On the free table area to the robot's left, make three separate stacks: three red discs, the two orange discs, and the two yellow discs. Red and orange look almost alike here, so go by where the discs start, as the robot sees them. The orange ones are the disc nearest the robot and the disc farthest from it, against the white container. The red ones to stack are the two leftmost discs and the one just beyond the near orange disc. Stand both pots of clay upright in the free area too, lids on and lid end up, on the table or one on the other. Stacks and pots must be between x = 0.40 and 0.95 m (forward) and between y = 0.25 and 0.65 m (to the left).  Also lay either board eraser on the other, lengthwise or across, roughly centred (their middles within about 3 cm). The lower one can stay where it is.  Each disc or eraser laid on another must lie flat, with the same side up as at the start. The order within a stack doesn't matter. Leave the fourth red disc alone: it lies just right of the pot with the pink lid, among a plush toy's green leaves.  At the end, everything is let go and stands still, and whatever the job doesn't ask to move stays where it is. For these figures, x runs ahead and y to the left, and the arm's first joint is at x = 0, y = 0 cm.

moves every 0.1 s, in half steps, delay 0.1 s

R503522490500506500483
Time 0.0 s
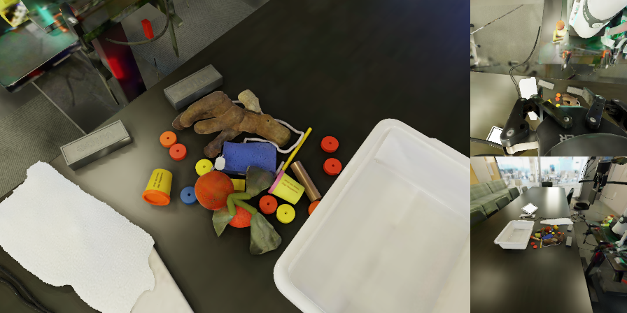C563 R428533361486599498564511576089e370450461

R503544480499512498483
R505566471499528498487
R503584465498542497500
R499590463498550497500
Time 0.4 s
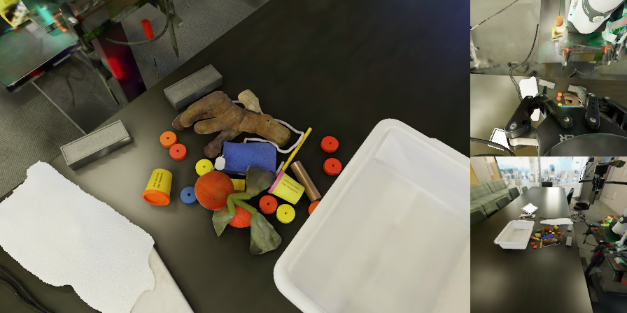C563 R429537358487599498569511572072e372448458

R499592463498554497500
R500590464498556497500
R502588466498558497500
R503588468499558496500
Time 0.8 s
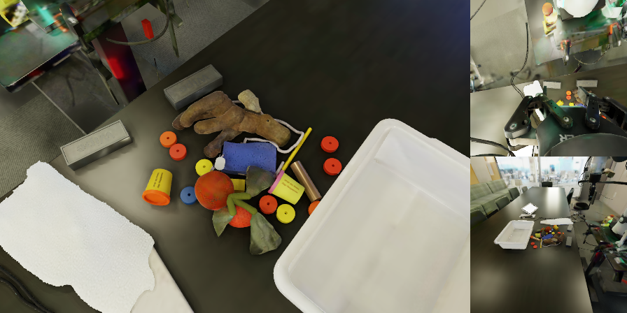C563 R429549352488599499584511552072e380442451

R503588468499558496500
R503588468499558496500
R504588469498558497500
R506588468498558497500
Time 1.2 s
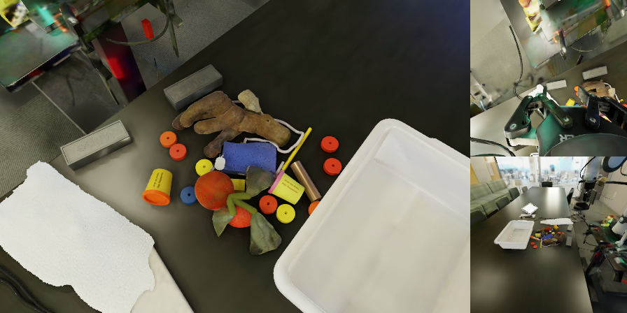C563 R430560347490599501596510527072e389438440

R506586468498558497500
R506586468498558497500
R506584465498558497500
R506584462498558497500
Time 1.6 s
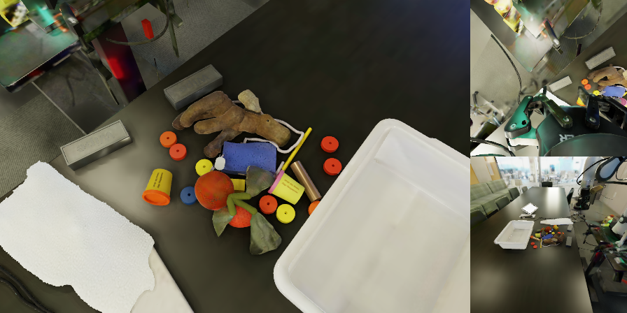C563 R431572343492600502600508500072e397436428

R506584462498558497500
R506586462498558497500
R506586462499558496500
R506586462499558496500
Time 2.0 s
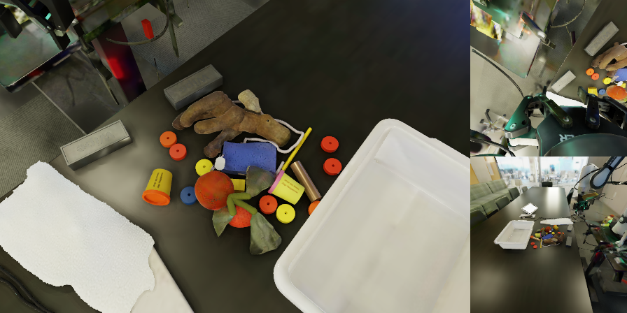C563 R432584337494600501596506473072e404436414

R506586462499558496500
R505586461499558498500
R505588461499558498500
R505588461498558497500
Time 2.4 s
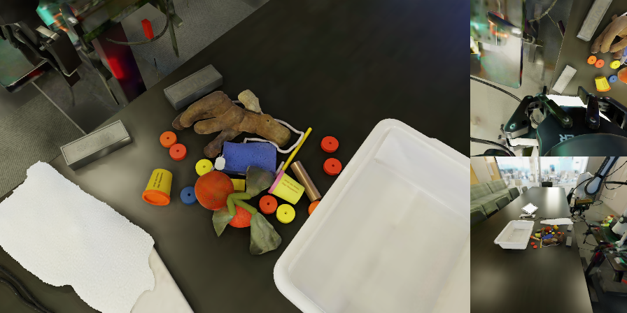C563 R433595332497600501585503447072e410440400

R506588462498558497500
R505590464498556497500
R506586465499554496500
R506568475500540497500
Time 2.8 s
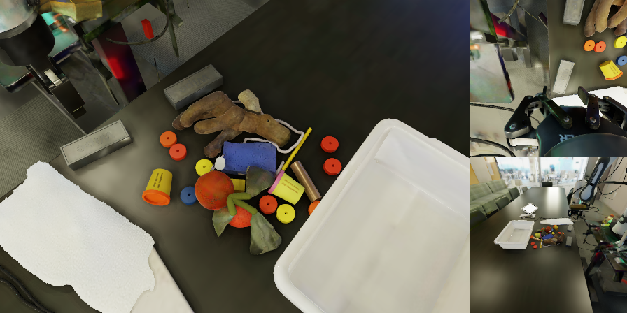C563 R433607327498600500568501426072e417447388

R505560481500528497500
R505552484500520497500
R505546486500516497500
R501540489500514497500
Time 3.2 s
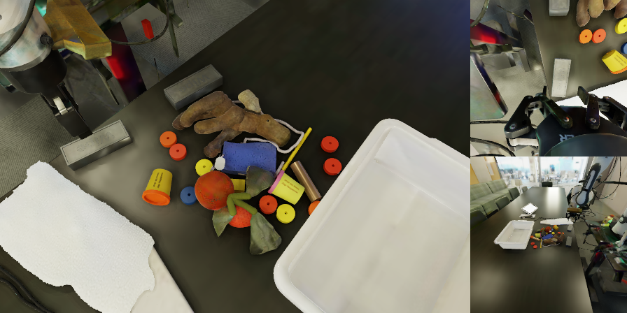C563 R434615323499600500558501418072e420453380

R501536492500512497500
R502526496500510497500
R502522499502508499500
R501520502500506500500
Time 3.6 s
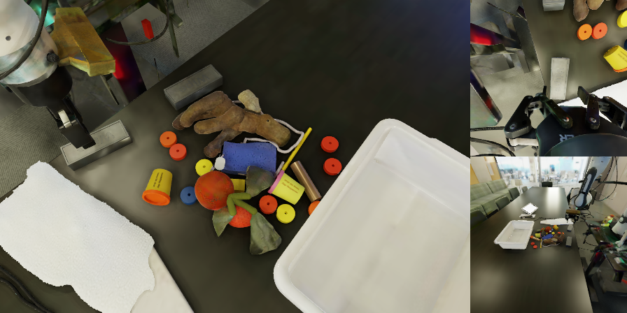C563 R434620321499600500555500417072e422457376

R501522502
R501524504
R501522504
R502516506
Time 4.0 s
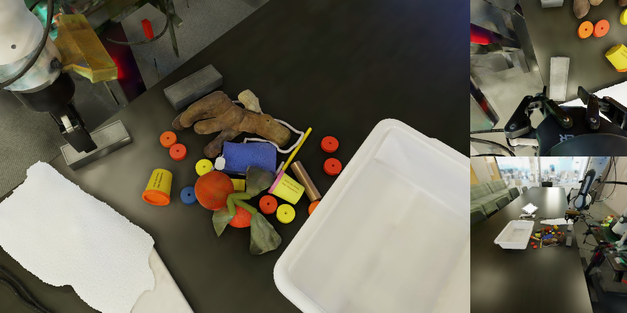C563 R434622321499600500555500416072e422458374

R502510506
R502506506
R502504506
R502504506
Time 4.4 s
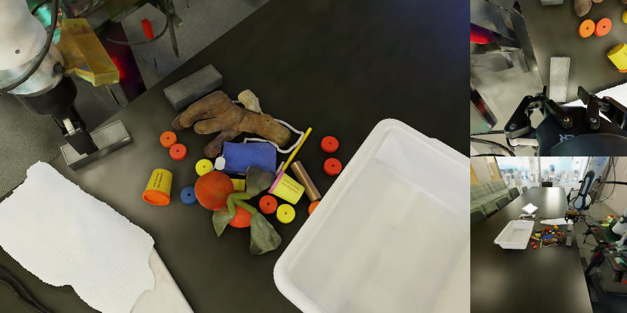C563 R434623321499600500555500416072e423459373

R500504507
R499502506
R498500504
R498500504
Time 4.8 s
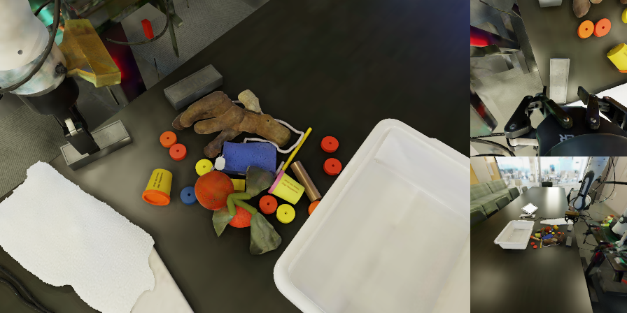C563 R435624321499600500553500415072e423460373

R498498504
R498498504
R498498504
R498498504
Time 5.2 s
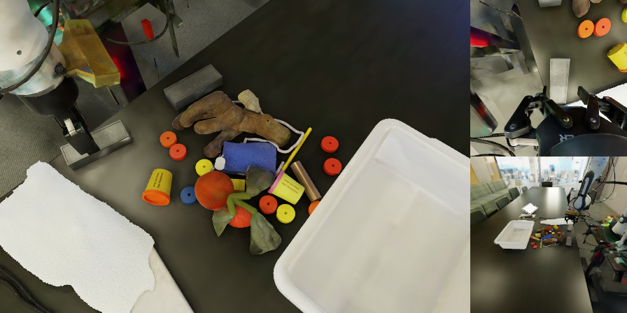C563 R434624321499600500553500415072e423460372

hold
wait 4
R502504503500498500500
R503510508502496499500
R502522506
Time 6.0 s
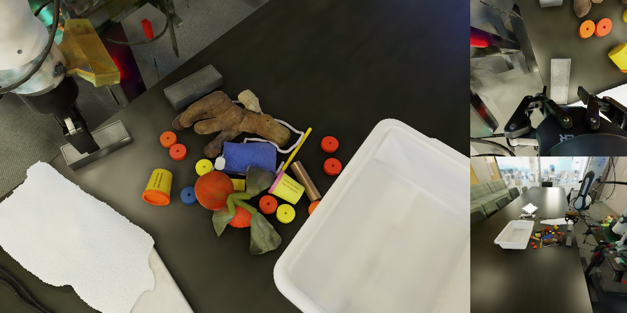C563 R434624322499600500553500415072e423460372

R501534504
R497544500
R498552497
R498550494
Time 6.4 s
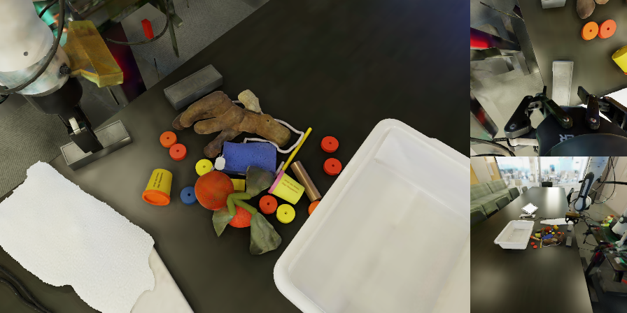C563 R435627324500600500553500415072e423462371

R500548490
R502540486
R502532486
R502526486
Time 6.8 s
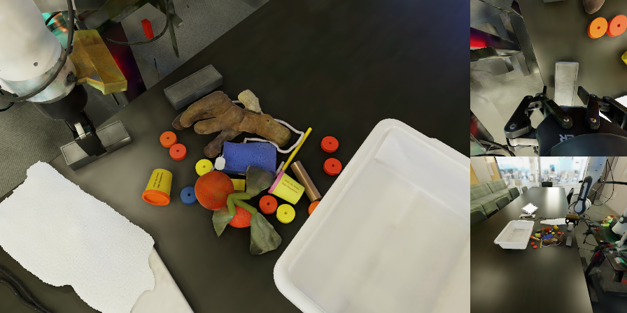C563 R434632324500600500553501415072e424465367

R502520486
R501516489
R501514489
R501514489500496500460
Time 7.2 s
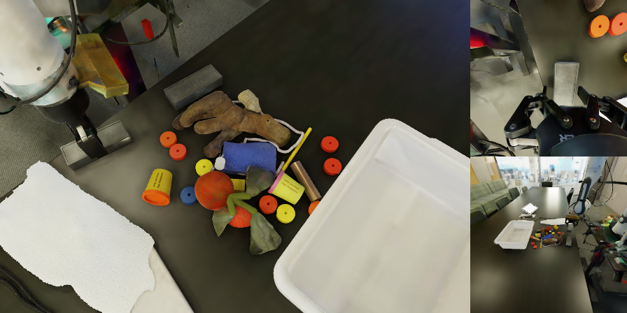C563 R434633324500600500553500415072e424467366

R501514489500496500460
R500512490500496500460
R500510493500496500460
R500506497500498500460
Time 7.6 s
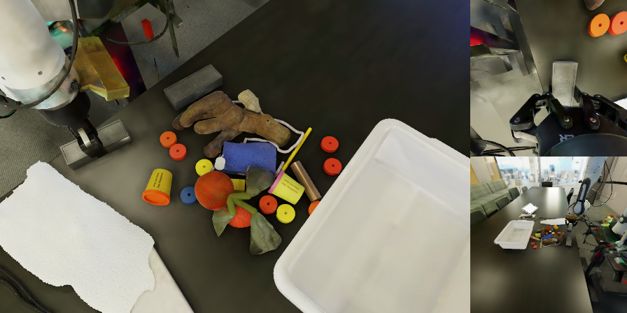C563 R435634323500600500554500416048e424467366

R499506498500500500460
R498506501500500500460
R498506501500500500460
R498506501
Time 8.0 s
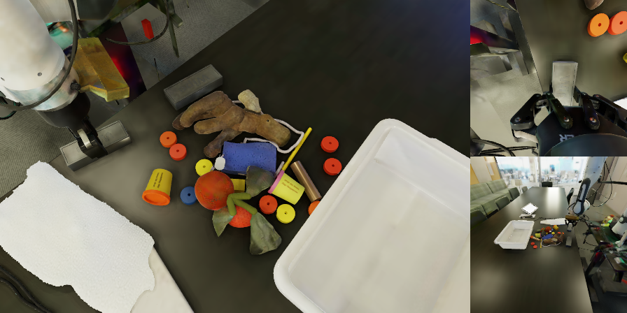C563 R435634322500600500554500416047e424467366

R498506501
R498506501
R498506501
R498480501
R498454501
R522430519
R542406538500498500490
R562412564
R572424584502498503490
R571440592
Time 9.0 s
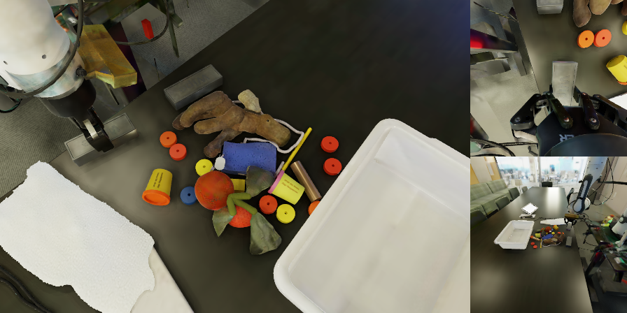C563 R442627324502600498557498418047e426463371

R547456575504502505490
R542464571
R542466568502502503490
R550466572
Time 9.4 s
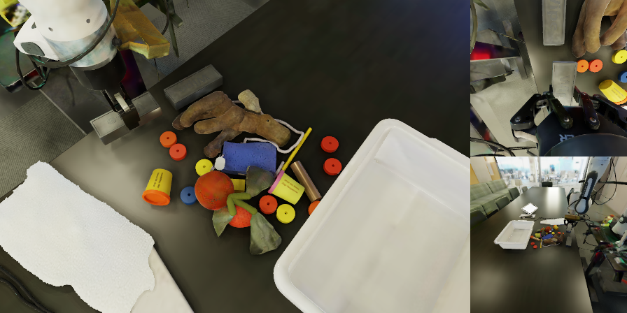C563 R452624333501600499559498419047e432459378

R542466561
R546466563
R550466565502504503490
R556466570502502503490
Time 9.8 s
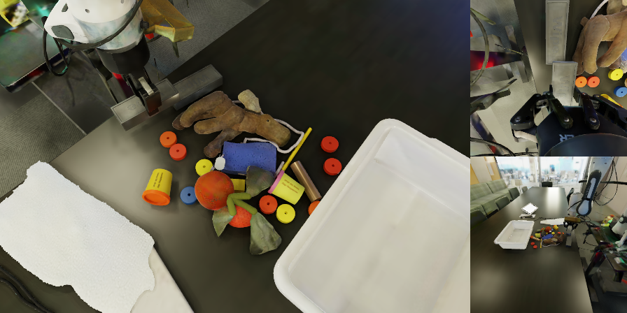C563 R461623341501600499560499420047e436458383

R541466560
R543470563
R543474563502504503490
R544478564
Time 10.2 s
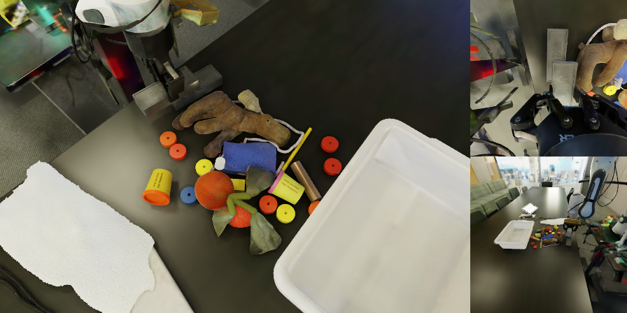C563 R470622348501600499562499421047e440457388

R534478554
R527490545501504504490
R517498535501504504490
R512506529501506504490
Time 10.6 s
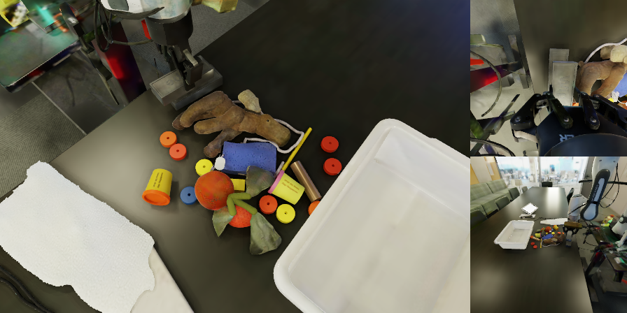C563 R477622355501600500563499422047e444457391

R510510523501506504490
R511510517500506503490
R510510510500506503490
R508512507498506501490
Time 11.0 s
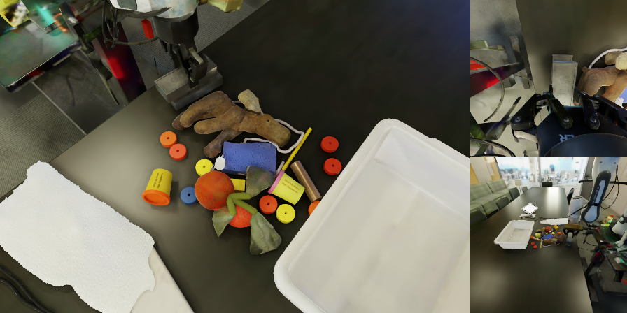C563 R479624358500600500563500422047e446459392

R506512505498506501490
R506514505498506501490
R506510505498506501490
R506504505499506498490
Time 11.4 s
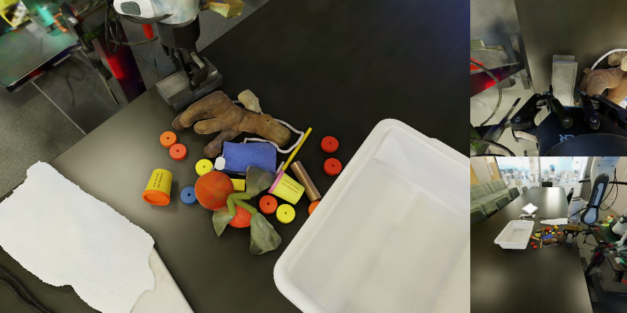C563 R479627358499600501563501422047e448461391

R506498505499506498490
R505498506499506498490
R504498505500506500490
R502498506
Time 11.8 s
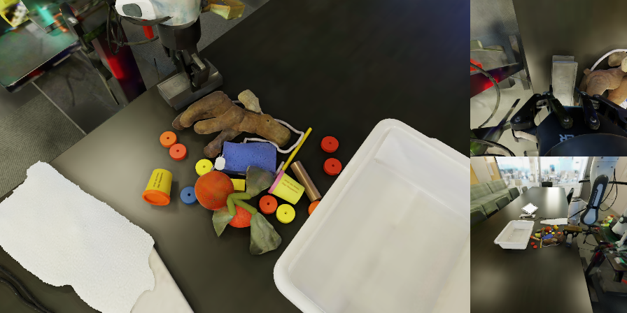C563 R479628358500600500563500422047e449461391

R502498506
R502498506
R501498504
R501498504
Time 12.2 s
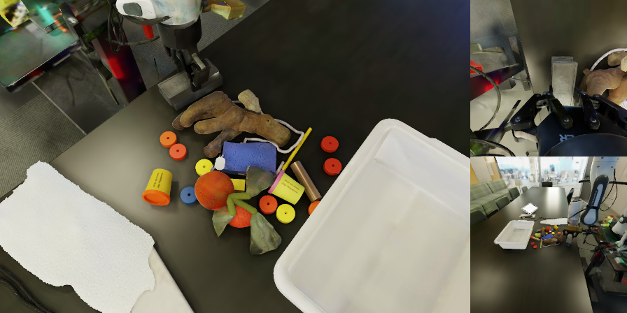C563 R479628358500600500561500421047e449461391

R500498503
hold
R500498503500498500517
R500498503498498501517
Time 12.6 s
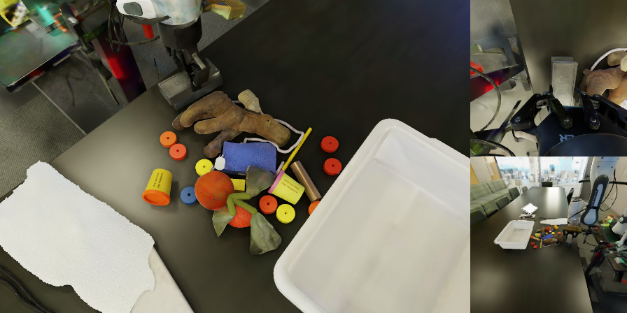C563 R480628359500600500560500420047e449461391

R500498503498498501517
R498498501498500501510
R495498496
R492498493
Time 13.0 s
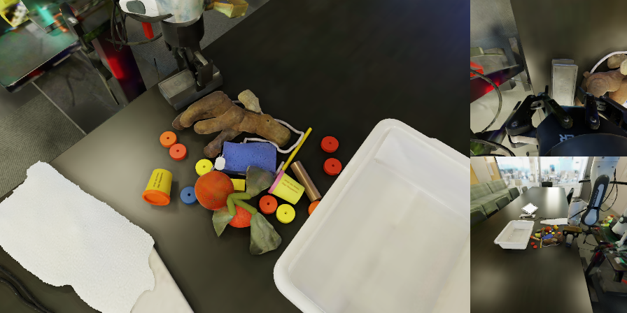C563 R481628360500600500561500421064e449461391

R491498492
R494498495
R497498500
hold
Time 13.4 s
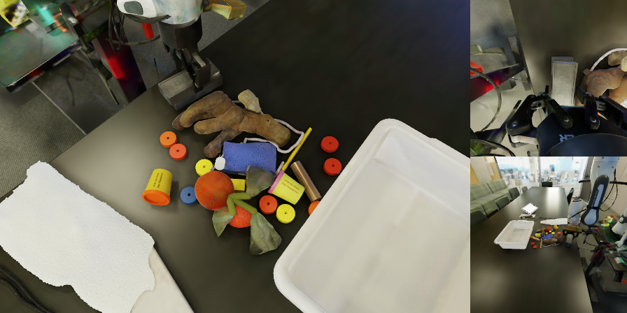C563 R479628359500600500560500420064e449461392

hold
hold
R499474496
R498450491
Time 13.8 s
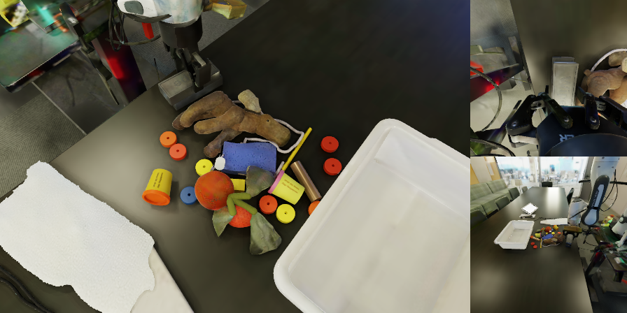C563 R479628359499600500561500420064e449461392

R494440466502498499500
R490436447
R486446443507496500500
R484462429515482496500
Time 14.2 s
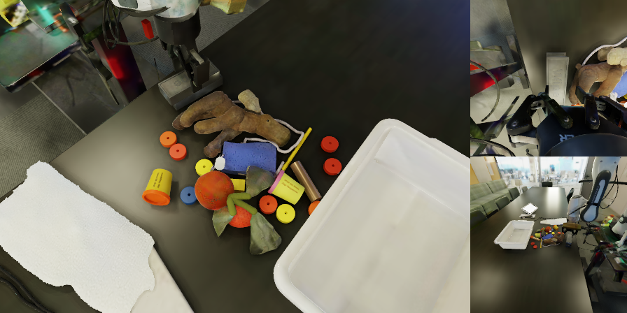C563 R479622354500600498560498420064e446458393

R484476417520470493500
R490486435520474493500
R494492429523468490500
R500498427524462489500
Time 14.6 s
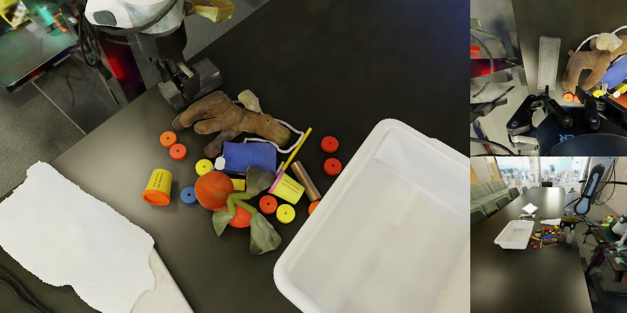C563 R475618343502600504567502426064e438456388

R507502447520468490500
R506506432521468489500
R505510428525462486500
R509512443521470489500
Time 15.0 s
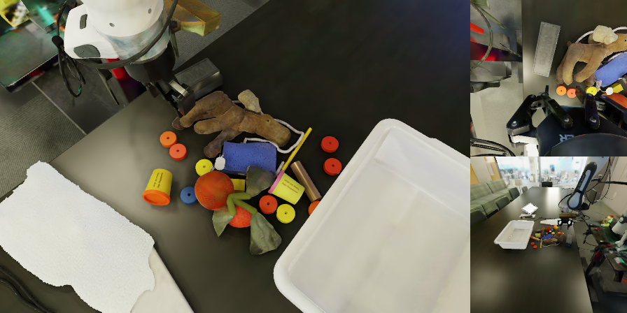C563 R473616334504599513578505438064e433457381

R506512430523468487500
R506514425525462486500
R511512441520470487500
R509512430522468486500
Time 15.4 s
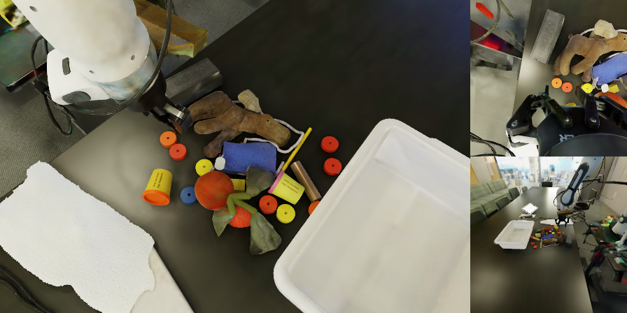C563 R471616324505597522587507451064e430461374

R506514425526462485500
R509512440522470486500
R510512427523468485500
R506514422525464483500
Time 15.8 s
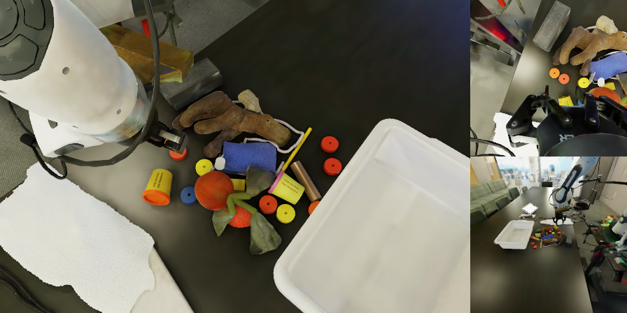C563 R470616315505595531593507465064e427468367

R511514439522470486500
R509516430522470483500
R508518431522468483500
R508516436522470483500
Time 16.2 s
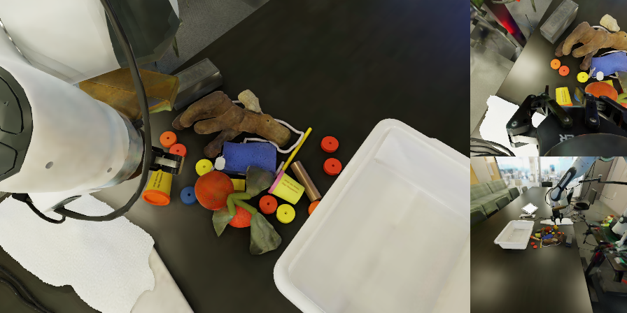C563 R468616306503592540598506479064e426476361

R510518437518478484500
R511522446515484486500
R510522454511488489500
R511520461511490489500
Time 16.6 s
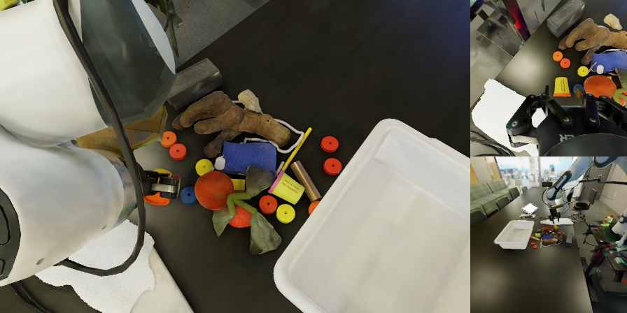C563 R467617298501589546599504489064e426486355

R510516470510492490500
R510514477509494488500
R507516487507494490500
R506520495507496490500
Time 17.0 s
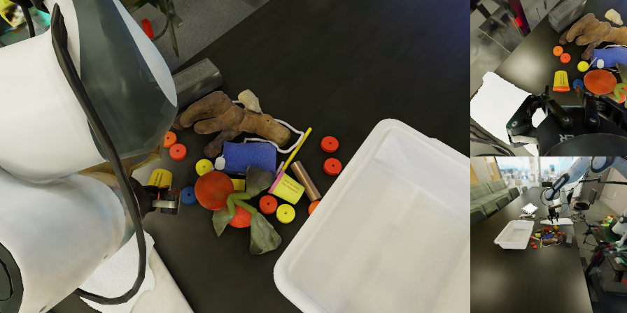C563 R467619293500588547600504492064e426492353

R507522502508496491500
R508522504507496492500
R508518504505496491500
R510512503505496491500
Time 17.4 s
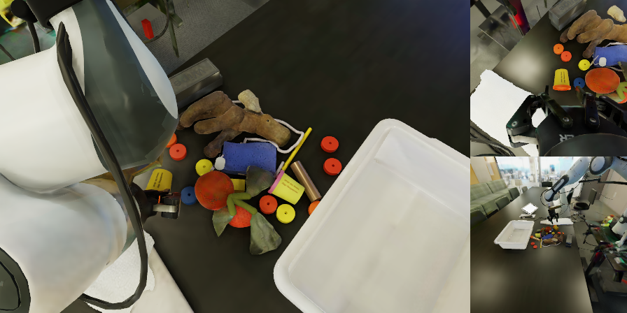C563 R467621293500588548600504492064e427494352

R510508503505496491500
R510506500505498491500
R508506501505498491500
R510506503505498491500
R508506504505498491500
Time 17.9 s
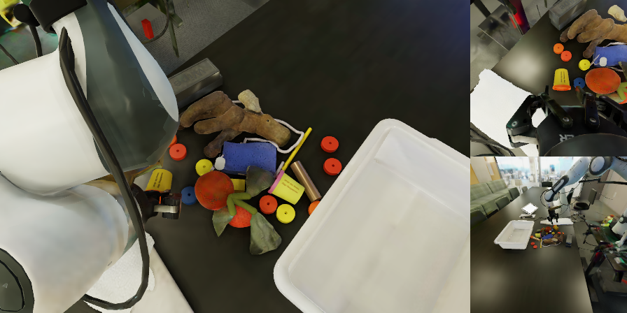C563 R468622293501588548600503493064e426495352

R504504502505498494500
hold
hold
R506498501
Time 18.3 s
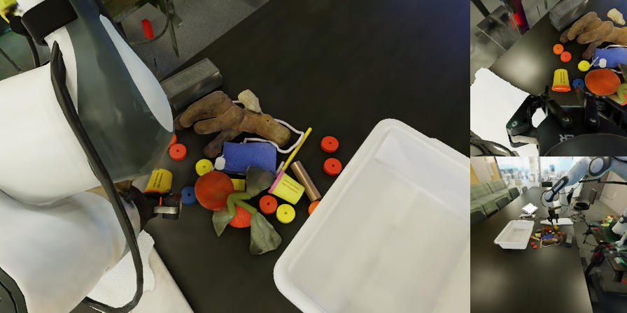C563 R468623293503587550600500494064e425497351

R504498502
R504498502
hold
hold
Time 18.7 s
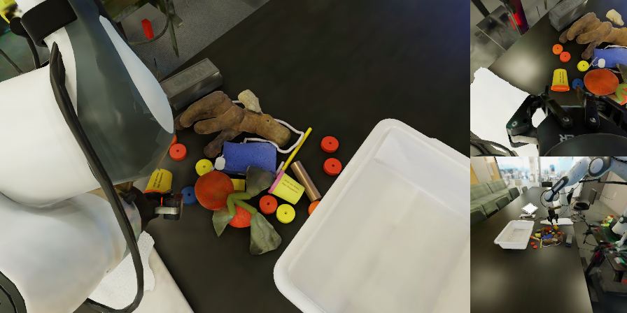C563 R468622293503586550600500494064e425498351

R503504510500506500500
R503508518500510500500
R502520526498508501500
R499532528497508502500
R499540528497506502500
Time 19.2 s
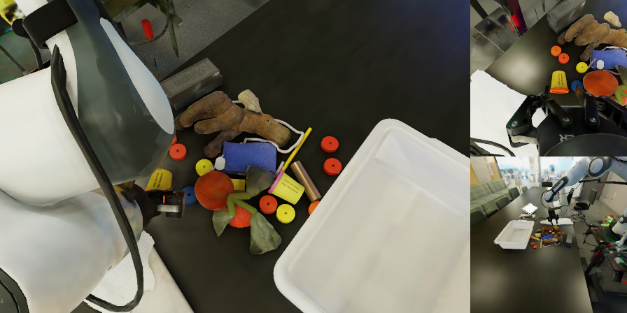C563 R469624295505586551600499493064e425498351

R500544530497506502500
R502540526495506504500
R503538523495504504500
R503528518495504504500
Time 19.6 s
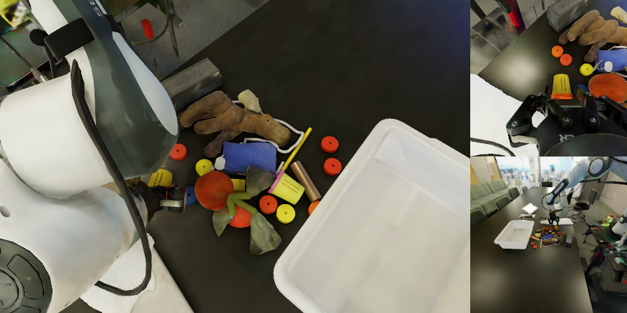C563 R469629299505585552600499492064e425498351

R503522513495504504500
R500516507494504502500
R501512504494506502500
R500508503494506502500
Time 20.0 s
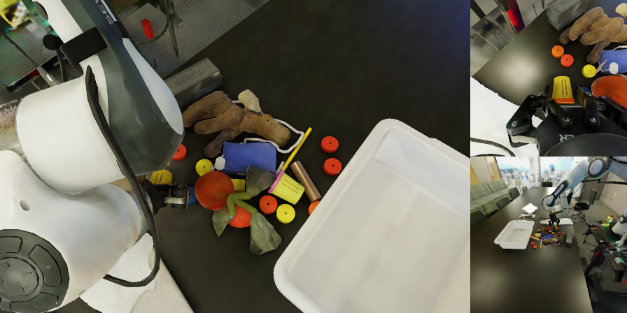C563 R469632300505585552600499492064e426499351

R500506503495504504500
R500506503495504504500
R500504503495504504500
R500504503497504502500
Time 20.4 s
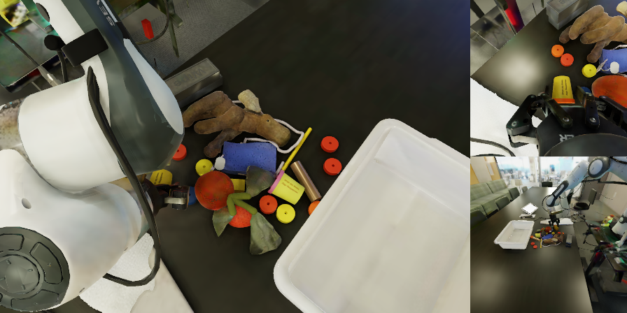C563 R469633300505586551600499492064e426499351

hold
R497496502498502501460
R498492501498500501460
R498492501498500501460
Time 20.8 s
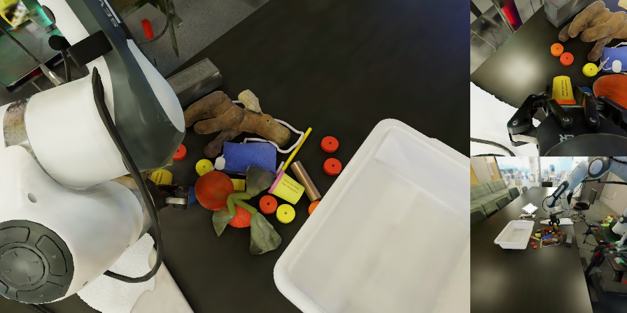C563 R469634301505586550600500490055e426499351

R497492500500500500460
R497496500500500500460
R497498500500500500460
R497500500500500500460
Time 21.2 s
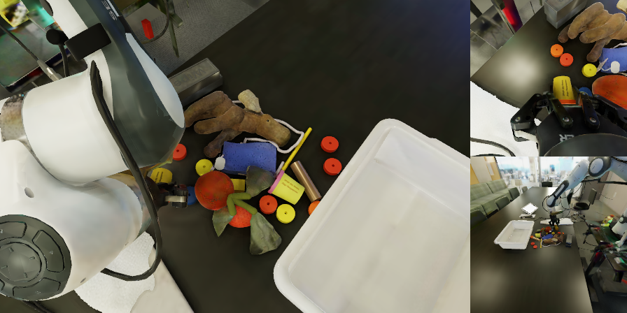C563 R469633301505587550599500490046e426497351

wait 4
R500476490
R500450480
R499406478497498500490
R497368482497498500490
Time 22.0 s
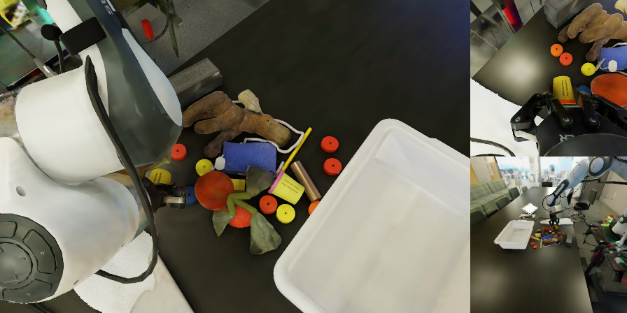C563 R469630299505587548599499490046e426495352

R510350513487494500490
R519346541479492499490
R533386573476490498490
R543428593473490498490
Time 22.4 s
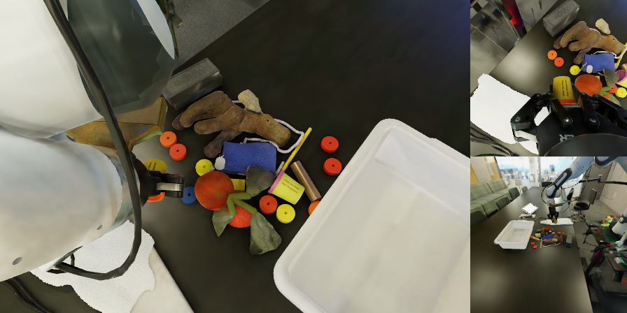C563 R472611297506591541600497492046e425481358

R548464602473492498490
R536486583480494497490
R537496578480496497490
R540500572480496497490
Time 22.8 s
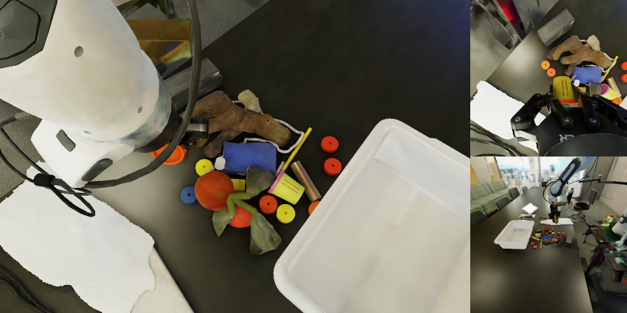C563 R480604309505595530600496497046e428466369

R552500574476494495490
R546498563480494497490
R549496563480492497490
R553496563478492497490
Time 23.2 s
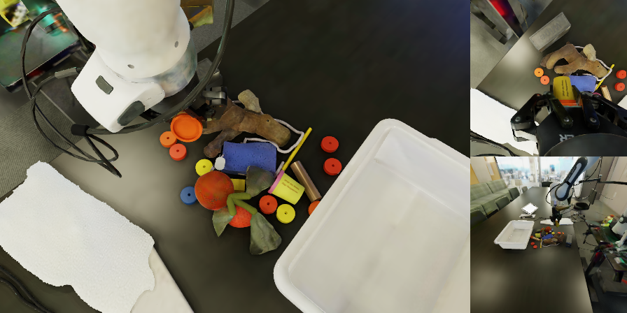C563 R486606320506598520600494499046e430461375

R558498566475492497490
R550496555479492499490
R551496557479492499490
R553496555476490498490
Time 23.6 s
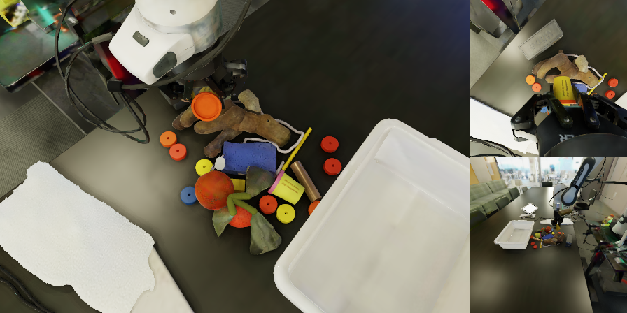C563 R493607330508599510600492502046e434457381

R558498559473490498490
R549498551479492499490
R554498554479492499490
R557498555476490498490
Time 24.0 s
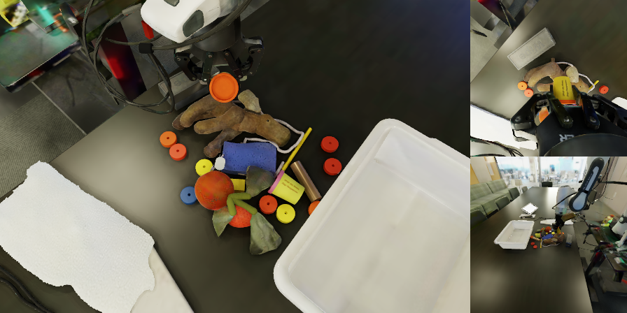C563 R500608339509600499599491506046e439456388

R563500560473490498490
R557500552479490499490
R561500557479490499490
R563502555478490497490
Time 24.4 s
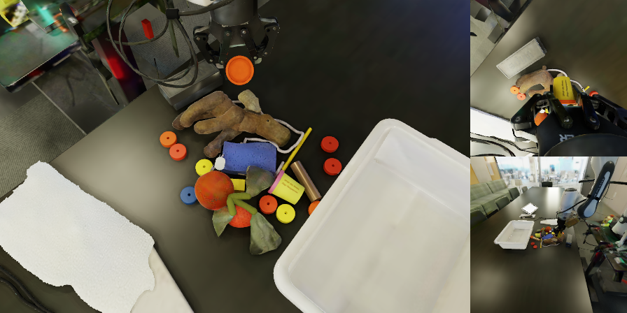C563 R507609348510599488599491510046e446456397

R568506559475490497490
R559510551479490499490
R564518554477490500490
R567520552476488501490
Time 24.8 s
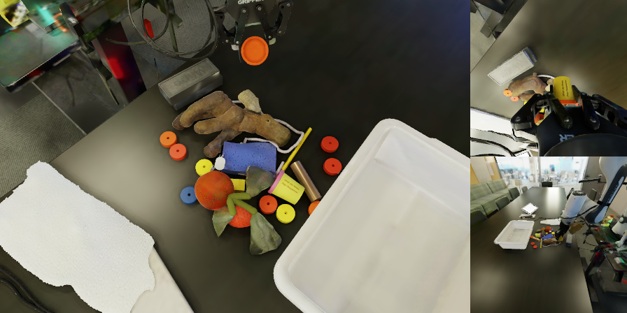C563 R514608358513597478599490513046e452456410

R574522557472488499490
R565522546477488500490
R571524549474488499490
R574522547474486499490
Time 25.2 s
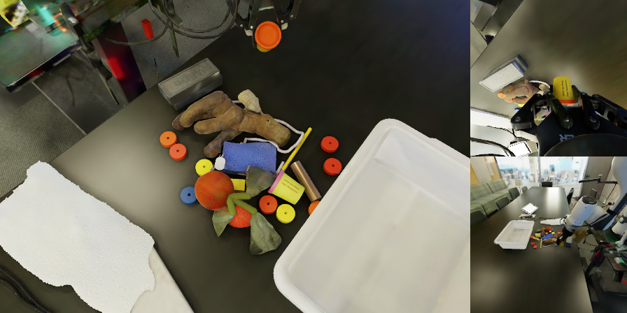C563 R520609368514594469598491516046e458460427

R583520552472486499490
R578520543474488499490
R582522548472488499490
R586524550472488499490
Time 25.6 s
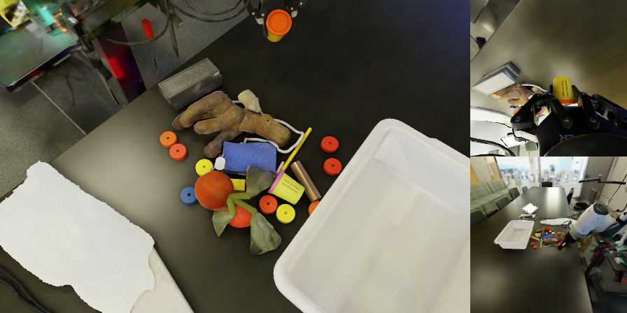C563 R527610377517590460597491520046e461465443

R591524556467488500490
R581524549473488501490
R581524553471488502490
R584524557470488503490
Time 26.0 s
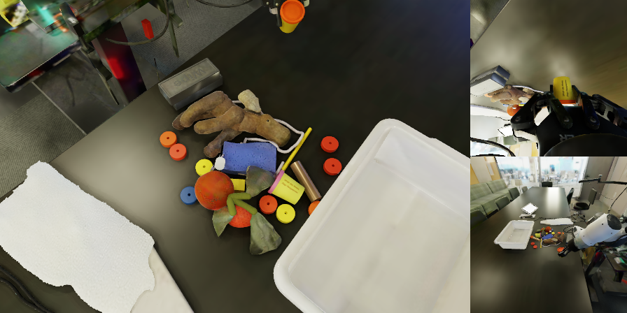C563 R534611386521585451597491524046e461474459

R589524563467488503490
R578524556471490502490
R579526560471490502490
R579528563470490503490
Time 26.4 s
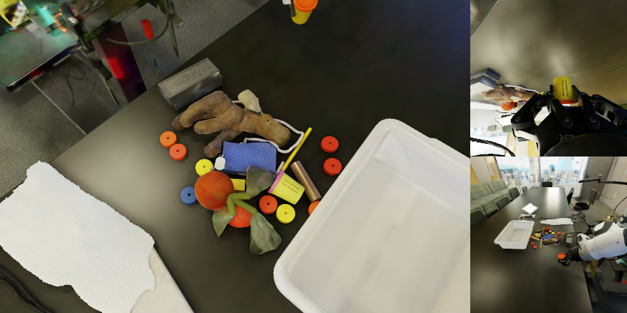C563 R542612394523579443596492528046e459483472

R586530570467488503490
R575528561471488502490
R574540564471488502490
R573548565471490502490
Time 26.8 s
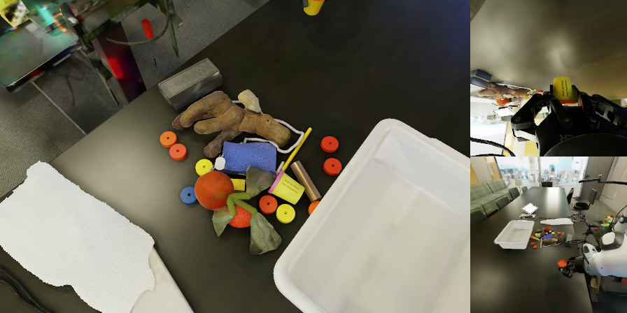C563 R550613403526572435595494531046e456492481

R574554567472490504490
R564550557475490504490
R553560545481492505490
R540566532484494505490
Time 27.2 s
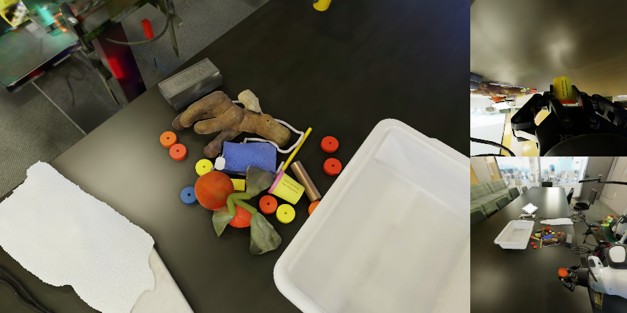C563 R557616411528565430594496534045e454502486

R532568526486494505490
R525570523490494507490
R520568523493496508490
R516560521493496508490
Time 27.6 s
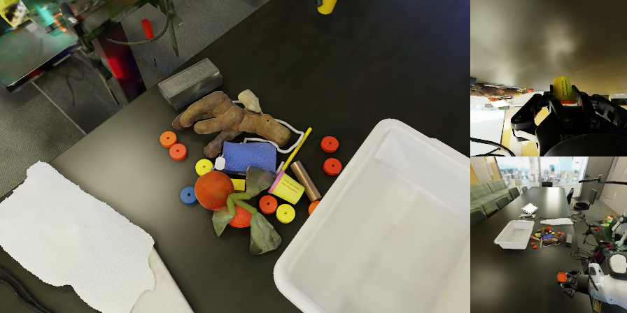C563 R561620413530562427594496535045e454509487

R510558520496496508490
R509560518497496510490
R505562516497498510490
R505566516497498510490
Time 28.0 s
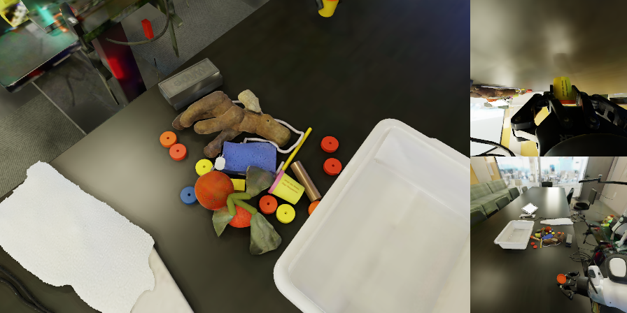C563 R562622413531561427593496536045e454512488

R503566518497498510490
R503562518499498511490
R503556518499498511490
R502552519500498510490
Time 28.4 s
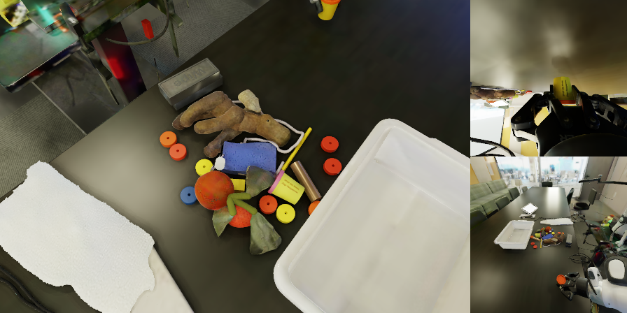C563 R562624413531560426593496536045e454514487

R502550519500498510490
R501550517500498510490
R501550517500498510490
R503542518499496508490
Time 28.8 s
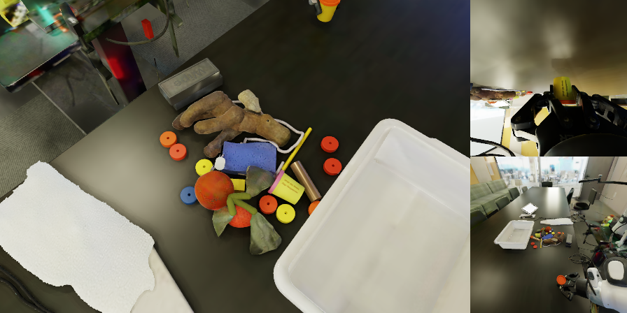C563 R562626413529561426594497535045e455515487

R511526517499494506490
R514510515498494504490
R511498511
R506494505
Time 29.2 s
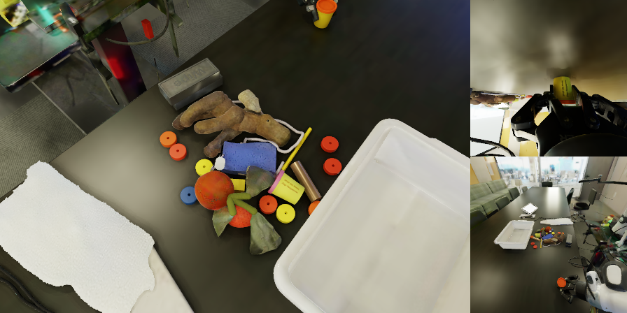C563 R562631415529561426593499536045e456518486

R501494502
R499494498
R496494498
R497494500
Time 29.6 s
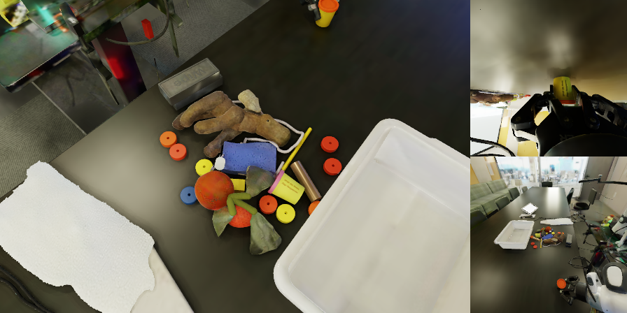C563 R563631415529561426593500537045e457518486

R497494500
R496494501
R496494501
R496494501
R496496498
R496496498
R496498498
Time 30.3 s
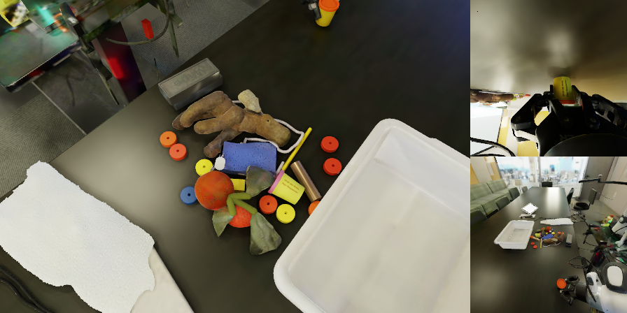C563 R563631415529561427593500537045e457518486

hold
hold
hold
hold
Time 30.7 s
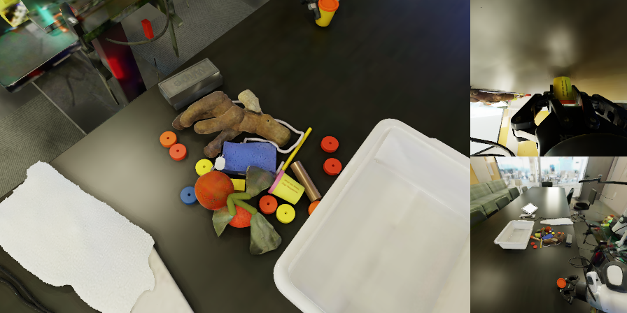C563 R563630415529561426593501537045e457517486

hold
R500502503500500500533
R500502503500500500533
R500502503500500500533
R500502503500500500525
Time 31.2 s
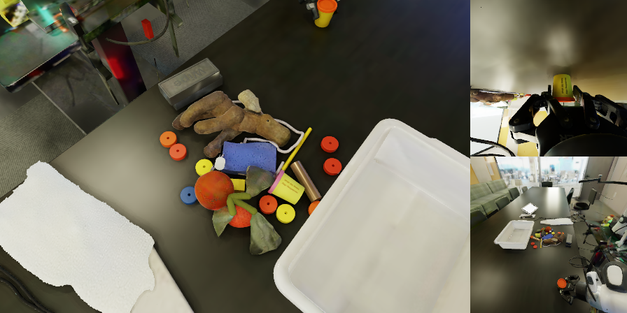C563 R563630415529561426593501537058e457517486

R500502503500500500516
R498502501500500500507
hold
hold
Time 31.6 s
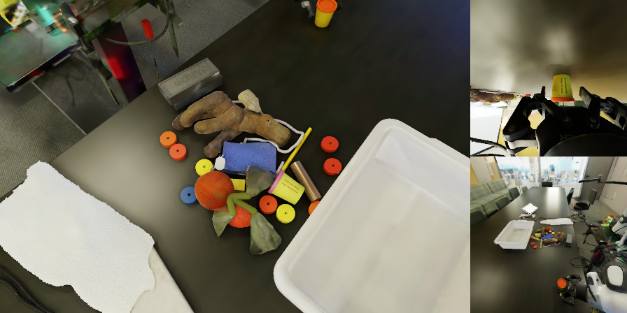C563 R563630415529561426593501537078e456517486

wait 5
R495478514
R491456527
R476418544
R462384552503502500500
R441388525508502504472
R425404494513502507472
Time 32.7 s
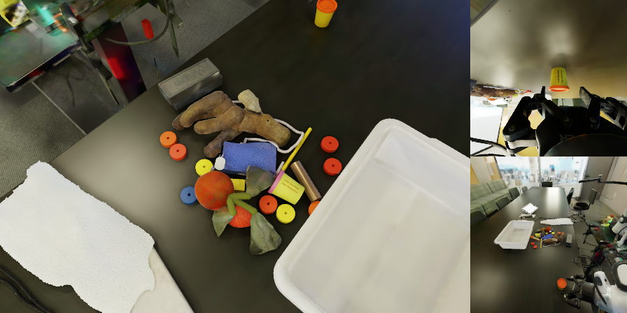C563 R561621421530561427593500537077e452510489

R415424465519504508475
R439450463516502505485
R446470453518500504494
R451482447521498504500
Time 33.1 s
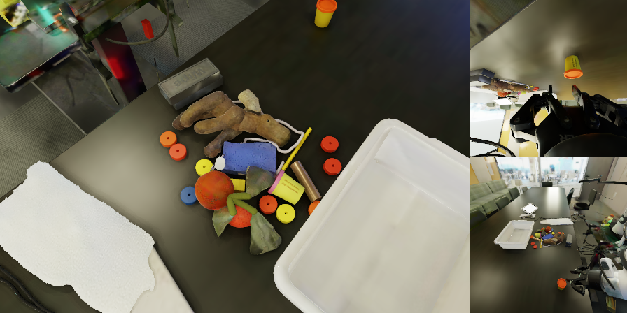C563 R550612418525566430594501535049e448496489

R452490434521498504500
R466490443520500503500
R467492440522500503500
R466494443525500503500
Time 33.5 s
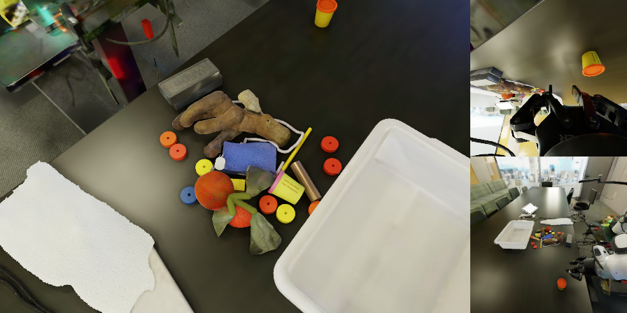C563 R542611408523571434594502535049e449489485

R458496436525500503500
R470494448524500502500
R469492446524500502500
R467492444524500502500
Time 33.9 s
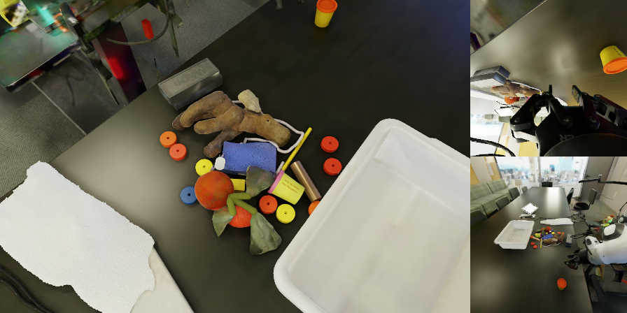C563 R534612399520577440594502535049e454482477

R462492434525500503500
R473490445523502500500
R472490441523502500500
R470490438523502500500
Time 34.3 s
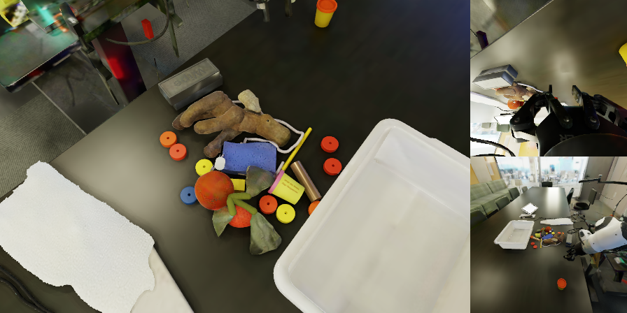C563 R527614390517583447594503535049e458476466

R462490428524502502500
R471488439520502500500
R469488433520502500500
R466488430522502499500
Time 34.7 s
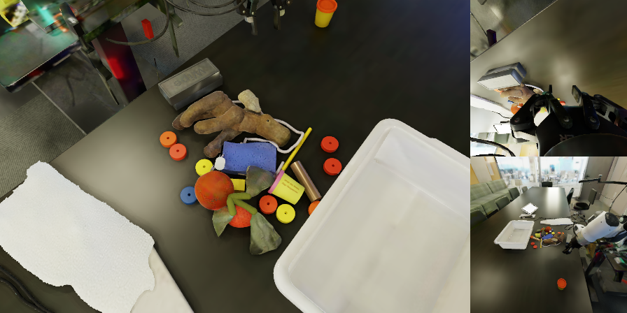C563 R520615381514588455594503534049e462470452

R460490422523502500500
R469488430519502498500
R467486424517504499500
R463488425517504499500
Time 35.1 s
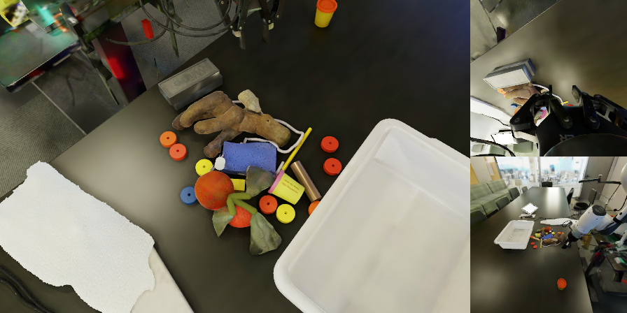C563 R514615372512592463594502534049e462465436

R454492420520504503500
R460492428516504501500
R456490420517504502500
R451492417516504505500
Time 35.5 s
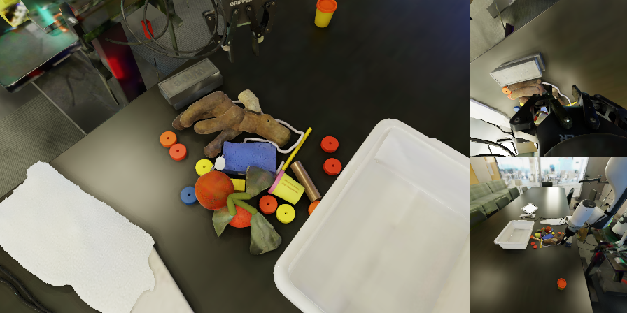C563 R508616364511595472594500535049e459461419

R445496411518506507500
R455496418514506505500
R451498414514506505500
R449502413516506508500
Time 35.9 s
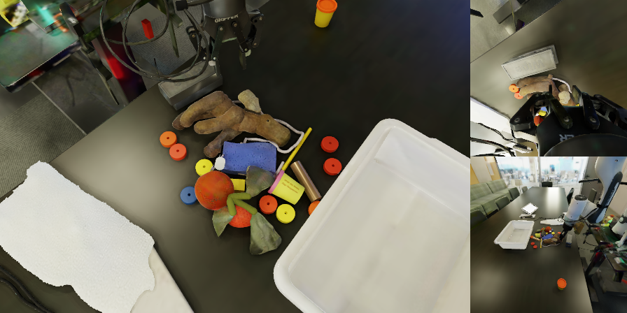C563 R501615354509598480594498534049e452458403

R441506409517506509500
R451506419513506507500
R447508417515508509500
R445514421517508509500
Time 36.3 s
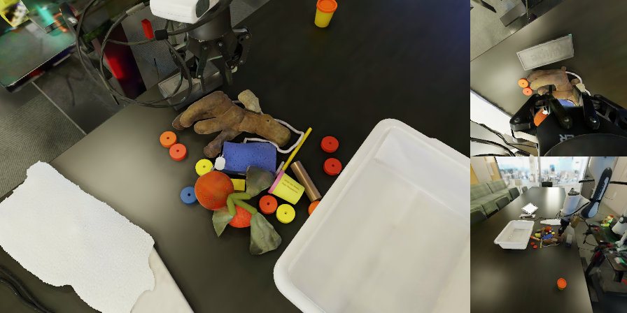C563 R494615344506599487594499535049e443457390

R441516417520510510500
R451516427518510507500
R450524425518510507500
R450534428519510505500
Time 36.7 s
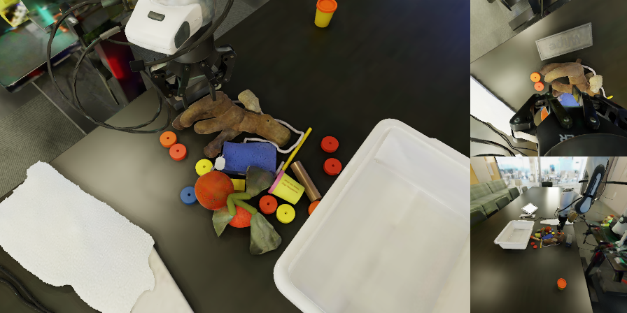C563 R487614334502600494594500535049e435457383

R451540427519510505500
R460540438518510504500
R466550446514512502500
R474554457511510501500
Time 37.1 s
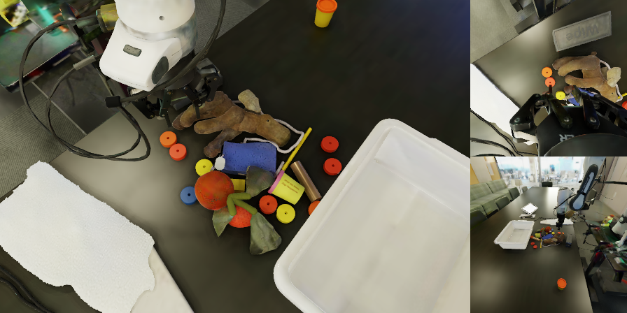C563 R480615325499600500594501535049e431460377

R479556466510510503500
R480556470508510501500
R481550472508510501500
R482548476508512501500
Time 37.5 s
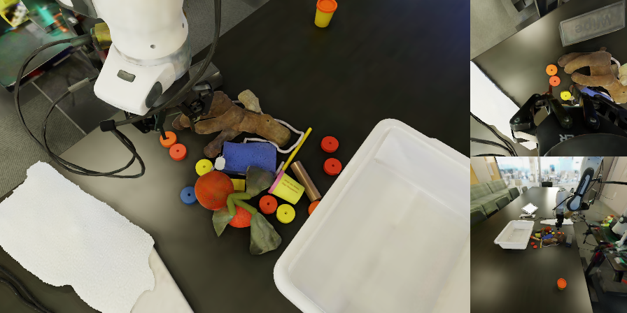C563 R478619321499600502594501535049e430463373

R484546482506512501500
R486546485506512501500
R486546488506510501500
R487546487504510499500
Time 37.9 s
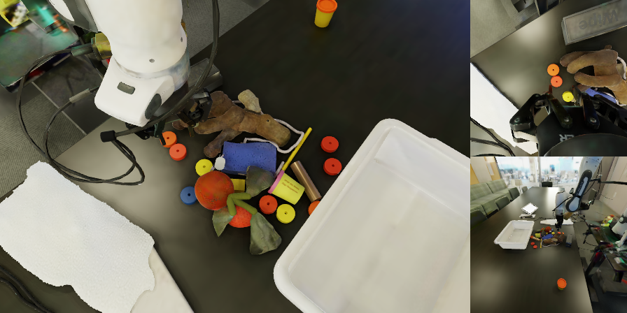C563 R477622321498600503594500535049e431465371

R487540487503510500500
R488536484503510500500
R488532484503510500500
R489530483502510499500
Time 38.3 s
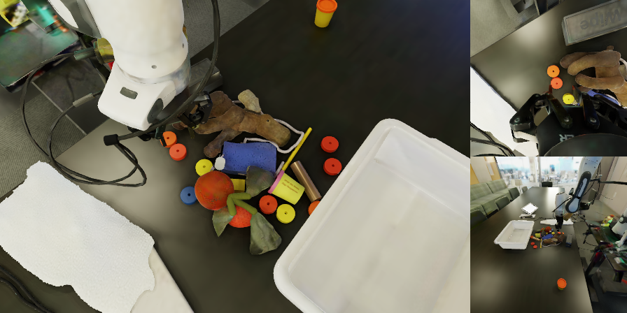C563 R477623321498600504594500535049e431466370

R488528484503510500500
R488528484503510500500
R489526486502510499500
R491520489502506499500
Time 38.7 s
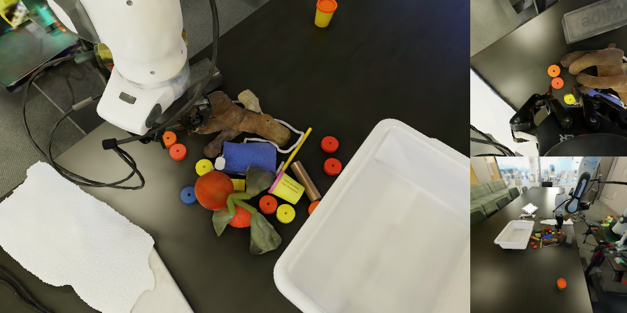C563 R476625320498600505594500533049e431468369

R495512494
R499502496
hold
R501494502
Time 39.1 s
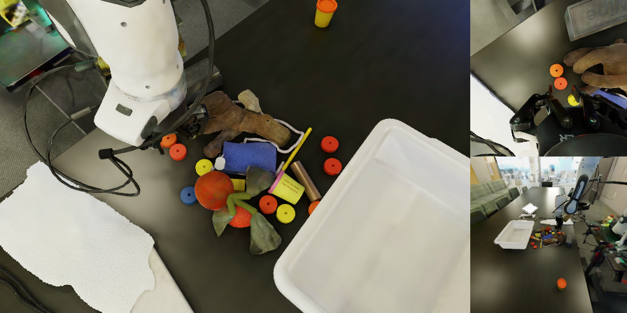C563 R475628319499600506595500531049e432470367

R500494503
R501494504
R499496506
R499496506
R499496506
R499496506
R499496506
R499496506
R499496506
R498496504
R500496503
hold
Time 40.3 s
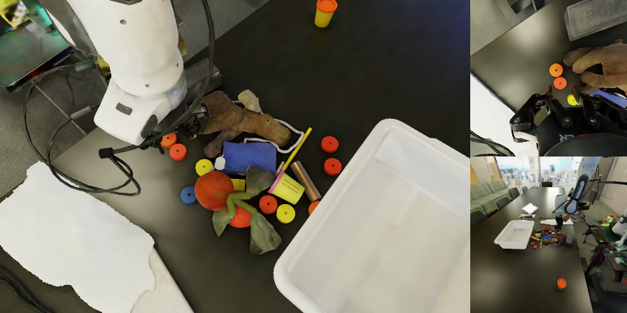C563 R476627319499600505595499531049e432470367

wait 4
R500512500
R500524500
R500534500
R499546498
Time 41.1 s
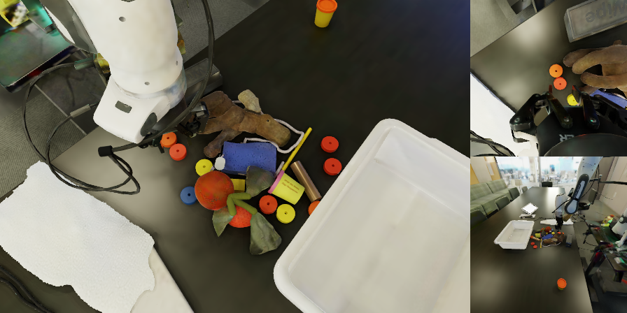C563 R475627319499600505595499531049e432470367

R500548497
R500548493
R501540489
R502534486
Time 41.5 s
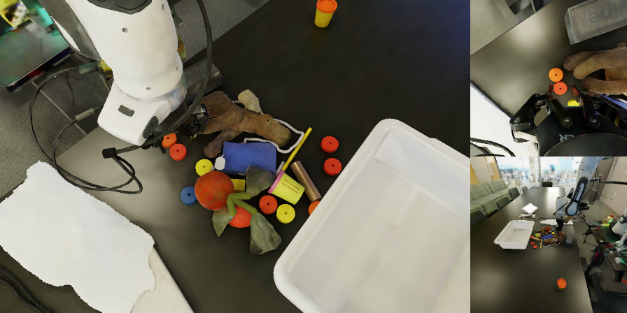C563 R475631321500600506595498531049e432472366

R502528483
R504526482
R504522482
R504522482
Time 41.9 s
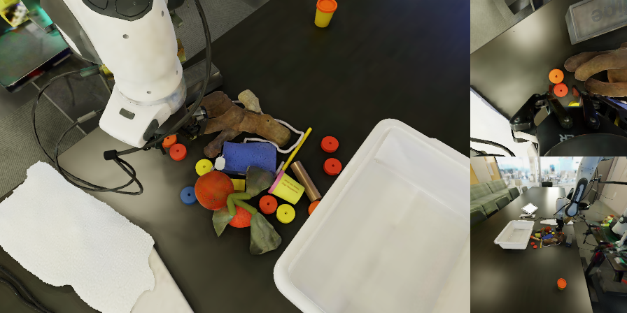C563 R475633321500600506595498531049e433473365

R502520483
R502520483
R502518486
R503514490
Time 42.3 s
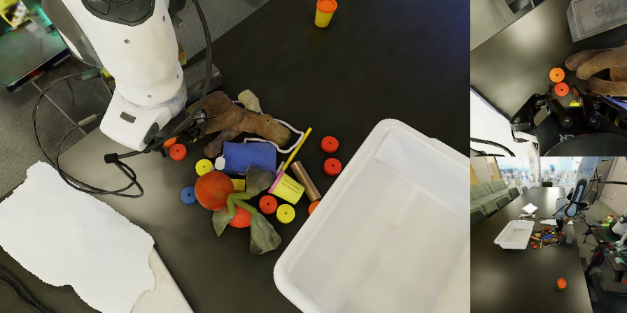C563 R475634320499600506595499531049e433474365

R504508495498500501460
R500502497498500501460
R500498500498500501460
R498496501498502501464
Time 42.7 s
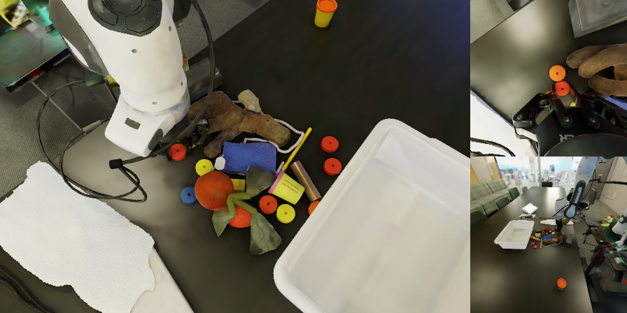C563 R476636319499600505595499531035e435476364

R497496502500502500467
R497496502500502500467
R497496502500502500467
R497496502
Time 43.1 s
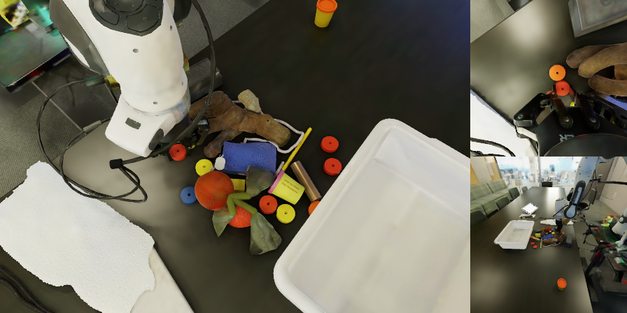C563 R476636319499600505595500531033e435476364

R497496502
R497496502
R497496502
R497482502
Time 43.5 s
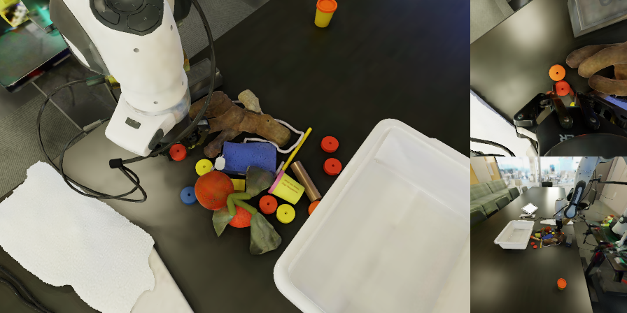C563 R476636319499600505595500531033e435476364

R498468501
R498444501
R497424502
R498400507
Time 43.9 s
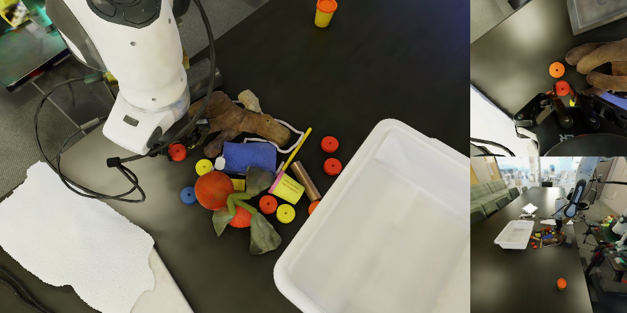C563 R476633317499600503595500531033e434474366

R499380511
R515364523507500502490
R534356534507500502490
R556388550507500502490
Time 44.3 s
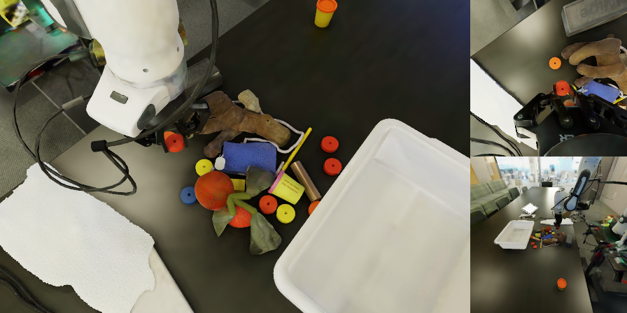C563 R478618316499600502595501531033e431465371

R572424561506500501490
R581458566507500500490
R561484557507502500490
R563500553508502501490
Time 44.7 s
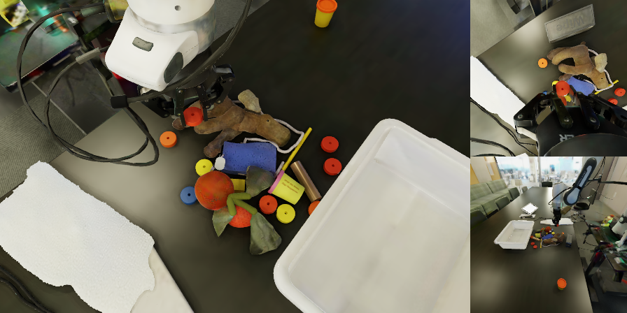C563 R488606321499600502595501532033e430458379

R567508547507502502490
R581514549507502502490
R572514538506502501490
R578520536506502501490
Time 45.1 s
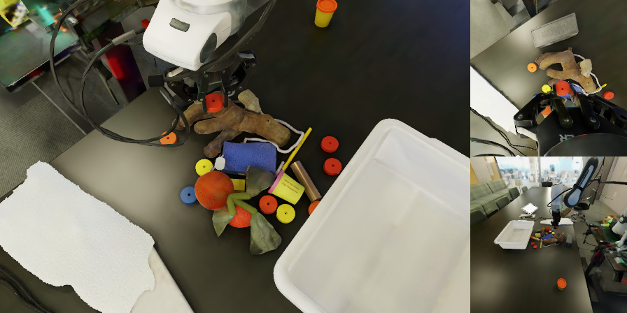C563 R496606328499600502595501532033e434458381

R581524536506502501490
R590526539507502502490
R574524531507502502490
R578524533507502502490
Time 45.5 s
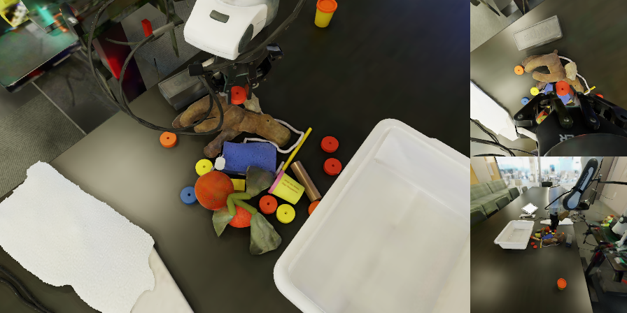C563 R507608334499600502595500531033e439461382

R581526533507502502490
R589528540507502502490
R574524534507500502490
R578526536507500502490
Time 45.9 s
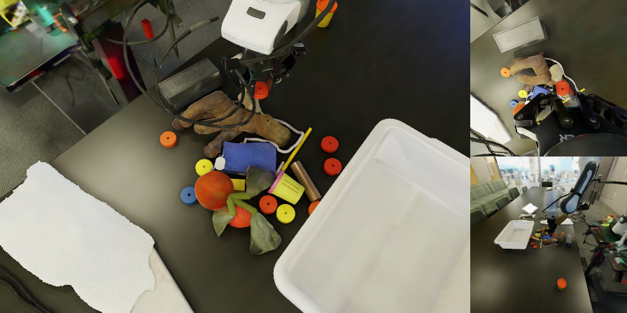C563 R517610338499600503595500531033e445464382

R581526536
R590528542
R575524536
R578528539
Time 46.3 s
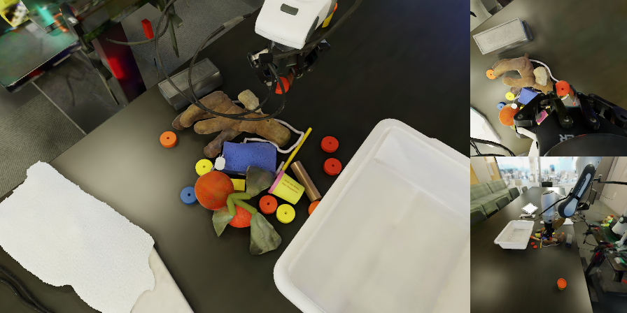C563 R527612343500600503595499532033e450469383

R580528539
R588530543
R572526535
R576528537
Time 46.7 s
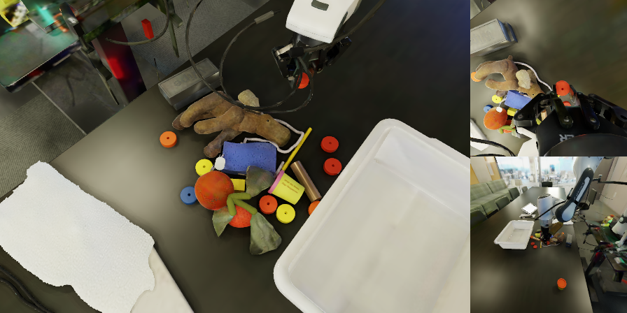C563 R537615349500600503595499532033e455473384

R580530539
R588532543
R572530538
R575532538
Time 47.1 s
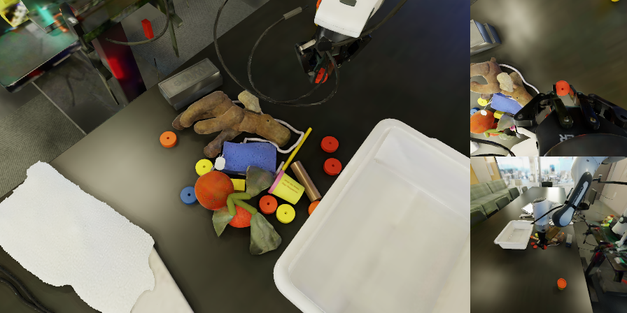C563 R548617354500600503595499532033e461479386

R578534539505502504490
R587534544
R571532536
R573538540
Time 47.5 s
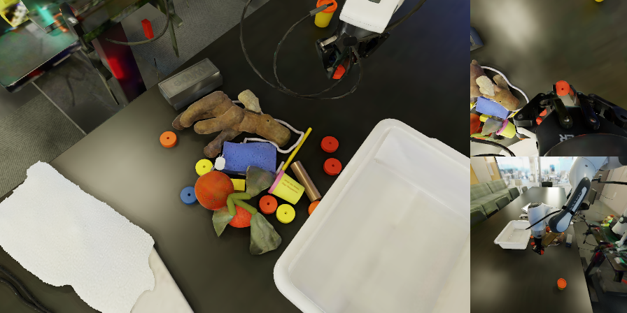C563 R558619359500600503595499531033e466486388

R573542540504502505490
R575546538504502505490
R561542534
R549548528
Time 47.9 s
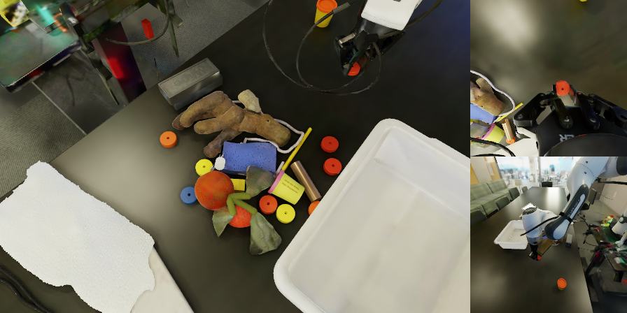C563 R568623363500600503595499531033e471494391

R536550520505502504490
R529548515505502504490
R525546516505502504490
R521540517505502504490
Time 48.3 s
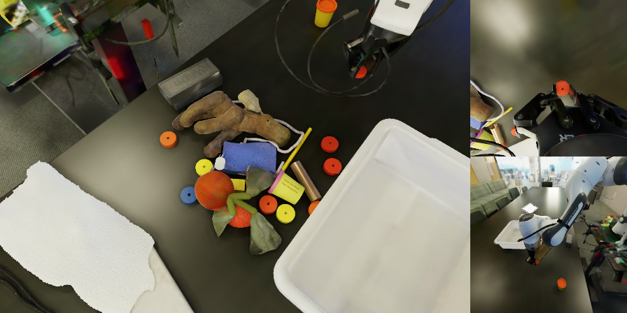C563 R573628365500600503595499531033e474502393

R513536517505500504490
R508534517505500504490
R504534515505500504490
R500532513504500505490
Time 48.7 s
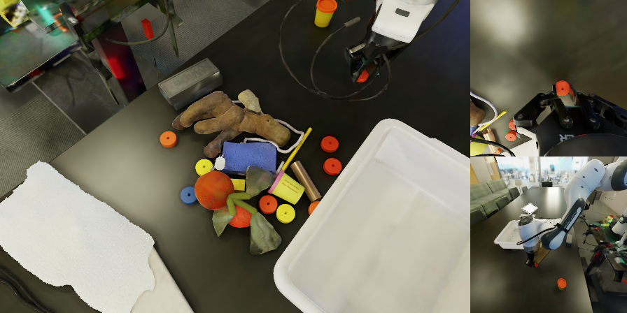C563 R575631366500600503595499531033e475507393

R500530513504500505490
R500524513505500504490
R501520514505500504490
R498516514505500504490
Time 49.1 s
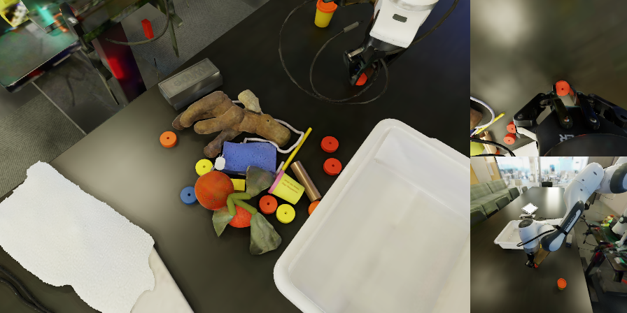C563 R575633366500600503595499531033e475509393

R498514514505500504490
R497514515506500505490
R497514515506500505490
R498512514505500504490
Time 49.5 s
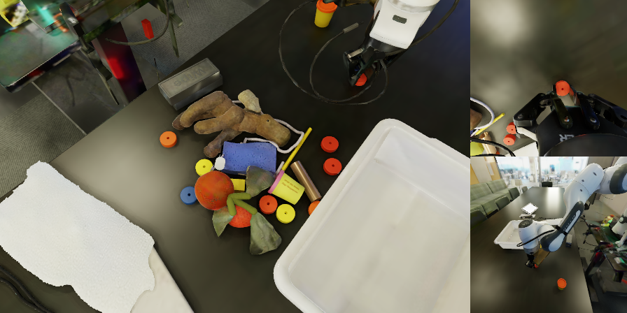C563 R575634366500600503595499530033e475510394

R500508510
R501504504
hold
hold
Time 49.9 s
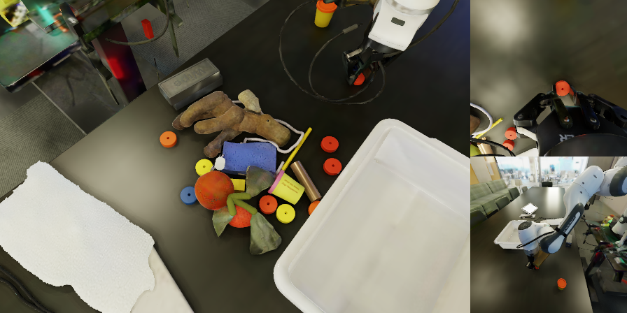C563 R575636368498600505595500530033e476512394

hold
hold
hold
hold
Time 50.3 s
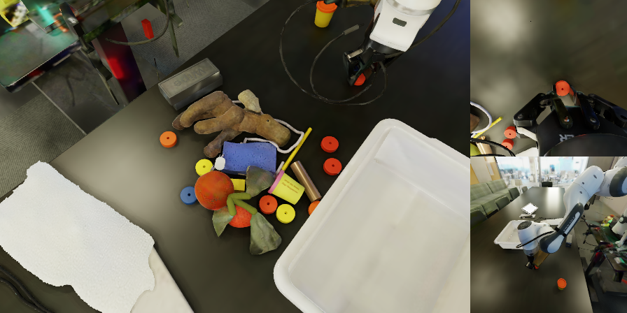C563 R575635367498600505595500531033e476512394

R498500501500500500517
R498500501500500500517
R498500501500500500517
R498500501500500500510
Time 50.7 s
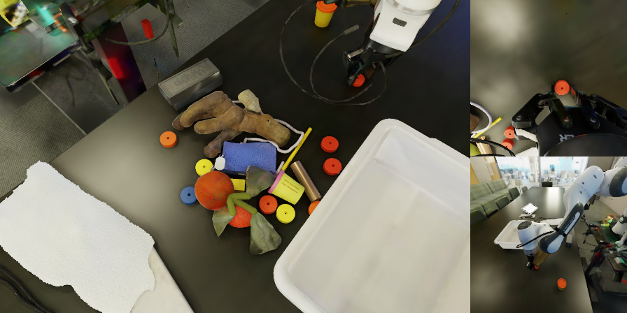C563 R575635367498600505595500531044e476512394

hold
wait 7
R497472500
R499446498
R491400495
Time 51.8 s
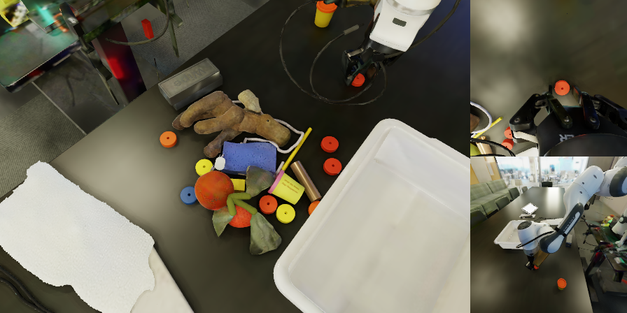C563 R576635367499600505595500531050e476511394

R478364491
R436360479505506504500
R396372466508510504500
R374414463509512505500
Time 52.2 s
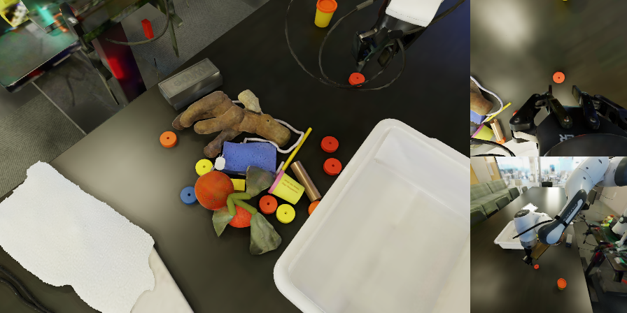C563 R575620364500600504595499530050e473500393

R367450468508510504500
R379476477508508501500
R411490493506506498500
R420492494505506496500
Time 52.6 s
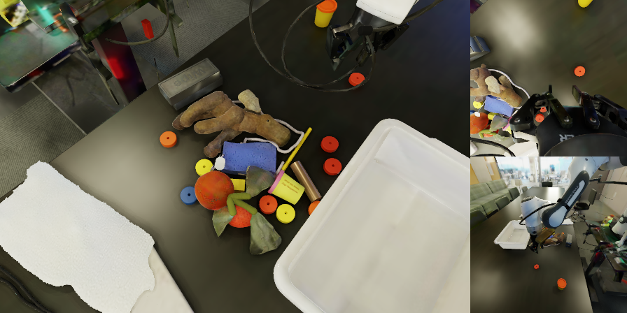C563 R557612356496600508597502524050e465484389

R424492490504506495500
R418490482505508494500
R434488483504506495500
R432486477504506495500
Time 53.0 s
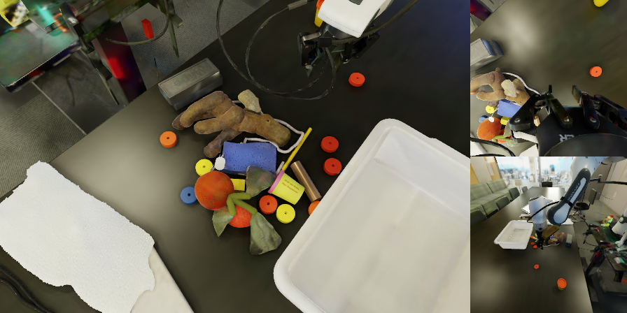C563 R545614353496599510598502521050e460478387

R431486475504506495500
R425488474505508494500
R440488478502506493500
R438488475502506493500
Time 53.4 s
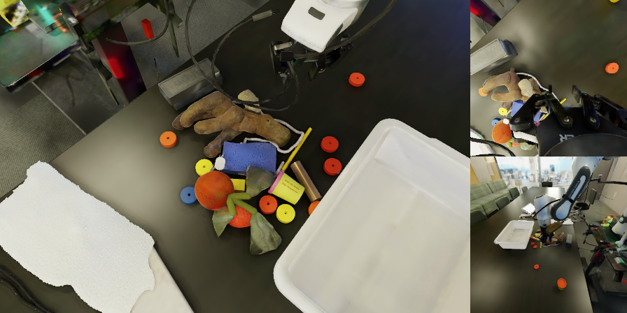C563 R533615349496599513599502517050e455474384

R435488474502506493500
R428488472504508495500
R442486474502506493500
R441486472501506494500
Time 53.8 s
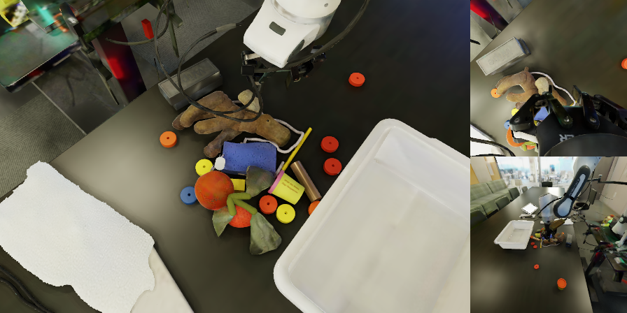C563 R521616345496599515599502513050e450470381

R438486469501508494500
R432488467501508494500
R444488470501506494500
R442488467501506494500
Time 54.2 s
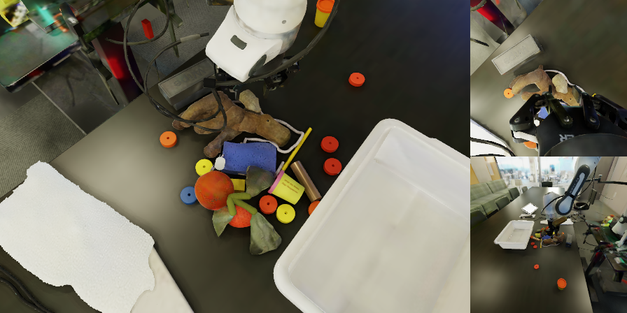C563 R510616341496598518600502509050e446468379

R439490463501506494500
R431490460501508494500
R445490464498506494500
R444490463498506494500
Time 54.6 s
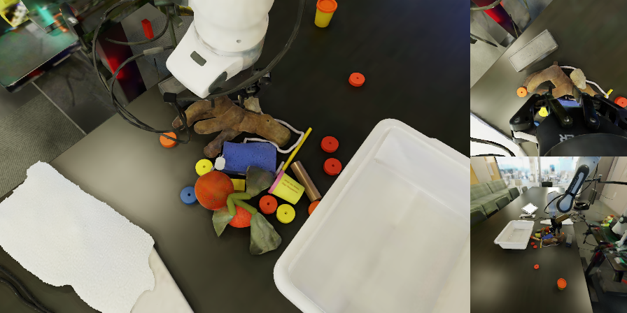C563 R499617336497598520600502505050e441466377

R441490462498506494500
R434490460499508496500
R446488463499506496500
R442492461498506494500
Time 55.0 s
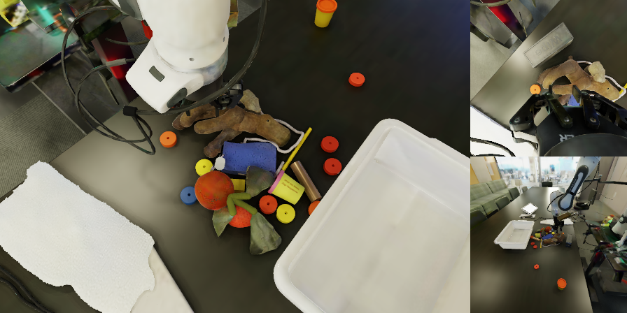C563 R487618332497598522600502502050e436465374

R440496461498506494500
R438500459499506496500
R452498464499506496500
R464506470496504495500
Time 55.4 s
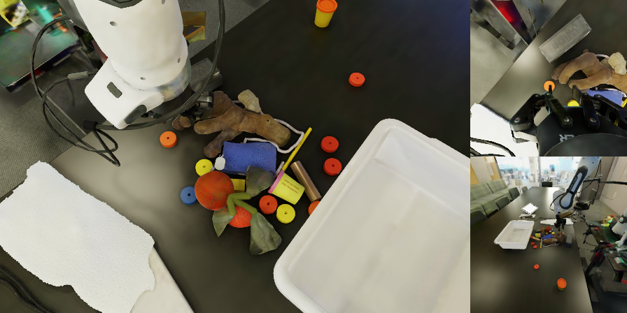C563 R476620328498597524600502498050e432465372

R477512477496502495500
R484518479496500495500
R490520480496500495500
R496520478495500494500
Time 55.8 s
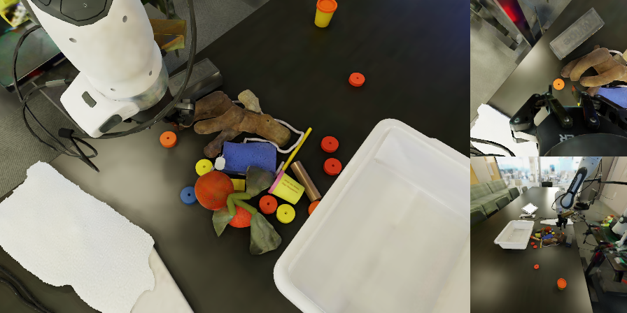C563 R470621327498597525600503497050e430465371

R501520479495500494500
R508520481495500494500
R512522483495500496500
R515522483495500496500
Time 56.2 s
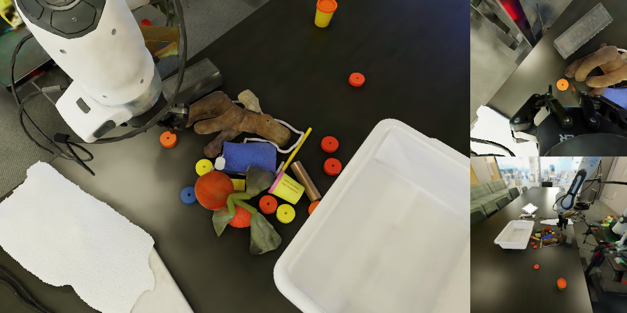C563 R467624327499597525600502496050e430466369

R515522483495500496500
R517516482495500496500
R517510479495500496500
R519504478494500495500
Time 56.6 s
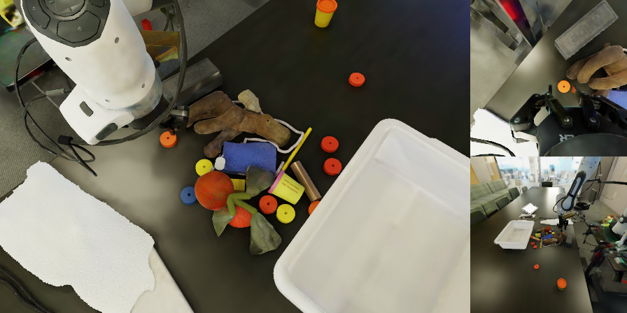C563 R467627327499597525600502496050e430468368

R520502477494500495500
R519502478495500496500
R517502479495500496500
R517502482
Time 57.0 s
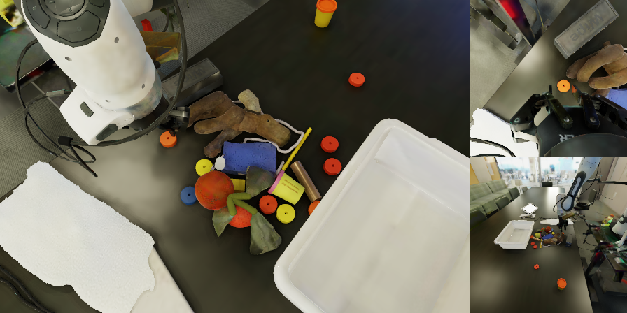C563 R467627327499597524600502496050e430468368

R515502486
R511504491
R508504497
R503502498
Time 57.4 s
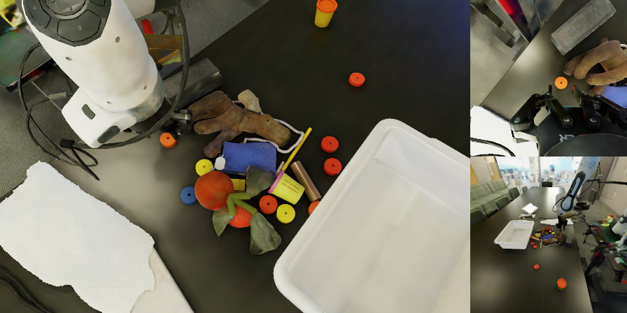C563 R469627325501597522600500496050e430468368

hold
hold
hold
hold
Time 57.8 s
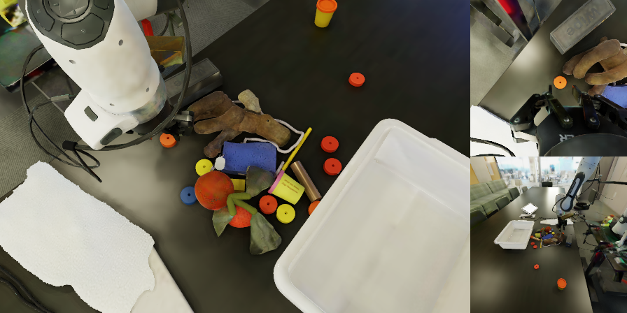C563 R470627325501597522600500496050e431469367

hold
R498510504
R498520507
R499532508
R499538508
R500538507
R504534505
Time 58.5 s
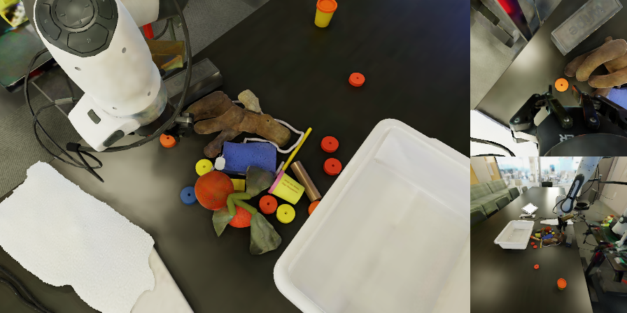C563 R469631326501597523600500496050e431471366

R504524502
R504518499
R503512498
R503508498
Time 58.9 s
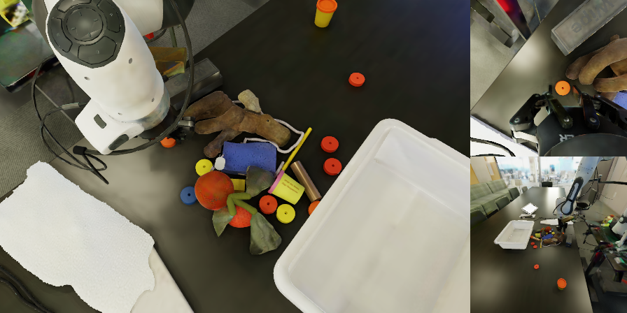C563 R469635327501597523600500496050e432473365

R502504499
hold
hold
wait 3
R499502498500500500460
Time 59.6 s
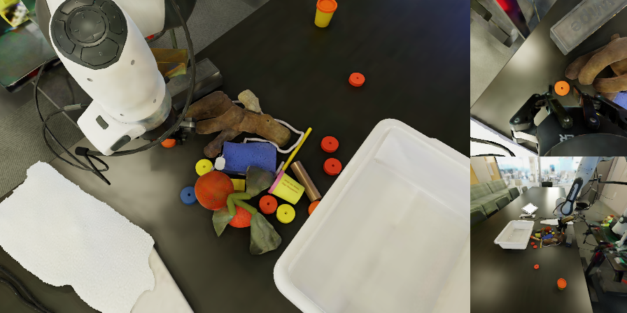C563 R470635327501597522600500496050e433474365

R499502498500500500460
R499500498500500500460
R499500498500500500463
R500500500500498500467
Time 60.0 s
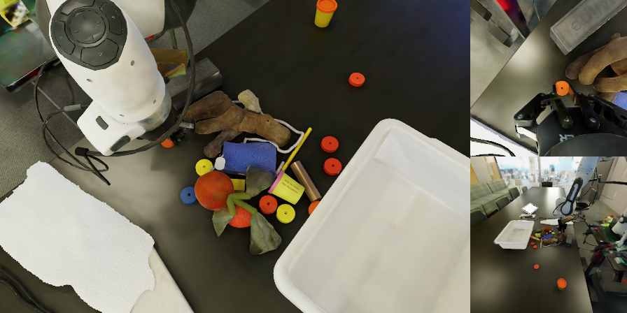C563 R470635326501597522600500496033e433474365

R500500500500498500467
R500500500500500500467
hold
hold
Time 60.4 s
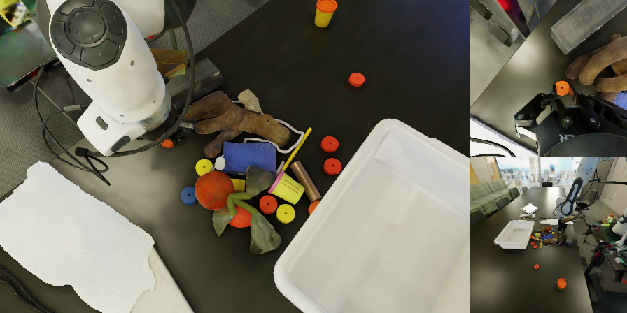C563 R470635326501597522600500496033e433474365

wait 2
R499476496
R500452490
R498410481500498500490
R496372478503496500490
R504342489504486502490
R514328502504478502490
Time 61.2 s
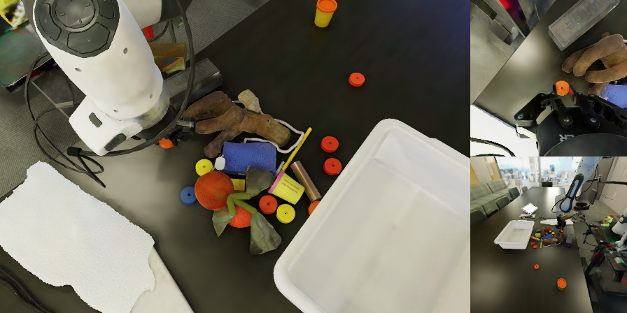C563 R471627322501598521600499498033e431469368

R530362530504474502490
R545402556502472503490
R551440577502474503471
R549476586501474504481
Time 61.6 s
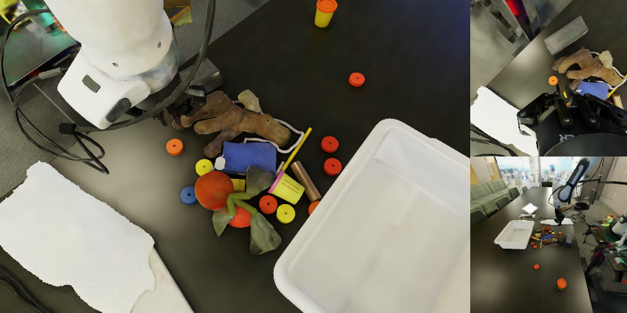C563 R478608323500598522600498508015e430460376

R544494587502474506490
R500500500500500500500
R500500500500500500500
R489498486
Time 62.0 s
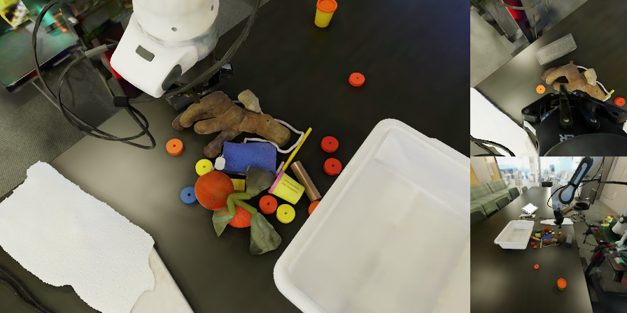C563 R486607332498597522598498518000e433458379

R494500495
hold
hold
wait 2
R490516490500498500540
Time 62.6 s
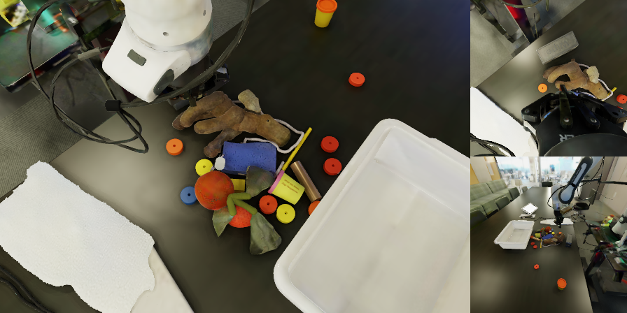C563 R485607331498597522599498516000e432459379

R477536480500498500540
R464558470500494503540
R456570463500492503537
R458572462500492503528
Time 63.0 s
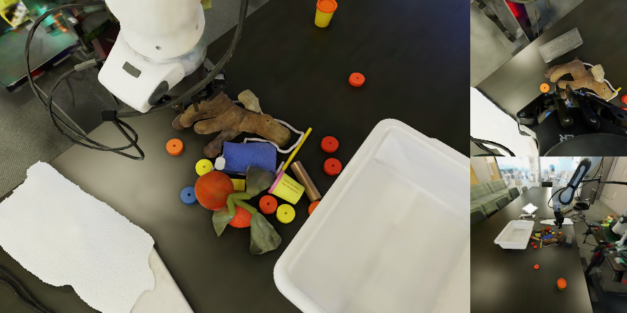C563 R483612329498597523599498517026e432461376

R471552469500494503520
R475542471498494504511
R481534475497492502500
R479530476497492502500
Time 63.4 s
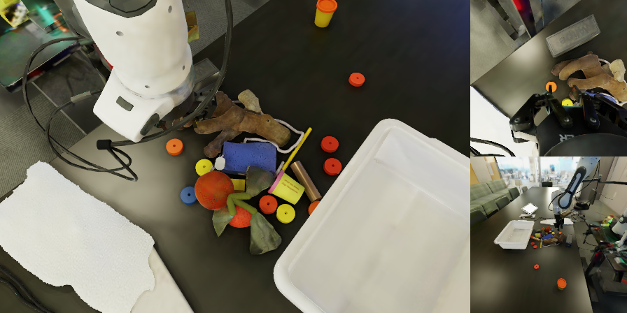C563 R478620325497597523598498518050e433466371

R479528479497494502500
R478524481500494503500
R482518483
R483514485
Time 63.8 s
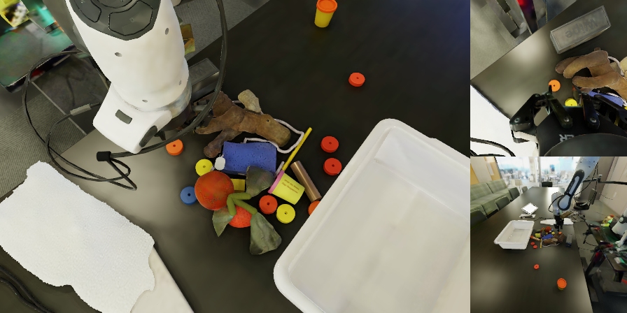C563 R477624323497597523598499520050e433469369

R483514485
R482516486497496502500
R481518485497496502500
R483514488497496502500
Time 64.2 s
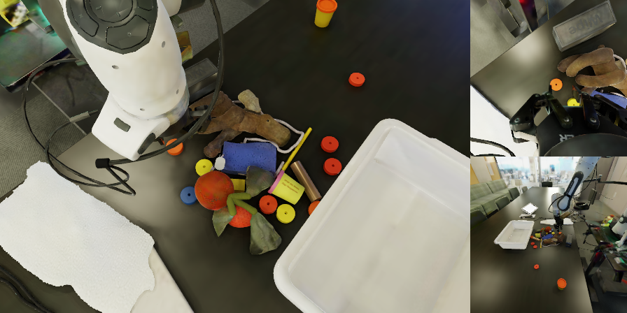C563 R476626322497597523598499520050e433471368

R484510489
R488506491
R488502491
R490502493
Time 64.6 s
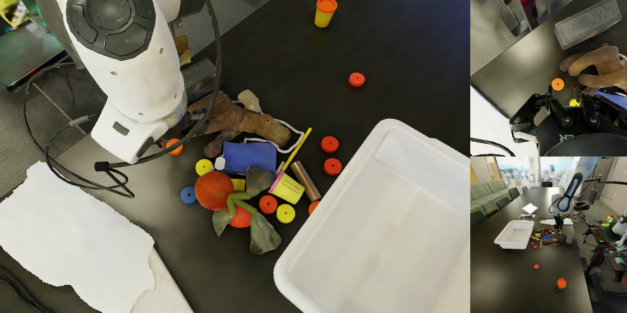C563 R475627322496597523598499520050e433471367

R490502493
R491502495
R495502496
R496500498
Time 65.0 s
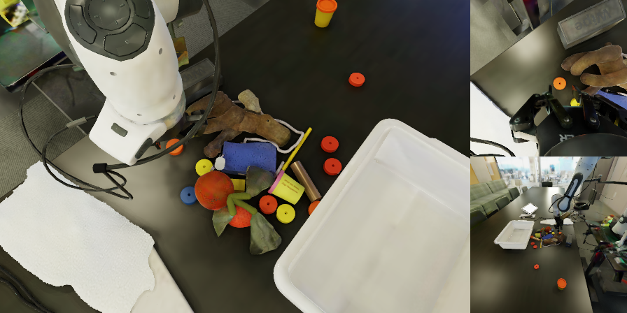C563 R474627321495597522598500522050e433472367

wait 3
R501514504501498502500
R500524507
R500528507
R502530506
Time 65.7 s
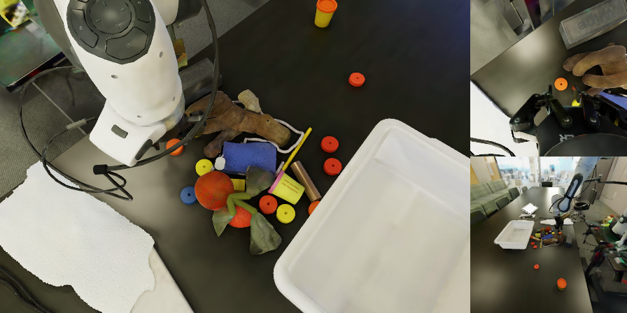C563 R473629321495597522597500522050e434472366

R504526505
R502524503
R502522503
R504514502
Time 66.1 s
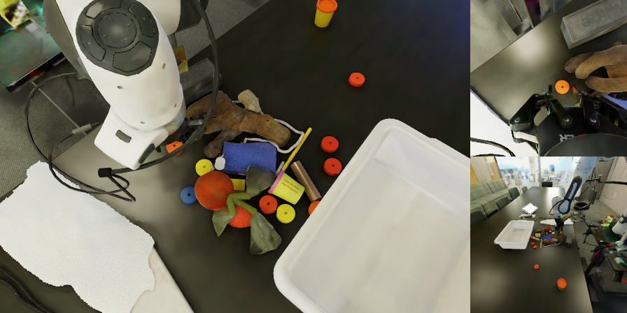C563 R473632322495597523597500523050e434475365

R504514502
R504516502
R504514502
R504510502
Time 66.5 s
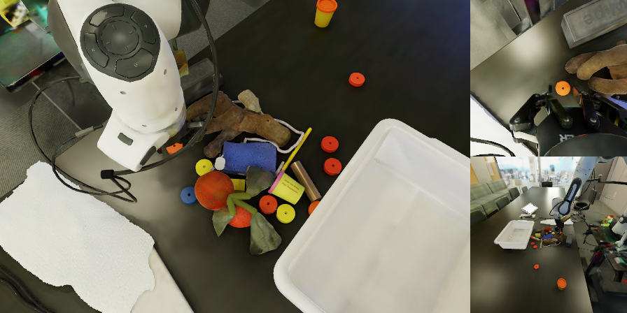C563 R473635322495597523597500523050e435476364

R504506502
R503502500
hold
hold
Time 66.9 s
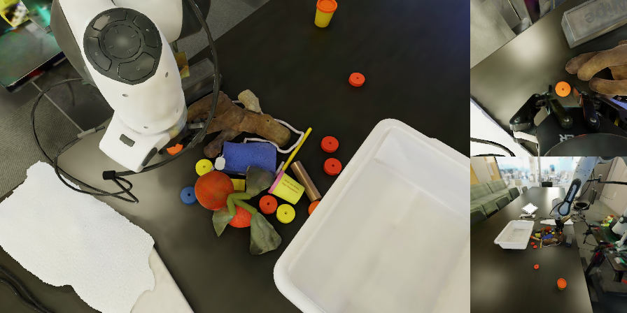C563 R473636323495597523597500523050e435477364

hold
hold
hold
hold
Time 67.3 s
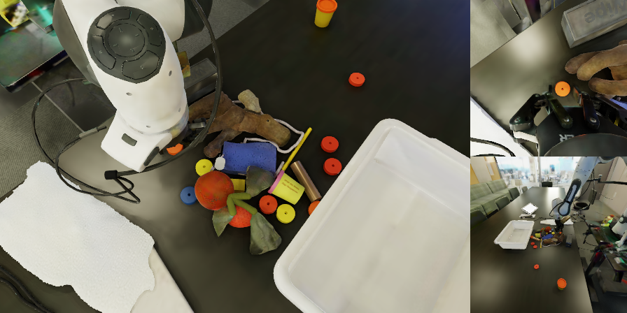C563 R473636323494597522597500523050e436477364

hold
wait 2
R501500502500502500460
R501500502500502500460
R501500502500502500460
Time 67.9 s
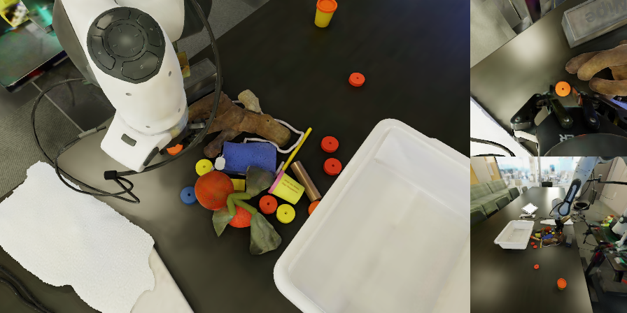C563 R473636322494597522597501523042e436477364

R501500502500502500463
R501500502500502500467
R501500502500502500467
R501500502500502500467
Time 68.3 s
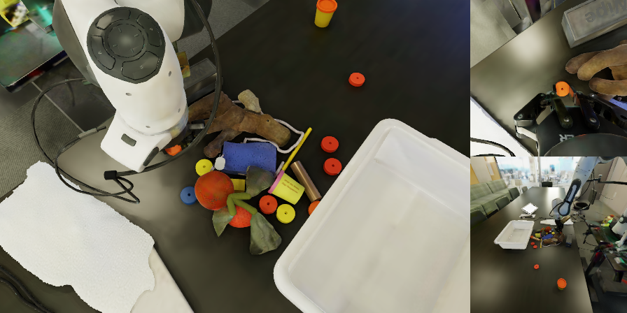C563 R473636322494597522597501523033e436477364

hold
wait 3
R502476496
R504452492
R507410482
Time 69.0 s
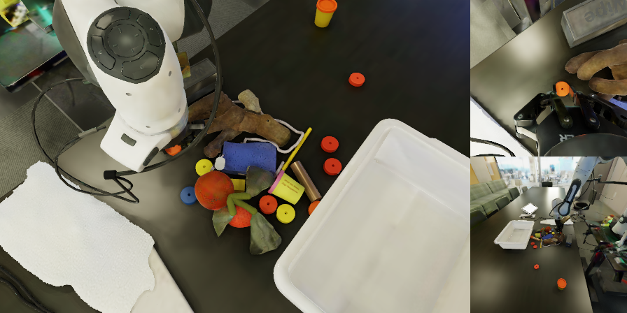C563 R473635322494597522597501523033e436476365

R506372478
R515344486
R522330499
R538362529
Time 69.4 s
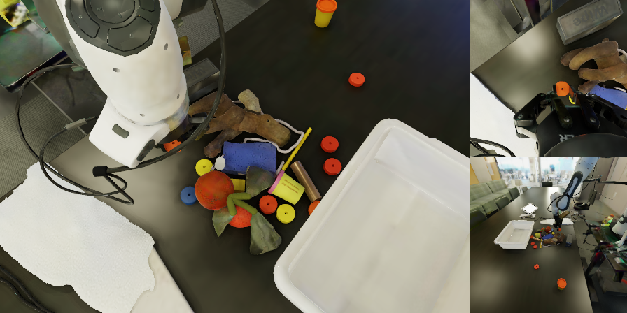C563 R476622317495598520598500522033e434470369

R549400558
R552436578
R552472591
R549490591
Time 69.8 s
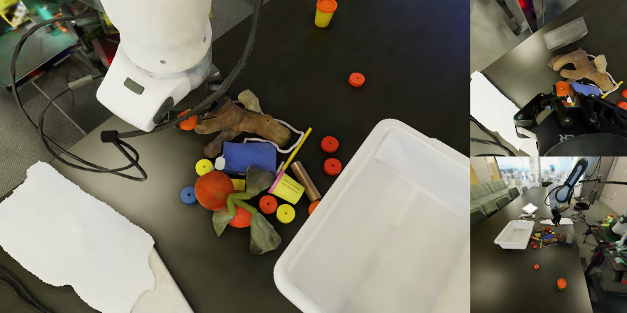C563 R485607322495598520597500522033e433462376

R547500587
R530496562
R532500558
R538502559
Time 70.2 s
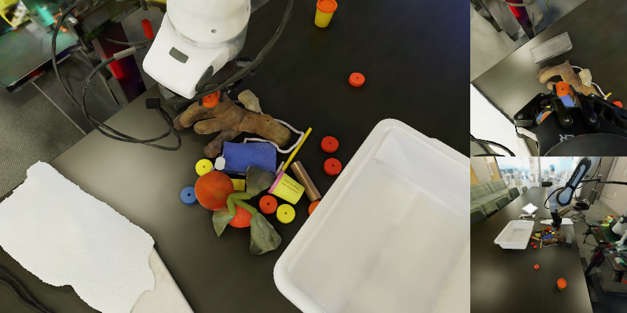C563 R493609334494597522597501523033e437461379

R548508569
R537506555
R542508558
R543512560
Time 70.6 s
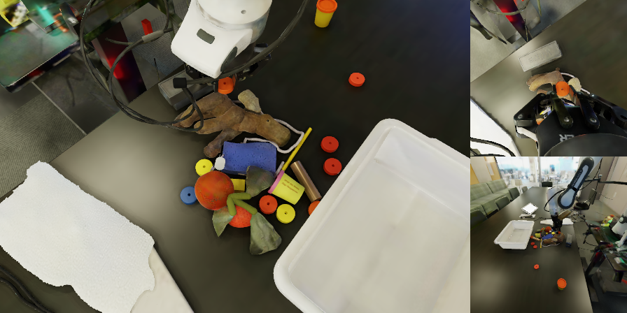C563 R500610342494597522597501523033e440461381

R551516567
R539512554
R543514556
R545514556
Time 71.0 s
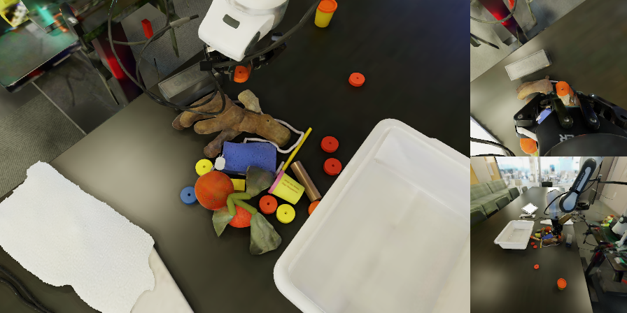C563 R507612351494597522597501523033e444463384

R554516564
R543510550
R549512551
R555512551
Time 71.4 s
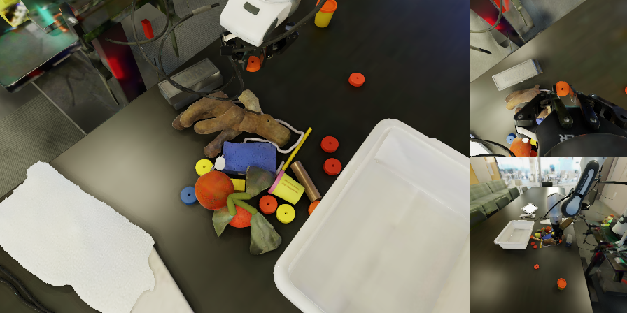C563 R513615360493597522597501523033e448464386

R563516560
R551514547
R553516550
R557516552
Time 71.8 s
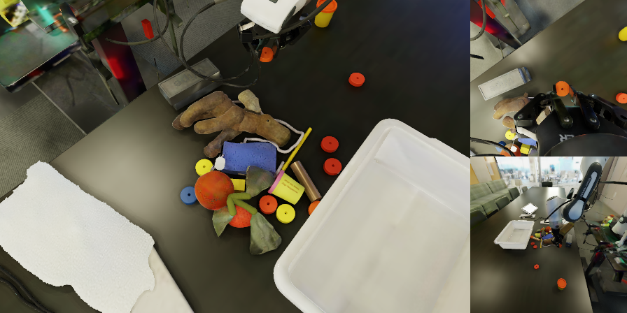C563 R521617368493597521597501523033e452466388

R565518558
R553514545
R555516549
R557516552
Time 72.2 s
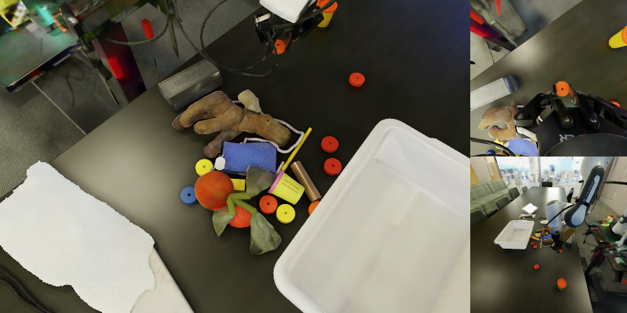C563 R528619377494598521597501523033e456469391

R563520560
R551516547
R553522550
R554526547
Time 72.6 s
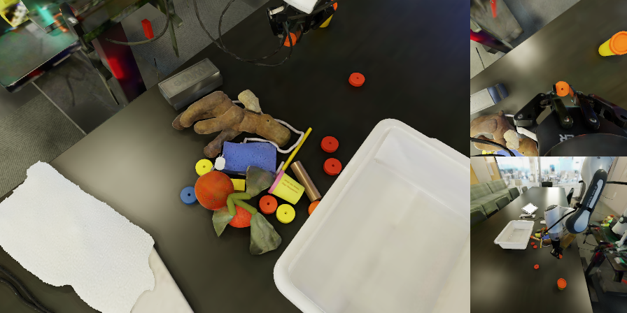C563 R535622385494598521597501523033e461473394

R557528547
R546524537
R538530529
R529532518
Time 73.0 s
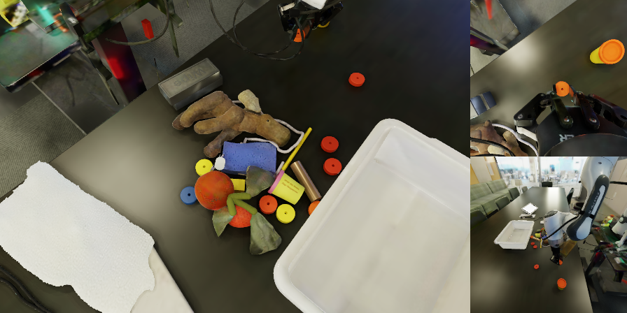C563 R541625392494598521597501523033e465477396

R524532512
R522530509
R520526507
R515522503
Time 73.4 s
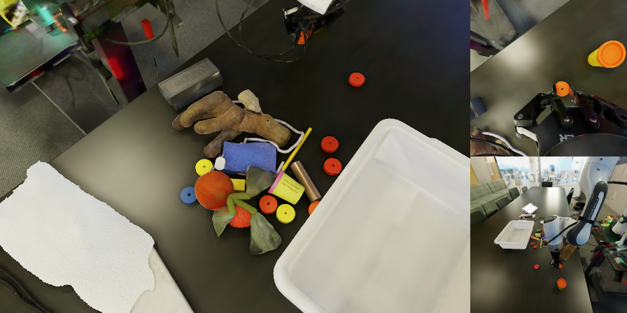C563 R544630395494597522597501523033e468481396

R513520500
R509518498
R506518495
R506516495
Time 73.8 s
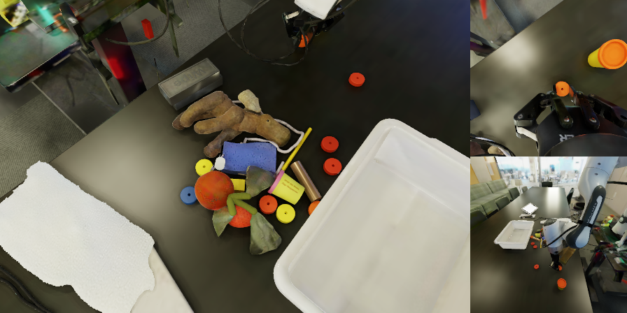C563 R545633396494597522597501523033e469484396

R506510495
R505506494
R504502495
R504500495
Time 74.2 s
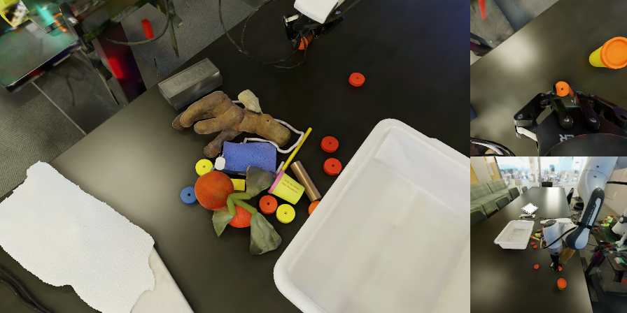C563 R545635396494597522597501522033e470485396

R504500495
R504500495
R502500496
R500500497
hold
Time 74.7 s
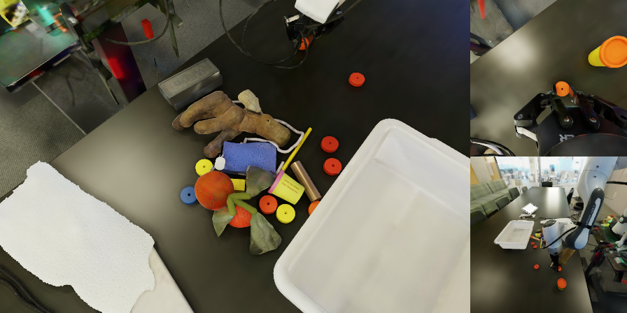C563 R546635396494597522598500522033e470485396

hold
hold
R499500498500498500517
R499500498500498500517
R499500498500498500517
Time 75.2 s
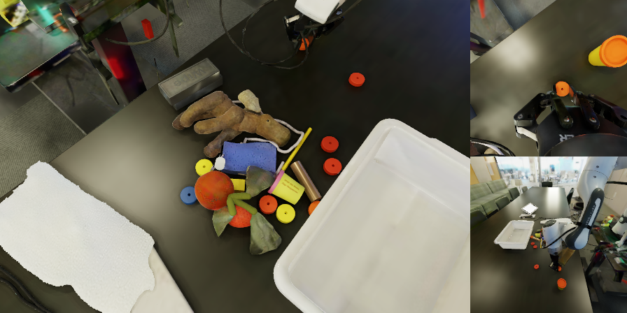C563 R546635395494597522598501522036e470485396

R499500498500498500510
hold
hold
hold
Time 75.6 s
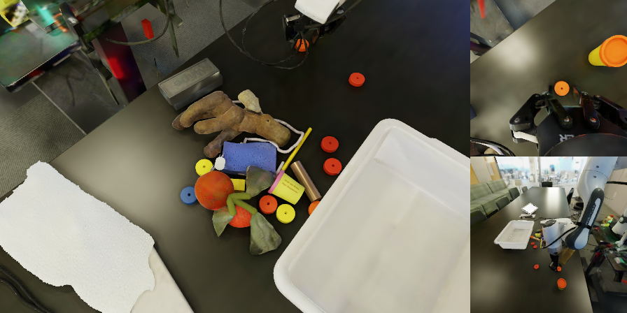C563 R546635395494597522598501522050e470485396

hold
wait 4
R500474497
R501450494
R485416474
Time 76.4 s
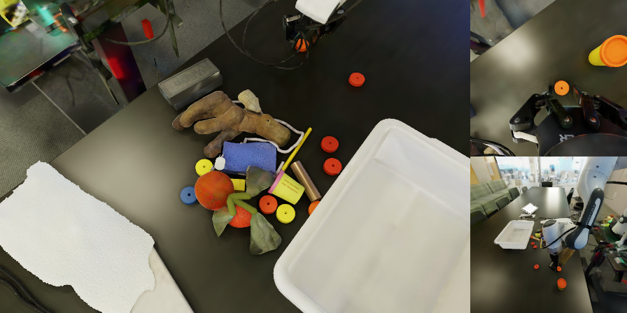C563 R546634395495597522597500523050e469485396

R467386454
R444392437496500501500
R424410430493500500500
R410434433490498500500
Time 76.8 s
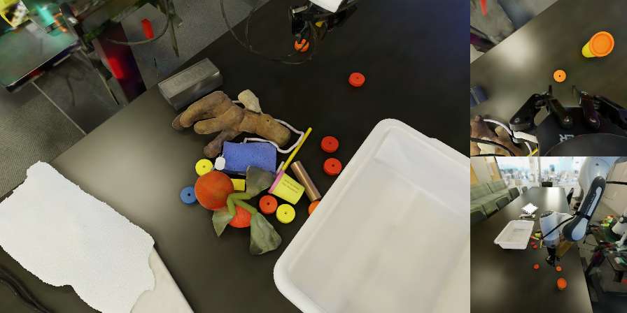C563 R546623387496598520597499523050e465478395

R423458458493498500500
R427468458490498497494
R429474454488498497494
R425476442485498494500
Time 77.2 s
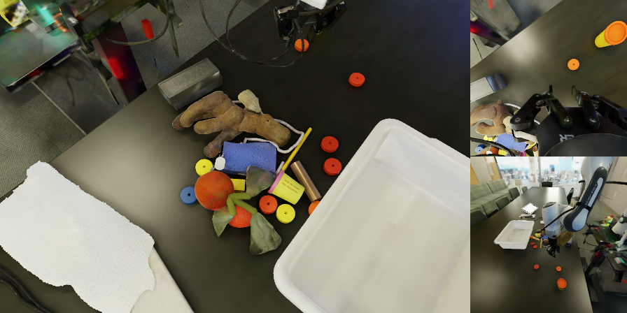C563 R537618378496599515597501524046e460471395

R436476453489498496500
R435474452489498496500
R433474448488498494500
R428472439485498494500
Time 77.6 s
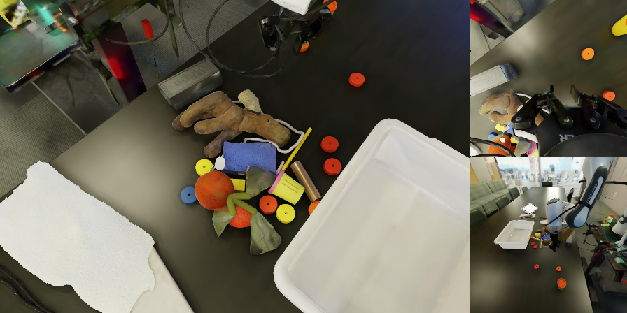C563 R530617368497600509597501525044e457467394

R437476455488498494500
R436474453488498494500
R437474450488498494500
R431472442488496494500
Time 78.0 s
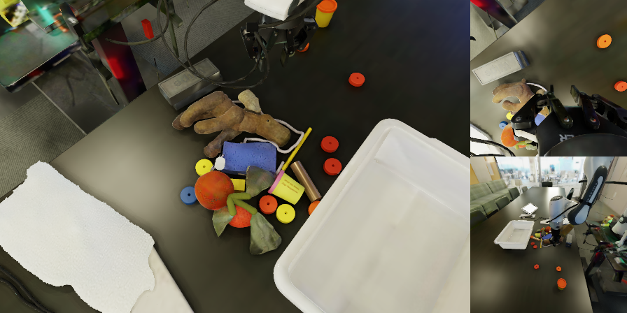C563 R522616359498600502597501526044e454465394

R442474457491498495500
R439474453490498493500
R439474451490498493500
R432474444487496493500
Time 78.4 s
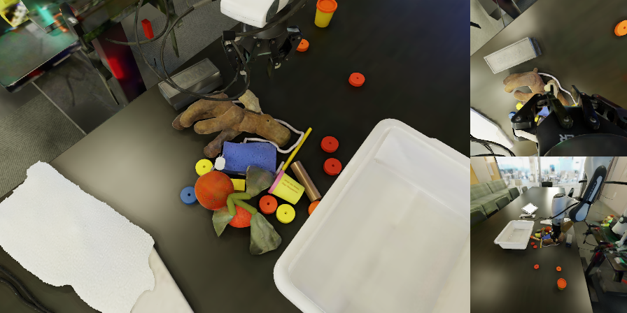C563 R514615349500600496596501527044e451462393

R443476458491498495500
R442474457490498493500
R441474452488496494500
R435474444487496493500
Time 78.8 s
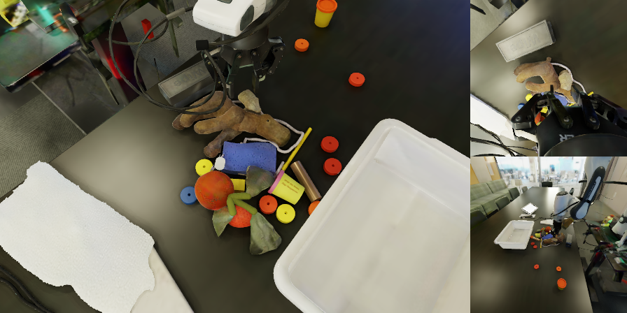C563 R507614340502599490596501528044e449461392

R446476459491498495500
R446480456491498495500
R445482451490496493500
R439484441487496493500
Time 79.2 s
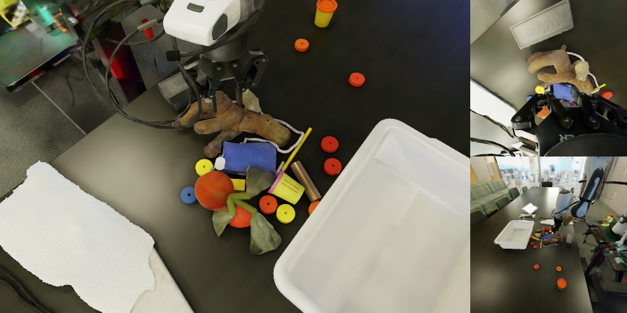C563 R499613331503599484596502529044e447460390

R449488456490498493500
R453506455490498493500
R463524455490496493500
R466538453488496494500
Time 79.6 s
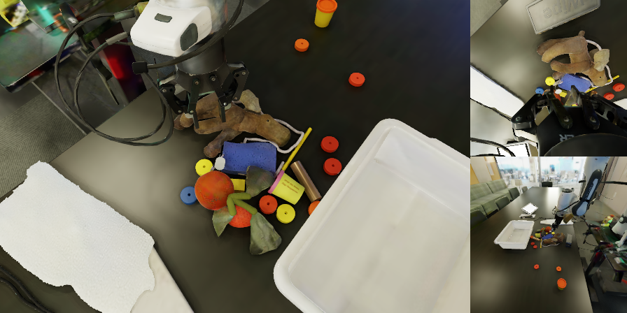C563 R492612322506597477595501530044e446461388

R474536462492496496500
R485540471495498496500
R500538477
R507536480
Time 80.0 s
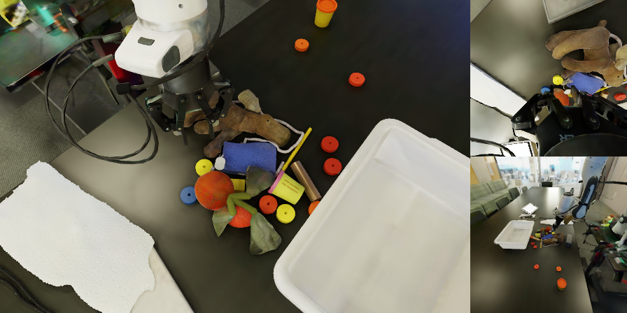C563 R488618317507596474595502531044e449465385

R507534480
R507530482
R506522485
R507518490
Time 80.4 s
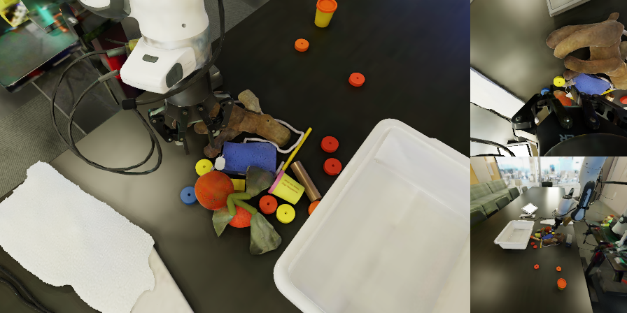C563 R488623315507596473595502531044e451470383

R508516491
R508516491
R508518491
R508518494
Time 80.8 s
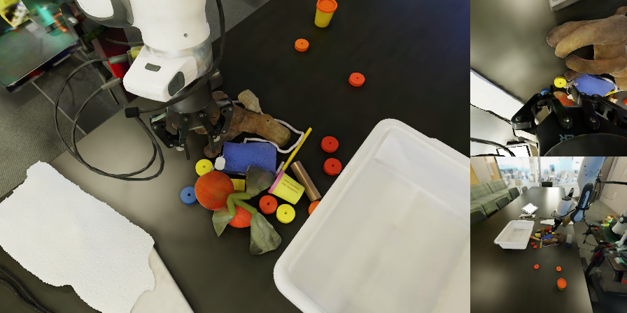C563 R488625313506596473595503531044e452472382

R508514497
R509508498
R507504500
R508500501501500494500
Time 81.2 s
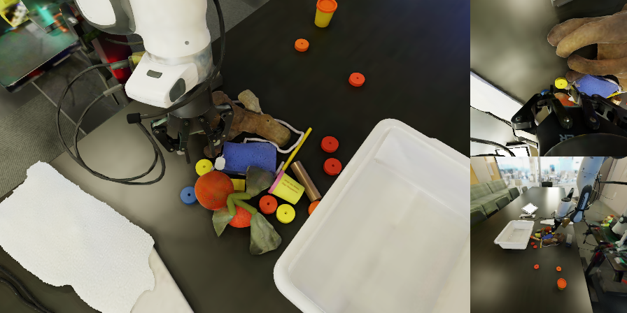C563 R488627313506596473595503532044e453474381

R508500501501500494500
R507500502
R504500502
hold
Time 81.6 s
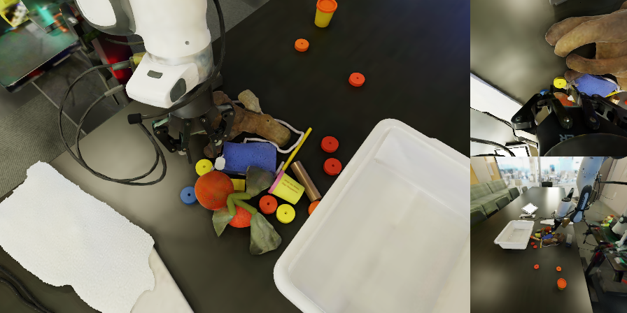C563 R489627313508596473595501532044e453474380

hold
hold
hold
hold
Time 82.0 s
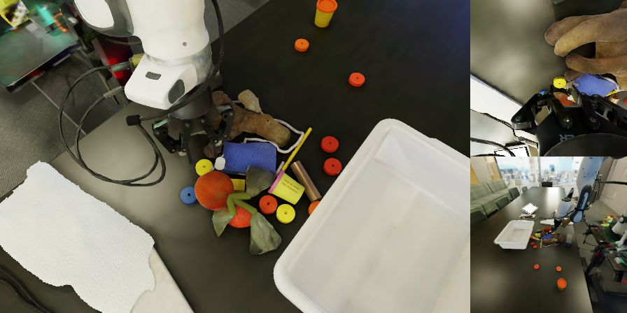C563 R489627313509596473595500532044e452474379

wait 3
R500512497
R501524494
R501528492
R504530489
R506530485
R506528485
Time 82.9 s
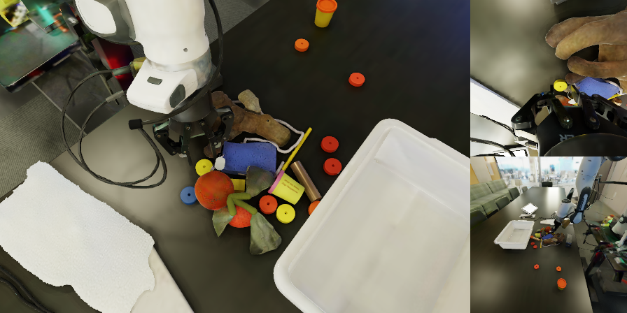C563 R488630313508596473595501532044e453476379

R506526485
R506520488
R506520488
R505522491
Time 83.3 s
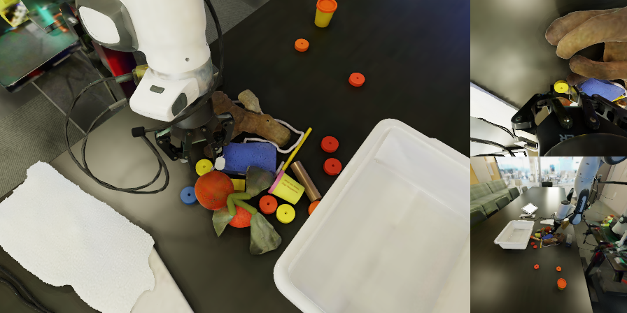C563 R489633312509596473595501532044e454479377

R505520491
R504516492
R505512494
R504508495
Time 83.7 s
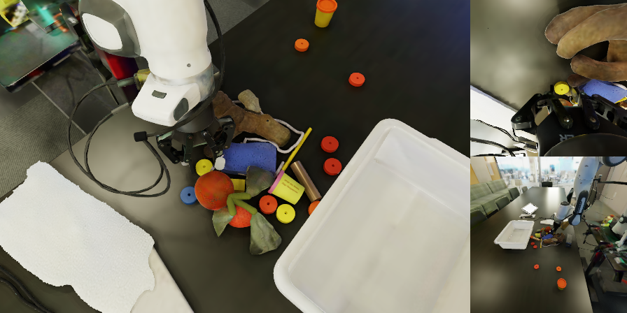C563 R489635311508596473595501532044e454481377

R504506495
R504504495
R502502496
hold
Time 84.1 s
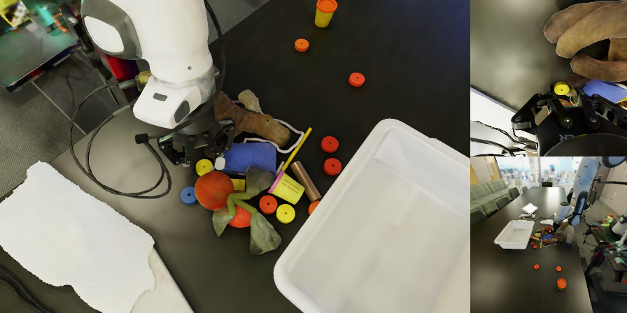C563 R489635311509596473595500532044e454481376

hold
hold
hold
R498500501499500498460
R498500501499500498460
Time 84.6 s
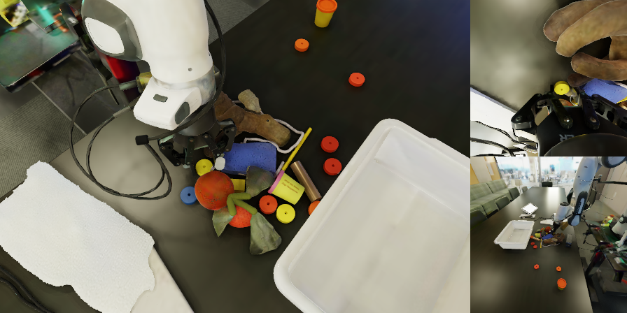C563 R490635310509596473595500532042e454482376

R498500501500500500460
R497500502500502500467
R497500502500502500467
R497500502500500500467
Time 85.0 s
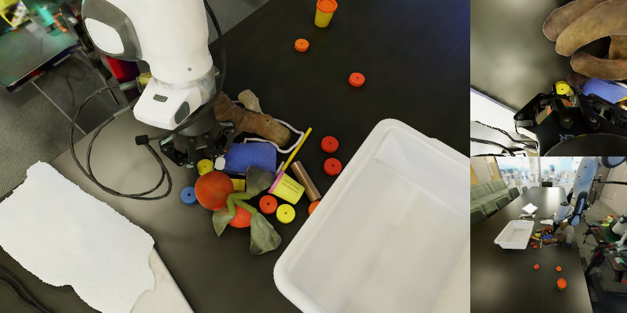C563 R490635310509596472595500531033e454482376

R497500502
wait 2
R497500502
R490488503
R482476503
R475452507
R471428512
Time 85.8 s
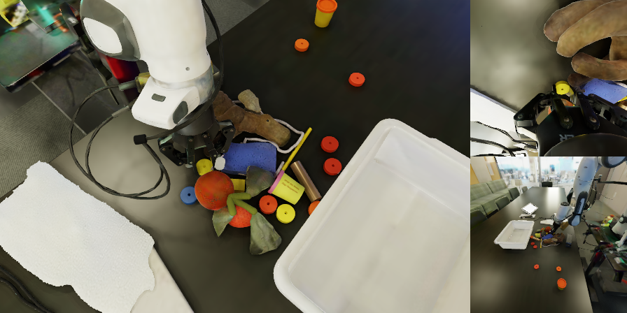C563 R489635310510596472595500531033e454481376

R473394521
R475368529
R486350551
R495340569
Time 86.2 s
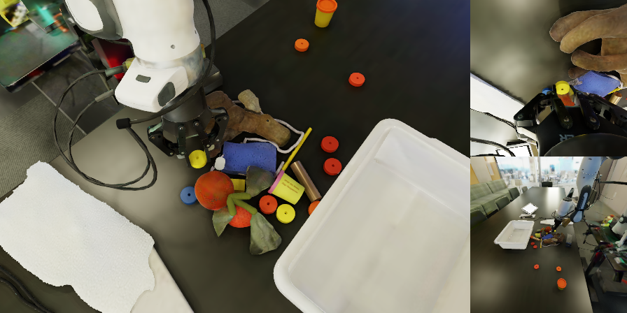C563 R487625311511595471595498531033e450472380

R517372585502500506490
R536406593502500506490
R547440595504504505490
R535466569504506505490
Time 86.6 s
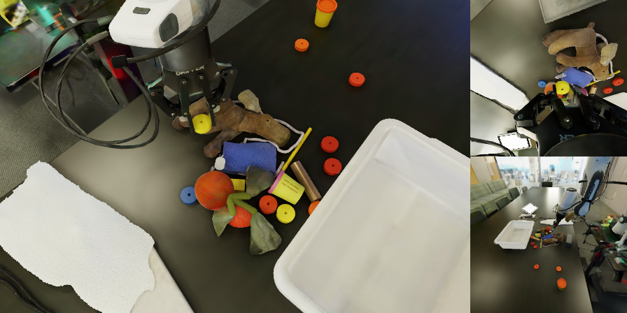C563 R491608321511595471594499534033e446459391

R539486558502508503490
R545496549501508502490
R556502553501508502490
R548502543500508503490
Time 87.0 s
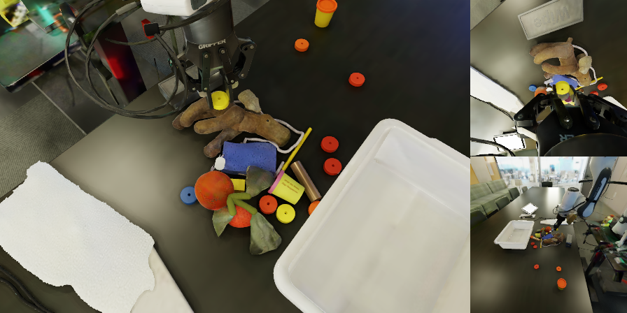C563 R498607331511595472594499535033e449457398

R554508541500508503490
R562512538500508503490
R572516541500508503490
R563512530498508504490
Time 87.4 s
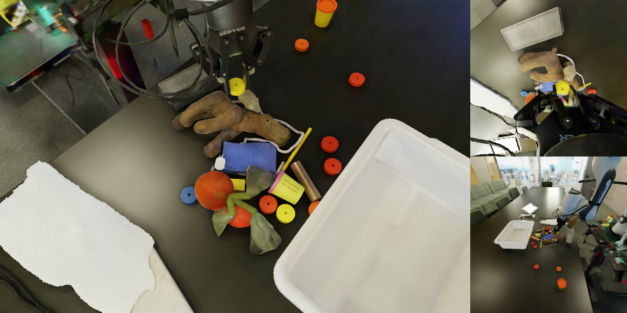C563 R506609340511596473594499535033e453458403

R567514532498508504490
R571514534497508502490
R579516540497508502490
R566512530497508502490
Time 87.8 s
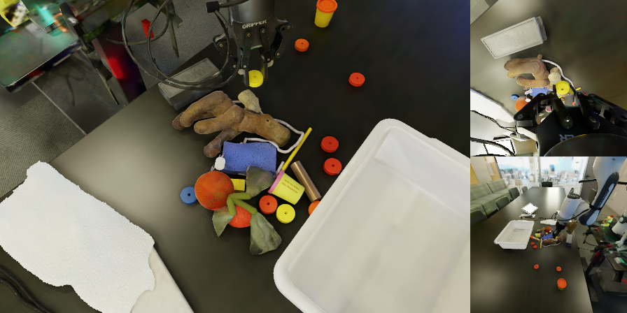C563 R515612347511596474594499534033e457461408

R568514533497508502490
R571514534497508502490
R578516539497508502490
R567512532497508502490
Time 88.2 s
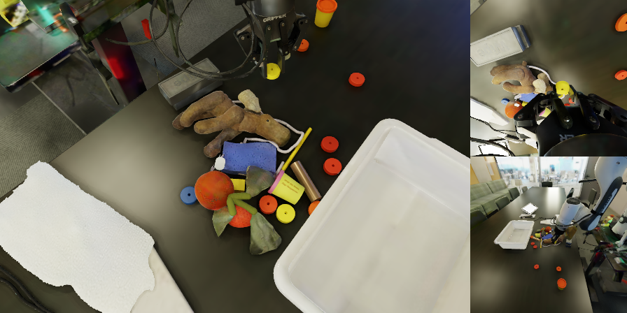C563 R524614354511596473594499534033e462465413

R571514536497508502490
R573516540498508501490
R583518545498506501490
R569514538500506503490
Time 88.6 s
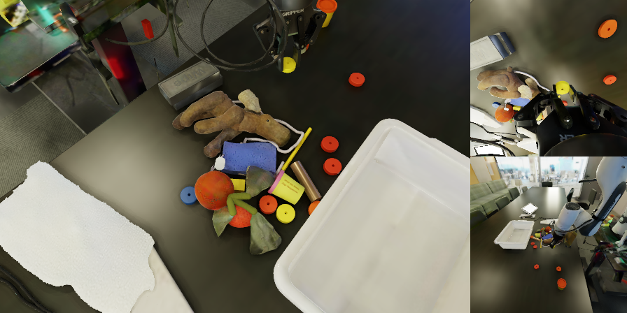C563 R532617361511596473594499534033e466468417

R573516542500506503490
R575518546498508501490
R585520551498508501490
R571516544498508501490
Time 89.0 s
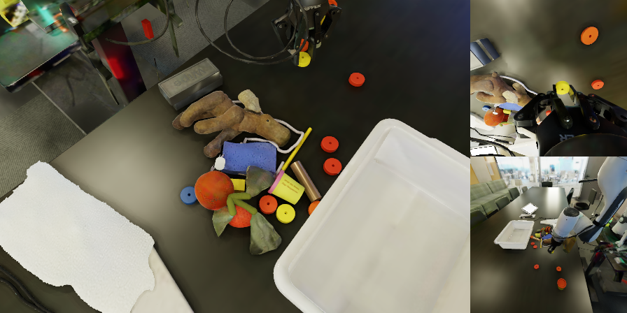C563 R541619367510596473594499534033e469473421

R574522547498508501490
R574528547498508501490
R577530547498506501490
R565526538498506501490
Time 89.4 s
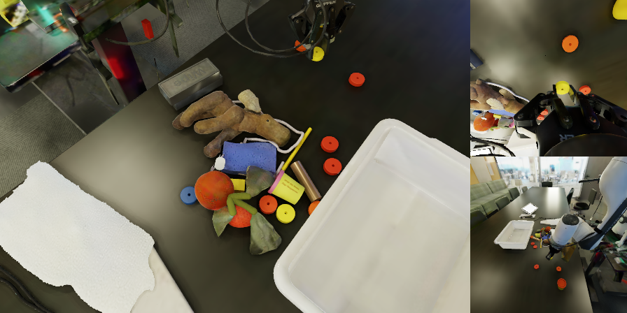C563 R550623374510596473594499534033e472478424

R554530531498506501490
R544532524498508501490
R537532519498508501490
R533528517500508503490
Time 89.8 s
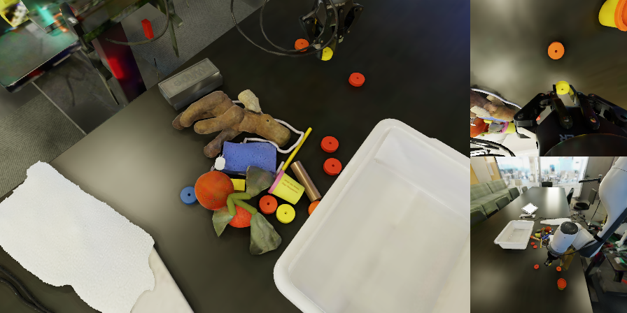C563 R556627379511596473594499534033e475484426

R531524517500506503490
R525514513498506501490
R521512511498506501490
R515512509498506501490
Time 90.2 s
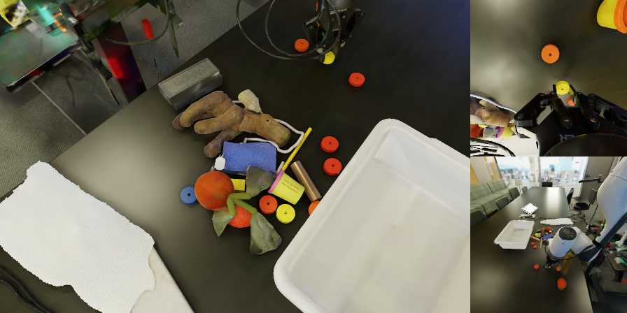C563 R559631380510596473594500534033e477488427

R515514509498506501490
R512516509498508501490
R513516510500508500490
R513510510500506500490
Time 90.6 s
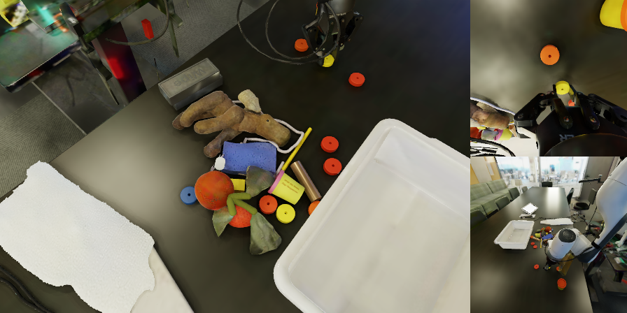C563 R559634380510596472594500534033e478490427

R515504509
R515498509
R515496509
R515496509500506500490
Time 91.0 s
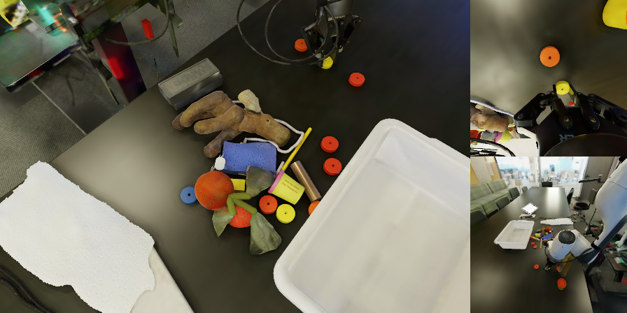C563 R559635380509596472594500534033e478491427

R515496509500506500490
R510498507
R506500505
hold
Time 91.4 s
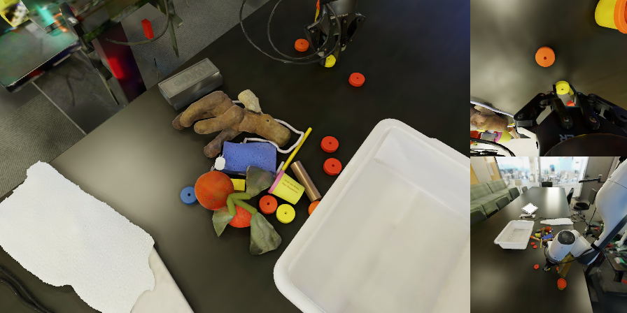C563 R561635381510596473595500532033e478491427

hold
hold
hold
hold
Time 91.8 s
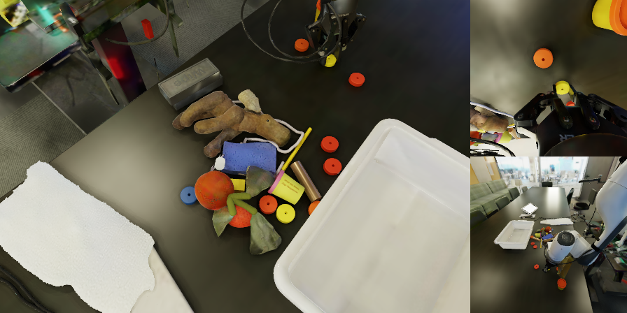C563 R561635381509596472595500531033e478492427

hold
R499496498
R499496498
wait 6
R497498500500500500531
R497498500500500500531
R497498500500500500531
R497498500500500500523
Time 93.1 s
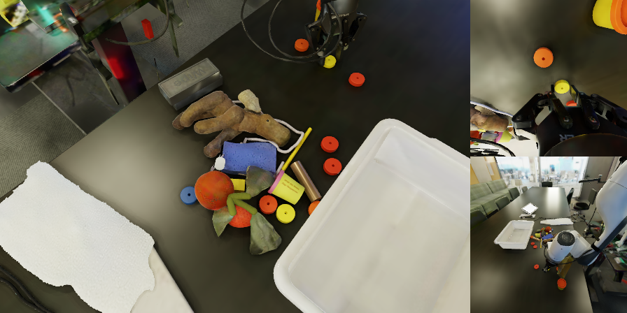C563 R561635381509596472595500531045e478492427

R498500501500500500514
R498500501500500500505
hold
hold
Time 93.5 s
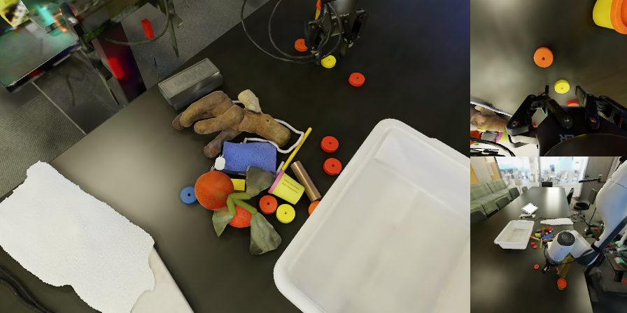C563 R561635381509596472595500531064e478491427

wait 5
R494474499
R492448499
R481438475
R466436453500496500500
R456444433501494502500
R449458421503484500500
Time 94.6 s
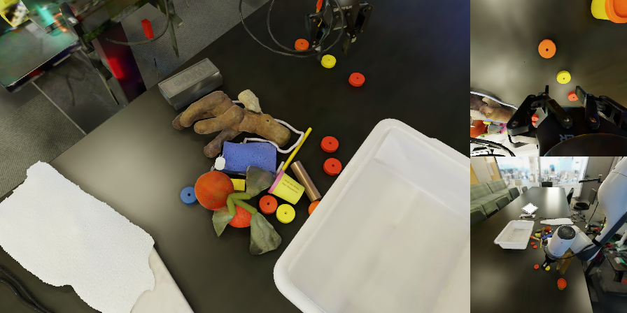C563 R559628377509595471595500530064e476486426

R453470415503476498500
R456478413504470495500
R471486439505474494500
R475488444505472494500
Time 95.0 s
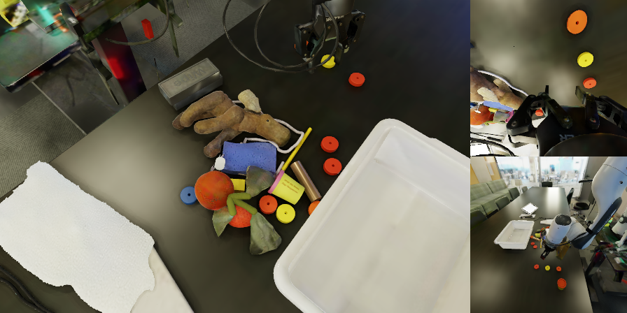C563 R551624363510595471593501537064e473481419

R476486443505470494500
R473484432505468494500
R481484442505472494500
R478482436504472492500
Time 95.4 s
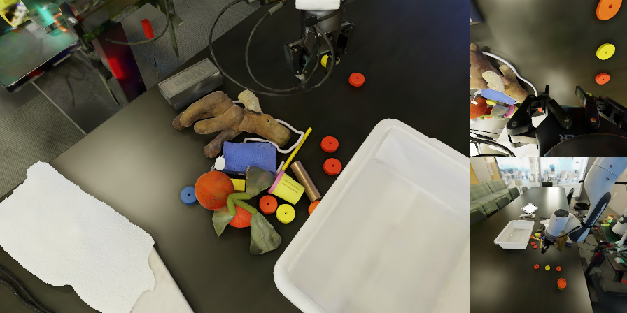C563 R546623353514595474588500547064e471479409

R479482433504470492500
R473482425503468490500
R480484437504474492500
R478482431503474490500
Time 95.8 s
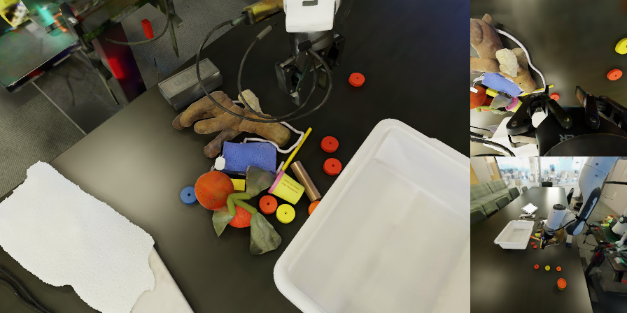C563 R541622343519595477582498557064e466477398

R478482429503472490500
R475482421503468490500
R479484433501474492500
R478482426500474490500
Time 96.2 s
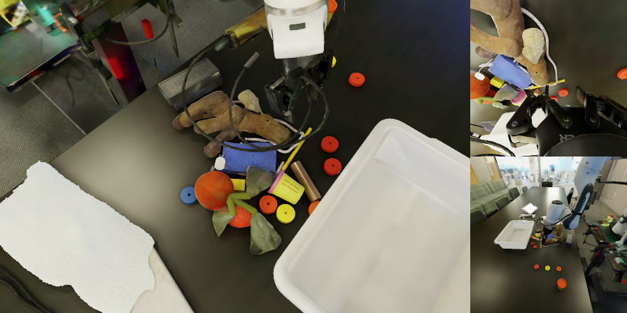C563 R536621333523596481575495566064e459476386

R480482422500474490500
R481482413500470490500
R488484421498476491500
R483488412498476491500
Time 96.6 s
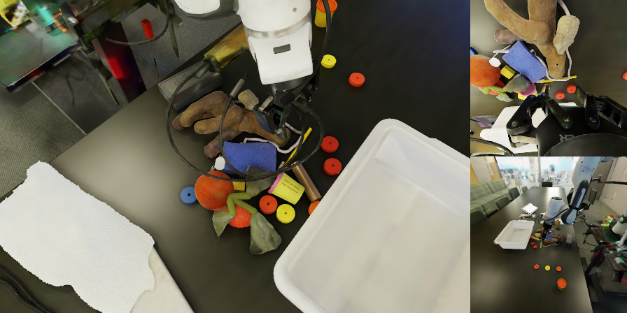C563 R531619324527595485566493575064e449476375

R483494412500476493500
R483498409501474492500
R488502419501480492500
R492506420500486493500
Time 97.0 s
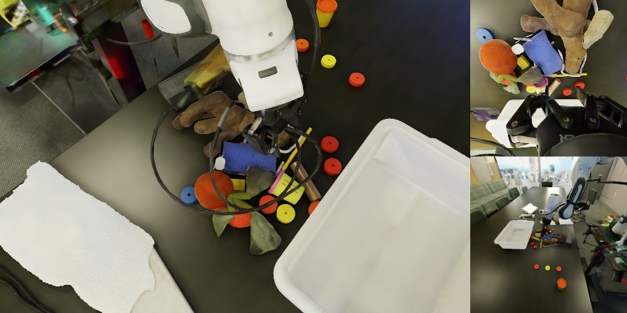C563 R526616314531594489557491582064e440477367

R496510430501490494500
R503510438501492494500
R505508444501494494500
R503506445499496496500
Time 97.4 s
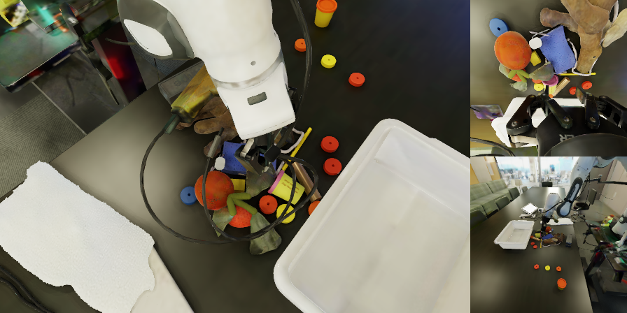C563 R524617308532594491553490584064e434480361

R502506450
R504510456
R508514461
R509518463
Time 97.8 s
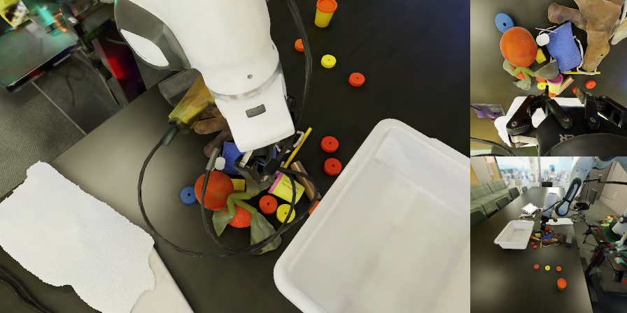C563 R523618305532594491552491585064e433482360

R509522463
R508518464
R507514467
R506508468
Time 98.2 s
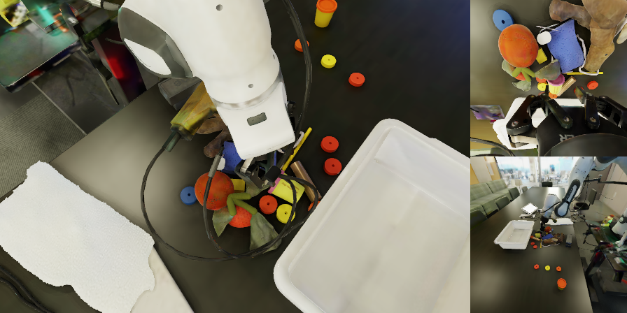C563 R524620304532594491552490585064e434484359

R506504468
R504504469
R505504471
R503504475
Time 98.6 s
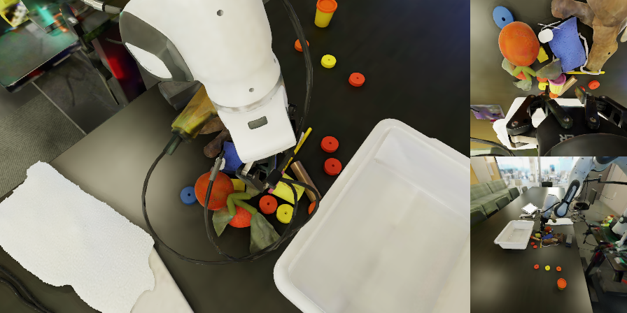C563 R524620302533594491552490585064e434485359

R502504483
R501504492
hold
hold
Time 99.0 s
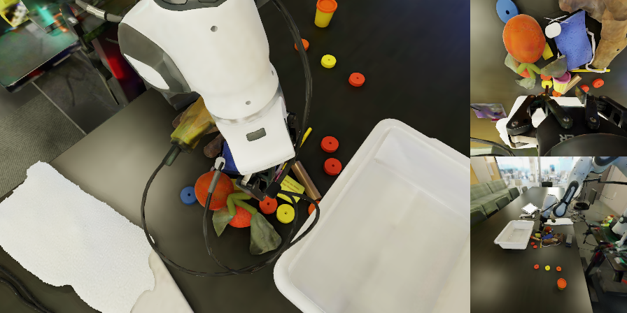C563 R524621299534594491551490585064e433487357

R501498504
R500496503
R497496502
R497498502
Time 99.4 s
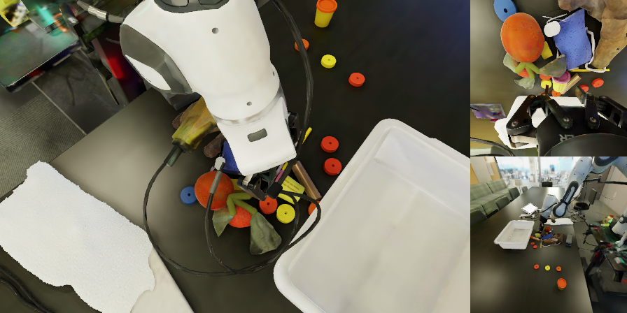C563 R525621300534594491551490585064e433488357

R496498501
R496498501
R497498502
R497498502
R497498502
R497498502
R497498502
R497498502
R497498502
R497498502
R497498502
R504516499
R510532497500504500500
R514536495
R521544494
R527544489500506497500
R529544485499506496500
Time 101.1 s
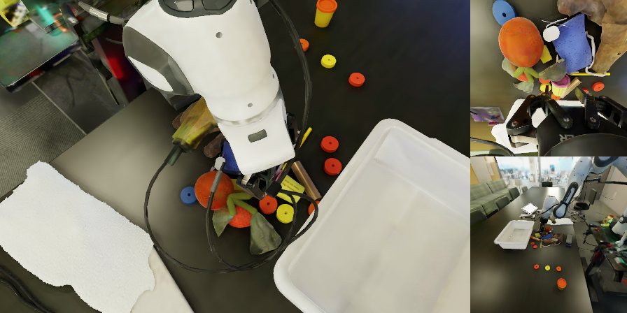C563 R524624301532594491551490586064e434489357

R529542482499508496500
R529538482499508496500
R529536482498506494500
R529534482498506494500
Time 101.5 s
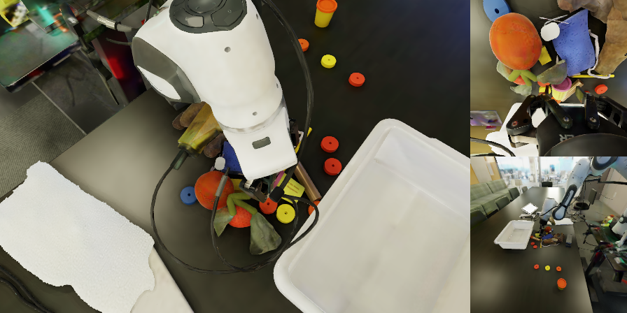C563 R526627301532594492551490585064e436492357

R527534482498506494500
R525530483498506494500
R523526485498506494500
R522520486498506494500
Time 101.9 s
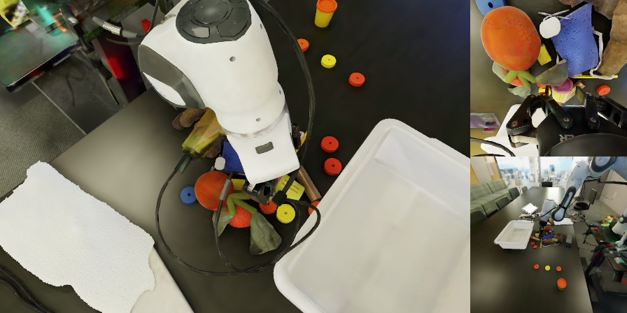C563 R527630300532594492551490585064e437494357

R521518484498506494500
R517516487499506496500
R511512491
R506506495
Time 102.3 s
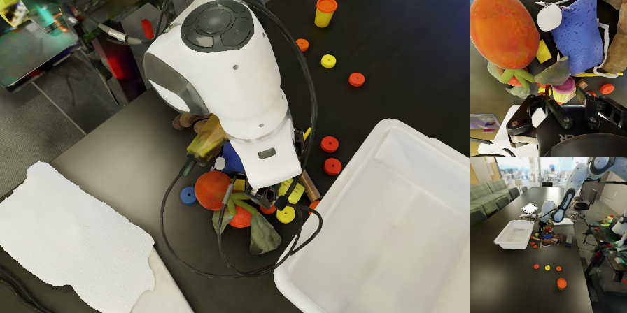C563 R529632299533594490553490584064e438497356

hold
hold
R498496501
R497496502
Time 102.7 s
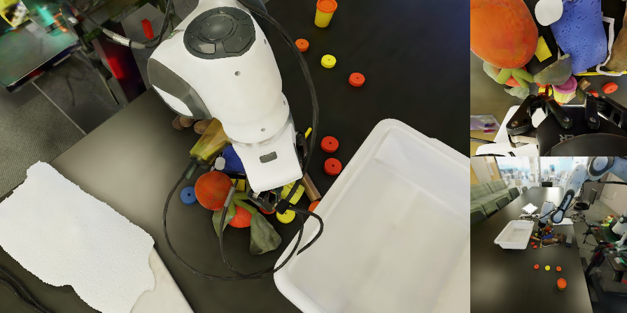C563 R530632298534593490554489584064e439499356

R497496502
R495498504
R495498504
R495498504
R495498504
R495498504
R495498504
R495498504
R495498504
R495498504
R497496502
R497496502
R498496501
hold
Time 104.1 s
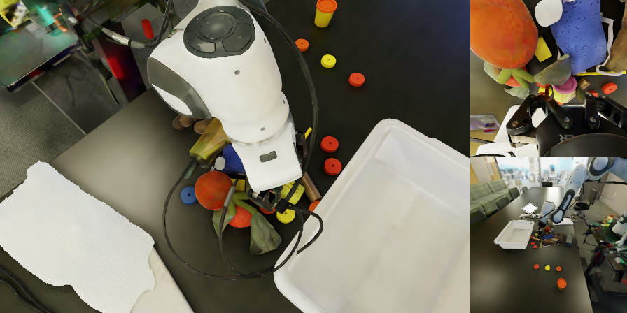C563 R529632298534593490554489584064e439498356

hold
hold
hold
hold
R500502500500498500460
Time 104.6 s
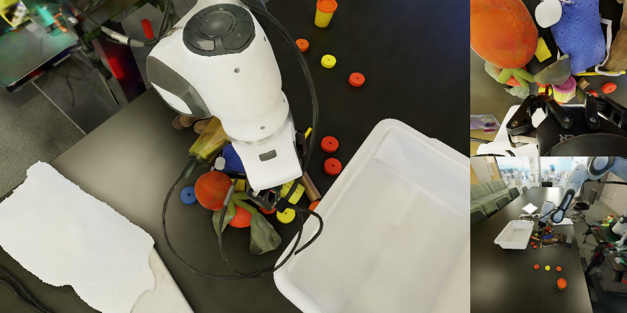C563 R529632299534594490554490584064e438498356

R500502500500498500460
R500502500500498500460
R500502500500498500460
R500502500500498500460
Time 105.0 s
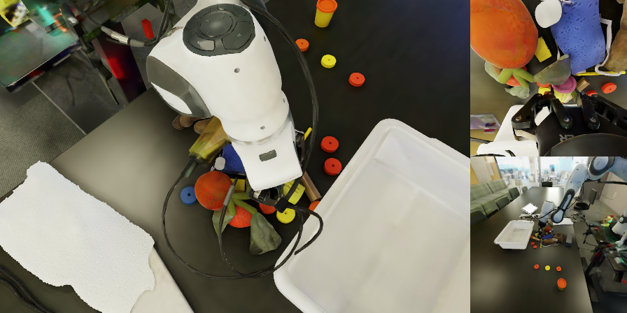C563 R529632299534594490554490584043e438498356

R500502500500498500460
R500502500500498500460
hold
hold
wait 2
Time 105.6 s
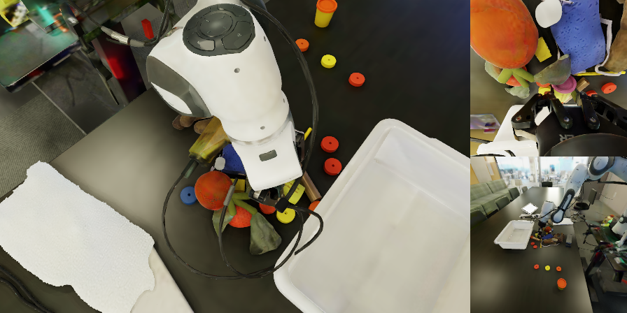C563 R529632299534594490553490584043e438498356

R501490494
R504476489
R508452484
R511428479
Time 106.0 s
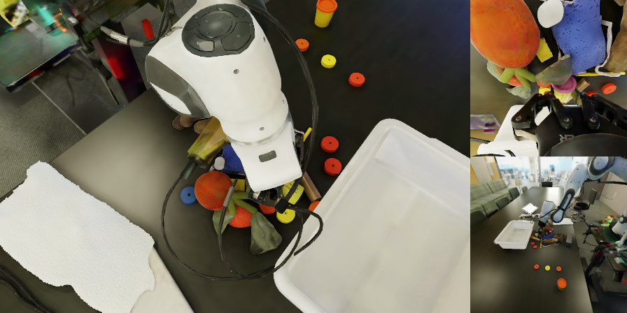C563 R529631298533594490553490584043e438497356

R520408497506506501490
R525398519512512503490
R535416552522520506490
R540440578529528508490
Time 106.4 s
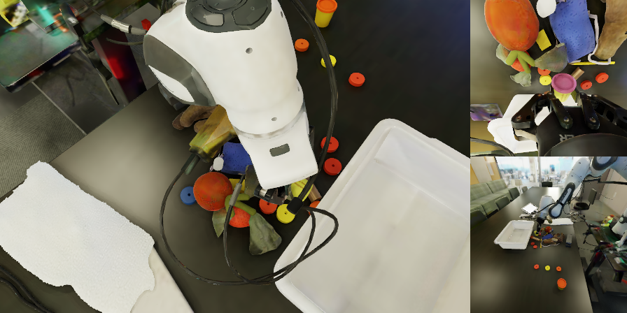C563 R531621297532594493554488583043e437492357

R532464568526526508490
R535482572526528508490
R537492575530532510490
R534494557523528507490
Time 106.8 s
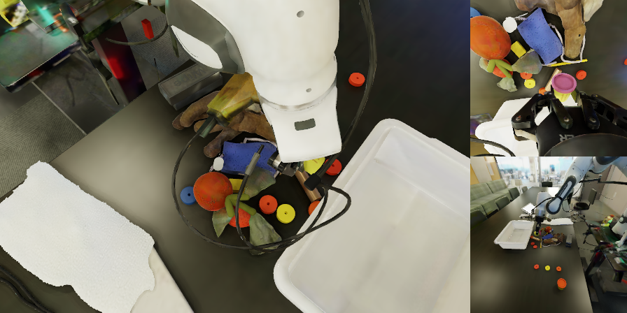C563 R535616309527596504563479575043e439487361

R542492558526530508490
R550490562527532509490
R547490547523528507490
R553494553525530506490
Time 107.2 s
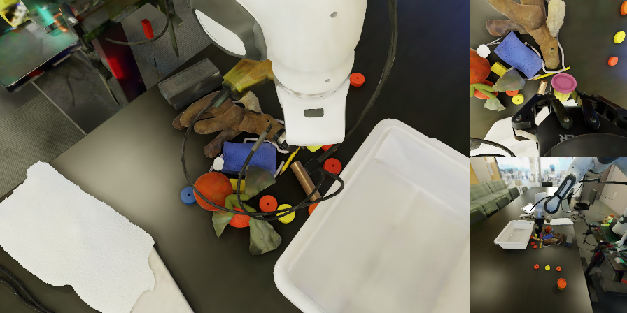C563 R539616320523596515572473564043e442487362

R558498559529534508490
R551502547523530507490
R556506550526532508490
R561508557529534508490
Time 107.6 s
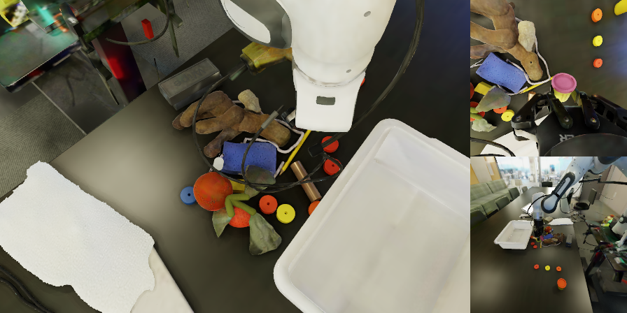C563 R543615330520595526580469552043e444487364

R555508546525530506490
R559510551526532508490
R562510558529534508490
R555508546525530506490
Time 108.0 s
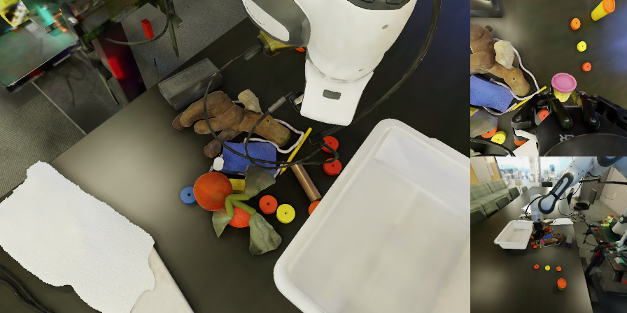C563 R547616340519591536586467538043e447490365

R560508552526532508490
R562510558530534510490
R555508546525530509490
R557510552527532509490
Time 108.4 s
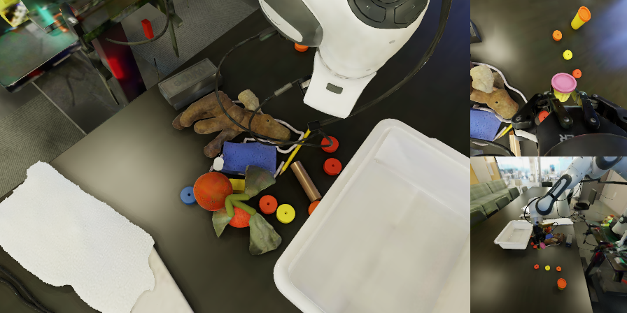C563 R553616350520586547591466523043e450494365

R561510559531534511490
R554510547526530511490
R557512552529532511490
R559512558530534512490
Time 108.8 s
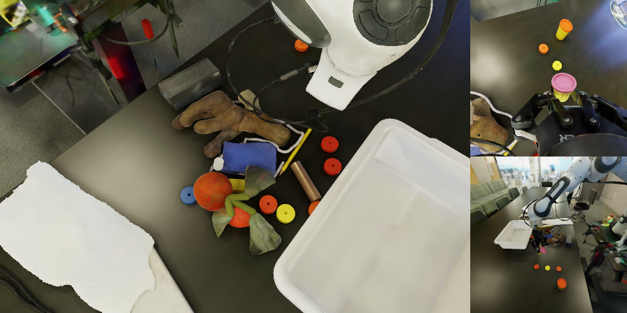C563 R558616360521580556595469509043e452498366

R554510547526530511490
R557512552527532512490
R559512558531534514490
R553510545527530512490
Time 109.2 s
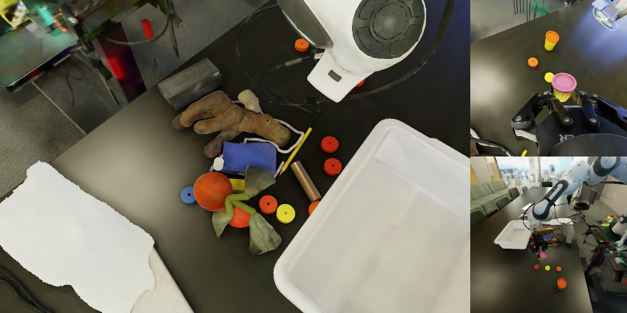C563 R563617370525573564596473494043e455502367

R555512551530532512490
R557512557531534514490
R550512545527530512490
R553516553528532514490
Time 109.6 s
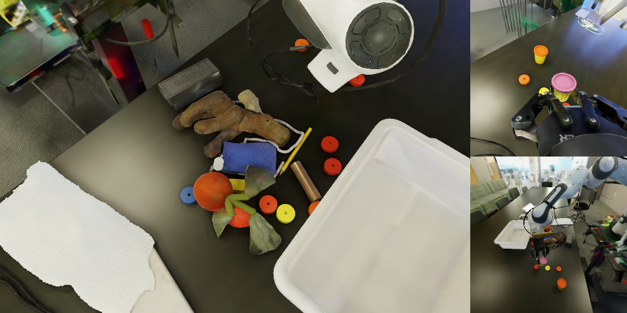C563 R568617380529564571596479480043e456506367

R557516557532534516490
R551516544525532513490
R555526549527532515490
R558530546524534515490
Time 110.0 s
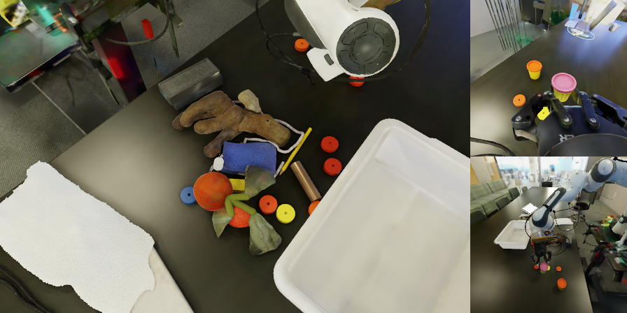C563 R573617390533555577594488468043e458510368

R556532540523532513490
R550542532517526512490
R543548520510522510490
R540550510507520510490
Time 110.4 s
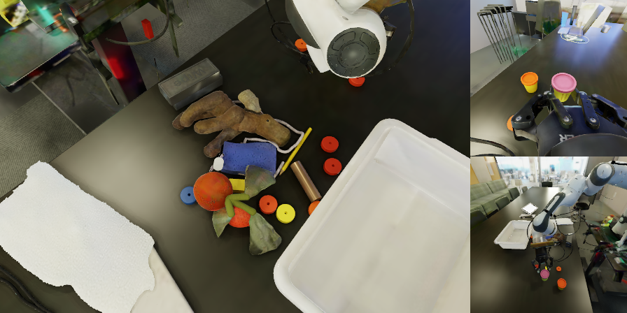C563 R577619399537548580591495460043e459515370

R538546504505518509490
R536542500503516508490
R532540493500516507490
R529540488500514507490
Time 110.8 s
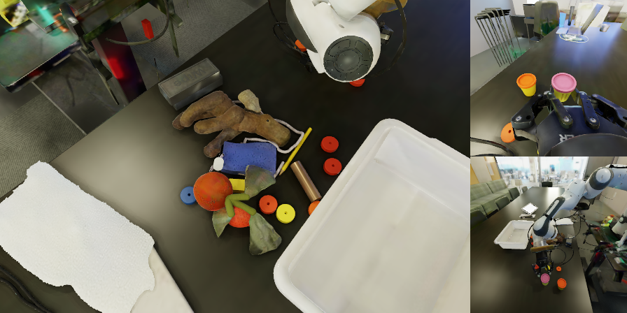C563 R579623402539546580591497458043e461519371

R525540486500514507490
R523540485500514507490
R519540485500512507490
R519534485499512508490
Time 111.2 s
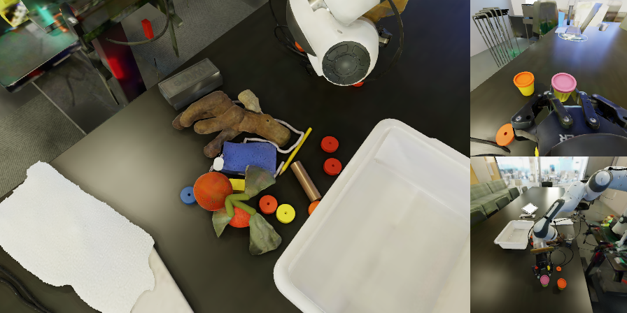C563 R580625402540545580590497457043e462522372

R517530487498512507490e515518519
R517526487498510507490
R515524486498510507490
R513526485498508507490
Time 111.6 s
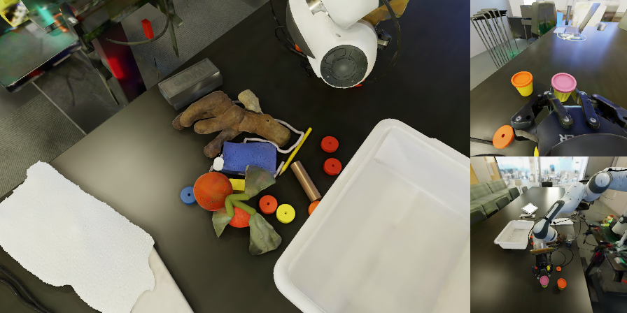C563 R581626402541545580589498455043e462523373

R511524484498508507490
R510522487498508507490
R508516494499506506490
R506510498
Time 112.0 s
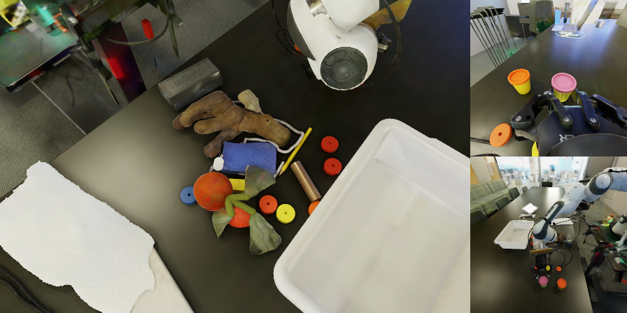C563 R581628401542546578589499454043e463524374

R504506499
hold
hold
hold
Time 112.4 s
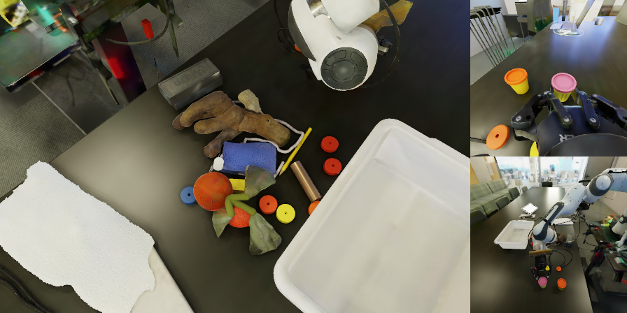C563 R582629401542547578588500452043e464525375

hold
hold
R497498500500500500535
R497498500500500500535
R497498500500500500535
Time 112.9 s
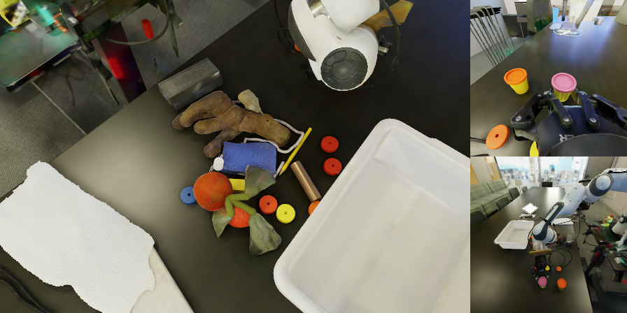C563 R582629400542547578588500452047e464525375

R497498500500500500527
R497498500500500500518
R497498500500500500509
hold
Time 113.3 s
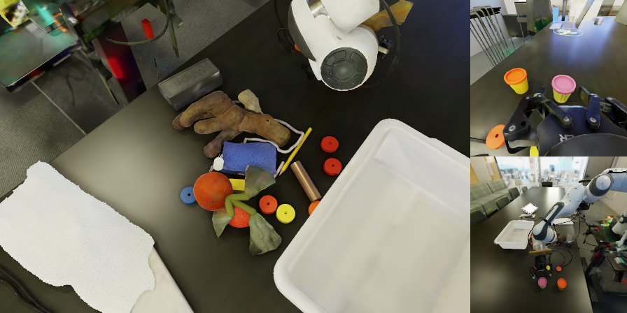C563 R582629400542547577588500452077e463525375

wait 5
R497498502
R489480489
R482460473
R471450449497498500500
R462446434
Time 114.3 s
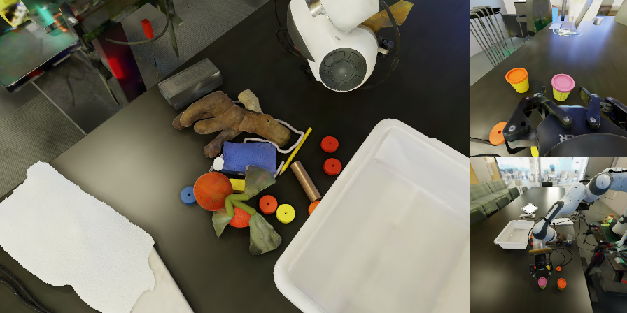C563 R582628398543547577587500451078e462523373

R453450433497494500500
R444464430488484497500
R438478429478474497500
R448488449475474497500
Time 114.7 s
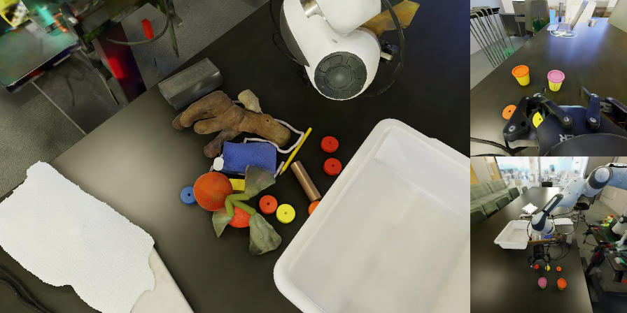C563 R577621386544549576587498451078e458517369

R450494448469470496472
R449498443465464494472
R457500457472468496476
R455500448469468496485
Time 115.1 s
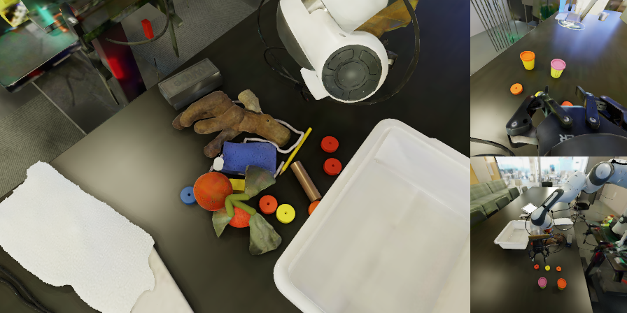C563 R571620376537558572591490461060e457512367

R454502440465464494495
R462502454472470496500
R458500449469468496500
R455502441465464497500
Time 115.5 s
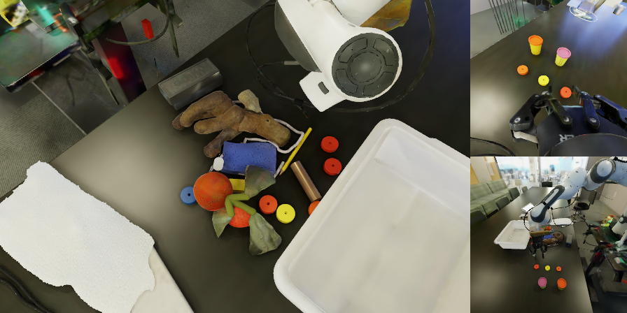C563 R566620367531567567595483472050e456508367

R462502456470468498500
R458502449468466497500
R456502443465464497500
R463502455470470498500
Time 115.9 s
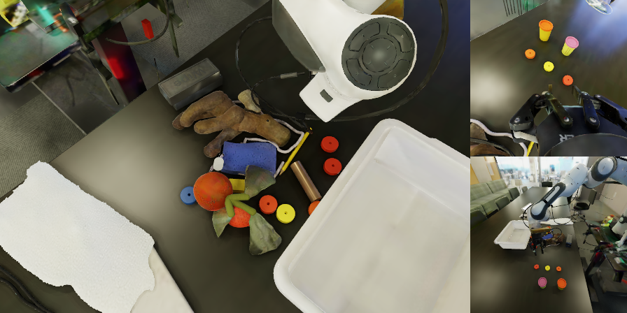C563 R561621358526576560597478486050e455505367

R463502448466468498500
R461504439462464496500
R469504453468470497500
R467504447466468496500
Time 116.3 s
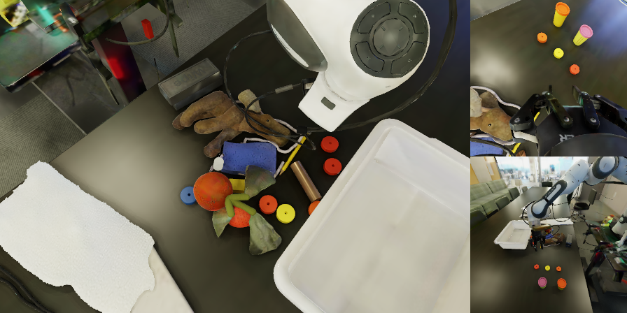C563 R555621348520583551597476501050e454502367

R463504438462466496500
R469504453468470497500e508468517
R467500447465468497500
R464500440462464496500
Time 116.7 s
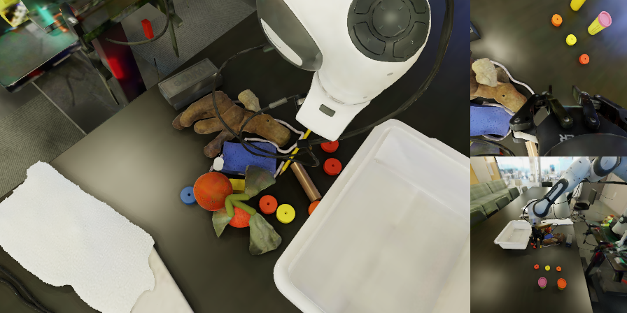C563 R550622339518590540596475514050e454498367

R473498455469470499500
R469498450468468497500
R466498443462464496500
R474500457470468498500
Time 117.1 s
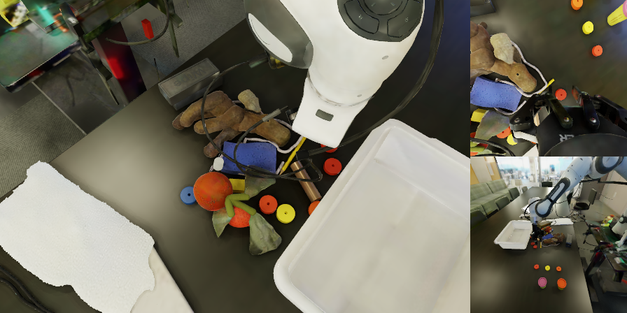C563 R546622329516595528593476528050e453494368

R471498452468466497500
R469496443465464497500
R477496457470468498500
R472496454469466499500
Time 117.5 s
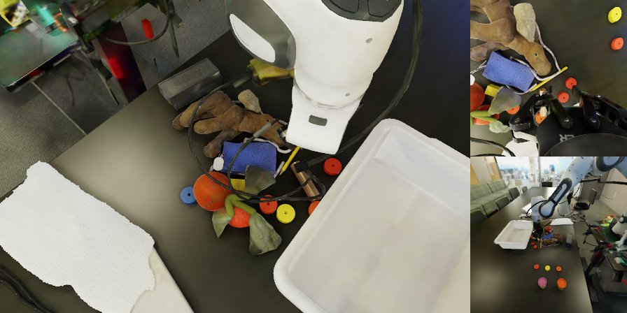C563 R540623320516598515588479542050e452491368

R470496445465464497500
R478496459470468498500
R475496454469466499500
R474494447466464498500
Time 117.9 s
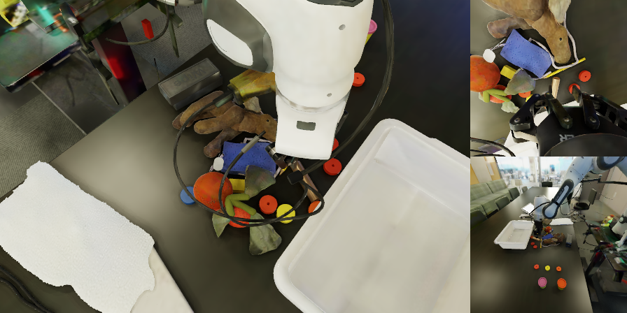C563 R535623310517599502583485554050e450489368

R484494459472468499500
R480496455472468499500
R482496453470466498500
R487498457472468499500
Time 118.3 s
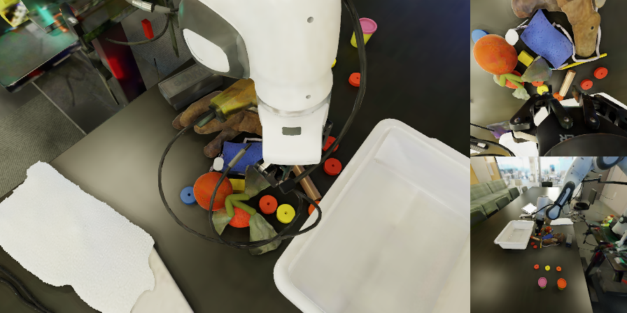C563 R530623301519598490577492564050e449488367

R488502461480472500500
R494504469487478503500
R502504473491480502500
R507506477491482502500
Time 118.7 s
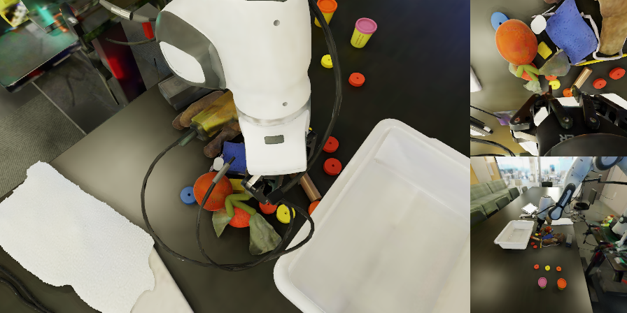C563 R525623294521596482572497569050e448488366

R513508480493484500500
R519510485493484500500
R524516489496484501500
R528522491496486501500
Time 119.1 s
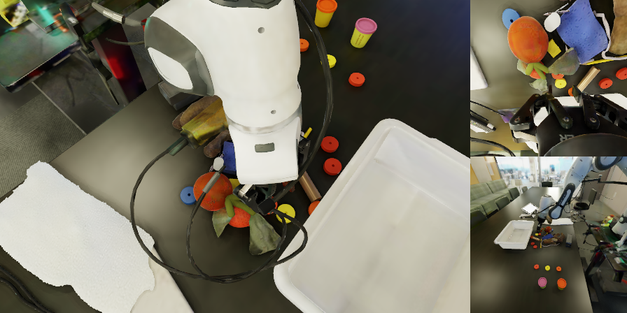C563 R523623291521596481571498570050e446488365

R531526491496486501500
R534530489496486501500
R534526489496486501500
R533520490494486499500
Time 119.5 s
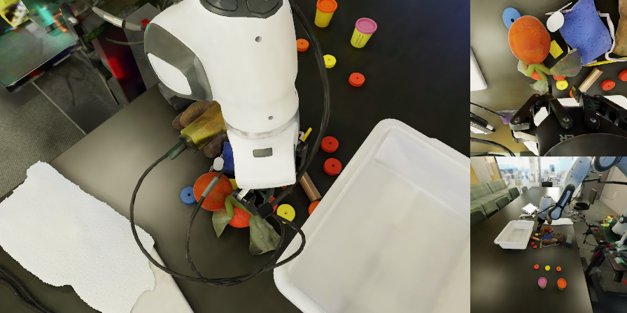C563 R522625290521596481571499571050e446490364

R531516491494486499500
R532512493496486501500
R531510494496486501500
R532510496496488501500
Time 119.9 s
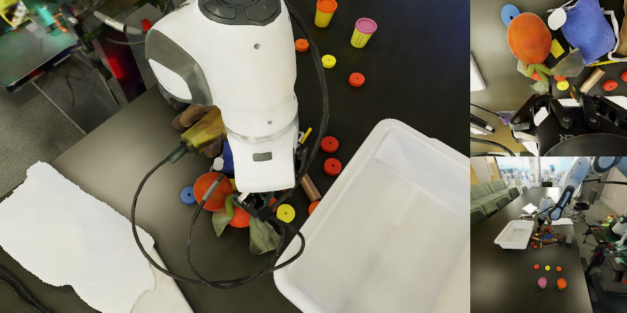C563 R523626289521596481570499571050e447491364

R529510498497490500500
R524506499497494500500
R516502498
R509498498
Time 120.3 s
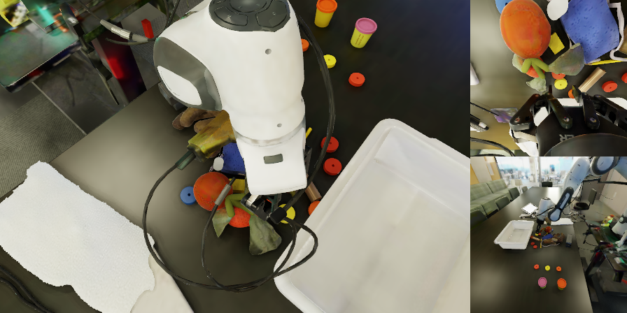C563 R526627289522596480567500574050e447494363

hold
R497498500
R494498502
R494500502
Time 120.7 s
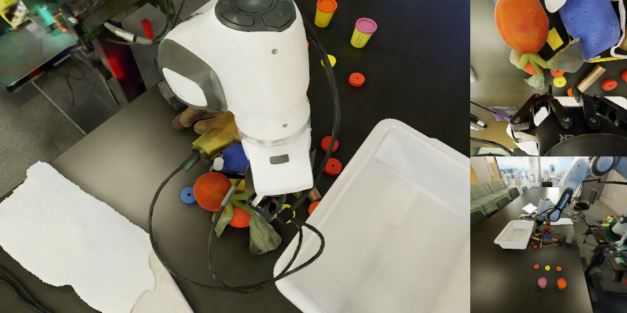C563 R527627289522595480567500575050e448494364

R494500502
R494500502
R494500502
R494498502
R494498502
R497498502
R497498502
R498498504
R498498504
R498498504
R497496502
R497496502
R498496501
R500506500
R503518498
R506528495
R510538493
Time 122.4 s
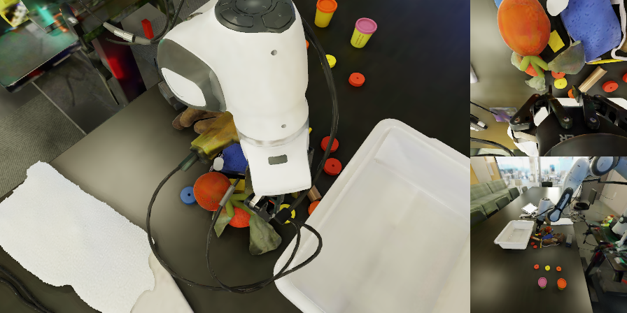C563 R526628289521596480567501575050e448495364

R513542490
R516542485
R519536483
R521530481
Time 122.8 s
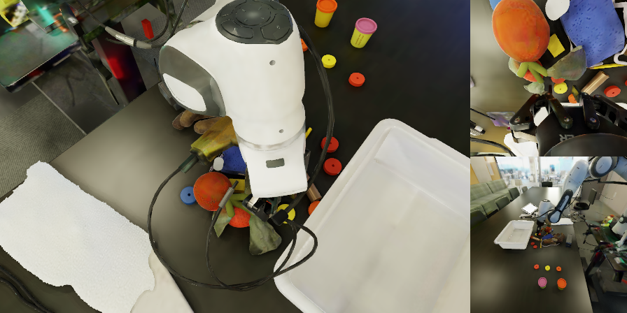C563 R526631290521596481567501575050e448497363

R521526481
R518522481
R517518482
R515516483
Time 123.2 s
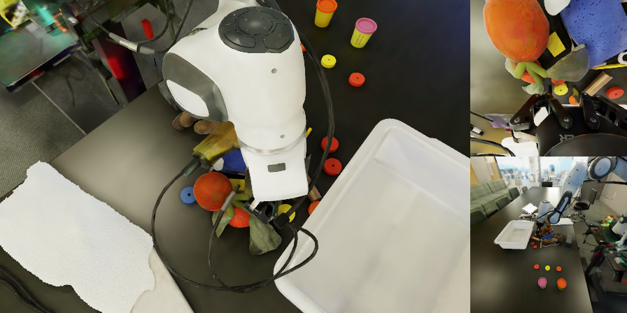C563 R526633289521596481567501575050e449499363

R513514485
R515514486
R513514487
R510510490
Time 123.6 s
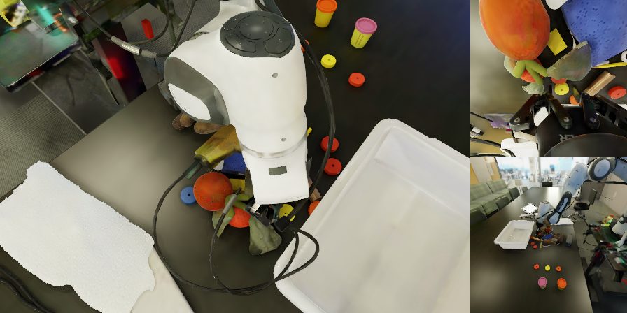C563 R527634288521596480567501575050e449500363

R506506495502500499460
R503500498502500499460
R502496499502500499460
R500496503502500499463
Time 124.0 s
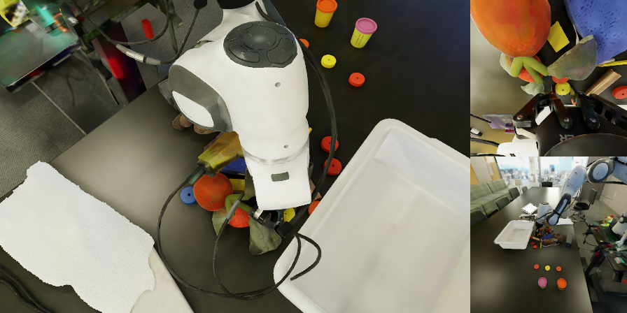C563 R528636287522596480567501574035e450503362

R499498506503500500467
R499498506503500500467
R499498506502500499467
R500496503
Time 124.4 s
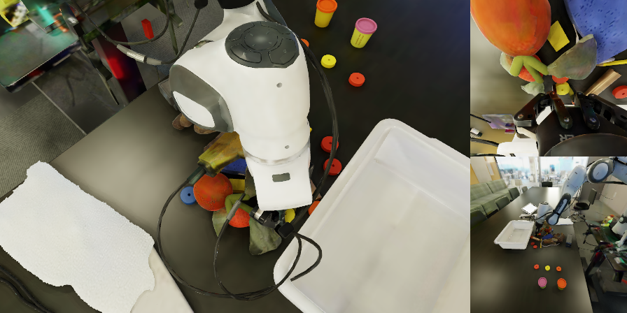C563 R528636287521596480567501574033e450503362

R498496501
R497496502
R497496502
R499484506
R502470509
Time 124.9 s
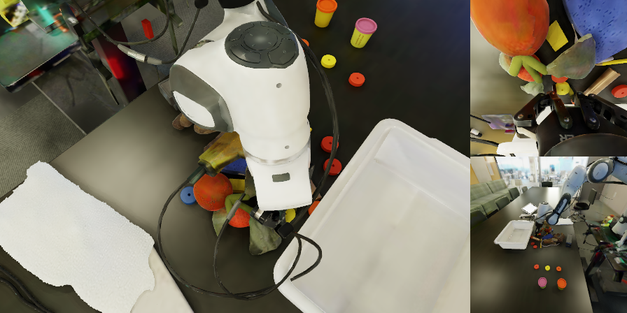C563 R528635287522596480567500574033e449503362

R500444513
R495424519
R495424546
R499434574
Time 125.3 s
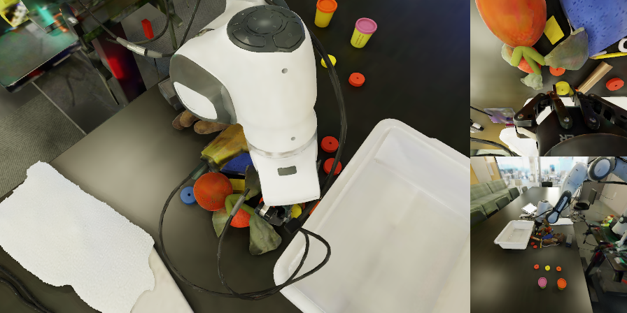C563 R530629287523595480567500574033e449499363

R498452582
R505468595
R510480595
R513486596
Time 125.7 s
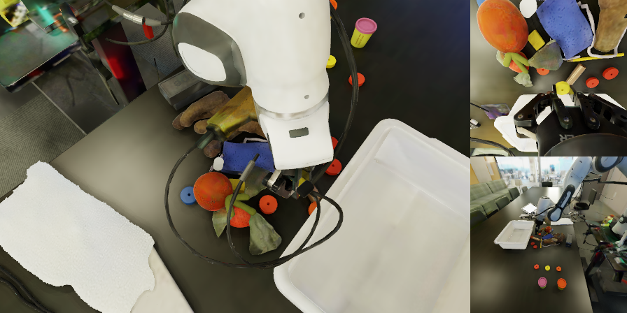C563 R533623298523596482566498575033e450490367

R506488574
R509488571
R510486573496504501490
R515486579496504501490
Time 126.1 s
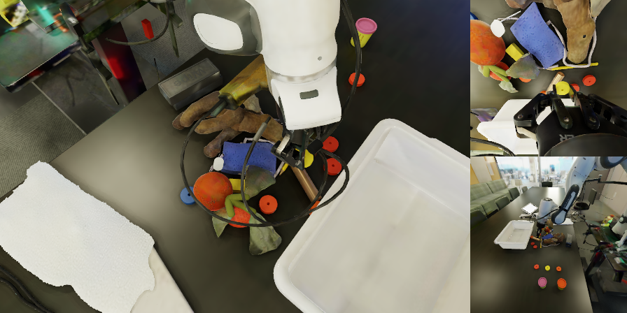C563 R537623311522596483566498575033e454486373

R513486566496504501490
R515486569494502499490
R516484571494504499490
R520486578494504499490
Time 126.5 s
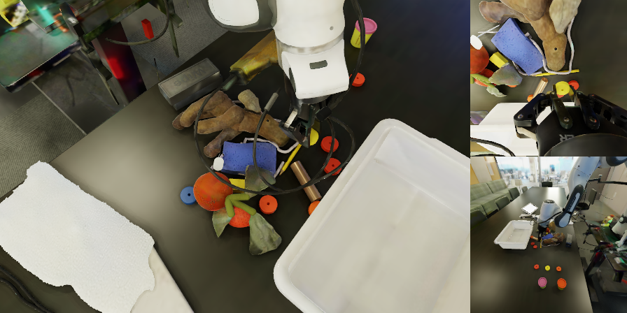C563 R540623323522596483566498575033e458483379

R516486563494504499490
R518486567494502499490
R520484568496504498490
R523486576496504498490
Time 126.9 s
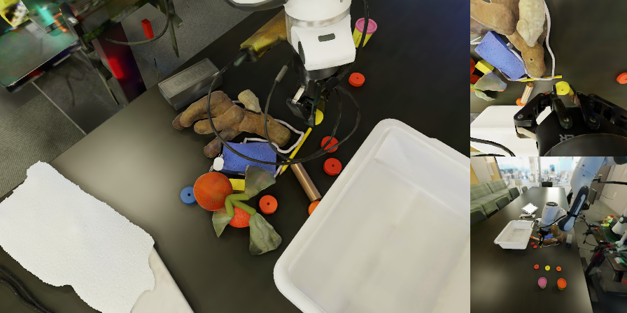C563 R544623334521596483566499575033e462481386

R519486564496504498490
R521486567495502496490
R521484570495502496490
R524486577495504496490
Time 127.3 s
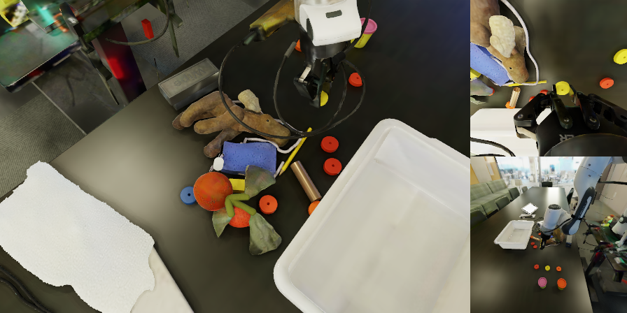C563 R548623346521596483566499575033e465480393

R520484563496504498490
R523484566
R525484569
R526486576
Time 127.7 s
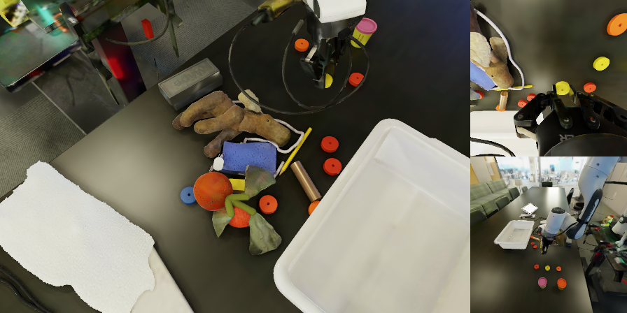C563 R552623357521596483566499575033e468479400

R520486563
R523490566
R524494567
R524498567
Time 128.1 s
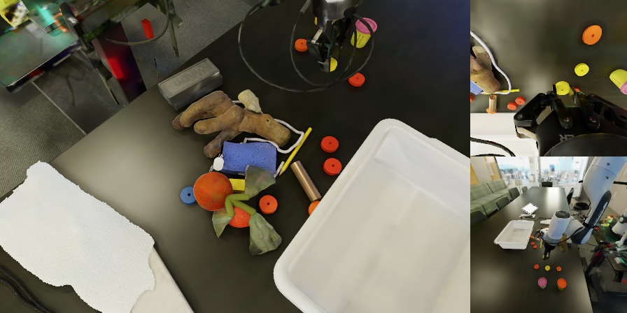C563 R556623369521596483566499575033e470479407

R520500555
R516512543
R513520530
R511526521
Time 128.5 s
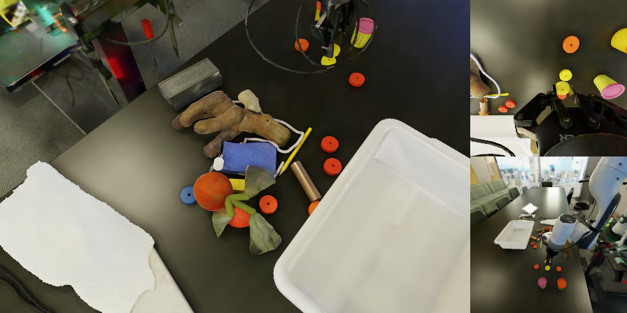C563 R559624378522596483566499575033e472479413

R514528515
R519524511
R521520504495502496490
R522520499495502496490
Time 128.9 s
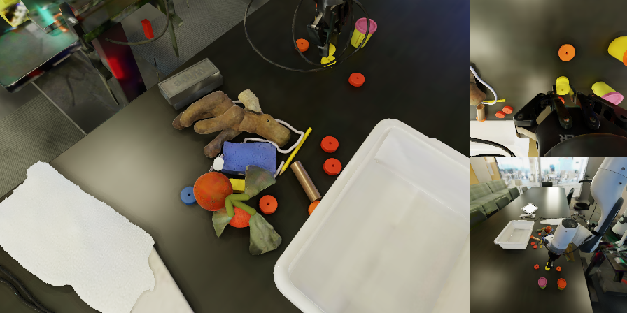C563 R558627382520596483566499575033e473481415

R521520494495502496490
R522522493495500496490
R522520493494500495490
R524514495495500494490
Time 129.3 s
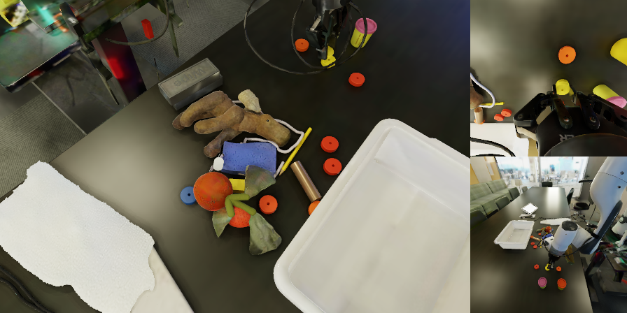C563 R558630382519597483566500575033e474483416

R524508495495500494490
R522504496495502494490
R522502496495502494490
R522502496496502495490
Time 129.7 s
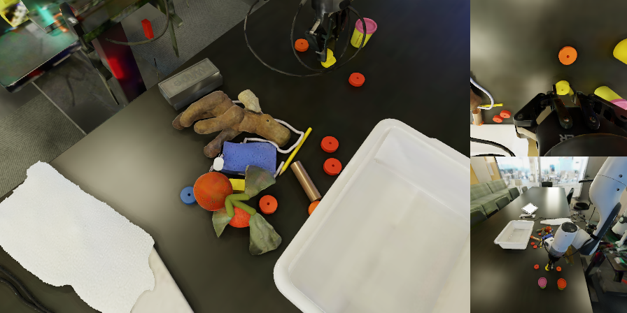C563 R558631382520596482567500575033e475485416

R518502497
R513502497
R506502498
hold
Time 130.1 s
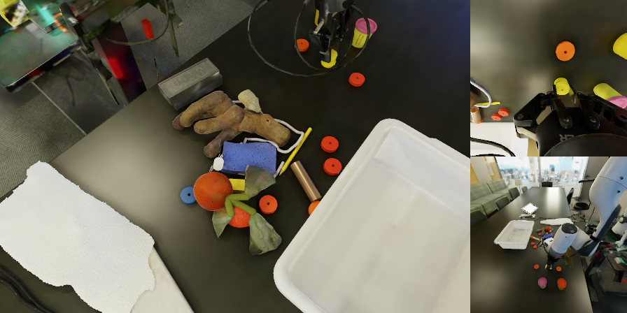C563 R561631382521596481567500574033e476486417

hold
hold
hold
hold
R498498501500498500517
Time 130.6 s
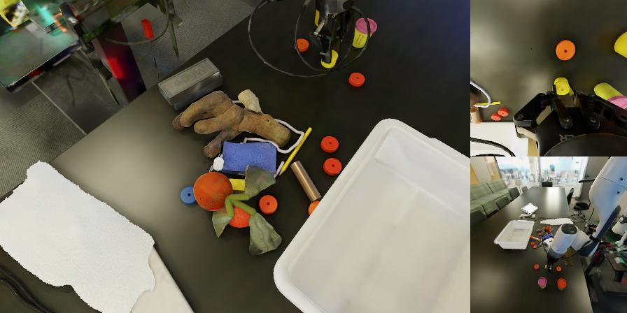C563 R561632382521596480567500574033e476487417

R498498501500498500517
R498498501500498500517
R497498500500498500510
hold
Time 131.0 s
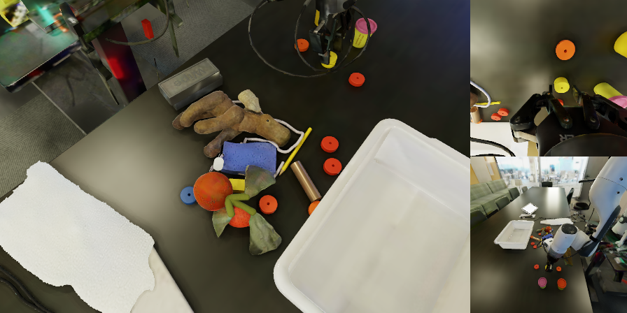C563 R561632382522596480567500574049e476487417

hold
hold
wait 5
R493474498
R490448497
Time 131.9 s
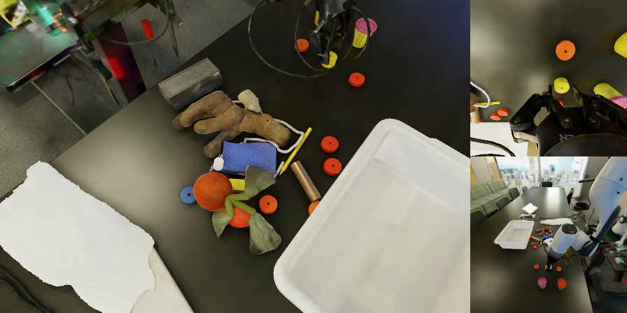C563 R561632382522596481567500575050e476486417

R483442468
R473442442500502500500
R465450421
R462468411497502500500
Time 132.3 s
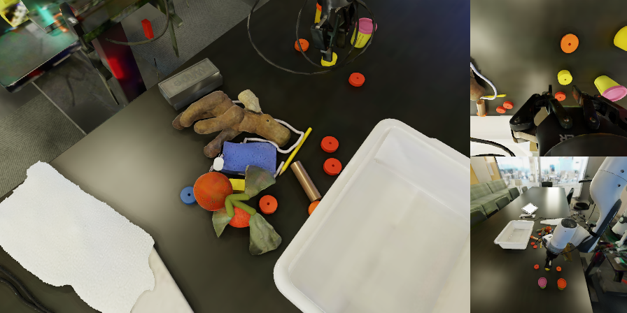C563 R560625377523595480567500574050e474482415

R465480411495502496500
R470490415492502493500
R478494439494500495500
R480498437494500495500
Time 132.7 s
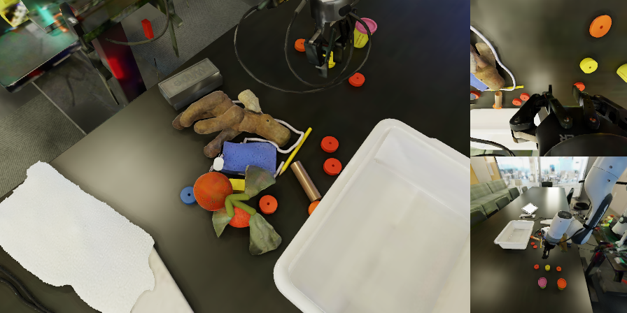C563 R555622362525594477568500573050e471480409

R482500431495500494500
R481502416494502492500
R486504430495500494500
R486506425492500493500
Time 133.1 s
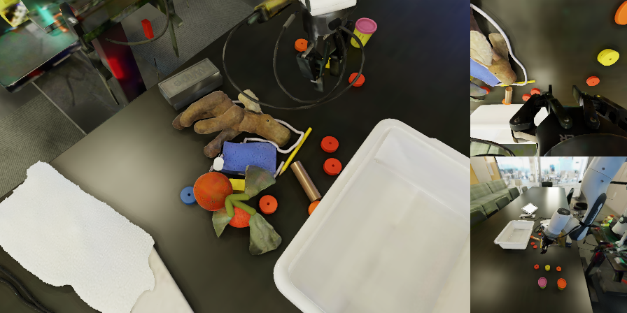C563 R552621352527592474569500572050e470480405

R487508424492500493500
R487510417491502492500
R490510432492500493500
R491510426492500493500
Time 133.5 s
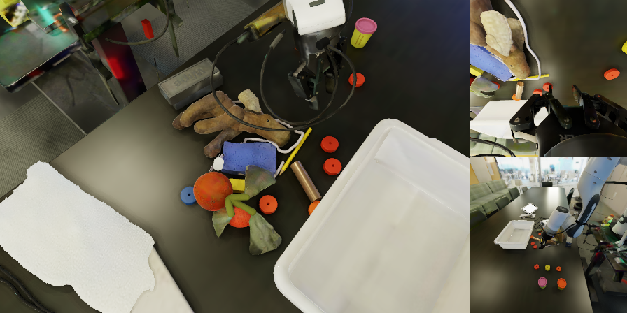C563 R548621340530590470570500571050e469481401

R495510421492500493500
R495510408491500492500
R502510423492500493500
R501512419491500492500
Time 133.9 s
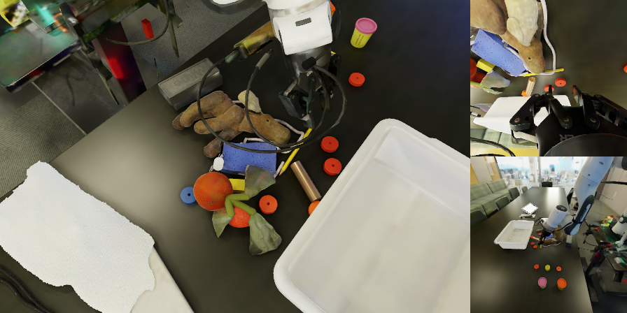C563 R544621329533588466571500570050e469484396

R501512416491500492500
R498512408491500492500
R502512423492500493500
R501514419492500493500
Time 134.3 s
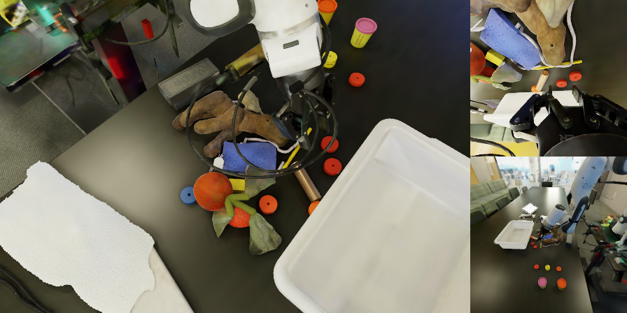C563 R541621318535586462572500569050e467487390

R503516415491500492500
R503516415491500492500
R506516430492498493500
R510520437494498495500
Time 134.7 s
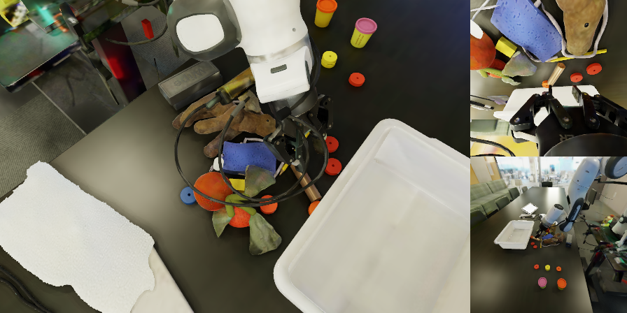C563 R538622306538583459574500568050e466491385

R514520446496498495500
R516520452
R517520459
R516520465
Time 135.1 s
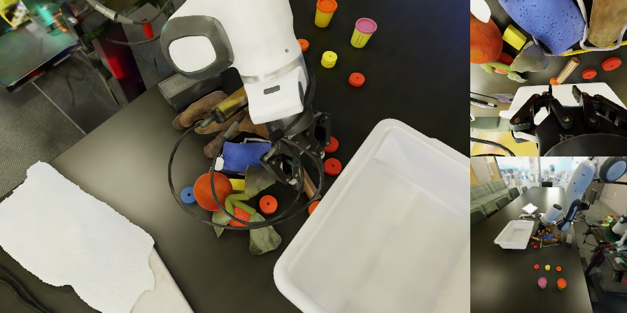C563 R537623298539581457574501567050e465494381

R518518474
R521520481
R522524486
R522526486
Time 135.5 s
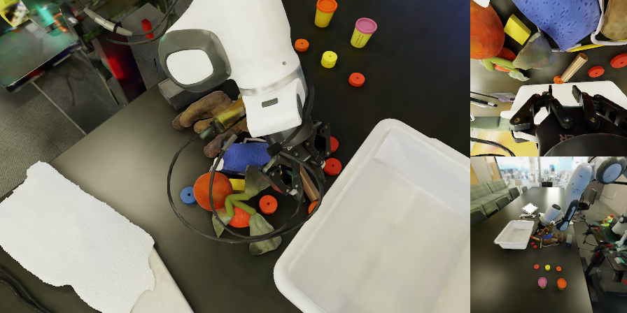C563 R537623295540581456574500568050e463497378

R522530486
R519528485
R516524488
R514520492
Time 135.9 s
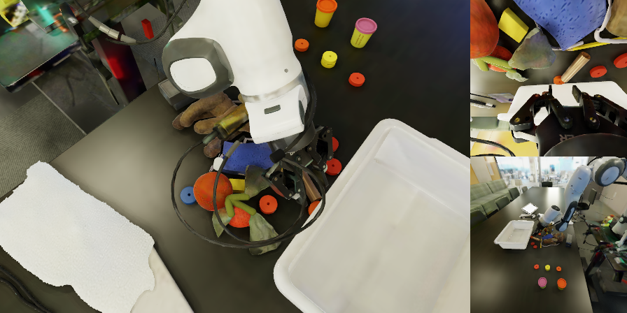C563 R539625294541580456573500568050e463499377

R512518493
R512516496
R509512495
R506508495
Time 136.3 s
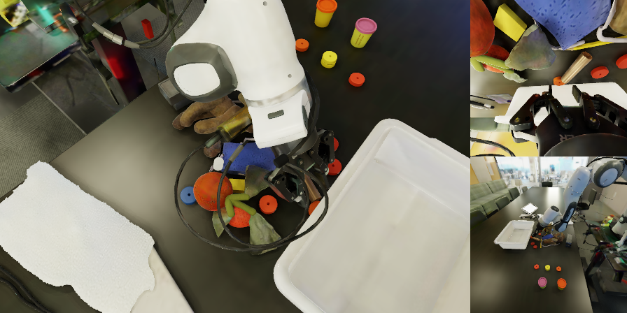C563 R540627293540581457573500568050e463501376

R503506498
hold
hold
hold
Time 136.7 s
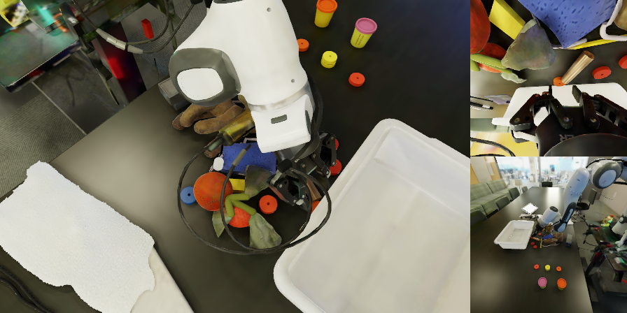C563 R541628292540581457573500568050e463502375

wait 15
R504510495
R508518491
R510522487
R515526483
R517528479
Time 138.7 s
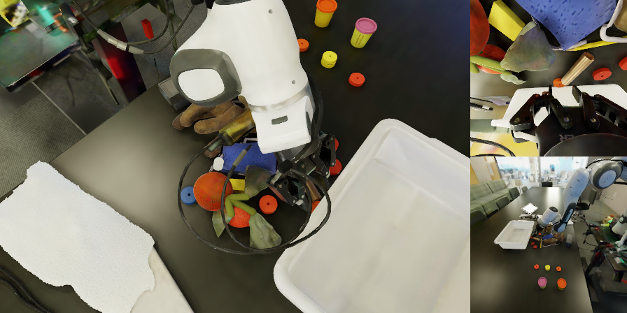C563 R541629293539582458573500568050e463503375

R519530478
R517530477
R514524479
R514524479
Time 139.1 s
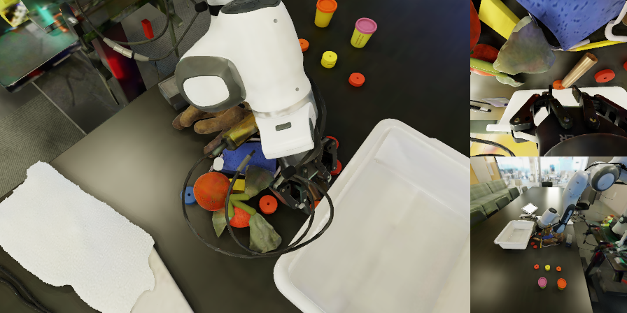C563 R542631292539582458573501568050e463506374

R516524478
R514522479
R512518483
R511514484
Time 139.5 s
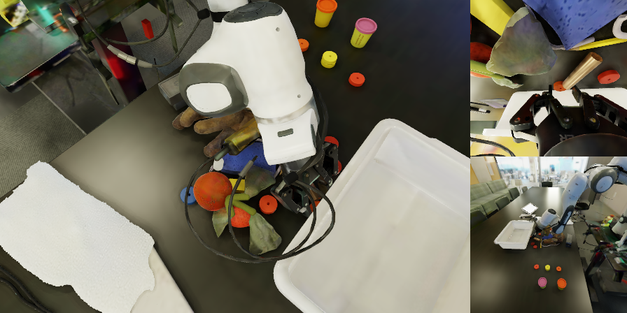C563 R543633290539582457573501568050e462508374

R509512488
R509510488
R507510490
R505510491
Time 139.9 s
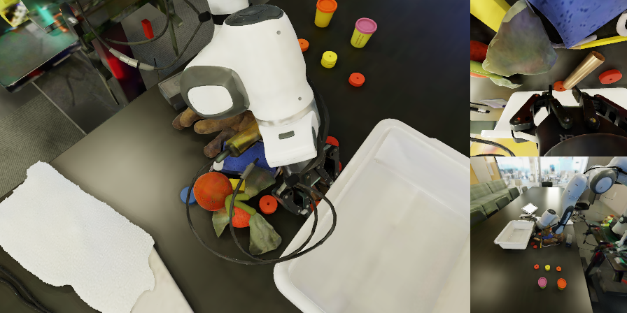C563 R543633290539582457573500568050e462509373

R504508492
R502506496
hold
hold
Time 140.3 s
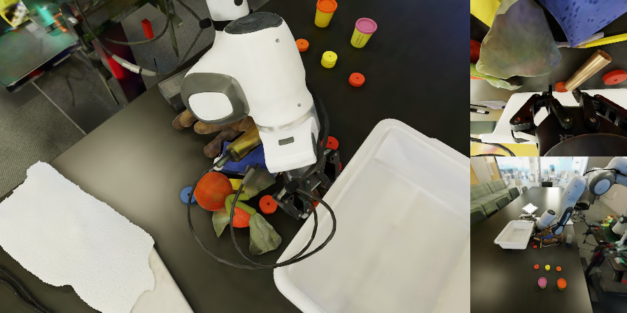C563 R544635288540581457573500568050e462512372

hold
hold
hold
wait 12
R498498501500500500460
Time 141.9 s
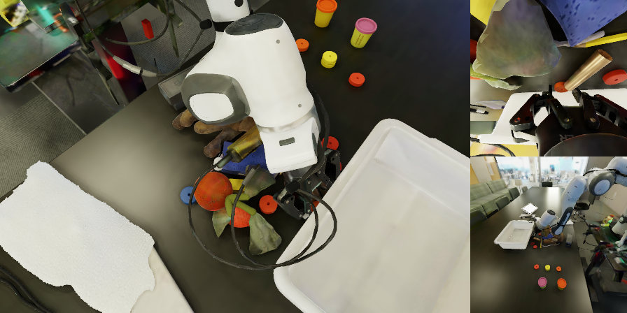C563 R544635288540581457573500568050e462512372

R498498501500500500460
R498498501500500500460
R498498501500500500463
R498498501500500500467
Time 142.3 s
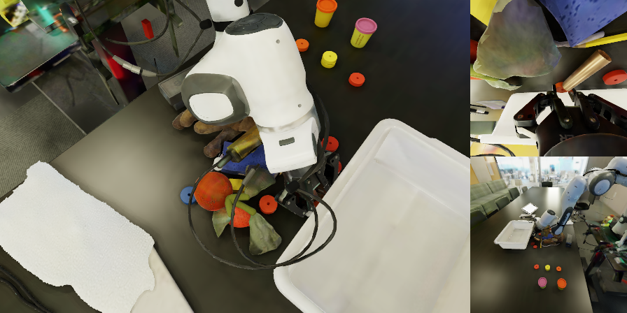C563 R544635288540581457573500568033e462512372

R500498500500500500467
R501498502500500500467
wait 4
R499486498
R499472498
R497448500
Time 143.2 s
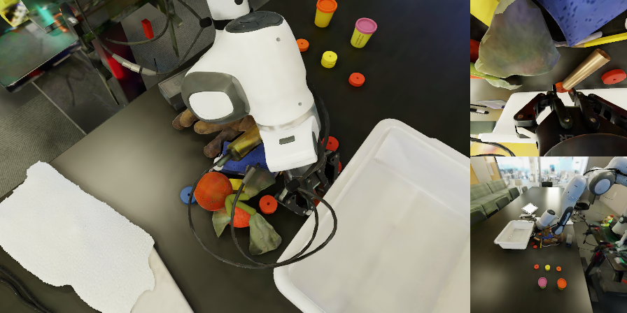C563 R544634289540581457573500568033e462510373

R497428502
R490422530
R484422558
R482444585
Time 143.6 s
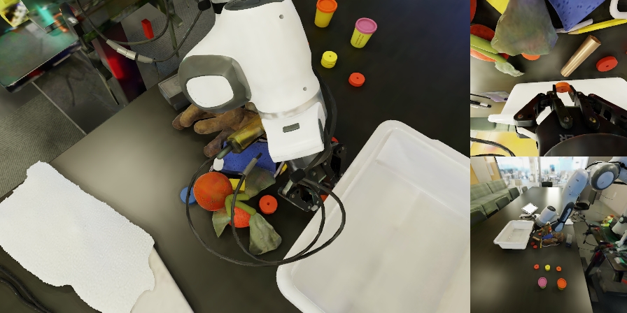C563 R544625289540581457573500568033e462503374

R484464601
R486482604
R488490577500506497490
R492492572499506496490
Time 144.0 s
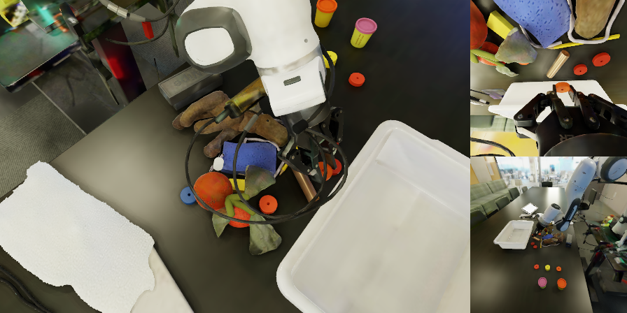C563 R543620304540582458571501570033e466493383

R496492571499506496490
R500490578499506496490
R503490563499506496490
R506488566499506496490
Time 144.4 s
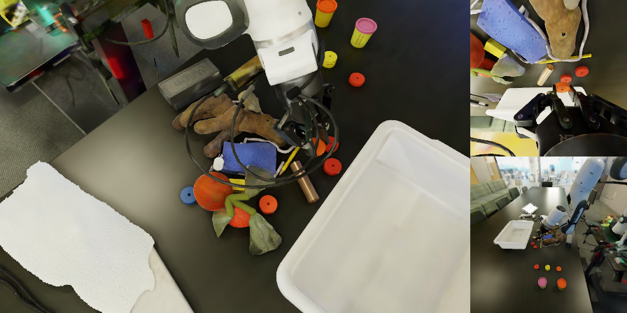C563 R542621316539582458571502571033e470490393

R505488569500506493490
R507488578500506493490
R507488562498506494490
R510488565498506494490
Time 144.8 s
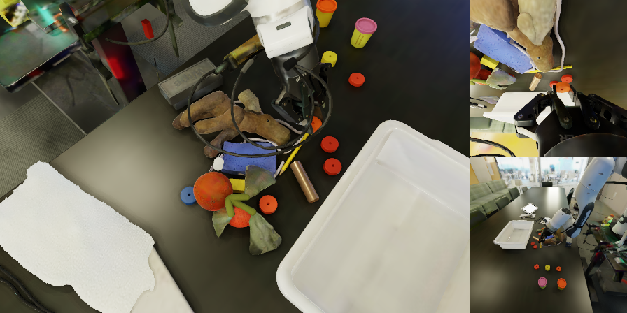C563 R542621328539582459571502570033e473488402

R512488569498506494490
R514488577498506494490
R515488559500506493490
R516486563500504493490
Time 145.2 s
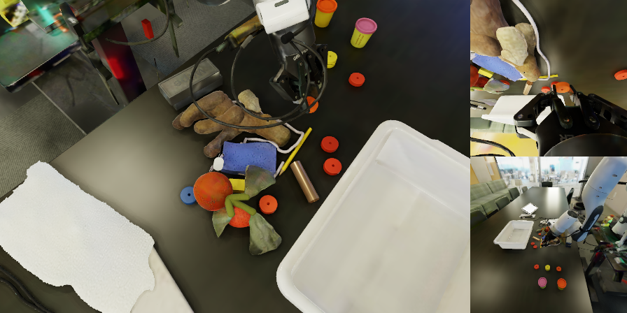C563 R542622340538582458572502570033e475487412

R517486565498504491490
R516484573497504492490
R519486561497504492490
R521486567498504494490
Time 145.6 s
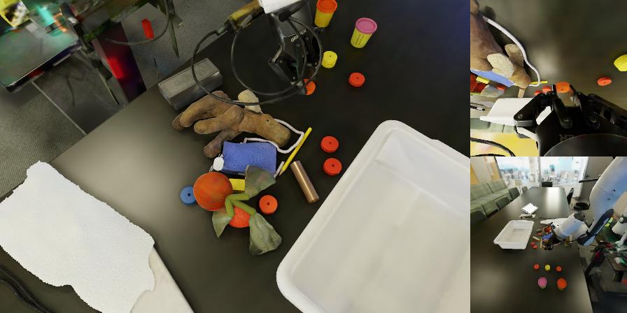C563 R542622352538582458572502570033e476486422

R521486570500504493490
R521486577500504493490
R522486561500506493490
R523486566500506493490
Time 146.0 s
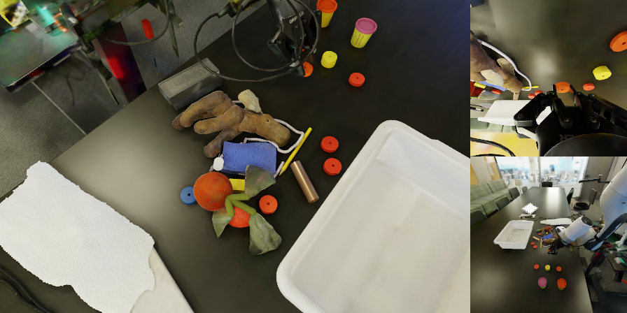C563 R542622364538582458571502570033e476485432

R524488570500506493490
R524490580498504494490
R523492563499504496490
R524498567499504496490
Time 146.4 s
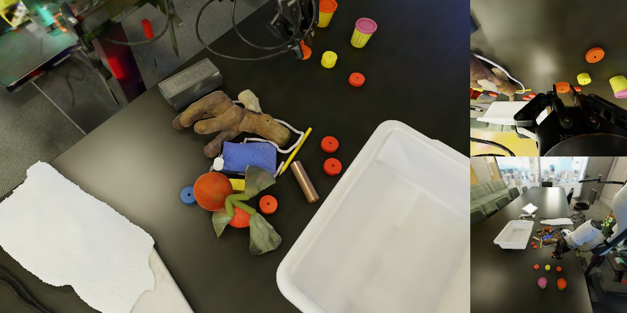C563 R543622376539582458571502570033e474485443

R525502569499506496490
R528506569499506496490
R528506556498504494490
R530516545500504493490
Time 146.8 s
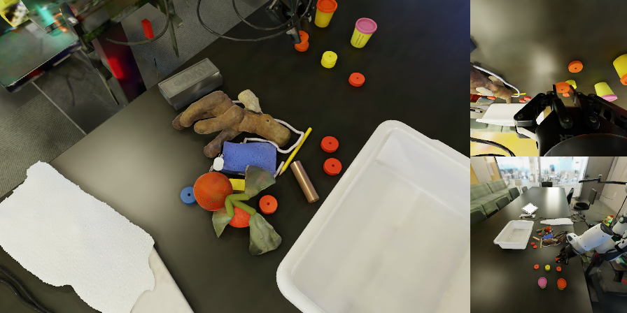C563 R543622387538582458572502570033e471485452

R529524528500504493490
R530528520498504494490
R533530517498504494490
R537528519500504493490
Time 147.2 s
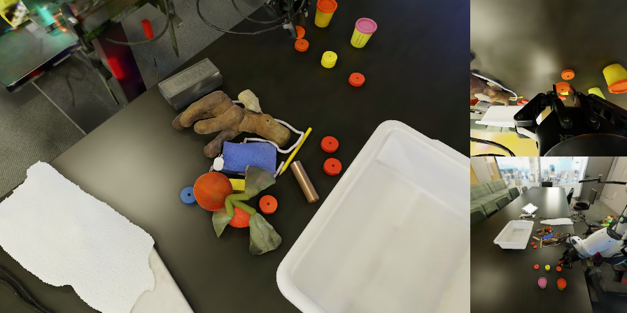C563 R541624393538582458572503570033e470487457

R542526516500504493490
R543526510501504492490
R542526506501504492490
R541528504501504492490
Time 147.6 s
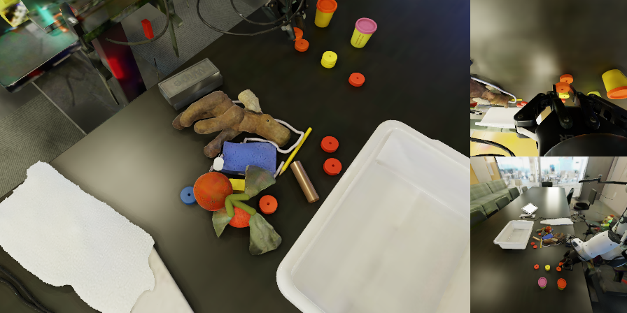C563 R541627394538582457572503570033e470490460

R539528505501504492490
R540524507501504492490
R542518508501502492490
R542514508501502492490
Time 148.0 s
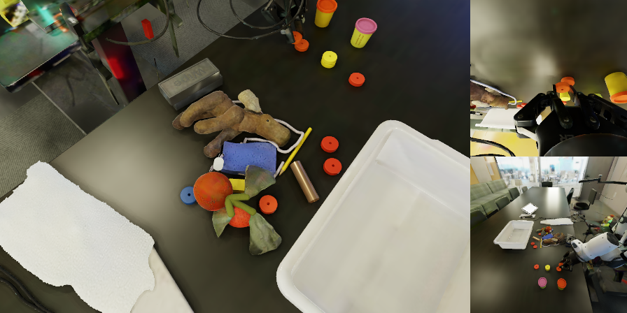C563 R541629394538582456572504569033e471492460

R540512510501502492490
R540510510503502490490
R539510508504502492490
R536508508502502493490
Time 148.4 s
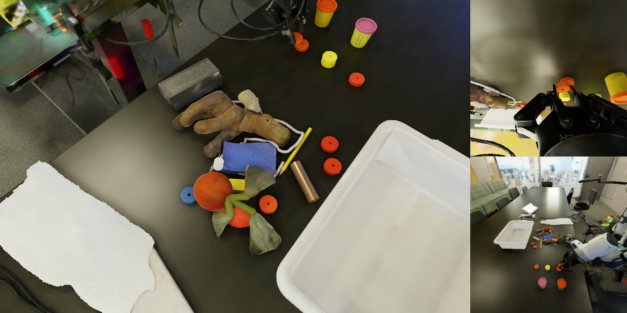C563 R542630394538582456572503569033e471494461

R529506505501502494490
R518504501
R508504501
hold
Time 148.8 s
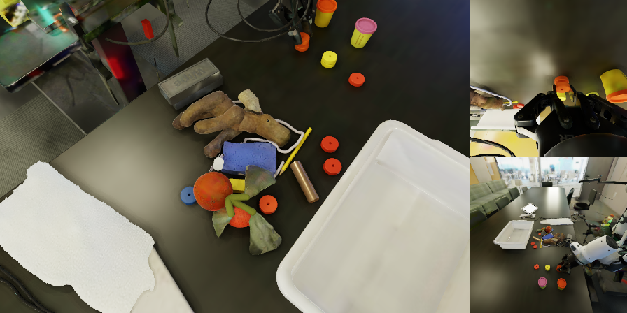C563 R546631395540580456573501568033e471496461

hold
R497496500
R497496500
R497496500
R497496500
R497496500
R497496500
R497496500
R497496500
R497496500
R497496500
R497496500
R497496500
R496498501
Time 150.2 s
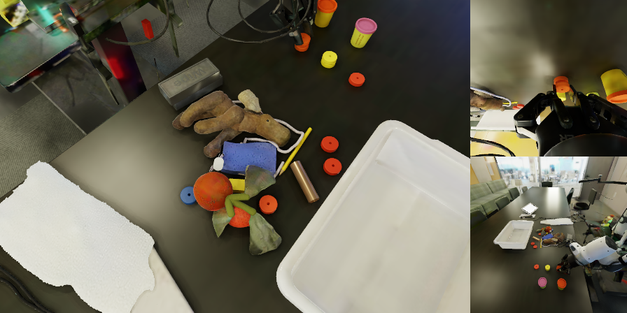C563 R547631395540581456573500568033e472497461

R496498501
hold
hold
hold
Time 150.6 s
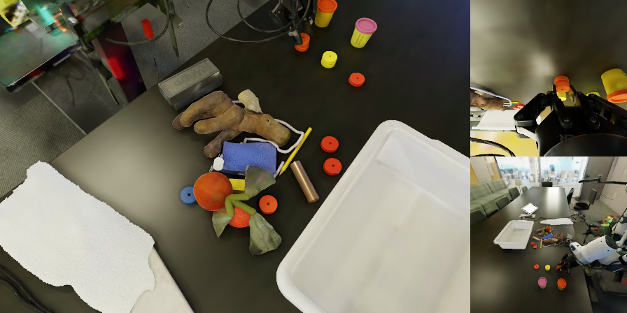C563 R546631395540581456574500568033e472496461

hold
R501500502500498500517
R501500502500498500517
R501500502500498500517
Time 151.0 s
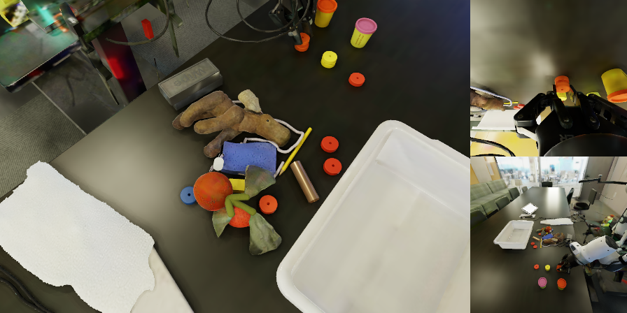C563 R546631395540581456574500568037e471496461

R501500502500498500510
hold
hold
hold
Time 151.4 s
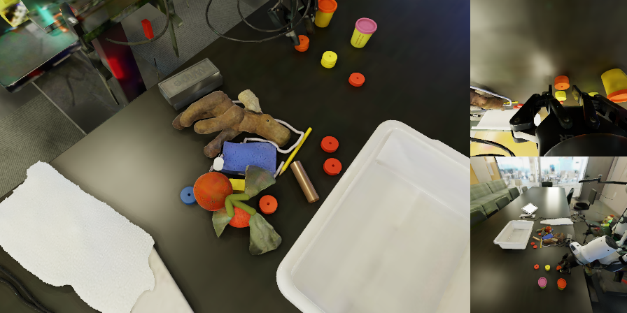C563 R546631395540581456573501568050e471495461

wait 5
R497478502
R491456505
R493446478
R494442449501500502500
R496450432
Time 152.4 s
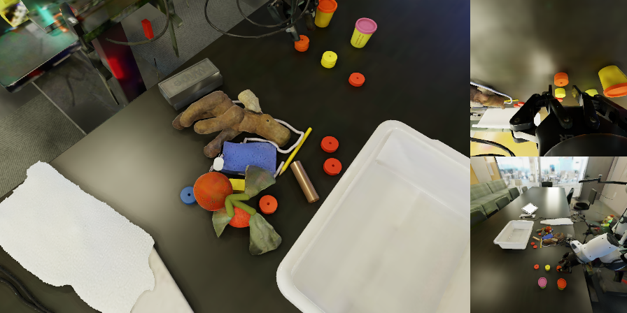C563 R546627394540581457573500569050e471492459

R500464412505500506500
R504476404509500508500
R507488401514500512500
R510496404517502515500
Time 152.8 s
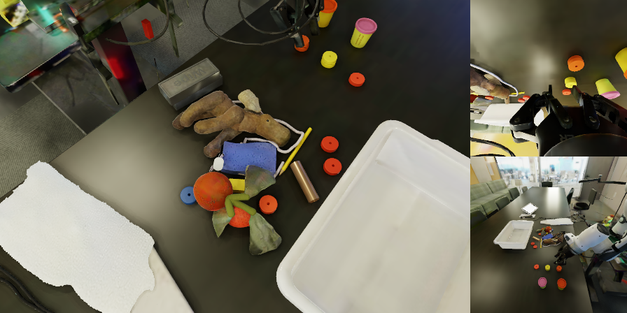C563 R545622382538583459573501569050e472485447

R517500407517502515500
R520502411517502515500
R520508414518500517500
R517512414516500518500
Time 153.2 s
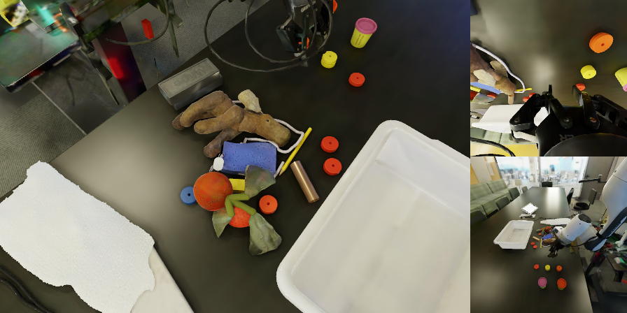C563 R547620366533588466573500569050e473479427

R515516411516502518500
R513518409516502518500
R513522412517502519500
R513526412517502519500
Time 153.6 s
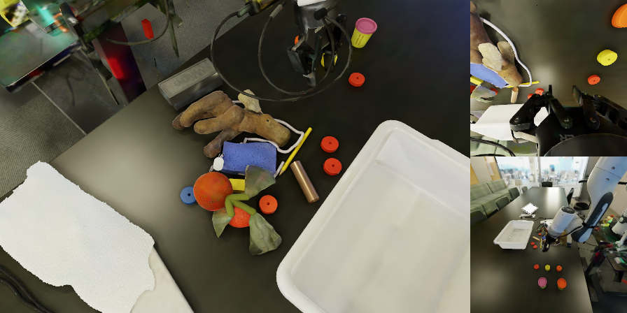C563 R548619352527592472572500569050e470477410

R513530412517502519500
R512534417517502519500
R512542427516502518500
R512550453513502513500
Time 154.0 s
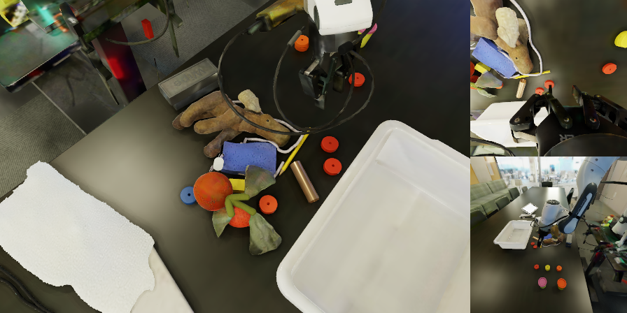C563 R550616337520596480572500569050e466478398

R510558464509502511500
R509564475507504510500
R507564480506504508500
R505562481506504508500
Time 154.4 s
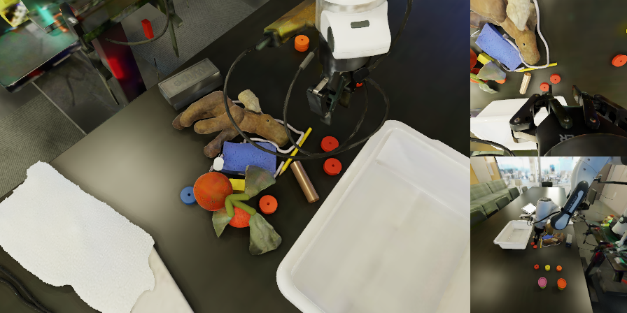C563 R551616330518597483572499570050e465481392

R503560485506504508500
R501556492506504508500
R502558499505504506500
R500562503505504506500
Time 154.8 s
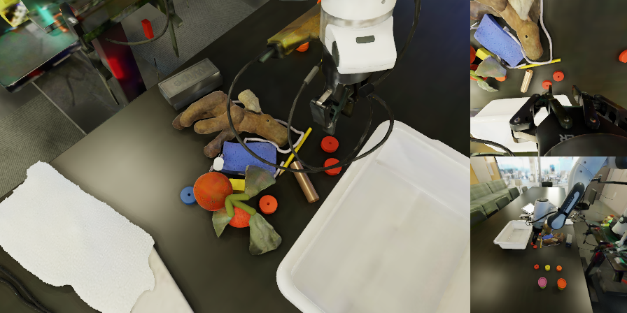C563 R552618326517597483572499569050e466484389

R499566506505504506500
R499568506503502508500
R498564507503502508500
R497558510505504506500
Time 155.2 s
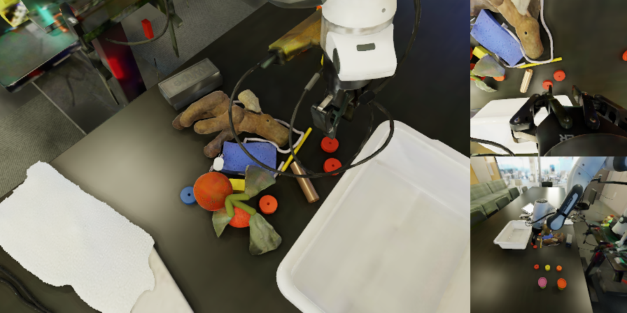C563 R553620325517597483572499570050e466486388

R496554511505504506500
R495550509505504506500
R494550512505504506500
R494550512505504506500
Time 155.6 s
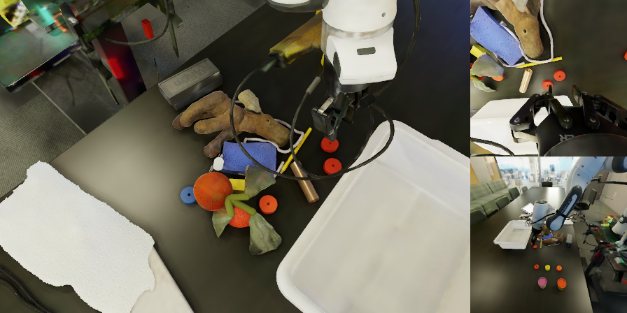C563 R553621324517597483572499570050e467488388

R496546511505504506500
R499534508502504503500
R501518504
R502504503
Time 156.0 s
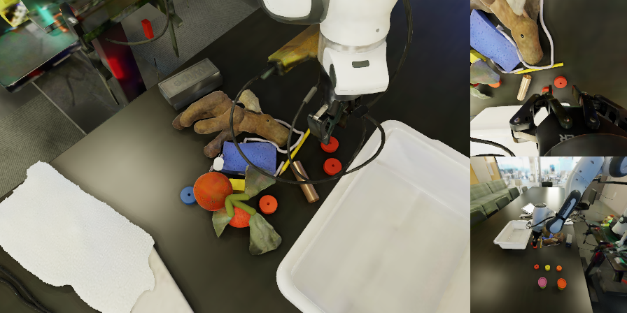C563 R552627325514598485572500570050e468491388

R502494503
R501492502
R498492504
R494494502
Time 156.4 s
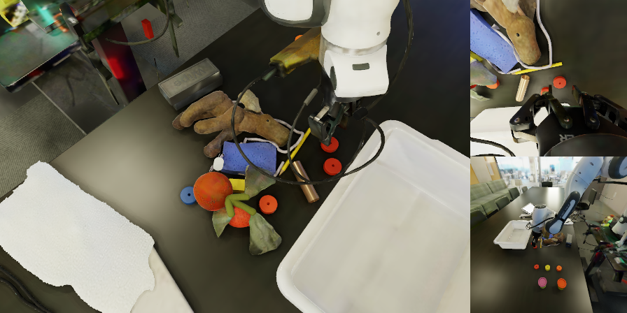C563 R553627326515598485573499569050e468493388

R493496500
R493496500
R492496499
R493496500
R494496502
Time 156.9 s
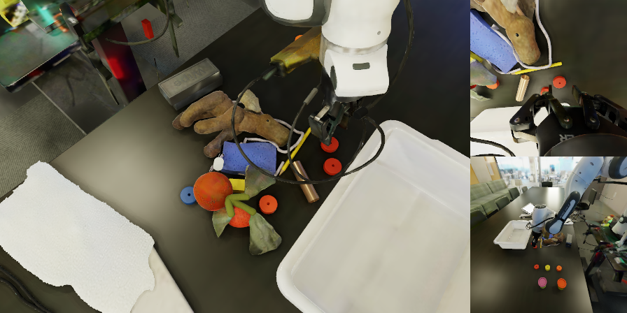C563 R553627325515598485573499568050e468493388

R495496504
R495496504
R495498504
R495498504
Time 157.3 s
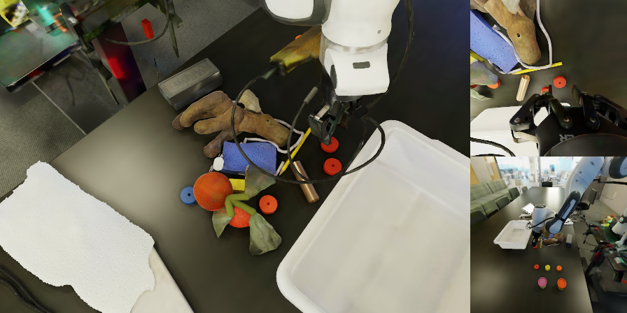C563 R553627326515598485573500568050e468492388

hold
hold
hold
hold
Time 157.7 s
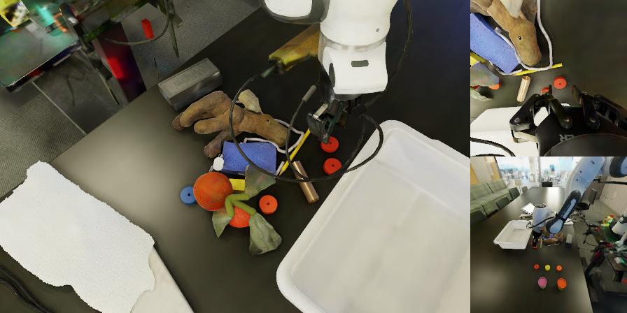C563 R552627326514598485573500568050e468492388

hold
R505512496
R505524494
R507534492
R508546491
R511548489
R516546485
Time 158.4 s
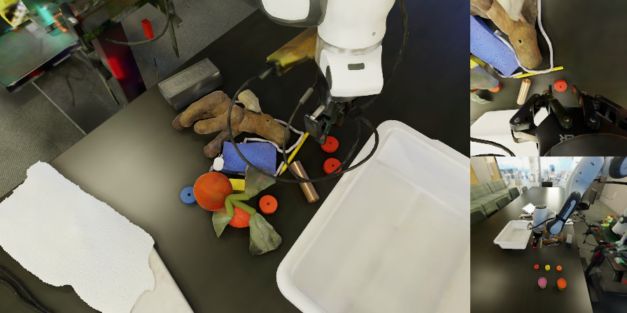C563 R551629327513598486573500568050e468493388

R522538483
R523532480
R523526480
R521522481
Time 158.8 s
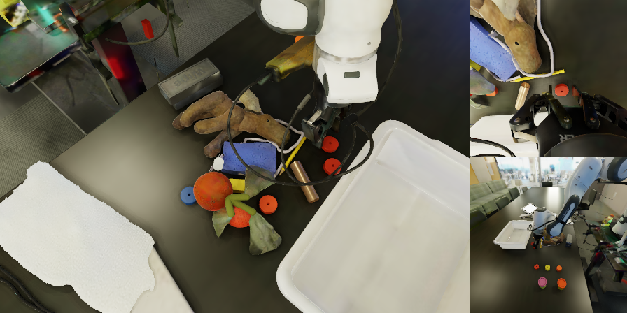C563 R551632327512598486573501568050e469495388

R521518481
R519516483
R518516484
R516516485
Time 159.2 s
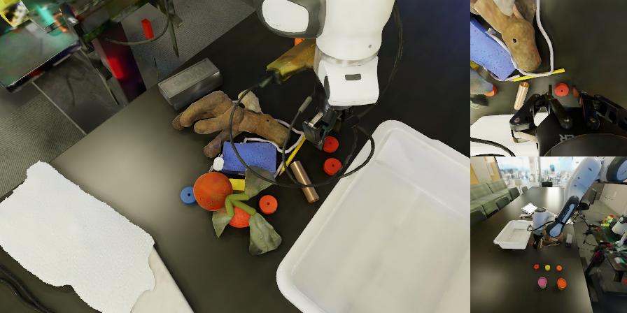C563 R551633326513598485573501568050e470497387

R514512489
R511506494
R507502500500500500460
R504498502500500500460
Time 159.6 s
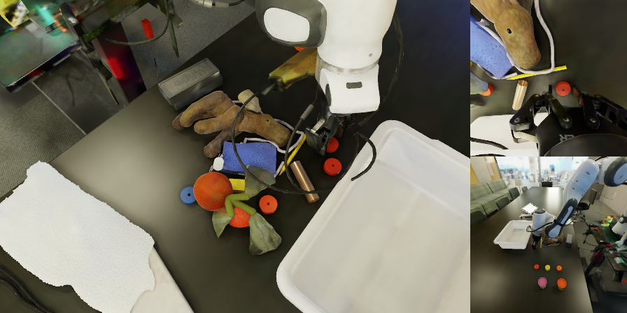C563 R553635324514598484573500568048e470500387

R501496504500500500460
R498496507501500502463
R496498505501500502467
R496498505501500502467
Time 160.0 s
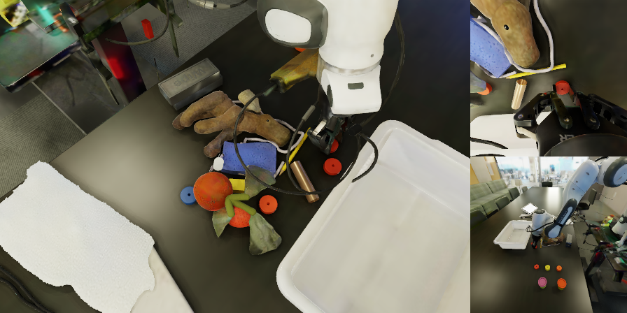C563 R554635324514598484573500568033e470500387

R496496505501500502467
R495496504
R495496504
R494496502
R495496504
R492474509
R491450515
R500440540
R512438564
R518444582
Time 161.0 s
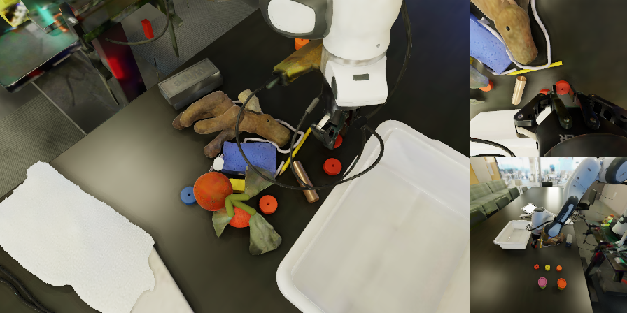C563 R555630326515598485573499568033e470497388

R522460591
R524472590
R523482583
R511488554
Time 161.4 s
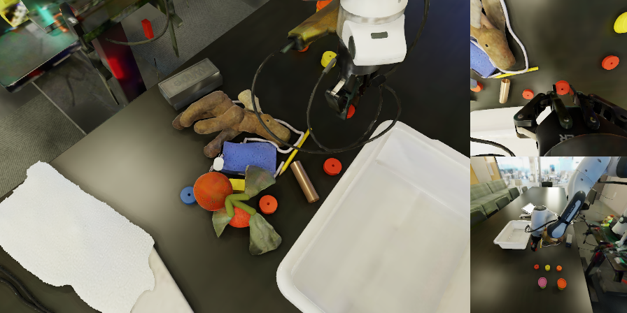C563 R562625340516598487573498568033e471491394

R513490550
R519490551
R527488562
R521490547495498504490
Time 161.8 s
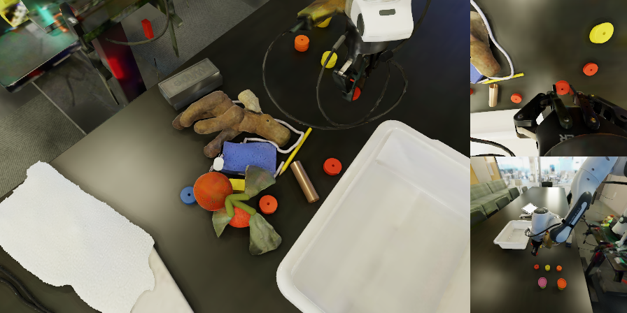C563 R566624350515598487573498568033e473490400

R526494551494498502490
R529498548494500502490
R532500548494500502490
R528502536494500502490
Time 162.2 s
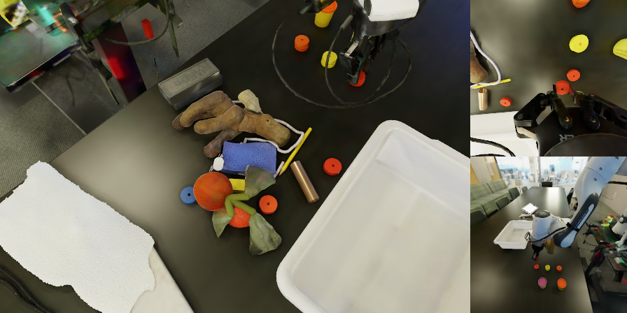C563 R570624361515598487573497568033e475490405

R525514526494498502490
R521524511492498503490
R519532505492500503490
R520534500493500500490
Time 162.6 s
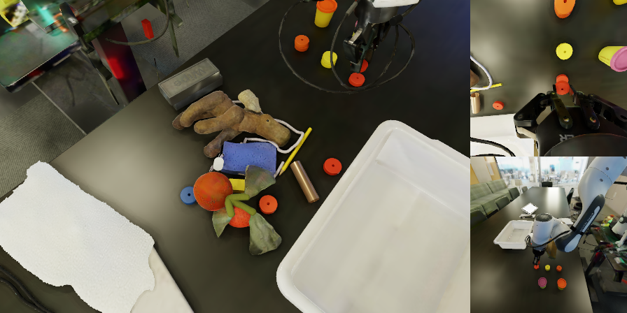C563 R573624368514598488573498568033e476491408

R520530500493498500490
R518528494493498500490
R517526489493498500490
R515528486493498500490
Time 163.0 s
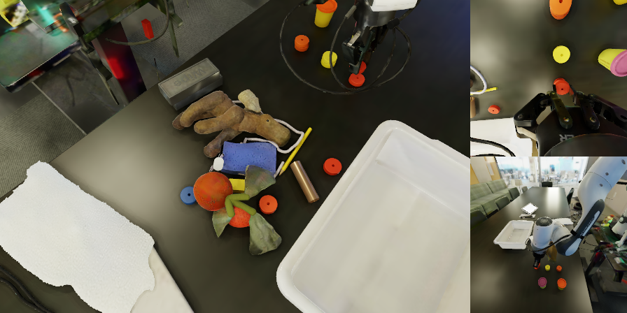C563 R574627370514598488573498568033e477494409

R513528485493498500490
R512526486493498500490
R512520486493498500490
R512514486493498500490
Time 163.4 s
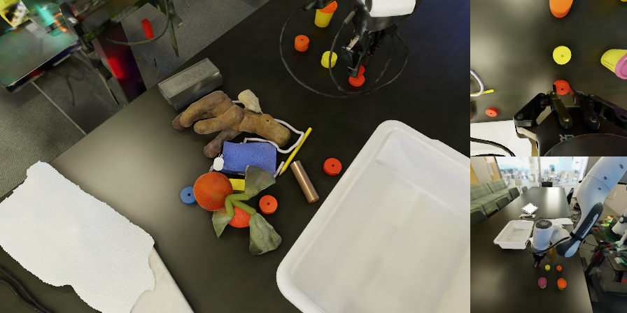C563 R574630370513598488573498568033e478496409

R512510486493498498490
R512508486493498498490
R512508486494498499490
R511508489494498499490
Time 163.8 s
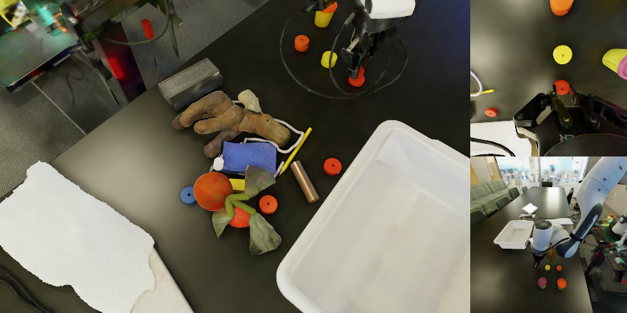C563 R574631369513598487573499568033e478497409

R510506493
R506506498
hold
hold
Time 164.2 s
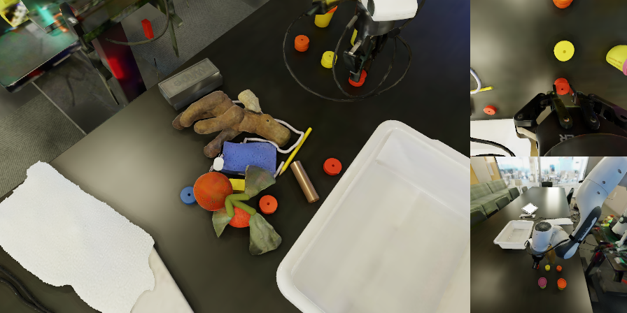C563 R575632368514598485573500569033e478499409

hold
R499496498
hold
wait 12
R497498502500500500517
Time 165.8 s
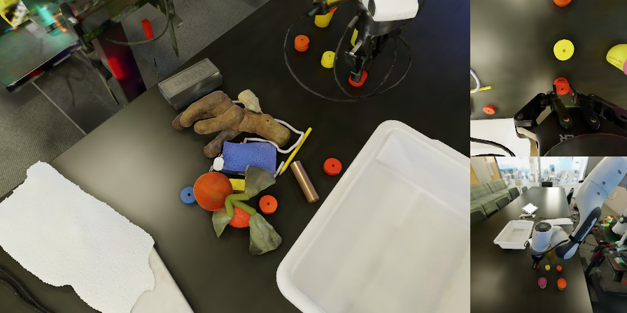C563 R576632368514598485573500569033e478499409

R497500502500500500517
R496500501500500500517
R496500501500500500510
R497500502
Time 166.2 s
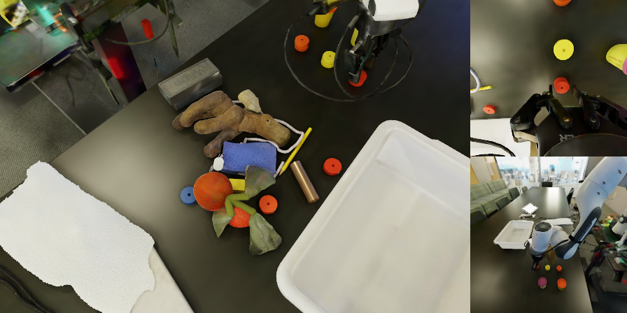C563 R576632368514598485573500569049e478499409

hold
hold
hold
hold
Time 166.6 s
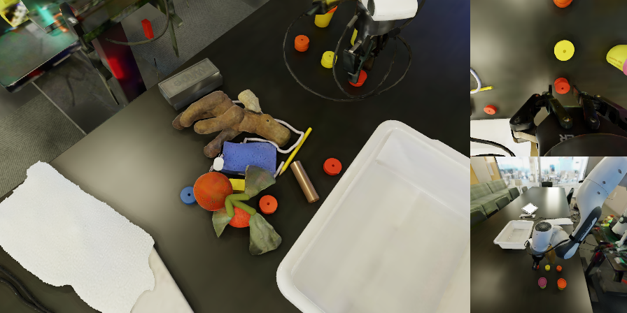C563 R575632368514598485573500569050e478498409

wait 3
R498478501
R496456501
R482446476
R468446452
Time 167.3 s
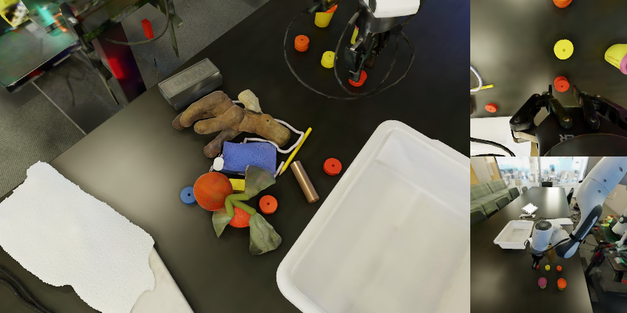C563 R576629367515598485573500569050e478497409

R458456436
R451472419498496501500
R451484414497492500500
R454492414499490498500
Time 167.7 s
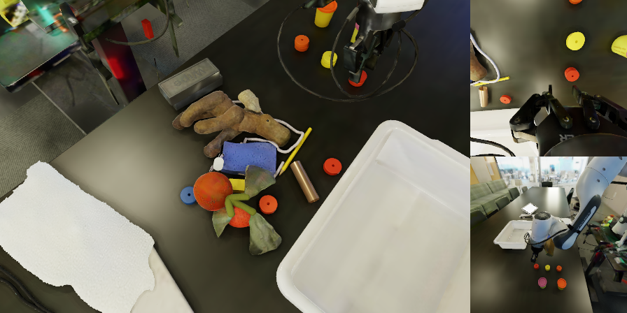C563 R571622358515598484574500567050e475490406

R454498414498490497500
R457500414498490497500
R461500416498488497500
R463500415499488496500
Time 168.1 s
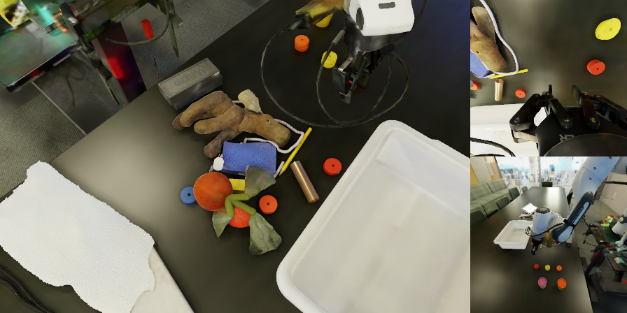C563 R564622345516597482573501569050e472489399

R464498414499488496500
R464498414499488496500
R463500412498490497500
R467502417498490497500
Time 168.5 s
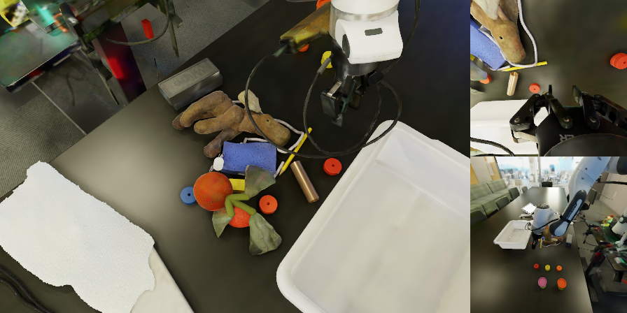C563 R558622332519596481571500571050e469489392

R471504426498490497500
R483504448499490498500
R487510454499492498500
R492512460500492497500
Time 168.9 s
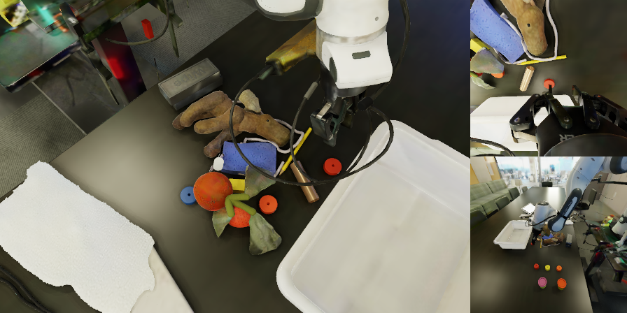C563 R553622322520596480569501572050e466489386

R495514461500494497500
R497516460499494498500
R498518461499494498500
R503518468499494498500
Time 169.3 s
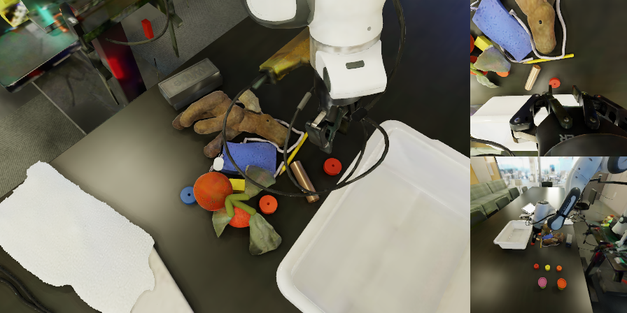C563 R550622318520596480569500573050e465489384

R508522471499494498500
R512526473
R515530471
R517532469
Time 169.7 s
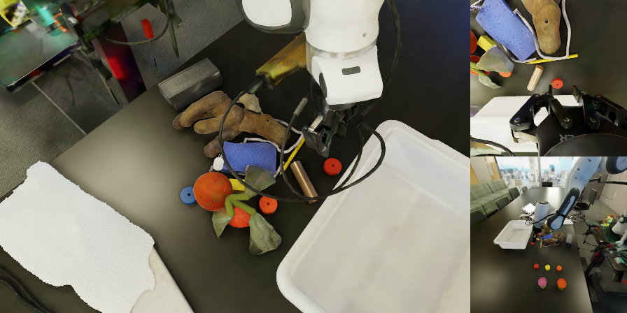C563 R549623317520596481568500573050e464489383

R516528472
R515524473
R515518476
R515516476
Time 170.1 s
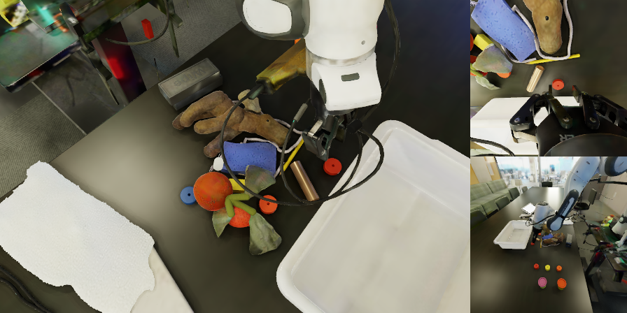C563 R550625316520596480568500573050e465491382

R513514477
R511512479
R512508483
R510502490
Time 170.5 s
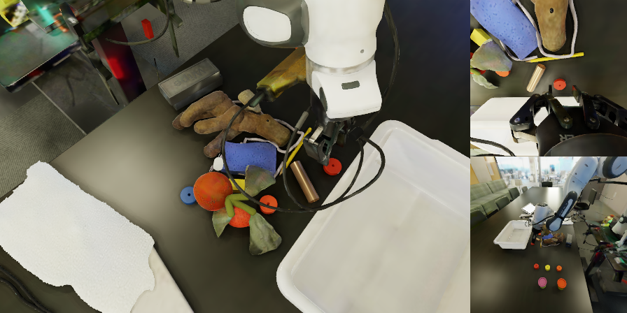C563 R550627314521596480567501574050e465494381

R508498497
R504496502
R501496504
R496498505
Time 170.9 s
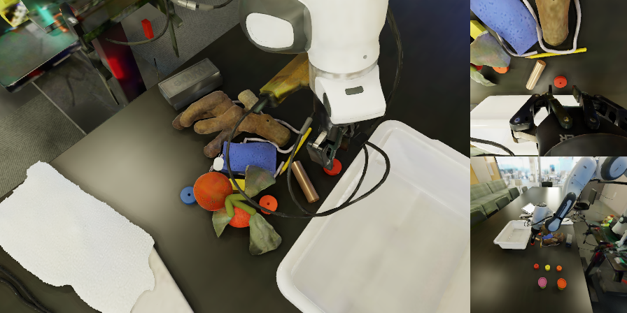C563 R552627313522595480566500575050e465496380

R494498505
R494498505
R494498505
R494498505
R494498505
R495498504
R495498504
R495498504
R497496502
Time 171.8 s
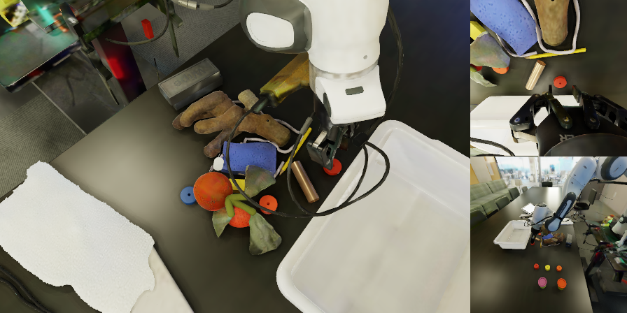C563 R552627313522596480567500575050e465495380

R497496502
R497496502
R497496502
R498496501
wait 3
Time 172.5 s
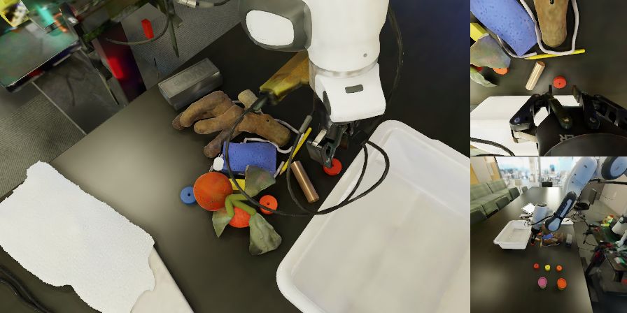C563 R551627313522596481567500575050e465495381

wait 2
R502512496
R505522494
R508534491
R511542489
R516546485
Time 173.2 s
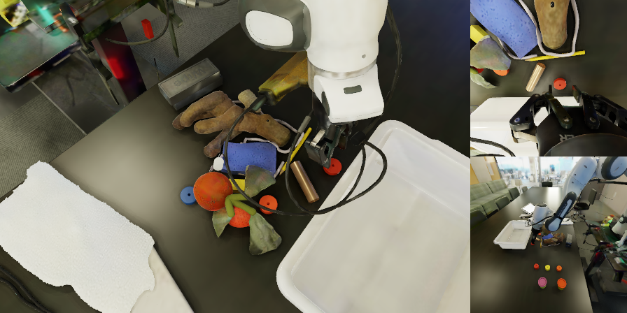C563 R551628314521596481567500575050e465495381

R521544481
R523538480
R523532480
R521524481
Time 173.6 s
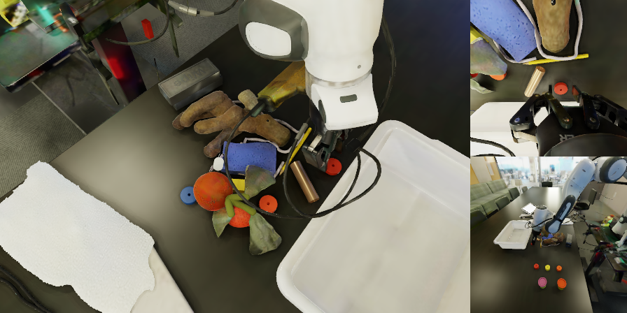C563 R551632314520596481567500575050e465498380

R519520483
R518518484
R516516485
R516516485
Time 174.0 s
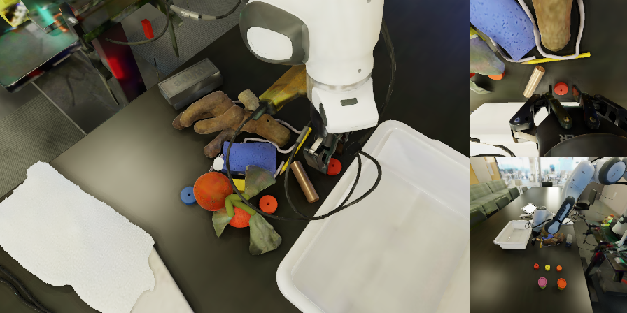C563 R551633313521596481567500575050e466500380

R515516486
R513514487
R513510490
R510502493499500498460
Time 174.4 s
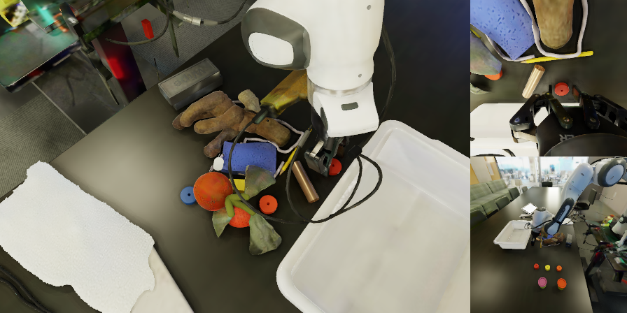C563 R552635312521596481566501575050e466502380

R506498495499500498460
R502496499500500500460
R497496500500500500463
R496498501501500502467
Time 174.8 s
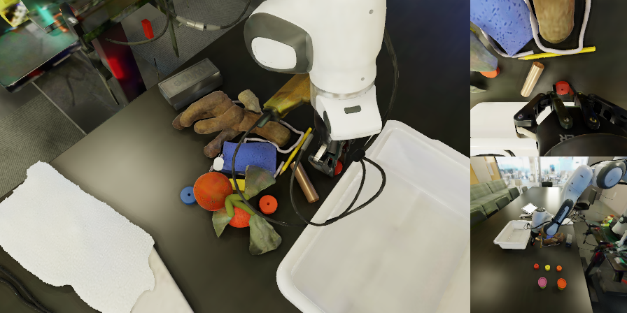C563 R554635311522596480566500575033e466504379

R494498502501500502467
R497498502502500499467
R497496502
R497496502
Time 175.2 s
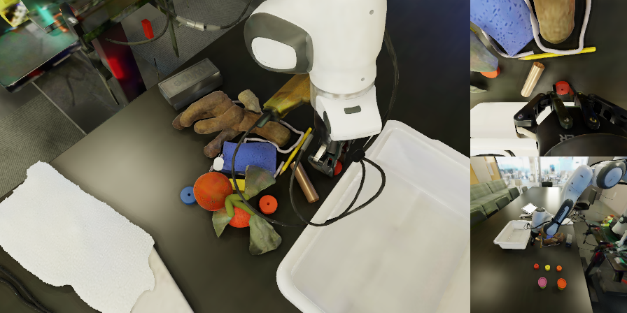C563 R553635311521596480566501575033e466504379

R498496504
R499496506
R495474514
R493450520
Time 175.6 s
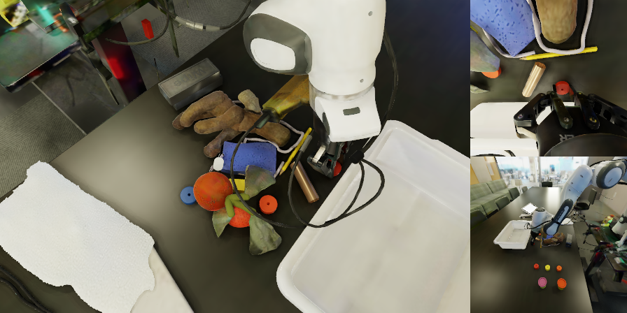C563 R553635311521596480567500575033e466504379

R498440544
R507436568
R512440584
R519454597
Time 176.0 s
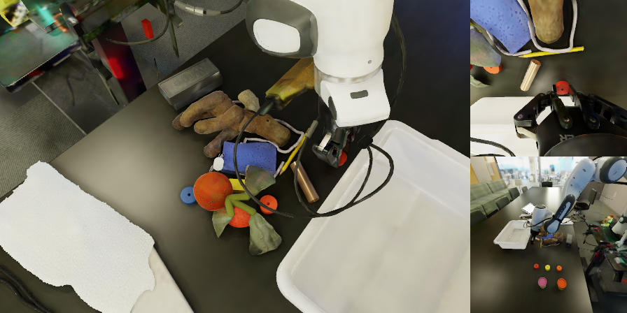C563 R555628315522596481565499576033e466498381

R521466600
R522474594498506501490
R512482564496508501490
R513482560496508501490
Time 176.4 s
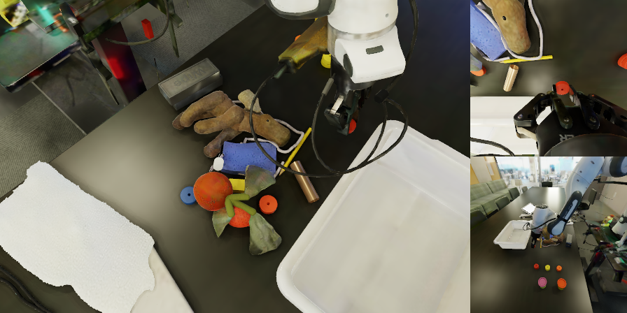C563 R560624331522596483564499577033e468492388

R516482561496508501490
R524482570496508498490
R518484557496508498490
R521484560496508498490
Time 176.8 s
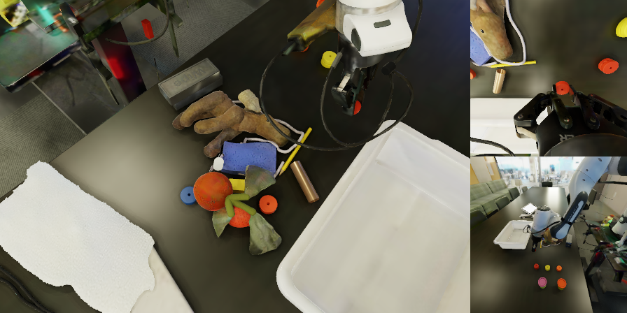C563 R564623341522596483564499577033e471490394

R523482563496508498490
R528482572496508498490
R521484557497506500490
R522488561497506500490
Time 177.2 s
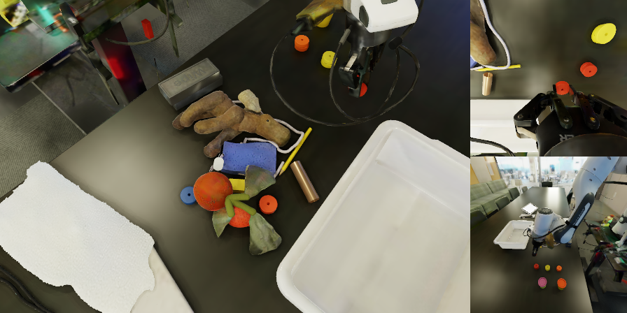C563 R569622351522596482564499576033e473489401

R521492560497508500490
R522494561496508501490
R516496551497508502490
R513506540497506502490
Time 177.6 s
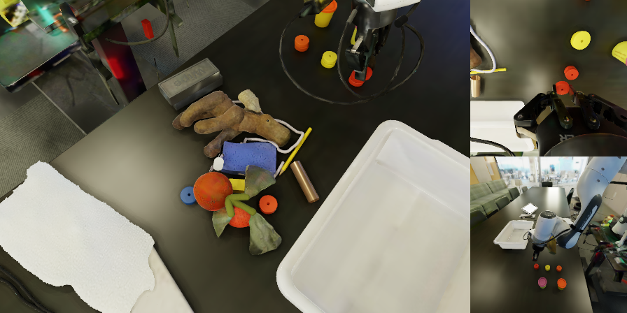C563 R573621361523596482564499577033e474489406

R511516527497508502490
R508522517497508500490
R510526513496508501490
R512524509497506500490
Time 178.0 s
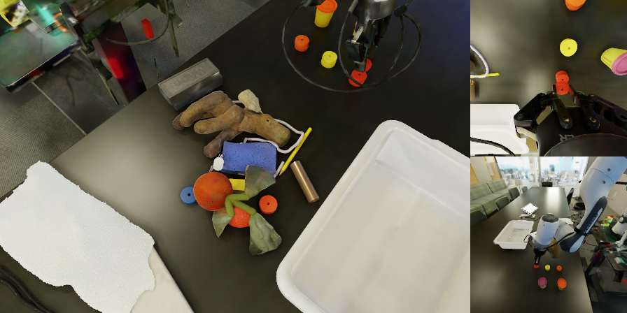C563 R574623367522596483565499576033e475489409

R515522503496506498490
R516522498496506498490
R518522494496506498490
R518524494496506498490
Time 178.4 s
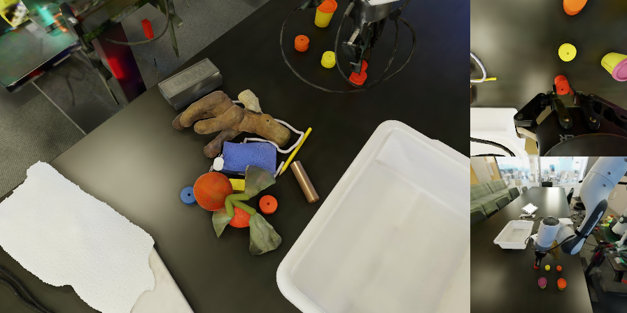C563 R573626369521596483565500576033e476491410

R518522494495506496490
R518518494495506496490
R518512494495506496490
R520506493496506495490
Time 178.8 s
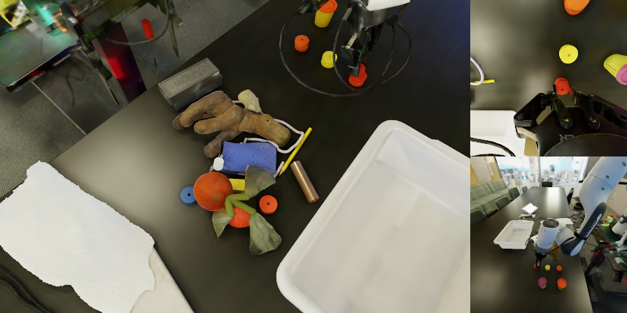C563 R573628369520596483565500576033e477492410

R521504494496506495490
R518504494496506495490
R518504494496506495490
R515506496495504496490
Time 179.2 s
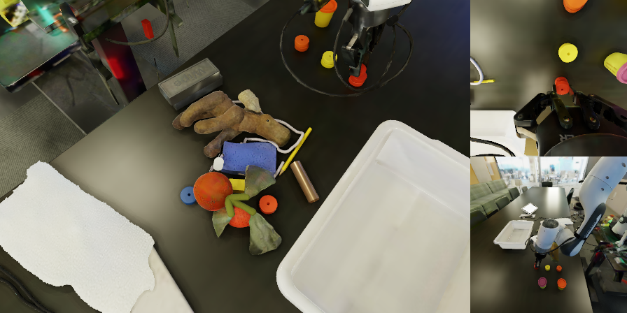C563 R574628368521596482566500575033e477493410

R512506499
R507504500
hold
hold
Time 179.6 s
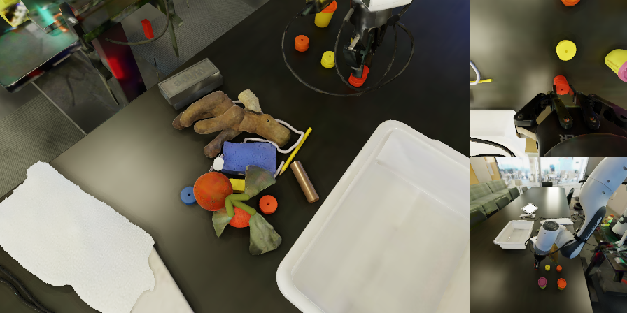C563 R576629368522596480567500574033e478495412

R498496497
R497496500
R497498500
hold
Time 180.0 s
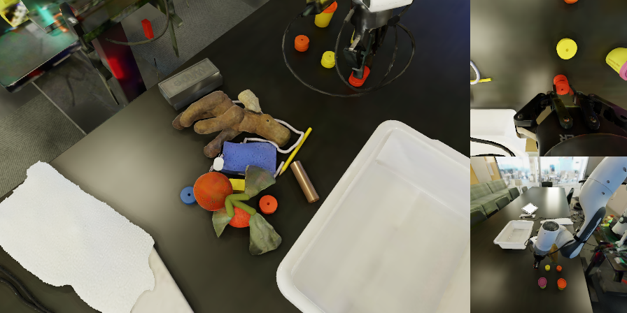C563 R576629368522595480567501574033e478495412

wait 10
R497498502
R498498504
R498498504
R498498504501498502517
R498498504501498502517
R497498502501500502517
R496498501501500502510
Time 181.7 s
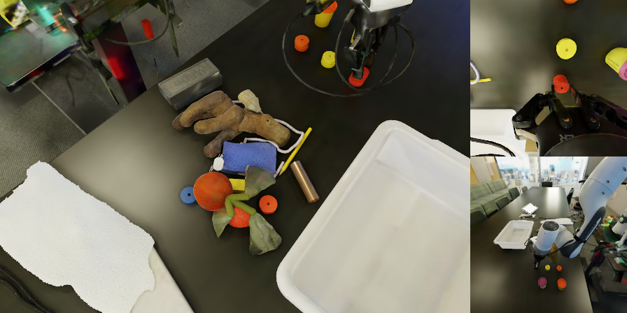C563 R576629368522595480567500574044e478495411

R496500501
R496500501
hold
hold
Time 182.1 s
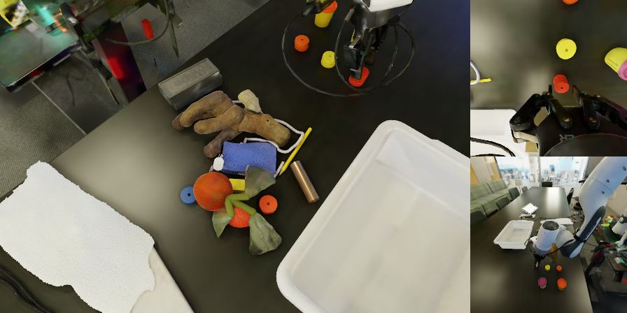C563 R576629368522596480567500574050e478495411

hold
hold
hold
hold
R498478501
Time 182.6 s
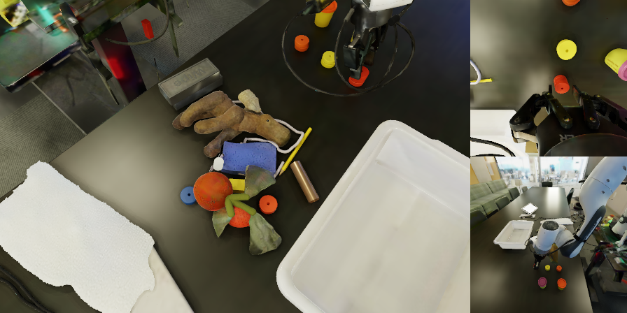C563 R576629368521596480567500574050e478494411

R495456504
R490418507
R484388512
R479372516
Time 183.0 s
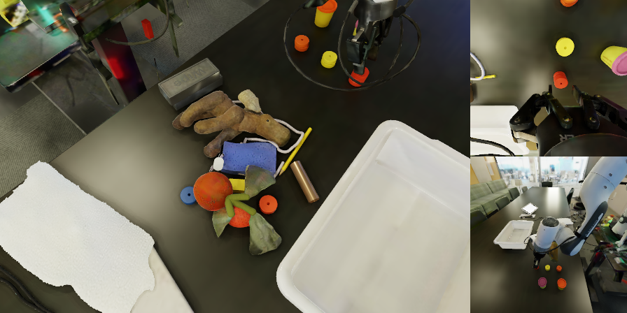C563 R576623368522596480567500574050e476490412

R475370519
R473388521
R473408518
R480444513
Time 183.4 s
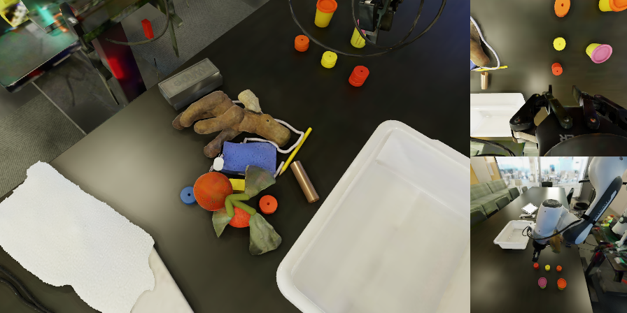C563 R575604370522596481567499575050e470477413

R486474505
R493494500
R498504497
R502504496
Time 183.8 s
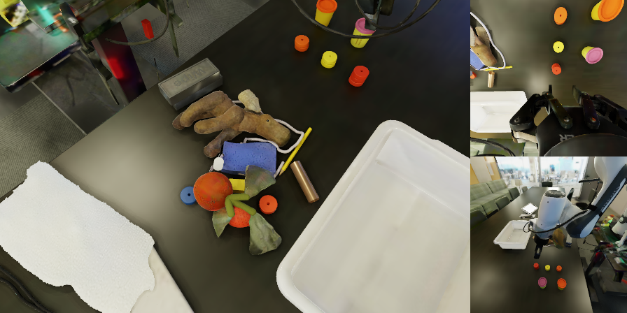C563 R572599371521596482567500575050e467471414

R505500496
R506500495
R506500495
R506500495
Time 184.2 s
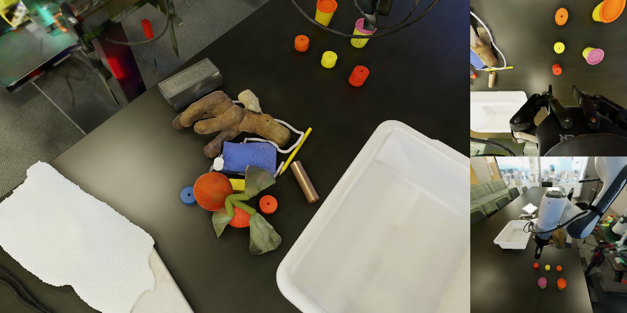C563 R572599371521596481566500575050e467471414

R506502495
R506504498
R506504498
R507504500
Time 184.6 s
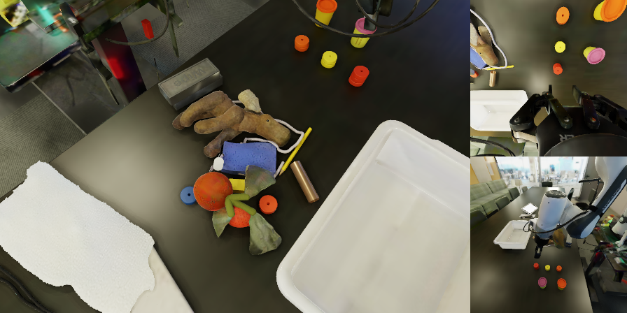C563 R572598371521596480566501575050e467471415

R507504500
R506504501
R504502499
R504502499
R504500499
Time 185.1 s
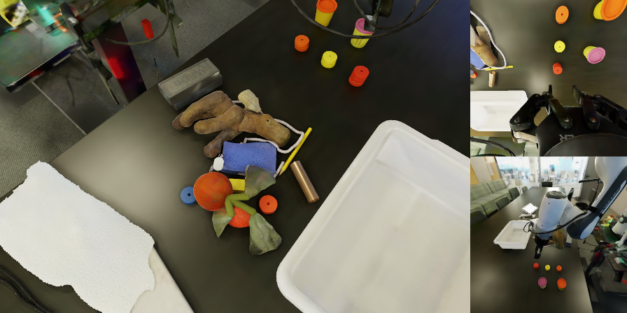C563 R572599371521596480567501574050e467472415

hold
hold
hold
hold
hold
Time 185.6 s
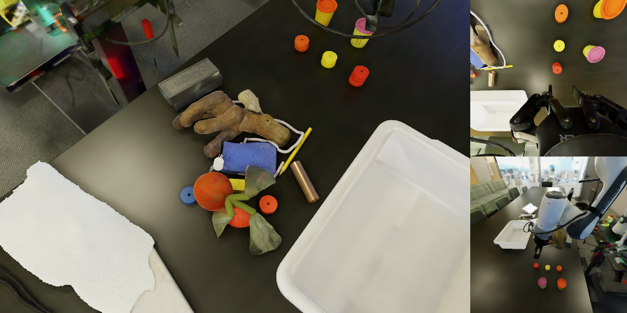C563 R573599371522596480567500574050e468472415

hold
hold
hold
hold
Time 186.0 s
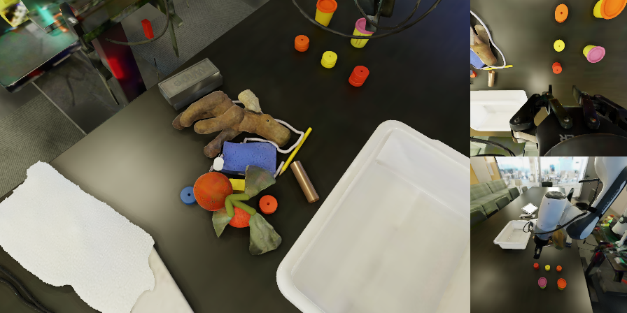C563 R573599371522596480567500574050e468472415

hold
hold
hold
hold
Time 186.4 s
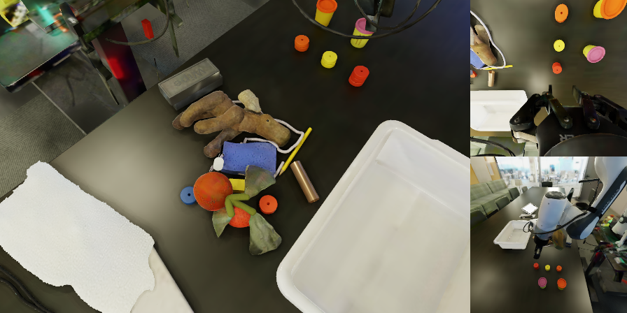C563 R573599371522596480567500574050e468472415

hold
hold
hold
hold
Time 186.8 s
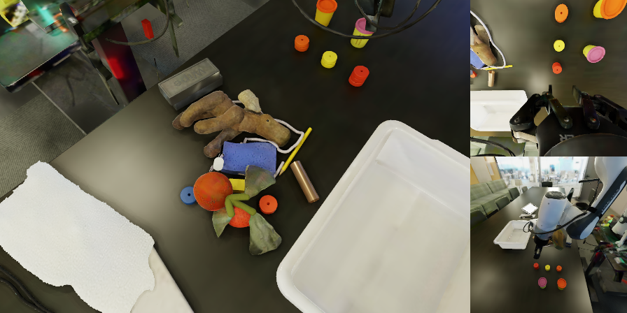C563 R573599371522596480567500574050e468472415

done
